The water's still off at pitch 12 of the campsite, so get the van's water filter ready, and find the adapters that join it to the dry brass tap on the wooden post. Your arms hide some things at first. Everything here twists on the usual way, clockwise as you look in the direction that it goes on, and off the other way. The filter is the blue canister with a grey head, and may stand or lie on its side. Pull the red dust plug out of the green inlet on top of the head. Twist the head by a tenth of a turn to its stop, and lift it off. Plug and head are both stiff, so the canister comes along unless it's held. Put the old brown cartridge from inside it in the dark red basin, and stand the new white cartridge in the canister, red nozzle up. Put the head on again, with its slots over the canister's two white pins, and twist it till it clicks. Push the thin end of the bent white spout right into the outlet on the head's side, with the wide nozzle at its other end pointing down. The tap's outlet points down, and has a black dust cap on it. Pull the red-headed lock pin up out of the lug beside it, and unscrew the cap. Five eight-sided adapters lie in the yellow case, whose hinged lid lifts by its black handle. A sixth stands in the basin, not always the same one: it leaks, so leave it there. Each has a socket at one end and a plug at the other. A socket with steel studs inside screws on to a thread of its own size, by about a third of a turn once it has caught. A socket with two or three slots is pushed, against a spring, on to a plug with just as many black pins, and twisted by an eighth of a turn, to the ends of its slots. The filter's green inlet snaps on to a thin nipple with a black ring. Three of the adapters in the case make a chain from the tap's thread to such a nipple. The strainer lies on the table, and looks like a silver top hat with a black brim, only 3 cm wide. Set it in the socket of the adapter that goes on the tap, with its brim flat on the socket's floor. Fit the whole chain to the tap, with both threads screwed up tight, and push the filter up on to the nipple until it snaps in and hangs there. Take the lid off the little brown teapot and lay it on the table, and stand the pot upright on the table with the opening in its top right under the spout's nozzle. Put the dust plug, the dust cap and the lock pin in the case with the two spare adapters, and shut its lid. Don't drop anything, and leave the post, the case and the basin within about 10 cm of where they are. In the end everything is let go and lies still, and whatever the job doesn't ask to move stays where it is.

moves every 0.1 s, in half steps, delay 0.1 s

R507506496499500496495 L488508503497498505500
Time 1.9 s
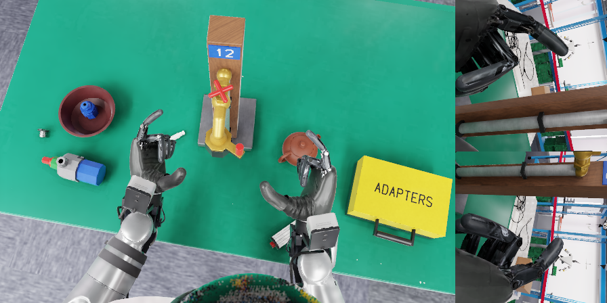C573 R526663296424467556564474572102e554692198 L474670306588464532537508408101e429693220

R515514494496502491495 L477516508492496508500
R530528488491504482490 L456530513486492516487
R541538481490504478492e559500473 L440540517481490521488e439504489
R556552475488506468484e575496462 L422552524476488529483e428502485
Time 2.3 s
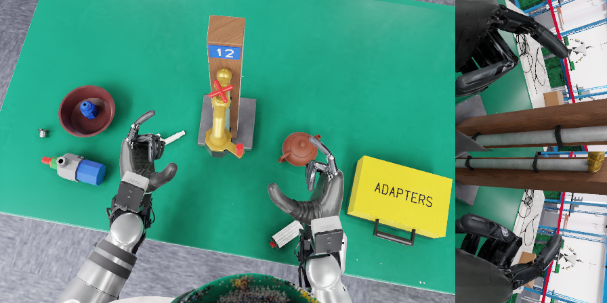C573 R531667294422476558563471572092e559692195 L468674309589475538541504409092e423694218

R565560471486508462487 L410560527473488534487
R575564469483508459481 L404562529470486535482
R574566467483508459486 L404562529470486537488
R574566467483508457482 L404562527472486536483
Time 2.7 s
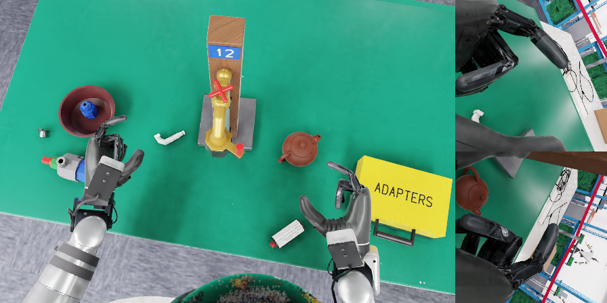C573 R544679289423504563558462572065e574690186 L450687315587505549549496413065e409693215

R576568466483510457487 L404562529472486534487e451490496
R578566466483510457481 L404562529470486535483e455488501
R576568466481508459486 L402560529470484535487
R576568466483508459492 L403560531472484536491
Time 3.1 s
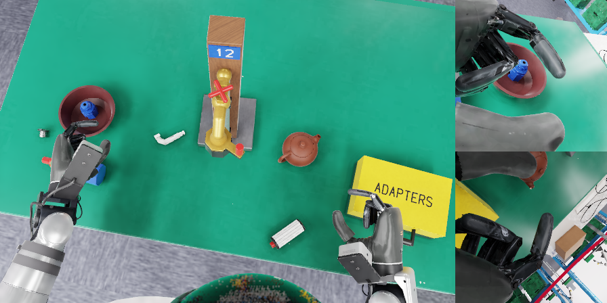C573 R559693282433534566549454574036e586684178 L430700321576538553560491421038e398691215

R576568466483508457500 L405562531472486536500
R576568466483508457500 L405560532470486535500
R576566466483510459500 L403558533470486535500
R574564467483510459500 L404556535472486536500
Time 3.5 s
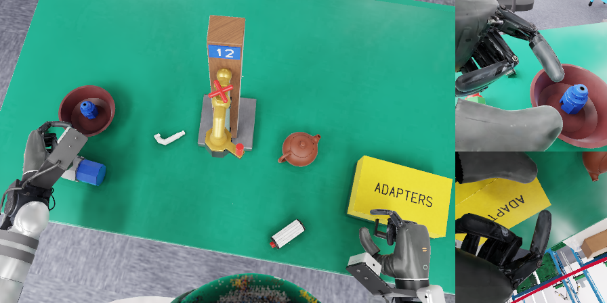C573 R577709274455563563537449578031e594678172 L408716328554570546572491431032e388688222

R572564467483508459500 L404556535472484536500
R565556471485508465500e501492487 L411552533473486532500
R558548475486508470500e491500490 L421548530476488529500
R545540480490506478500 L434538525481490523500e509500543
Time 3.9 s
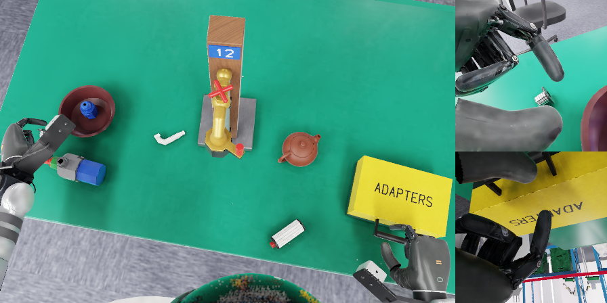C573 R589719269475578558528449581031e597675170 L391726333533587536579495439032e384686230

R537534484491504482500 L448532522484492519500e516502537
R528524489494504485500 L465522517488494511500
R521514493497504488500 L476514512492496508500
R511508495 L487506505497498505500
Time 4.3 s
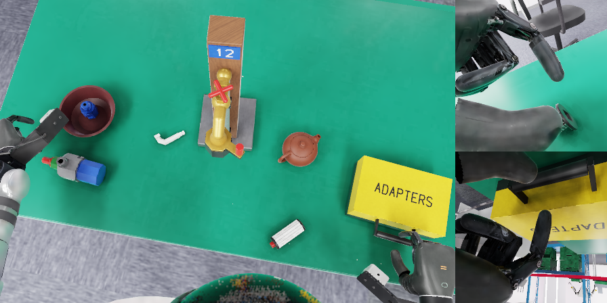C573 R596725266487583554524450583031e596675169 L381733337520594528583499444032e385685236

R505502497e489506497 L494500501
R502500500e489506499 L498500500
hold
hold
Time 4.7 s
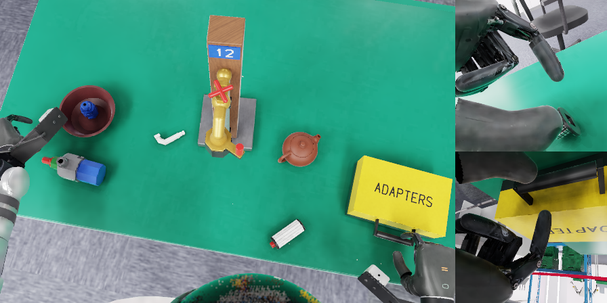C573 R597726266489584554524450583031e595675169 L380733337518595527583500444032e385685238

hold
R500510506
R498522515
R497528521
R498530523
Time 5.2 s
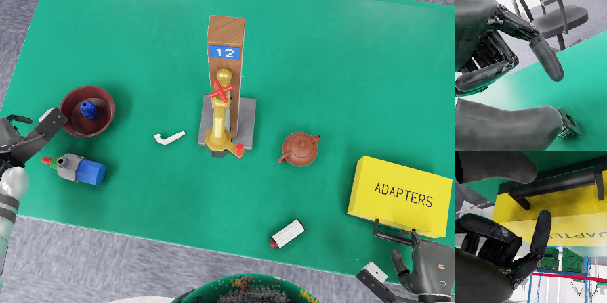C573 R597730268489584553524450583031e594678172 L380733337518595527583500444032e385685238

R497528521
R497522519e475524525
R499512511500500500477e481516513
R501502504500502502477
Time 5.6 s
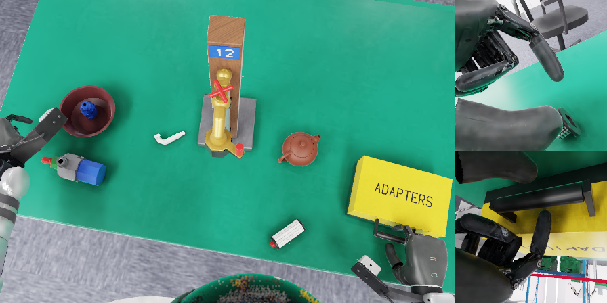C573 R596734271489584553523450583022e591681176 L380733337518595527583500444031e385685238

hold
hold
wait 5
R503482505
R504464509
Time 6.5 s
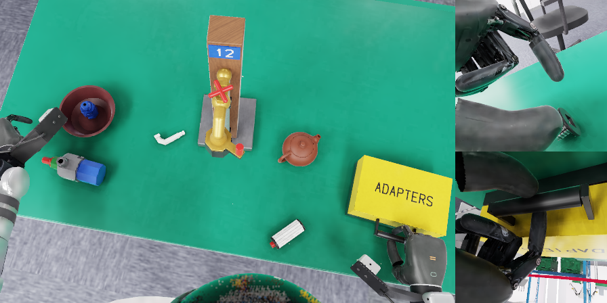C573 R596733271488584553524450583011e591681176 L380733337518595527583500444031e385685238

R506438517498498500500
R508424525
R511420536
R510426541498500499500
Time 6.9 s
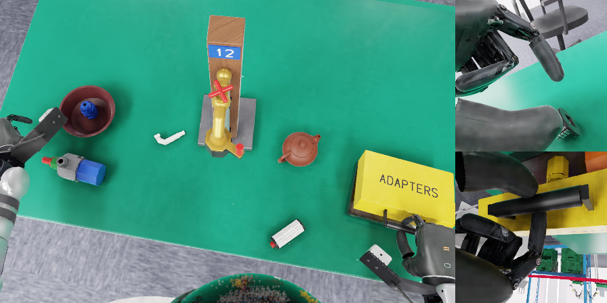C573 R597721276487584552525452584011e595678175 L380733337518595527583500444031e385685238

R513430552
R515432560
R519440567500498498500
R521446573
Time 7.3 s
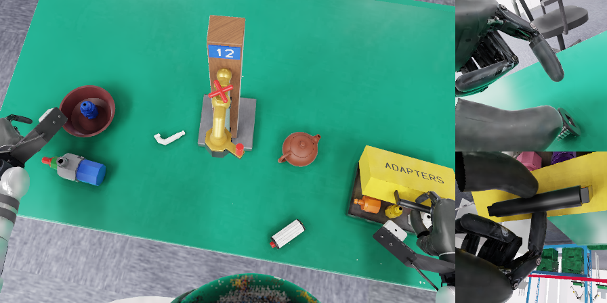C573 R601708286487586550525454585011e601677182 L380733337518595527583500444031e385685238

R520454579500498498500
R521462581
R521470583500498500500
R524478587
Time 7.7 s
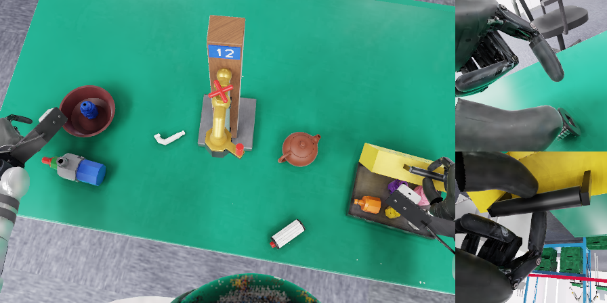C573 R605701302487586549525455586011e605677197 L380733337518595527583500444031e385685238

R525488589498500500500
R523496589
R519502576
R516506564
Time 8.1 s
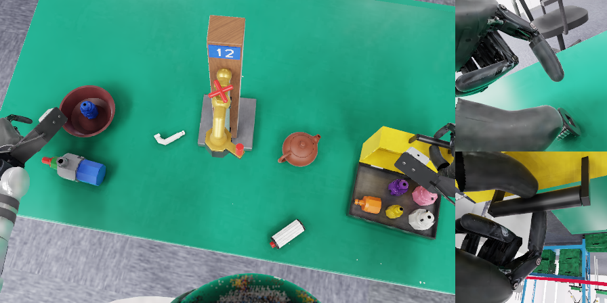C573 R610700319487587547525457587011e606676214 L380733337518595527583500444031e385685238

R512510555500500500500
R510512549
R508510541
R507510535
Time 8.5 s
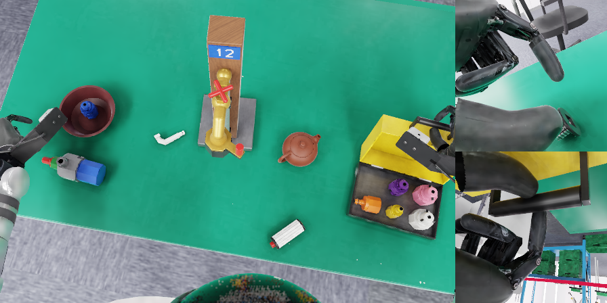C573 R613704329486587546526458587011e604674226 L380733337518595527583500444031e385685238

R502504522
R498496509
R497494503
R497494503
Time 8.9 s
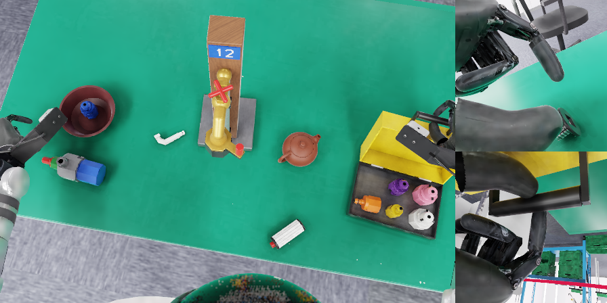C573 R614705332487587547525458587011e602672231 L380733337518595527583500444031e385685238

R499496502
R499496502
R499496502
R499496502
R499496502
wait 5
R500500500498500500520
R500500500498500500520
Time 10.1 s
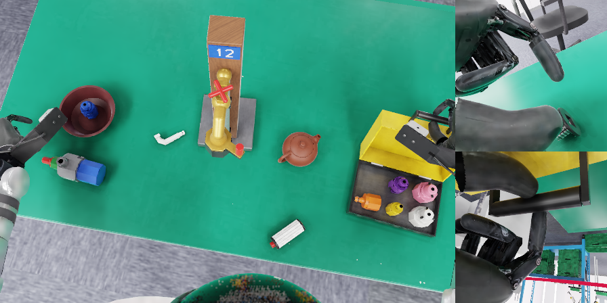C573 R614704333487587547525457587015e602672231 L380733337518595527583500444031e385685238

R501502498498500500512
R500512494
R501510496
R501506498
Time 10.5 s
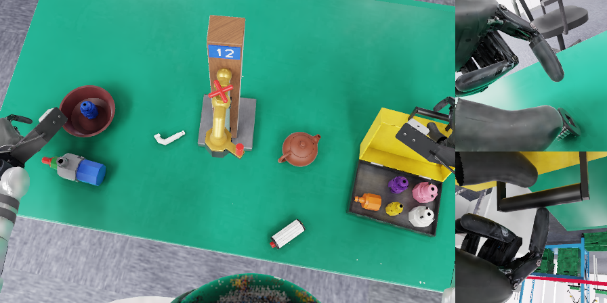C573 R614704333486587547525457587024e603672231 L380733337518595527583500444031e385685238

R501504498
R503488489
R505472480
R508460475
R508454473
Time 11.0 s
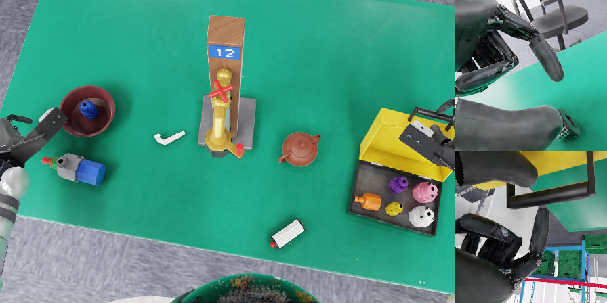C573 R614700330486588546525458587025e605672228 L380733337518595527583500444031e385685238

R495476458493494496510
R485498442486490493510
R474512416480488493518
R469514396477486491515
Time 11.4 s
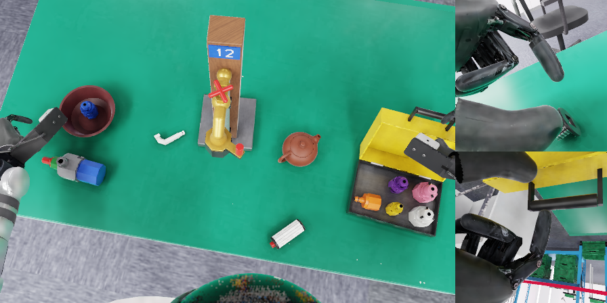C573 R612697320486591538520465591035e609672218 L380733337518595527583500444031e385685238

R466518385475484490519
R464518383472482488514
R465518387472484488508
R466516393473484490500
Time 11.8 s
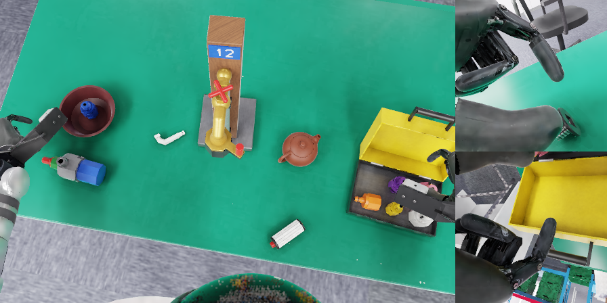C573 R605700297490598518507482598054e615669201 L380733337518595527583500444031e385685238

R471514410478486493500
R477510425482490494500
R482508447488492495500
R489504466493494496500
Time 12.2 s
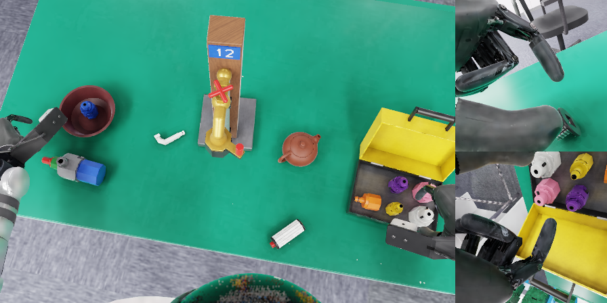C573 R599703279493600502498498600055e618664191 L380733337518595527583500444031e385685238

R496502484
R497498497
hold
hold
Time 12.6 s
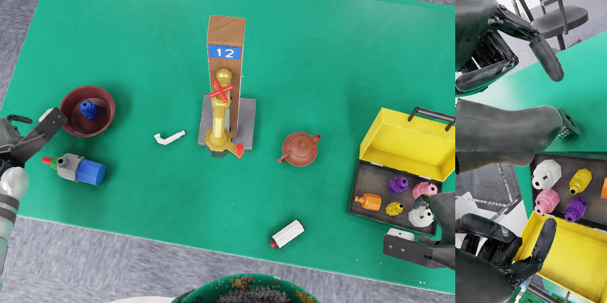C573 R598703276495600499497500600055e618663189 L380733337518595527583500444031e385685238

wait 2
L500502500500496500500
L500506498498490500500
L501510498498490500500
L502508500500490500500
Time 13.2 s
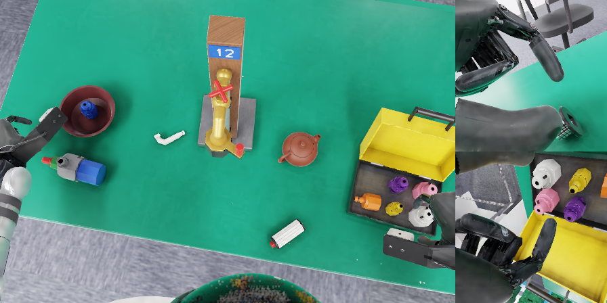C573 R598703276495600500496500600055e618663189 L380734337517595527585500447031e387686238

L502508500500488500500e539518498
L502506500500492498500e541518498
L503508497499492496500
L500506498500490500500
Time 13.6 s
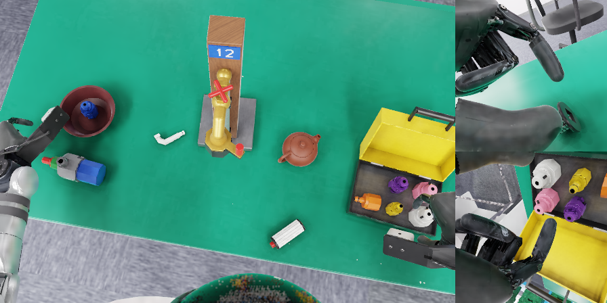C573 R598703276495600500496500600055e618663189 L380735337515595528588500453031e392688238

L501508498500490500500
L501510498500490498500e540512502
L500510498500488500500e549514504
L505510497500488498500
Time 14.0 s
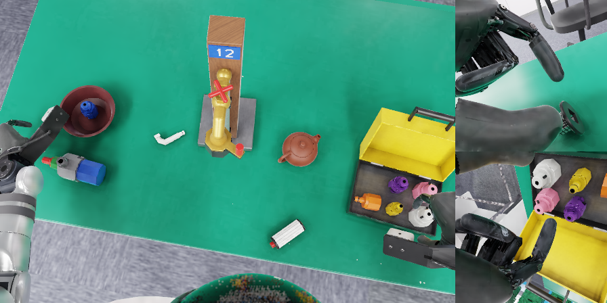C573 R598703276495600500496500600055e618663189 L379737336512595529591501458031e397690238

L501508498500488498500
L500508498500488498500
L502510500500494498500e537506509
L502510500e539506509
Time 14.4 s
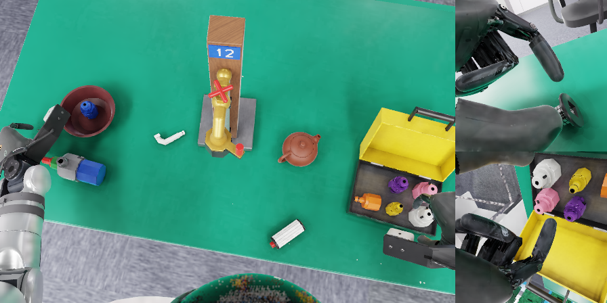C573 R598703276495600500496500600055e618663189 L379738336510595529594501465031e402691239

L504510499500496498500
L501510498
L501510498
L502510500e527502508
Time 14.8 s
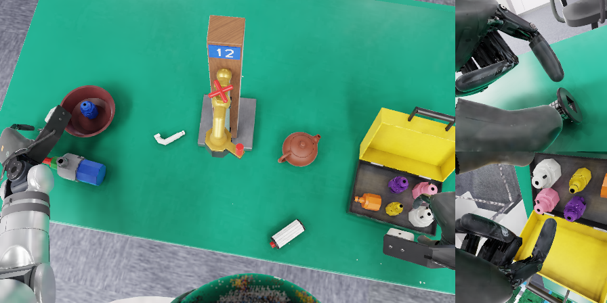C573 R598703276495600500496500600055e618663189 L379740336510595529594500466031e407691240

L502508500e532502511
L504510499499496496500
L502508500
L502506500
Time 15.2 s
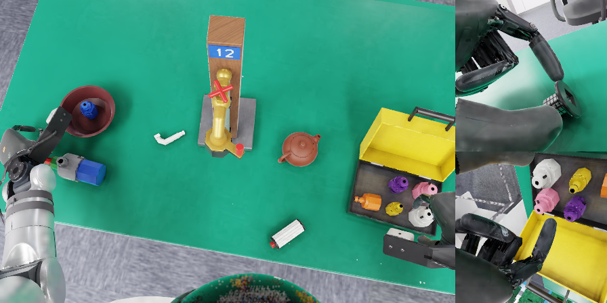C573 R598703276495600500496500600055e618663189 L379742336510595529594500466031e410692242

L500508500
L502510500
L500508500e514500507
L500508498e514500507
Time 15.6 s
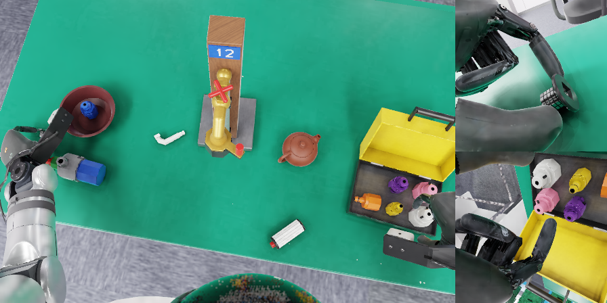C573 R598703276495600500496500600055e618663189 L379743336509595529594501466031e411691243

L504510499
L502510500
L500508500
L500508498
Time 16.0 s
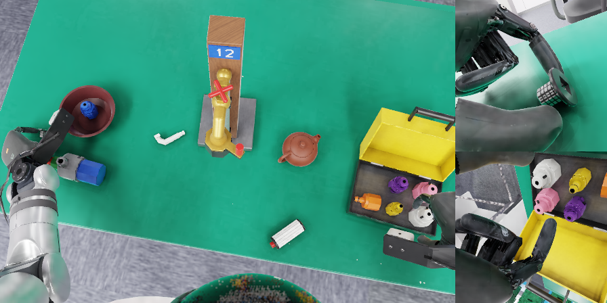C573 R598703276495600500496500600055e618663189 L379744336510595530594501466031e412691244

L500500500500500500500
L500500500
hold
L500504498
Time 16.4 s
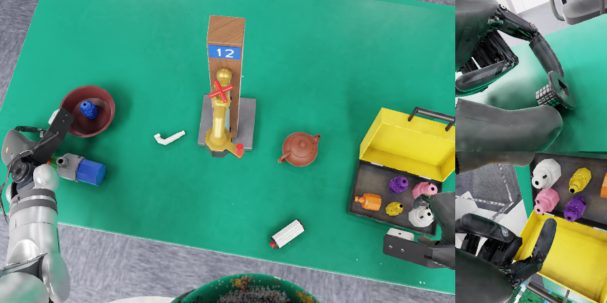C573 R598703276495600500496500600055e618663189 L380744336510595530594500466031e412691244

hold
hold
L500500498500498500476
L500500498500498500476
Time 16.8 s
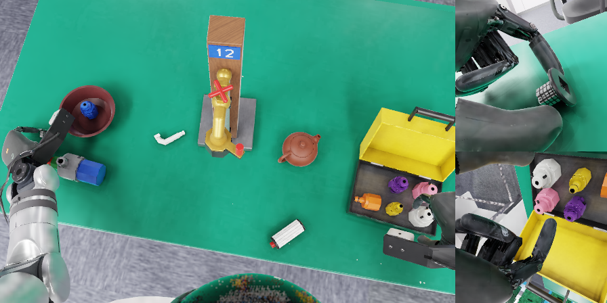C573 R598703276495600500496500600055e618663189 L380745336510595529594500466022e412691244

hold
hold
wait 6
L500482500
L500466500
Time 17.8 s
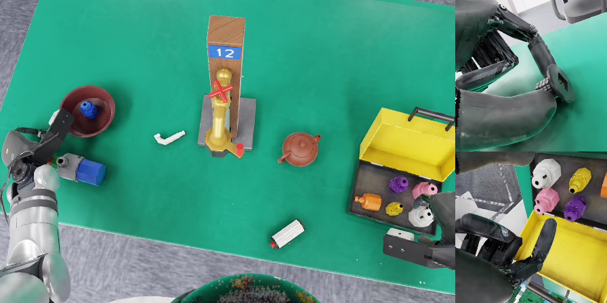C573 R598703276495600500496500600055e618663189 L379743336510595529594500467012e412692243

L500450500
L500440500
L518430491500510506491
L537428482499520511491
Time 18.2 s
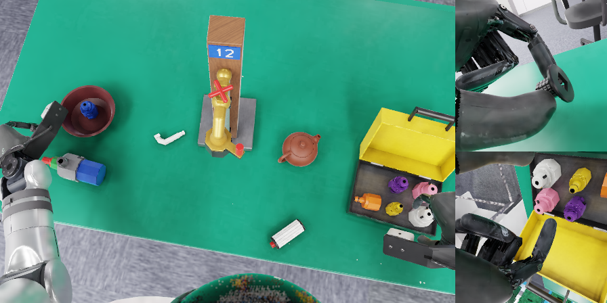C573 R598703276495600500496500600055e618663189 L380732336509595529594501466012e413692239

L564444469494532516491
L581454463493542522491e498506443
L598472454492550527491e486504437
L603482451490552527491
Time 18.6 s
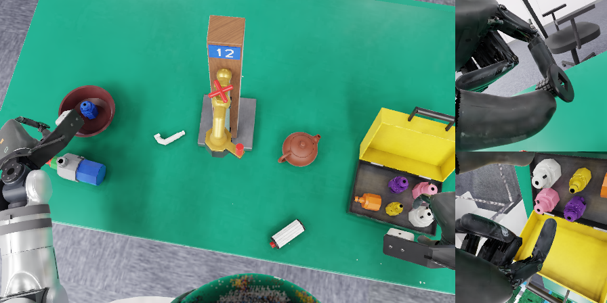C573 R598703276495600500496500600055e618663189 L394720330503597524581512443012e412694229

L605494449491554529491
L603500449491554529491
L604510447489554530491e431486480
L603512449491554529491e424482501
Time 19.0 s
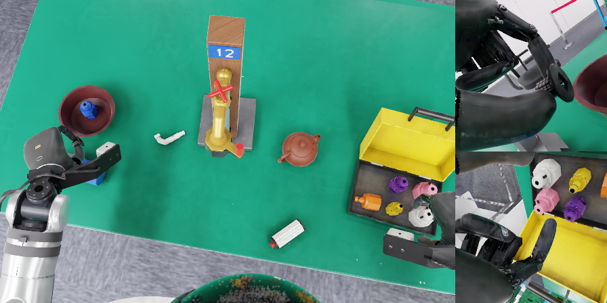C573 R598703276495600500496500600055e618663189 L416719319491598519550521416012e405693220

L601518450491554529491
L601520451491554529491
L604520453491554529491e464488553
L604520455493554529491e470488570
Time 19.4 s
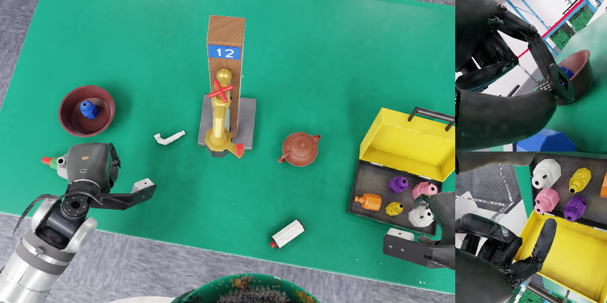C573 R598703276495600500496500600055e618663189 L438723309478596518509521403012e395690224

L602522455493556531491
L602524455493554531491
L603524457493554529491
L605524459493554529491e542488599
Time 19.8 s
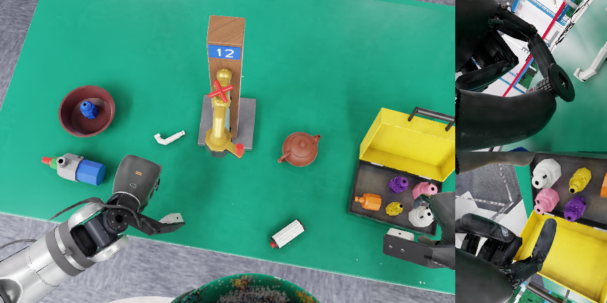C573 R598703276495600500496500600055e618663189 L460728298466591524467512406012e395689238

L600520462495552528491
L594518466494550526491
L581516471495540522491
L568512476499534519491
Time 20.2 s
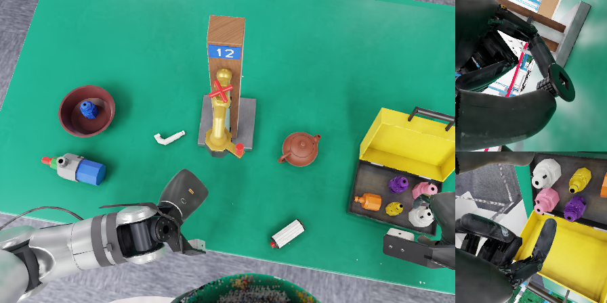C573 R598703276495600500496500600055e618663189 L482734288459585533432496427012e407686256

L546516486499524513491e547474554
L529518493500514508491e532476544
L509524504501506506491
L502528501
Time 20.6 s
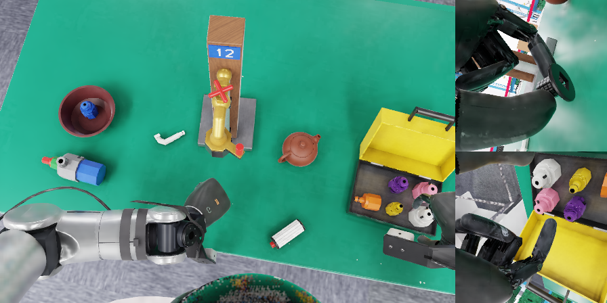C573 R598703276495600500496500600056e618663189 L489737285458583537424491435012e415683263

L497520503
L498508499
hold
hold
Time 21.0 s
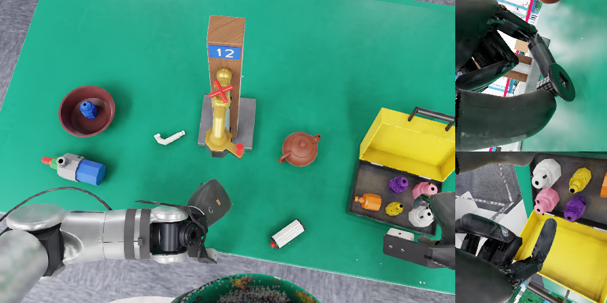C573 R598703276495600500496500600056e618663189 L489740286458583537424490436012e416683263

L500504500
L501508498
L501508498
L501506498
L501506498
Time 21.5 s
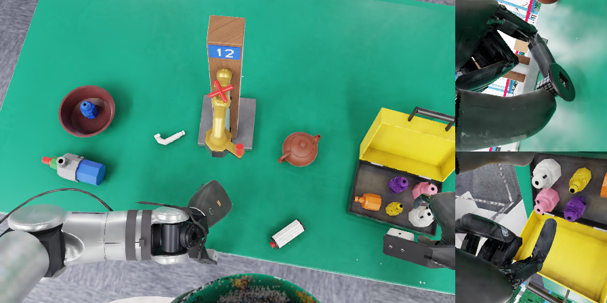C573 R598703276495600500496500600056e618663189 L490741285458583537424490436012e417683263

L501506498e504494509
L501508498e504494509
L500504502
L500500500
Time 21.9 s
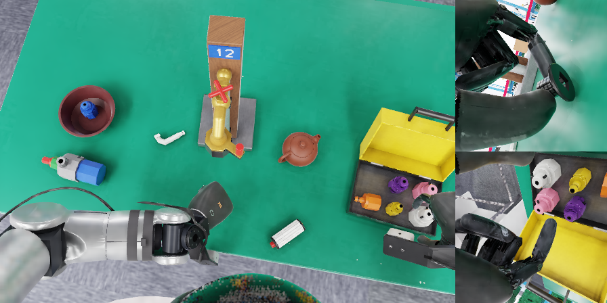C573 R598703276495600500496500600056e618663189 L490742285458583537424490436012e417683264

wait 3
L501502498500500500506
L505502495
L505502495
L505502495500500500509
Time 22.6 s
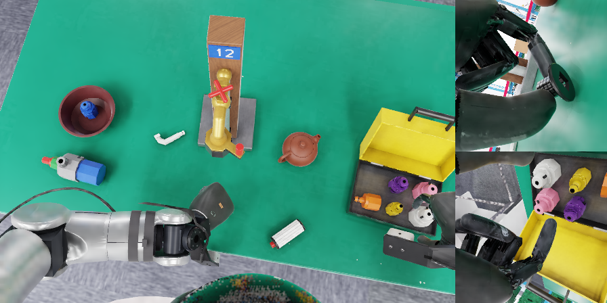C573 R598703276495600500496500600056e618663189 L491742284458583537424490436012e418683263

L505504495
L502504493
L502504493500500500514
L502506491
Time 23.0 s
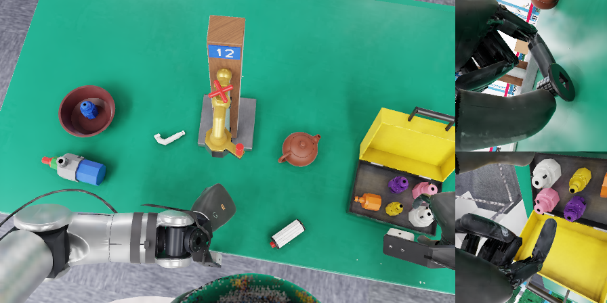C573 R598703276495600500496500600056e618663189 L492742284458583538424491436013e419683263

L502506491498500500493
L501502498500500500489
L502502500500500500495
hold
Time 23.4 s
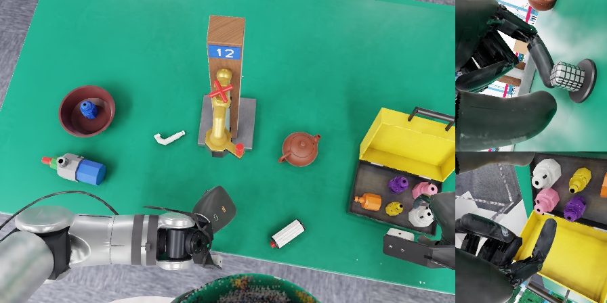C573 R598703276495600500496500600056e618663189 L492743282458583538424491436011e419683262

hold
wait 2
R507510502500510500500
R514518507500518500500
R523534511498534500500
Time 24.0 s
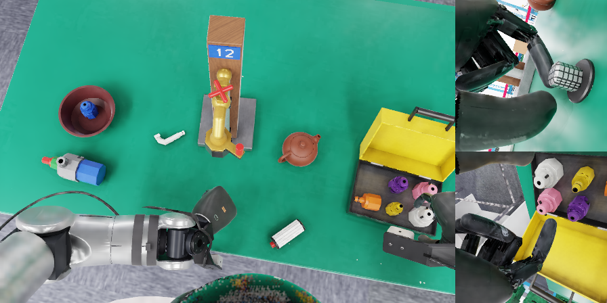C573 R599704276496600500501500600056e617665189 L493743282458583537424490436011e419683262

R533544514498546499500
R533552516498554500500
R538556519500558498500
R538558521500558498500
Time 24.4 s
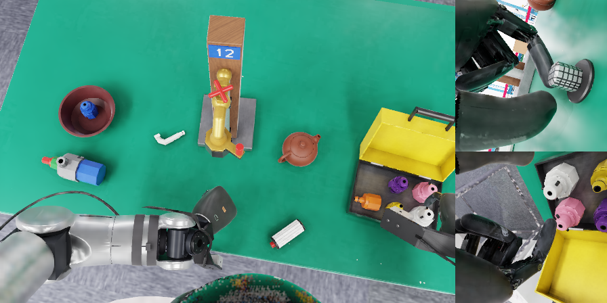C573 R607714279498600500536501593056e608674190 L493743282458583537424490436011e419683262

R536556522500558500500
R530548519500550500500e415556538
R523540517500542500500e418548542
R512528514501530504500
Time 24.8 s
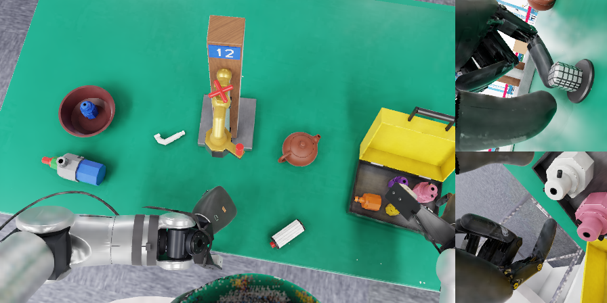C573 R616725283501600500569500572056e594685195 L493743282458583537424490436011e419683262

R509518510500520502500
R507508504500510500500e473512515
Re480508509
hold
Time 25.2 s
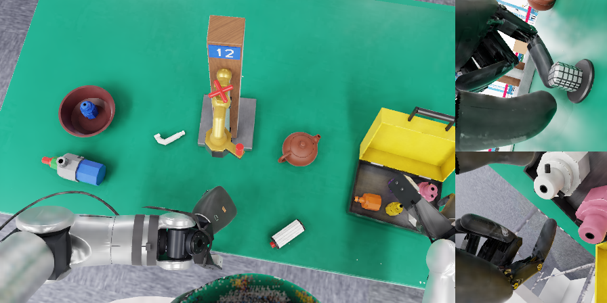C573 R617728284500600500577500563056e586688200 L493743282458583537424490436011e419683262

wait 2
R498504500
R500508500
R500510500
R498510500e468510510
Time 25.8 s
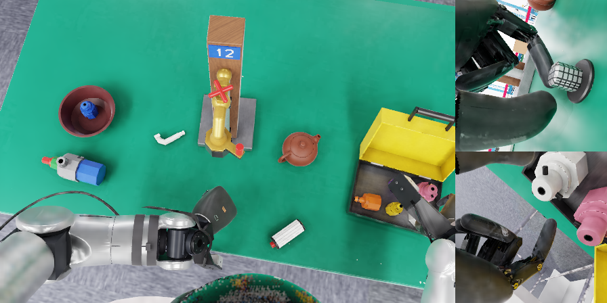C573 R617729284499600500578500563056e585689201 L493743282458583537424490436010e419683262

R498510500e460512512
R494512500
R500510498
R502508500
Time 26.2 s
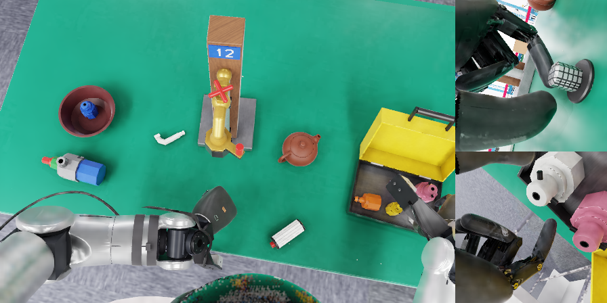C573 R617731284500600500577500563056e581690202 L493743282458583537424490436010e419683262

R500510498e472506511
R500510498e468508512
R494512501
R500508500
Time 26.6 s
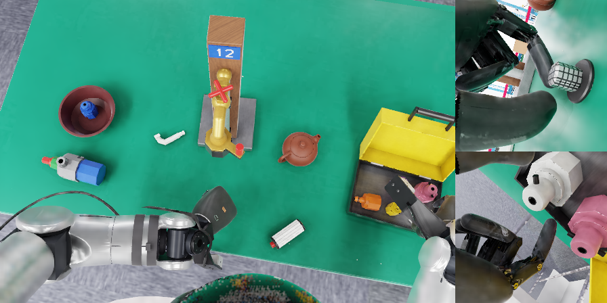C573 R617733284500600500577500563056e577691203 L493743282458583537424490436010e419683262

R500506500
R500508500
R500510500e482504509
R498510500e480504509
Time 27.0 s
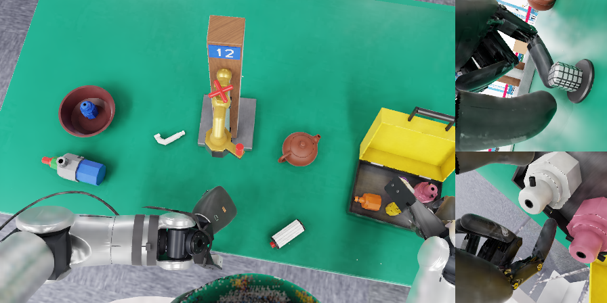C573 R618734284501600500577500564056e577691204 L493743282458583537424490436010e419683262

R496508501
R500506500
R502508500
R500510500
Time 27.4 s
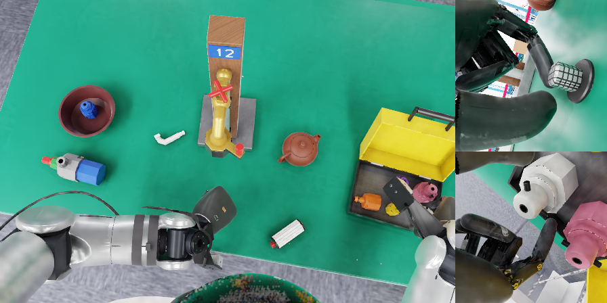C573 R617736284499600500577500563056e575692205 L493743282458583537424490436010e419683262

R500510500
R500506500
R500506500
R500508500
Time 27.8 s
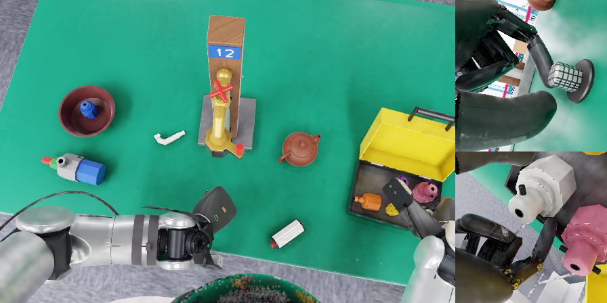C573 R617737284499600500578501563056e575692205 L493743282458583537424490436010e419683262

R498510500
R498510500
R500506500
hold
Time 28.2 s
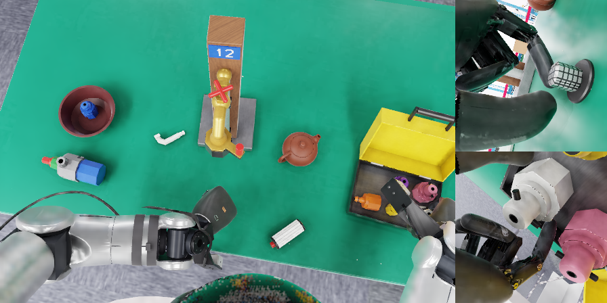C573 R617739284499600500578500563056e575692205 L493743282458583537424490436010e419683262

hold
hold
hold
R500502500500500500474
R500502500500500500474
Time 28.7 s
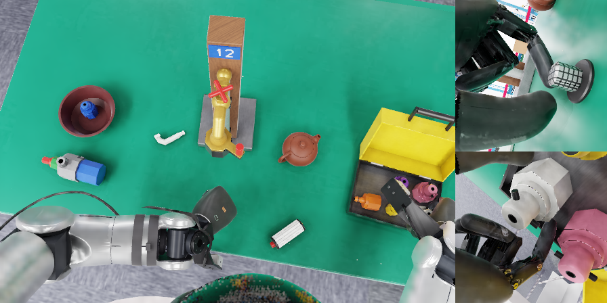C573 R617739284499600500578501563046e575692205 L493743282458583537424490436010e419683262

R500500500500500500489
R500500500500500500490
R500500500500500500490
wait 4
R500482500 L500490500
R500466500 L500480500
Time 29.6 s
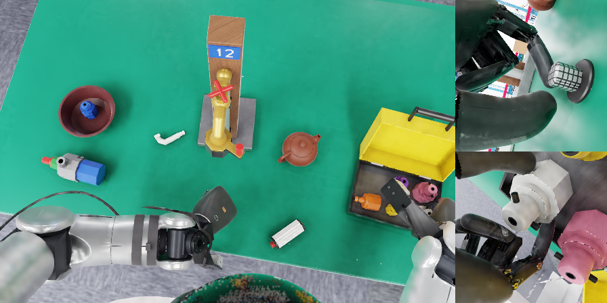C573 R617739284499600500577501563045e575692205 L493743282458583537424490436010e419683262

R495458495502500500490 L499466502
R486460487504498499490 L497458505
R463464468507490502490 L499458504495498497500
R443468453510484506490 L501462504490496494500
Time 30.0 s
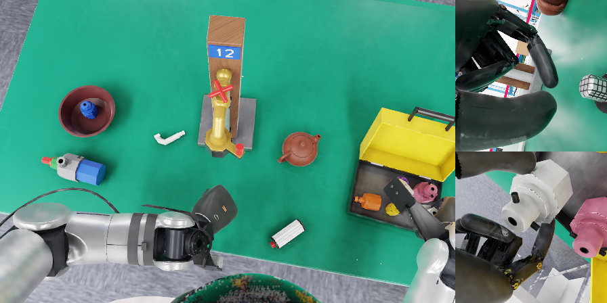C573 R615730282500600502576499565045e573692201 L493736282459583537424490436010e418682264

R415472449514476507490 L501458506481494488512
R397472454518470508490 L503452503471492485512
R385476463521466509490 L502448508469490483517
R385478471523464509490 L504448507466490482514
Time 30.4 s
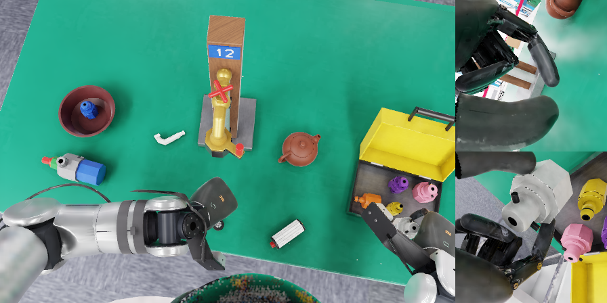C573 R594723274493598516560492580045e568690183 L494726281467593516426485435023e416681266

R383480478523462509490 L502450508466490482518
R382484483521462509490 L502452508466490480513
R381486487523462509490 L503458505466490480517
R380484491523462511490 L503462503466490480513
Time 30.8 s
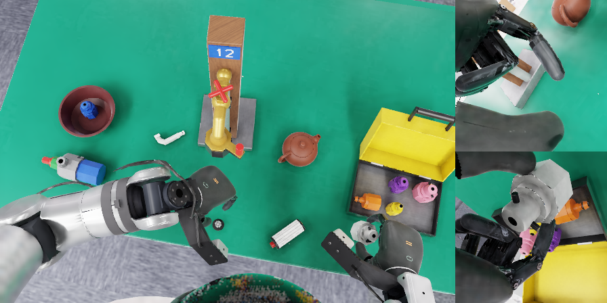C573 R572719271482594528540481590045e565687173 L495717282479597493427479435040e413680266

R381486493523460511490 L503468503465490482516
R382488499525460508490 L503472505465490482512e491496504
R383490501523462509490 L505476505466490480506e490496502
R381488503523462511490 L502480510466488482500
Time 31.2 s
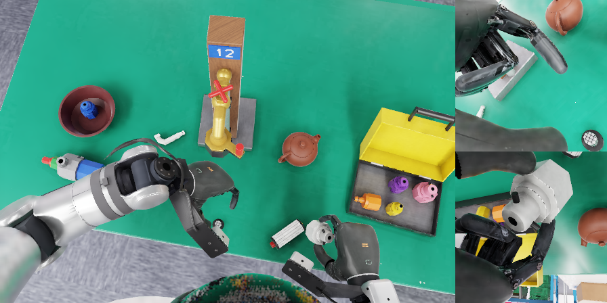C573 R547715271466586537514465593045e565685170 L497710281494594465427472437056e412681266

R382486505525460510490 L503484503465490482500
R382486507525460510490e513518542 L504486501464490480500
R390486507525464508490e517518549 L507488502466490482500
R398488505522466507490 L507492502466490482500
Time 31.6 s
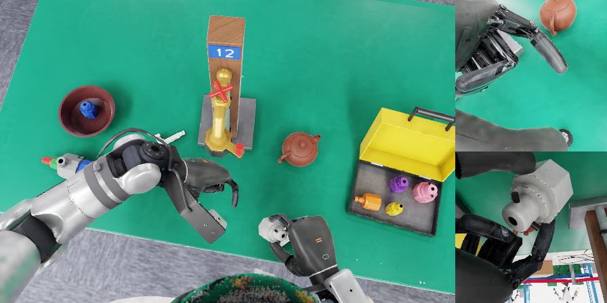C573 R520712272447575540489447584045e565688177 L498706282512579440428466440056e412682264

R417490507518472506490 L504494501471492485500
R432488507516476506490e513514550 L502498501476494488500e498500499
R452492506512484505490e523510544 L504496501483496490500e497498503
R470496504507490502490 L499500502491498496500
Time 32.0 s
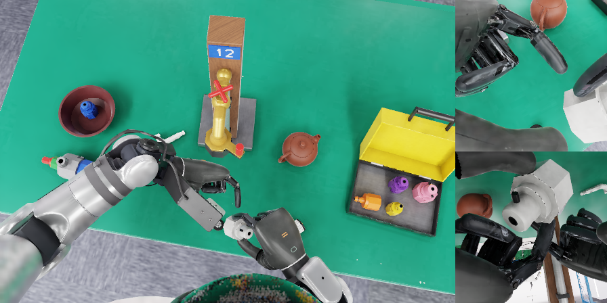C573 R505711273437568538478437575045e566691186 L499705281522566428426463444056e412683263

R486498502502494501490
R494498501
hold
hold
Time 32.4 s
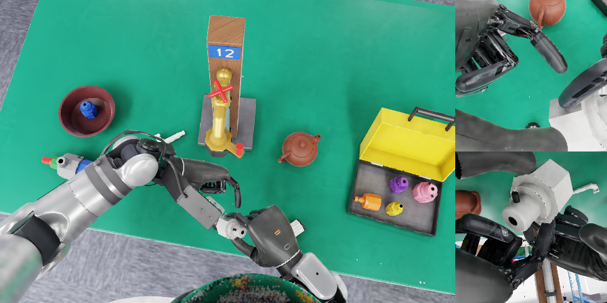C573 R503711273436568537476437573045e567691189 L499705281522564427426462444056e412683263

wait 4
L504510491500498498500
L506518482497496497500
L509528469
L511530464
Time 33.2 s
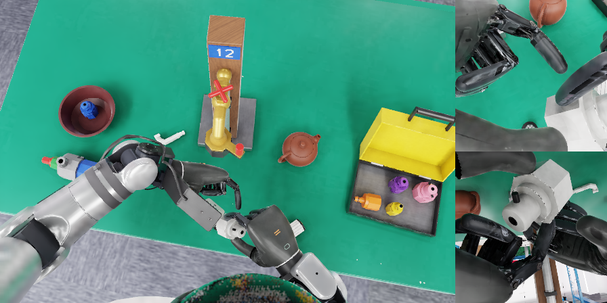C573 R503711273436567537476437573045e567691189 L500708280525563427427463443056e412684261

L512524466
L510520473
L506512484500502500474
L504504491500502500474
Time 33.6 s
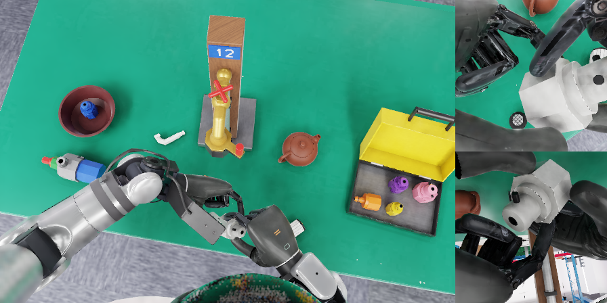C573 R503711273436567537476437574045e567691189 L501712275525563427427463443051e412686257

L503500495500500500490
L503500497500500500490
L503502497500500500490
L503500497
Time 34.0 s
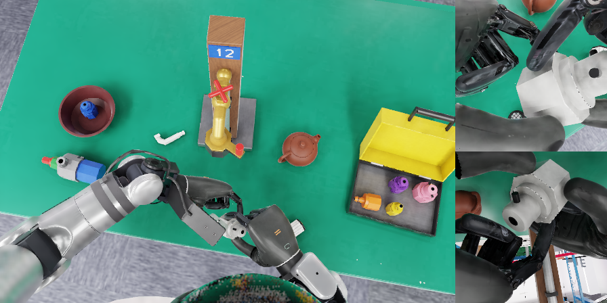C573 R503711273436567537476437574045e567691189 L501712274525563427427463443045e412686257

L503500497
L503500497
L503500497
L503500497
L503500497
L503500497
L503500497
R500498498500500500514 L503500497
R500498498500500500514 L503500495
R500498498500500500507 L503500495
L501500498
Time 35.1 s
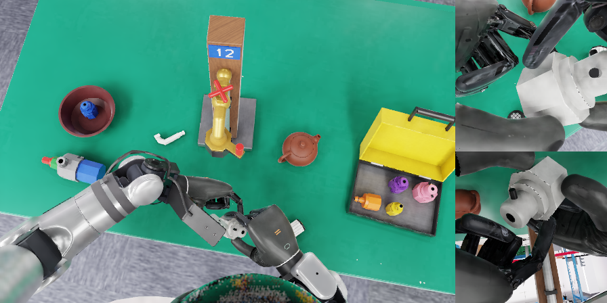C573 R503710273436567537476436573050e568691188 L502712274525563427427463443045e412686257

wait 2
R511490493
R524478488
R535470485
R541466481e553488482
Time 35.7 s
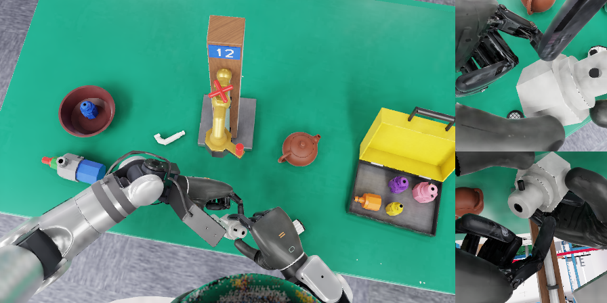C573 R507706271436567537476437574051e572690187 L502712274525563427427463443045e413686257

R553482499499500490500e564488500
R566500514499498480500
R591500534497500472500
R608502543495500466500
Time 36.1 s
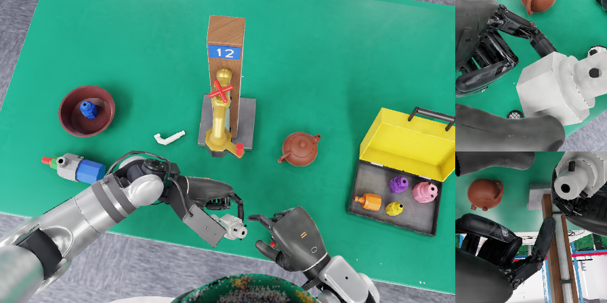C573 R520705272444575534468442575051e583688188 L502712274525563427427463443045e413686257

R617502546497500466496
R617506546497498466500
R617510546497500464500
R617514546497500464500
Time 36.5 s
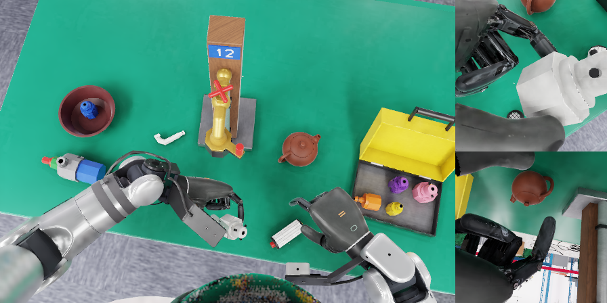C573 R541706280462587532456453576051e596683194 L502712274525563427427463443045e413686257

R617520545495500466500e572452546
R617524546495500464500e568448549
R615528545495498464500
R612532544495500466500
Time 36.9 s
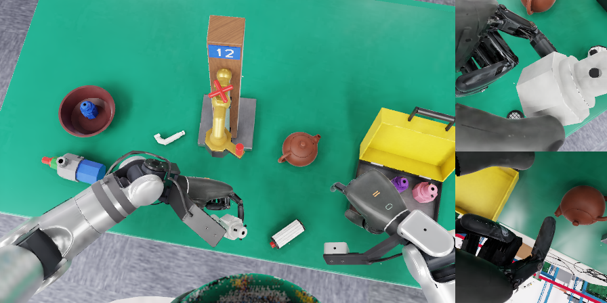C573 R564711289485595527445469578051e609675203 L502712274525563427427463443045e413686257

R612536544498500468500
R610540542496500468500e529462550
R604540542496500468500e526462553
R603538540496500468500
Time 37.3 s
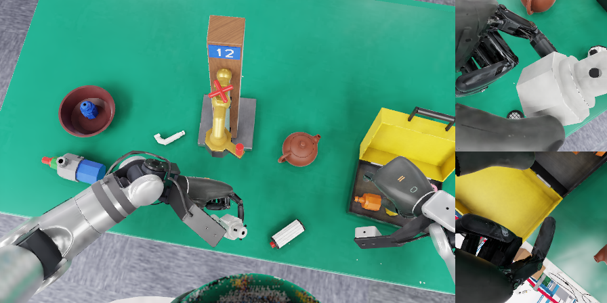C573 R587720297508597524439486578051e614669212 L502712274525563427427463443045e413686257

R583532533496500476500
R563526529497500482500
R543518522499500488500e505480536
R529512515500500492500e509476529
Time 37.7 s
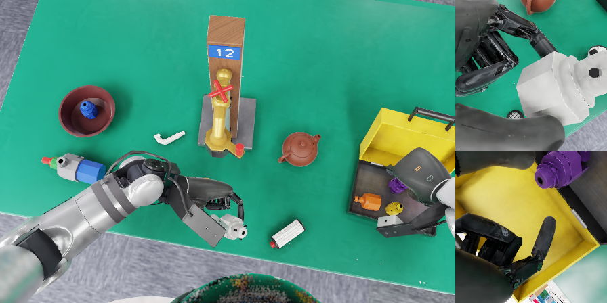C573 R603728302523595521437498578051e614666220 L502712274525563427427463443045e413686257

R523502509500500494500
R510498506
R503498503
hold
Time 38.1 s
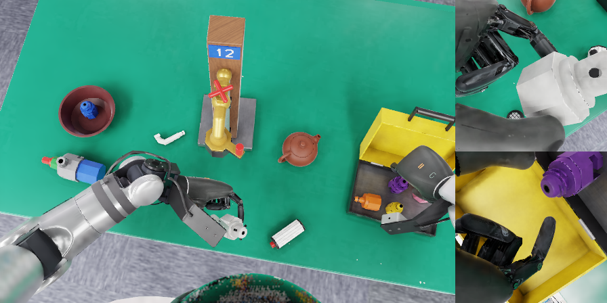C573 R606729304526594521438500578051e615664224 L502712274525563427427463443045e413686257

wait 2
R500512500500502500500
R501526496500506500500
R499540496
R499548496e488506518
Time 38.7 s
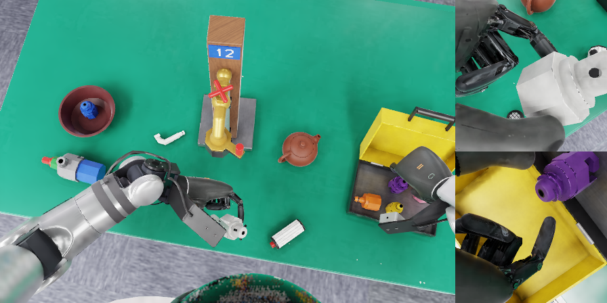C573 R606732304527594521439500579051e614665224 L502712274525563427427463443045e413686257

R497542497e489500521
R502532500
R500516502500500498473
R499504502500500500473
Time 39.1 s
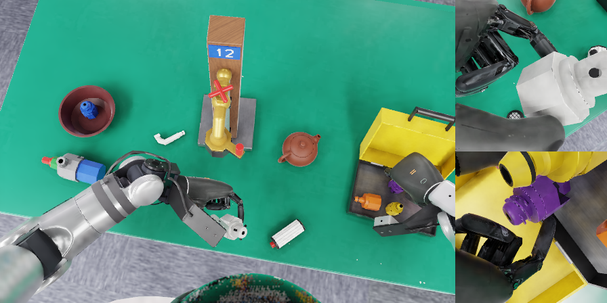C573 R606740303527594520440500580043e612666227 L502712274525563427427463443044e413686257

R500500502500500500490
R500500500500500500490
R500500500500500500490
hold
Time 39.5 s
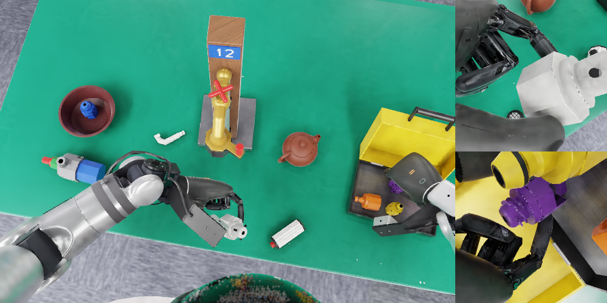C573 R606740303527594520439500580035e612665227 L502712274525563427427463443044e413686257

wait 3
R500482500 L500498500
R500466500 L498494500498502500490
R502448500 L498490500494504501490
R500440500 L499486502494504500490
R478430493505492503490 L499484502491502498490
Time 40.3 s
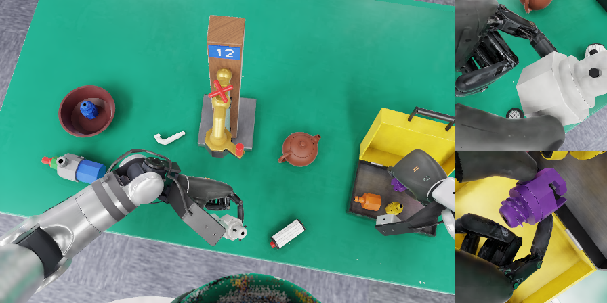C573 R605732303527594519439501579035e615662225 L501711274523561425426461445044e413686258

R455424487508486506490e539456474 L499482502489504499490
R436426475509480510490e536456472 L499478502489506499490
R427426471511476510490 L499474504487506499490
R416430470511474512490 L497472503485506500490
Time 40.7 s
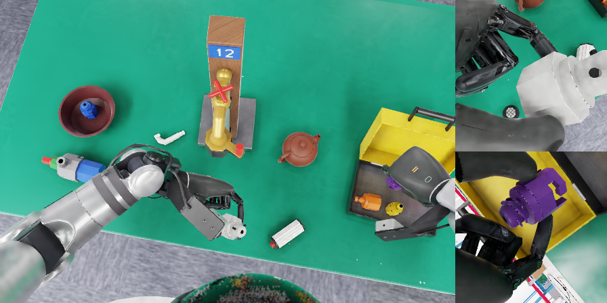C573 R594717300518594528431492572035e622655220 L501708274521555419424457451044e414685260

R411434467509474512490 L497470503484506500490
R409438466509474512490 L497466505481508499490
R407440468512472514490 L497464505481510499490
R405444467512472514490 L497464505483508498490e502480531
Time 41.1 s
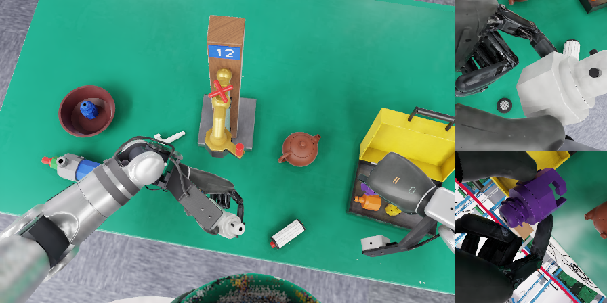C573 R575703293503593537419481556035e625652216 L500701274516543411421452462044e416683263

R403444467512472514490 L497466505483508498490e498478532
R401444467512470514490 L493476506486508502490
R399446468512470515490e494500526 L495474503485508500490
R397448467512470515490e489504532 L499474502485506500490
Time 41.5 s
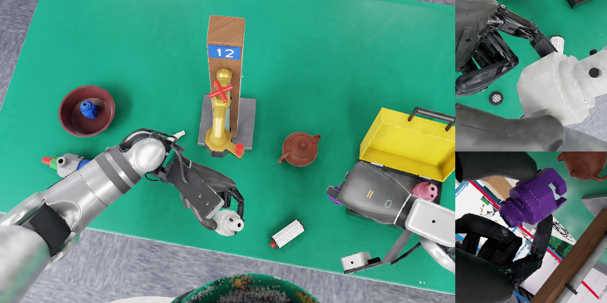C573 R554692286486589544412468536035e624653218 L500695274511531406419449473044e417679268

R399446468512470514490 L499474502487506499490e495478528
R397448467512470514490 L499478502487506499490e489474532
R397448467512470515490 L493486506492504502490
R401452467512472515490 L495484503492504500490
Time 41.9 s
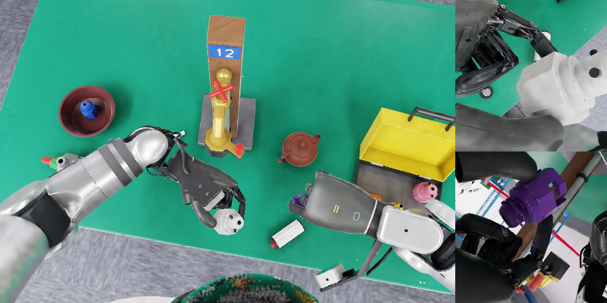C573 R531680279464581546411455511035e619656227 L500689274507521402417447483044e418676272

R405454468512472514490 L494486501492504500490
R423462474509476510490e468504552 L499488502494502500490e491478523
R437468479506482509490e473498546 L499490502496502499490e488474528
R457476486506488507490 L495496503499504502490
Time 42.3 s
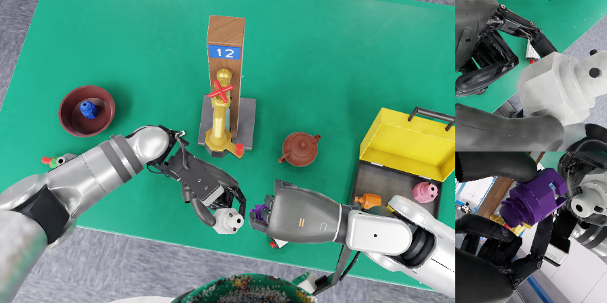C573 R516673274452576544414449495035e613659235 L500687274505516401416447487044e417674274

R468484489503490505490 L497494503
R484492494 L498496500
R495496497 Le496490509
Le496490509
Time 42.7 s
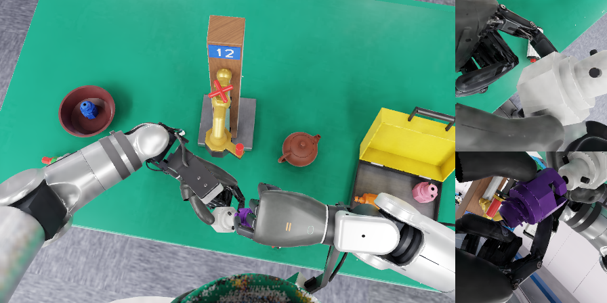C573 R510670272447573543416446489035e610659239 L499686274504515401416447489044e417672276

L497500503
hold
hold
hold
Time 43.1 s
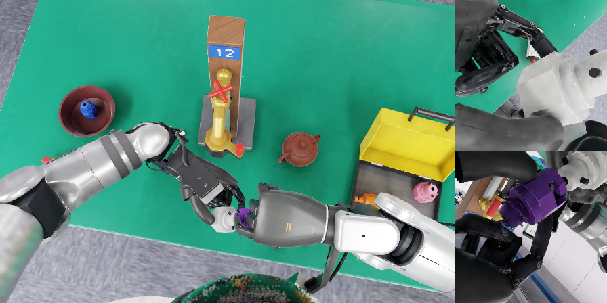C573 R510670272447573543416446489035e610659239 L499686275504515401416447489044e416671277

hold
hold
hold
hold
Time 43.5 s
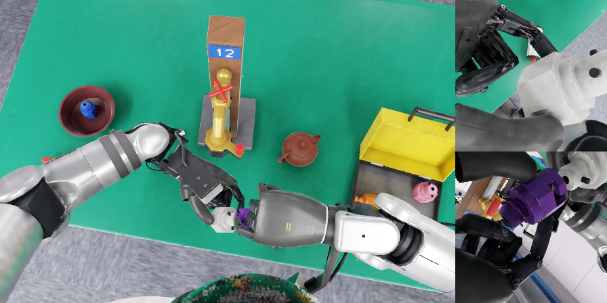C573 R510670272447573543416446489035e610659239 L499686274504515401416446489044e416671277

R494508501502498500490
R490514501502496500490
R486518502
R486520502500498500490
R486522502
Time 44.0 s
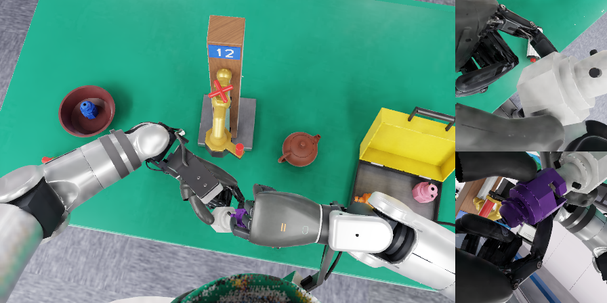C573 R508672272447573543416447486035e608660240 L499686274504515401416446489044e416671277

R486524503
R486522502
R486520502
R490512502
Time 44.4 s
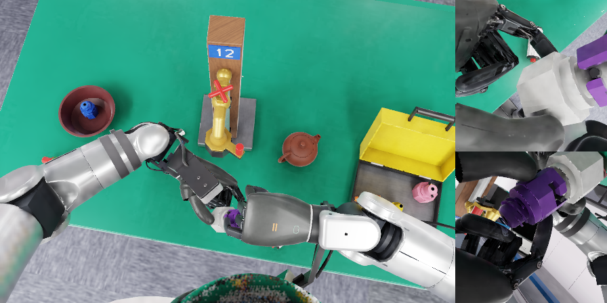C573 R506677273446573542417447486035e606662240 L499686274504515401416446489044e416671277

R496506501
hold
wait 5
R500504500496504499490 L502498500504492499490
R500504500494508500490 L502498500508484498490
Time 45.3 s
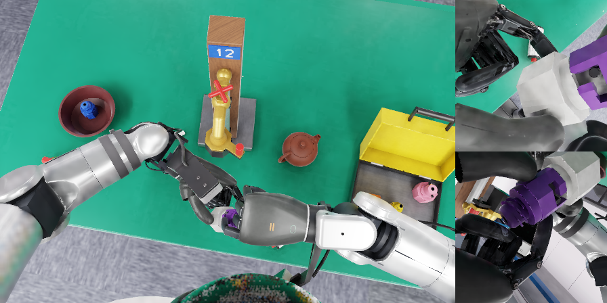C573 R505677273447573542416447487035e605663240 L499686275506517402417446486044e414672276

R498502499490514502490 L500496498513476495490
R498502499486520503490 L500496498517470496490
R500500500500500500490 L500500500500500500490
R500500500500500500490 L500500500500500500490
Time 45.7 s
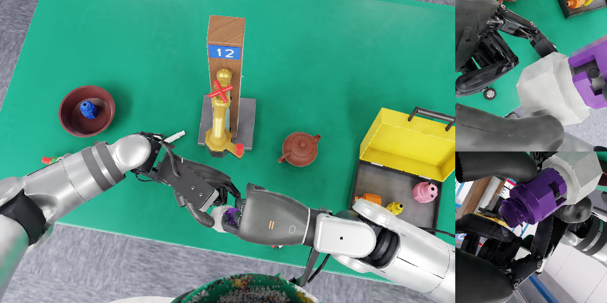C573 R505677273449575543417445496035e605664239 L499686274518524405419449472044e408674273

R501502506496508499490 L503500505507490502490
R500500498 L496500499
hold
hold
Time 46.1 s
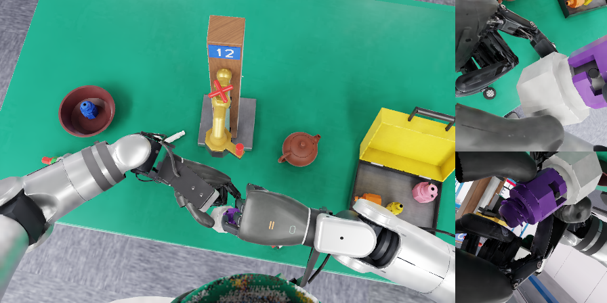C573 R505677273450575543416445498035e605664239 L499686275520525405420449470044e407675272

hold
R500502502496506501490 L499502502508488498490
R500502500492512502490 L498500500514478497490
R501500498488520503490 L497500497520472497490
R501500498484524502490 L499502496524466496490
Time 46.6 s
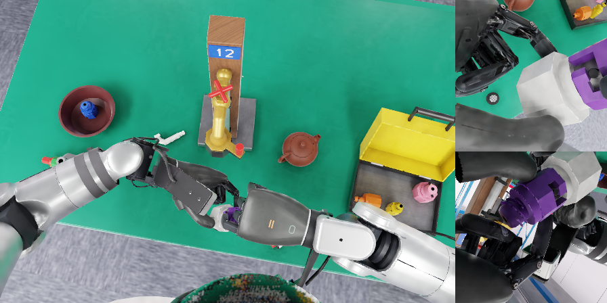C573 R505677274452576543417445506035e605665238 L499686275531532410423453457044e403676269

R499502496488518501490e491524480 L497502495517472496490
R499502496492512502490e489524482 L497502495512480497490
R500502498494506501490 L498500499506488499490
R500500500500500500490 L500500500500500500490
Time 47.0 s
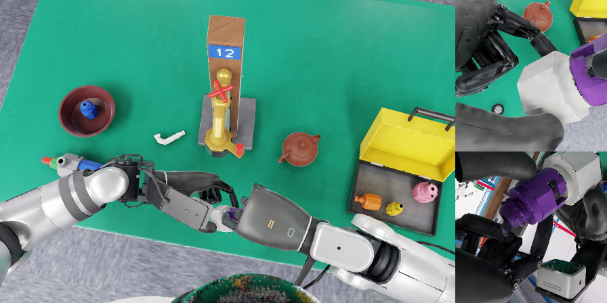C573 R506677273456579543419445519035e604669234 L499686274547541422431461439043e397679263

R500500500500500500490 L500500500500500500490
hold
hold
hold
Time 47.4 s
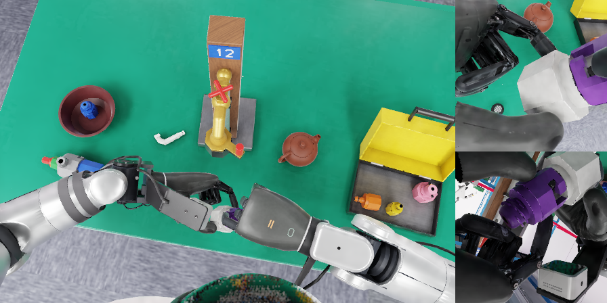C573 R506677273456579542419445520034e604669234 L499686274547541422432461438043e397680262

hold
R500500500500500500515
R500500500500500500515
R500500500500500500509
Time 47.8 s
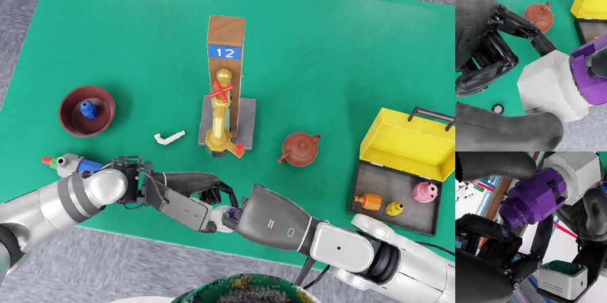C573 R506677273456579542419445520038e604669234 L499686274547541422432461438043e397680262

hold
hold
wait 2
R506486492
R515474486
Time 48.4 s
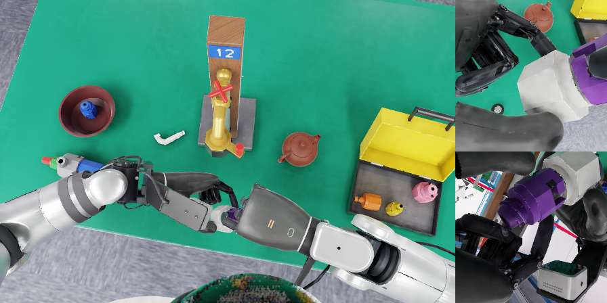C573 R506677273456579542419445520042e605669234 L499686274547541422432461438043e397680262

R525460483500502500500
R529450484
R534450497499512496500
R540454510496520493500
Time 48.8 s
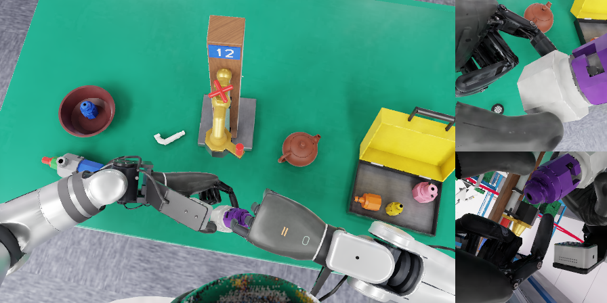C573 R511669269458580542419446523042e609666233 L499686274547541422432461438043e397680262

R554476517492528492500
R566500522491536488500
R581532525486542485500
R591548526484548486500
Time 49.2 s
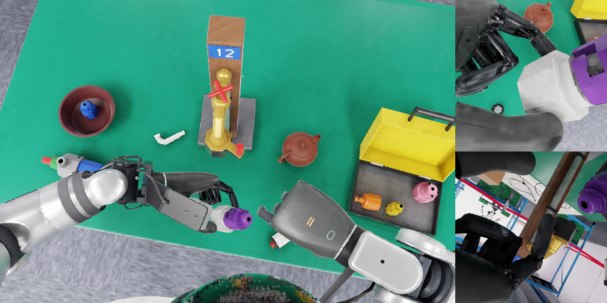C573 R525667274477587544425456549042e614662228 L499686274547541422432461438043e397680262

R593566526481548484500
R589572525481546484500
R586580523481546484500
R584582522484544486500
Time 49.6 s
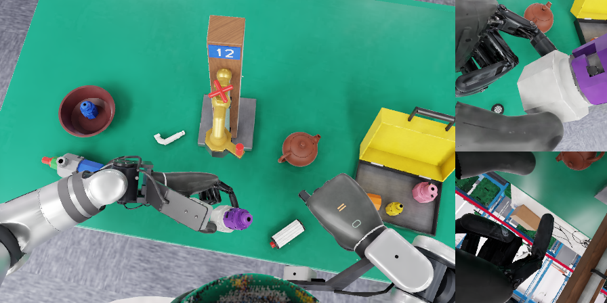C573 R542680279499593537440469574042e618662220 L499686274547541422432461438043e397680262

R582584522484544486500
R580584523484544486500e481536468
R578586521482542488500e470546471
R573586519483542490500
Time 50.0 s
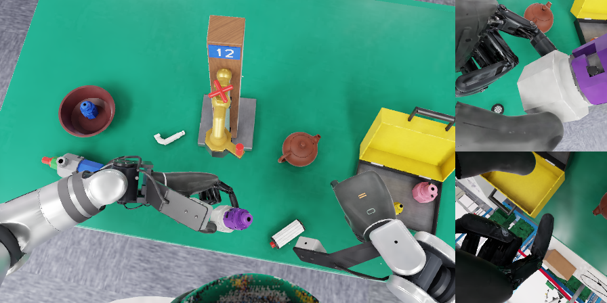C573 R560697284520595523465484593042e616666213 L499686274547541422432461438043e397680262

R576586522484542487500
R576586522484540487500
R569580521487538489500e449548494
R563572521489536488500e442552498
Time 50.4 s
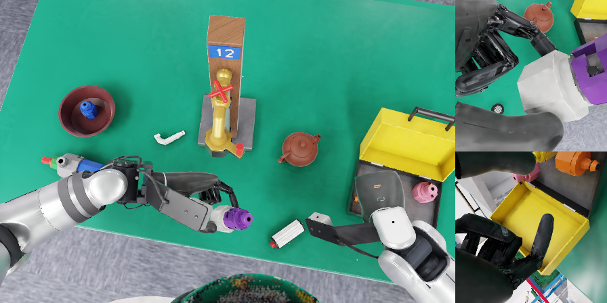C573 R576715289533594505494497600042e611672212 L499686274547541422432461438043e397680262

R547564513488530495500
R541550514490524494500
R530532513495518495500
R519520512497512497500e464524503
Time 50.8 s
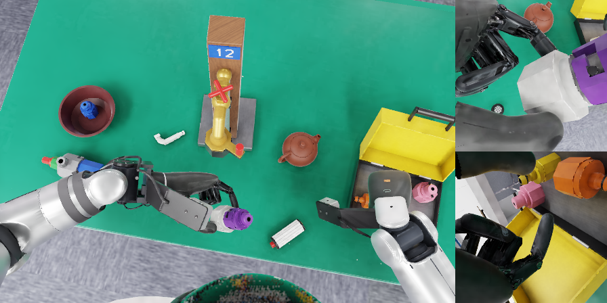C573 R586727291538592490514505599042e602679212 L499686274547541422432461438043e397680262

R510508508500506498500e470520497
R496506499
hold
hold
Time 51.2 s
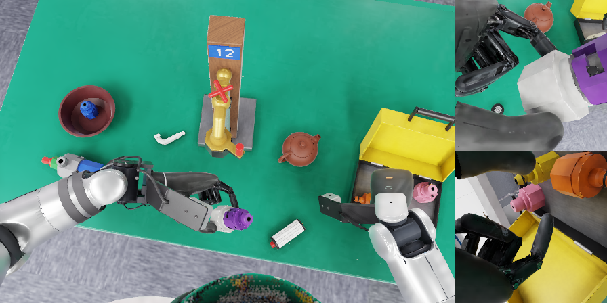C573 R588729293539591488518506598042e598682213 L499686274547541422432461438043e397680262

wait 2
R500504500
R500508500
R500508500
R498510499e475516490
R498510499e468520489
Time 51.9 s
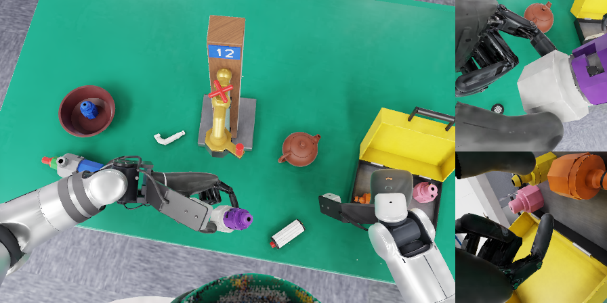C573 R589730293540591488518505598042e598682213 L499686274547541422432461438043e397680262

R493514496
R498510499
R500510500
R500510498e478512493
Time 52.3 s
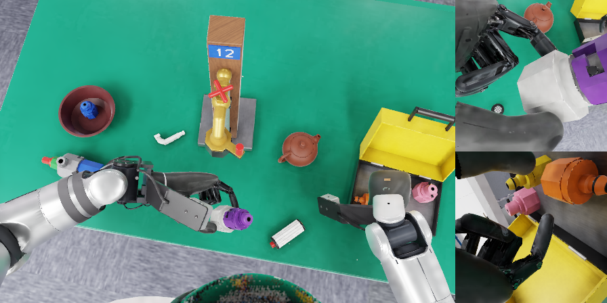C573 R589732293539591488519505598042e593685211 L499686274547541422432461438043e397680262

R498510499e475514492
R495512497
R498508500
R500508500
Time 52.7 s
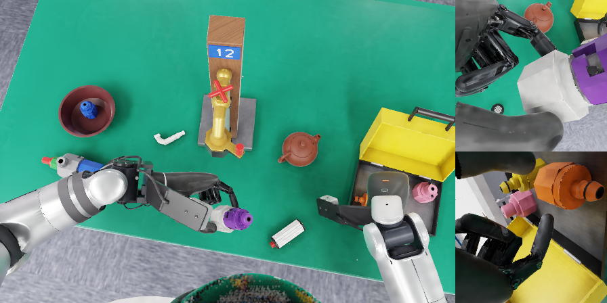C573 R588734292539591487518506598042e591686210 L499686274547541422432461438043e397680262

R498508500
R498510500
R498510500
R498506500
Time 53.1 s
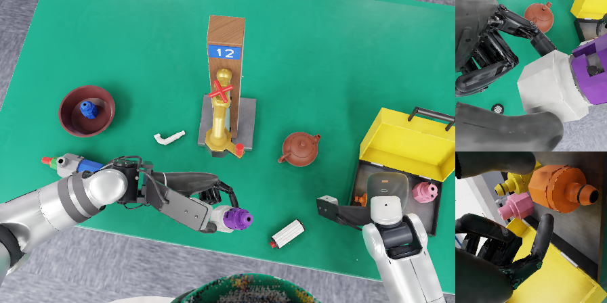C573 R589736292539591487519506598042e591686210 L499686274547541422432461438043e397680262

R498506500
R498508500
R498510500
R496510501
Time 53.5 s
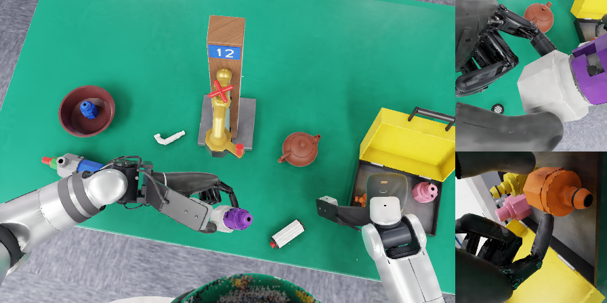C573 R589737292539591487519506598043e590686210 L499686274547541422432461438043e397680262

R496506501
R498506500
R499508502
R498510500
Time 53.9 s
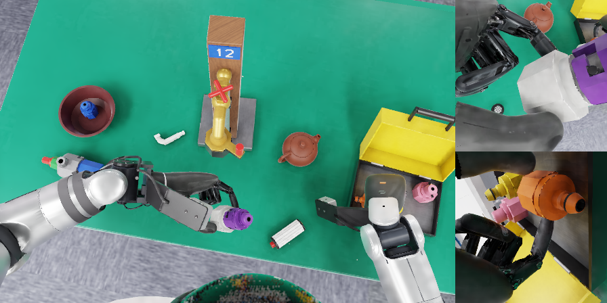C573 R589739292539591487519506598043e590686210 L499686274547541422432461438043e397680262

R499508502
R498506500
R498504499
R496504499
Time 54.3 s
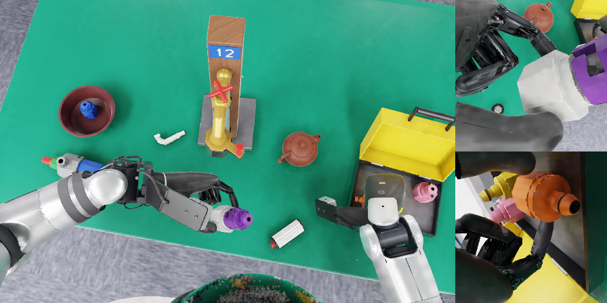C573 R589740293539591488519505598043e590687211 L499686274547541422432461438043e397680262

R496504499
R500500500
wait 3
R500500500500500500477
R500500500500500500477
R500500500500500500489
R500500500500500500490
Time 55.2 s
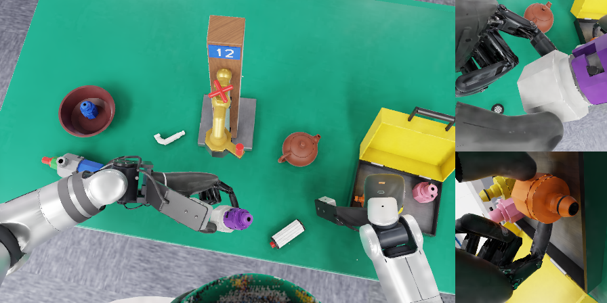C573 R589740293539591488519505598035e590686211 L499686274547541422432461438043e397680262

R500500500500500500490
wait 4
R500484500 L502498500
R500466500 L504498499
R501448504 L506496499501502496490
R500442502 L510494499503502495490
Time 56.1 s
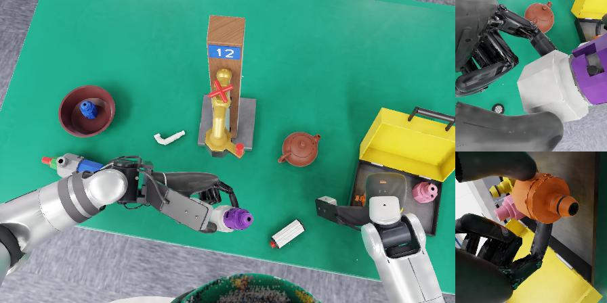C573 R588734292539591487518506598035e591686210 L499686274547541422431462438043e397680262

R486440495501492512490 L512494499503502495490
R470440489500484525490 L514490498502502493490
R460428481498478533490 L516490500502502493490
R449414478496474540490 L516488500502504493490
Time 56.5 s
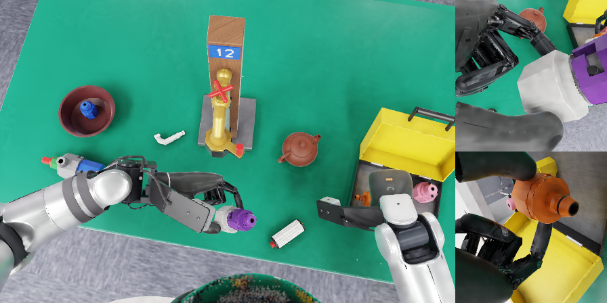C573 R583723290527596488508510599035e594685210 L501685274548541422429466438043e399680263

R447406478496474542490 L520486499504504493490
R446404481497472544490 L522486498504504491490
R446402481497472546490 L524484496503504489490
R446402481499472546490 L524484498504504491490
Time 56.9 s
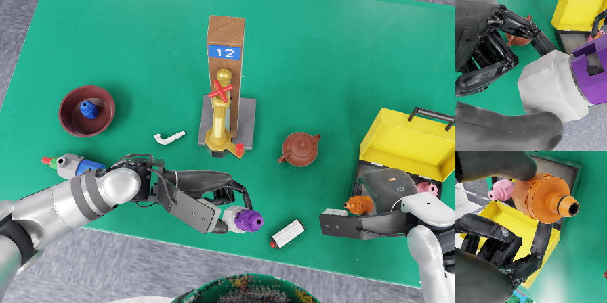C573 R568702284492598485479513597035e600681211 L505682274548539422425472440043e403680264

R444404481499472546490e541468525 L524484498504504491490
R448406480496472542490e538466527 L524484498505504488490
R446410481496472542490 L522486496506504490490
R443410479497470544490 L520488499504504491490
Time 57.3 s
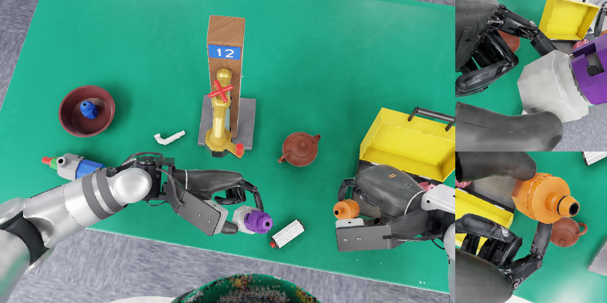C573 R556685279466591477458506590035e604677216 L509679273549539422422479441043e407681265

R439410478495470547490e505486534 L520488499502504491490
R439414478495470547490 L518488499502502493490
R439422480495472547490 L516488498502502493490
R435422479496470549490e490494534 L514490498503504495490
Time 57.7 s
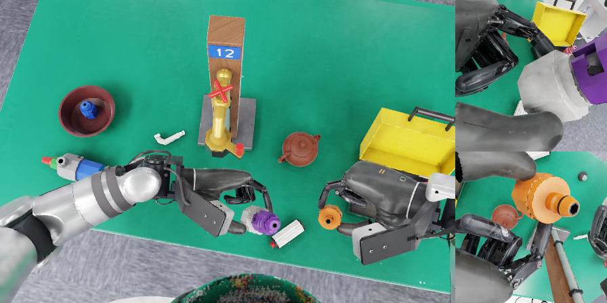C573 R543666273443573463438491578035e604675223 L513677273549537422420485442043e411681266

R437432479495472545490e493492531 L514492498503502495490
R445444479495474538490 L512492499503502495490
R452462481496478534490 L510494498
R457474486498482532490e479508516 L508494500501502498490
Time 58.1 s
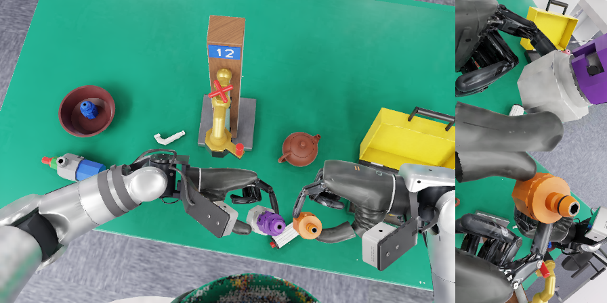C573 R530652268432549446429471564035e600676229 L515675273549537421418488443043e413680266

R468490489498486523490e496498509 L508496500
R480502493499490513490 L508496500501500498490
R489502499500496506490 L504498499
R496500501e504498501
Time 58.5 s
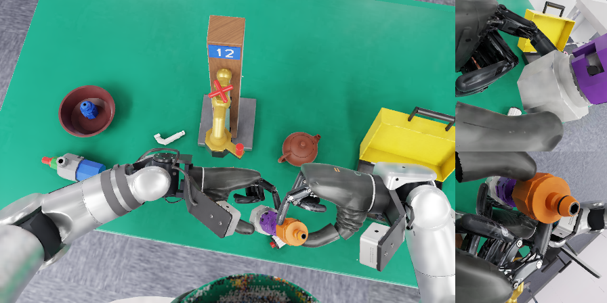C573 R525651266431540440428463559035e597677230 L516675273550537422418490443043e414680267

Re508494500
hold
hold
hold
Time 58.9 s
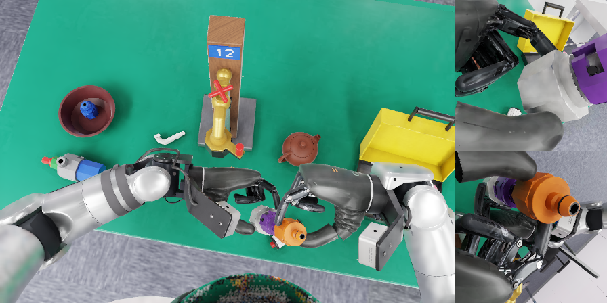C573 R525651266431540440428463559035e597677230 L516675273550537422418490443043e414680267

R497504503500506498490
R495510505501510498490
R497516503502506500490
R497518503e511494495
R495518505e512492499
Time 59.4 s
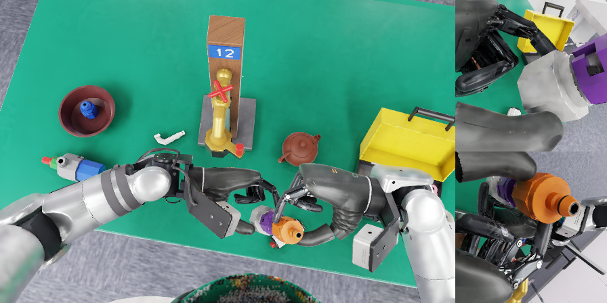C573 R524653267428541443430463561035e597677229 L516675273550537422418490443043e414680267

R497520505
R497510503
hold
hold
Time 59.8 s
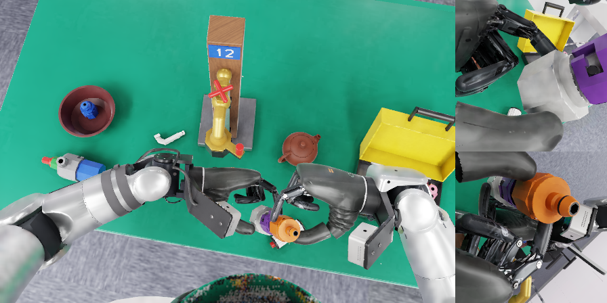C573 R523656268428541443430463561035e599677228 L516675273550537422418490443043e414680267

hold
R500502500497510503490 L500498500501496498490
R500502500493520506490 L500498500503490495490
R501504496490532509490 L500500498505480495490
R501506496488542511490 L499500496506474492490
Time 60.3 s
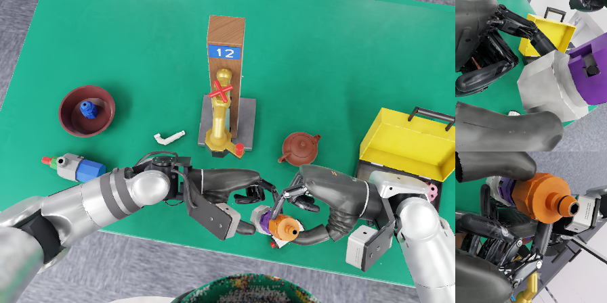C573 R523656268419536453442462572035e598679221 L516675273557538427423494437043e413682264

R500508494486542512490 L499502494506472492490
R500508494487542514490 L499502494508470490490
R500506492487544514490 L500500494508470490490
R498506492485544514490 L499500494506470490490
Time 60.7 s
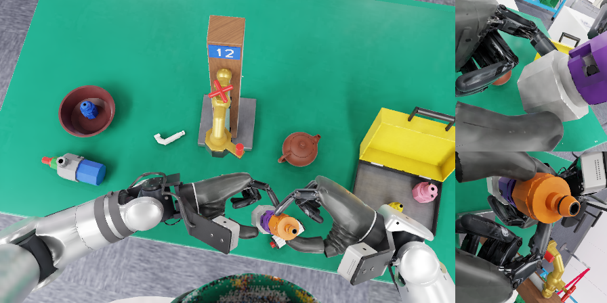C573 R523656268406526476468464588035e597683206 L517675273572538442436502423043e411686256

R498504492485542514490 L499500494508468490490
R499504494485542514490 L500500494508470490490
R499504494487542516490 L502500493506470490490
R498504492487542516490 L502500493506470490490
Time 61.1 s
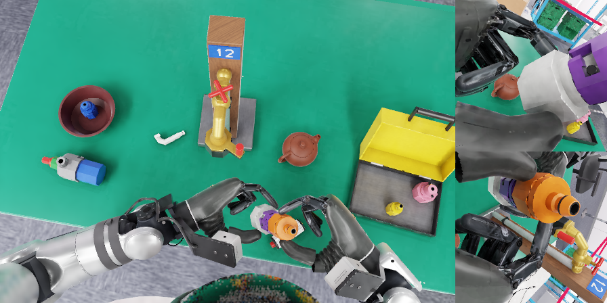C573 R523657268401515507502471596035e587686188 L516675273586536463457511411043e410690246

R496502493486544516490 L502500491505470488490
R497502495486544516490 L500498494505470488490
R497502495486542516490 L502500493506470490490
R497502495486542516490 L503500495508470490490
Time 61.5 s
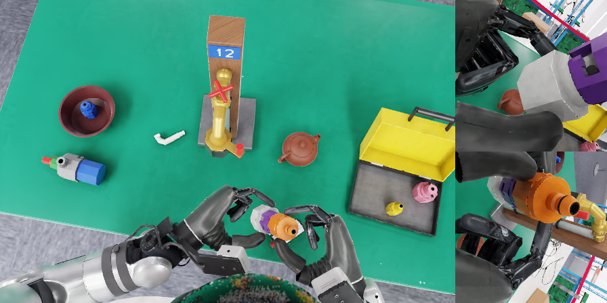C573 R523657267408508538536481591035e571685173 L517675272594530485479519404043e413693235

R495502495487542516490 L503500495506474490490
R495504497487540516490 L503502495504478493490e532504438
R495504497489528513490 L501502496503482495490e529502443
R495502497492518508490e472486487 L499500496501488496490
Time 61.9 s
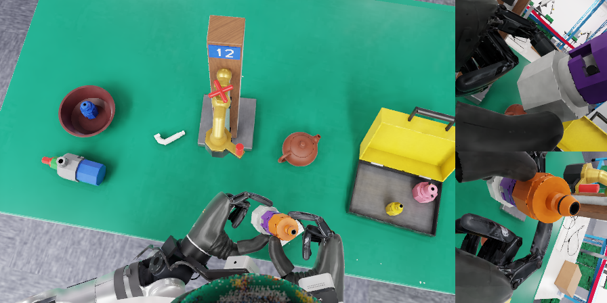C573 R523658267422503563563493578035e553680162 L517675272597525505498525403043e419694226

R498502499497510503490e495496497 L500500498501494498490
Le507500488
hold
hold
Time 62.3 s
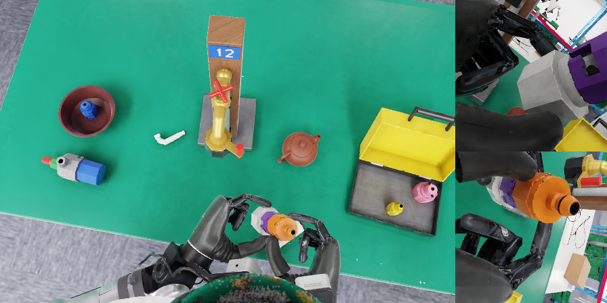C573 R522658267427503568568496573035e550679161 L517675272597524509502525403043e421694221

hold
hold
R498500500500500500517
R498500500500500500517
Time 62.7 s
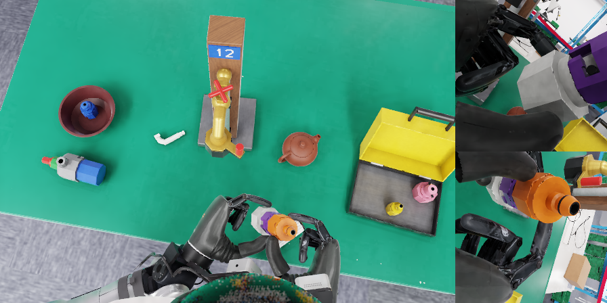C573 R522658267427503568568496573036e550679161 L517675272597524509503525403043e421694221

R500500500500498500509
hold
hold
hold
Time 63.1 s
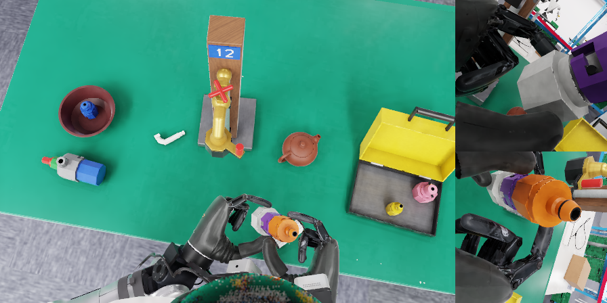C573 R522658267426503567567496574044e551679161 L517675271597524509502525403043e421694221

R502500500501490498500 L500500500499506502490
R502500500505480495500 L500500500497510503490
R502498501511464487500 L497500503495518505490
R502498501516450483500 L497500503494526508490
R507498502518446481500 L495498505494530510490e475498541
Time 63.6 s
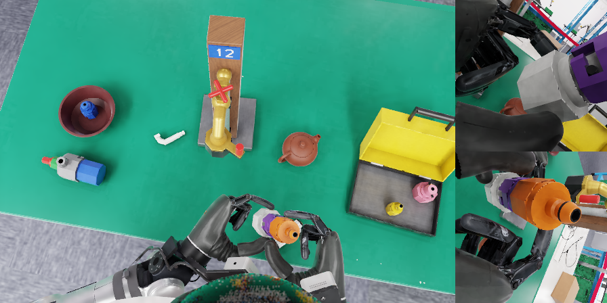C573 R522658266414504550550490586044e562683167 L517675271596527496491521403043e419694225

R507500504517446479500 L496498507493534512490e477496547
R506498507519446479500 L494496508493534512490
R506498507520446481500 L494496508494534510490
R506498507518446481500 L496498509494536510490
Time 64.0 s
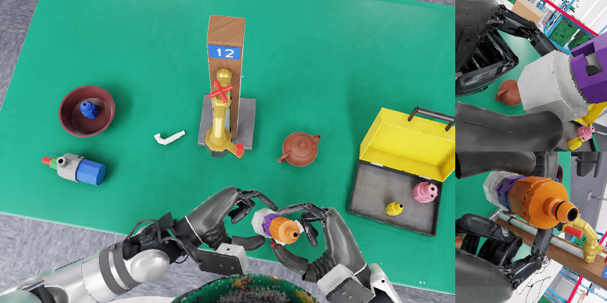C573 R522658266401513507503473596044e587686187 L517675271588533466461511409043e414693236

R506500509517446479500 L497500511493534512490
R504498509518444481500 L497498511493532512490
R504496509518444481500 L496498509494532510490
R504496509516450483500 L497500511496526509490
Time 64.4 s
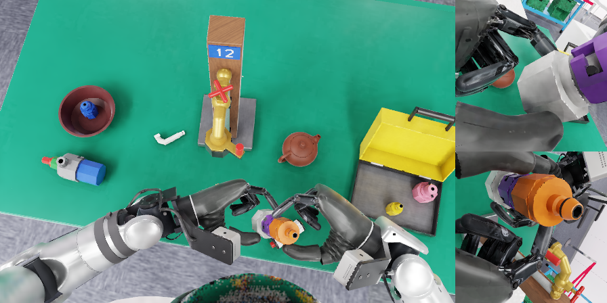C573 R523658267407525473465466587044e598683206 L517675271575536445440503420043e413690247

R502496508515454486500 L499500511496520507490
R500496506512466489500 L498500509497514505490
R500494506508478492500 L498500507499510504490
R499498502503490495476 L499500504
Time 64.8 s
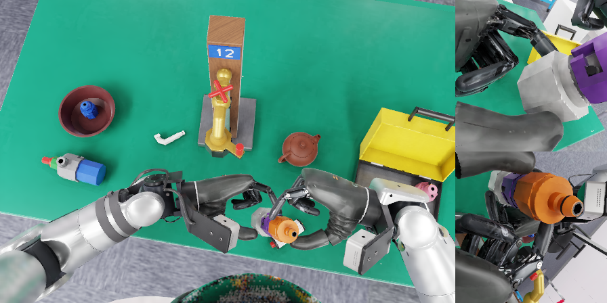C573 R523658268422537450438463569044e600678223 L516675272565537434429498429043e414688254

R499500502500498500476 L499500504
R500502500500500500489
R500500500500500500490
R500500500500500500490
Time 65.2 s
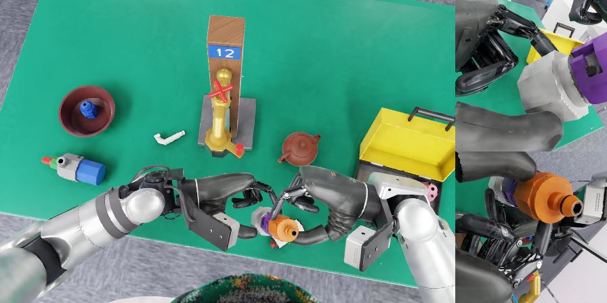C573 R523657268423538448436463567035e600677224 L516675272564538433428497430043e414687255

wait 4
R500502498497510503490 L500502500501494498490
R500502498493522506490 L500502500501490498490
R501504496490532511490 L501502498503484495490
R501502496489538513490 L501500498506478492490
R500504494489538513490 L501502496506476492490
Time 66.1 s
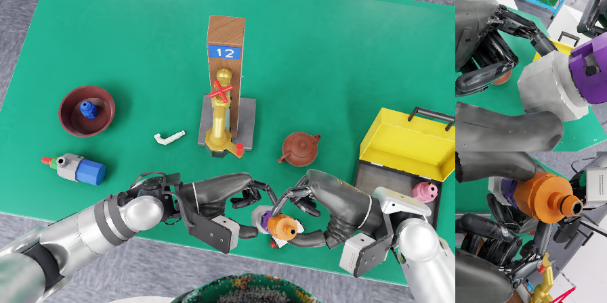C573 R523657268413532462452463580035e600680215 L516675273571538440435501424043e413689252

R500504494489538513490 L500502494504476493490
R500504494487538514490 L500502494504476493490
R500502492487540514490 L500500494504476493490
R499502494489540513490 L502500493504476493490
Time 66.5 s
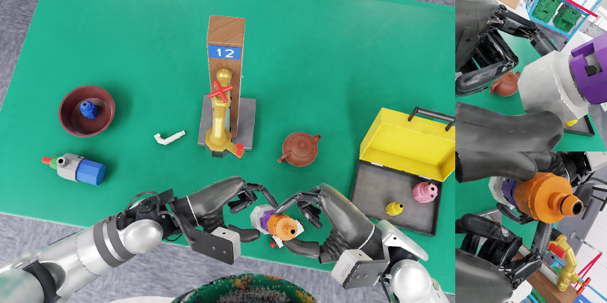C573 R523658268403521488481467593035e596684199 L516675273582536457451508413043e413691243

R499500494489538513490 L502500493506476490490
R499500494487538514490 L503500495506476490490
R499500494489540513490 L503500495504476493490
R500500500500500500490 L500500500500500500490
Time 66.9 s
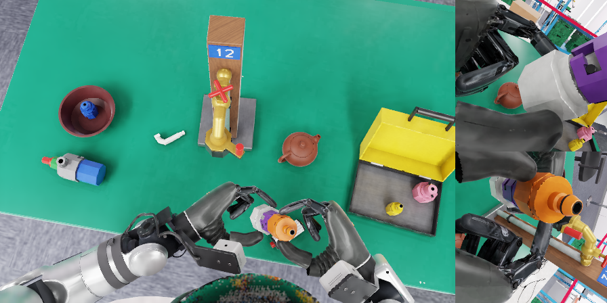C573 R523658268402514516512474596034e588686185 L517675272591533474468516407041e414693235

R500500500500500500490 L500500500500500500495
R503500503501510498490 L500498506504492499500
R500500498499506502490
L500498500500498500495
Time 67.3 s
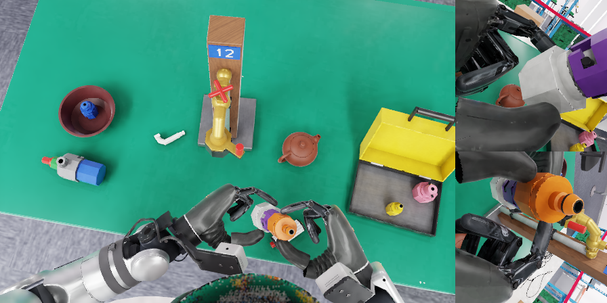C573 R523659268403513520516474595034e585686182 L517675272591533476469516406038e414694234

L500498500500500500495
L500498500500500500505
hold
R500498500499506502490 L500500500501494498500
R500500500497512505490 L500500500503486495500
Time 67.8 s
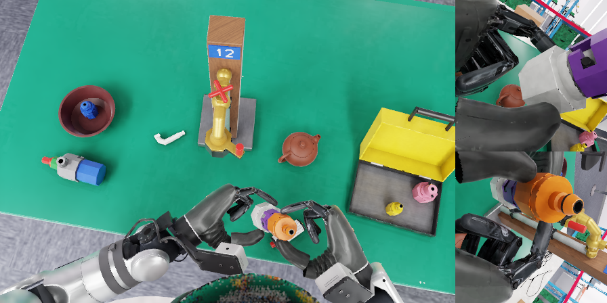C573 R523658268403513521517474595034e584686182 L517675272592533477470516406038e414694233

R500500500497510505490 L500500500501490498500
hold
hold
hold
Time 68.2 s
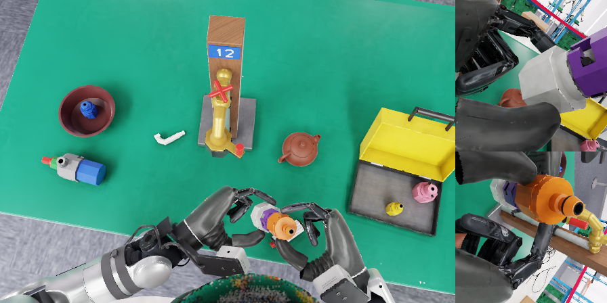C573 R523659268404511525522476595033e581686179 L517675272593532482475518405038e415694231

hold
L500500500500500500523
L500500500500500500523
L502500500500500500511
hold
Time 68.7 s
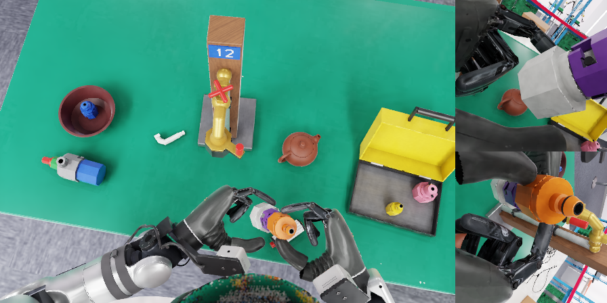C573 R523658268404511525522476595033e581686179 L517675272593532482476518405057e415694231

hold
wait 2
R500498498507496494490 L484496502
R500496498514494490490 L468490506
R500492498527490483490 L453488510
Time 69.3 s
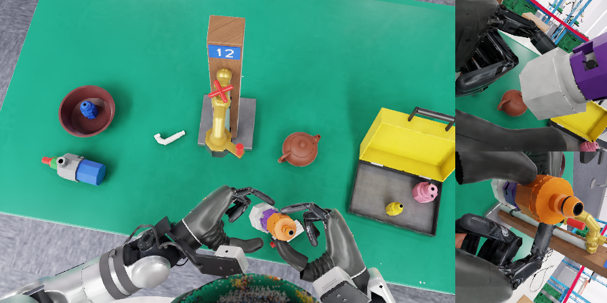C573 R522658267404513523519471594033e583686181 L514674272593531482476518405057e413694231

R498488499536488478490 L447488511
R496486499542488477490 L458496513486508493500
R493486498544486477490 L469506514470516489500
R485490498543484475490 L470510518461522485500
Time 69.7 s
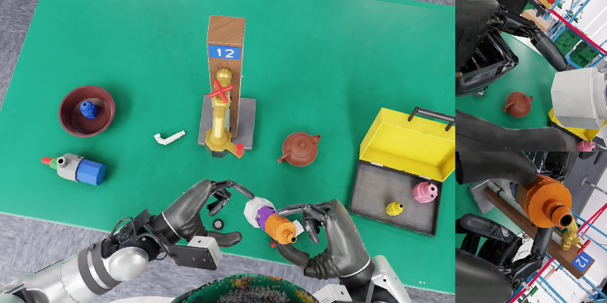C573 R521655266404522520504443582033e588686189 L505671275594523473470509405057e406693232

R481494499543484475490 L464510522456524482500
R475500498543482475490 L463506526456522480500
R471502499543482475490 L463506526456522480500
R465506501543484475490 L463506526456524480500
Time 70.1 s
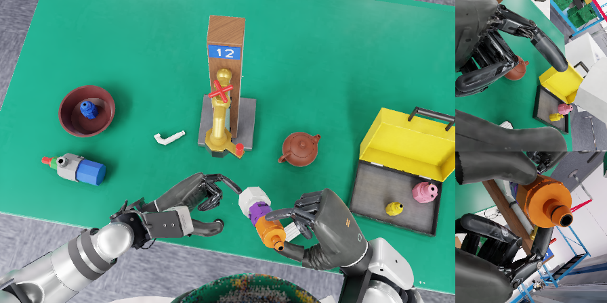C573 R517655266407532518485423562033e591686199 L499672278589499454454486412057e403692234

R459510502543484475490 L463506526456524480500
R451514502542482477490e511488576 L463506526456524480500
R447516503542484477490e513482581 L465504523456524480500
R443524504543484473490 L465504523456524480500
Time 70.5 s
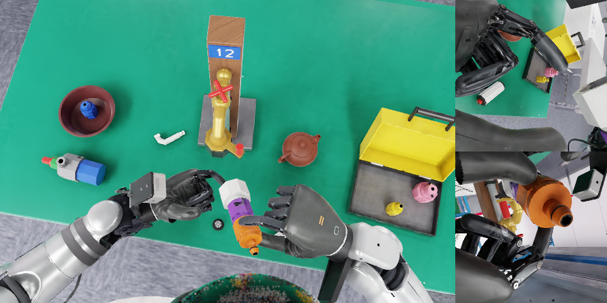C573 R508657267412543520465412533033e591685212 L492673282576466444435468431057e400691237

R439524505543482475490 L465506523456524480500
R439522505540484477490 L465506525456524480500
R442524507538486478490e491472579 L465506523456524480500
R452520504531488484490e500466572 L470506518461522483500
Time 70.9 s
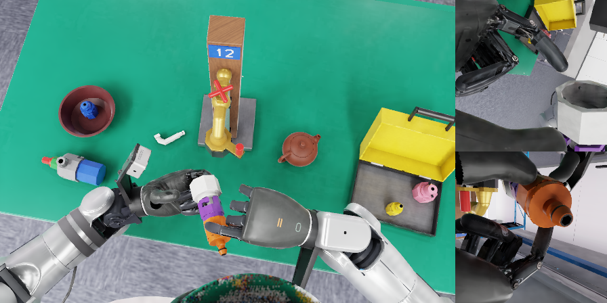C573 R496662268418551525447415501033e588683226 L484673287557436448418461458057e399690239

R462520506525490483490 L475506515467518486500
R472514503515492488490 L482504511477514489500
R480508501511494493490e501476537 L487504507484510494500
R490506501505498497490e509478527 L493502504493506498500
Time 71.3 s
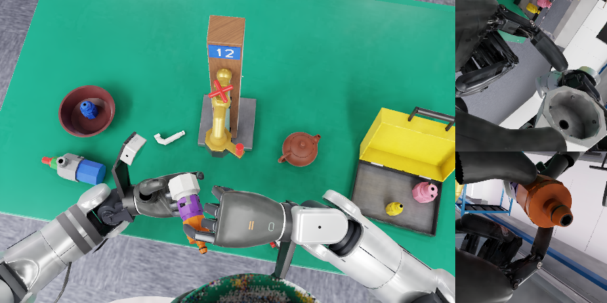C573 R489665269421554529440421484033e587679237 L480674290543420459410463477057e397689241

R498506500
hold
hold
hold
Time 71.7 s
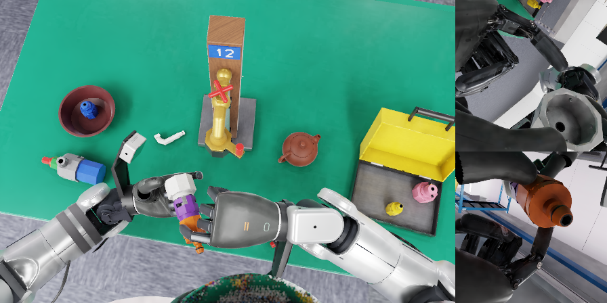C573 R488666269422555529439422482033e588676239 L479674290542419459409463479057e397689241

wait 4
L499502494493492498500
L497502486486484493500
L495502479481480490500
L494502477479478489500
L503488481488486493500
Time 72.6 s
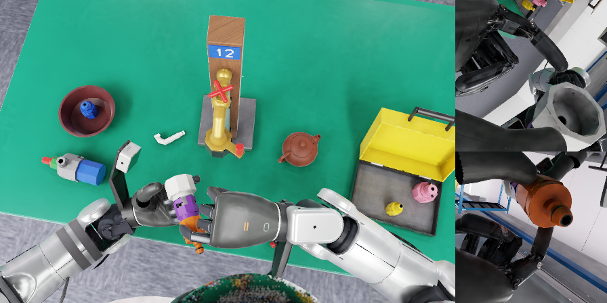C573 R488666269422555529439423482033e588676239 L478674288542414472410465473058e397690234

L513472484495494497500
L514466490
L512470491
L507484494500500500473
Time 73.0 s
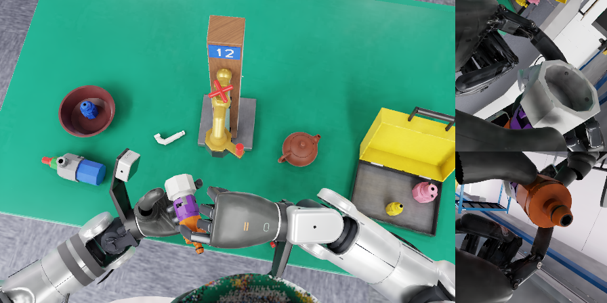C573 R488666269422555529439423482033e588676239 L480669285542412478411466470058e397691229

L503494497500500500473
L502500500500500500490
L501500498500500500491
L501500498500500500491
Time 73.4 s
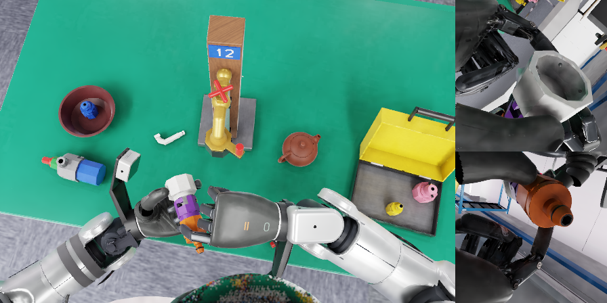C573 R488666269422555529439423483033e588676239 L480668285542412478411466470044e398691229

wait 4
R500498500500500500517
R500498500500500500517
R500498500500500500509
hold
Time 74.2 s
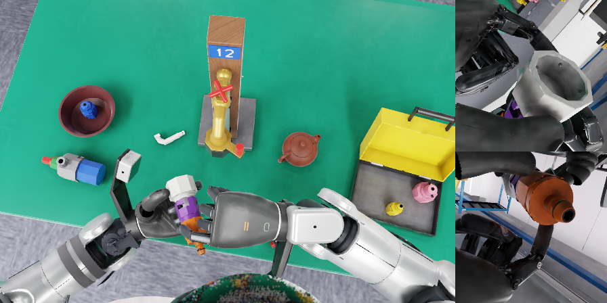C573 R488666269422555529439423482042e588676239 L481668284542412478411466470044e398691228

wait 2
R513492495 L496500501505496505490
R526482489 L494502501511494512490
R538476488e551466506 L488506503520488522490
R545472489e562456507 L483508504528482530490
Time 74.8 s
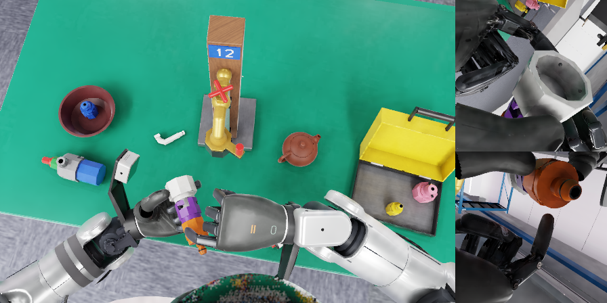C573 R491663267421555528440422483042e591675239 L480668284548416474415462464044e396691228

R545476505486500495500 L481508505531482533490
R540478521472502495500 L480508503532480535490
R546474536461504491495 L478508504534480535490
R552470542450504490495e538446521 L480508503533480533490
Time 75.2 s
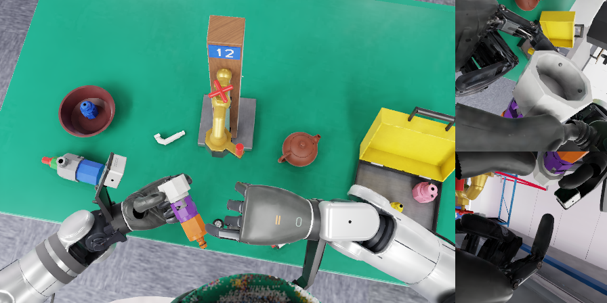C573 R501657269423562516437422500042e601666241 L477670285573442464434453441044e389688228

R552468549448504491494e535442524 L481508505532480535490
R550474551448504489494 L480508503532480535490
R542478553448506489493 L480508501534480535490
R535482555446506489495 L480508501532482535490
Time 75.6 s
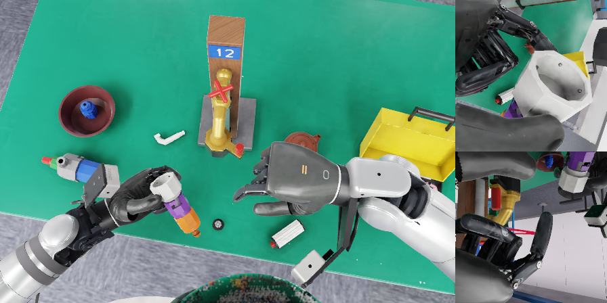C573 R511651279428569490432434532033e605657246 L473672285590473467457457420044e383685226

R525488556446504491500 L480508503532482535490
R516492556446504491500 L480508503534480535490
R508500556446504491500 L482508503534480535490
R502506557446504491500 L482508503532480535490
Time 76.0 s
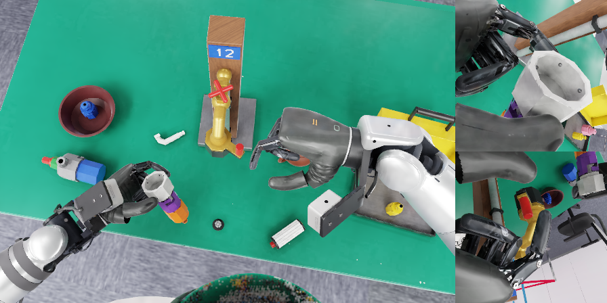C573 R515650290432564463430458557031e602652252 L469674286597505478480470407044e378682225

R494510557444504492500 L482508501532480535490
R488514559446504491500 L482508501532482535490
R486516551454504491500 L484508502526484530490
R486514543463502493500 L486506502523484527490
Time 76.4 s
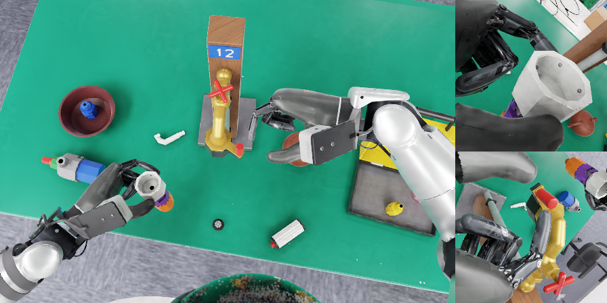C573 R514652301434549443430488570031e595649259 L466675287594533496499490400044e375680223

R489510530474502496500 L490504501517490518490
R491508521483502496500 L492502500511494512490
R496506509491500498500 L494502500506496507490
L498502499
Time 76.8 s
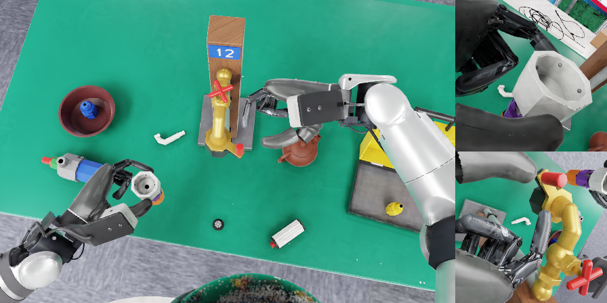C573 R512654306435542437430499571031e590648262 L464676287591542505505500400044e374679222

hold
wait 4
R492506492
R483510484
R478514477
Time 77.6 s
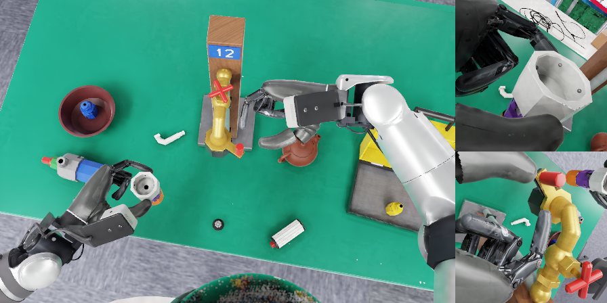C573 R511654305435542437430499571031e589648262 L464676287591542505506500400044e374679221

R477518475
R480518476
R483514482
R491508490498500500476
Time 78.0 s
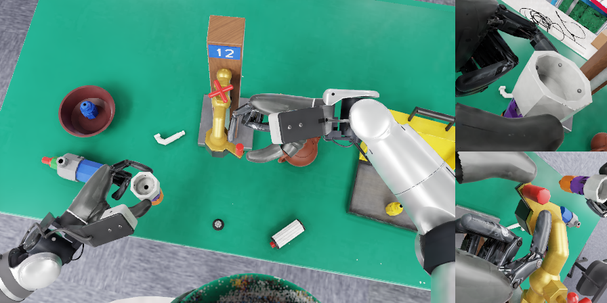C573 R506657300435542437430499571031e589652260 L464676287591542505506500400044e374679221

R499502496498500500476
hold
hold
hold
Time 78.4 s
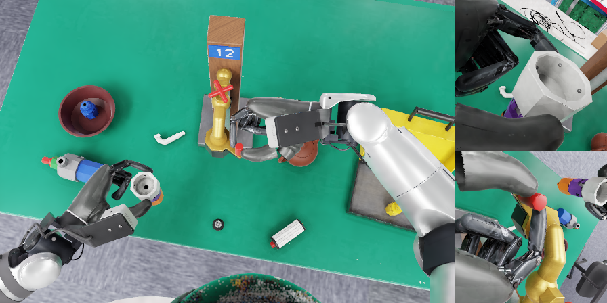C573 R505658299435542436430500571012e589652260 L464676287591542505506500400044e374679221

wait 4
R500482500
R500464500
R505456503503502497491
R511458501505502495491
R533484502509506485491
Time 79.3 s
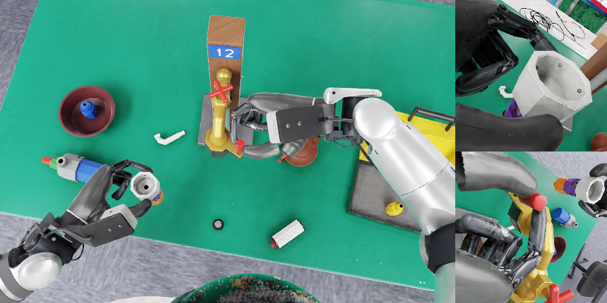C573 R506652299435543437430501572012e592650260 L464676287591542505506500400044e374679221

R556508502512512476491
R577542503515518469491
R587566502517520463491
R591582500517520461491
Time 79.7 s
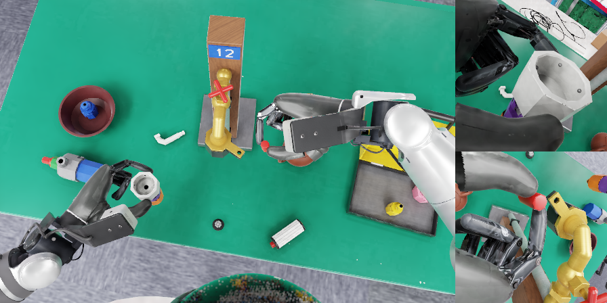C573 R518656299440560448438506578012e601647256 L464676287591542505506500400044e374679221

R589584500515518463491
R588588498513518464491
R586590499515520463491
R584592497516520465491
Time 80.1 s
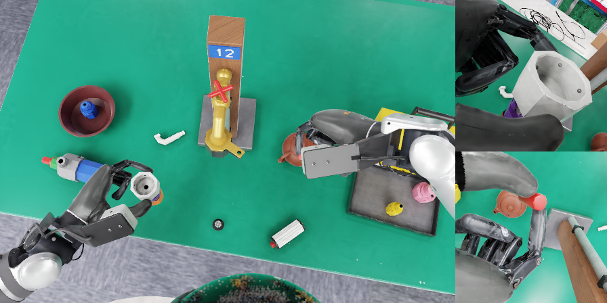C573 R537674300454581464453511587012e612647245 L464676287591542505506500400044e374679221

R581592496514518465491
R580594496514518465491e519524454
R580594496514518465491e513528455
R577594495512518468491
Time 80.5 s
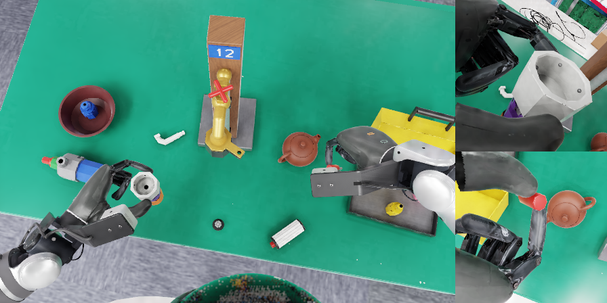C573 R554694300473594481469510594011e618650236 L464676287591542505506500400044e374679221

R580594496512518468491
R579598494512516466491
R579598494512516466491
R571590494511516468491e488540470
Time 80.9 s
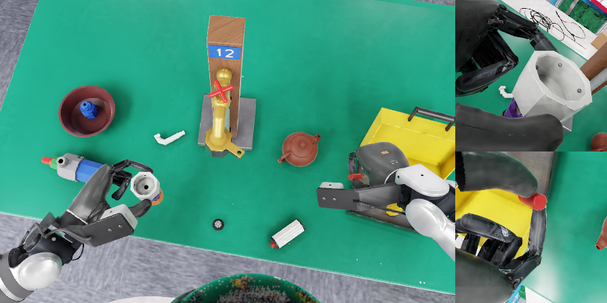C573 R571713300496600494483505598011e619654229 L464676287591542505506500400044e374679221

R567584495511516470491e484544471
R544572495508512482491
R532560494505508486491
R514556498502504493491
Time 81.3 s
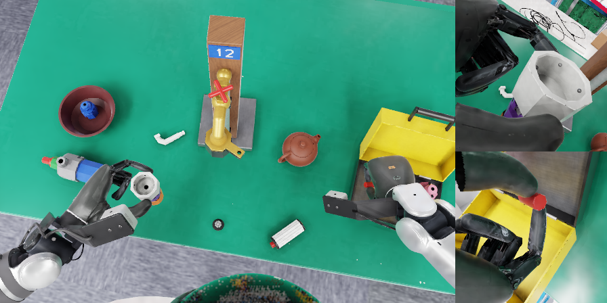C573 R584729300515599501494500600011e617661224 L464676287591542505506500400044e374679221

R501558498
R496548499e473534499
R498540499e474530496
R497524497
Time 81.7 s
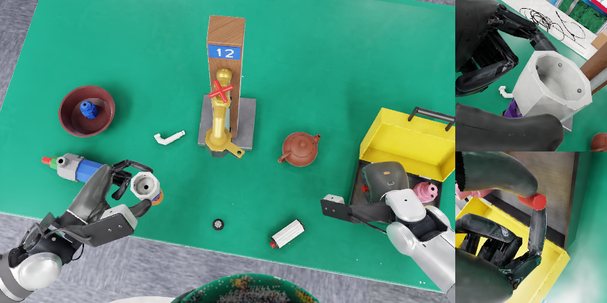C573 R585739300517599502495499600011e613666224 L464676287591542505506500400044e374679221

R498506500
R499498504
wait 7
R500504500
R500508500
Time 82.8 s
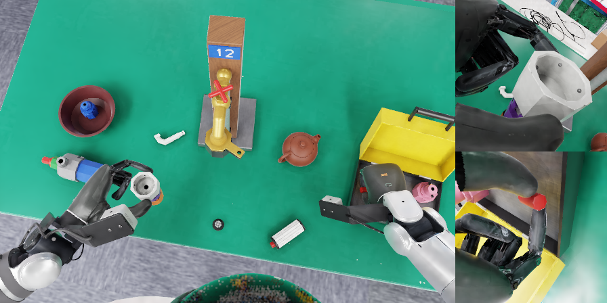C573 R585741300517599501495500600011e611668224 L464676287591542505506500400044e374679221

R498508499
R497510497
R499512496
R499510496
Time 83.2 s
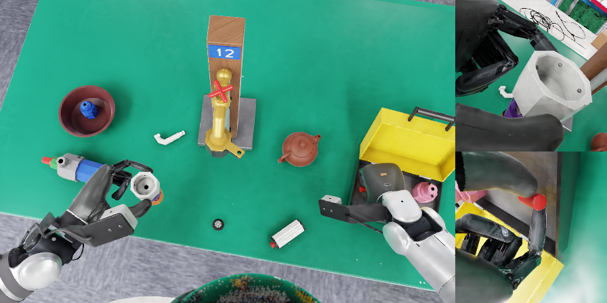C573 R585742300517599502495499600011e610668225 L464676287591542505506500400044e374679221

R499506496
R499504496
R499504496
R499504496
R500502498
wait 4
R500500500
hold
hold
hold
R500500500500500500516
R500500500500500500516
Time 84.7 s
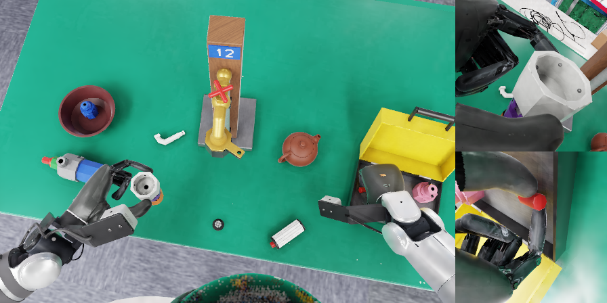C573 R585743300517599502495499600012e610669225 L464676287591542505506500400044e374679221

R500500500500500500511
hold
hold
hold
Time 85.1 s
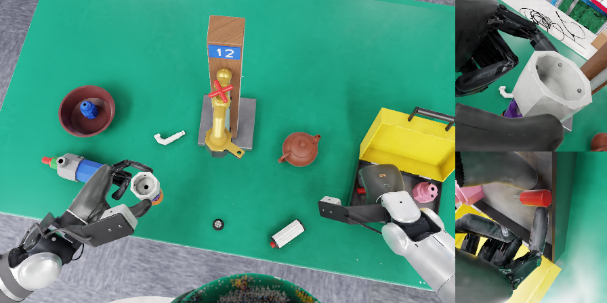C573 R585743300517599501495500600020e610669225 L464676287591542505506500400044e374679221

hold
R498482500
R496464501
R495452503500500502500
R491446504499498504500
R469446508494494518508
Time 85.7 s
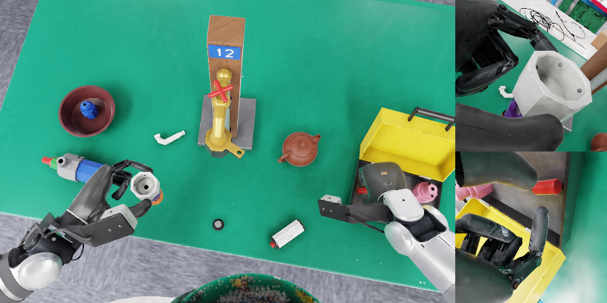C573 R583737299515599500494501600020e613666224 L464676287591542505506500400044e374679221

R452446512491492529508
R432436517487488538513
R419428521485486545511
R411420525485484547514
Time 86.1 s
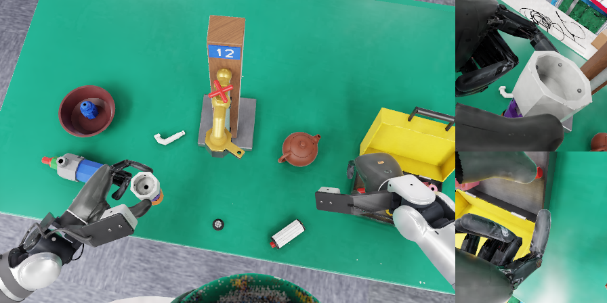C573 R571725301491599490486508599032e613664227 L464676287591542505506500400044e374679221

R413420522483484548510
R411420523483486548513
R411422523484486550511e460508545
R410422521484484550513
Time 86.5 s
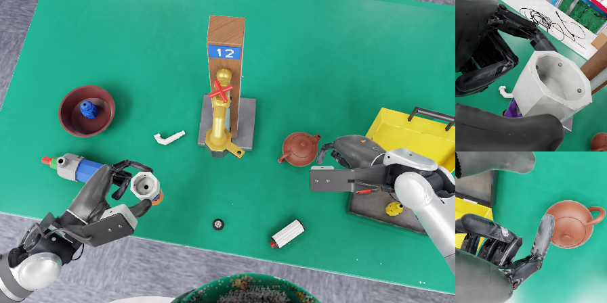C573 R552709304459587474470514595046e608663236 L464676287591542505506500400044e374679221

R408424519482484550509
R408424519482484550505
R408424519484484550500
R408422519483486548500
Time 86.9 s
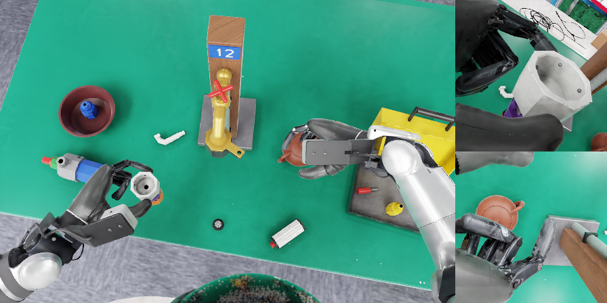C573 R533693307434562457454513588054e597664246 L464676287591542505506500400044e374679221

R405422518481484548500
R413430516483484546500
R421436516486488541500
R435450512488490532500
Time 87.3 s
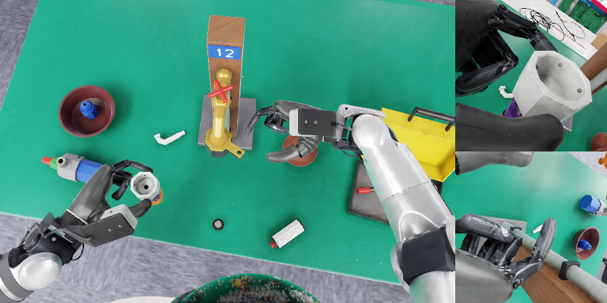C573 R515678310424530443442506581054e582663256 L464676287591542505506500400044e374679221

R447458509490490527500
R463470507492494518500
R472480505495496512500
R488490501498498507500
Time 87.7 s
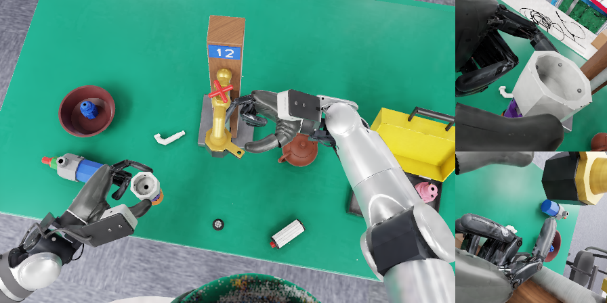C573 R505671312423512437437500577054e571660262 L464676287591542505506500400044e374679221

R494498500
hold
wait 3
R492500492
R485500483500502498500
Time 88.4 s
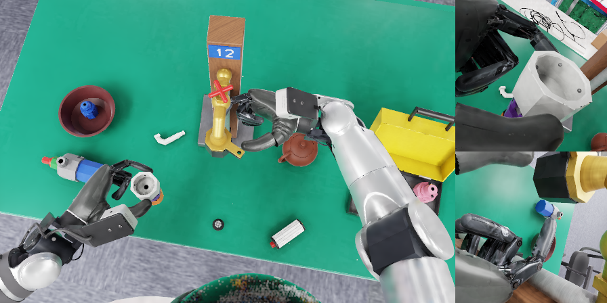C573 R503670312423510436436500577054e569660262 L464676287591542505506500400044e374679221

R480504476
R475506473
R476504477
R481504482
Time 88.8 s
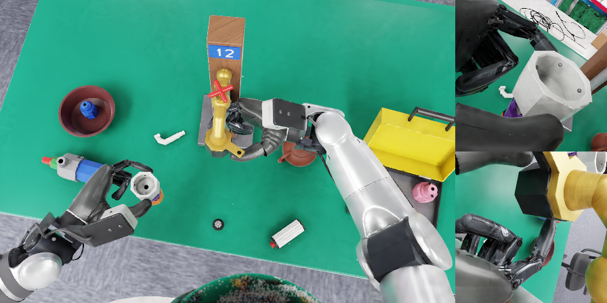C573 R498670307423511437437500577054e571665258 L464676287591542505506500400044e374679221

R492502492500502502475
R500500498500502502475
R502500501500502500489
R503500503500500500490
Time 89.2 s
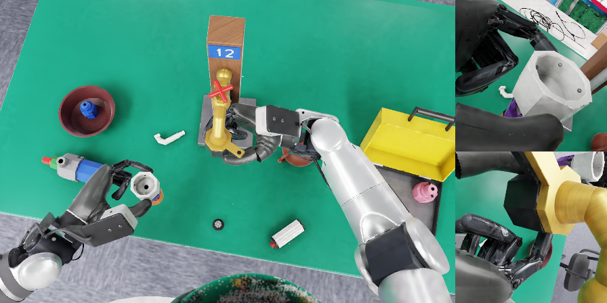C573 R496671305423511437437500577045e570667257 L464676287591542505506500400044e374679221

R503500503500500500490
hold
hold
hold
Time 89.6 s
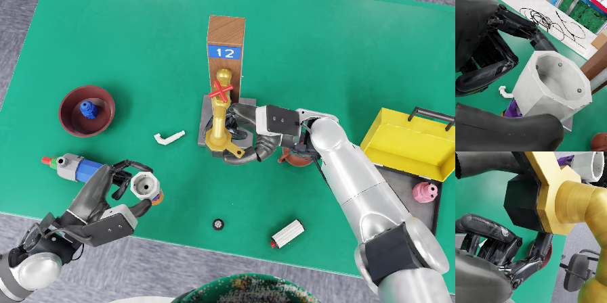C573 R496671305423510437436500577045e571667256 L464676287591542505506500400044e374679221

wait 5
R502500501500512500490
R502500501500522500490
R502500501500528502490
R504502501500532502490
R504502499499534502490
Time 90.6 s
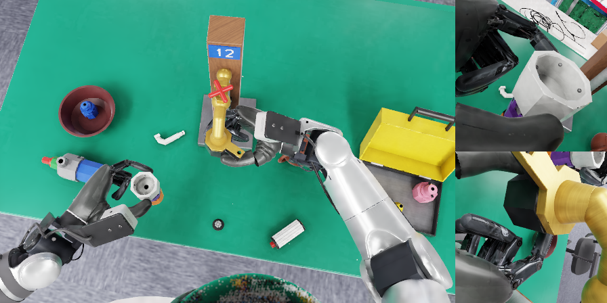C573 R496671305413512452452500588045e574674248 L464676287591542505506500400044e374679221

R504502499499536502490
R504502499499536502490
R504502499499534502490
R504502499500534502490
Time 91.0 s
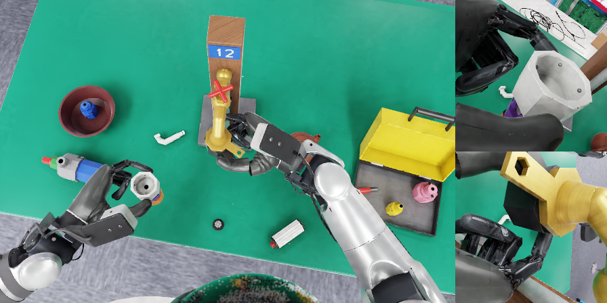C573 R496671306403511476476500597045e575682238 L464676287591542505506500400044e374679221

R504502499500534502490
R503502497499534502490
R501500498499534502490
R501500498499526502490
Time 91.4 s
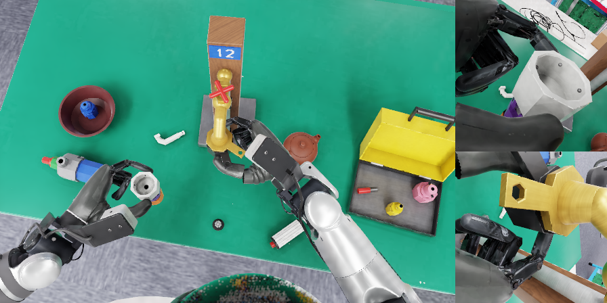C573 R496671306401511498498499600045e573686230 L464676287591542505506500400044e374679221

R500500498499520502490
R500500498500510500520
R500500498500502500520
R500500498500500500511
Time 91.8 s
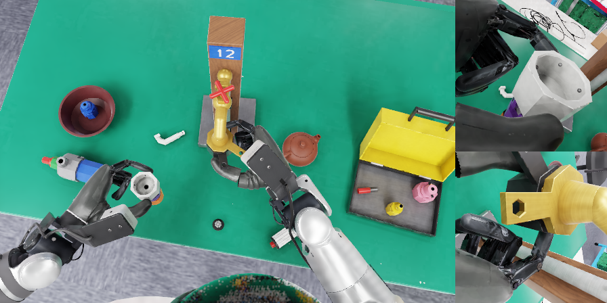C573 R496671305401510510510500599052e570689225 L464676287591542505506500400044e374679221

hold
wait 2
R500500500500490500500
R500500500500480500500
R503500505502470500500
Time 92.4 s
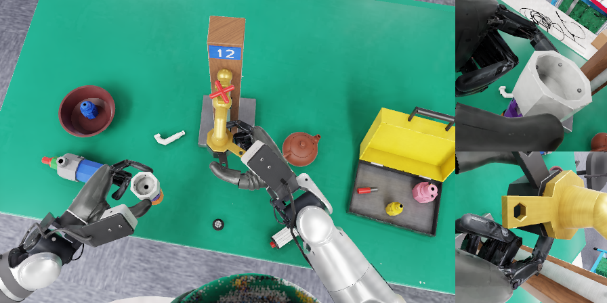C573 R496671305401510505505500600057e571688227 L464676287591542505506500400044e374679221

R501498506502462500500
R504498507501458498500
R501498506501458498500
R501498506500458500500
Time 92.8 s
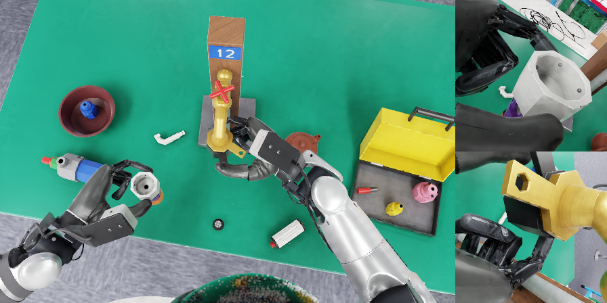C573 R496672305403510476476500597057e575682237 L464676287591542505506500400044e374679221

R501498506500458500500
R500496506502460500500
R498494507502462500500
R497496505500470498500
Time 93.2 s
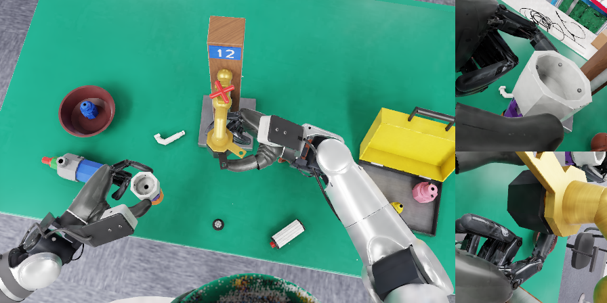C573 R497672305415510448447499585057e574673250 L464676287591542505506500400044e374679221

R497496505500480498500
R496498501502490500473
R496498501502496500473
R498500500500498500489
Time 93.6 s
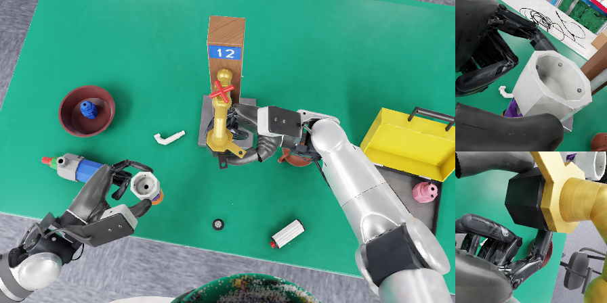C573 R497671305423510437437499578045e571667256 L464676287591542505506500400044e374679221

R500498502500500498490
R500498502500502498490
R500500500500510500490
R498500500500520502490
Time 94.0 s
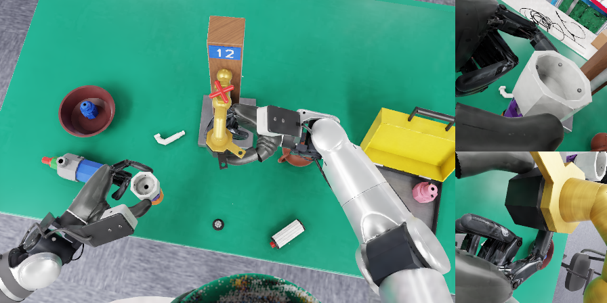C573 R496672305422511438438500578045e571668256 L464676287591542505506500400044e374679221

R500500500500528502490
R502500500500534500490
R504500499498534500490
R504500499499534502490
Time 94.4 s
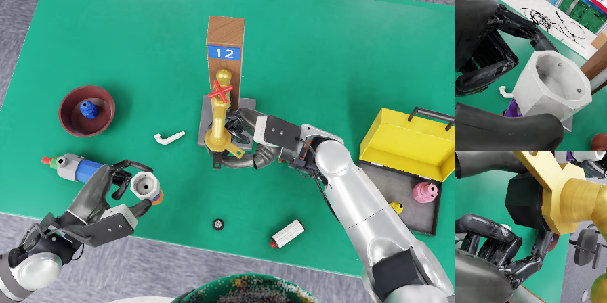C573 R496672306410511459458500591045e575676245 L464676287591542505506500400044e374679221

R502500500500534502490
R501500498500534502490
R503500497499534502490
R503500497499532502490
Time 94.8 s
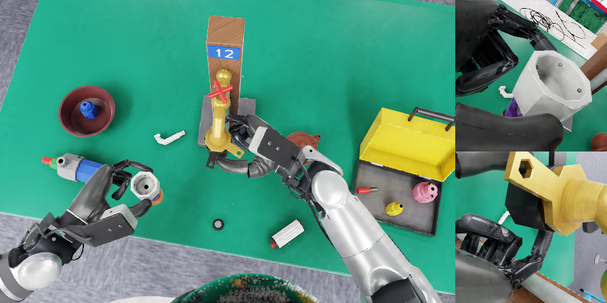C573 R496672306403511480480500598045e575683236 L464676287591542505506500400044e374679221

R501500498500532502490
R501500498500534502490e471526450
R501500498500528502490e471520458
R501500498499520502490
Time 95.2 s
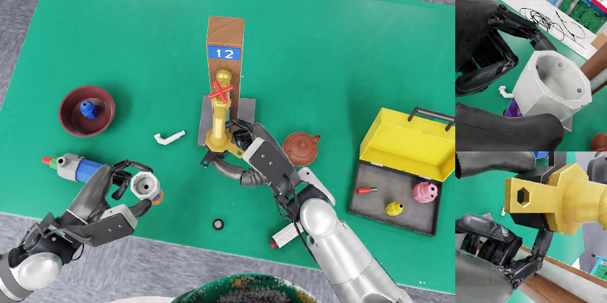C573 R496672305401511506506499600045e571688227 L464676287591542505506500400044e374679221

R502500500498510500520
R500500500500502500520
R500500500500500500511
hold
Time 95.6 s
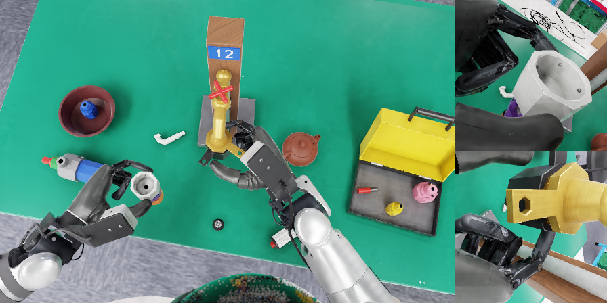C573 R496672305401510510510500599057e570689225 L464676287591542505506500400044e374679221

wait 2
R500500500500490500500
R500500500500480500500
R503498503502470500500
R503498503502462500500
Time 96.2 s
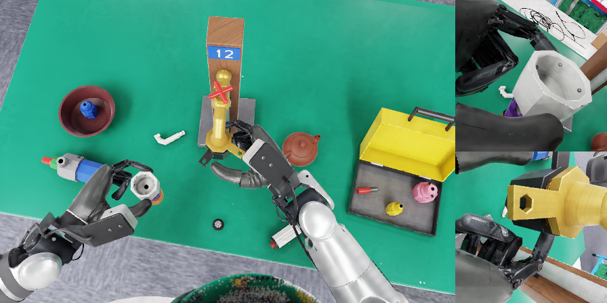C573 R496672305400510499499500600057e571687228 L464676287591542505506500400044e374679221

R504498507502458500500
R501498506501458498500
R502498508501458498500
R501498506502458500500
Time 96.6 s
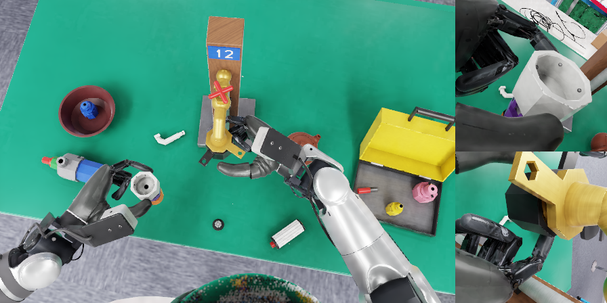C573 R496673305407510464464500593057e574679241 L464676287591542505506500400044e374679221

R500496506500460500500
R497496505500462498500
R497496505501470498500
R497494505502480500500
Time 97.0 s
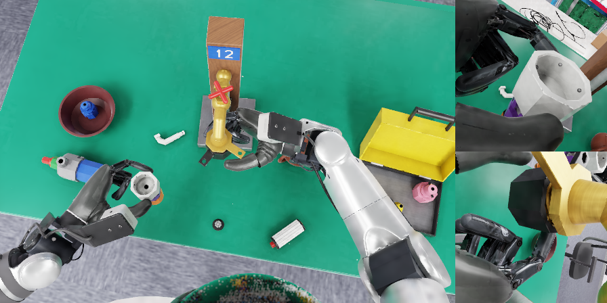C573 R497673305419510443442500582057e573671252 L464676287591542505506500400044e374679221

R497496503500490500473
R498498500500496498473
R500500500500498500490
R498500500502500500490
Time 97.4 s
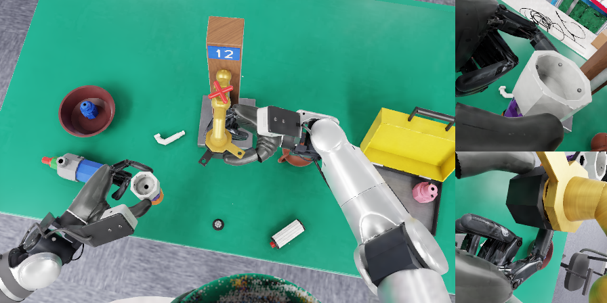C573 R497672305423510437437500577045e570667256 L464676287591542505506500400044e374679221

R498500500502500500490
R500502500500510500490
R500502500500520500490
R502502500500530500490
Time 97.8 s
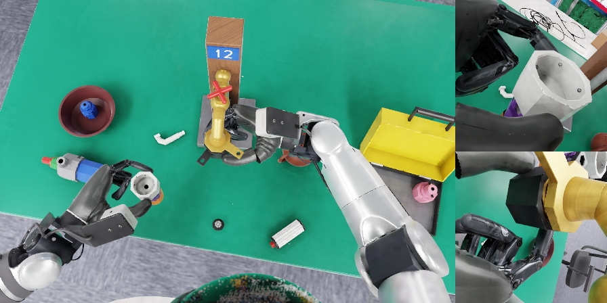C573 R496672305420511441440500580045e571669254 L464676287591542505506500400043e374679221

R502502500500534500490
R504502499499534502490
R504502499499534502490
R504502499500534502490
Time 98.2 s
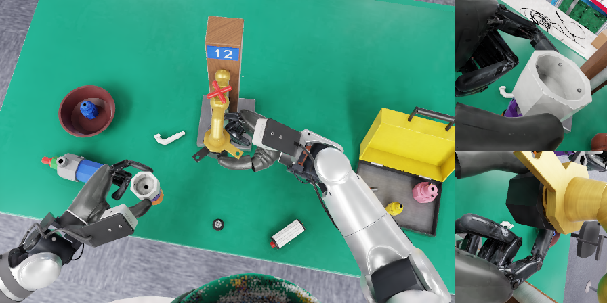C573 R496672306407511464464500593045e575679242 L464676287591542505506500400043e374679221

R504502499500534502490
R504502499499534502490
R503502497499534502490
R503500497500534500490
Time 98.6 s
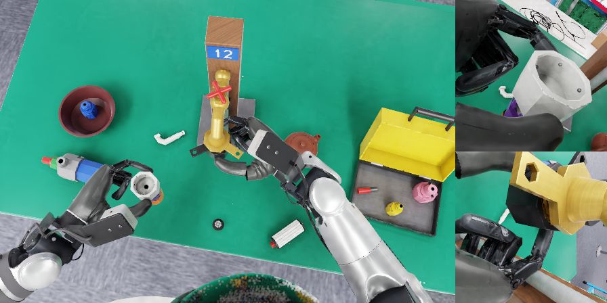C573 R496672305402511486486500599045e574684234 L464676287591542505506500400043e374679221

R504500499500534500490
R502500500500526502490
R501500498500520502490
R502500500500512502490e482510480
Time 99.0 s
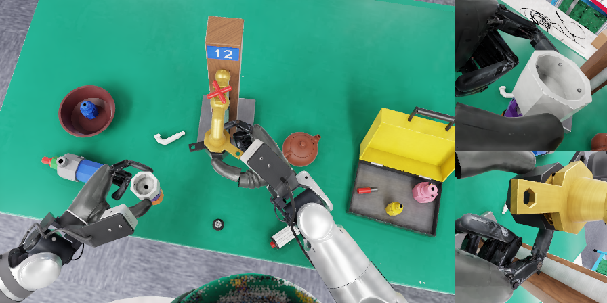C573 R496673305401511509509499600045e570688226 L464676287591542505506500400043e374679221

Re489504488
hold
hold
hold
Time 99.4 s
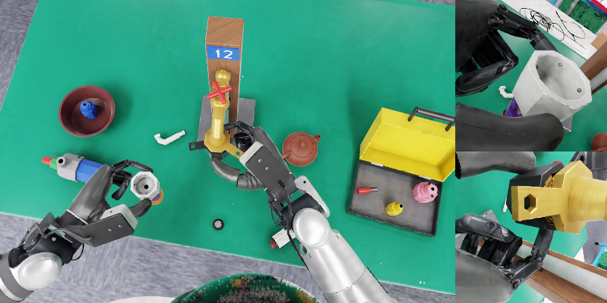C573 R496673305401511511511500599045e569689224 L464676287591542505506500400043e374679221

R502504500
R502510500
R502510500
R500508500
R500504500
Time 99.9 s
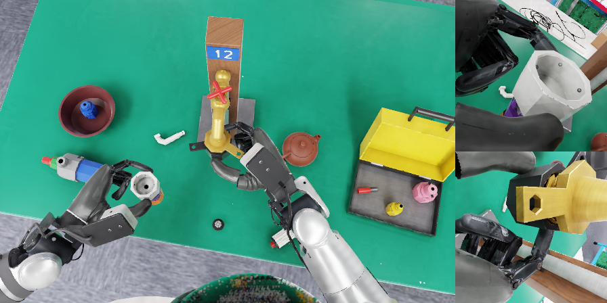C573 R496673305401510511511499599045e568689224 L464676287591542505506500400043e374679221

hold
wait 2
R500518500
R500534500
R518536499498500492490
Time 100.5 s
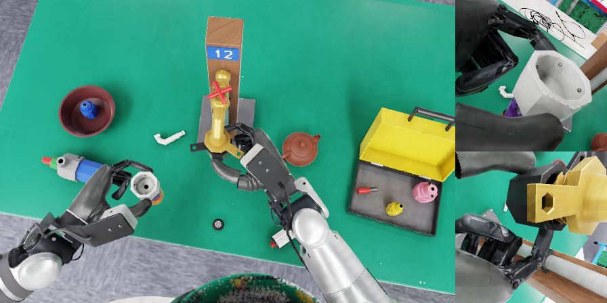C573 R497677306401510511511499599045e570689223 L464676287591542505506500400043e374679221

R536530497497500486490
R572530498496500478490
R595536499495502470490
R612540500495504464490
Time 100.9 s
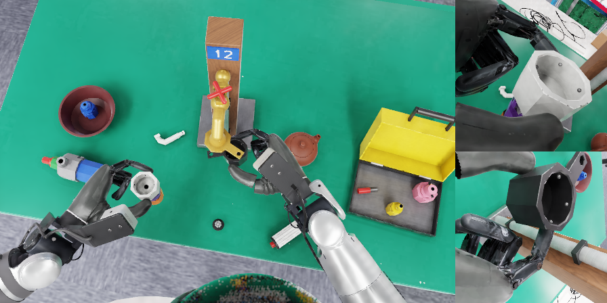C573 R507683305403523511511501599045e577688221 L464676287591542505506500400043e374679221

R615540498495502464490
R617540499495502464490
R615540499496502462490
R617540499496502462490
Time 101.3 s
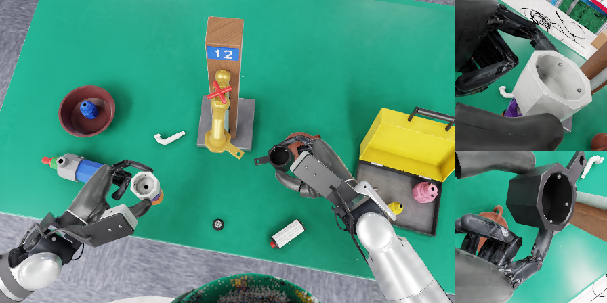C573 R534694305415551511513502599045e596682217 L464676287591542505506500400043e374679221

R618540501494504462490
R618542501494504462490
R618542501494502462490
R618540501494502462490
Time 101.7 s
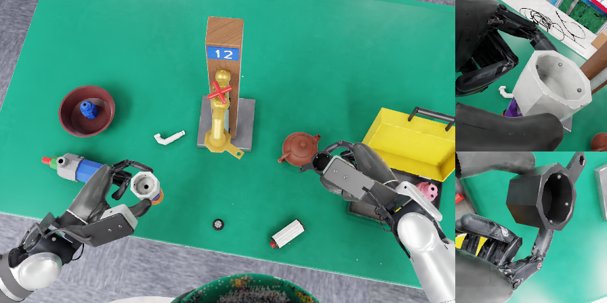C573 R555702304430570510515502599045e607675215 L464676287591542505506500400043e374679221

R618540501494504462490
R615542499494504462490
R613542498494502462490
R613540498495502464490
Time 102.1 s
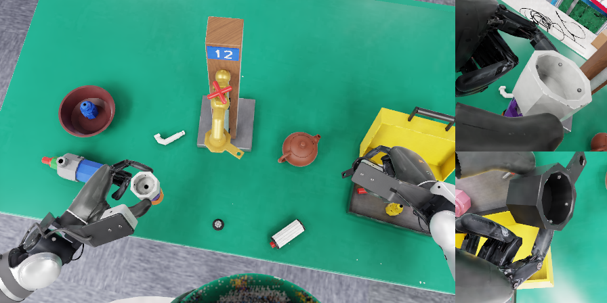C573 R579711304452587508518501598045e615667214 L464676287591542505506500400043e374679221

R614540500493502465490
R599536500494502468490
R585528501496502474490
R558528500497502482490
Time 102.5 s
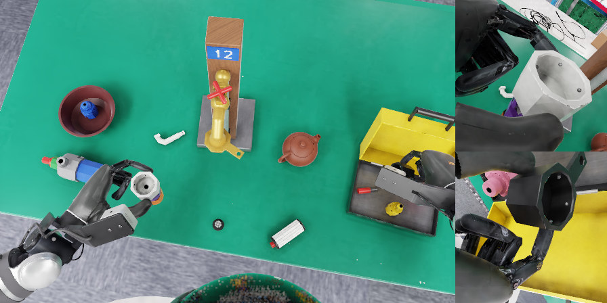C573 R602719304475597505520500598045e618663215 L464676287591542505506500400043e374679221

R540526502499502488490
R515540500
R500550502
R494548501
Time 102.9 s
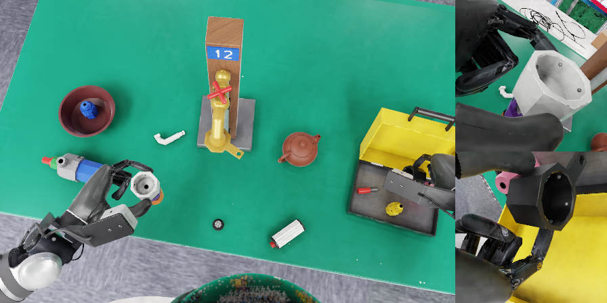C573 R609727304483598504521499598045e617664217 L464676287591542505506500400043e374679221

R496538501
R497518503
R495506503
R497500503
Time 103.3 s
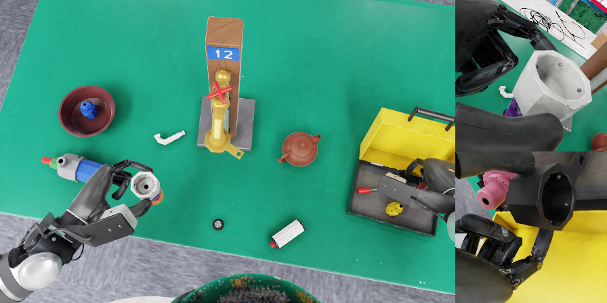C573 R609733303483598504521500598045e614667219 L464676287591542505506500400043e374679221

R496500501
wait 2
R498504500
R498506500
R498506500
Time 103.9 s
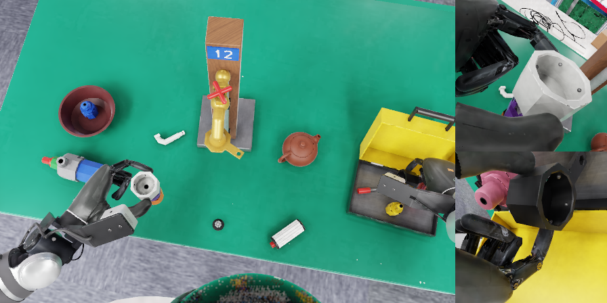C573 R609733304483598504521500598045e614667219 L464676287591542505506500400043e374679221

R499508502
R500508502
R500506502
R500504500
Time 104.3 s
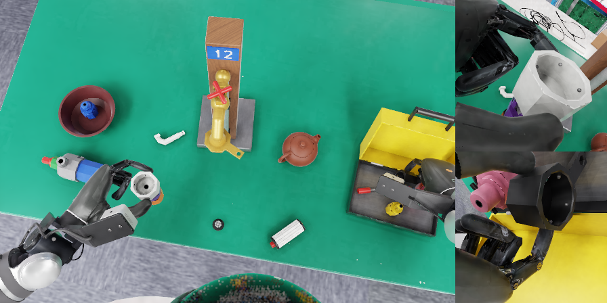C573 R609735304482598504521500598045e613667220 L464676287591542505506500400043e374679221

R500500500
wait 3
R492498500
R482494501
R473496499
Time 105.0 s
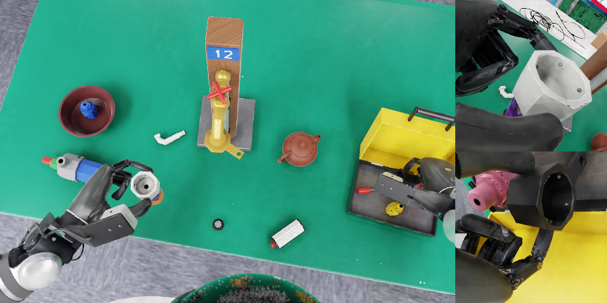C573 R607734304483598504520500598045e613668220 L464676287591542505506500400043e374679221

R470500497
R473502499
R473502501
R487508499
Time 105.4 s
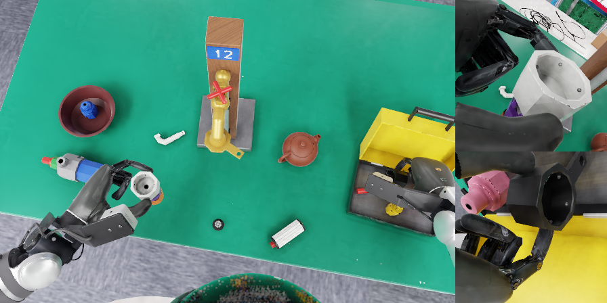C573 R602734304483599504521500598045e613668219 L464676287591542505506500400043e374679221

R500514498
R508516498
R507518496
R505514495
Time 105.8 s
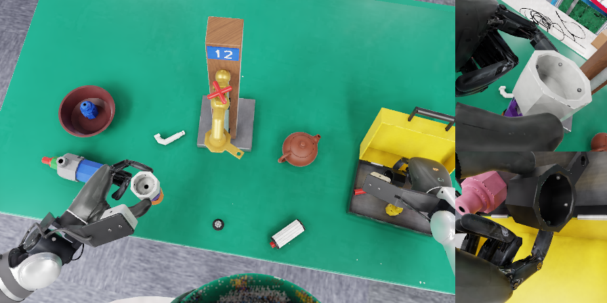C573 R602736305482598505521499598045e612669220 L464676287591542505506500400043e374679221

R501510496
R499508496
R497506495
R497506495
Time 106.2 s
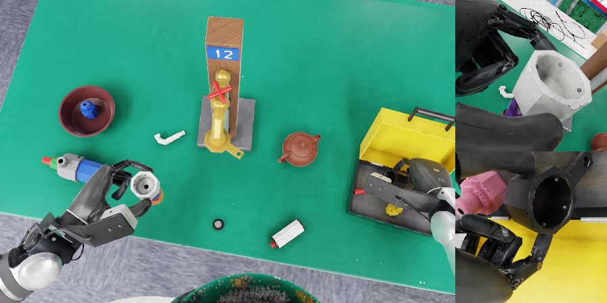C573 R603736305483598505521499598045e611669220 L464676287591542505506500400043e374679221

R497506495
R499504496
R499504496
R499504496500500500514
R499504496500500500509
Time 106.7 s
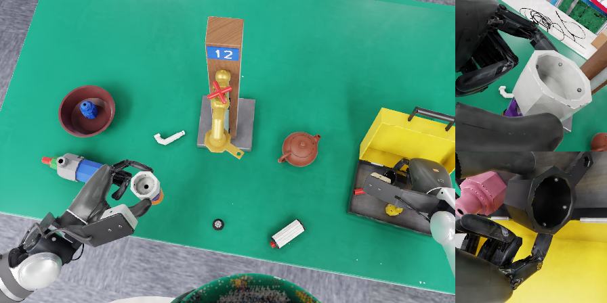C573 R603737304483598505521499598045e611669220 L464676287591542505506500400043e374679221

R499504496
hold
R501498504
hold
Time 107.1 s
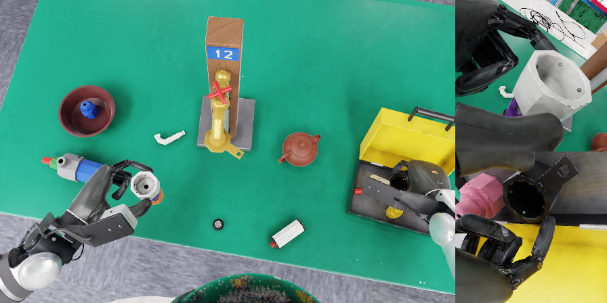C573 R602738303483598504521500598048e611670220 L464676287591542505506500400043e374679221

R501480504
R501464504
R505452503
R503448503
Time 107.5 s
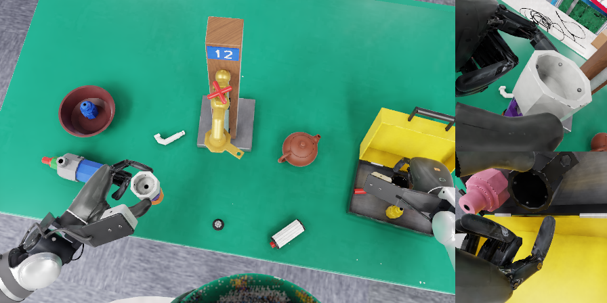C573 R602733304483598504521499598048e613668219 L464676287591542505506500400043e374679221

R485466498500496500500
R467486492500492500500
R435500481500486500500
R413506475500482498500
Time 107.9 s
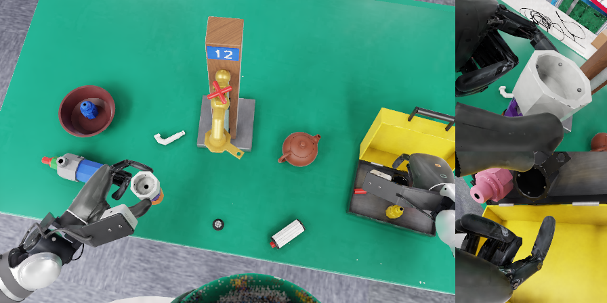C573 R597727304483598504517499599048e615666217 L464676287591542505506500400043e374679221

R394510471498478499493
R385510471498476500493
R381508470498476500494
R383508470498476500500
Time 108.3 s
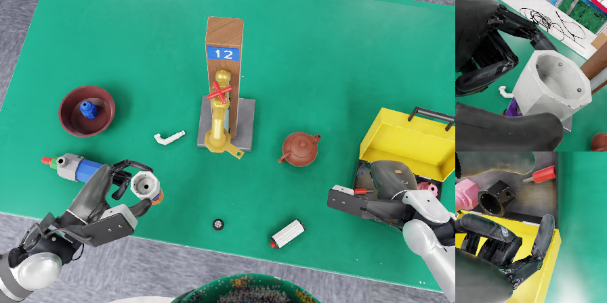C573 R576728298484599501501499600044e612670216 L464676287591542505506500400043e374679221

R381506470500474500495
R383506470500476500500
R382506472500476500500
R382504474500476500500
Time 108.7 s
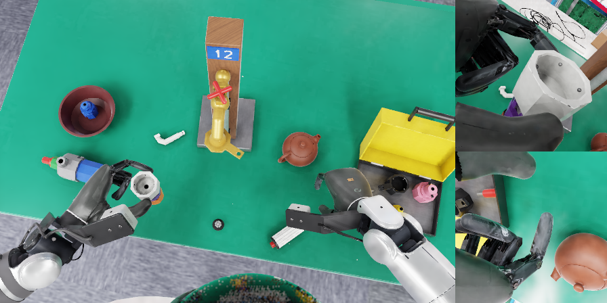C573 R552730292485599498484499599038e606675219 L464676287591542505506500400043e374679221

R382504474500476500500
R382504472500476500500
R382504472500474500500
R384504474500474500500e429528520
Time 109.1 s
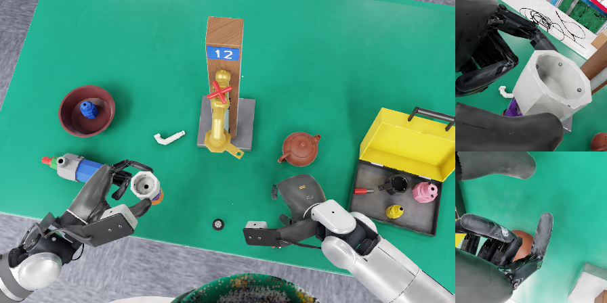C573 R525731286486599495464500593038e593681225 L464676287591542505506500400043e374679221

R388504475500478500500e426526519
R388504473498480500500
R410504478500480500500
R424500484500484500500
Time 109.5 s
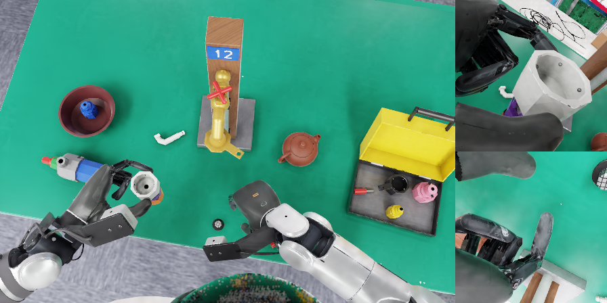C573 R503732281487599493450500587037e581685229 L464676287591542505506500400043e374679221

R450502490500490498500
R463500493500492500500
R484502496e483506496
R493500498e490506492
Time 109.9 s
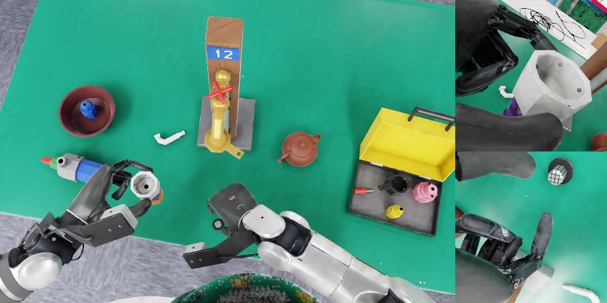C573 R496732280488599492445500584037e575685232 L464676287591542505506500400043e374679221

hold
hold
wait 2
R500514498
R499528496
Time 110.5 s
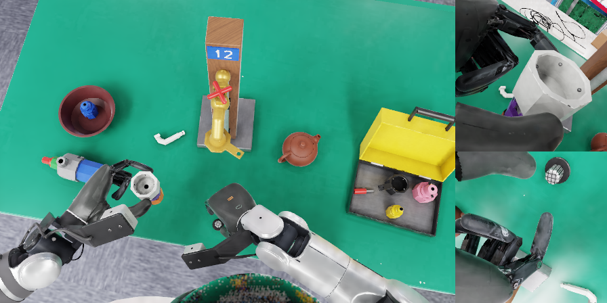C573 R495733280488599492445500584037e573686231 L464676287591542505506500400043e374679221

R499540496
R500544498
R501540498
R499534496
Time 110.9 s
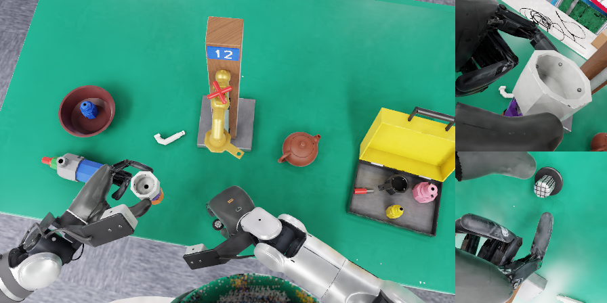C573 R495740279488599492445500584037e572686230 L464676287591542505506500400043e374679221

R500518498500500500470e487506491
R500506498500500500470e492504492
R498500499498502500495
R500500500500500500495
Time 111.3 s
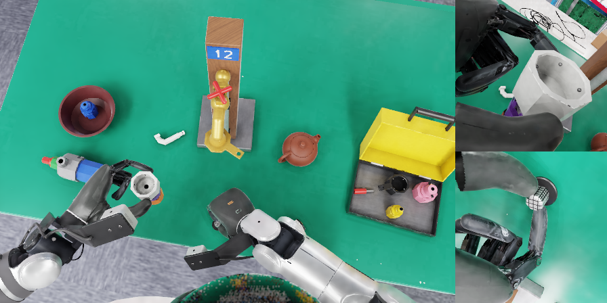C573 R495744279488599492445500584013e570687229 L464676287591542505506500400043e374679221

R500500500500500500495
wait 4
R500484500
R500470500
R508450498500498500490
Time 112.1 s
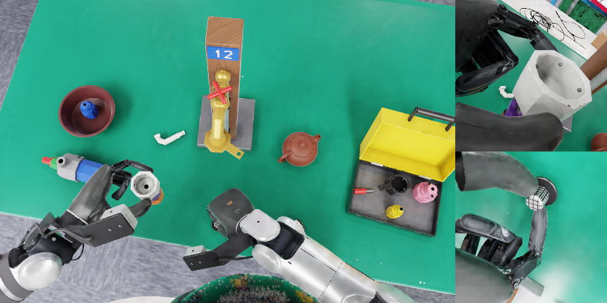C573 R495741279488599492445500584013e572687229 L464676287591542505506500400043e374679221

R519438495500494500490
R535420493502490501490 L503506495500502500490
R547408490502488501490 L506512490500506500490
R553400489502486500490 L512534476500512500490
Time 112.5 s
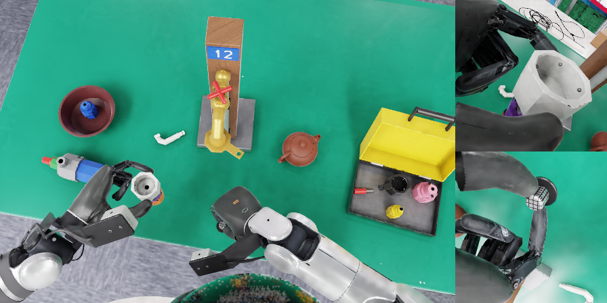C573 R500727276488599490440501580013e578685229 L464677286591542504504500400043e374679221

R552398487502486500490 L519552462500518502490
R551396489504486501490 L540562455499530502490
R553398489504484499490 L560564454498540500490
R549406490502486500490 L581552463500546500490
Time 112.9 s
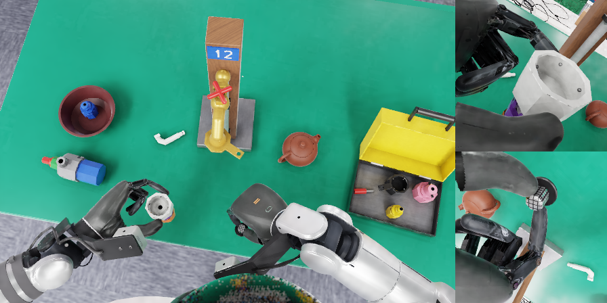C573 R510706272489599489431501573013e589681231 L471688278589543487486500401043e376680223

R544412493502488501490 L600542470500552500490
R536430495504492499490 L611524482501546498490
R528446497504494499490 L615514489502540500490
R516466498e535464522 L615506489502532500490
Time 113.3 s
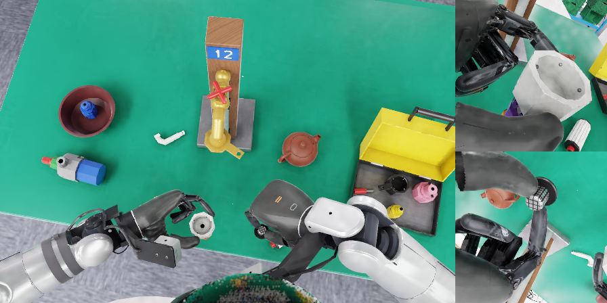C573 R518690270490599488426501567013e595676234 L491697271579543457453499412043e390687235

R511480501e539460523 L612504494501524498490
R511492503 L595502492501516498490
R504496501 L581500494502508500490
L557500496
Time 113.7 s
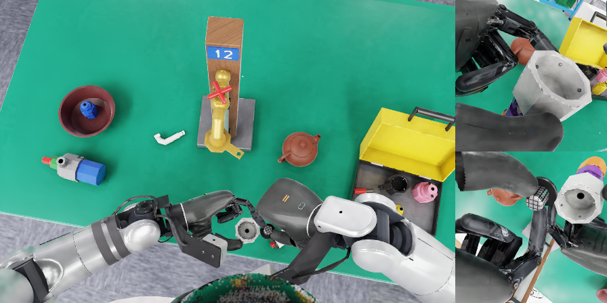C573 R520687270490599489425500566013e600671237 L514699269572544446440499420043e409691245

Re515480511 L540498496
Re515480511 L520498499
L508496500
hold
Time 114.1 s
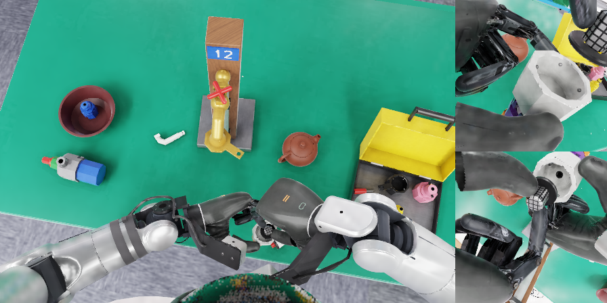C573 R520686270491599489425500566013e601669238 L519699269571544445439499421043e415691246

hold
hold
hold
hold
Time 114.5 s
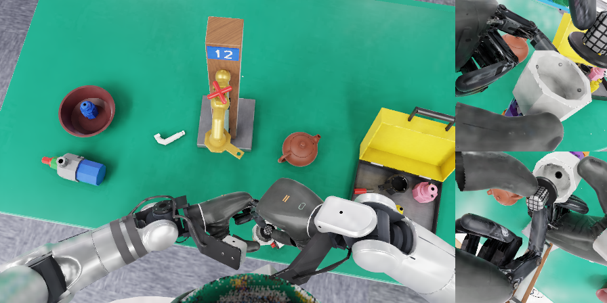C573 R520686270490599489425500566013e601669238 L519699269571544445439500421043e415691246

hold
hold
R498512500
R498524500
R500528500
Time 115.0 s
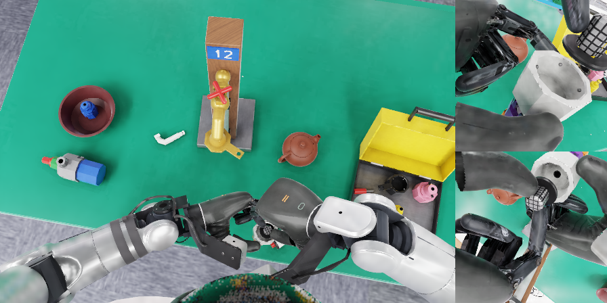C573 R520688270490599490425499566013e602669237 L519699269571544445439500421043e415691246

R502526500
R502524500
R500524498
R500514498
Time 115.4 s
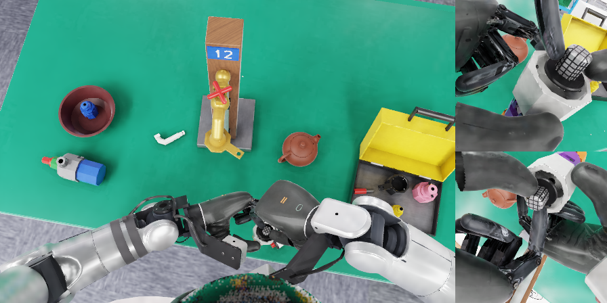C573 R520693270490599490425499566013e602669236 L519699269571544445439500421043e415691246

R501506498e506494500
hold
hold
hold
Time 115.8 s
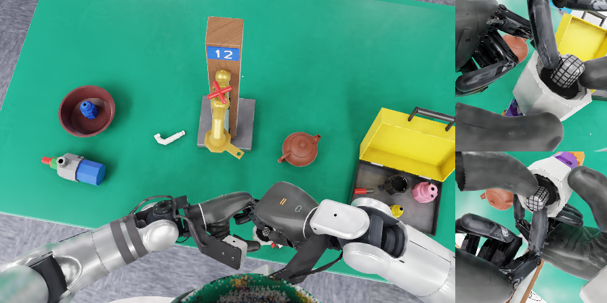C573 R520694270490599489425500566013e603669236 L519699269571544445439500421043e415691246

hold
R500500500502500500514
R500500500502500500513
R500502500500500500508
hold
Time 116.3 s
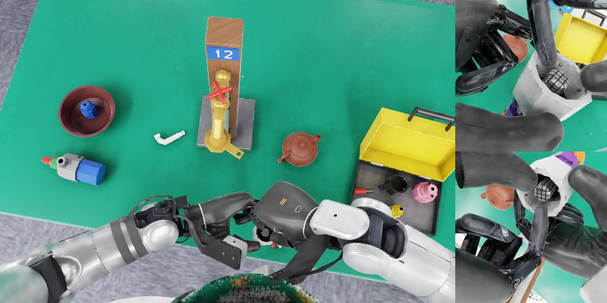C573 R520694270490599490425499566018e603669236 L519699269571544445439500421043e415691246

hold
hold
R500482500 L495496505500502498490
R500464500 L492494510
R501456506500502506505 L485490522500504500490
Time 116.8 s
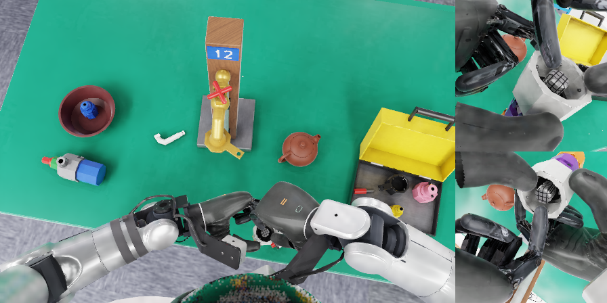C573 R520692269491599489425501566018e603668236 L519698269571543445439500421043e415691247

R501458512499506513505 L480488528500508502490
R510466524490514527511 L473480540500508502490
R517470533482522542510 L469478547500508502490
R522480538477528547514 L464474555500510502490
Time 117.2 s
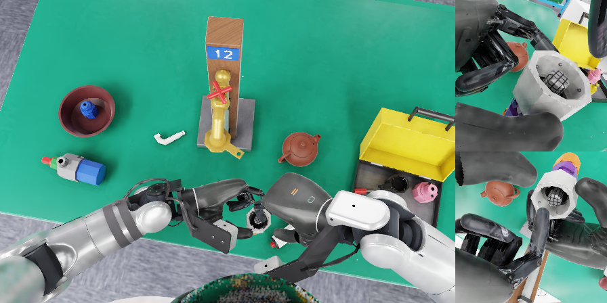C573 R521684272475596485430493571026e605668235 L514694276568543440434500425043e413688252

R518482539477528549512 L461470557500512502490
R510488541475528550515 L460468562502510501490
R502492541476528552512 L460470562502510501490
R490498542476526552513 L460470560500510502490
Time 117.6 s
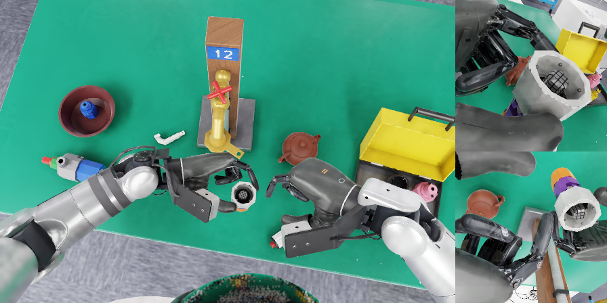C573 R524680281439576479450484585042e606672226 L507688287563543435428500431043e410683262

R482504544476526552509 L461470559500510502490
R471512547476526552505 L465472556500510500490
R462518547476526552500 L470474551500508500490
R453522549476526552500 L474478542500506502490
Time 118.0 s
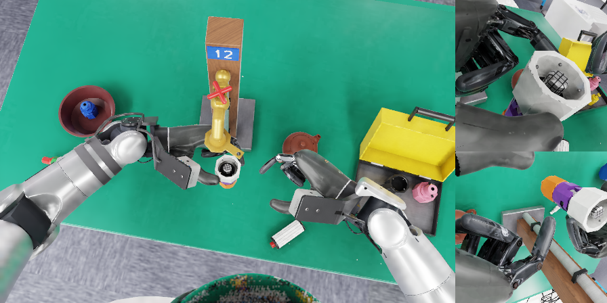C573 R519682290412544483474485595050e597680222 L499682298557543430423500437043e409676271

R449524550476526552500 L476482535500506502490
R453522543480522544500 L484482525
R457520536483518537500 L490482517500502502490
R470514526488514526500 L494484508
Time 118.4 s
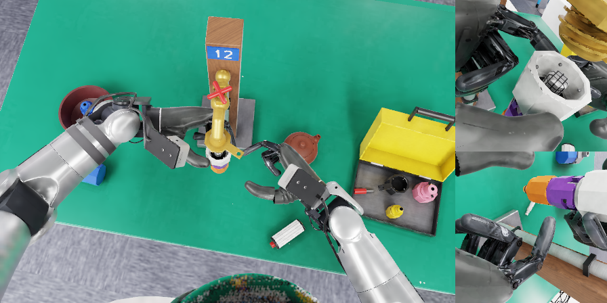C573 R510687300401511495494495600050e581688221 L496677304554543428420499440043e409672276

R480508518492510517500 L495486503
R492502510496504509500 L498494500
R497498505 Le493492506
R501496504 Le493492506
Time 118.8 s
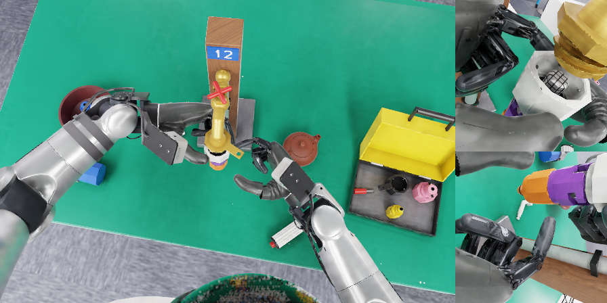C573 R506689303400501499499500600050e574689221 L496675304554543428420500440043e408670277

R500496502 L496504501
R500496502 L496502501
hold
hold
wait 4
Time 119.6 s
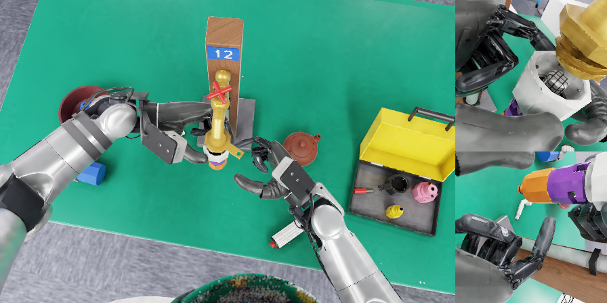C573 R506688303400500500500500600051e574689221 L495675305554543428420499440043e407670277

L502494500500500498490
L504488499
L504484499500500498490
L502482501
L502482501
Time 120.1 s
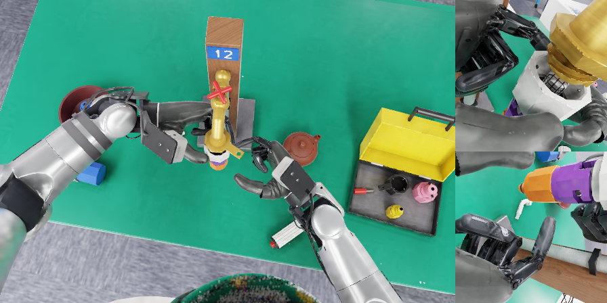C573 R506688303400500500500500600051e574689221 L495673304554542427420499440043e407670277

L500480502
L499488502
L499494502
L500494500
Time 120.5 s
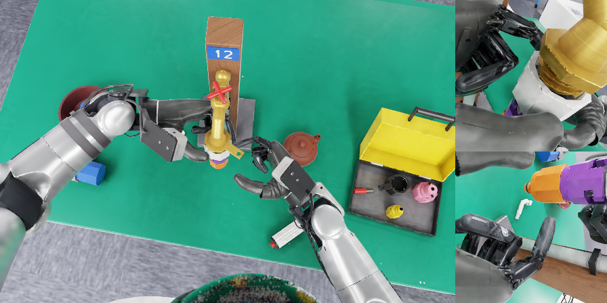C573 R506688303400500500500500600051e574689221 L496671304554542428420499440043e407669278

L500494500
L500494500
L500494500
L500496500
hold
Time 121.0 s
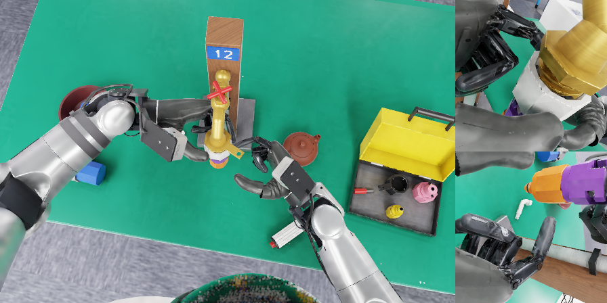C573 R506688303400500500500500600051e573689221 L496671304554543428420499440043e407669278

hold
hold
R496500501 L500498500501490498490
R492498502500502500500 L502498500501480498490
R490500502500504500500 L500502498498470500490
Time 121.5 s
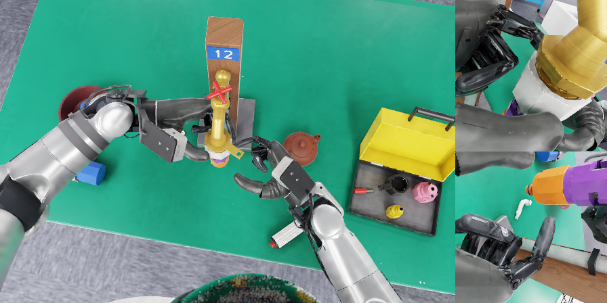C573 R506688303400500500500500600051e573689222 L496670305558543431423501436043e406671276

R488500501 L500502498498464500490
R487502499500504500500 L500502498500462498490
R488502501 L500502498500462498490
R487502499500502498500 L500502498498462500490
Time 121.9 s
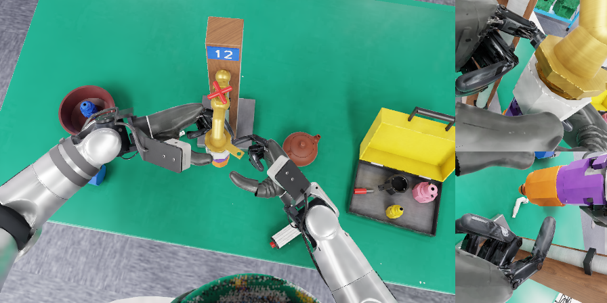C573 R504687304400499503503499600051e571690221 L496670304574542448442501418043e400677267

R488502501500504498500 L500502498498464500490
R488502501 L500502498500464500490
R485502500500502500500 L502500500500462500490
R487502499500504500500 L502500500498462499490
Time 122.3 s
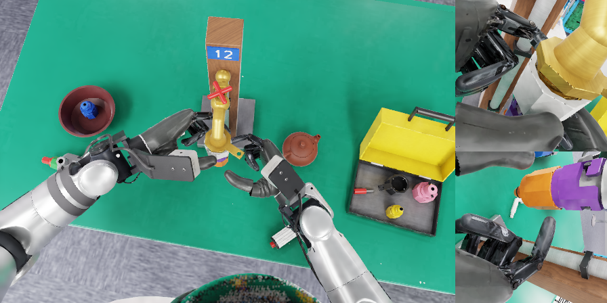C573 R502687304400499505505499600051e569690221 L496669304585543470467501406043e399683257

R487502499 L501500498498462499490
R487502499498502499500 L502500500498462499490
R488502501498504499500 L502500500498464499490
R488502501 L502500500500462498490
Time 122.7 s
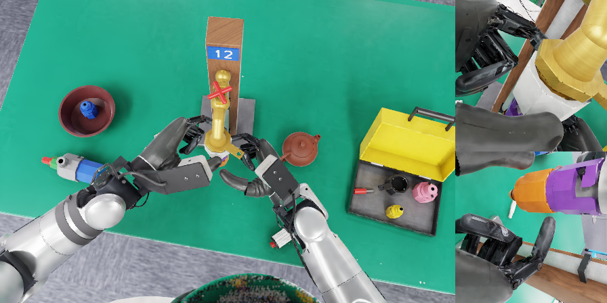C573 R500687305400500507507500600051e567690221 L496669304590543495494501400043e403688248

R487502499500502500500 L502500500500462498490e557528434
R488502501 L502500500498462499490e570526426
R487502499500504500500 L502500500496462499490
R490502501 L502500500498470499490
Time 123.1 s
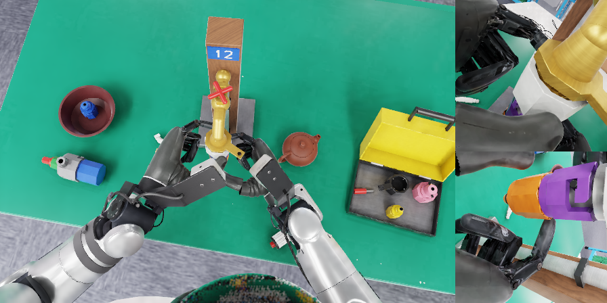C573 R497687305400499510510500600051e565690221 L497669305587543523525502403043e414693235

R489502499 L502500500498478499490
R494502500 L500500500498488499490
R496502499
hold
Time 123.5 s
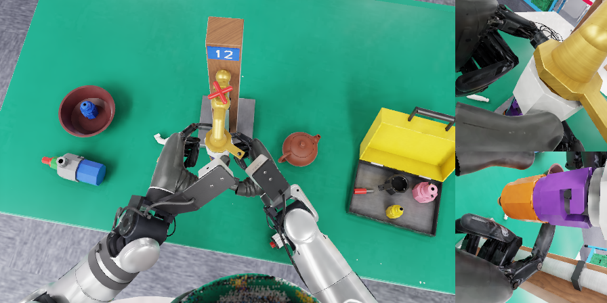C573 R496687305400499510510500600051e564690221 L497669305585542531534500406043e422694228

hold
hold
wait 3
R502502500500504498500
R504502499500508500500
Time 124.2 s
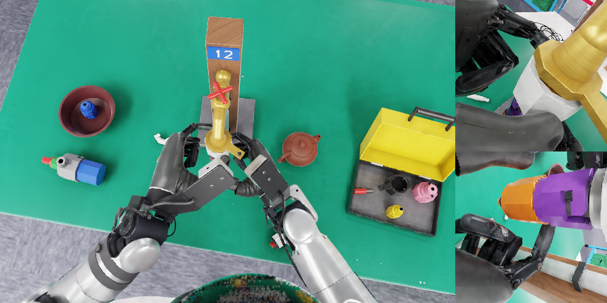C573 R496687305401500511511500599051e564690221 L497669305585542531534500406043e422694228

R503500497500506502469 Le516500481
R502500500500502500469 Le516500481
R502498501500500500489
R502498501500500500490
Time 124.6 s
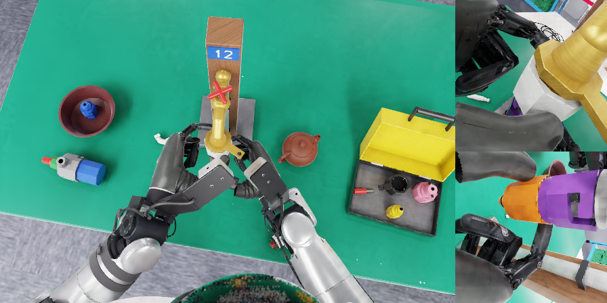C573 R496687305401499513513500599035e563691220 L497669305585542531534500406043e424694226

R502498501500502500490
R502498501500502500490
L500500500500500500527
L500500500500500500527
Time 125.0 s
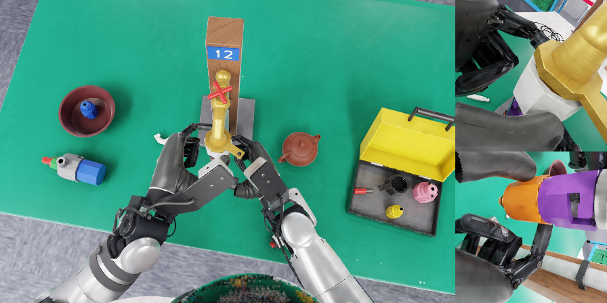C573 R496687305401500513513500599035e563691220 L497669305585542531534500406046e424694226

L502502500500500500515
L502504500500500500505
hold
hold
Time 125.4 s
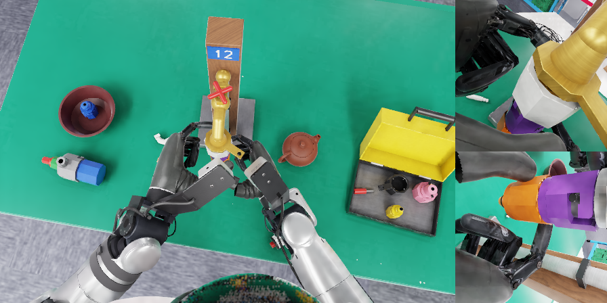C573 R496687305401500514514500599034e563691220 L497669305585542531534501406062e424694226

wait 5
R500500500500492500490 L500500500500512500500
R498500500500484502490 L500500498500522500500
R499500502500476502490 L494498501502530501500e480500519
R500500500500470502490 L494496501502540501500e478498528
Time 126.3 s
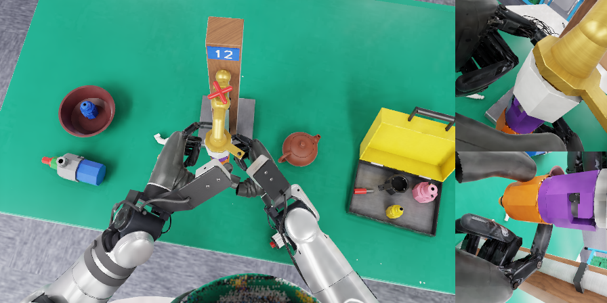C573 R496687305400498506506500600034e565690223 L497669304589542521523500403062e421694229

R500498502502468500490 L491496506500542500500
R500498502501468498490 L491498506500542502500
R500498502500470498490 L493498506502542501500
R500498502500470500490 L494496508502542501500
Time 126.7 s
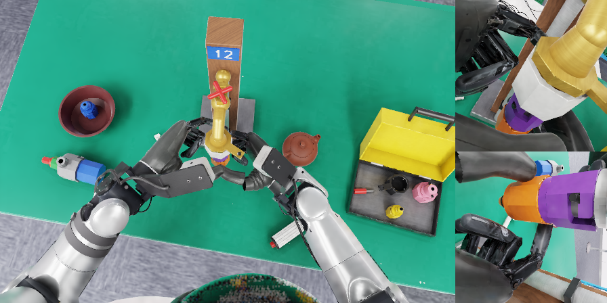C573 R496687305402498480480500598034e568685233 L497669303590541487486500401062e414692239

R500498502500468500490 L494498508503542503500
R499498502500468500490 L496496507502542501500
R499498502500470500490 L496496507502540501500
R499498502501470498490 L496498507502540501500
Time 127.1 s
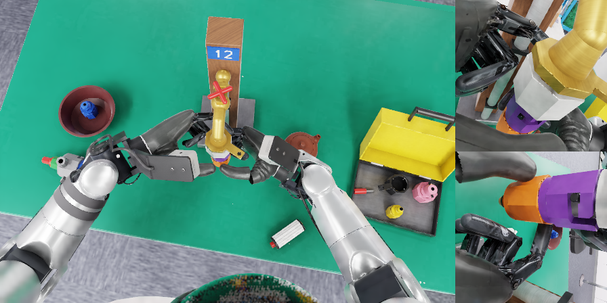C573 R497687305408497461461500592034e568680242 L496668304583541463459500409062e410688251

R499498502501476498490 L497498505500530502500
R499498502500482498490 L497498505500520502500
R498498500498492500490 L499498502500512502500
hold
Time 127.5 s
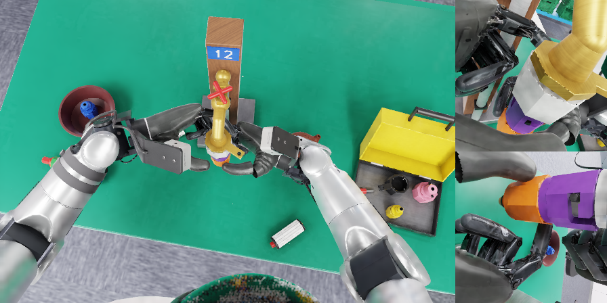C573 R497687305415498447447500585034e565673251 L496668304574542447441500419062e409684261

hold
hold
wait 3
L503502503500494500500
L504506507500488500500
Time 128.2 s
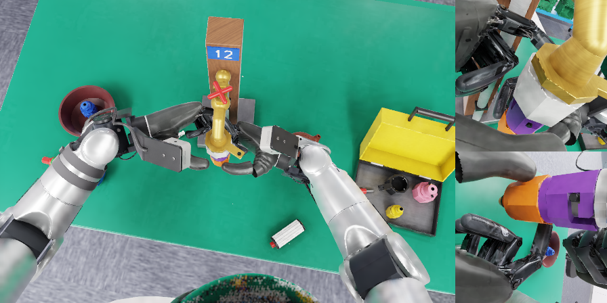C573 R497687305415498447447500585034e565673251 L496668305574542448442500418062e409683261

L503504505500490500467
L502500501500496498467
L502498500500500498489
L500498502500498500491
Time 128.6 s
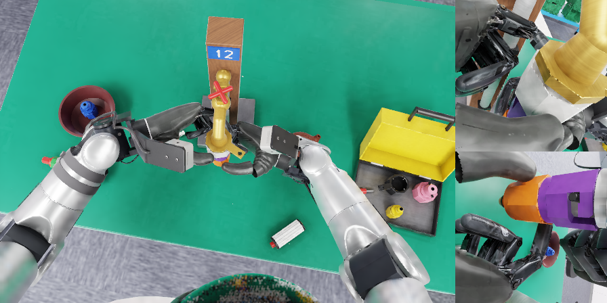C573 R497687305415498447447500585034e565673251 L496669305576542450445500417044e409684260

L500498502500498500491
L501498504500498500491
R500500500502498500525 L501498504
R500500500502498500525
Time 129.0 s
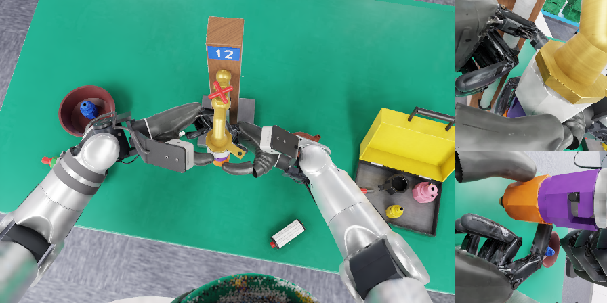C573 R497686305415497447447499585039e565673251 L496669305576542450445499416044e409684260

R500502500500500498514
R500508498
R502506500
R502504500
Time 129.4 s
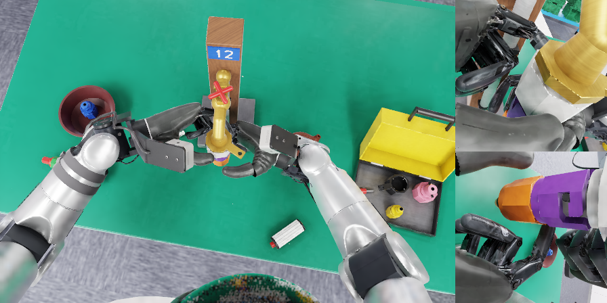C573 R496686305415497447447499585051e565673251 L496669305576542450445499416044e409684260

hold
hold
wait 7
R500498500500506500500 L500498502500488500490
R500498500500510500500 L500498500500476500490
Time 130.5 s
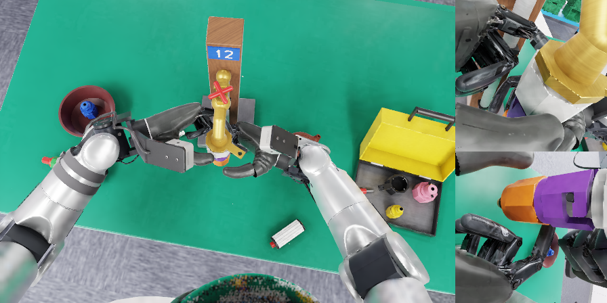C573 R496686305415498448448500585051e565674250 L496669305576543451446499416044e409685259

R502500500500518500500 L500496500500466500490
R500500500500526500500 L500496500500460498490
R501500496499530502500 L502496500500458498490
R501498496499530502500 L502496500500460498490
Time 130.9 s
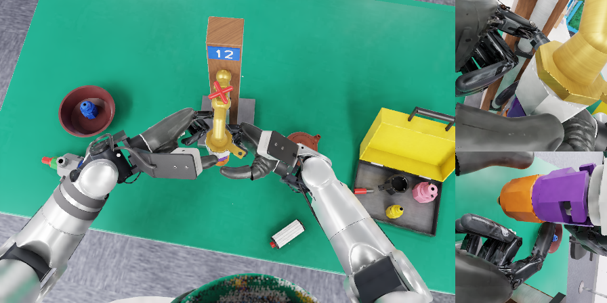C573 R496686305408499462462500592051e568679243 L497669305585544471469499405044e410689249

R501498496500530502500 L500496500500460498490
R501498498500530502500 L500496500500458498490
R499500496498528500500 L500496500500458498490
R500500500500500500500 L500500500500500500490
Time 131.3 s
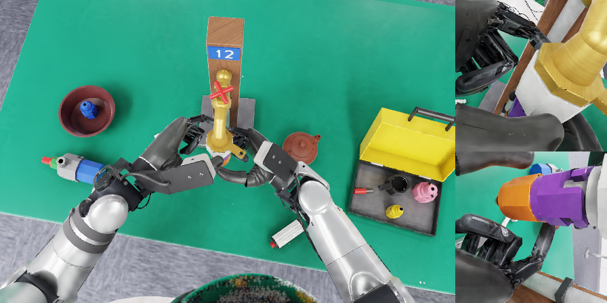C573 R496686306401499487487500599051e569686232 L497669305590544501501500400043e415693237

R500500500500500500500 L500500500500500500490
R502496508500508498500 L499498502502490501490
R499500496 L500498498500494498490
hold
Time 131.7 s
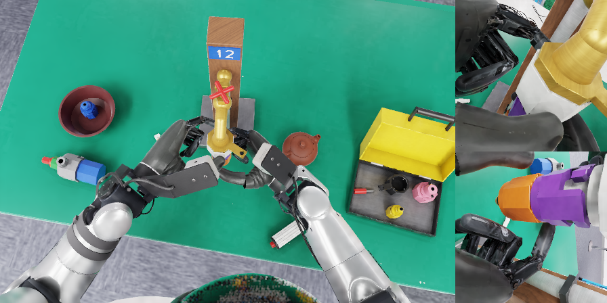C573 R496686306401499487487500599051e568687231 L497669305590544500500500400043e416693235

hold
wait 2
L498500500500492500490
L498500500500486500490
L498500500500484500490
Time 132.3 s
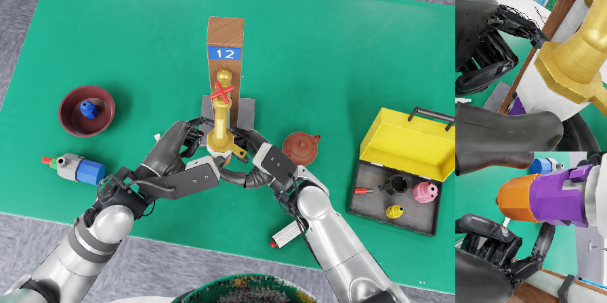C573 R496686306401499487487500599051e568687231 L497669304590544503503500400042e417694234

L499498502500484500490e531502467
L499498504500490498504e527502475
L497500505498494499500
L495500505
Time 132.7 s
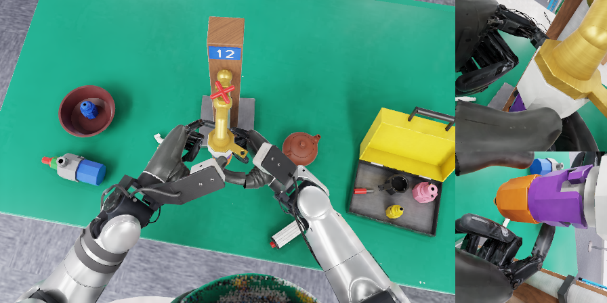C573 R496686306401499486486500599051e568687231 L498669304589544509510500401041e421694230

L495500505
L495500505
L495500505
L495500505
L495500505
L495500505500496500524
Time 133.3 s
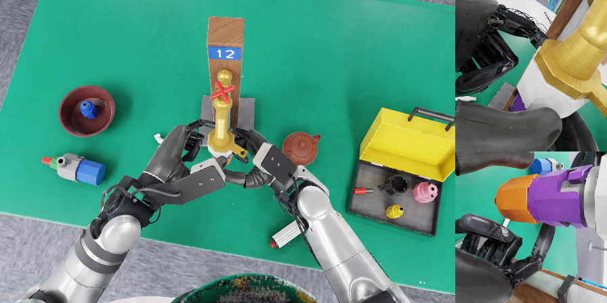C573 R496686306401499486486500599052e568687231 L498669304589544509510500401041e421694230

L495500505500496500524
L497498503500498498511
hold
hold
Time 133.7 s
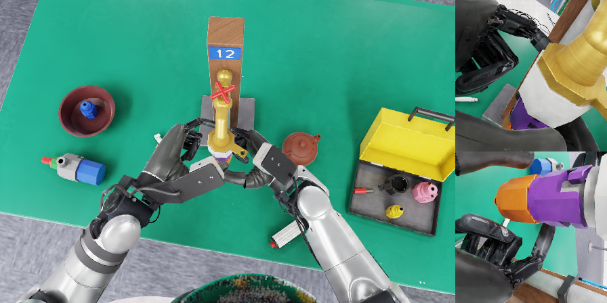C573 R496686306401499486486500599052e569687231 L497669305589544511512500401057e421694229

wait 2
R517500502 L485492498
R536502505 L470484495
R550502508502502500500 L458484496
R553500507503500497500 L451482496
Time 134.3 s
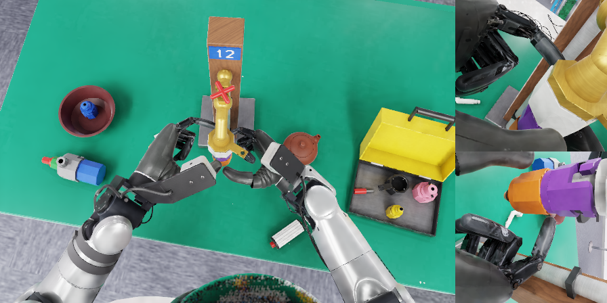C573 R501686306401499486486500599052e572686230 L493666304590543511512499401057e419694229

R548508488509496479500 L451506500502502514505e482500488
R544514472515496463500 L453530504503504526505e481500490
R545522458519492452500 L440548507503506536507
R549528450521490445500 L426560509504508547506
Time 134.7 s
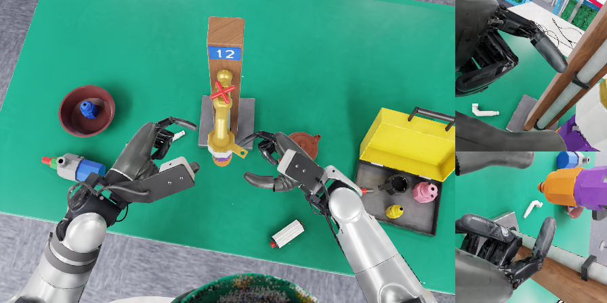C573 R511688302403519484483495598052e582685228 L483669304584554509509502400060e413694228

R551532450523490443496 L414568512505508552509
R547534449523490443500 L410572511506508556507e423480513
R540538448523490443500 L406576512505510559509e426476511
R537540449521490443500 L408574511504510557507
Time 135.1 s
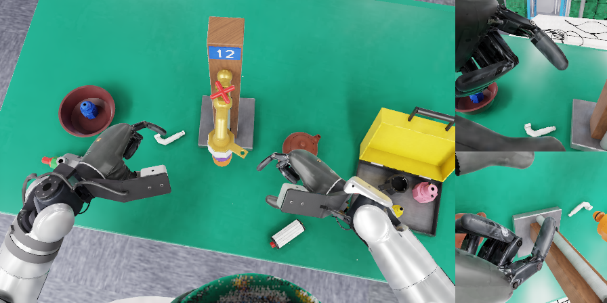C573 R521695292421559485473488596052e597680223 L465683306558582506501507400067e396690231

R529546451521490443500 L406576512504508557508
R523548453523490443500 L407576509504510557507
R515552453521488443500 L407578509505510559505
R509556454521488445500 L405578510505510559500
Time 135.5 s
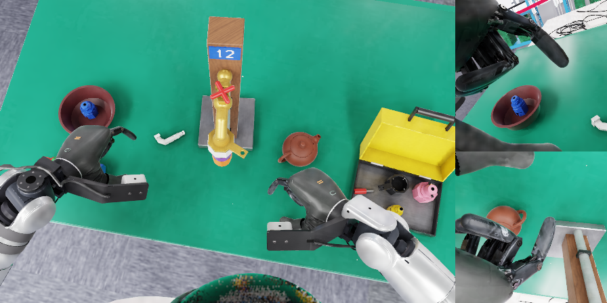C573 R527705283455589493461488591052e604676219 L446699308520598507491509401074e380683234

R503560456521490445500 L407578509502510557500
R497564455521490445500 L407576509502510557500
R489566457522488447500 L418568509503510553500
R483568457520488448500 L424562509504508547500
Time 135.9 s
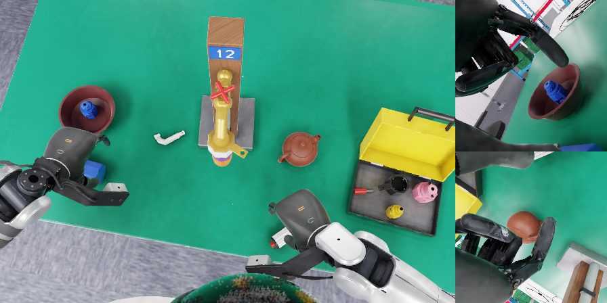C573 R529719274497600508451492587052e603677218 L428715310480597510480506402074e370674238

R482560463515490455500e446540483 L438550508502506539500
R481550468511492464500e446540473 L450540505502506531500
R485538475506496476500 L464528503502504522500
R487526483504496484500 L474518503500502515500
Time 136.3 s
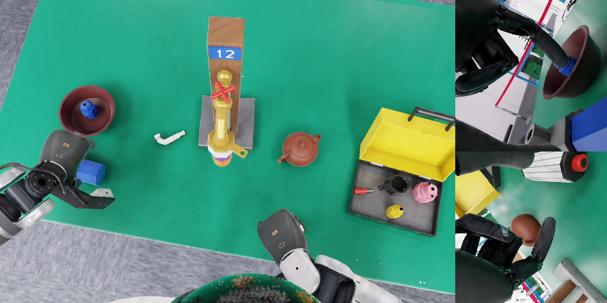C573 R527731267529594520444500583052e594684216 L415726311455588513475502403074e368671241

R494512493504498493500 L486508503500500508500
R495504495e490508486 L492502502e494490510
Re493506487 Le494490508
L495498503
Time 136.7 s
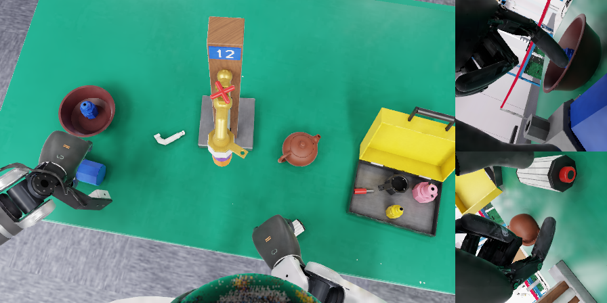C573 R527732267532592522443500582052e592685215 L414727311452587513475501403074e367670242

hold
hold
hold
hold
hold
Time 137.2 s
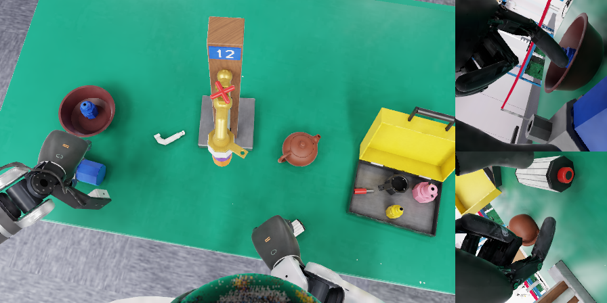C573 R526732266532592522443500582051e591685214 L413727311452586513474501403074e367669242

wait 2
R507514502 L495514495500502502500
R513526503500498500500 L487528491501504504500
R517536504 L480540493
R517540508e496504484 L475542500
R515534509e494506483 L478538502e497492511
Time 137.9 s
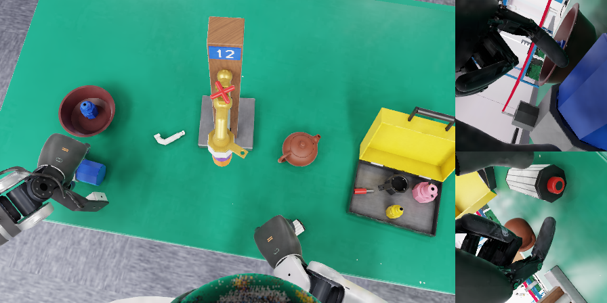C573 R528738268531592523442500582051e592685214 L410732311450585515473501404074e367669242

R511530503 L484534502e497492513
R507516502500500500468 L487516505500500502469
R502504501500500500468 L496504501500500502469
R500500500500500500490 L502500500500500500489
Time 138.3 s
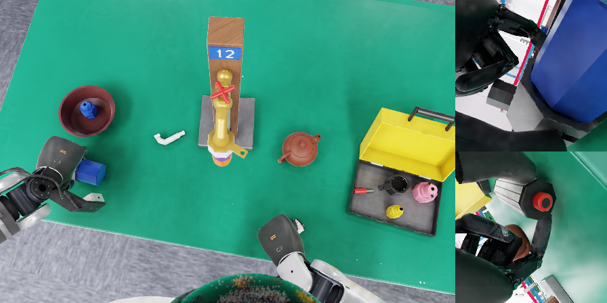C573 R530743269532592522442500582030e592686212 L407738312450585515473501404059e366668243

R500500500500500500490 L501500498500500500490
R500500500500500500490 L501500498500500500491
L501500498498500500491
hold
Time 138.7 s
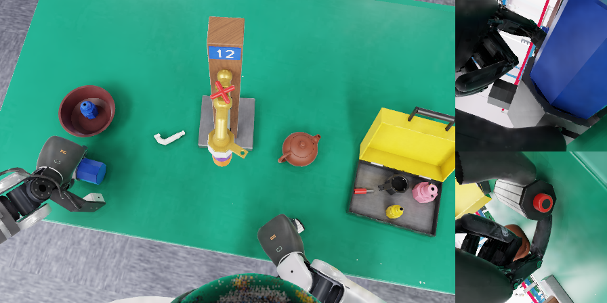C573 R530743269532592522442500582030e592686212 L407738311450585515473501404058e366668243

hold
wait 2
R500482500 L500482500
R500464500 L500464500
R497456505500502506490 L505450503500500494490
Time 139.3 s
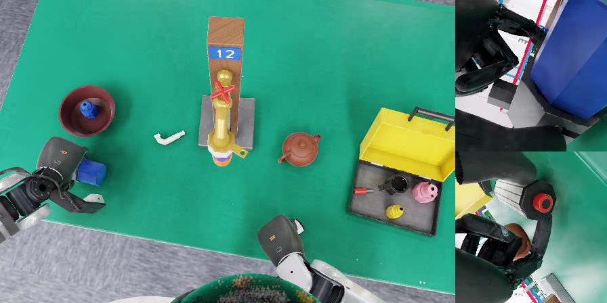C573 R530740268532592522442501581030e592685212 L408736311450585514473499404058e366667243

R496458507497504511490 L512444497499500488490
R486460512488508528490 L530434486495498472490
R475460517484512543490 L544426478492496461490
R474462521482516550490 L555416474492496451490
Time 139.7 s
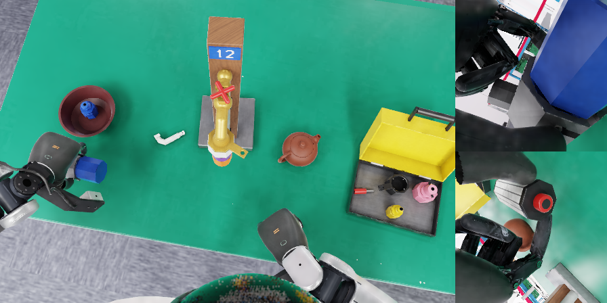C573 R527732270517597515446497584030e593685212 L413723308464593510474500403058e362663242

R472464520480516552490 L562410470490498445490
R471468522481516554490 L564412467490498443490
R470472520481516554490 L564418467490496443490
R472482520480516552490 L563426465488496443490
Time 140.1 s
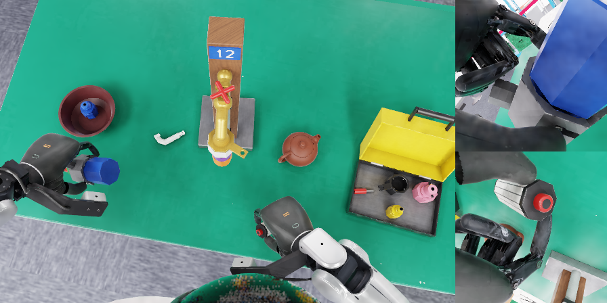C573 R520724274478598500458490590030e592686209 L428705302506600501477502403058e358659237

R470488518480516552490 L565432465488496443490
R468494519478516553490e457518486 L567442464487496441490
R468500519479514555490 L569448464487498439490
R468506521479516555490 L568454466487496441490
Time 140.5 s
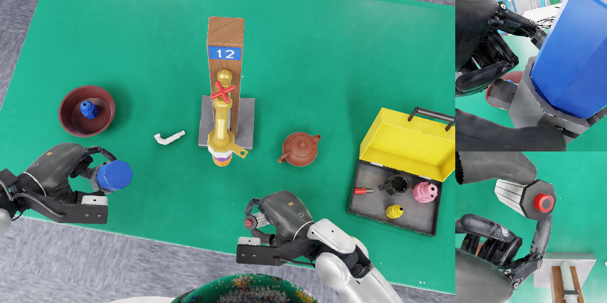C573 R512722278437577490474490596030e584689207 L444690293552585491480501402058e360664230

R468512521478516553490 L566458467488496443490
R469512516481514548490 L557468471490498451490
R473514515484512543490 L547476476490498461490
R482512511487510530490 L533484483493496473490
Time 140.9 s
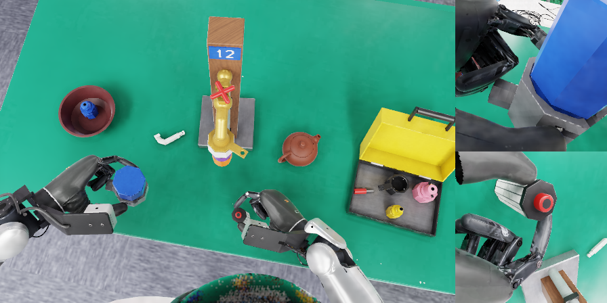C573 R507724281415551489484496599030e575691208 L455683287576563487482501402058e366672224

R488506509490508519490 L522488488495498481490
R494500508497504511490 L511494495498500490490
R499500504
R501498504
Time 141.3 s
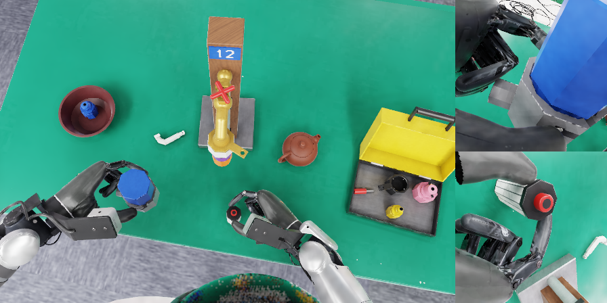C573 R504725282409539490489500599030e570692209 L458681285583554485483499401058e370676222

hold
hold
R502508501
R504516501
R502512500
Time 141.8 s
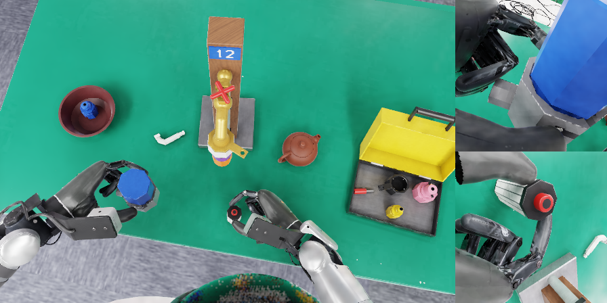C573 R505727283408539490489500599030e570692210 L458681285583554485483499401058e370676222

hold
hold
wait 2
R498504500
R500508500
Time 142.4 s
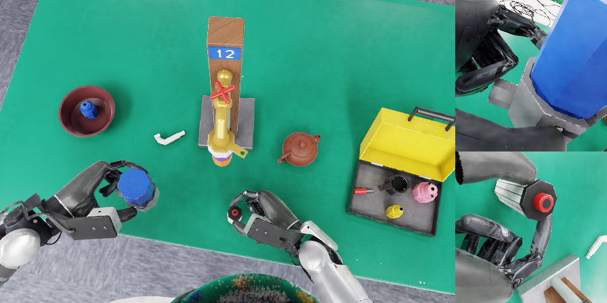C573 R505727283408539490489499599030e570692210 L458681286583554485483499401058e370676222

R500506500
R500506500
R500508500
R500508500
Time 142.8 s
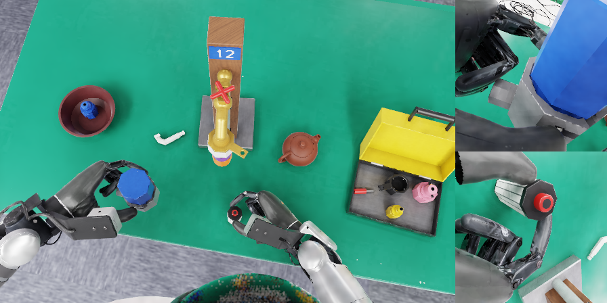C573 R505728283408539490489499599030e569692211 L458681286583554485483499401058e370676222

R500500500
R500500500500500500490
hold
hold
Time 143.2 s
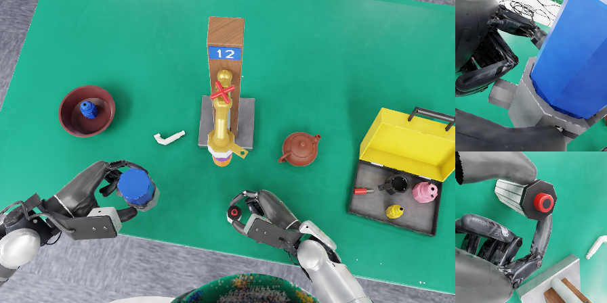C573 R505728283408538490489499599030e569692211 L458681286583554485483499401058e370676222

hold
hold
R500500500500500500521
R500500500500500500521
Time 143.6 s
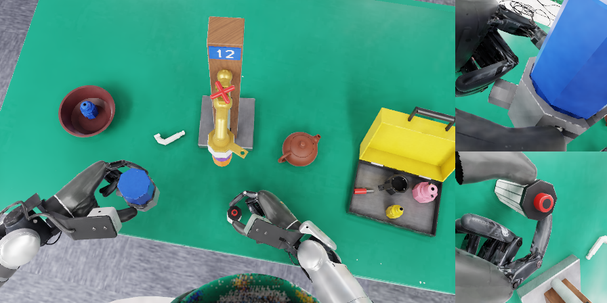C573 R505728283408538490489499599033e569692211 L458681286583554485483499401058e370676222

R500500500500500500512
hold
hold
hold
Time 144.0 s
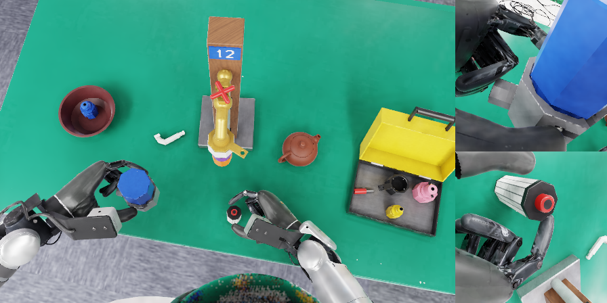C573 R505728283408538490489499599043e570692211 L458681286583554485483499401058e370676222

hold
R513488501 L507496496501500496490
R525474502 L513494495500500494490
R532462502 L526490489499500490490
R527452501 L536484487500500485490
R509428496497502505496 L548478479499500480490
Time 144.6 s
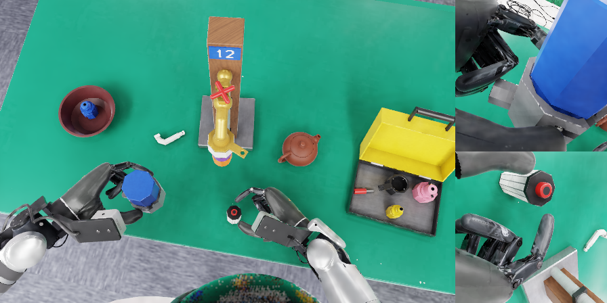C573 R509722284408538490489499599043e573692209 L462680284586549486483501401058e374679221

R493408489496502507500 L556474477498500476490
R474398480495504512486 L554474478498502478490
R465396476494506516487 L548476479499502480490
R460414473492504517500 L539482484500500484490
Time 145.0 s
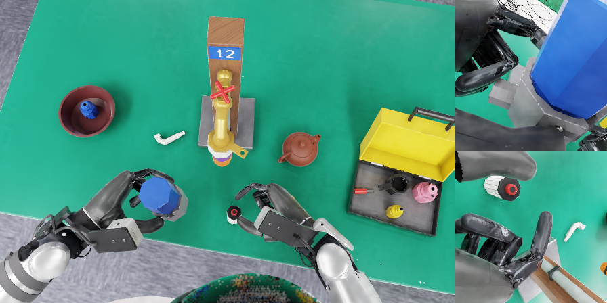C573 R506703282406532492492502600032e574692202 L473675280593534485483502401058e383685218

R465432478491504515500 L534486487500500485490
R475454484495504512500 L524490490499500490490
R482468488496502509500 L517492494499500494490
R490486492 L507496496
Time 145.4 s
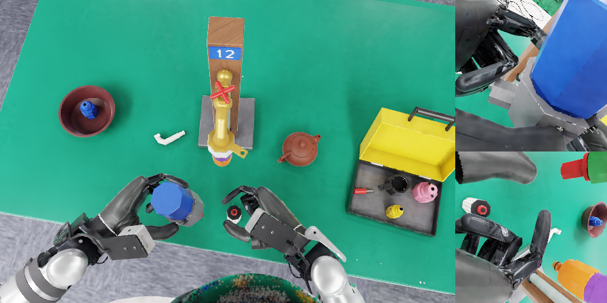C573 R500690278403524493495506600030e569692197 L479672277596525485484504401058e389688217

R495494495
hold
hold
R485502498
R472504497500498502500
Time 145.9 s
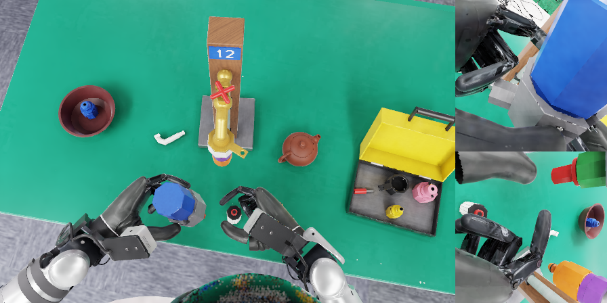C573 R499689277403522493495507600030e567693197 L480671277596525485484504401058e390688216

R462506497
R458508498
R462506497
R468504498
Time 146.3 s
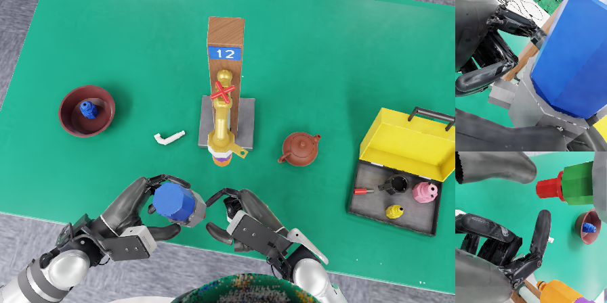C573 R491691277403522493494506600030e563693198 L480671277596525485484504401058e390688216

R484502500502500501477
R494500500502500501477
R500500500500500500495
R500500500500500500495
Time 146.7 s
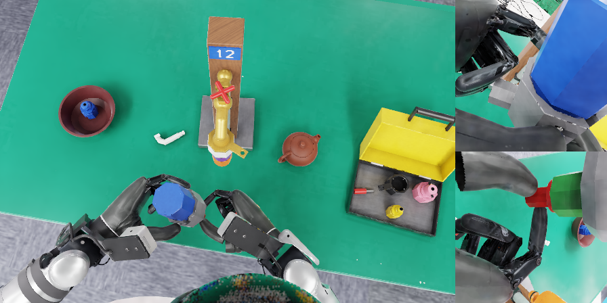C573 R488691277403521493494505600013e561693198 L480671277596525485484504401058e390688216

R500500500500500500495
hold
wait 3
R502510500
R506520500
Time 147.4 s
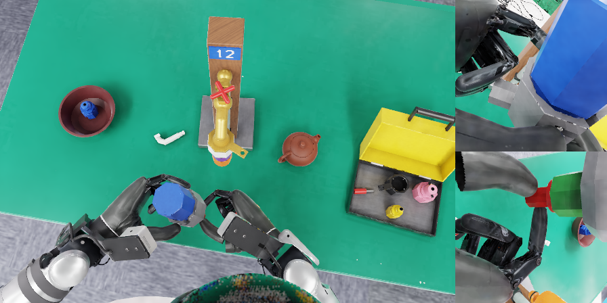C573 R488691277402521493494505600013e561693198 L480671277596525485484504401058e390688216

R510530499
R512536499
R514538498
R510526499
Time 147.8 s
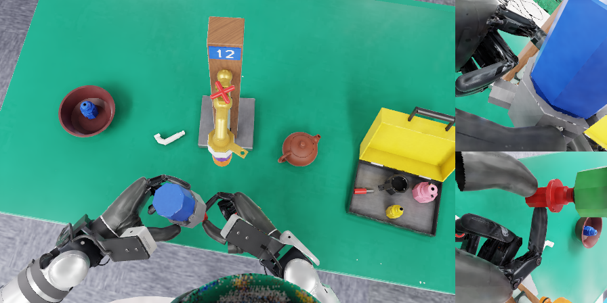C573 R490696276402521493493505600013e562693198 L480671277596525485484504401058e390688216

R506518500
R504508501
hold
hold
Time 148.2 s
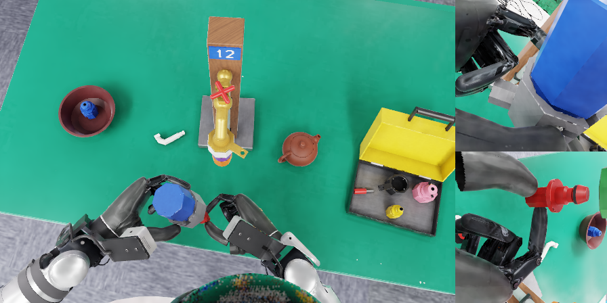C573 R490698276402521493494506600013e563693198 L480671277596525485484504401058e390688216

R519504501499502494490
R534506504498504490490
R563508503497506482490
R585512501496508474490
R610516503494510468490
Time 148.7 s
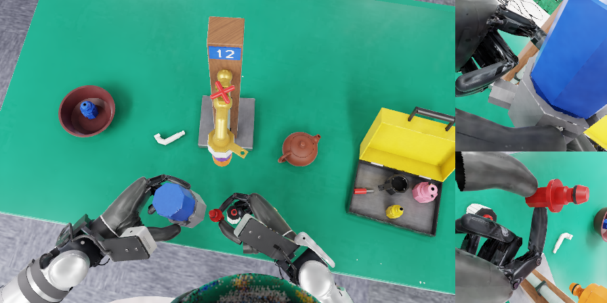C573 R502700277406533496499508600013e571692195 L480671277596525485484504401058e390688216

R620516502493510465490
R625516505494510462490
R625516505495510464490
R625516505495510464490
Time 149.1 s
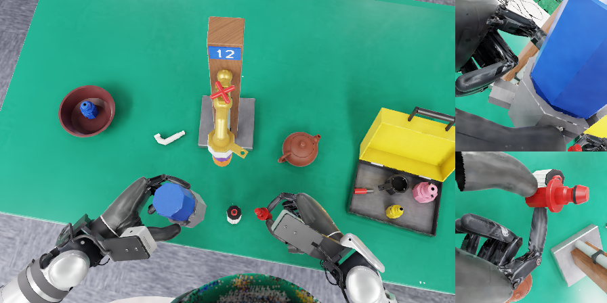C573 R525703278416554501508512599013e584689192 L480671277596525485484504401058e390688216

R625516503494510462490
R625518503495510464490
R625518503493510465490
R625520503493512463490
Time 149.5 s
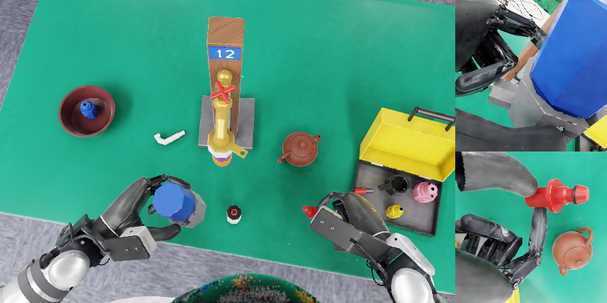C573 R554707279435576504520512597013e599681190 L480671277596525485484504401058e390688216

R623520504493512463490
R625526503493510463490
R625526505494510462490
R623528504493510465490
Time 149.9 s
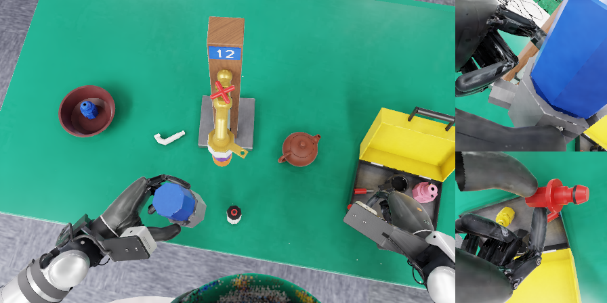C573 R576711281455589505530510595013e608675190 L480671277596525485484504401058e390688216

R621530504493510465490
R621532506493510465490
R619534507494512467490
R609542505496510468490e503498514
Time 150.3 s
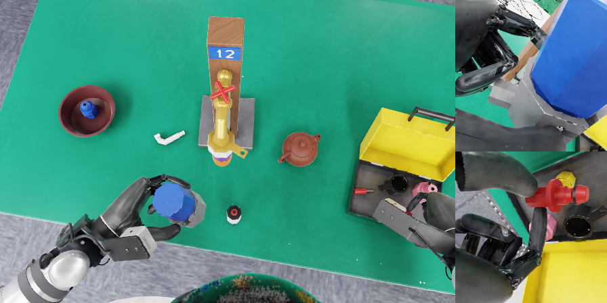C573 R605719282483599502541505591012e613669192 L480671277596525485484504401058e390688216

R596546504495508472490e498506517
R567550504496508483490
R545550505499504488490
R517556502
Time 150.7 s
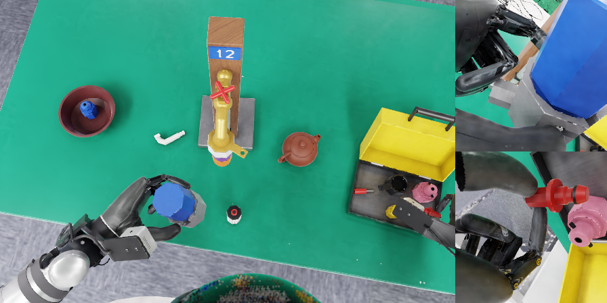C573 R620728282499600500545500589012e613670194 L480671277596525485484504401058e390688216

R502556501
R496548499
R498538500
R498520500
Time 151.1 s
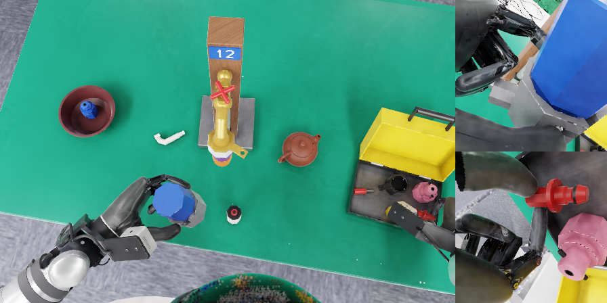C573 R622739282500600500545500589012e611673197 L480671277596525485484504401058e390688216

R498506500
hold
hold
R499504502
R499508502
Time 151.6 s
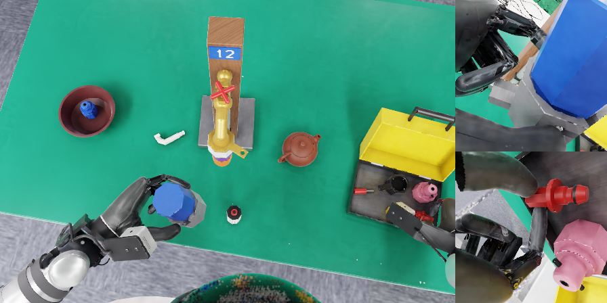C573 R621740282500600500545500589012e610674198 L480671277596525485484504401058e390688216

R498508500
R500508500
R500510500
R500500500
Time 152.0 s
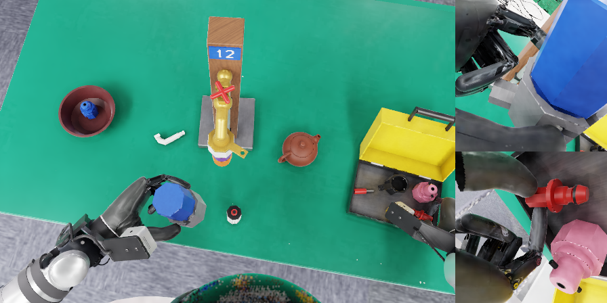C573 R622741283500600501545499589012e609674199 L480671277596525485484504401058e390688216

R500500500500500500490
hold
hold
hold
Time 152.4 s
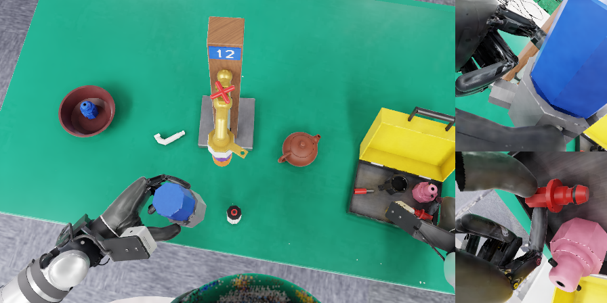C573 R622741283500600502545499589012e609675199 L480671277596525485484504401058e390688216

hold
R500502500500500500518
R500500500500500500518
R500500498500500500512
hold
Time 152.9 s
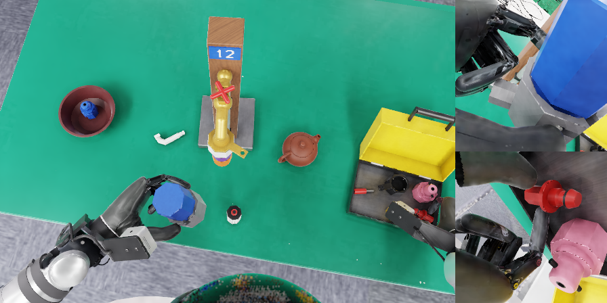C573 R622741283500600502545499589022e609675199 L480671277596525485484504401058e390688216

hold
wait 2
R500482500
R500466500
R502448508
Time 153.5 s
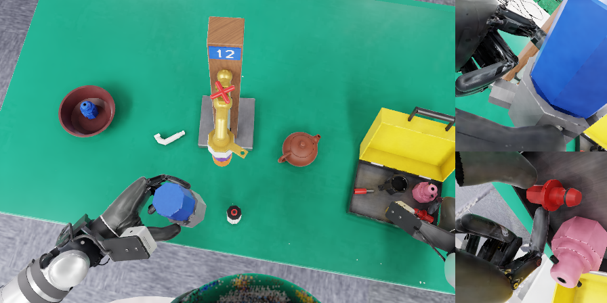C573 R621739283500600502545499589023e610674198 L480671277596525485484504401058e390688216

R500440515504498499500
R498426540512494497500
R493420560516492496500
R491408579520492497500
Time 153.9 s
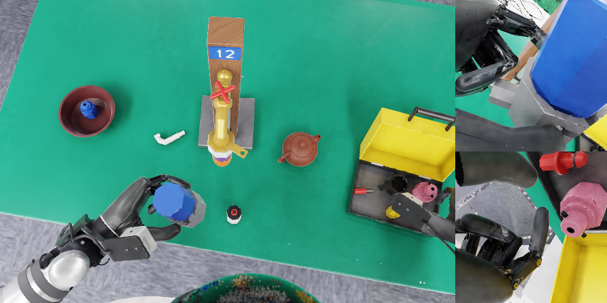C573 R620726288501600506542494590023e613671198 L480671277596525485484504401058e390688216

R491406585522490496500
R488412592524488496500
R487418596523488494500
R484432599524488496500
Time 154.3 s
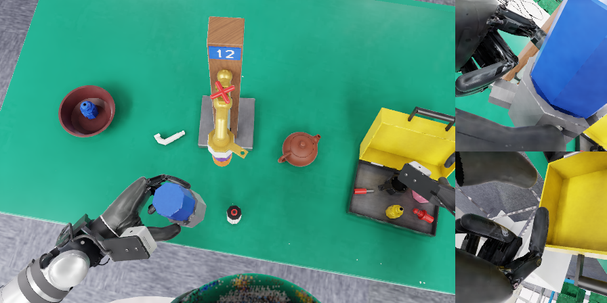C573 R618708306503598522535479591023e614670208 L480671277596525485484504401058e390688216

R485442603526488496500
R486460590522490496500
R486470576520492497500
R491480552514494498500
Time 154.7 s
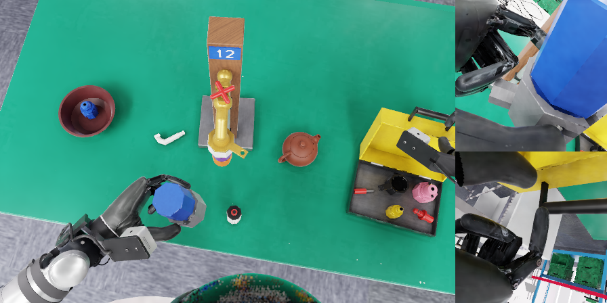C573 R616698325504593538527463589023e611669221 L480671277596525485484504401058e390688216

R493486537508496500500
R497494519
R496498507
hold
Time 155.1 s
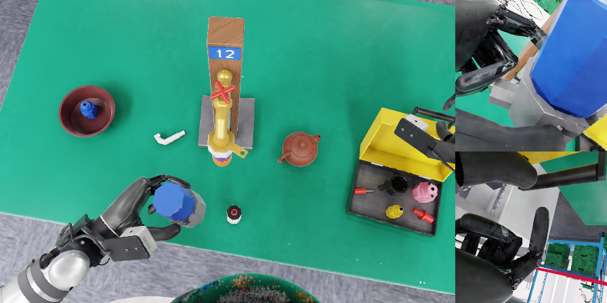C573 R615696331503590542525458587023e609669227 L480671277596525485484504401058e390688216

hold
R500510506
R501522510
R500530515
R500534516
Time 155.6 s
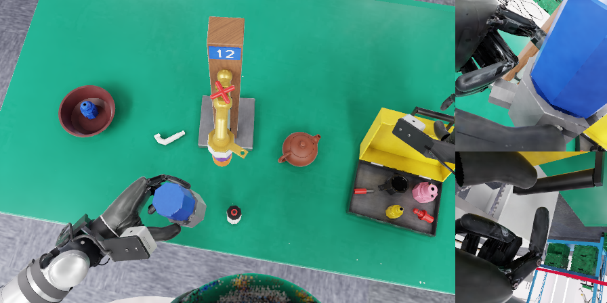C573 R615700333503590543525458587023e607669229 L480671277596525485484504401058e390688216

R500528515
R499524511
R500512506500500500482
R499504502500500500482
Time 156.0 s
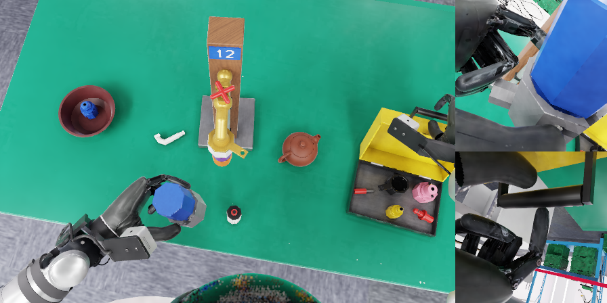C573 R615705335503590543525458587018e605670232 L480671277596525485484504401058e390688216

R499498502500500500494
hold
hold
hold
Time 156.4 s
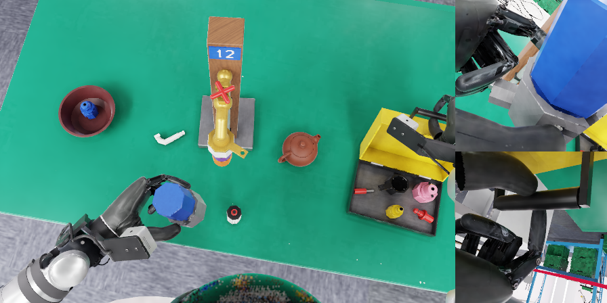C573 R615705335503591542525458587013e605670232 L480671277596525485484504401058e390688216

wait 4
R497490486
R493482473
R491476449502500500490
R487470433
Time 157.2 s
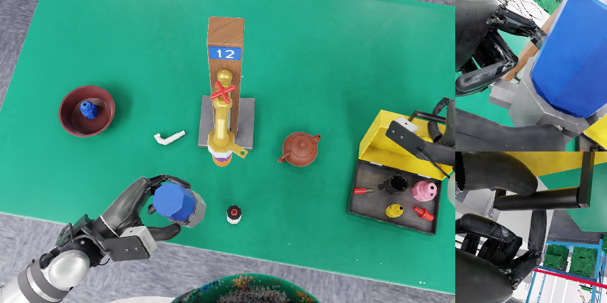C573 R613703331503591542525458588013e607671227 L480671277596525485484504401058e390688216

R483474424504500499490
R482480422
R481492418504500499490
R481498418
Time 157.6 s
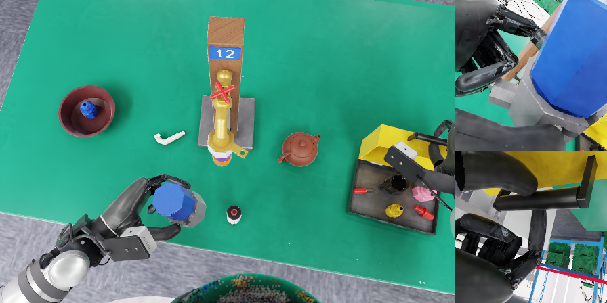C573 R609698316504590544525456587013e611672211 L480671277596525485484504401058e390688216

R481510418
R482514420504500499490
R480526421
R480532422
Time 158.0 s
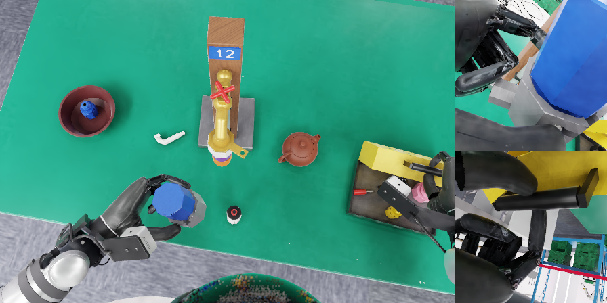C573 R604700300504588546525454585013e613670195 L480671277596525485484504401058e390688216

R481542426502498500490
R482550428
R482562430
R483570432496500499490
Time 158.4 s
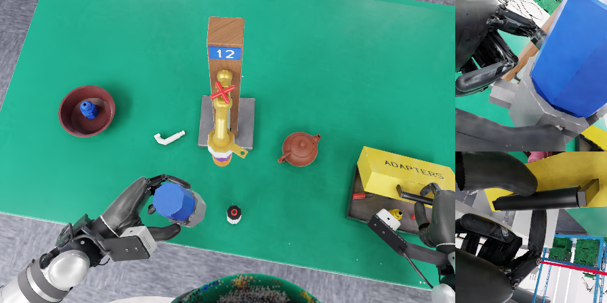C573 R600708285504586550523450584013e610669182 L480671277596525485484504401058e390688216

R485578440496502499490
R487580450498502500490
R491568463
R493558473
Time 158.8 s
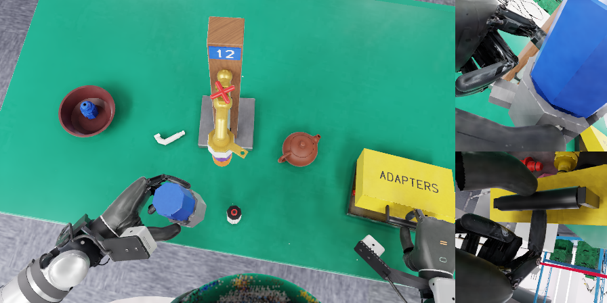C573 R598723275505587550524451584013e605672177 L480671277596525485484504401058e390688216

R497550480
R498548484500500500490
R498540490
R498534492e467522500
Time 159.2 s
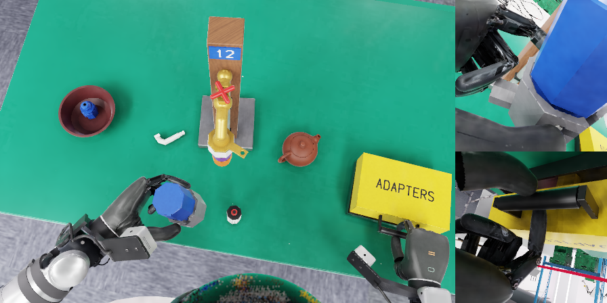C573 R597731273505587550523450584013e601675177 L480671277596525485484504401058e390688216

R499516496e475516498
R501506498
R501502498
R501502498
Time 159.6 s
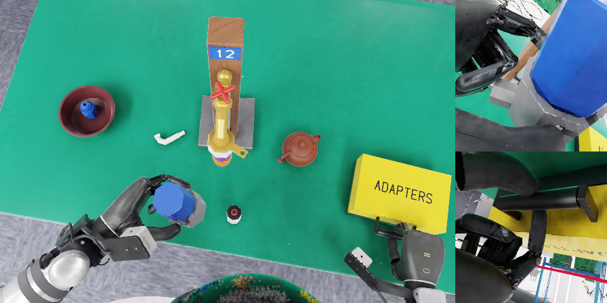C573 R597734272505586550523450584013e598678177 L480671277596525485484504401058e390688216

R501502498
R501502498
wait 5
R501502498500500500519
R501502498500500500519
R500500500502500500513
hold
hold
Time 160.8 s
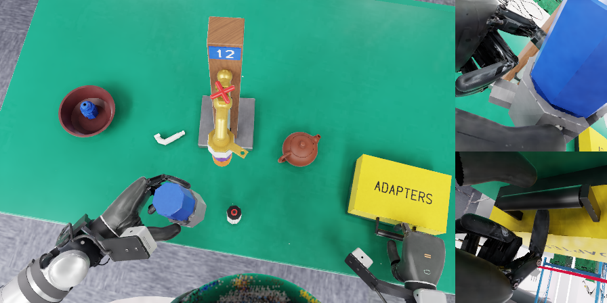C573 R597734272505586550524450583024e598677176 L480672277596525485484504401058e390688217

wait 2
R498484492 L504500499497506497490
R497468482 L506500499493510496490
R497456472 L510498498486516493490
R495448470500498500500 L513498495480524493490
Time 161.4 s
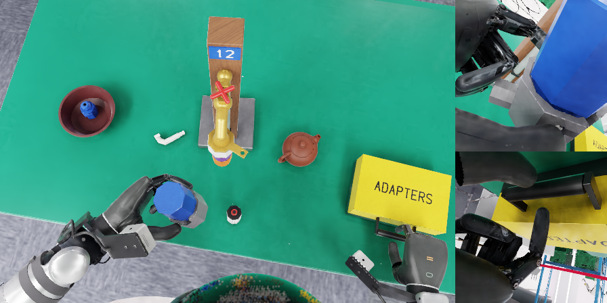C573 R596730270505586551523449583024e599675173 L481671277595521479478500402058e390688218

R475436482504486499507e510470465 L515498494477528491490
R457428494510478498507e510476475 L517498496475530490490
R436420502516470498512 L519498495474532488490
R420418504518460497510 L519498495474532488490
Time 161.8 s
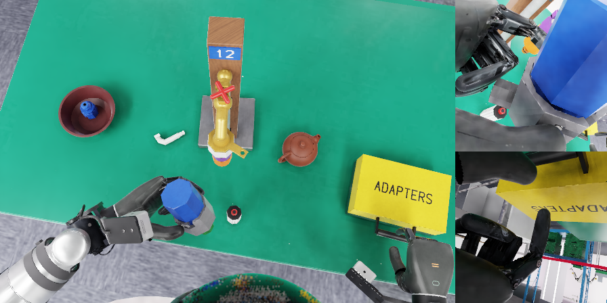C573 R589715268499583556513445582030e602669168 L484671275589508456457484411058e391689225

R413418506522456496514 L519496493474532488490
R408422505524454496511 L519496493475530490490
R405426508524452496514e507508521 L519496495475530490490
R404426510524452498511e502518531 L519498495472532488490
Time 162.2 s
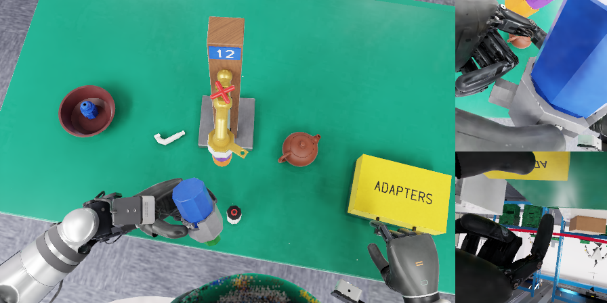C573 R570699269481573565486432572046e607667170 L488670274576489436436472428058e394690232

R402428511526452497515 L519498495472532488490
R400430511526450497512 L521498495474532488490
R400432511526450497507 L521496495474532488490
R400430513528450497500 L519496495472532488490
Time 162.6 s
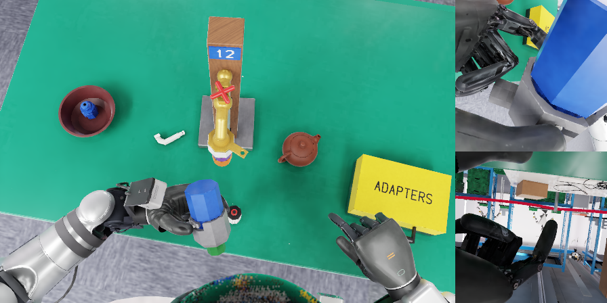C573 R549685270458562566462422549060e607671180 L492670272557468424419466453058e400690240

R398430514528450497500 L519498493472532488490
R398430514528450497500 L521498493475532490490
R404434512526454497500e490514622 L521498493475530490490
R412440512524458498500e490502624 L519496493475530490490
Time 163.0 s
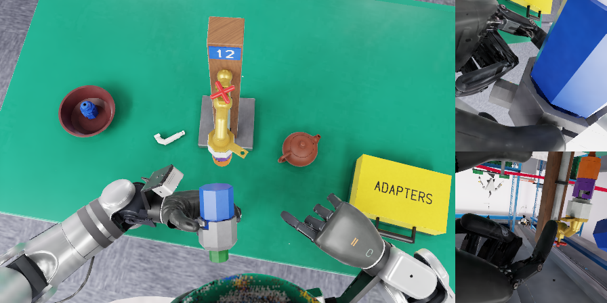C573 R528671272436551557447416516060e604678199 L496669271535448422408467480058e407690246

R430452510520466497500 L517498494479526491490
R440460509516472498500 L516498496483520492490
R458472505510480499500e495484567 L512500497488514495490
R472478503506486500500e508476556 L507500496493512496490
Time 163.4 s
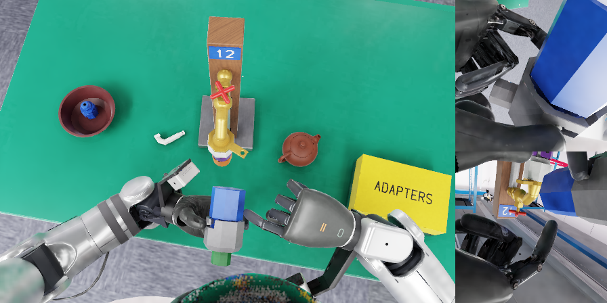C573 R514662273424546547445417493060e601679219 L499669270519435426404472501058e413689250

R490492502504492499500 L503500497496506499490
R497498503
hold
hold
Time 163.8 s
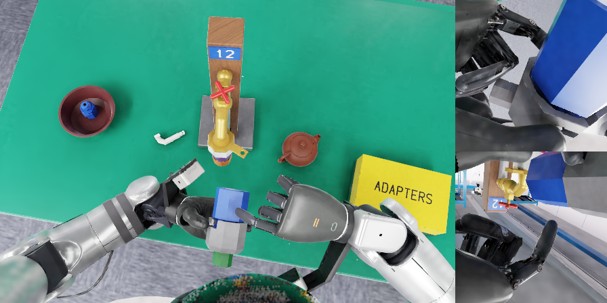C573 R511660274422545544446417488060e601676225 L499668269515433427404473505058e415689251

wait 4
R489506505497502497500
R476510510497502495500
R469516514e492490533
R466520519e493486539
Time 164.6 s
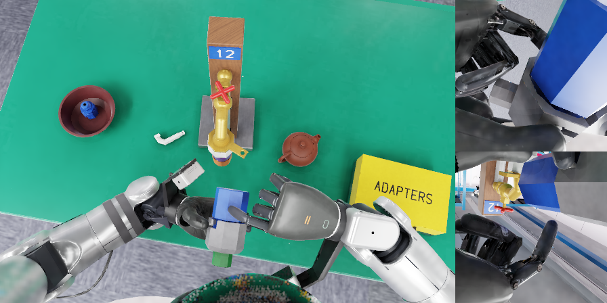C573 R508662275423547544444418490060e599677227 L499669269515433427404472505058e414689251

R471520518
R475514515
R485506508500500500475
R495502503500500498475e505490511
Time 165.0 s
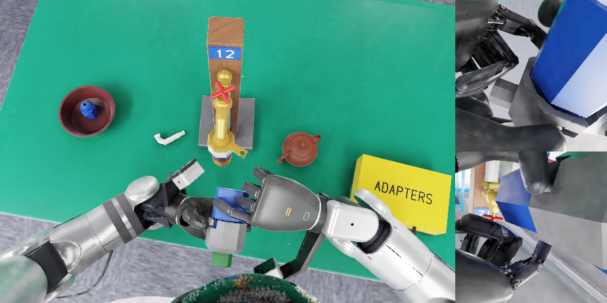C573 R502665278423547544444418490056e597676232 L499669269515433427404472505058e414689251

R500502502500500498490e511488510
R502502500500500498490
R502502500500500500490
hold
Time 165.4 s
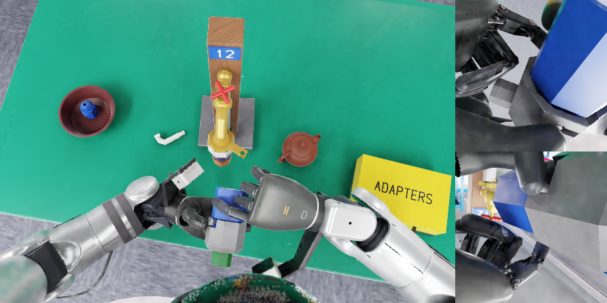C573 R502665279423547543444418490050e598674234 L499668269515433427404473505057e414689251

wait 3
L500500500500500500523
L500500500500500500523
L500498502500500498513
hold
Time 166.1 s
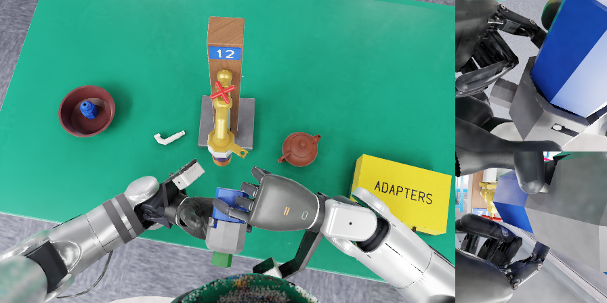C573 R502666278423547543444418490050e598674233 L499669269515433427404472505072e414689251

hold
hold
hold
R504502499493500498490 L497510513
R510504498484500496490 L494522524
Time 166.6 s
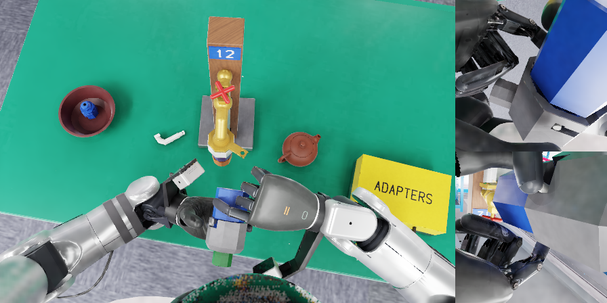C573 R502666279424549542443418492050e599674233 L499669270514433427404473506073e416689252

R519506493471500493490 L493532537
R526506489463500491490e539466507 L492536543
R531510490458500488490e541462508 L489524532511496510500
R530516488453500485490 L487508514522494515500e464484530
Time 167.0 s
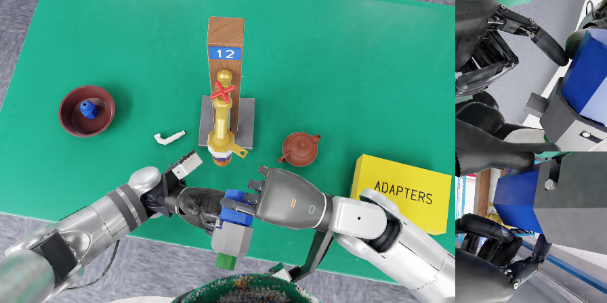C573 R507668277428564527437423514050e603670234 L498675276516435425404471505074e416687256

R526516489453500487490 L477508508538490519500e442480531
R523516492453500487490 L472512505550490525500
R519518493453500487490 L471512509552488524500
R517522496453502487490 L471514516553484522500
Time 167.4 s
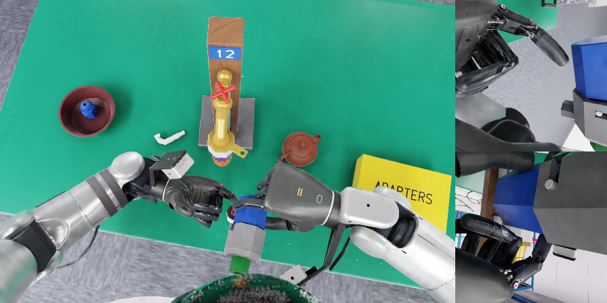C573 R512673274435576500430440540050e607666234 L493677277530467411410458486074e407684260

R512526497451502488490 L475516517554482517500
R507530496451500488490 L477516516553482513500
R499534496451500488490 L481518515552482511500
R495536497451500488490 L485520512552480509500
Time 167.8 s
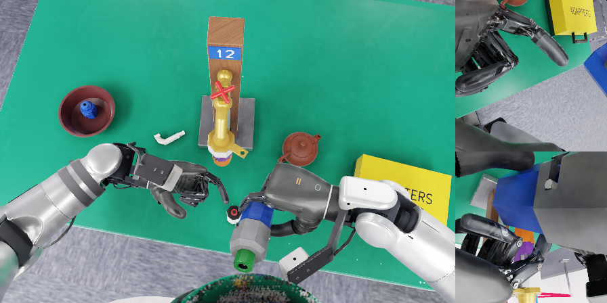C573 R514679273442578476427463557050e607665236 L489680280542503409418459461074e399681261

R491540498452500490490 L490518509553480505500
R487542499454500489490 L495516505553480505500
R481546499451500488490 L500512500552480503500
R477548500451500488490 L501510496551482499500
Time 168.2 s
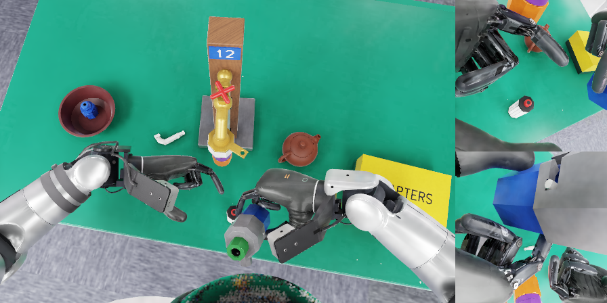C573 R512690273449567446425497566050e600668240 L489684282555544429428481433074e393681257

R475548500454498489490 L504504491553484497500
R476546502454500491490 L507502486552484495500
R478538502463500493490 L507498480548486494500
R482532501471500493490 L509494477542488493500
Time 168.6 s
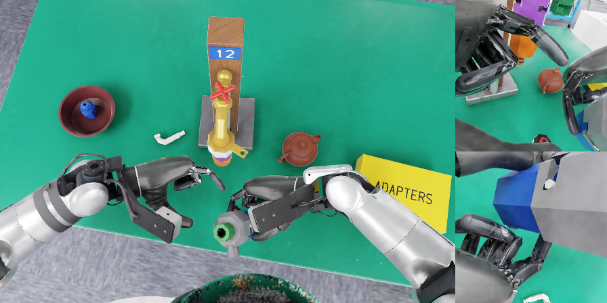C573 R508699273454552428426522564050e593670244 L490683281563563454436509424074e390682253

R485520500478500495490 L506494482530492495500
R488512501485498498490 L502498485518494497500
R492504502494498500490 L500502494508496500500
R496498501e493508496 L499502496
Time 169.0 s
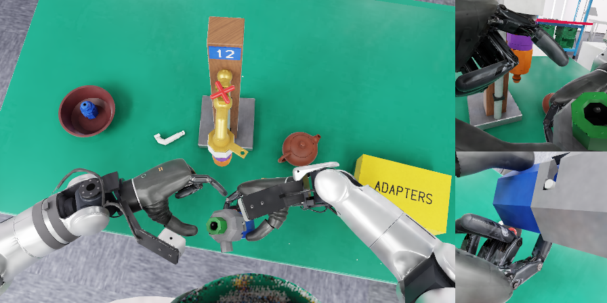C573 R506704273456543421427534559050e588671246 L491682278568568471441527424074e388683249

R498496500e497508495
R496496499
R498496499 L498504500
R498496499 L498504500
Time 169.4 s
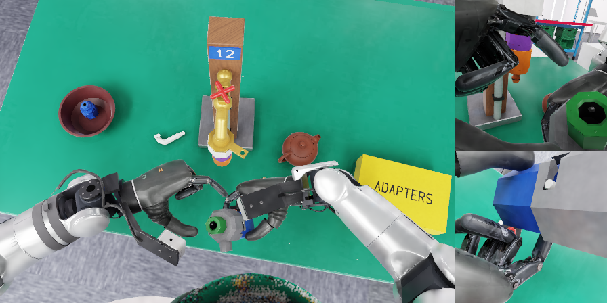C573 R506704273456543421427534559050e587672246 L491682278568568472441527424074e388683248

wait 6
L502506493503496497500
L505512488509492494500
L509520479510490491500
L512522476512488491500
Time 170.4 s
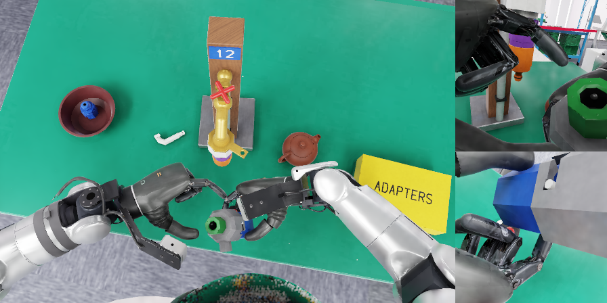C573 R506703273456542421427533559050e587672246 L491684276571567478445532423074e388684246

L522526480505494495500
L530526486
L527518493
L521514495
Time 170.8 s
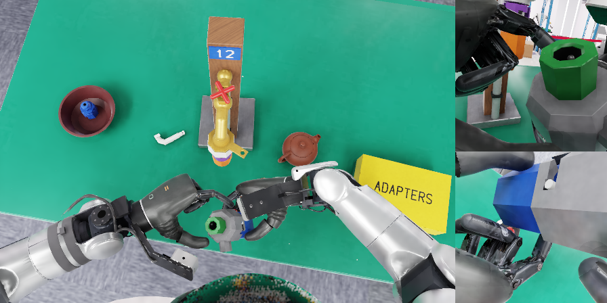C573 R506703273456542421427533559050e587672246 L496690273573566484450537422074e392687241

L512506497500500500470
L506500499500500500470
L502498500500500500490
L502498500500500498493
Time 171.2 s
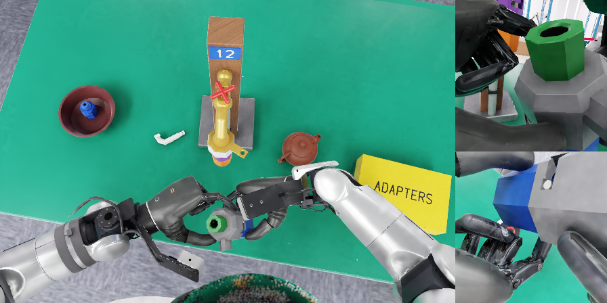C573 R506703273455543421427533559050e587672246 L498691273573566484450536422056e393688241

L502496500500500498493
L502496500500500500493
hold
hold
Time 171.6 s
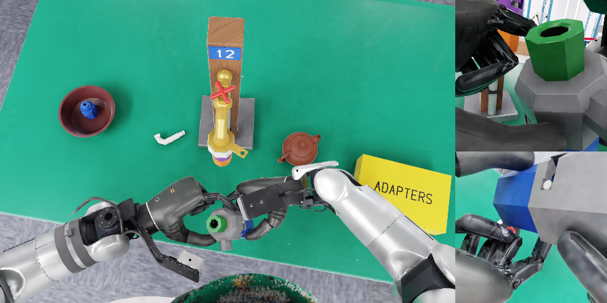C573 R506703273456543421427533559050e587672245 L498691273573566484450536421056e393688241

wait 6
R500500500504510501490 L502498500498496499490
R500500500509518502490 L502498500495492497490
R500500498511524503490 L503496497493486498490
R500500498513528503490 L503496497491482498490
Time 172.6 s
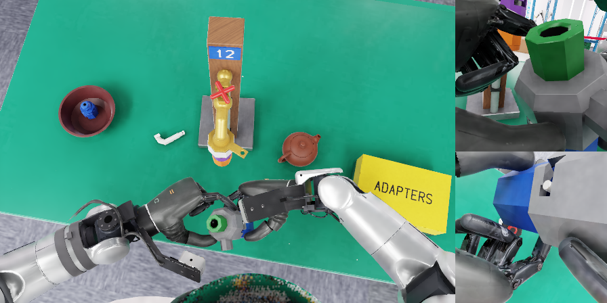C573 R506704273449546428432530567050e590674241 L498691273574566486453534418056e393688239

R499500494514530505490 L503496495491482496490
R499500494514530505490 L503496495491482496490
R499500494509524504490 L503496495493488496490
R499498496509518502490 L501496498495492497490
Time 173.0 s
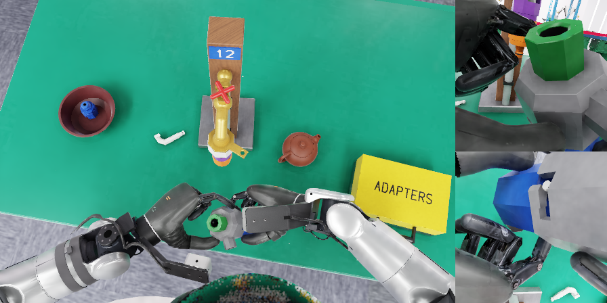C573 R506704273434551445448521583050e594678232 L498691273576564491465530411056e394690233

R499498496504510501490 L501496498498494499490
L501496498
hold
hold
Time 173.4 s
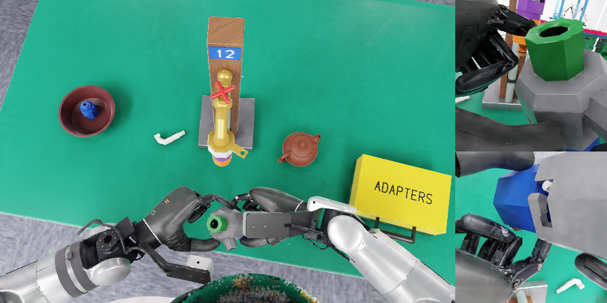C573 R506704273430552451453519586050e596679228 L498691272577564493468528410056e394690231

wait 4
L500494500
L500492500
L498490499
L496488499
L496490501
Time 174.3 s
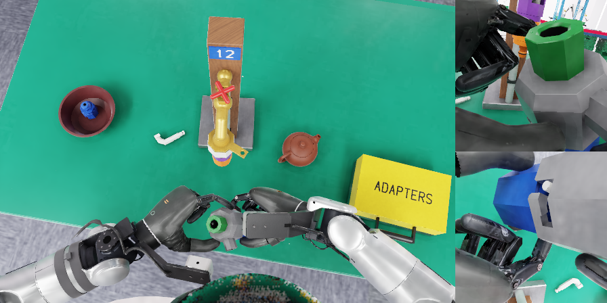C573 R506703273430552451453518586050e596679228 L497690272577564493468528409056e394690231

R500504502 L498490500
L496488501
L496488499
L496488499
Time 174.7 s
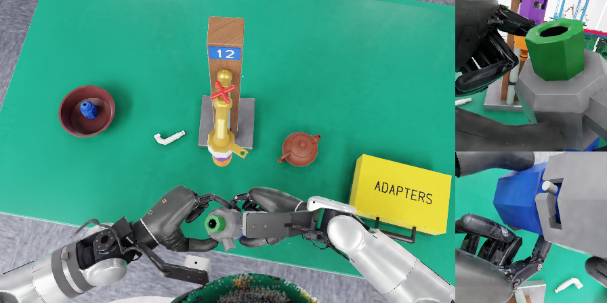C573 R505703273430551451453519586050e595679228 L497689272576564493468528409056e393690231

L498490500
L500492500
L500494500
L500494500
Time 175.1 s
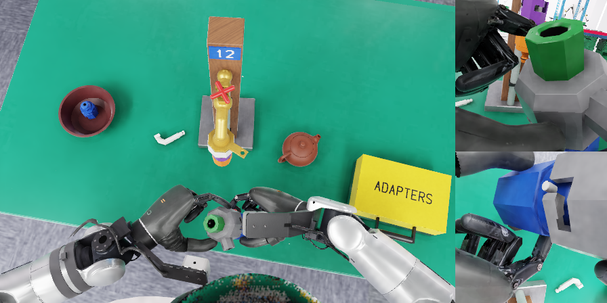C573 R506703273430552451453519586050e595679228 L496688272577564493468528409056e393689231

L500494500
L500494500
L500496500
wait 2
L491480498
L483464496
L475458498
L469460500
L445474510500500506490
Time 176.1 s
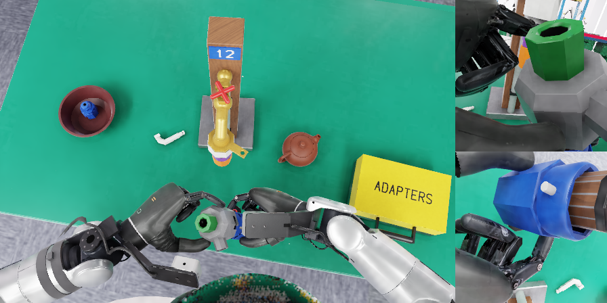C573 R506704273430552451453519586050e595679228 L492678271578562493468529410056e387686232

L425492521499500511490
L415530532499500519490
L412556537498500523490
L420586541496498526490
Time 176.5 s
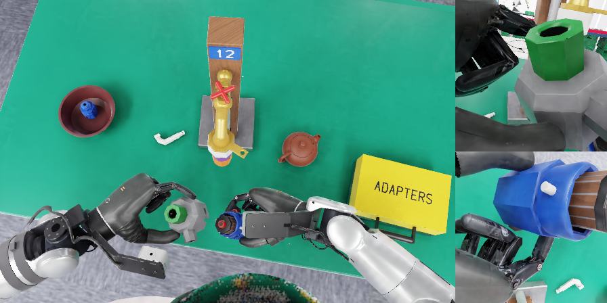C573 R506704273430552451453519586050e595679228 L478679276573568491465526410056e377680234

L429606539495498528490
L441618536495500528490
L449620534495500528490
L455622532495500528490
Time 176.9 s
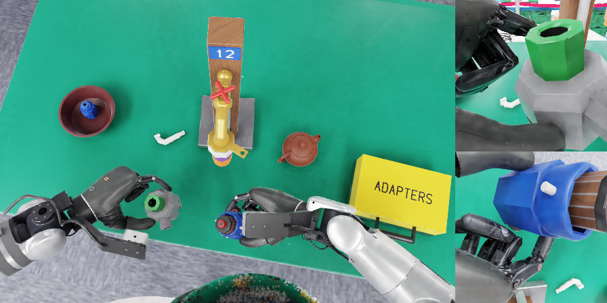C573 R506704273430552451453519586050e595679228 L464703284557581488460515409056e371675235

L458622531497500528490
L466610527498498523490
L471598524497498519490
L480582518497500513490
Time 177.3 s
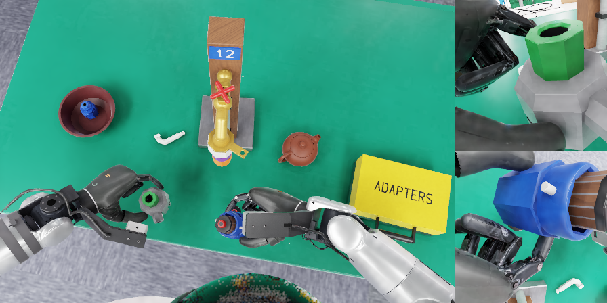C573 R506704273430552451453519586050e595679228 L457723289545589487458507409056e373677237

L488568511498500509490
L495554503
L496542501
L498526500
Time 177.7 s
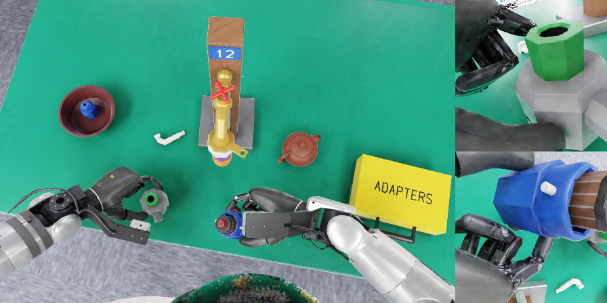C573 R506704273430552451453519586050e595679228 L455736290541590486458505409056e378680239

L498512500
L498504499
L496506499
L496506499
L496506499
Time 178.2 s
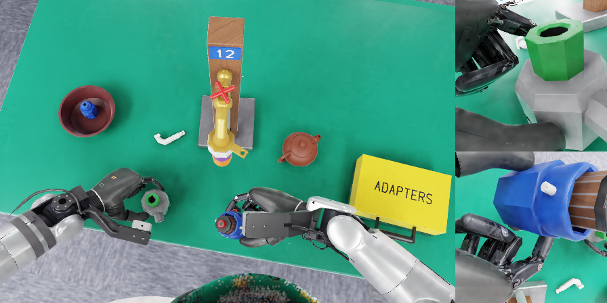C573 R506704273430552451453519586050e595679228 L455737290540590486458505409056e379681239

hold
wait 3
L500504500
L500506500
L502506500
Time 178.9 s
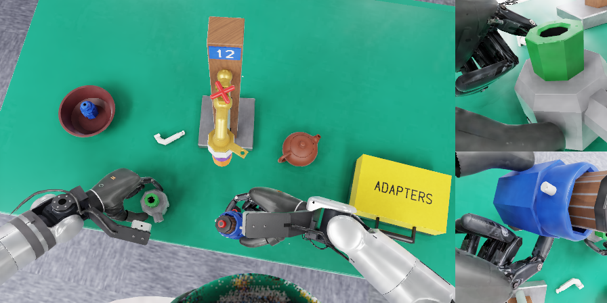C573 R506704273430552451453519586050e595679228 L455738290540591486458504409056e379681239

L502508500
L502508501
L500500500
L500500500500500500490
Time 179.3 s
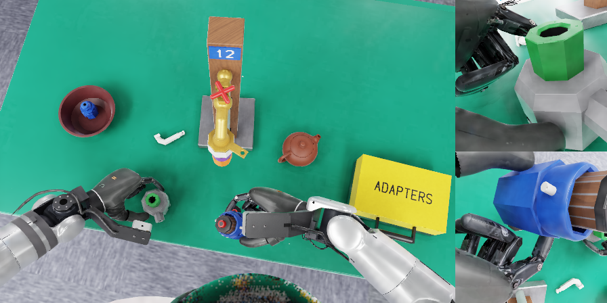C573 R506704273430552451453519586050e595679228 L455739291541590486458505409056e380681239

hold
hold
hold
hold
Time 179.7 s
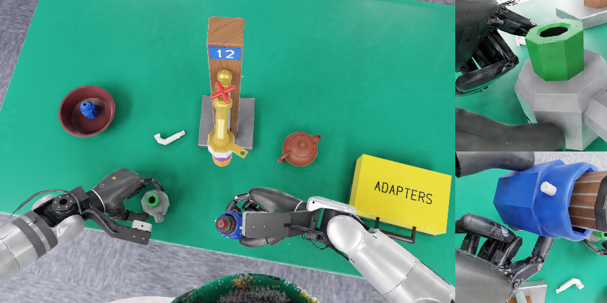C573 R506704273430552451453519586050e595679228 L455739291541590486458505409056e380681239

L500500500500500500527
L500500500500500500527
L500500500500500500515
L500500500500500500505
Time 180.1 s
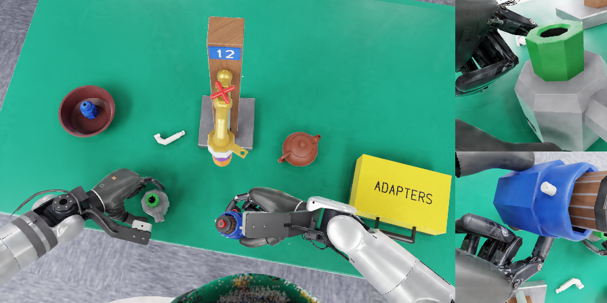C573 R506704273430552451453519586050e595679228 L455739291541590486458505409074e380681239

hold
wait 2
R496500501502502501490 L496484501
R492500502503502503490 L493470504
R484500502506506507490 L487454505
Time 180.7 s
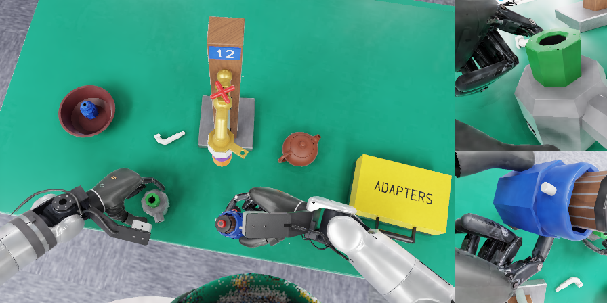C573 R505703273429552452453518587050e595679228 L455737291541590486458505409075e379680239

R481502505506510509490 L486442503500500498500
R474504503507512513490 L498422499499502488496
R468502506510514514490 L507408494497502482500
R462502506510514516490 L516398490498504476493
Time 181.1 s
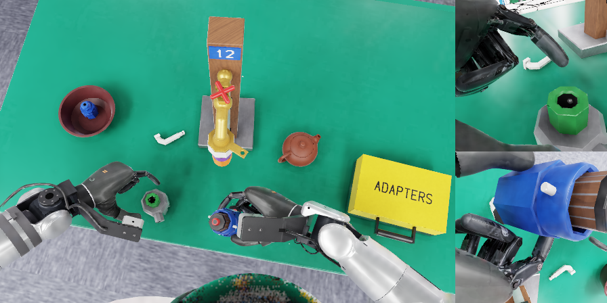C573 R500703275421548462460507591050e591682225 L455720291548586484458507410075e372676239

R459502508513516517490 L519394487496506470494
R460504506510516516490 L532398479495508458484
R462504504508514516490 L543404473494508452487
R468504504508512515490 L552420468493506456490
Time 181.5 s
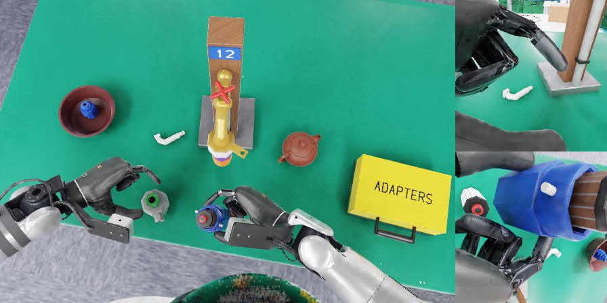C573 R493703277413542474470496595050e585686222 L460701287567572479456515411057e370674238

R472504503507512511490 L556432467496506460493
R476502502506510509490 L552446470497504472500
R479502499506506507490 L548456471497502482500
R485504500503504505490 L534468479498502490500
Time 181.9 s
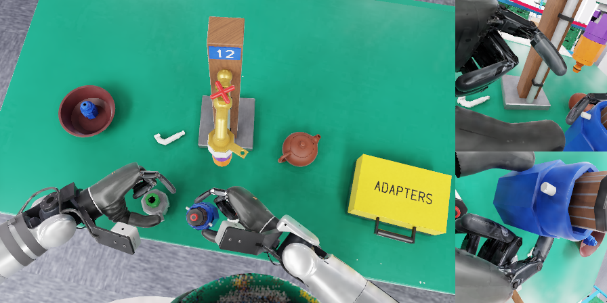C573 R488703278408536483478488597050e579689219 L471688281581553475458523412049e375679236

R488502501503504503490 L523478486
R494502500 L513490493
R497502497 L505494497e506506492
hold
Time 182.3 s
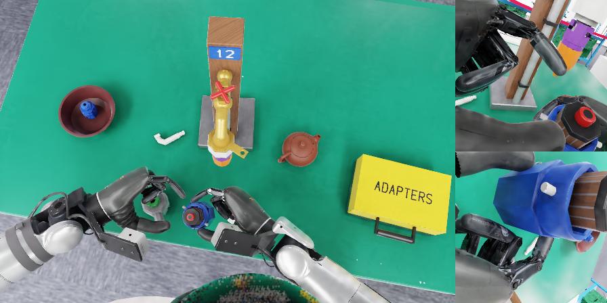C573 R486703278407534486480486597050e577689219 L475684279582550474458523412049e378681235

hold
hold
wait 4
L507508494502498500500
L516518490504498499500
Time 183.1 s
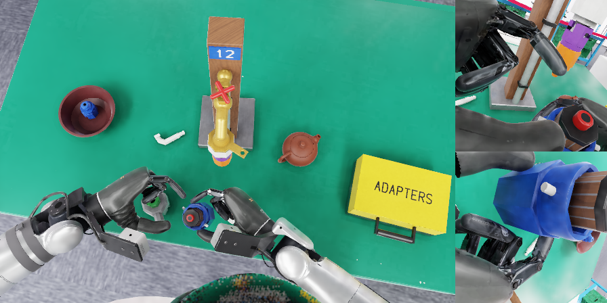C573 R486704278407534486480486597050e576689219 L476684278583551475459524412048e379682234

L528522487
L534522489
L533518492
L527514493
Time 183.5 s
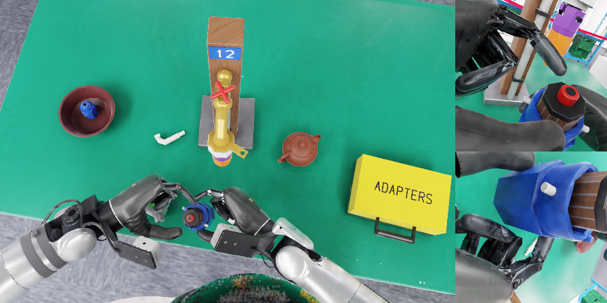C573 R486704278407534486480486597050e576689219 L481688276583550475459525412048e383684233

L514508498500500498471
L504502501500500498471
L500500502500498500490
L500500502500498500491
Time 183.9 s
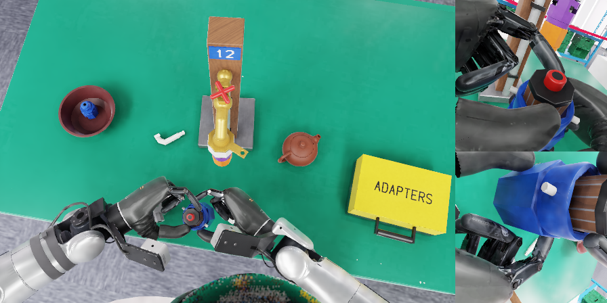C573 R486704278407534486480486597050e576689219 L484690275583550475459525412030e385686233

L500500502500500500491
L500500502500500500491
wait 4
L497482497
L494464493
L489446488
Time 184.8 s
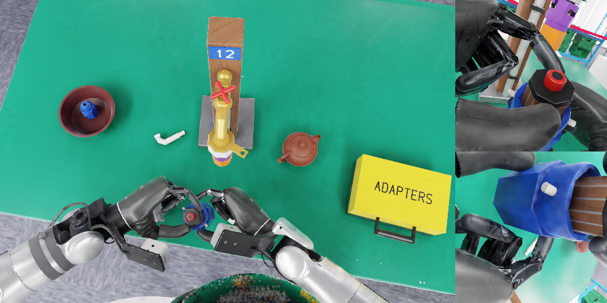C573 R486704278407534486480486597050e576689219 L484686275583550475459525412030e384685233

L488438486
L488438486
L488438486
L482452503501496504490
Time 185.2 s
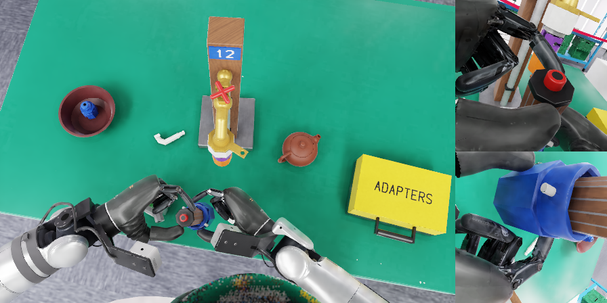C573 R486704278407534486480486597050e576689219 L481674272583550475459524412030e380682234

L474468521501492510490
L457496548497486521490
L443514568497480530490
L433534579498476533490
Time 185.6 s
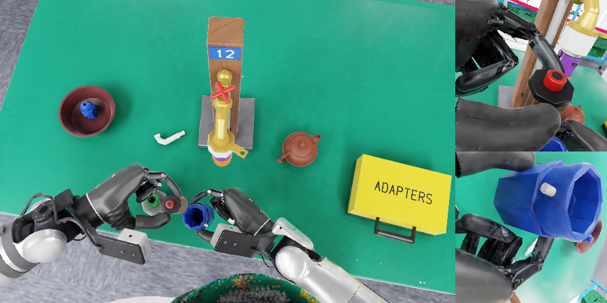C573 R486704278407534486480486597050e576689219 L475671280579558481465518408030e375678236

L430544582496474534490
L429554584494474534490
L431554584496476534490
L432558581496476534490
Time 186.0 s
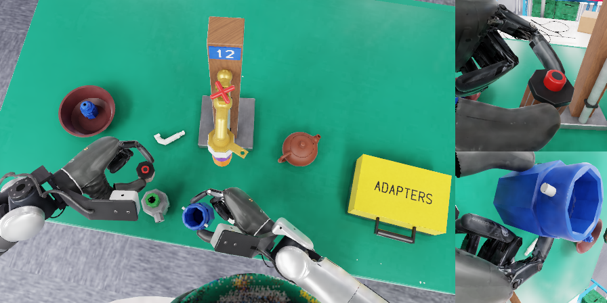C573 R486704278407534486480486597050e576689219 L461681297565576493480508402030e369672240

L434558581496476532490
L434562581494476533490
L434562581494476534490
L438562580496476532490
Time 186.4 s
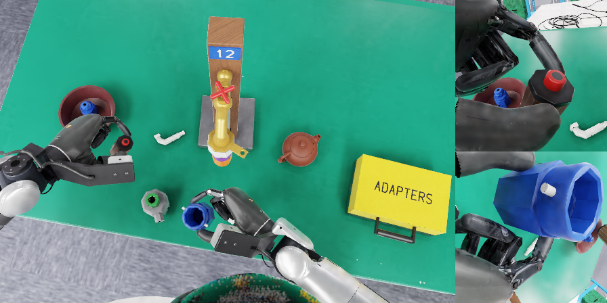C573 R486704278407534486480486597050e576689219 L444696317542591500500500400030e369670245

L440562579495476530490e529518526
L439564577495476530490e537520530
L440562579495476530490
L446556572495478528490
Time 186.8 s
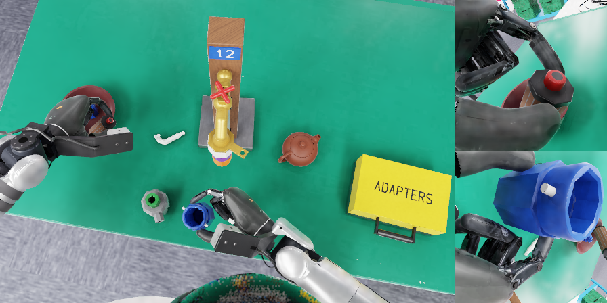C573 R486704278407534486480486597050e576689219 L431710333520598502519498402030e375672252

L451550566496480526490
L464542553497486519490
L473534540498490515490e538514521
L487542520498496509490e535520508
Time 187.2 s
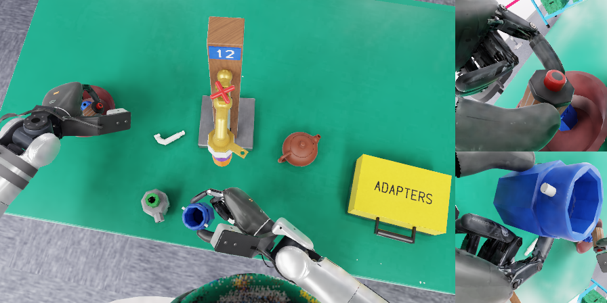C573 R486704278407534486480486597050e576689219 L422719344505600502529500404030e381673258

L501552504
L501548498
L501540496
L501522498
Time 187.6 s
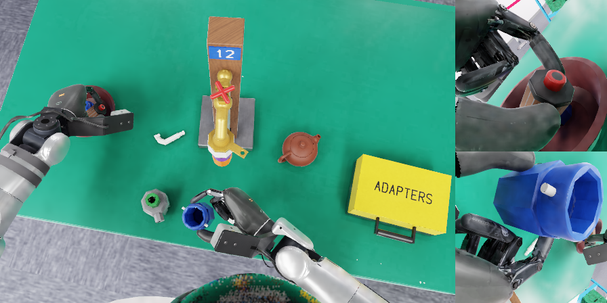C573 R486704278407534486480486597050e576689219 L421728346503600501531500405030e386676259

L501508498
hold
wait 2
L500504498
L500508498
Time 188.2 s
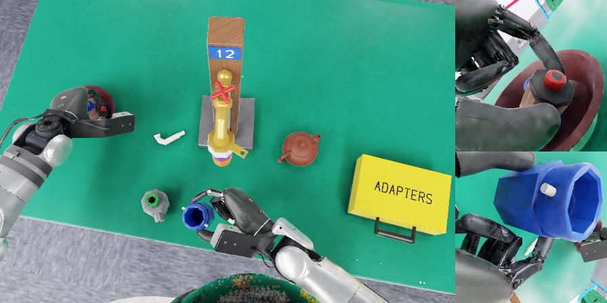C573 R486704278407534486480486597050e576689219 L422730345503600501531500405030e387677259

L500510498
L501510498
L502508500
L500500500
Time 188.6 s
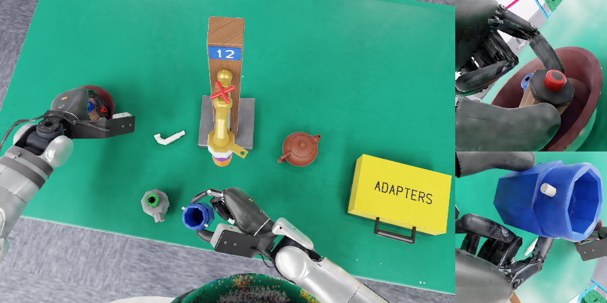C573 R486704278407534486480486597050e576689219 L422731346503600501530500405030e387677259

L500500500
hold
hold
L500500500500500500517
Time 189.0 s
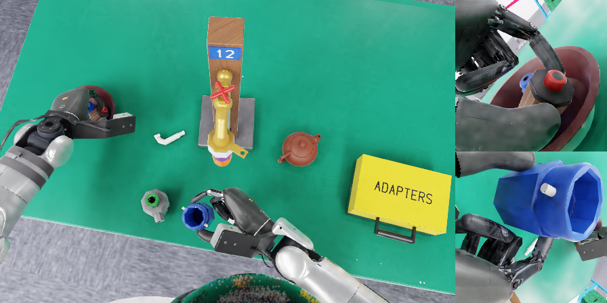C573 R486704278407534486480486597050e576689219 L422731346503600501530500405030e387677259

L500500500500500500517
L500500500500500500510
hold
hold
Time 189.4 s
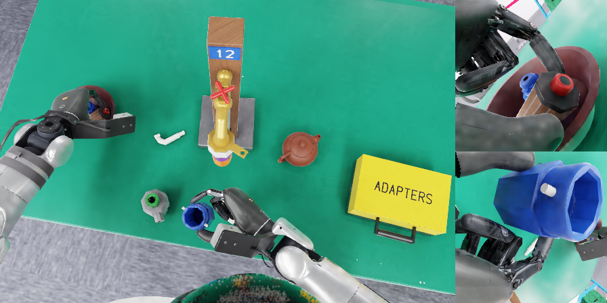C573 R486704278407534486480486597050e577689218 L422731346503600501530500405039e387677259

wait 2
R506498499 L500482500
R512498499 L500464500
R520498497 L500454498
R527498493 L502456493501502498500
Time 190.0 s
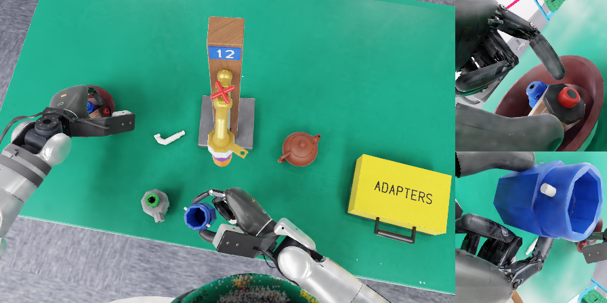C573 R488704278407534486480486597050e578689218 L422726345503600501530500405040e386676259

R537496491 L529466476500512492500
R543496491 L549476459497518488500e498512476
R551496491 L573478440496526484500e503518470
R557494488 L589476430497530480500
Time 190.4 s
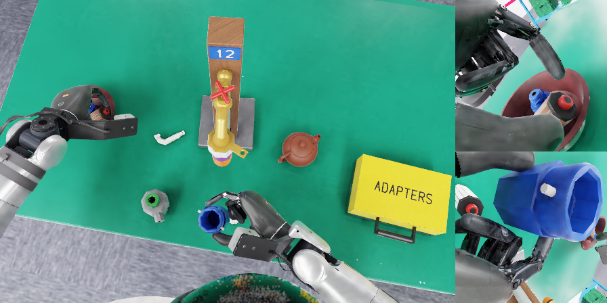C573 R495703276407534486480486597050e584688215 L430719339509600499520498402040e384677256

R561494487 L597478426496532478505
R563496486 L598480423495534479505
R563496488 L598486423495534479500
R563494486 L598490423496534478500
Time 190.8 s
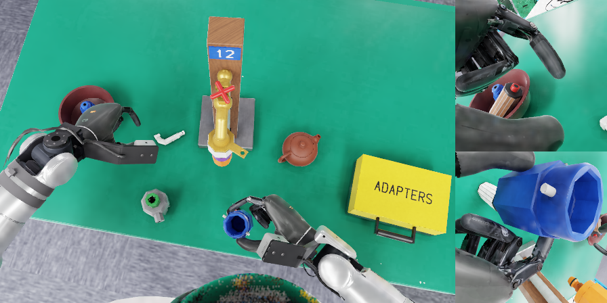C573 R508701273407534486480486597050e594684211 L450714324524597493496494400042e385679252

R561494487 L600496423496534478500
R561496487 L602500422496534478500
R555496488 L602508422496534478500
R549496490 L601514425495534479500
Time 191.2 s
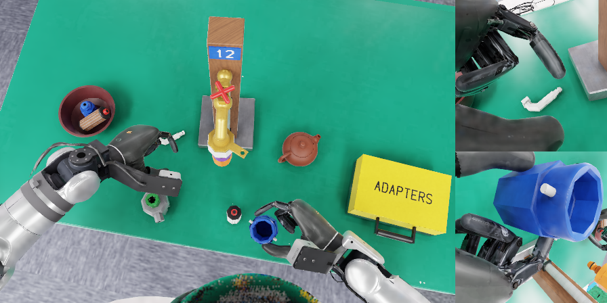C573 R520700271407534486480486597050e603680207 L471714309536592483470494405042e390683251

R541496492 L595518428495532479500
R537496493 L590518434497530480500
R529496493 L576518443496524484500
R525498494 L565514455497520486500
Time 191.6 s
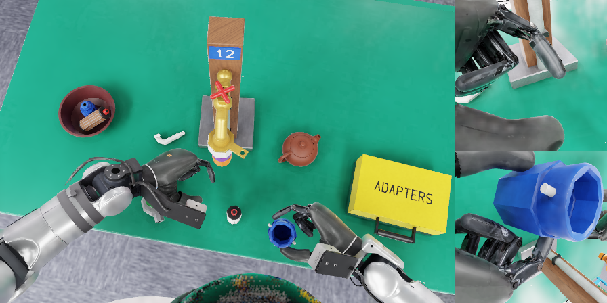C573 R528699269407534486480486597050e608676205 L490718294544585471448497414042e399686251

R517498496 L544508468499514490500
R514498497 L530506480500510494500
R508498498 L514504490
L505500497
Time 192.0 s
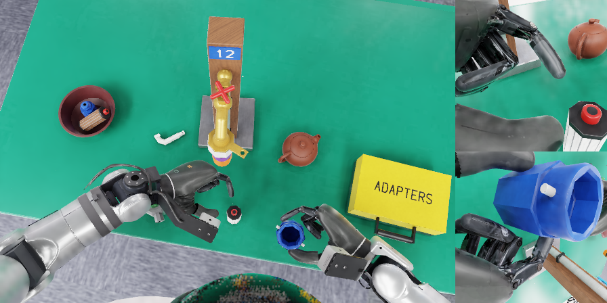C573 R532699268407534486480486597050e610674204 L499720288546582466440500420042e405688252

hold
hold
L509510494
L518520489500498500500
L522530482
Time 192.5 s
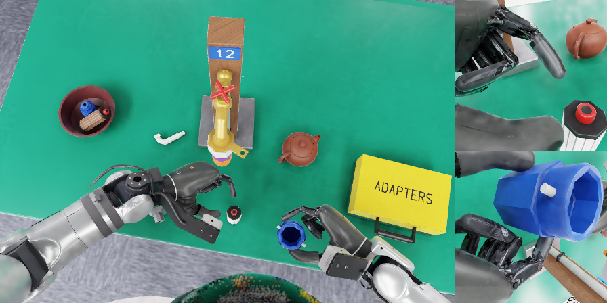C573 R532699268407534486480486597050e610674203 L500721287546582467440501420042e406688251

L522536482
L518532483
L515526486
L508516492498500500474
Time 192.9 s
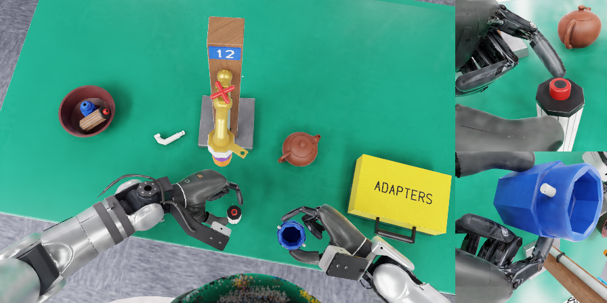C573 R532699268407534486480486597050e610674203 L504727284546582467441501419042e411689250

L503506495498500500474
L500500498500500500490
L500502498500500500492
L500502498500500500492
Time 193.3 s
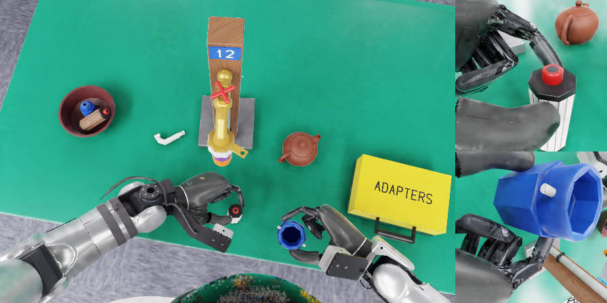C573 R532699268407534486480486597050e610674203 L505728284546582466441500419029e412689250

L500502498500500500492
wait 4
R497508495 L500484500
R496516491497500497490 L500468500
R492530485496502493490 L500448500501498496490
R491538480496502493490 L499438496500496492490
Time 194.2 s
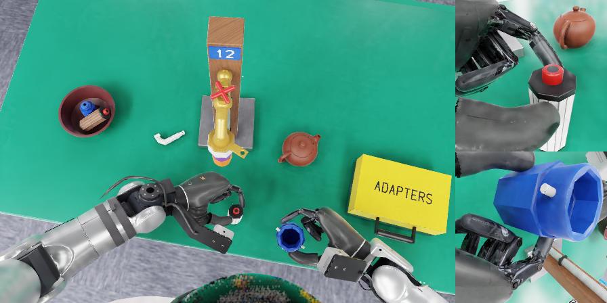C573 R531702267408536486480487597050e609674202 L505723283547582466441500419029e410690248

R487548472492500492490 L502420485498494484490
R484556471491502490490 L507406478498490476490
R481556482488504485490 L507398471497488472490
R477552491482504478490 L506396467497488472490
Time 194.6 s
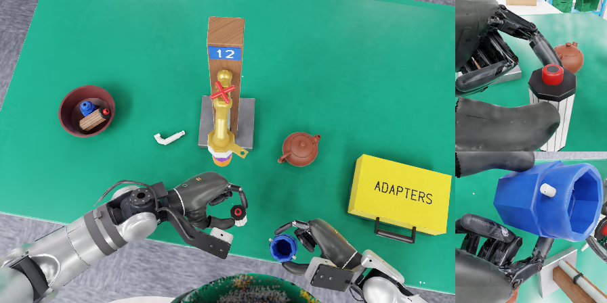C573 R529711262410542485481494598050e608676201 L506707279558575468446506416029e407690244

R476532510484502479490 L507408469497488474490
R475516523487502483490 L506420474497488474490
R479506532493502487490 L507444478498490476490
R481502530496500493490 L505464480497492480490
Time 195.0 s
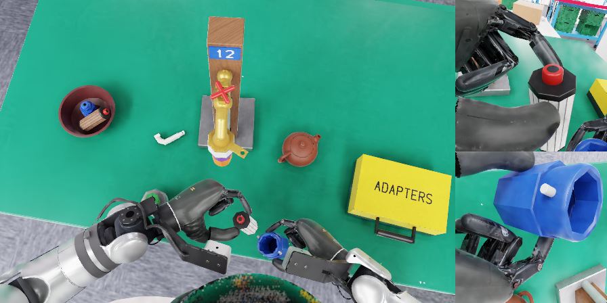C573 R525718265417553482484508598050e605678203 L507690273573562472455514412029e406692236

R486502524 L504488483498494484490
R490502517 L504502484498494486490
R494502510 L504508491498498492490
R497500505
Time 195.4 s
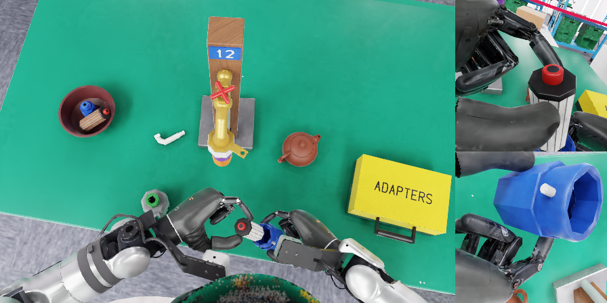C573 R523719269418554481484510598050e603680206 L508688270581554475460518410029e407693230

L500496502
L500494502
L500494502
L500496502
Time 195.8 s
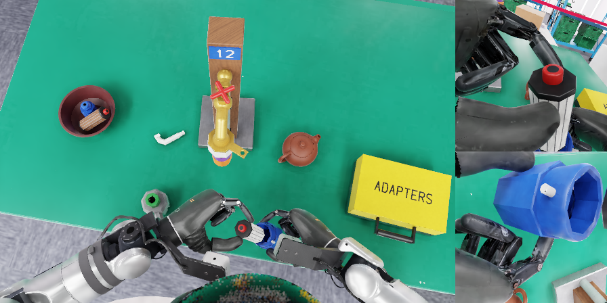C573 R523719269418554481484510598050e603680207 L508688269581553475460518410029e407693229

hold
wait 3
L504508501504498499490
L510518499508496498490
L511526495
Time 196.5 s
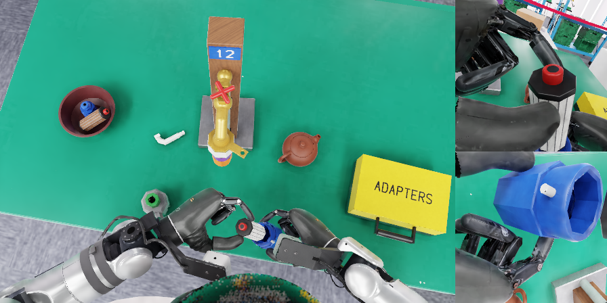C573 R522719269418554481484510598050e603680207 L509689270582553478462521410029e408693229

L511528495
L516536496
L518540497
L520546497
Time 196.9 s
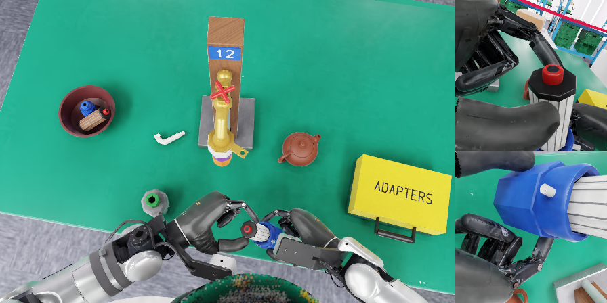C573 R523719269418555481484510598050e603680207 L512695270582552478462521410029e410694229

L520546499
L520542497
L516534498
L510520499
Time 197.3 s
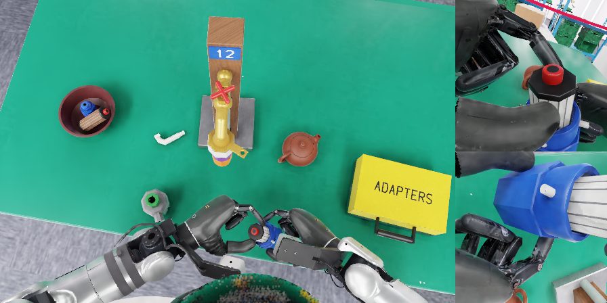C573 R523719269418554481484510598050e603680207 L516703269582552478462521410029e415694229

L504506499
hold
hold
hold
L500502498502500500522
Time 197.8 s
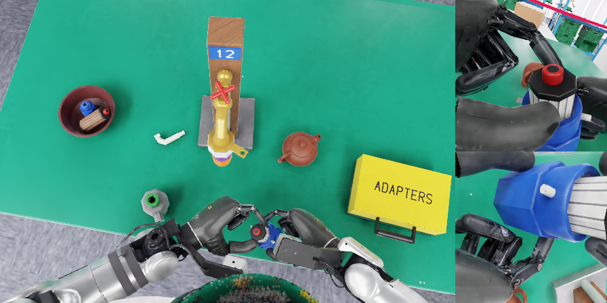C573 R523719269418554481484510598050e603680207 L516705270582553478462521410029e416694229

L500502498502500500522
L500502498500500500512
hold
hold
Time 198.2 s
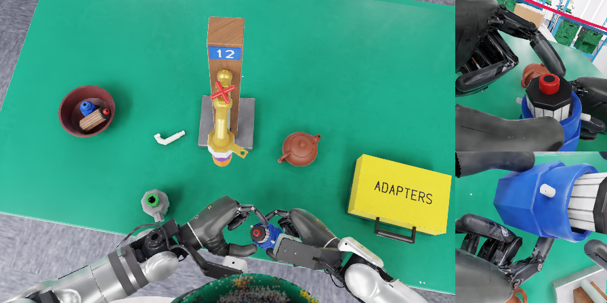C573 R523719269418554481484510598050e603680207 L516705269582552478462522410043e416694229

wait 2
L488486503
L477472506
L465464509
L459460508
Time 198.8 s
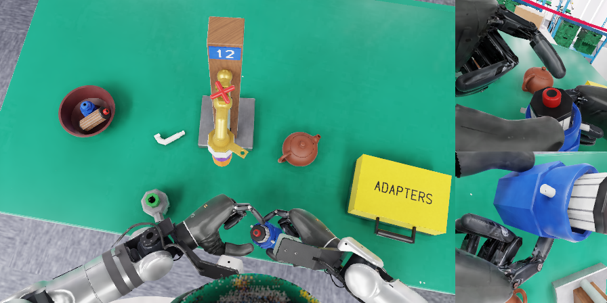C573 R523719269418554481484510598050e603680207 L514701270583552478462522410043e413694229

L450488515500500508509
L443520521502500514509
L422542532501500520515
L405550541500500525513
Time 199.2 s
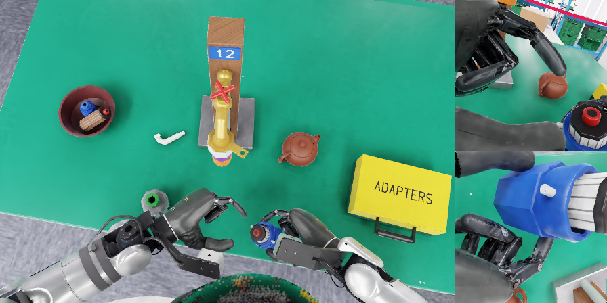C573 R523719269418554481484510598050e603680207 L503700273579558478461519410052e403692230

L394554548501500529518
L394554546503500528514
L392554546503500528512
L392556546501500529508
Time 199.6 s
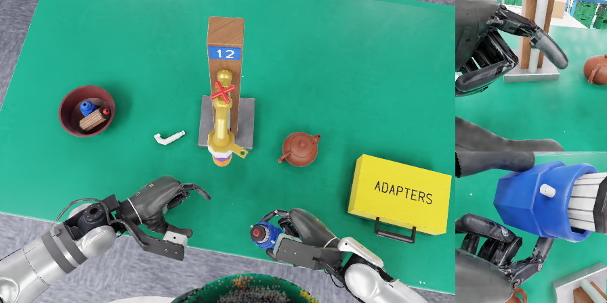C573 R523719269418554481484510598050e603680207 L482712281566572478457512410071e389687234

L394554548501500529505
L396552545501500527500
L413542539502500522500
L426536533501498520500
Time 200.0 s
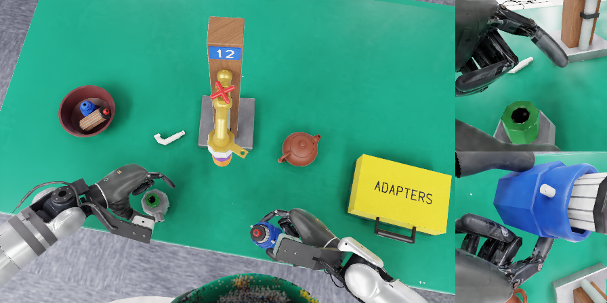C573 R523719269418554481484510598050e603680207 L461723290551583478455504411074e379681238

L449524525502500514500
L465516517501500510500
L482506511
L493502504
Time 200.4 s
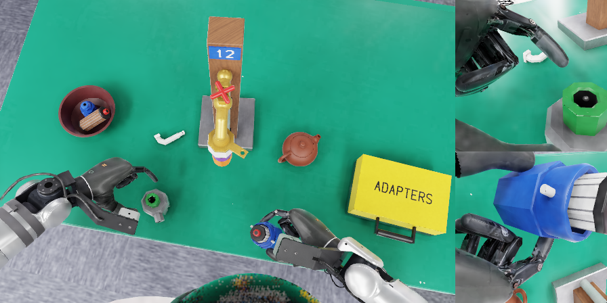C573 R523719269418554481484510598050e603680207 L452728294544587478455500411074e376679240

hold
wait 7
L505514497
L510530491
L519538487
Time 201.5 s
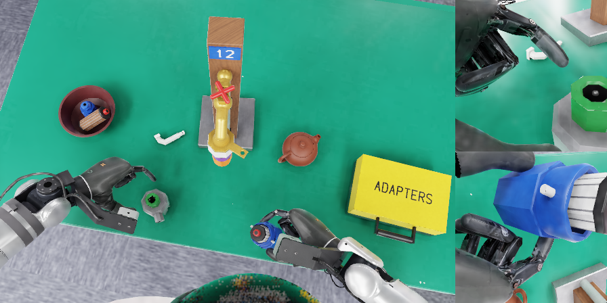C573 R523719269418554481484510598050e603680207 L451730294542588479455500411074e377679240

L523540486
L524534488
L522530490
L513516495500500498469
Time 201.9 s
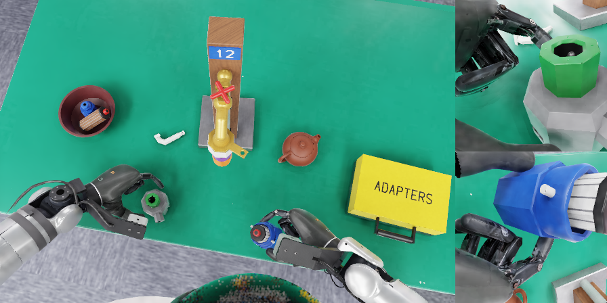C573 R523719269418554481484510598050e603680207 L455738292542588479455500411074e382682240

L507504496500500498469
L504498499500500498489
L504500499500500498495
L504500499
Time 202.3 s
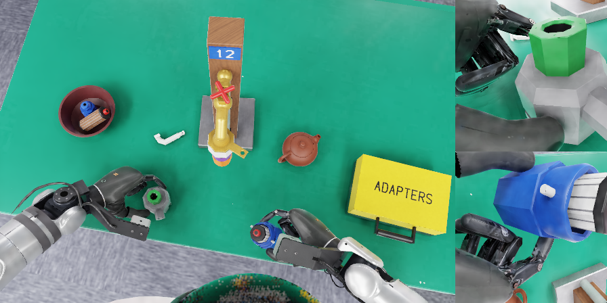C573 R523719269418554481484510598050e603680207 L455739292543588478455500411053e383683240

L503500497500500500495
L503500497500500500505
L501498498
hold
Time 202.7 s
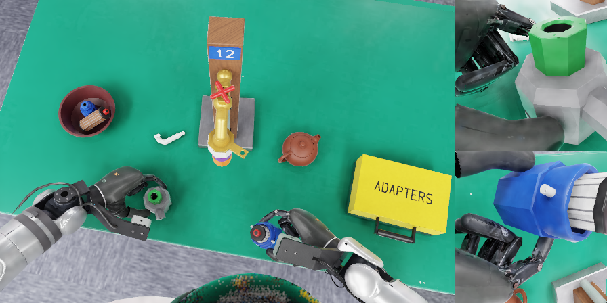C573 R523719269418554481484510598050e603680207 L456739291543588478455500410053e383683240

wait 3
R496500501498498499490 L500484500
R492500500 L500468500
R486498503498496500490 L508450500501500498500
R483498504498492500490 L520440497502502493500
R477500508496490499490 L537422493503504489500
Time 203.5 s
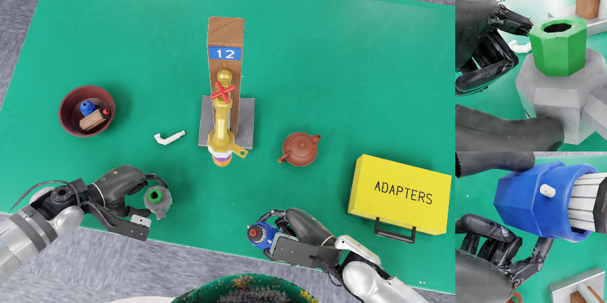C573 R520719269419554477480512597050e601680209 L459729290545587478454501411053e380682239

R473500507496490499490 L547410488503504487500
R469498508496490501490 L554402484502504485500
R465498509494488500490 L557404481502504483500
R468498510494486500490 L562406478503506481500
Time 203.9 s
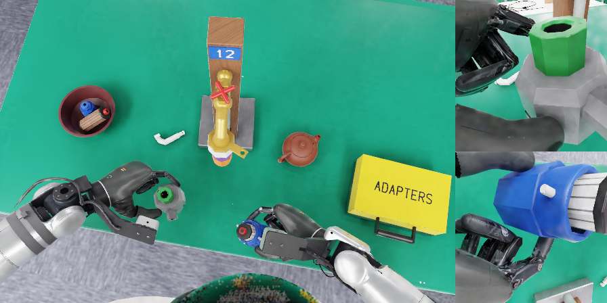C573 R515719270421553469474515595050e598682214 L468713288552582477452506412053e380681239

R469498510496488501490 L568408474503506479500
R473500509496490501490 L572424467502508475500
R475498506496492501490 L575442460503510472500
R481498507498494500490 L564466461502508475500
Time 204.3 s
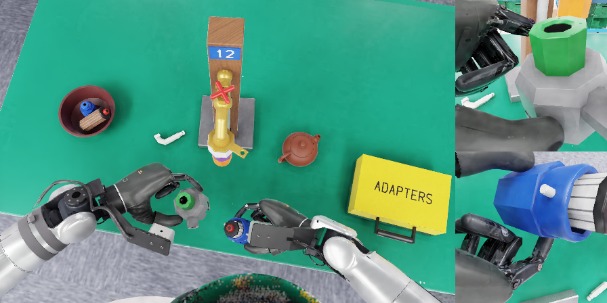C573 R509719272424552461466519592050e594683219 L482696281563573475450515415053e385684239

R484500504498494499490 L553484464500506477500
R488500503 L536498472498506486500
R491500504498496500490 L524502480498504490500
R496500501 L511500493
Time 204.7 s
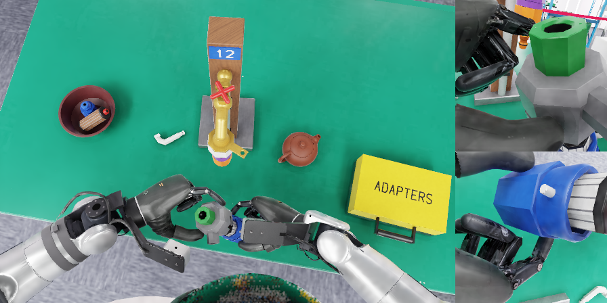C573 R506718272426552457462520590050e592683222 L492693274571564472448522418053e392688237

L503500497
hold
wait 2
L501508498500496500500
L503516495500492500500
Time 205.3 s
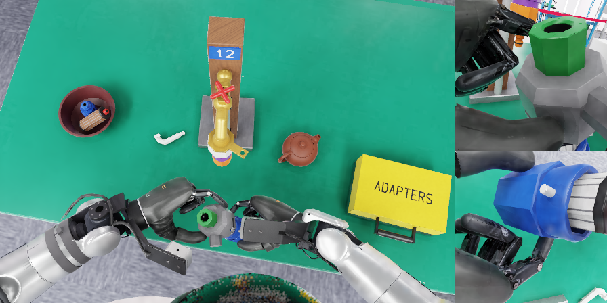C573 R506718273426551457461520590050e591683223 L492693274573563473449523417053e393689235

L506522492500492500500
L507522494498494500500
L509522496
L510524499
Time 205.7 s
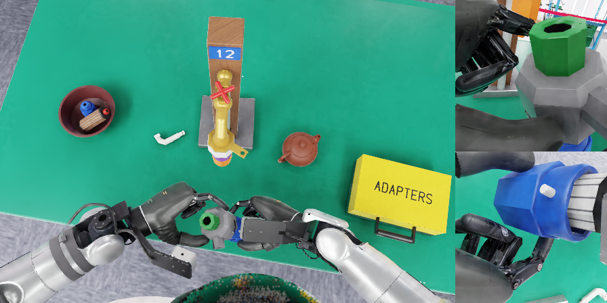C573 R506718273426551457461520590050e591683223 L494697273574563476452522415053e394689233

L510524499
L510524499
L512522499
L513522501
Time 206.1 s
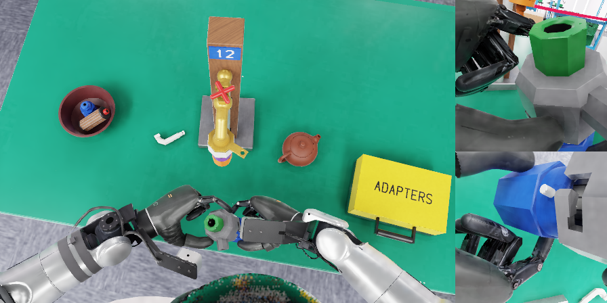C573 R505718272426551456461521590050e592683223 L496703272574563476453522415053e397691232

L511522501
L510522499
R496496501 L508518498
R492492500 L503512497
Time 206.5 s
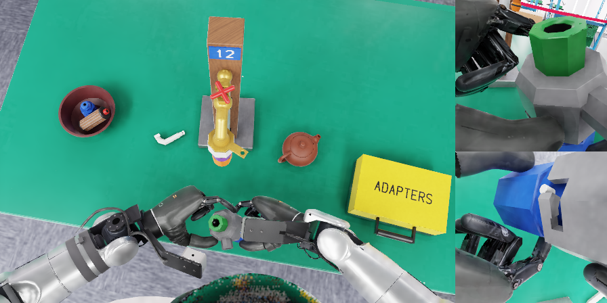C573 R507720273427552457462522590050e592683223 L497705273575562476453523415053e399691232

R492490500 L501508496
R489490499 L501508496
R489490499 L501508496
R491490498 L501508496
R491490498 L501508496
R489490499 L501508496
R489490499 L501508496497494503500
R491490498 L501508496493486504500
R491490498 L501506496494490501500
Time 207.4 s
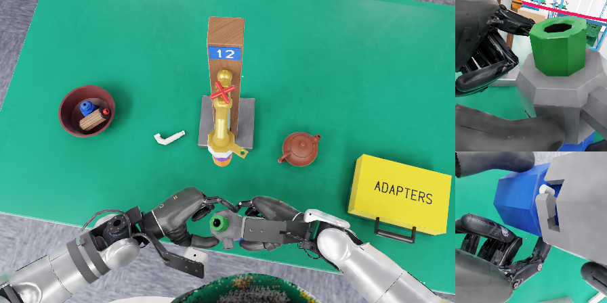C573 R506719273426552457462521590050e592683223 L498706273575563478456521413053e399691232

hold
hold
hold
R500500500498494499490 L500502500502506501500
R500500500494486500490 L500502500504510501500
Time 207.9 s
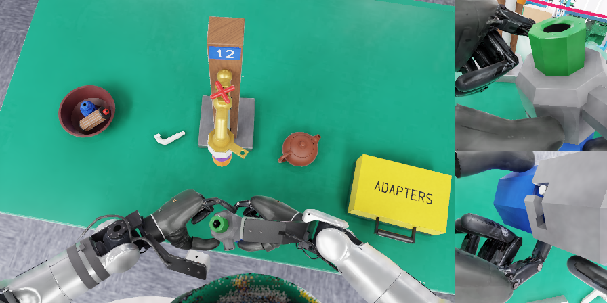C573 R506719272427551455460522589050e591682225 L498707272575562478457520412053e399691231

R501498504492478500490 L500502502508514500500
R499498504490476501490 L499502502508518500500
R499498504490476501490 L499500504508520500500
R499498504490476501490 L499502502509520502500
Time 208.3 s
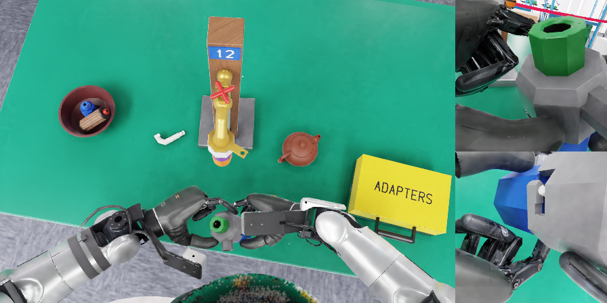C573 R506719272436547439445528579050e589680232 L498707272572563473447525419053e400691235

R500498506490476501490 L499500504509518502500
R500498506490476501490 L499500504508518500500
R499500504492480500490 L499502504506514500500
R499500504494484500490 L499502502506510500500
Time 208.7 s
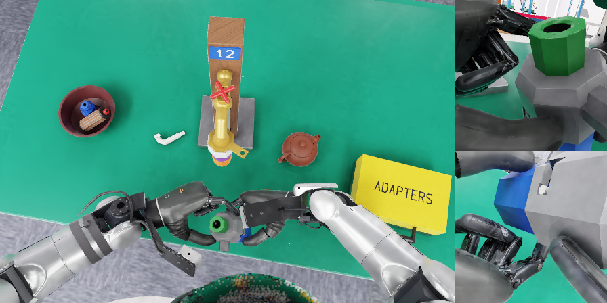C573 R506719273446542426433533567050e584677240 L498707274569565468438530427054e400690241

R500500498496490499490 L501502496504508501500e495492522
Le494494518
hold
hold
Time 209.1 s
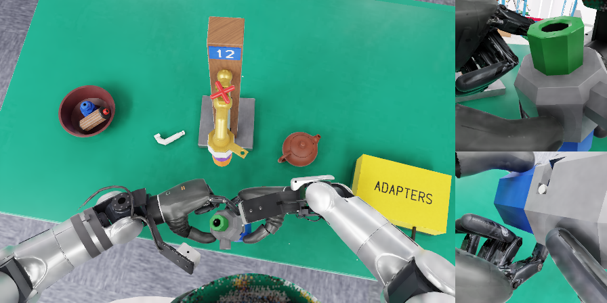C573 R506719273450540424431534564050e582676243 L498707273568566467436531429054e400689244

hold
R500498500500500500521
R500498500500500500521
R500500500500500500512
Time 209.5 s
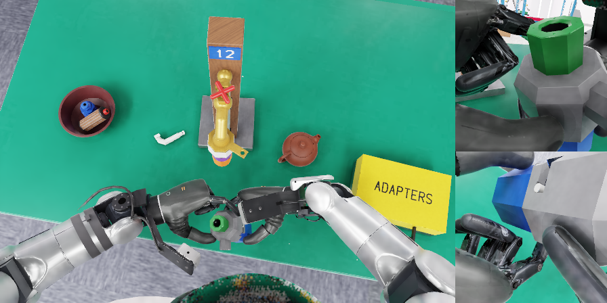C573 R505718273450540423430534563057e582676243 L498707273568566467436530430054e400689244

R504504501
R504504501
R504504501
R504504501
R510494514
R518486529
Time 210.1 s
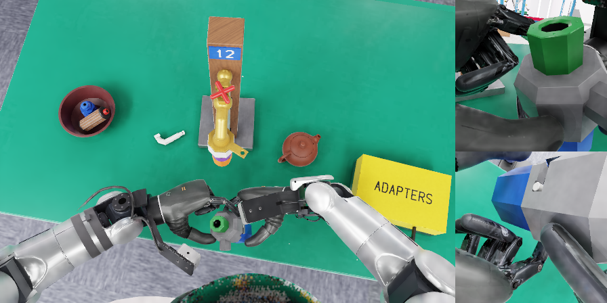C573 R506718273450540423430534563063e582675244 L498707273567566467436531430054e400689244

R527478543 L498500500
R531474550 L499502502
R525468551511514503500 L497516505500500506500e495492520
R518464547522530507500 L494532510501502510500e494490526
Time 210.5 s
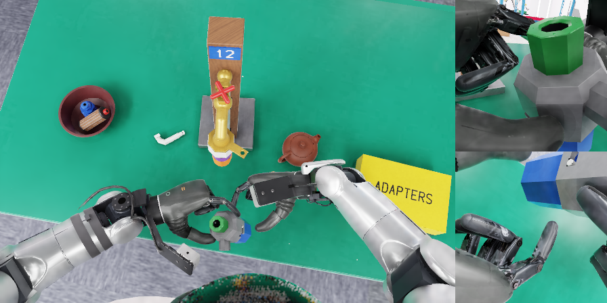C573 R511713282448541425432532565063e584673247 L498708273567566466435530430053e399689245

R524458547527540510500e546522445 L486550526503504520500
R528454553530546511500e540524440 L485560539503504528500
R523458548526542512500 L488540567504504532500
R520466538521534511500 L494514588504504532500
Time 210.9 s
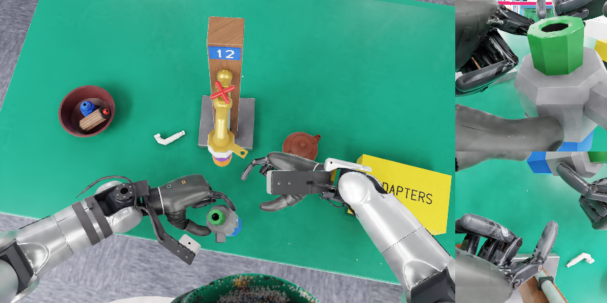C573 R516704293427550453453513587063e591675239 L495718279554577465429519432053e400686252

R513474528517526508500 L501482601505504528500
R511484518512518505500 L504466598504504524500
R506492507507508502500 L506460581504502516500
R502498501 L506466564503502512500e519456559
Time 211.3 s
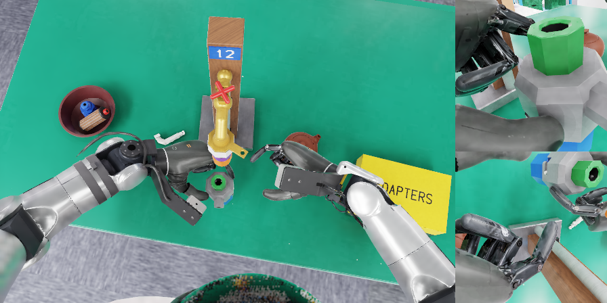C573 R518699299418550472468500595063e594677233 L494715300535587466425504434053e405678267

L506472538502502508500e507466542
L503474520
L499488504
L499498502
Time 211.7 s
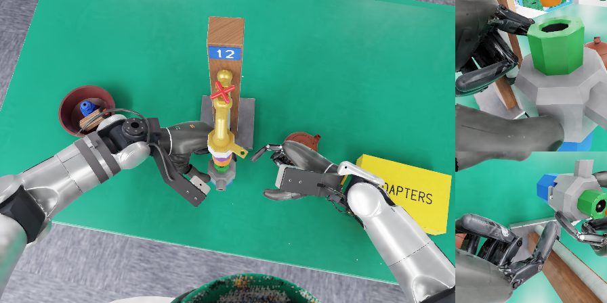C573 R518699299418550473468500595063e594677233 L495710305532588466424502435053e407673273

hold
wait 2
L502492501
L502486501
L502480501
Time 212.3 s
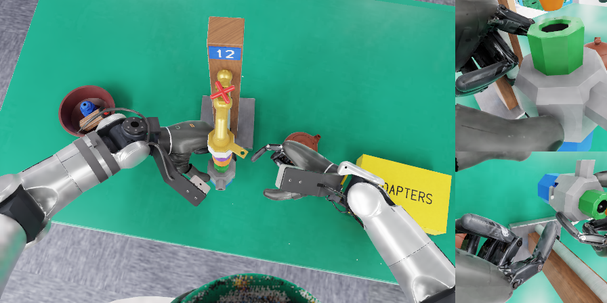C573 R518699299418550473468500595063e594677233 L495709305532588466424502435053e407673274

L500480502
L500480502
L499480502
L499482502
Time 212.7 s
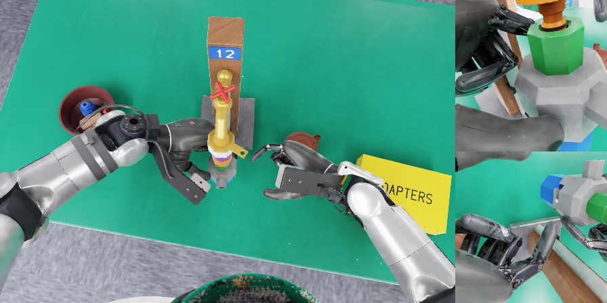C573 R518699299418550473468500595063e594677233 L495706305532588466424502435053e406672274

L500482502
L502478501e490486511
L502476501e491484513
L500486502
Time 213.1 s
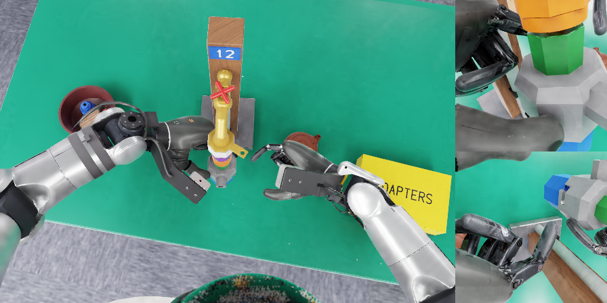C573 R518699299418550473468500595063e594677233 L495703305532588466424502435053e404671275

L500494500
L502494501
L502494501
L502494501
L502494501
L502494500
L502494500
L502500500
L502504500
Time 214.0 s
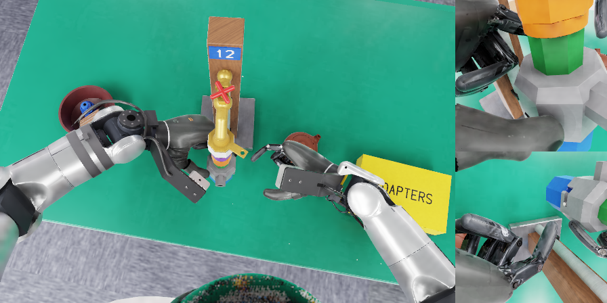C573 R518699299418550473468500595063e594677233 L495702305531589466424502435053e404670276

L502508500
L502512500
L500512500
L498510499
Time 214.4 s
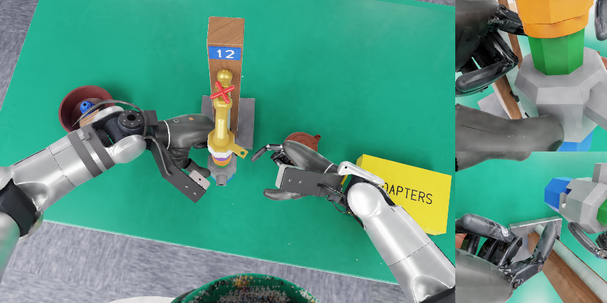C573 R518699299418550473468500595063e594677233 L495702305533588466424503435053e404670276

L497510497
L499510496
L499510496
L497510497
L500508498
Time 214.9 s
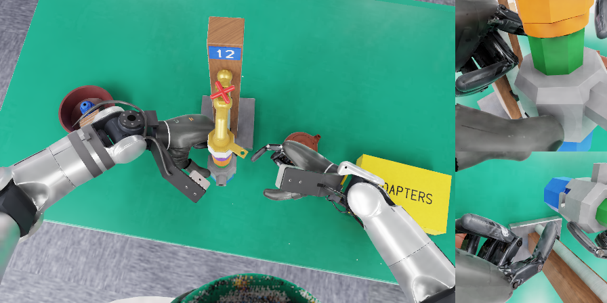C573 R518699299418550473468500595063e594677233 L495703305533588466424503435053e404670276

L500506498
L498504499
L498504499
L498504499
L498504500
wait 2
L500502500500500500540
L500502500500500500540
L500500500500500500520
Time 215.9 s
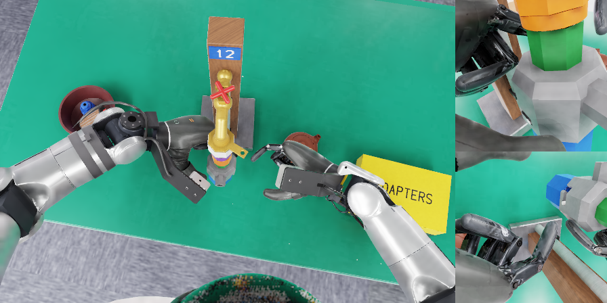C573 R518699299418550473468500595063e594677233 L495703305532588466424503435077e404670276

L500498500500500500505
hold
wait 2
R499502502500502500500 L493490512
R495506503500504500500 L483482523
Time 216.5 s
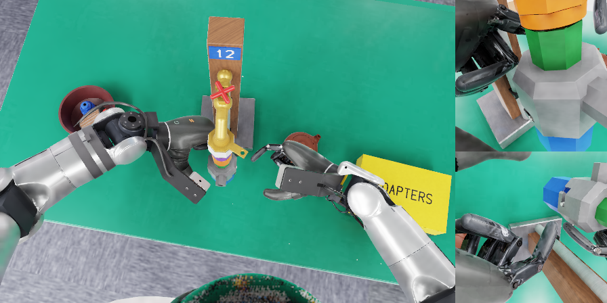C573 R518699299418550473469500595063e594677233 L495703305532588466424502435087e404670276

R491508506499506502500 L474474536
R489510507499506504500 L469468541
R487514507499508504500 L467482539503492505492
R484518510499508504500 L465498534507486513492
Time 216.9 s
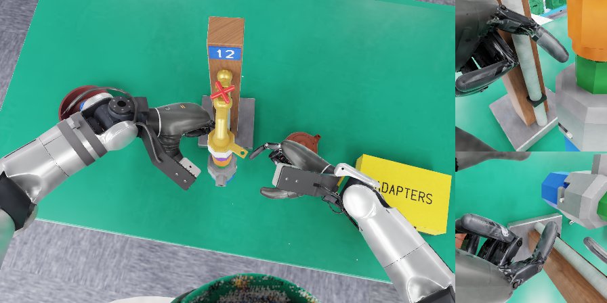C573 R517701301416548477473499596063e592678233 L490699311532589466424502434087e402667278

R480520511499510504500 L454518530514480521473
R478522512499512504500 L441528538518474529476
R478524510497512505500 L432550540519468532467
R478524510497512505500 L430562543521466534475
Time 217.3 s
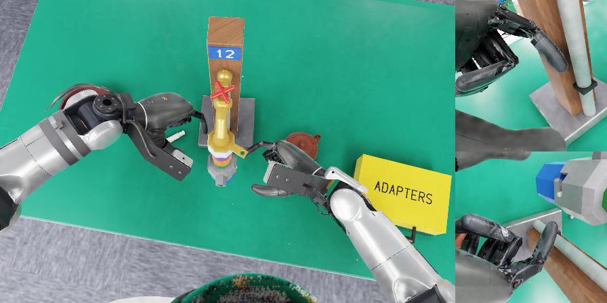C573 R513705303413546484481499598063e587681232 L480703319520596481437498422048e396665277

R479522507499512504500 L433578538519468534488
R481520505499512502500 L437586535517470533500
R483518504499510502500 L445586526513474528500
R484516504499508502500 L455582524512478522500
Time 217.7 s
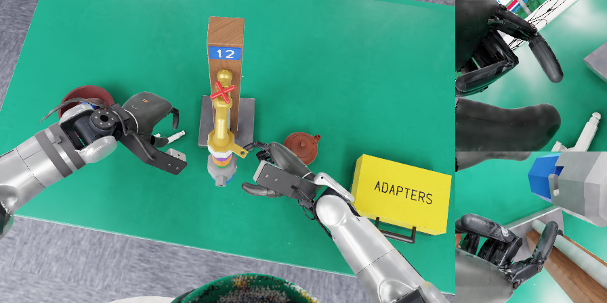C573 R510709305410543491490499599063e582684231 L466719328498600498458497409028e393668274

R488514503499506502500 L468570519510482516500
R490510502500504502500 L474558513508486515500
R492508502500504500500 L484540508505490511500
R494506501 L489528505504494507500
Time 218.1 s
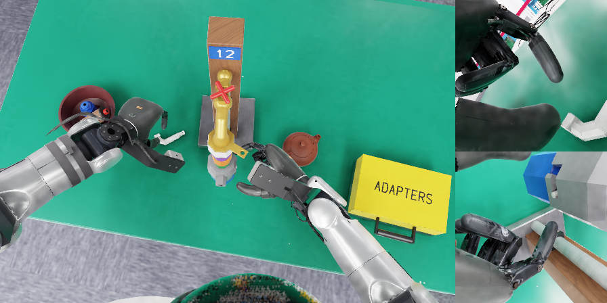C573 R507712306410542495494499600063e579685230 L458732333485599504470500405028e395671271

R496504501 L495514503
L500506500
hold
hold
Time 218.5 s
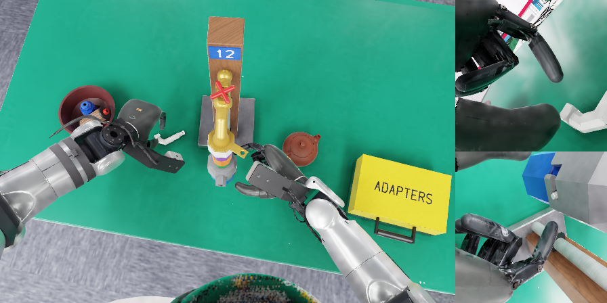C573 R507713306410542496495500600063e578685230 L457735333483598505472500404028e396672271

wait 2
L500504500
L500506498
L501508496500498498500
L501510498
L501510498
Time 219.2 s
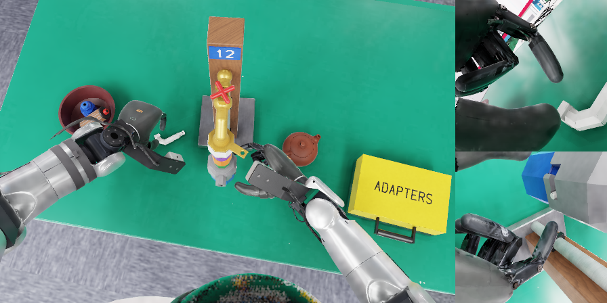C573 R507713306410542496495500600063e578685230 L457736333483598505472501404028e397673271

L501508498
L501510498
L500510498498498500500
L501510498
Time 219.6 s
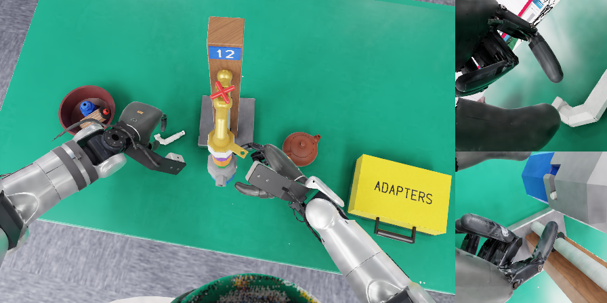C573 R507713306410542496495500600063e578685230 L458737333484599505473501404028e398673270

L501508498
L501508498
L500510498
L499510496
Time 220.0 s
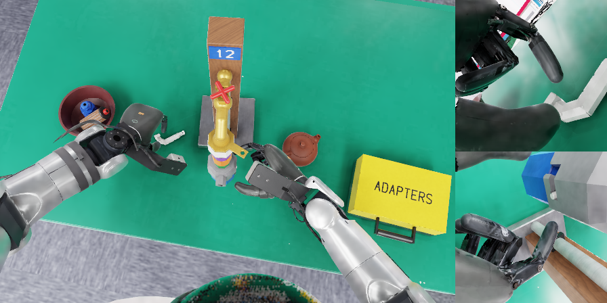C573 R507713306410542496495500600063e578685230 L458739333484599504474500404028e399674270

L501510496
L501510498500498500500
L501508498
L501508498
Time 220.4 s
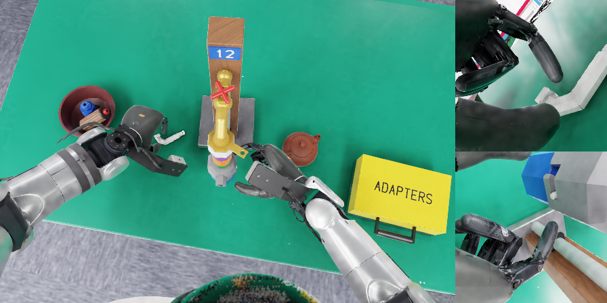C573 R507713306410542496495500600063e578685230 L458741332483599504474500403027e399675270

L500508498
L500510498
L500510498
L501510498
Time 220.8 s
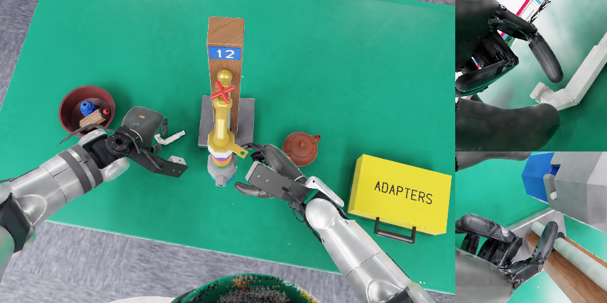C573 R507713306410542496495500600063e578685230 L458743332483599504475500403027e400675270

L501510498
L501506498
L500506498
L500508500
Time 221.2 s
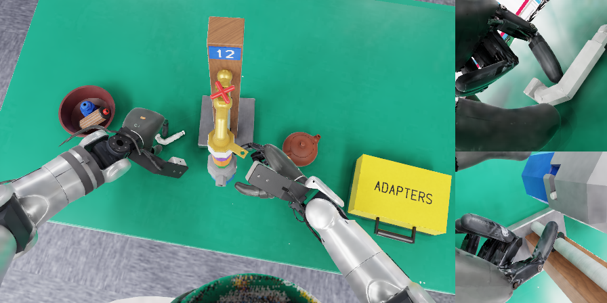C573 R507713306410542496495500600063e578685230 L458744332483599504475500403027e401676269

L500510498
L501510498
L500500500
L500500500
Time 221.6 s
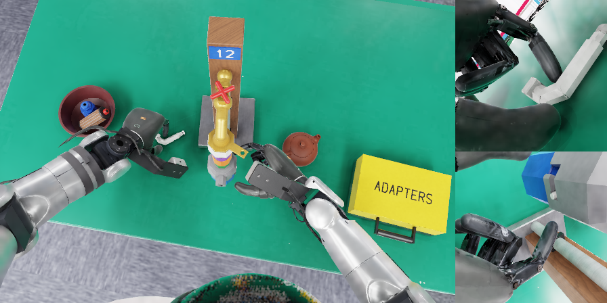C573 R507713306410542496495500600063e578685230 L458744332483599505474500403027e401676269

hold
hold
hold
hold
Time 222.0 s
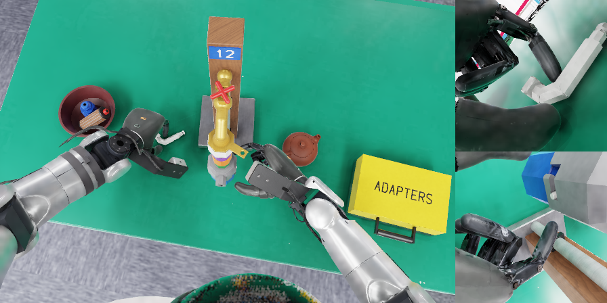C573 R507713306410542496495500600063e578685230 L458744332483599504474500403027e401676269

L500500500500500500480
L500500500500500500480
hold
hold
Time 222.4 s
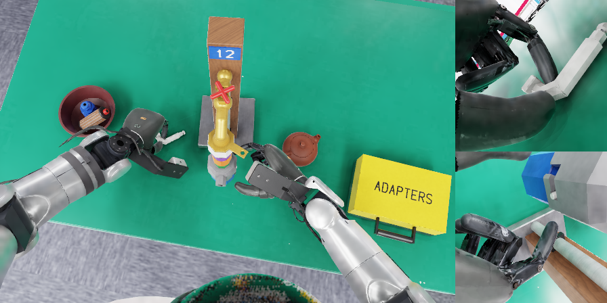C573 R507713306410542496495500600063e578685230 L458744332483599504474500403011e401675269

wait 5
R498500499 L500482500
R498500499500502500500 L500464500
R496502499 L501456498499498494500
R493504498500502500500 L503458489496496491500
R491504498500504500500 L512464466489490480500
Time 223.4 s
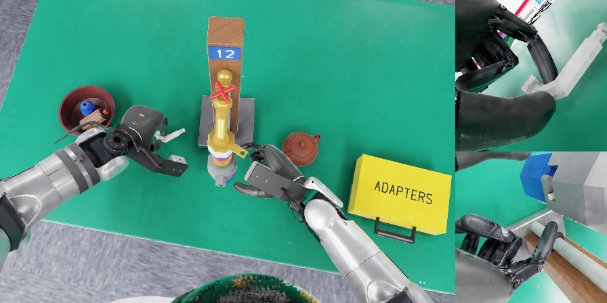C573 R506713306409542497496499600063e577685230 L459737331486599503475499403011e397675269

R491504496 L521466445482484470500
R489504497500502500500 L528464425473480459500
R489504499 L532458415470478454500
R489504499 L531458412470478454500
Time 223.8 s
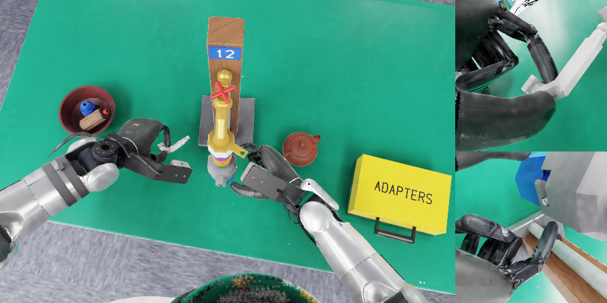C573 R504713306409542498498499600063e576686230 L466727317517597484488486402011e391679259

R491506498 L533458411469476452500e487540410
R491506498 L533458411469476452500e498542403
R491506498 L536458408469476452500
R491504498 L538460414469476452500
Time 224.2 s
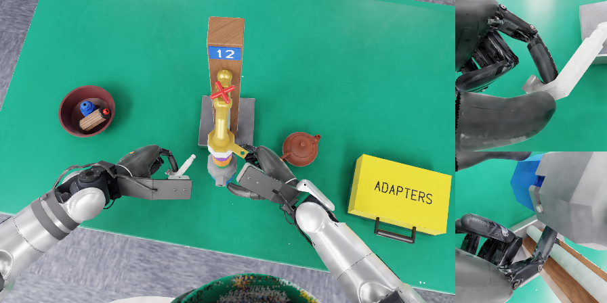C573 R503714306410543498498499600063e575686230 L472718301549583472496470405011e389685244

R492504500 L538460416469476450500
R490506501 L539462420469476452500
R490504501 L540464422467478453500e538516391
R490502501 L541464428467476451500e547512391
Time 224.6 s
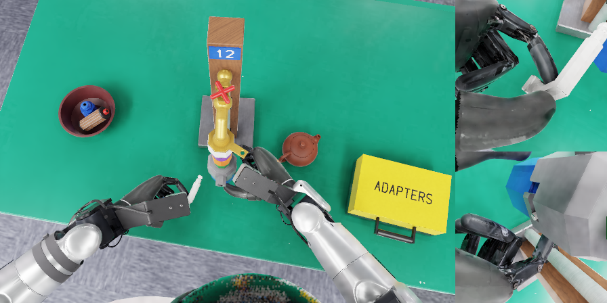C573 R501715306409542498498499600063e573686230 L480709284579553468497451413011e392689225

R492504500 L543466433467474451500
R492504500 L542474448470478456500
R492504500 L543480460473480457500
R492502500 L538496486477482465500
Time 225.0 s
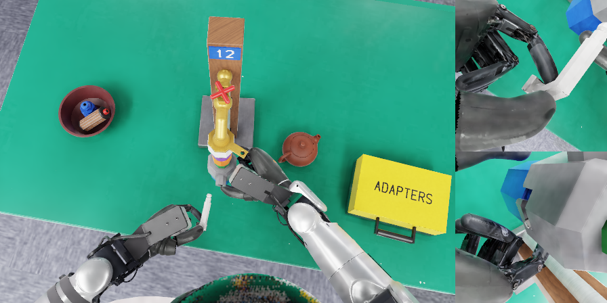C573 R499716305409542498498499600063e571686231 L489702273596515475491435425011e402690207

R494502500 L535508508480486472500
R494502501 L522506521490492484500
R494502501 L511502528497496495500
R496500501502502500472 L503500518
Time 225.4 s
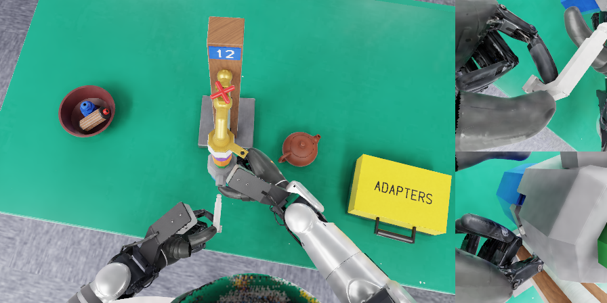C573 R498717305409542498498499600063e570686231 L495703275598496482485429432011e410691204

R500500500502502500472 L501498506
R500500498500500500489
R500500498500500500490
R500500498500500500490
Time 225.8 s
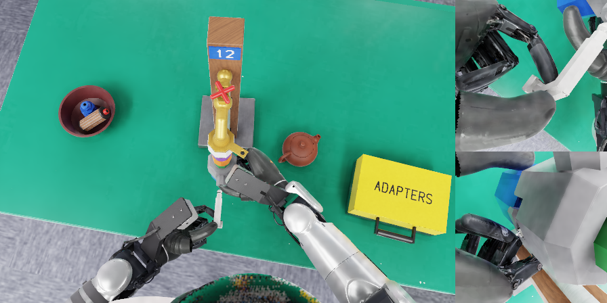C573 R498717306410543499498499600051e570686231 L495703275598496483485429432011e411691205

R500496500
R500492500
R500494500
hold
hold
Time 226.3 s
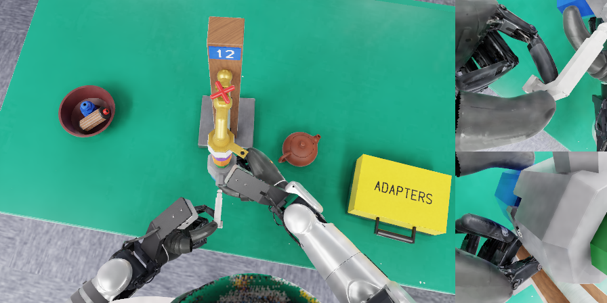C573 R497716305410543499498499600051e570686231 L495703276598496483485429432011e411691205

hold
R500494500
R500492500
R500494502
R500496502
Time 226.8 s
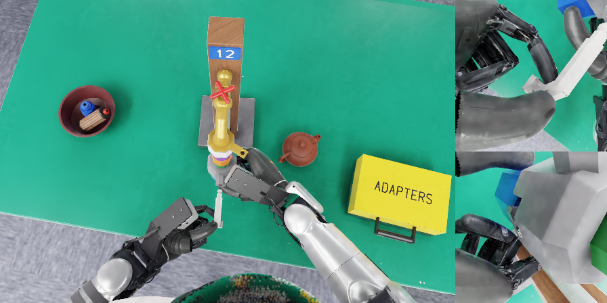C573 R498716305410543499498499600051e571686230 L495703276598496483485429432011e411691205

R500496502
R500496502
R500496502
R500496502
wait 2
L501500504
L501498506498498500500
L504498507
L503498505499498502500
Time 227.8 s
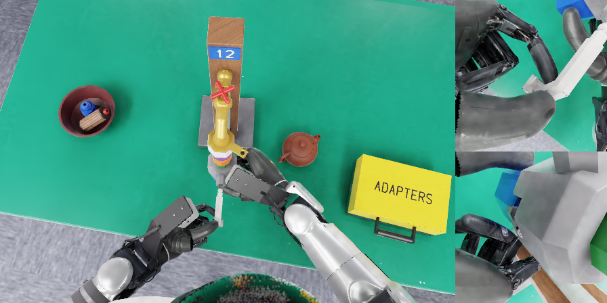C573 R498716305410543499498499600051e571686230 L496702276598496483486428432011e411691205

L500500506
L500498508
L501500510
L500500506
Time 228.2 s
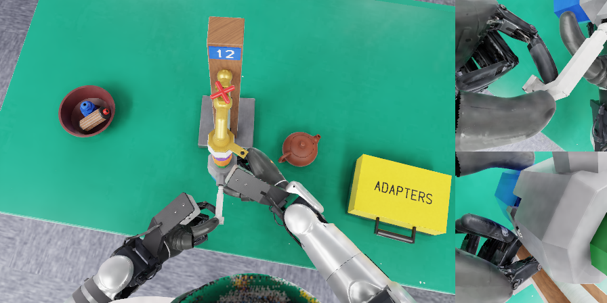C573 R498716305410543499498499600051e571686230 L496702278599497484487428432011e412692206

L501502504
L501502506
L500502508
L500500508
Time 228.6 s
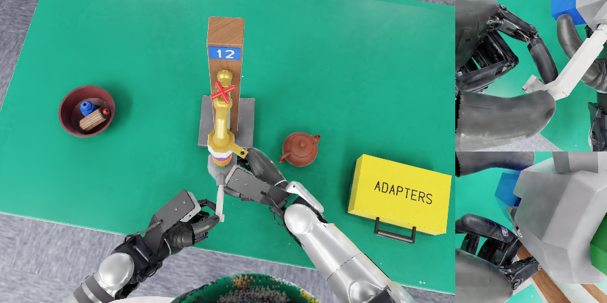C573 R498716305410543499498499600051e571686230 L496702279599497484487428432010e412692207

L500500506
L500500508
L500500508
L500500508
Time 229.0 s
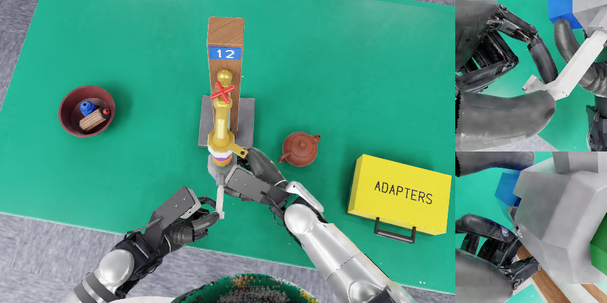C573 R498716305410543499498499600051e571686230 L496702281599497484487428432010e413692208

L500500508
L501500510
L501500510
L500500508
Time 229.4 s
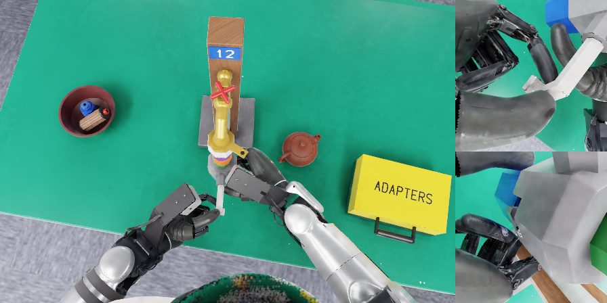C573 R498716305410543499498499600051e571686230 L496702282599497484487428432010e413693210

L500500508
L499500511
R496498499 L500500500
R495500497 L500500500500500500500
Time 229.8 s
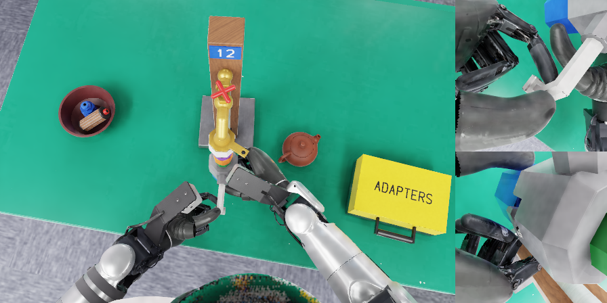C573 R498715306410543499499499600051e571686230 L497702282598497483486428432010e413693210

R495500497
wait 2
R498502499
R500504500 L500502500
R500506500
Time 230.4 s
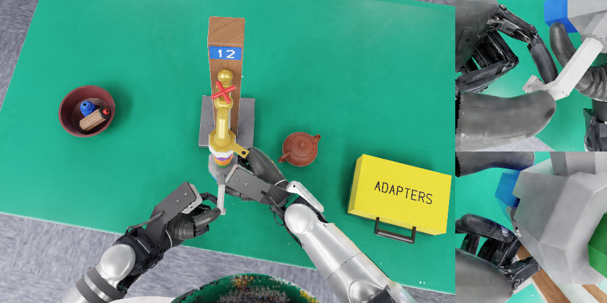C573 R498715306410543499499499600051e571686231 L497702282598497483486428432010e413693210

R502508500
R502508500498500499520 L500502500500500500520
R502508500498500499520 L500502500500500500520
R504510499499500496511 L500500500500500500511
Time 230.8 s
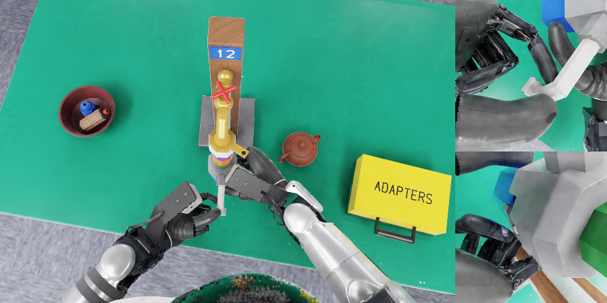C573 R497714306409541499498497600058e570686231 L497702282598497483486428432018e413693210

R512524497496502493500
R514524497494502493500
R509518496
R505512497
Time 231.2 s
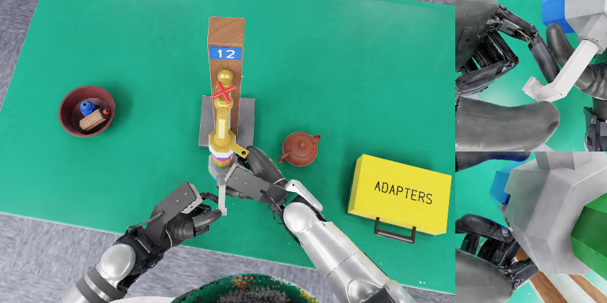C573 R497715306409542499498498600062e570686231 L497702282598497483486428432023e413693210

R520500499 L484502502
R535488499 L468502504
R552478501 L454504507502500501500
R558476502 L452504506504502501500
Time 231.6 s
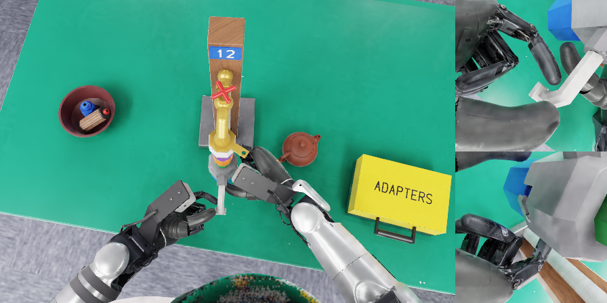C573 R502714306410543499498499600062e574686230 L493702283598497483486428432023e410692211

R559492512501502481493 L459514500518508508500
R555506523501502465493 L467522494534514512500
R565510535502500452481 L465530492543520516500
R577514542502500442483 L463532491548522517500
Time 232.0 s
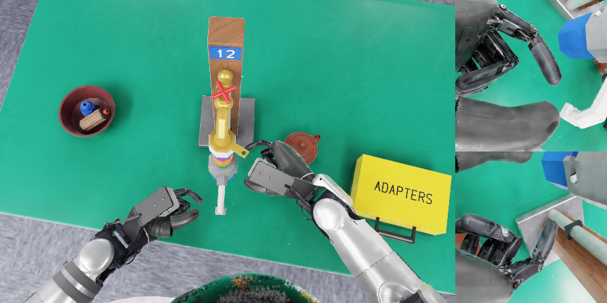C573 R514714309419558499499500600054e583683231 L485705283597506476484441421023e402691213

R582512547501500438482 L461532491550522518500
R582510545501500438488 L463532491550522518500
R580510546503502437500 L463532493548522517500
R577512544503502439500 L463532493548522517500
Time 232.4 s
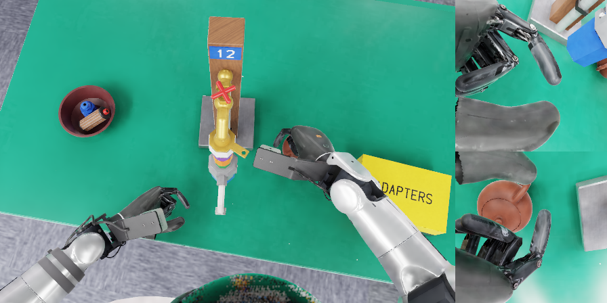C573 R531718317453588499499501600029e590676239 L477711281590528467475471408023e393689220

R565508537502500450500 L466528494543518516500
R554506532500500459500 L470524495536516513500
R537504524500500469500 L481518497525512510500
R523502517501500479500 L485512500518508506500
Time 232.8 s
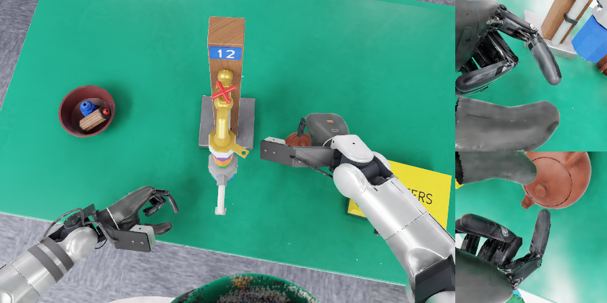C573 R545720325489599500500500600029e591670245 L470717279581548467464497407023e388687226

R510502508502500491500e490504502 L492506500509504504500
R503498503e493508498 L496504501e490494509
Le492496508
hold
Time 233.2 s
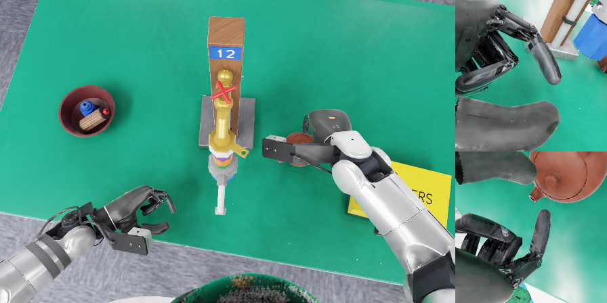C573 R546721326493600500500500600029e590670246 L469717279580550467462500408023e386687228

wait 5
R500504500
R498508500
R498510500
R500510498
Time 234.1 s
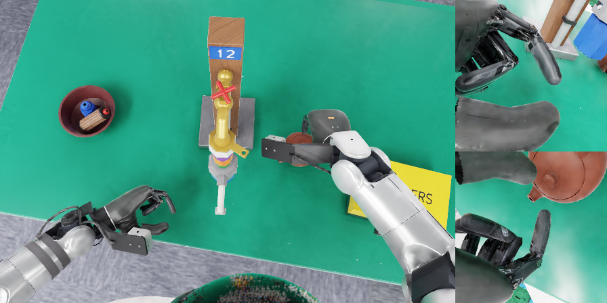C573 R546721326493600500500500600029e590670246 L469717279580551467462500407023e386687228

R500512498
R500512498
R498510499
R498508500e488510495
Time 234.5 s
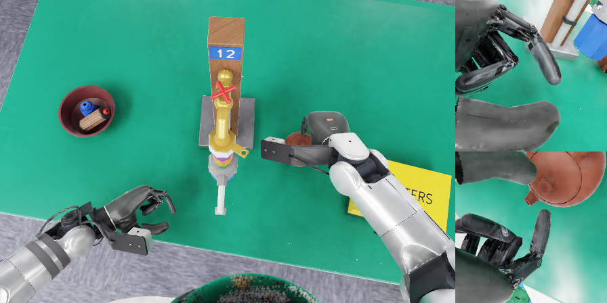C573 R546723325493600500500500600029e589671246 L469717279580551467462500407023e386687228

R500510500e486512495
R498512499
R500510498
R500508500
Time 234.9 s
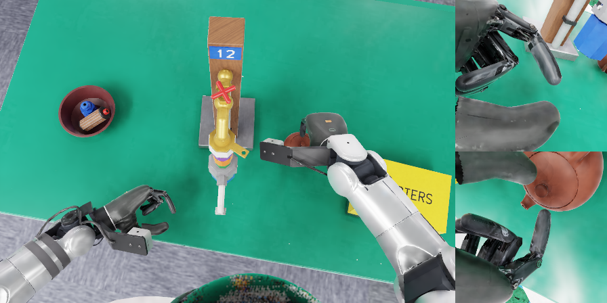C573 R546725325493600500499500600029e587672245 L469717279580551467462500407023e386687228

R500510500
R498510499
R498508499
R500508500
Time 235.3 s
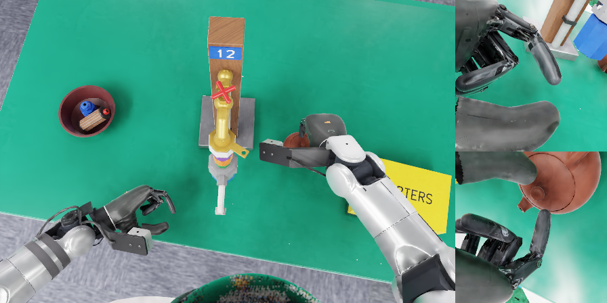C573 R545727325493600500500500600029e587673245 L469717279580551467462500407023e386687228

R500508500
R500508500
R500508500
R500508500e488510495
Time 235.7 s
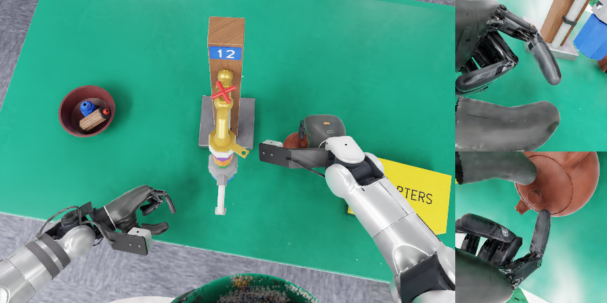C573 R545728325493600500500500600029e586673245 L469717279580551467462500407023e386687228

R500508500e488510495
R500510498
R500500500
R500500500
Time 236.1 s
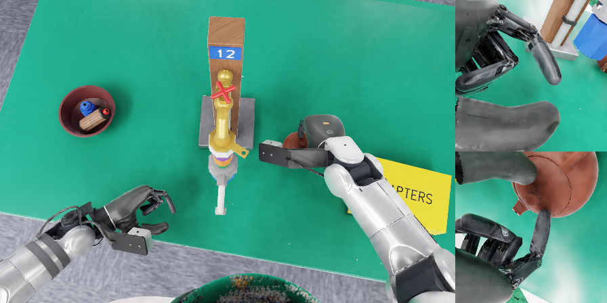C573 R545729326492600501499499600029e585674245 L469717279580551467462500407023e386687228

hold
hold
hold
hold
R502500500500500500477
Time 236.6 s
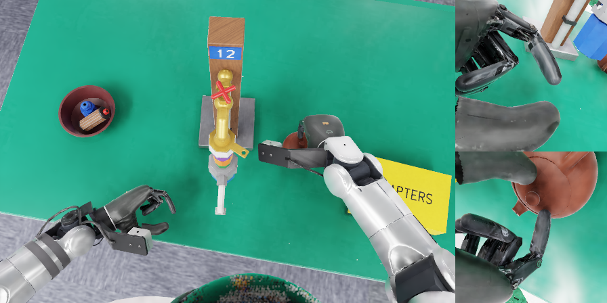C573 R545729326493600501499499600029e585674245 L469717279580551467462500407023e386687228

R500500500500500500477
hold
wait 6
R500486500
R500472500
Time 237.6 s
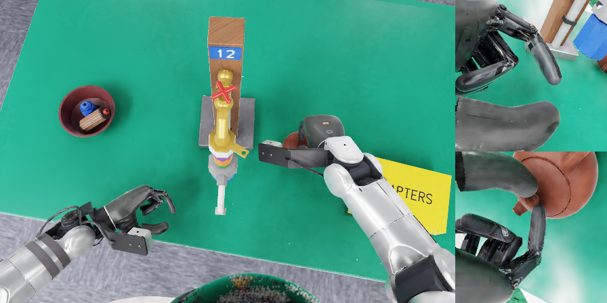C573 R545728325493600500499500600011e585674244 L469717279580551467462500407023e386687228

R503468489
R502474475
R500484444
R499486424500498502491
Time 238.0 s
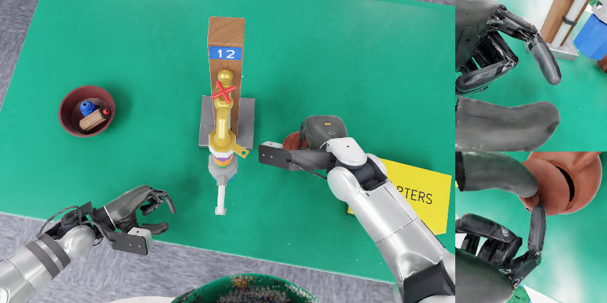C573 R544722320493600501499499600011e589675239 L469717279580551467462500407023e386687228

R517516419500496500491e530530424
R534540421500496500491e527526421
R544564437496496501491
R549574459498496499491
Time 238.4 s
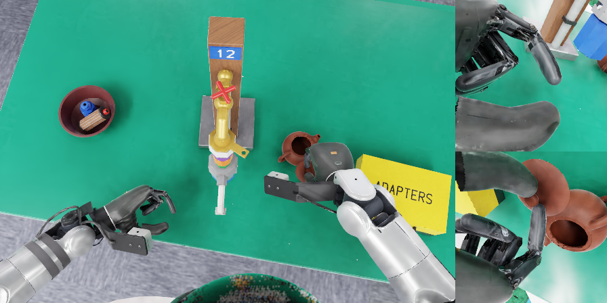C573 R548726306492600501496499600011e595679228 L469717279580551467462500407023e386687228

R541568475
R529560482498498499491
R513544493
R503534497
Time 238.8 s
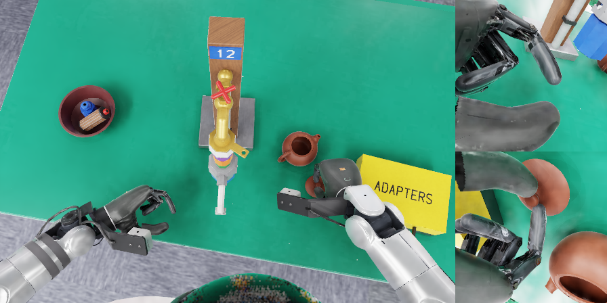C573 R556740302493600500494500600011e597680224 L469717279580551467462500407023e386687228

R498516499
R500506498
hold
hold
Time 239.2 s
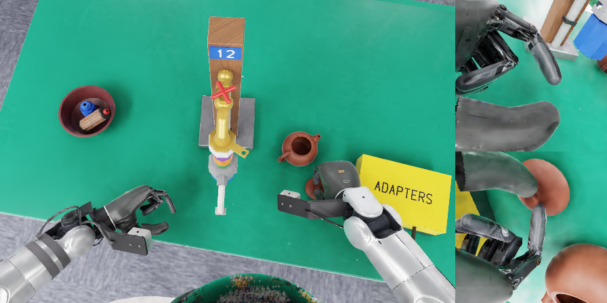C573 R556742302493600500494500600011e596680224 L469717279580551467462500407023e386687228

R498504500
R500508500
R498506500
R498506500
R498508500
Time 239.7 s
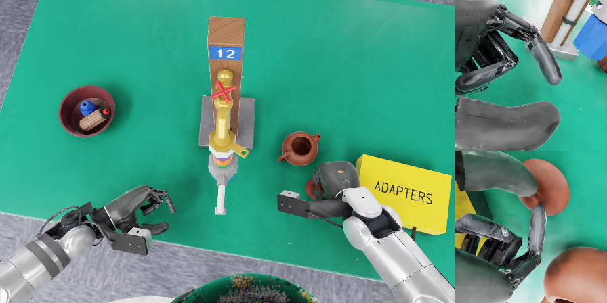C573 R556743302493600500494500600011e596680224 L469717279580551467462500407023e386687228

R500508498
R500500500
R500500500500500500491
hold
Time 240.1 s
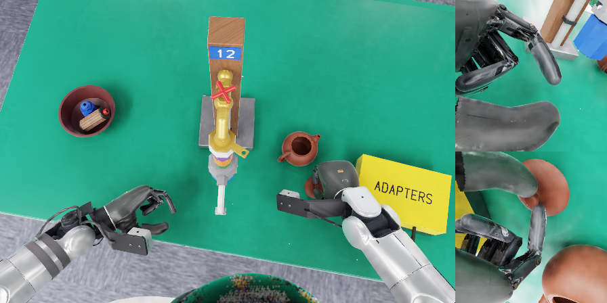C573 R555743302492600501494499600011e595680224 L469717279580551467462500407023e386687228

hold
hold
hold
R500500500500500500520
R500500500500500500520
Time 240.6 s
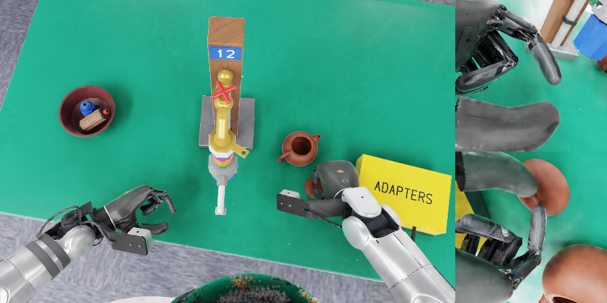C573 R555743302492600501494499600012e595681224 L469717279580551467462500407023e386687228

R500500500500500500514
R501504496498500500505
R501504496
R501504496
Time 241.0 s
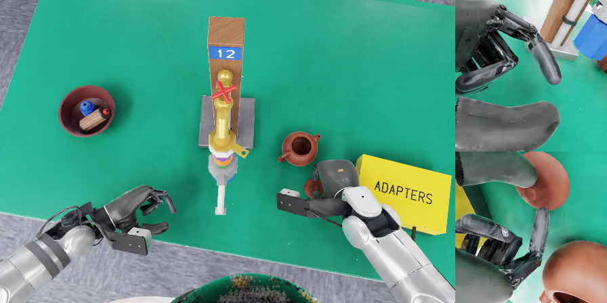C573 R555743303492600502494498600024e595680224 L469717279580551467462500407023e386687228

R501504496
R501488496
R501472496
R504448507502500500507
R503434514502498500507
R498426532503494503530
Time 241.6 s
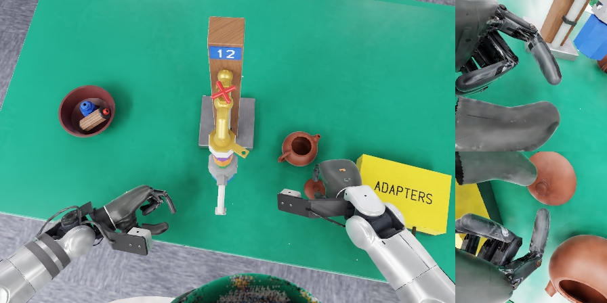C573 R555737302492600499494500600027e598679224 L469717279580551467462500407023e386687228

R493424547501490506528
R488442573502484508540
R483464595501478512540
R482484589501480510531
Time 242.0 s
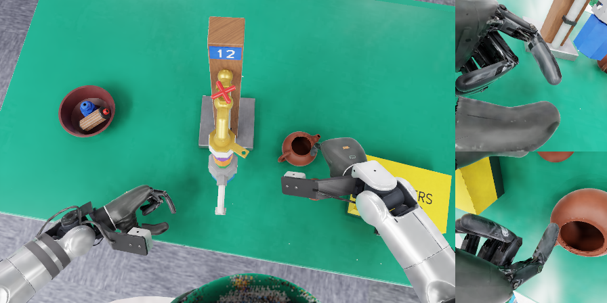C573 R553726312487599497484501599076e598675233 L469717279580551467462500407023e386687228

R485492578501484506514
R487496555501488504506
R490494542501492504500
R493494522
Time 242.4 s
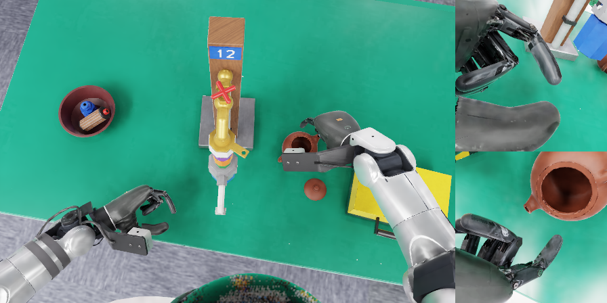C573 R550726325482598494473501596096e590669247 L469717279580551467462500407023e386687228

R497492511
R499494504
R499494504
R499494504
R499496504
R499496504
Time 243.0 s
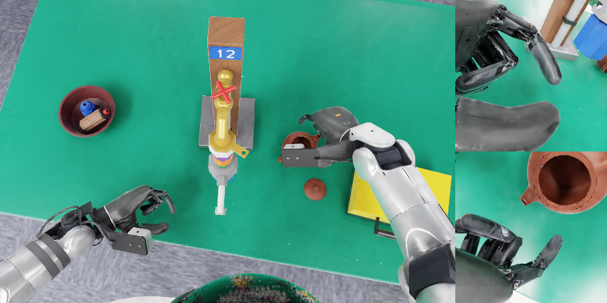C573 R550725326482598494472501596096e588668249 L469717279580551467462500407023e386687228

hold
hold
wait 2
R497514497
R494530491
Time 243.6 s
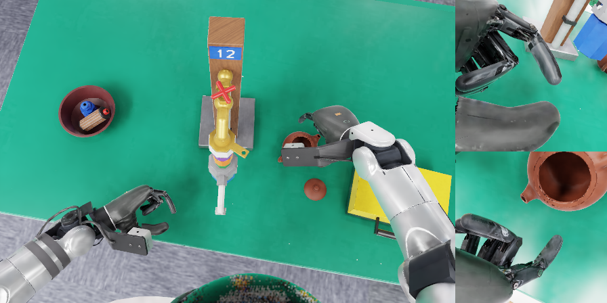C573 R550725327482598495472500596097e588668249 L469717279580551467462500407023e386687228

R491544490
R490548492
R490542494
R492536494
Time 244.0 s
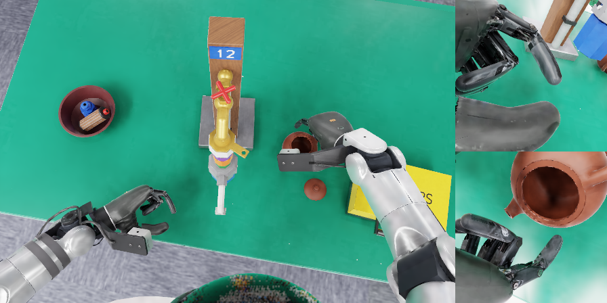C573 R548733326482598495472500596097e584670250 L469717279580551467462500407023e386687228

R495520495500502500472
R497508497500502500472
R500504498498500500488
R501502498498500500488
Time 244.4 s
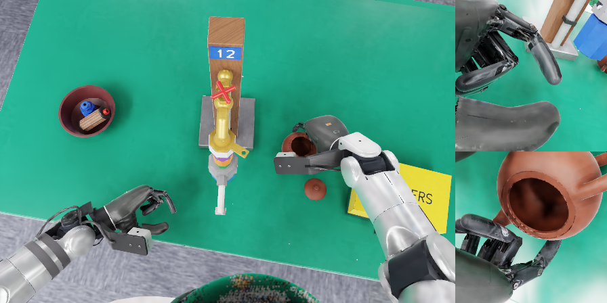C573 R547736325482598495472500596086e581670250 L469717279580551467462500407023e386687228

R501502498500502500488
hold
hold
hold
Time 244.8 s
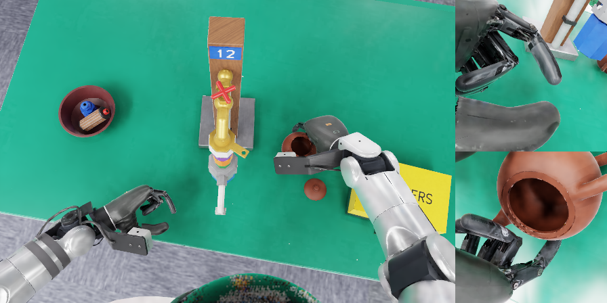C573 R547736325481598495472499596086e581670250 L469717279580551467462500407024e386687228

hold
R500488500
R500474500
R488472485
R477478465500498500490
R460482434498496500490
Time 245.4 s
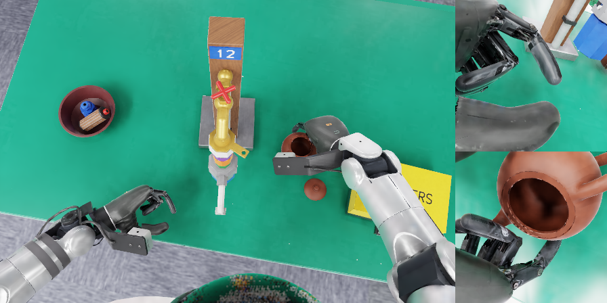C573 R546733322482598494473501596086e585672246 L469717279580551467462500407024e386687228

R451478420500496502490
R441480408500494502490
R440478404500494502490
R434478403499494502490
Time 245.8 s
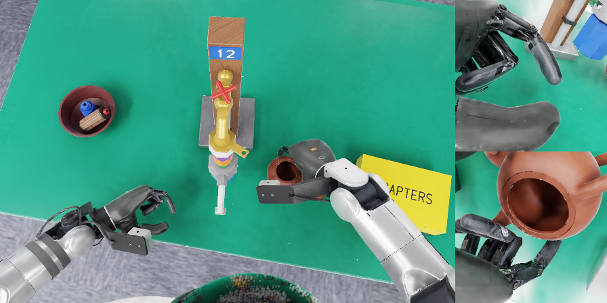C573 R535729305482598493470501595086e591678235 L469717279580551467462500407024e386687228

R433482406499494502490
R424486412499494502490
R418492414498492500490
R406504437499490502490
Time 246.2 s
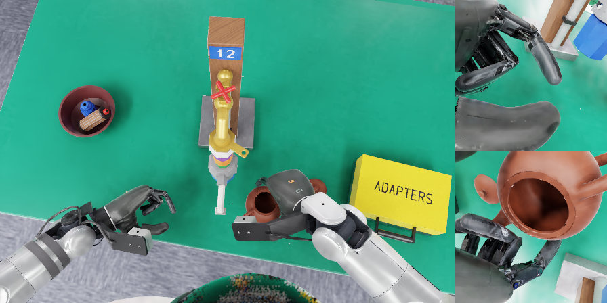C573 R522727286483598491467503594086e590683225 L469717279580551467462500407024e386687228

R401516459497490503490e427530490
R417522490499492502490e427522504
R430526510497492503490
R455518520
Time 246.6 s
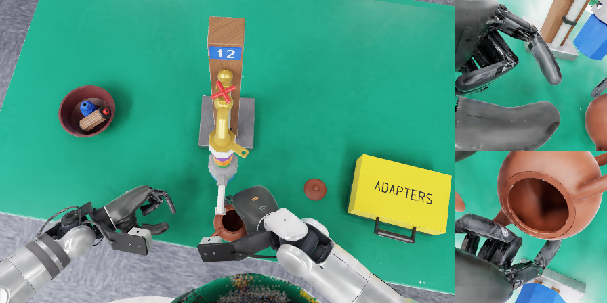C573 R504732279483598487460505592086e578688223 L469717279580551467462500407024e386687228

R468506519
R484502510
R491496506
R497494505
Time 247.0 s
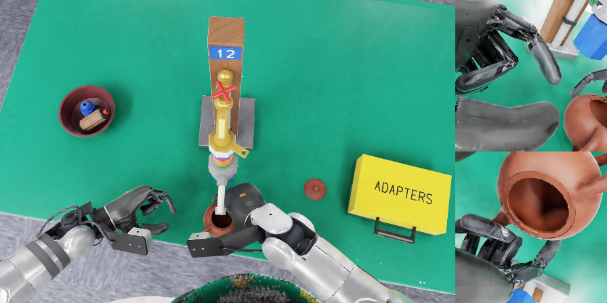C573 R499734281483598486459506591086e573688227 L469717279580551467462500407024e386687228

R497492505
R497494505
R497494505
R497496505
R499496502
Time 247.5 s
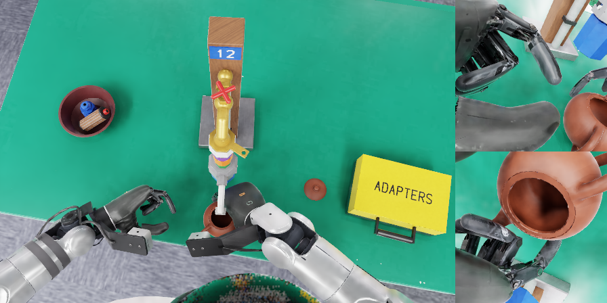C573 R499734281483598486459506591086e573688227 L469717279580551467462500407024e386687228

hold
hold
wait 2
R500508500
R500514500500500502490
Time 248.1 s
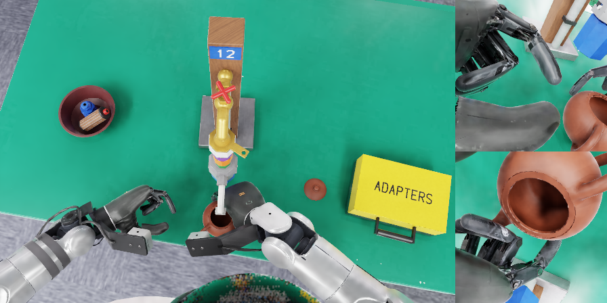C573 R499734282483598487459505591086e573688227 L469717279580551467462500407024e386687228

R500510498
R500504498
hold
hold
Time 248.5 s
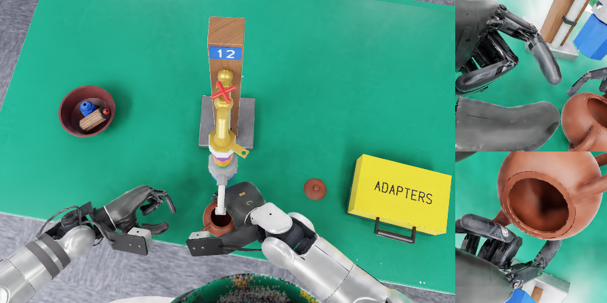C573 R499735282482598487459504591086e573688227 L469717279580551467462500407024e386687228

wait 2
R500504498
R500508498
R500506498
R500500500
hold
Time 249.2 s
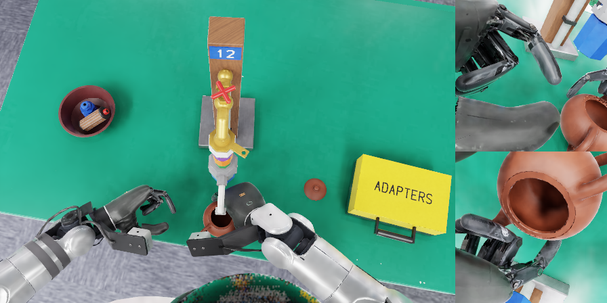C573 R499736282482597487459504591086e573688227 L469717279580551467462500407024e386687228

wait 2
R500500500500500500518
R500500500500500500518
R500500500500500500511
hold
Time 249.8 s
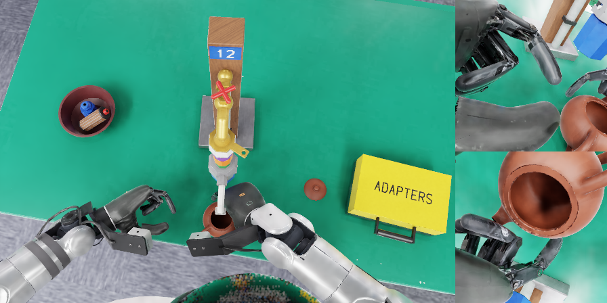C573 R499736282482597487459504591096e573688227 L469717279580551467462500407024e386687228

hold
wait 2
R515494502
R530486505
R550482510
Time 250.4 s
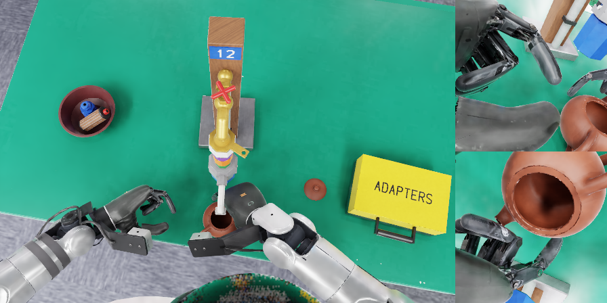C573 R500735282482597487459504591096e574687226 L469717279580551467462500407024e386687228

R557476514
R560476516
R557476514
R542474510499508513500
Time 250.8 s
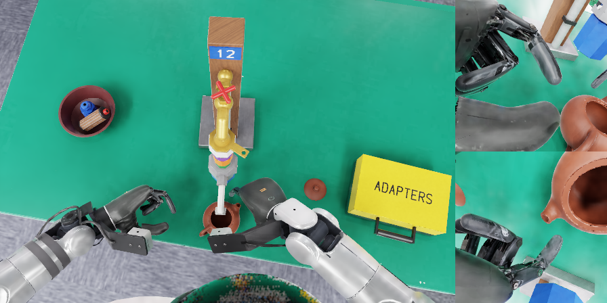C573 R512730284481597487459505591096e583686225 L469717279580551467462500407024e386687228

R527470510498514525500
R524468504497522536500
R526462506497526544500
R528462503496528549500
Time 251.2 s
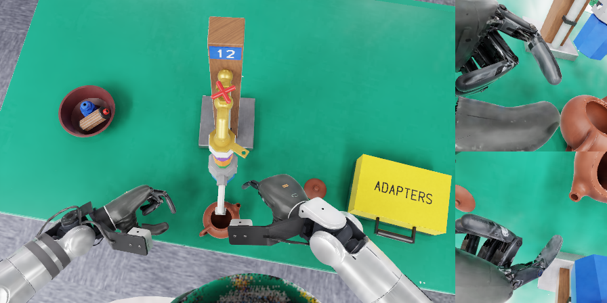C573 R516723286459591489469498595096e588685220 L469717279580551467462500407024e386687228

R528460505494528549500
R528460503494528549500
R528460505496528549500
R526462504496528549500
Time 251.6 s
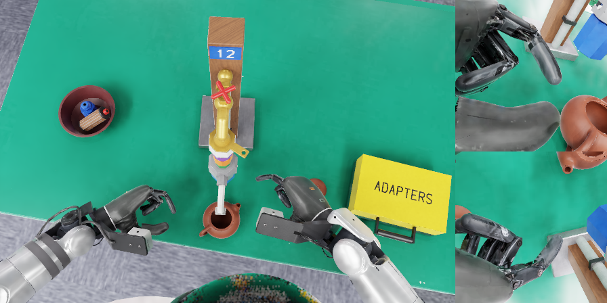C573 R521713287427568498491494599096e590687209 L469717279580551467462500407024e386687228

R524460504494528549500
R519466503494524543500
R517472504497520536500
R513480503498516525500
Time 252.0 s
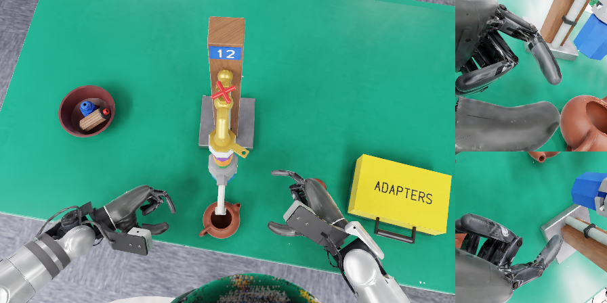C573 R526705288409540511511497599096e587688201 L469717279580551467462500407024e386687228

R509486502498510517500
R504492501498504509500
hold
hold
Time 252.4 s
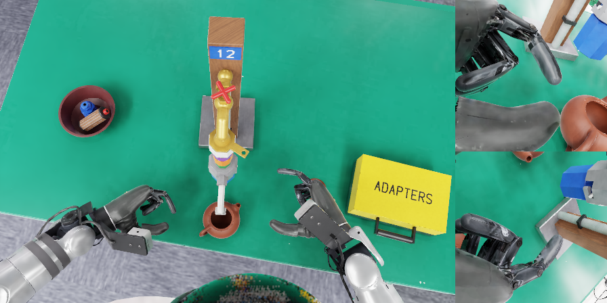C573 R527703288406531516517500599096e585689198 L469717279580551467462500407024e386687228

hold
hold
hold
hold
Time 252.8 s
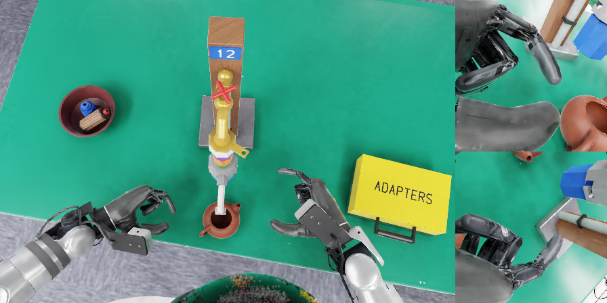C573 R527703288406531516517500599096e585689198 L469717279580551467462500407024e386687228

hold
hold
hold
hold
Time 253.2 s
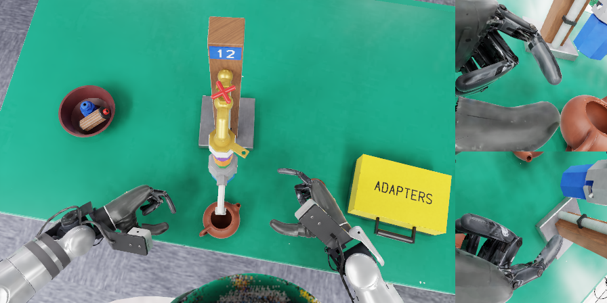C573 R527703288406531516517500599097e585689198 L469717279580551467462500407024e386687228

hold
hold
hold
hold
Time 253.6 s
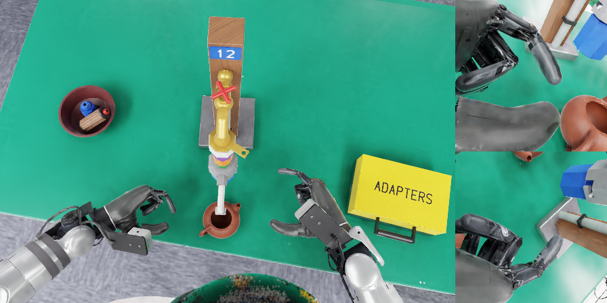C573 R527703288406531516517500599097e585689198 L469717279580551467462500407024e386687228

done
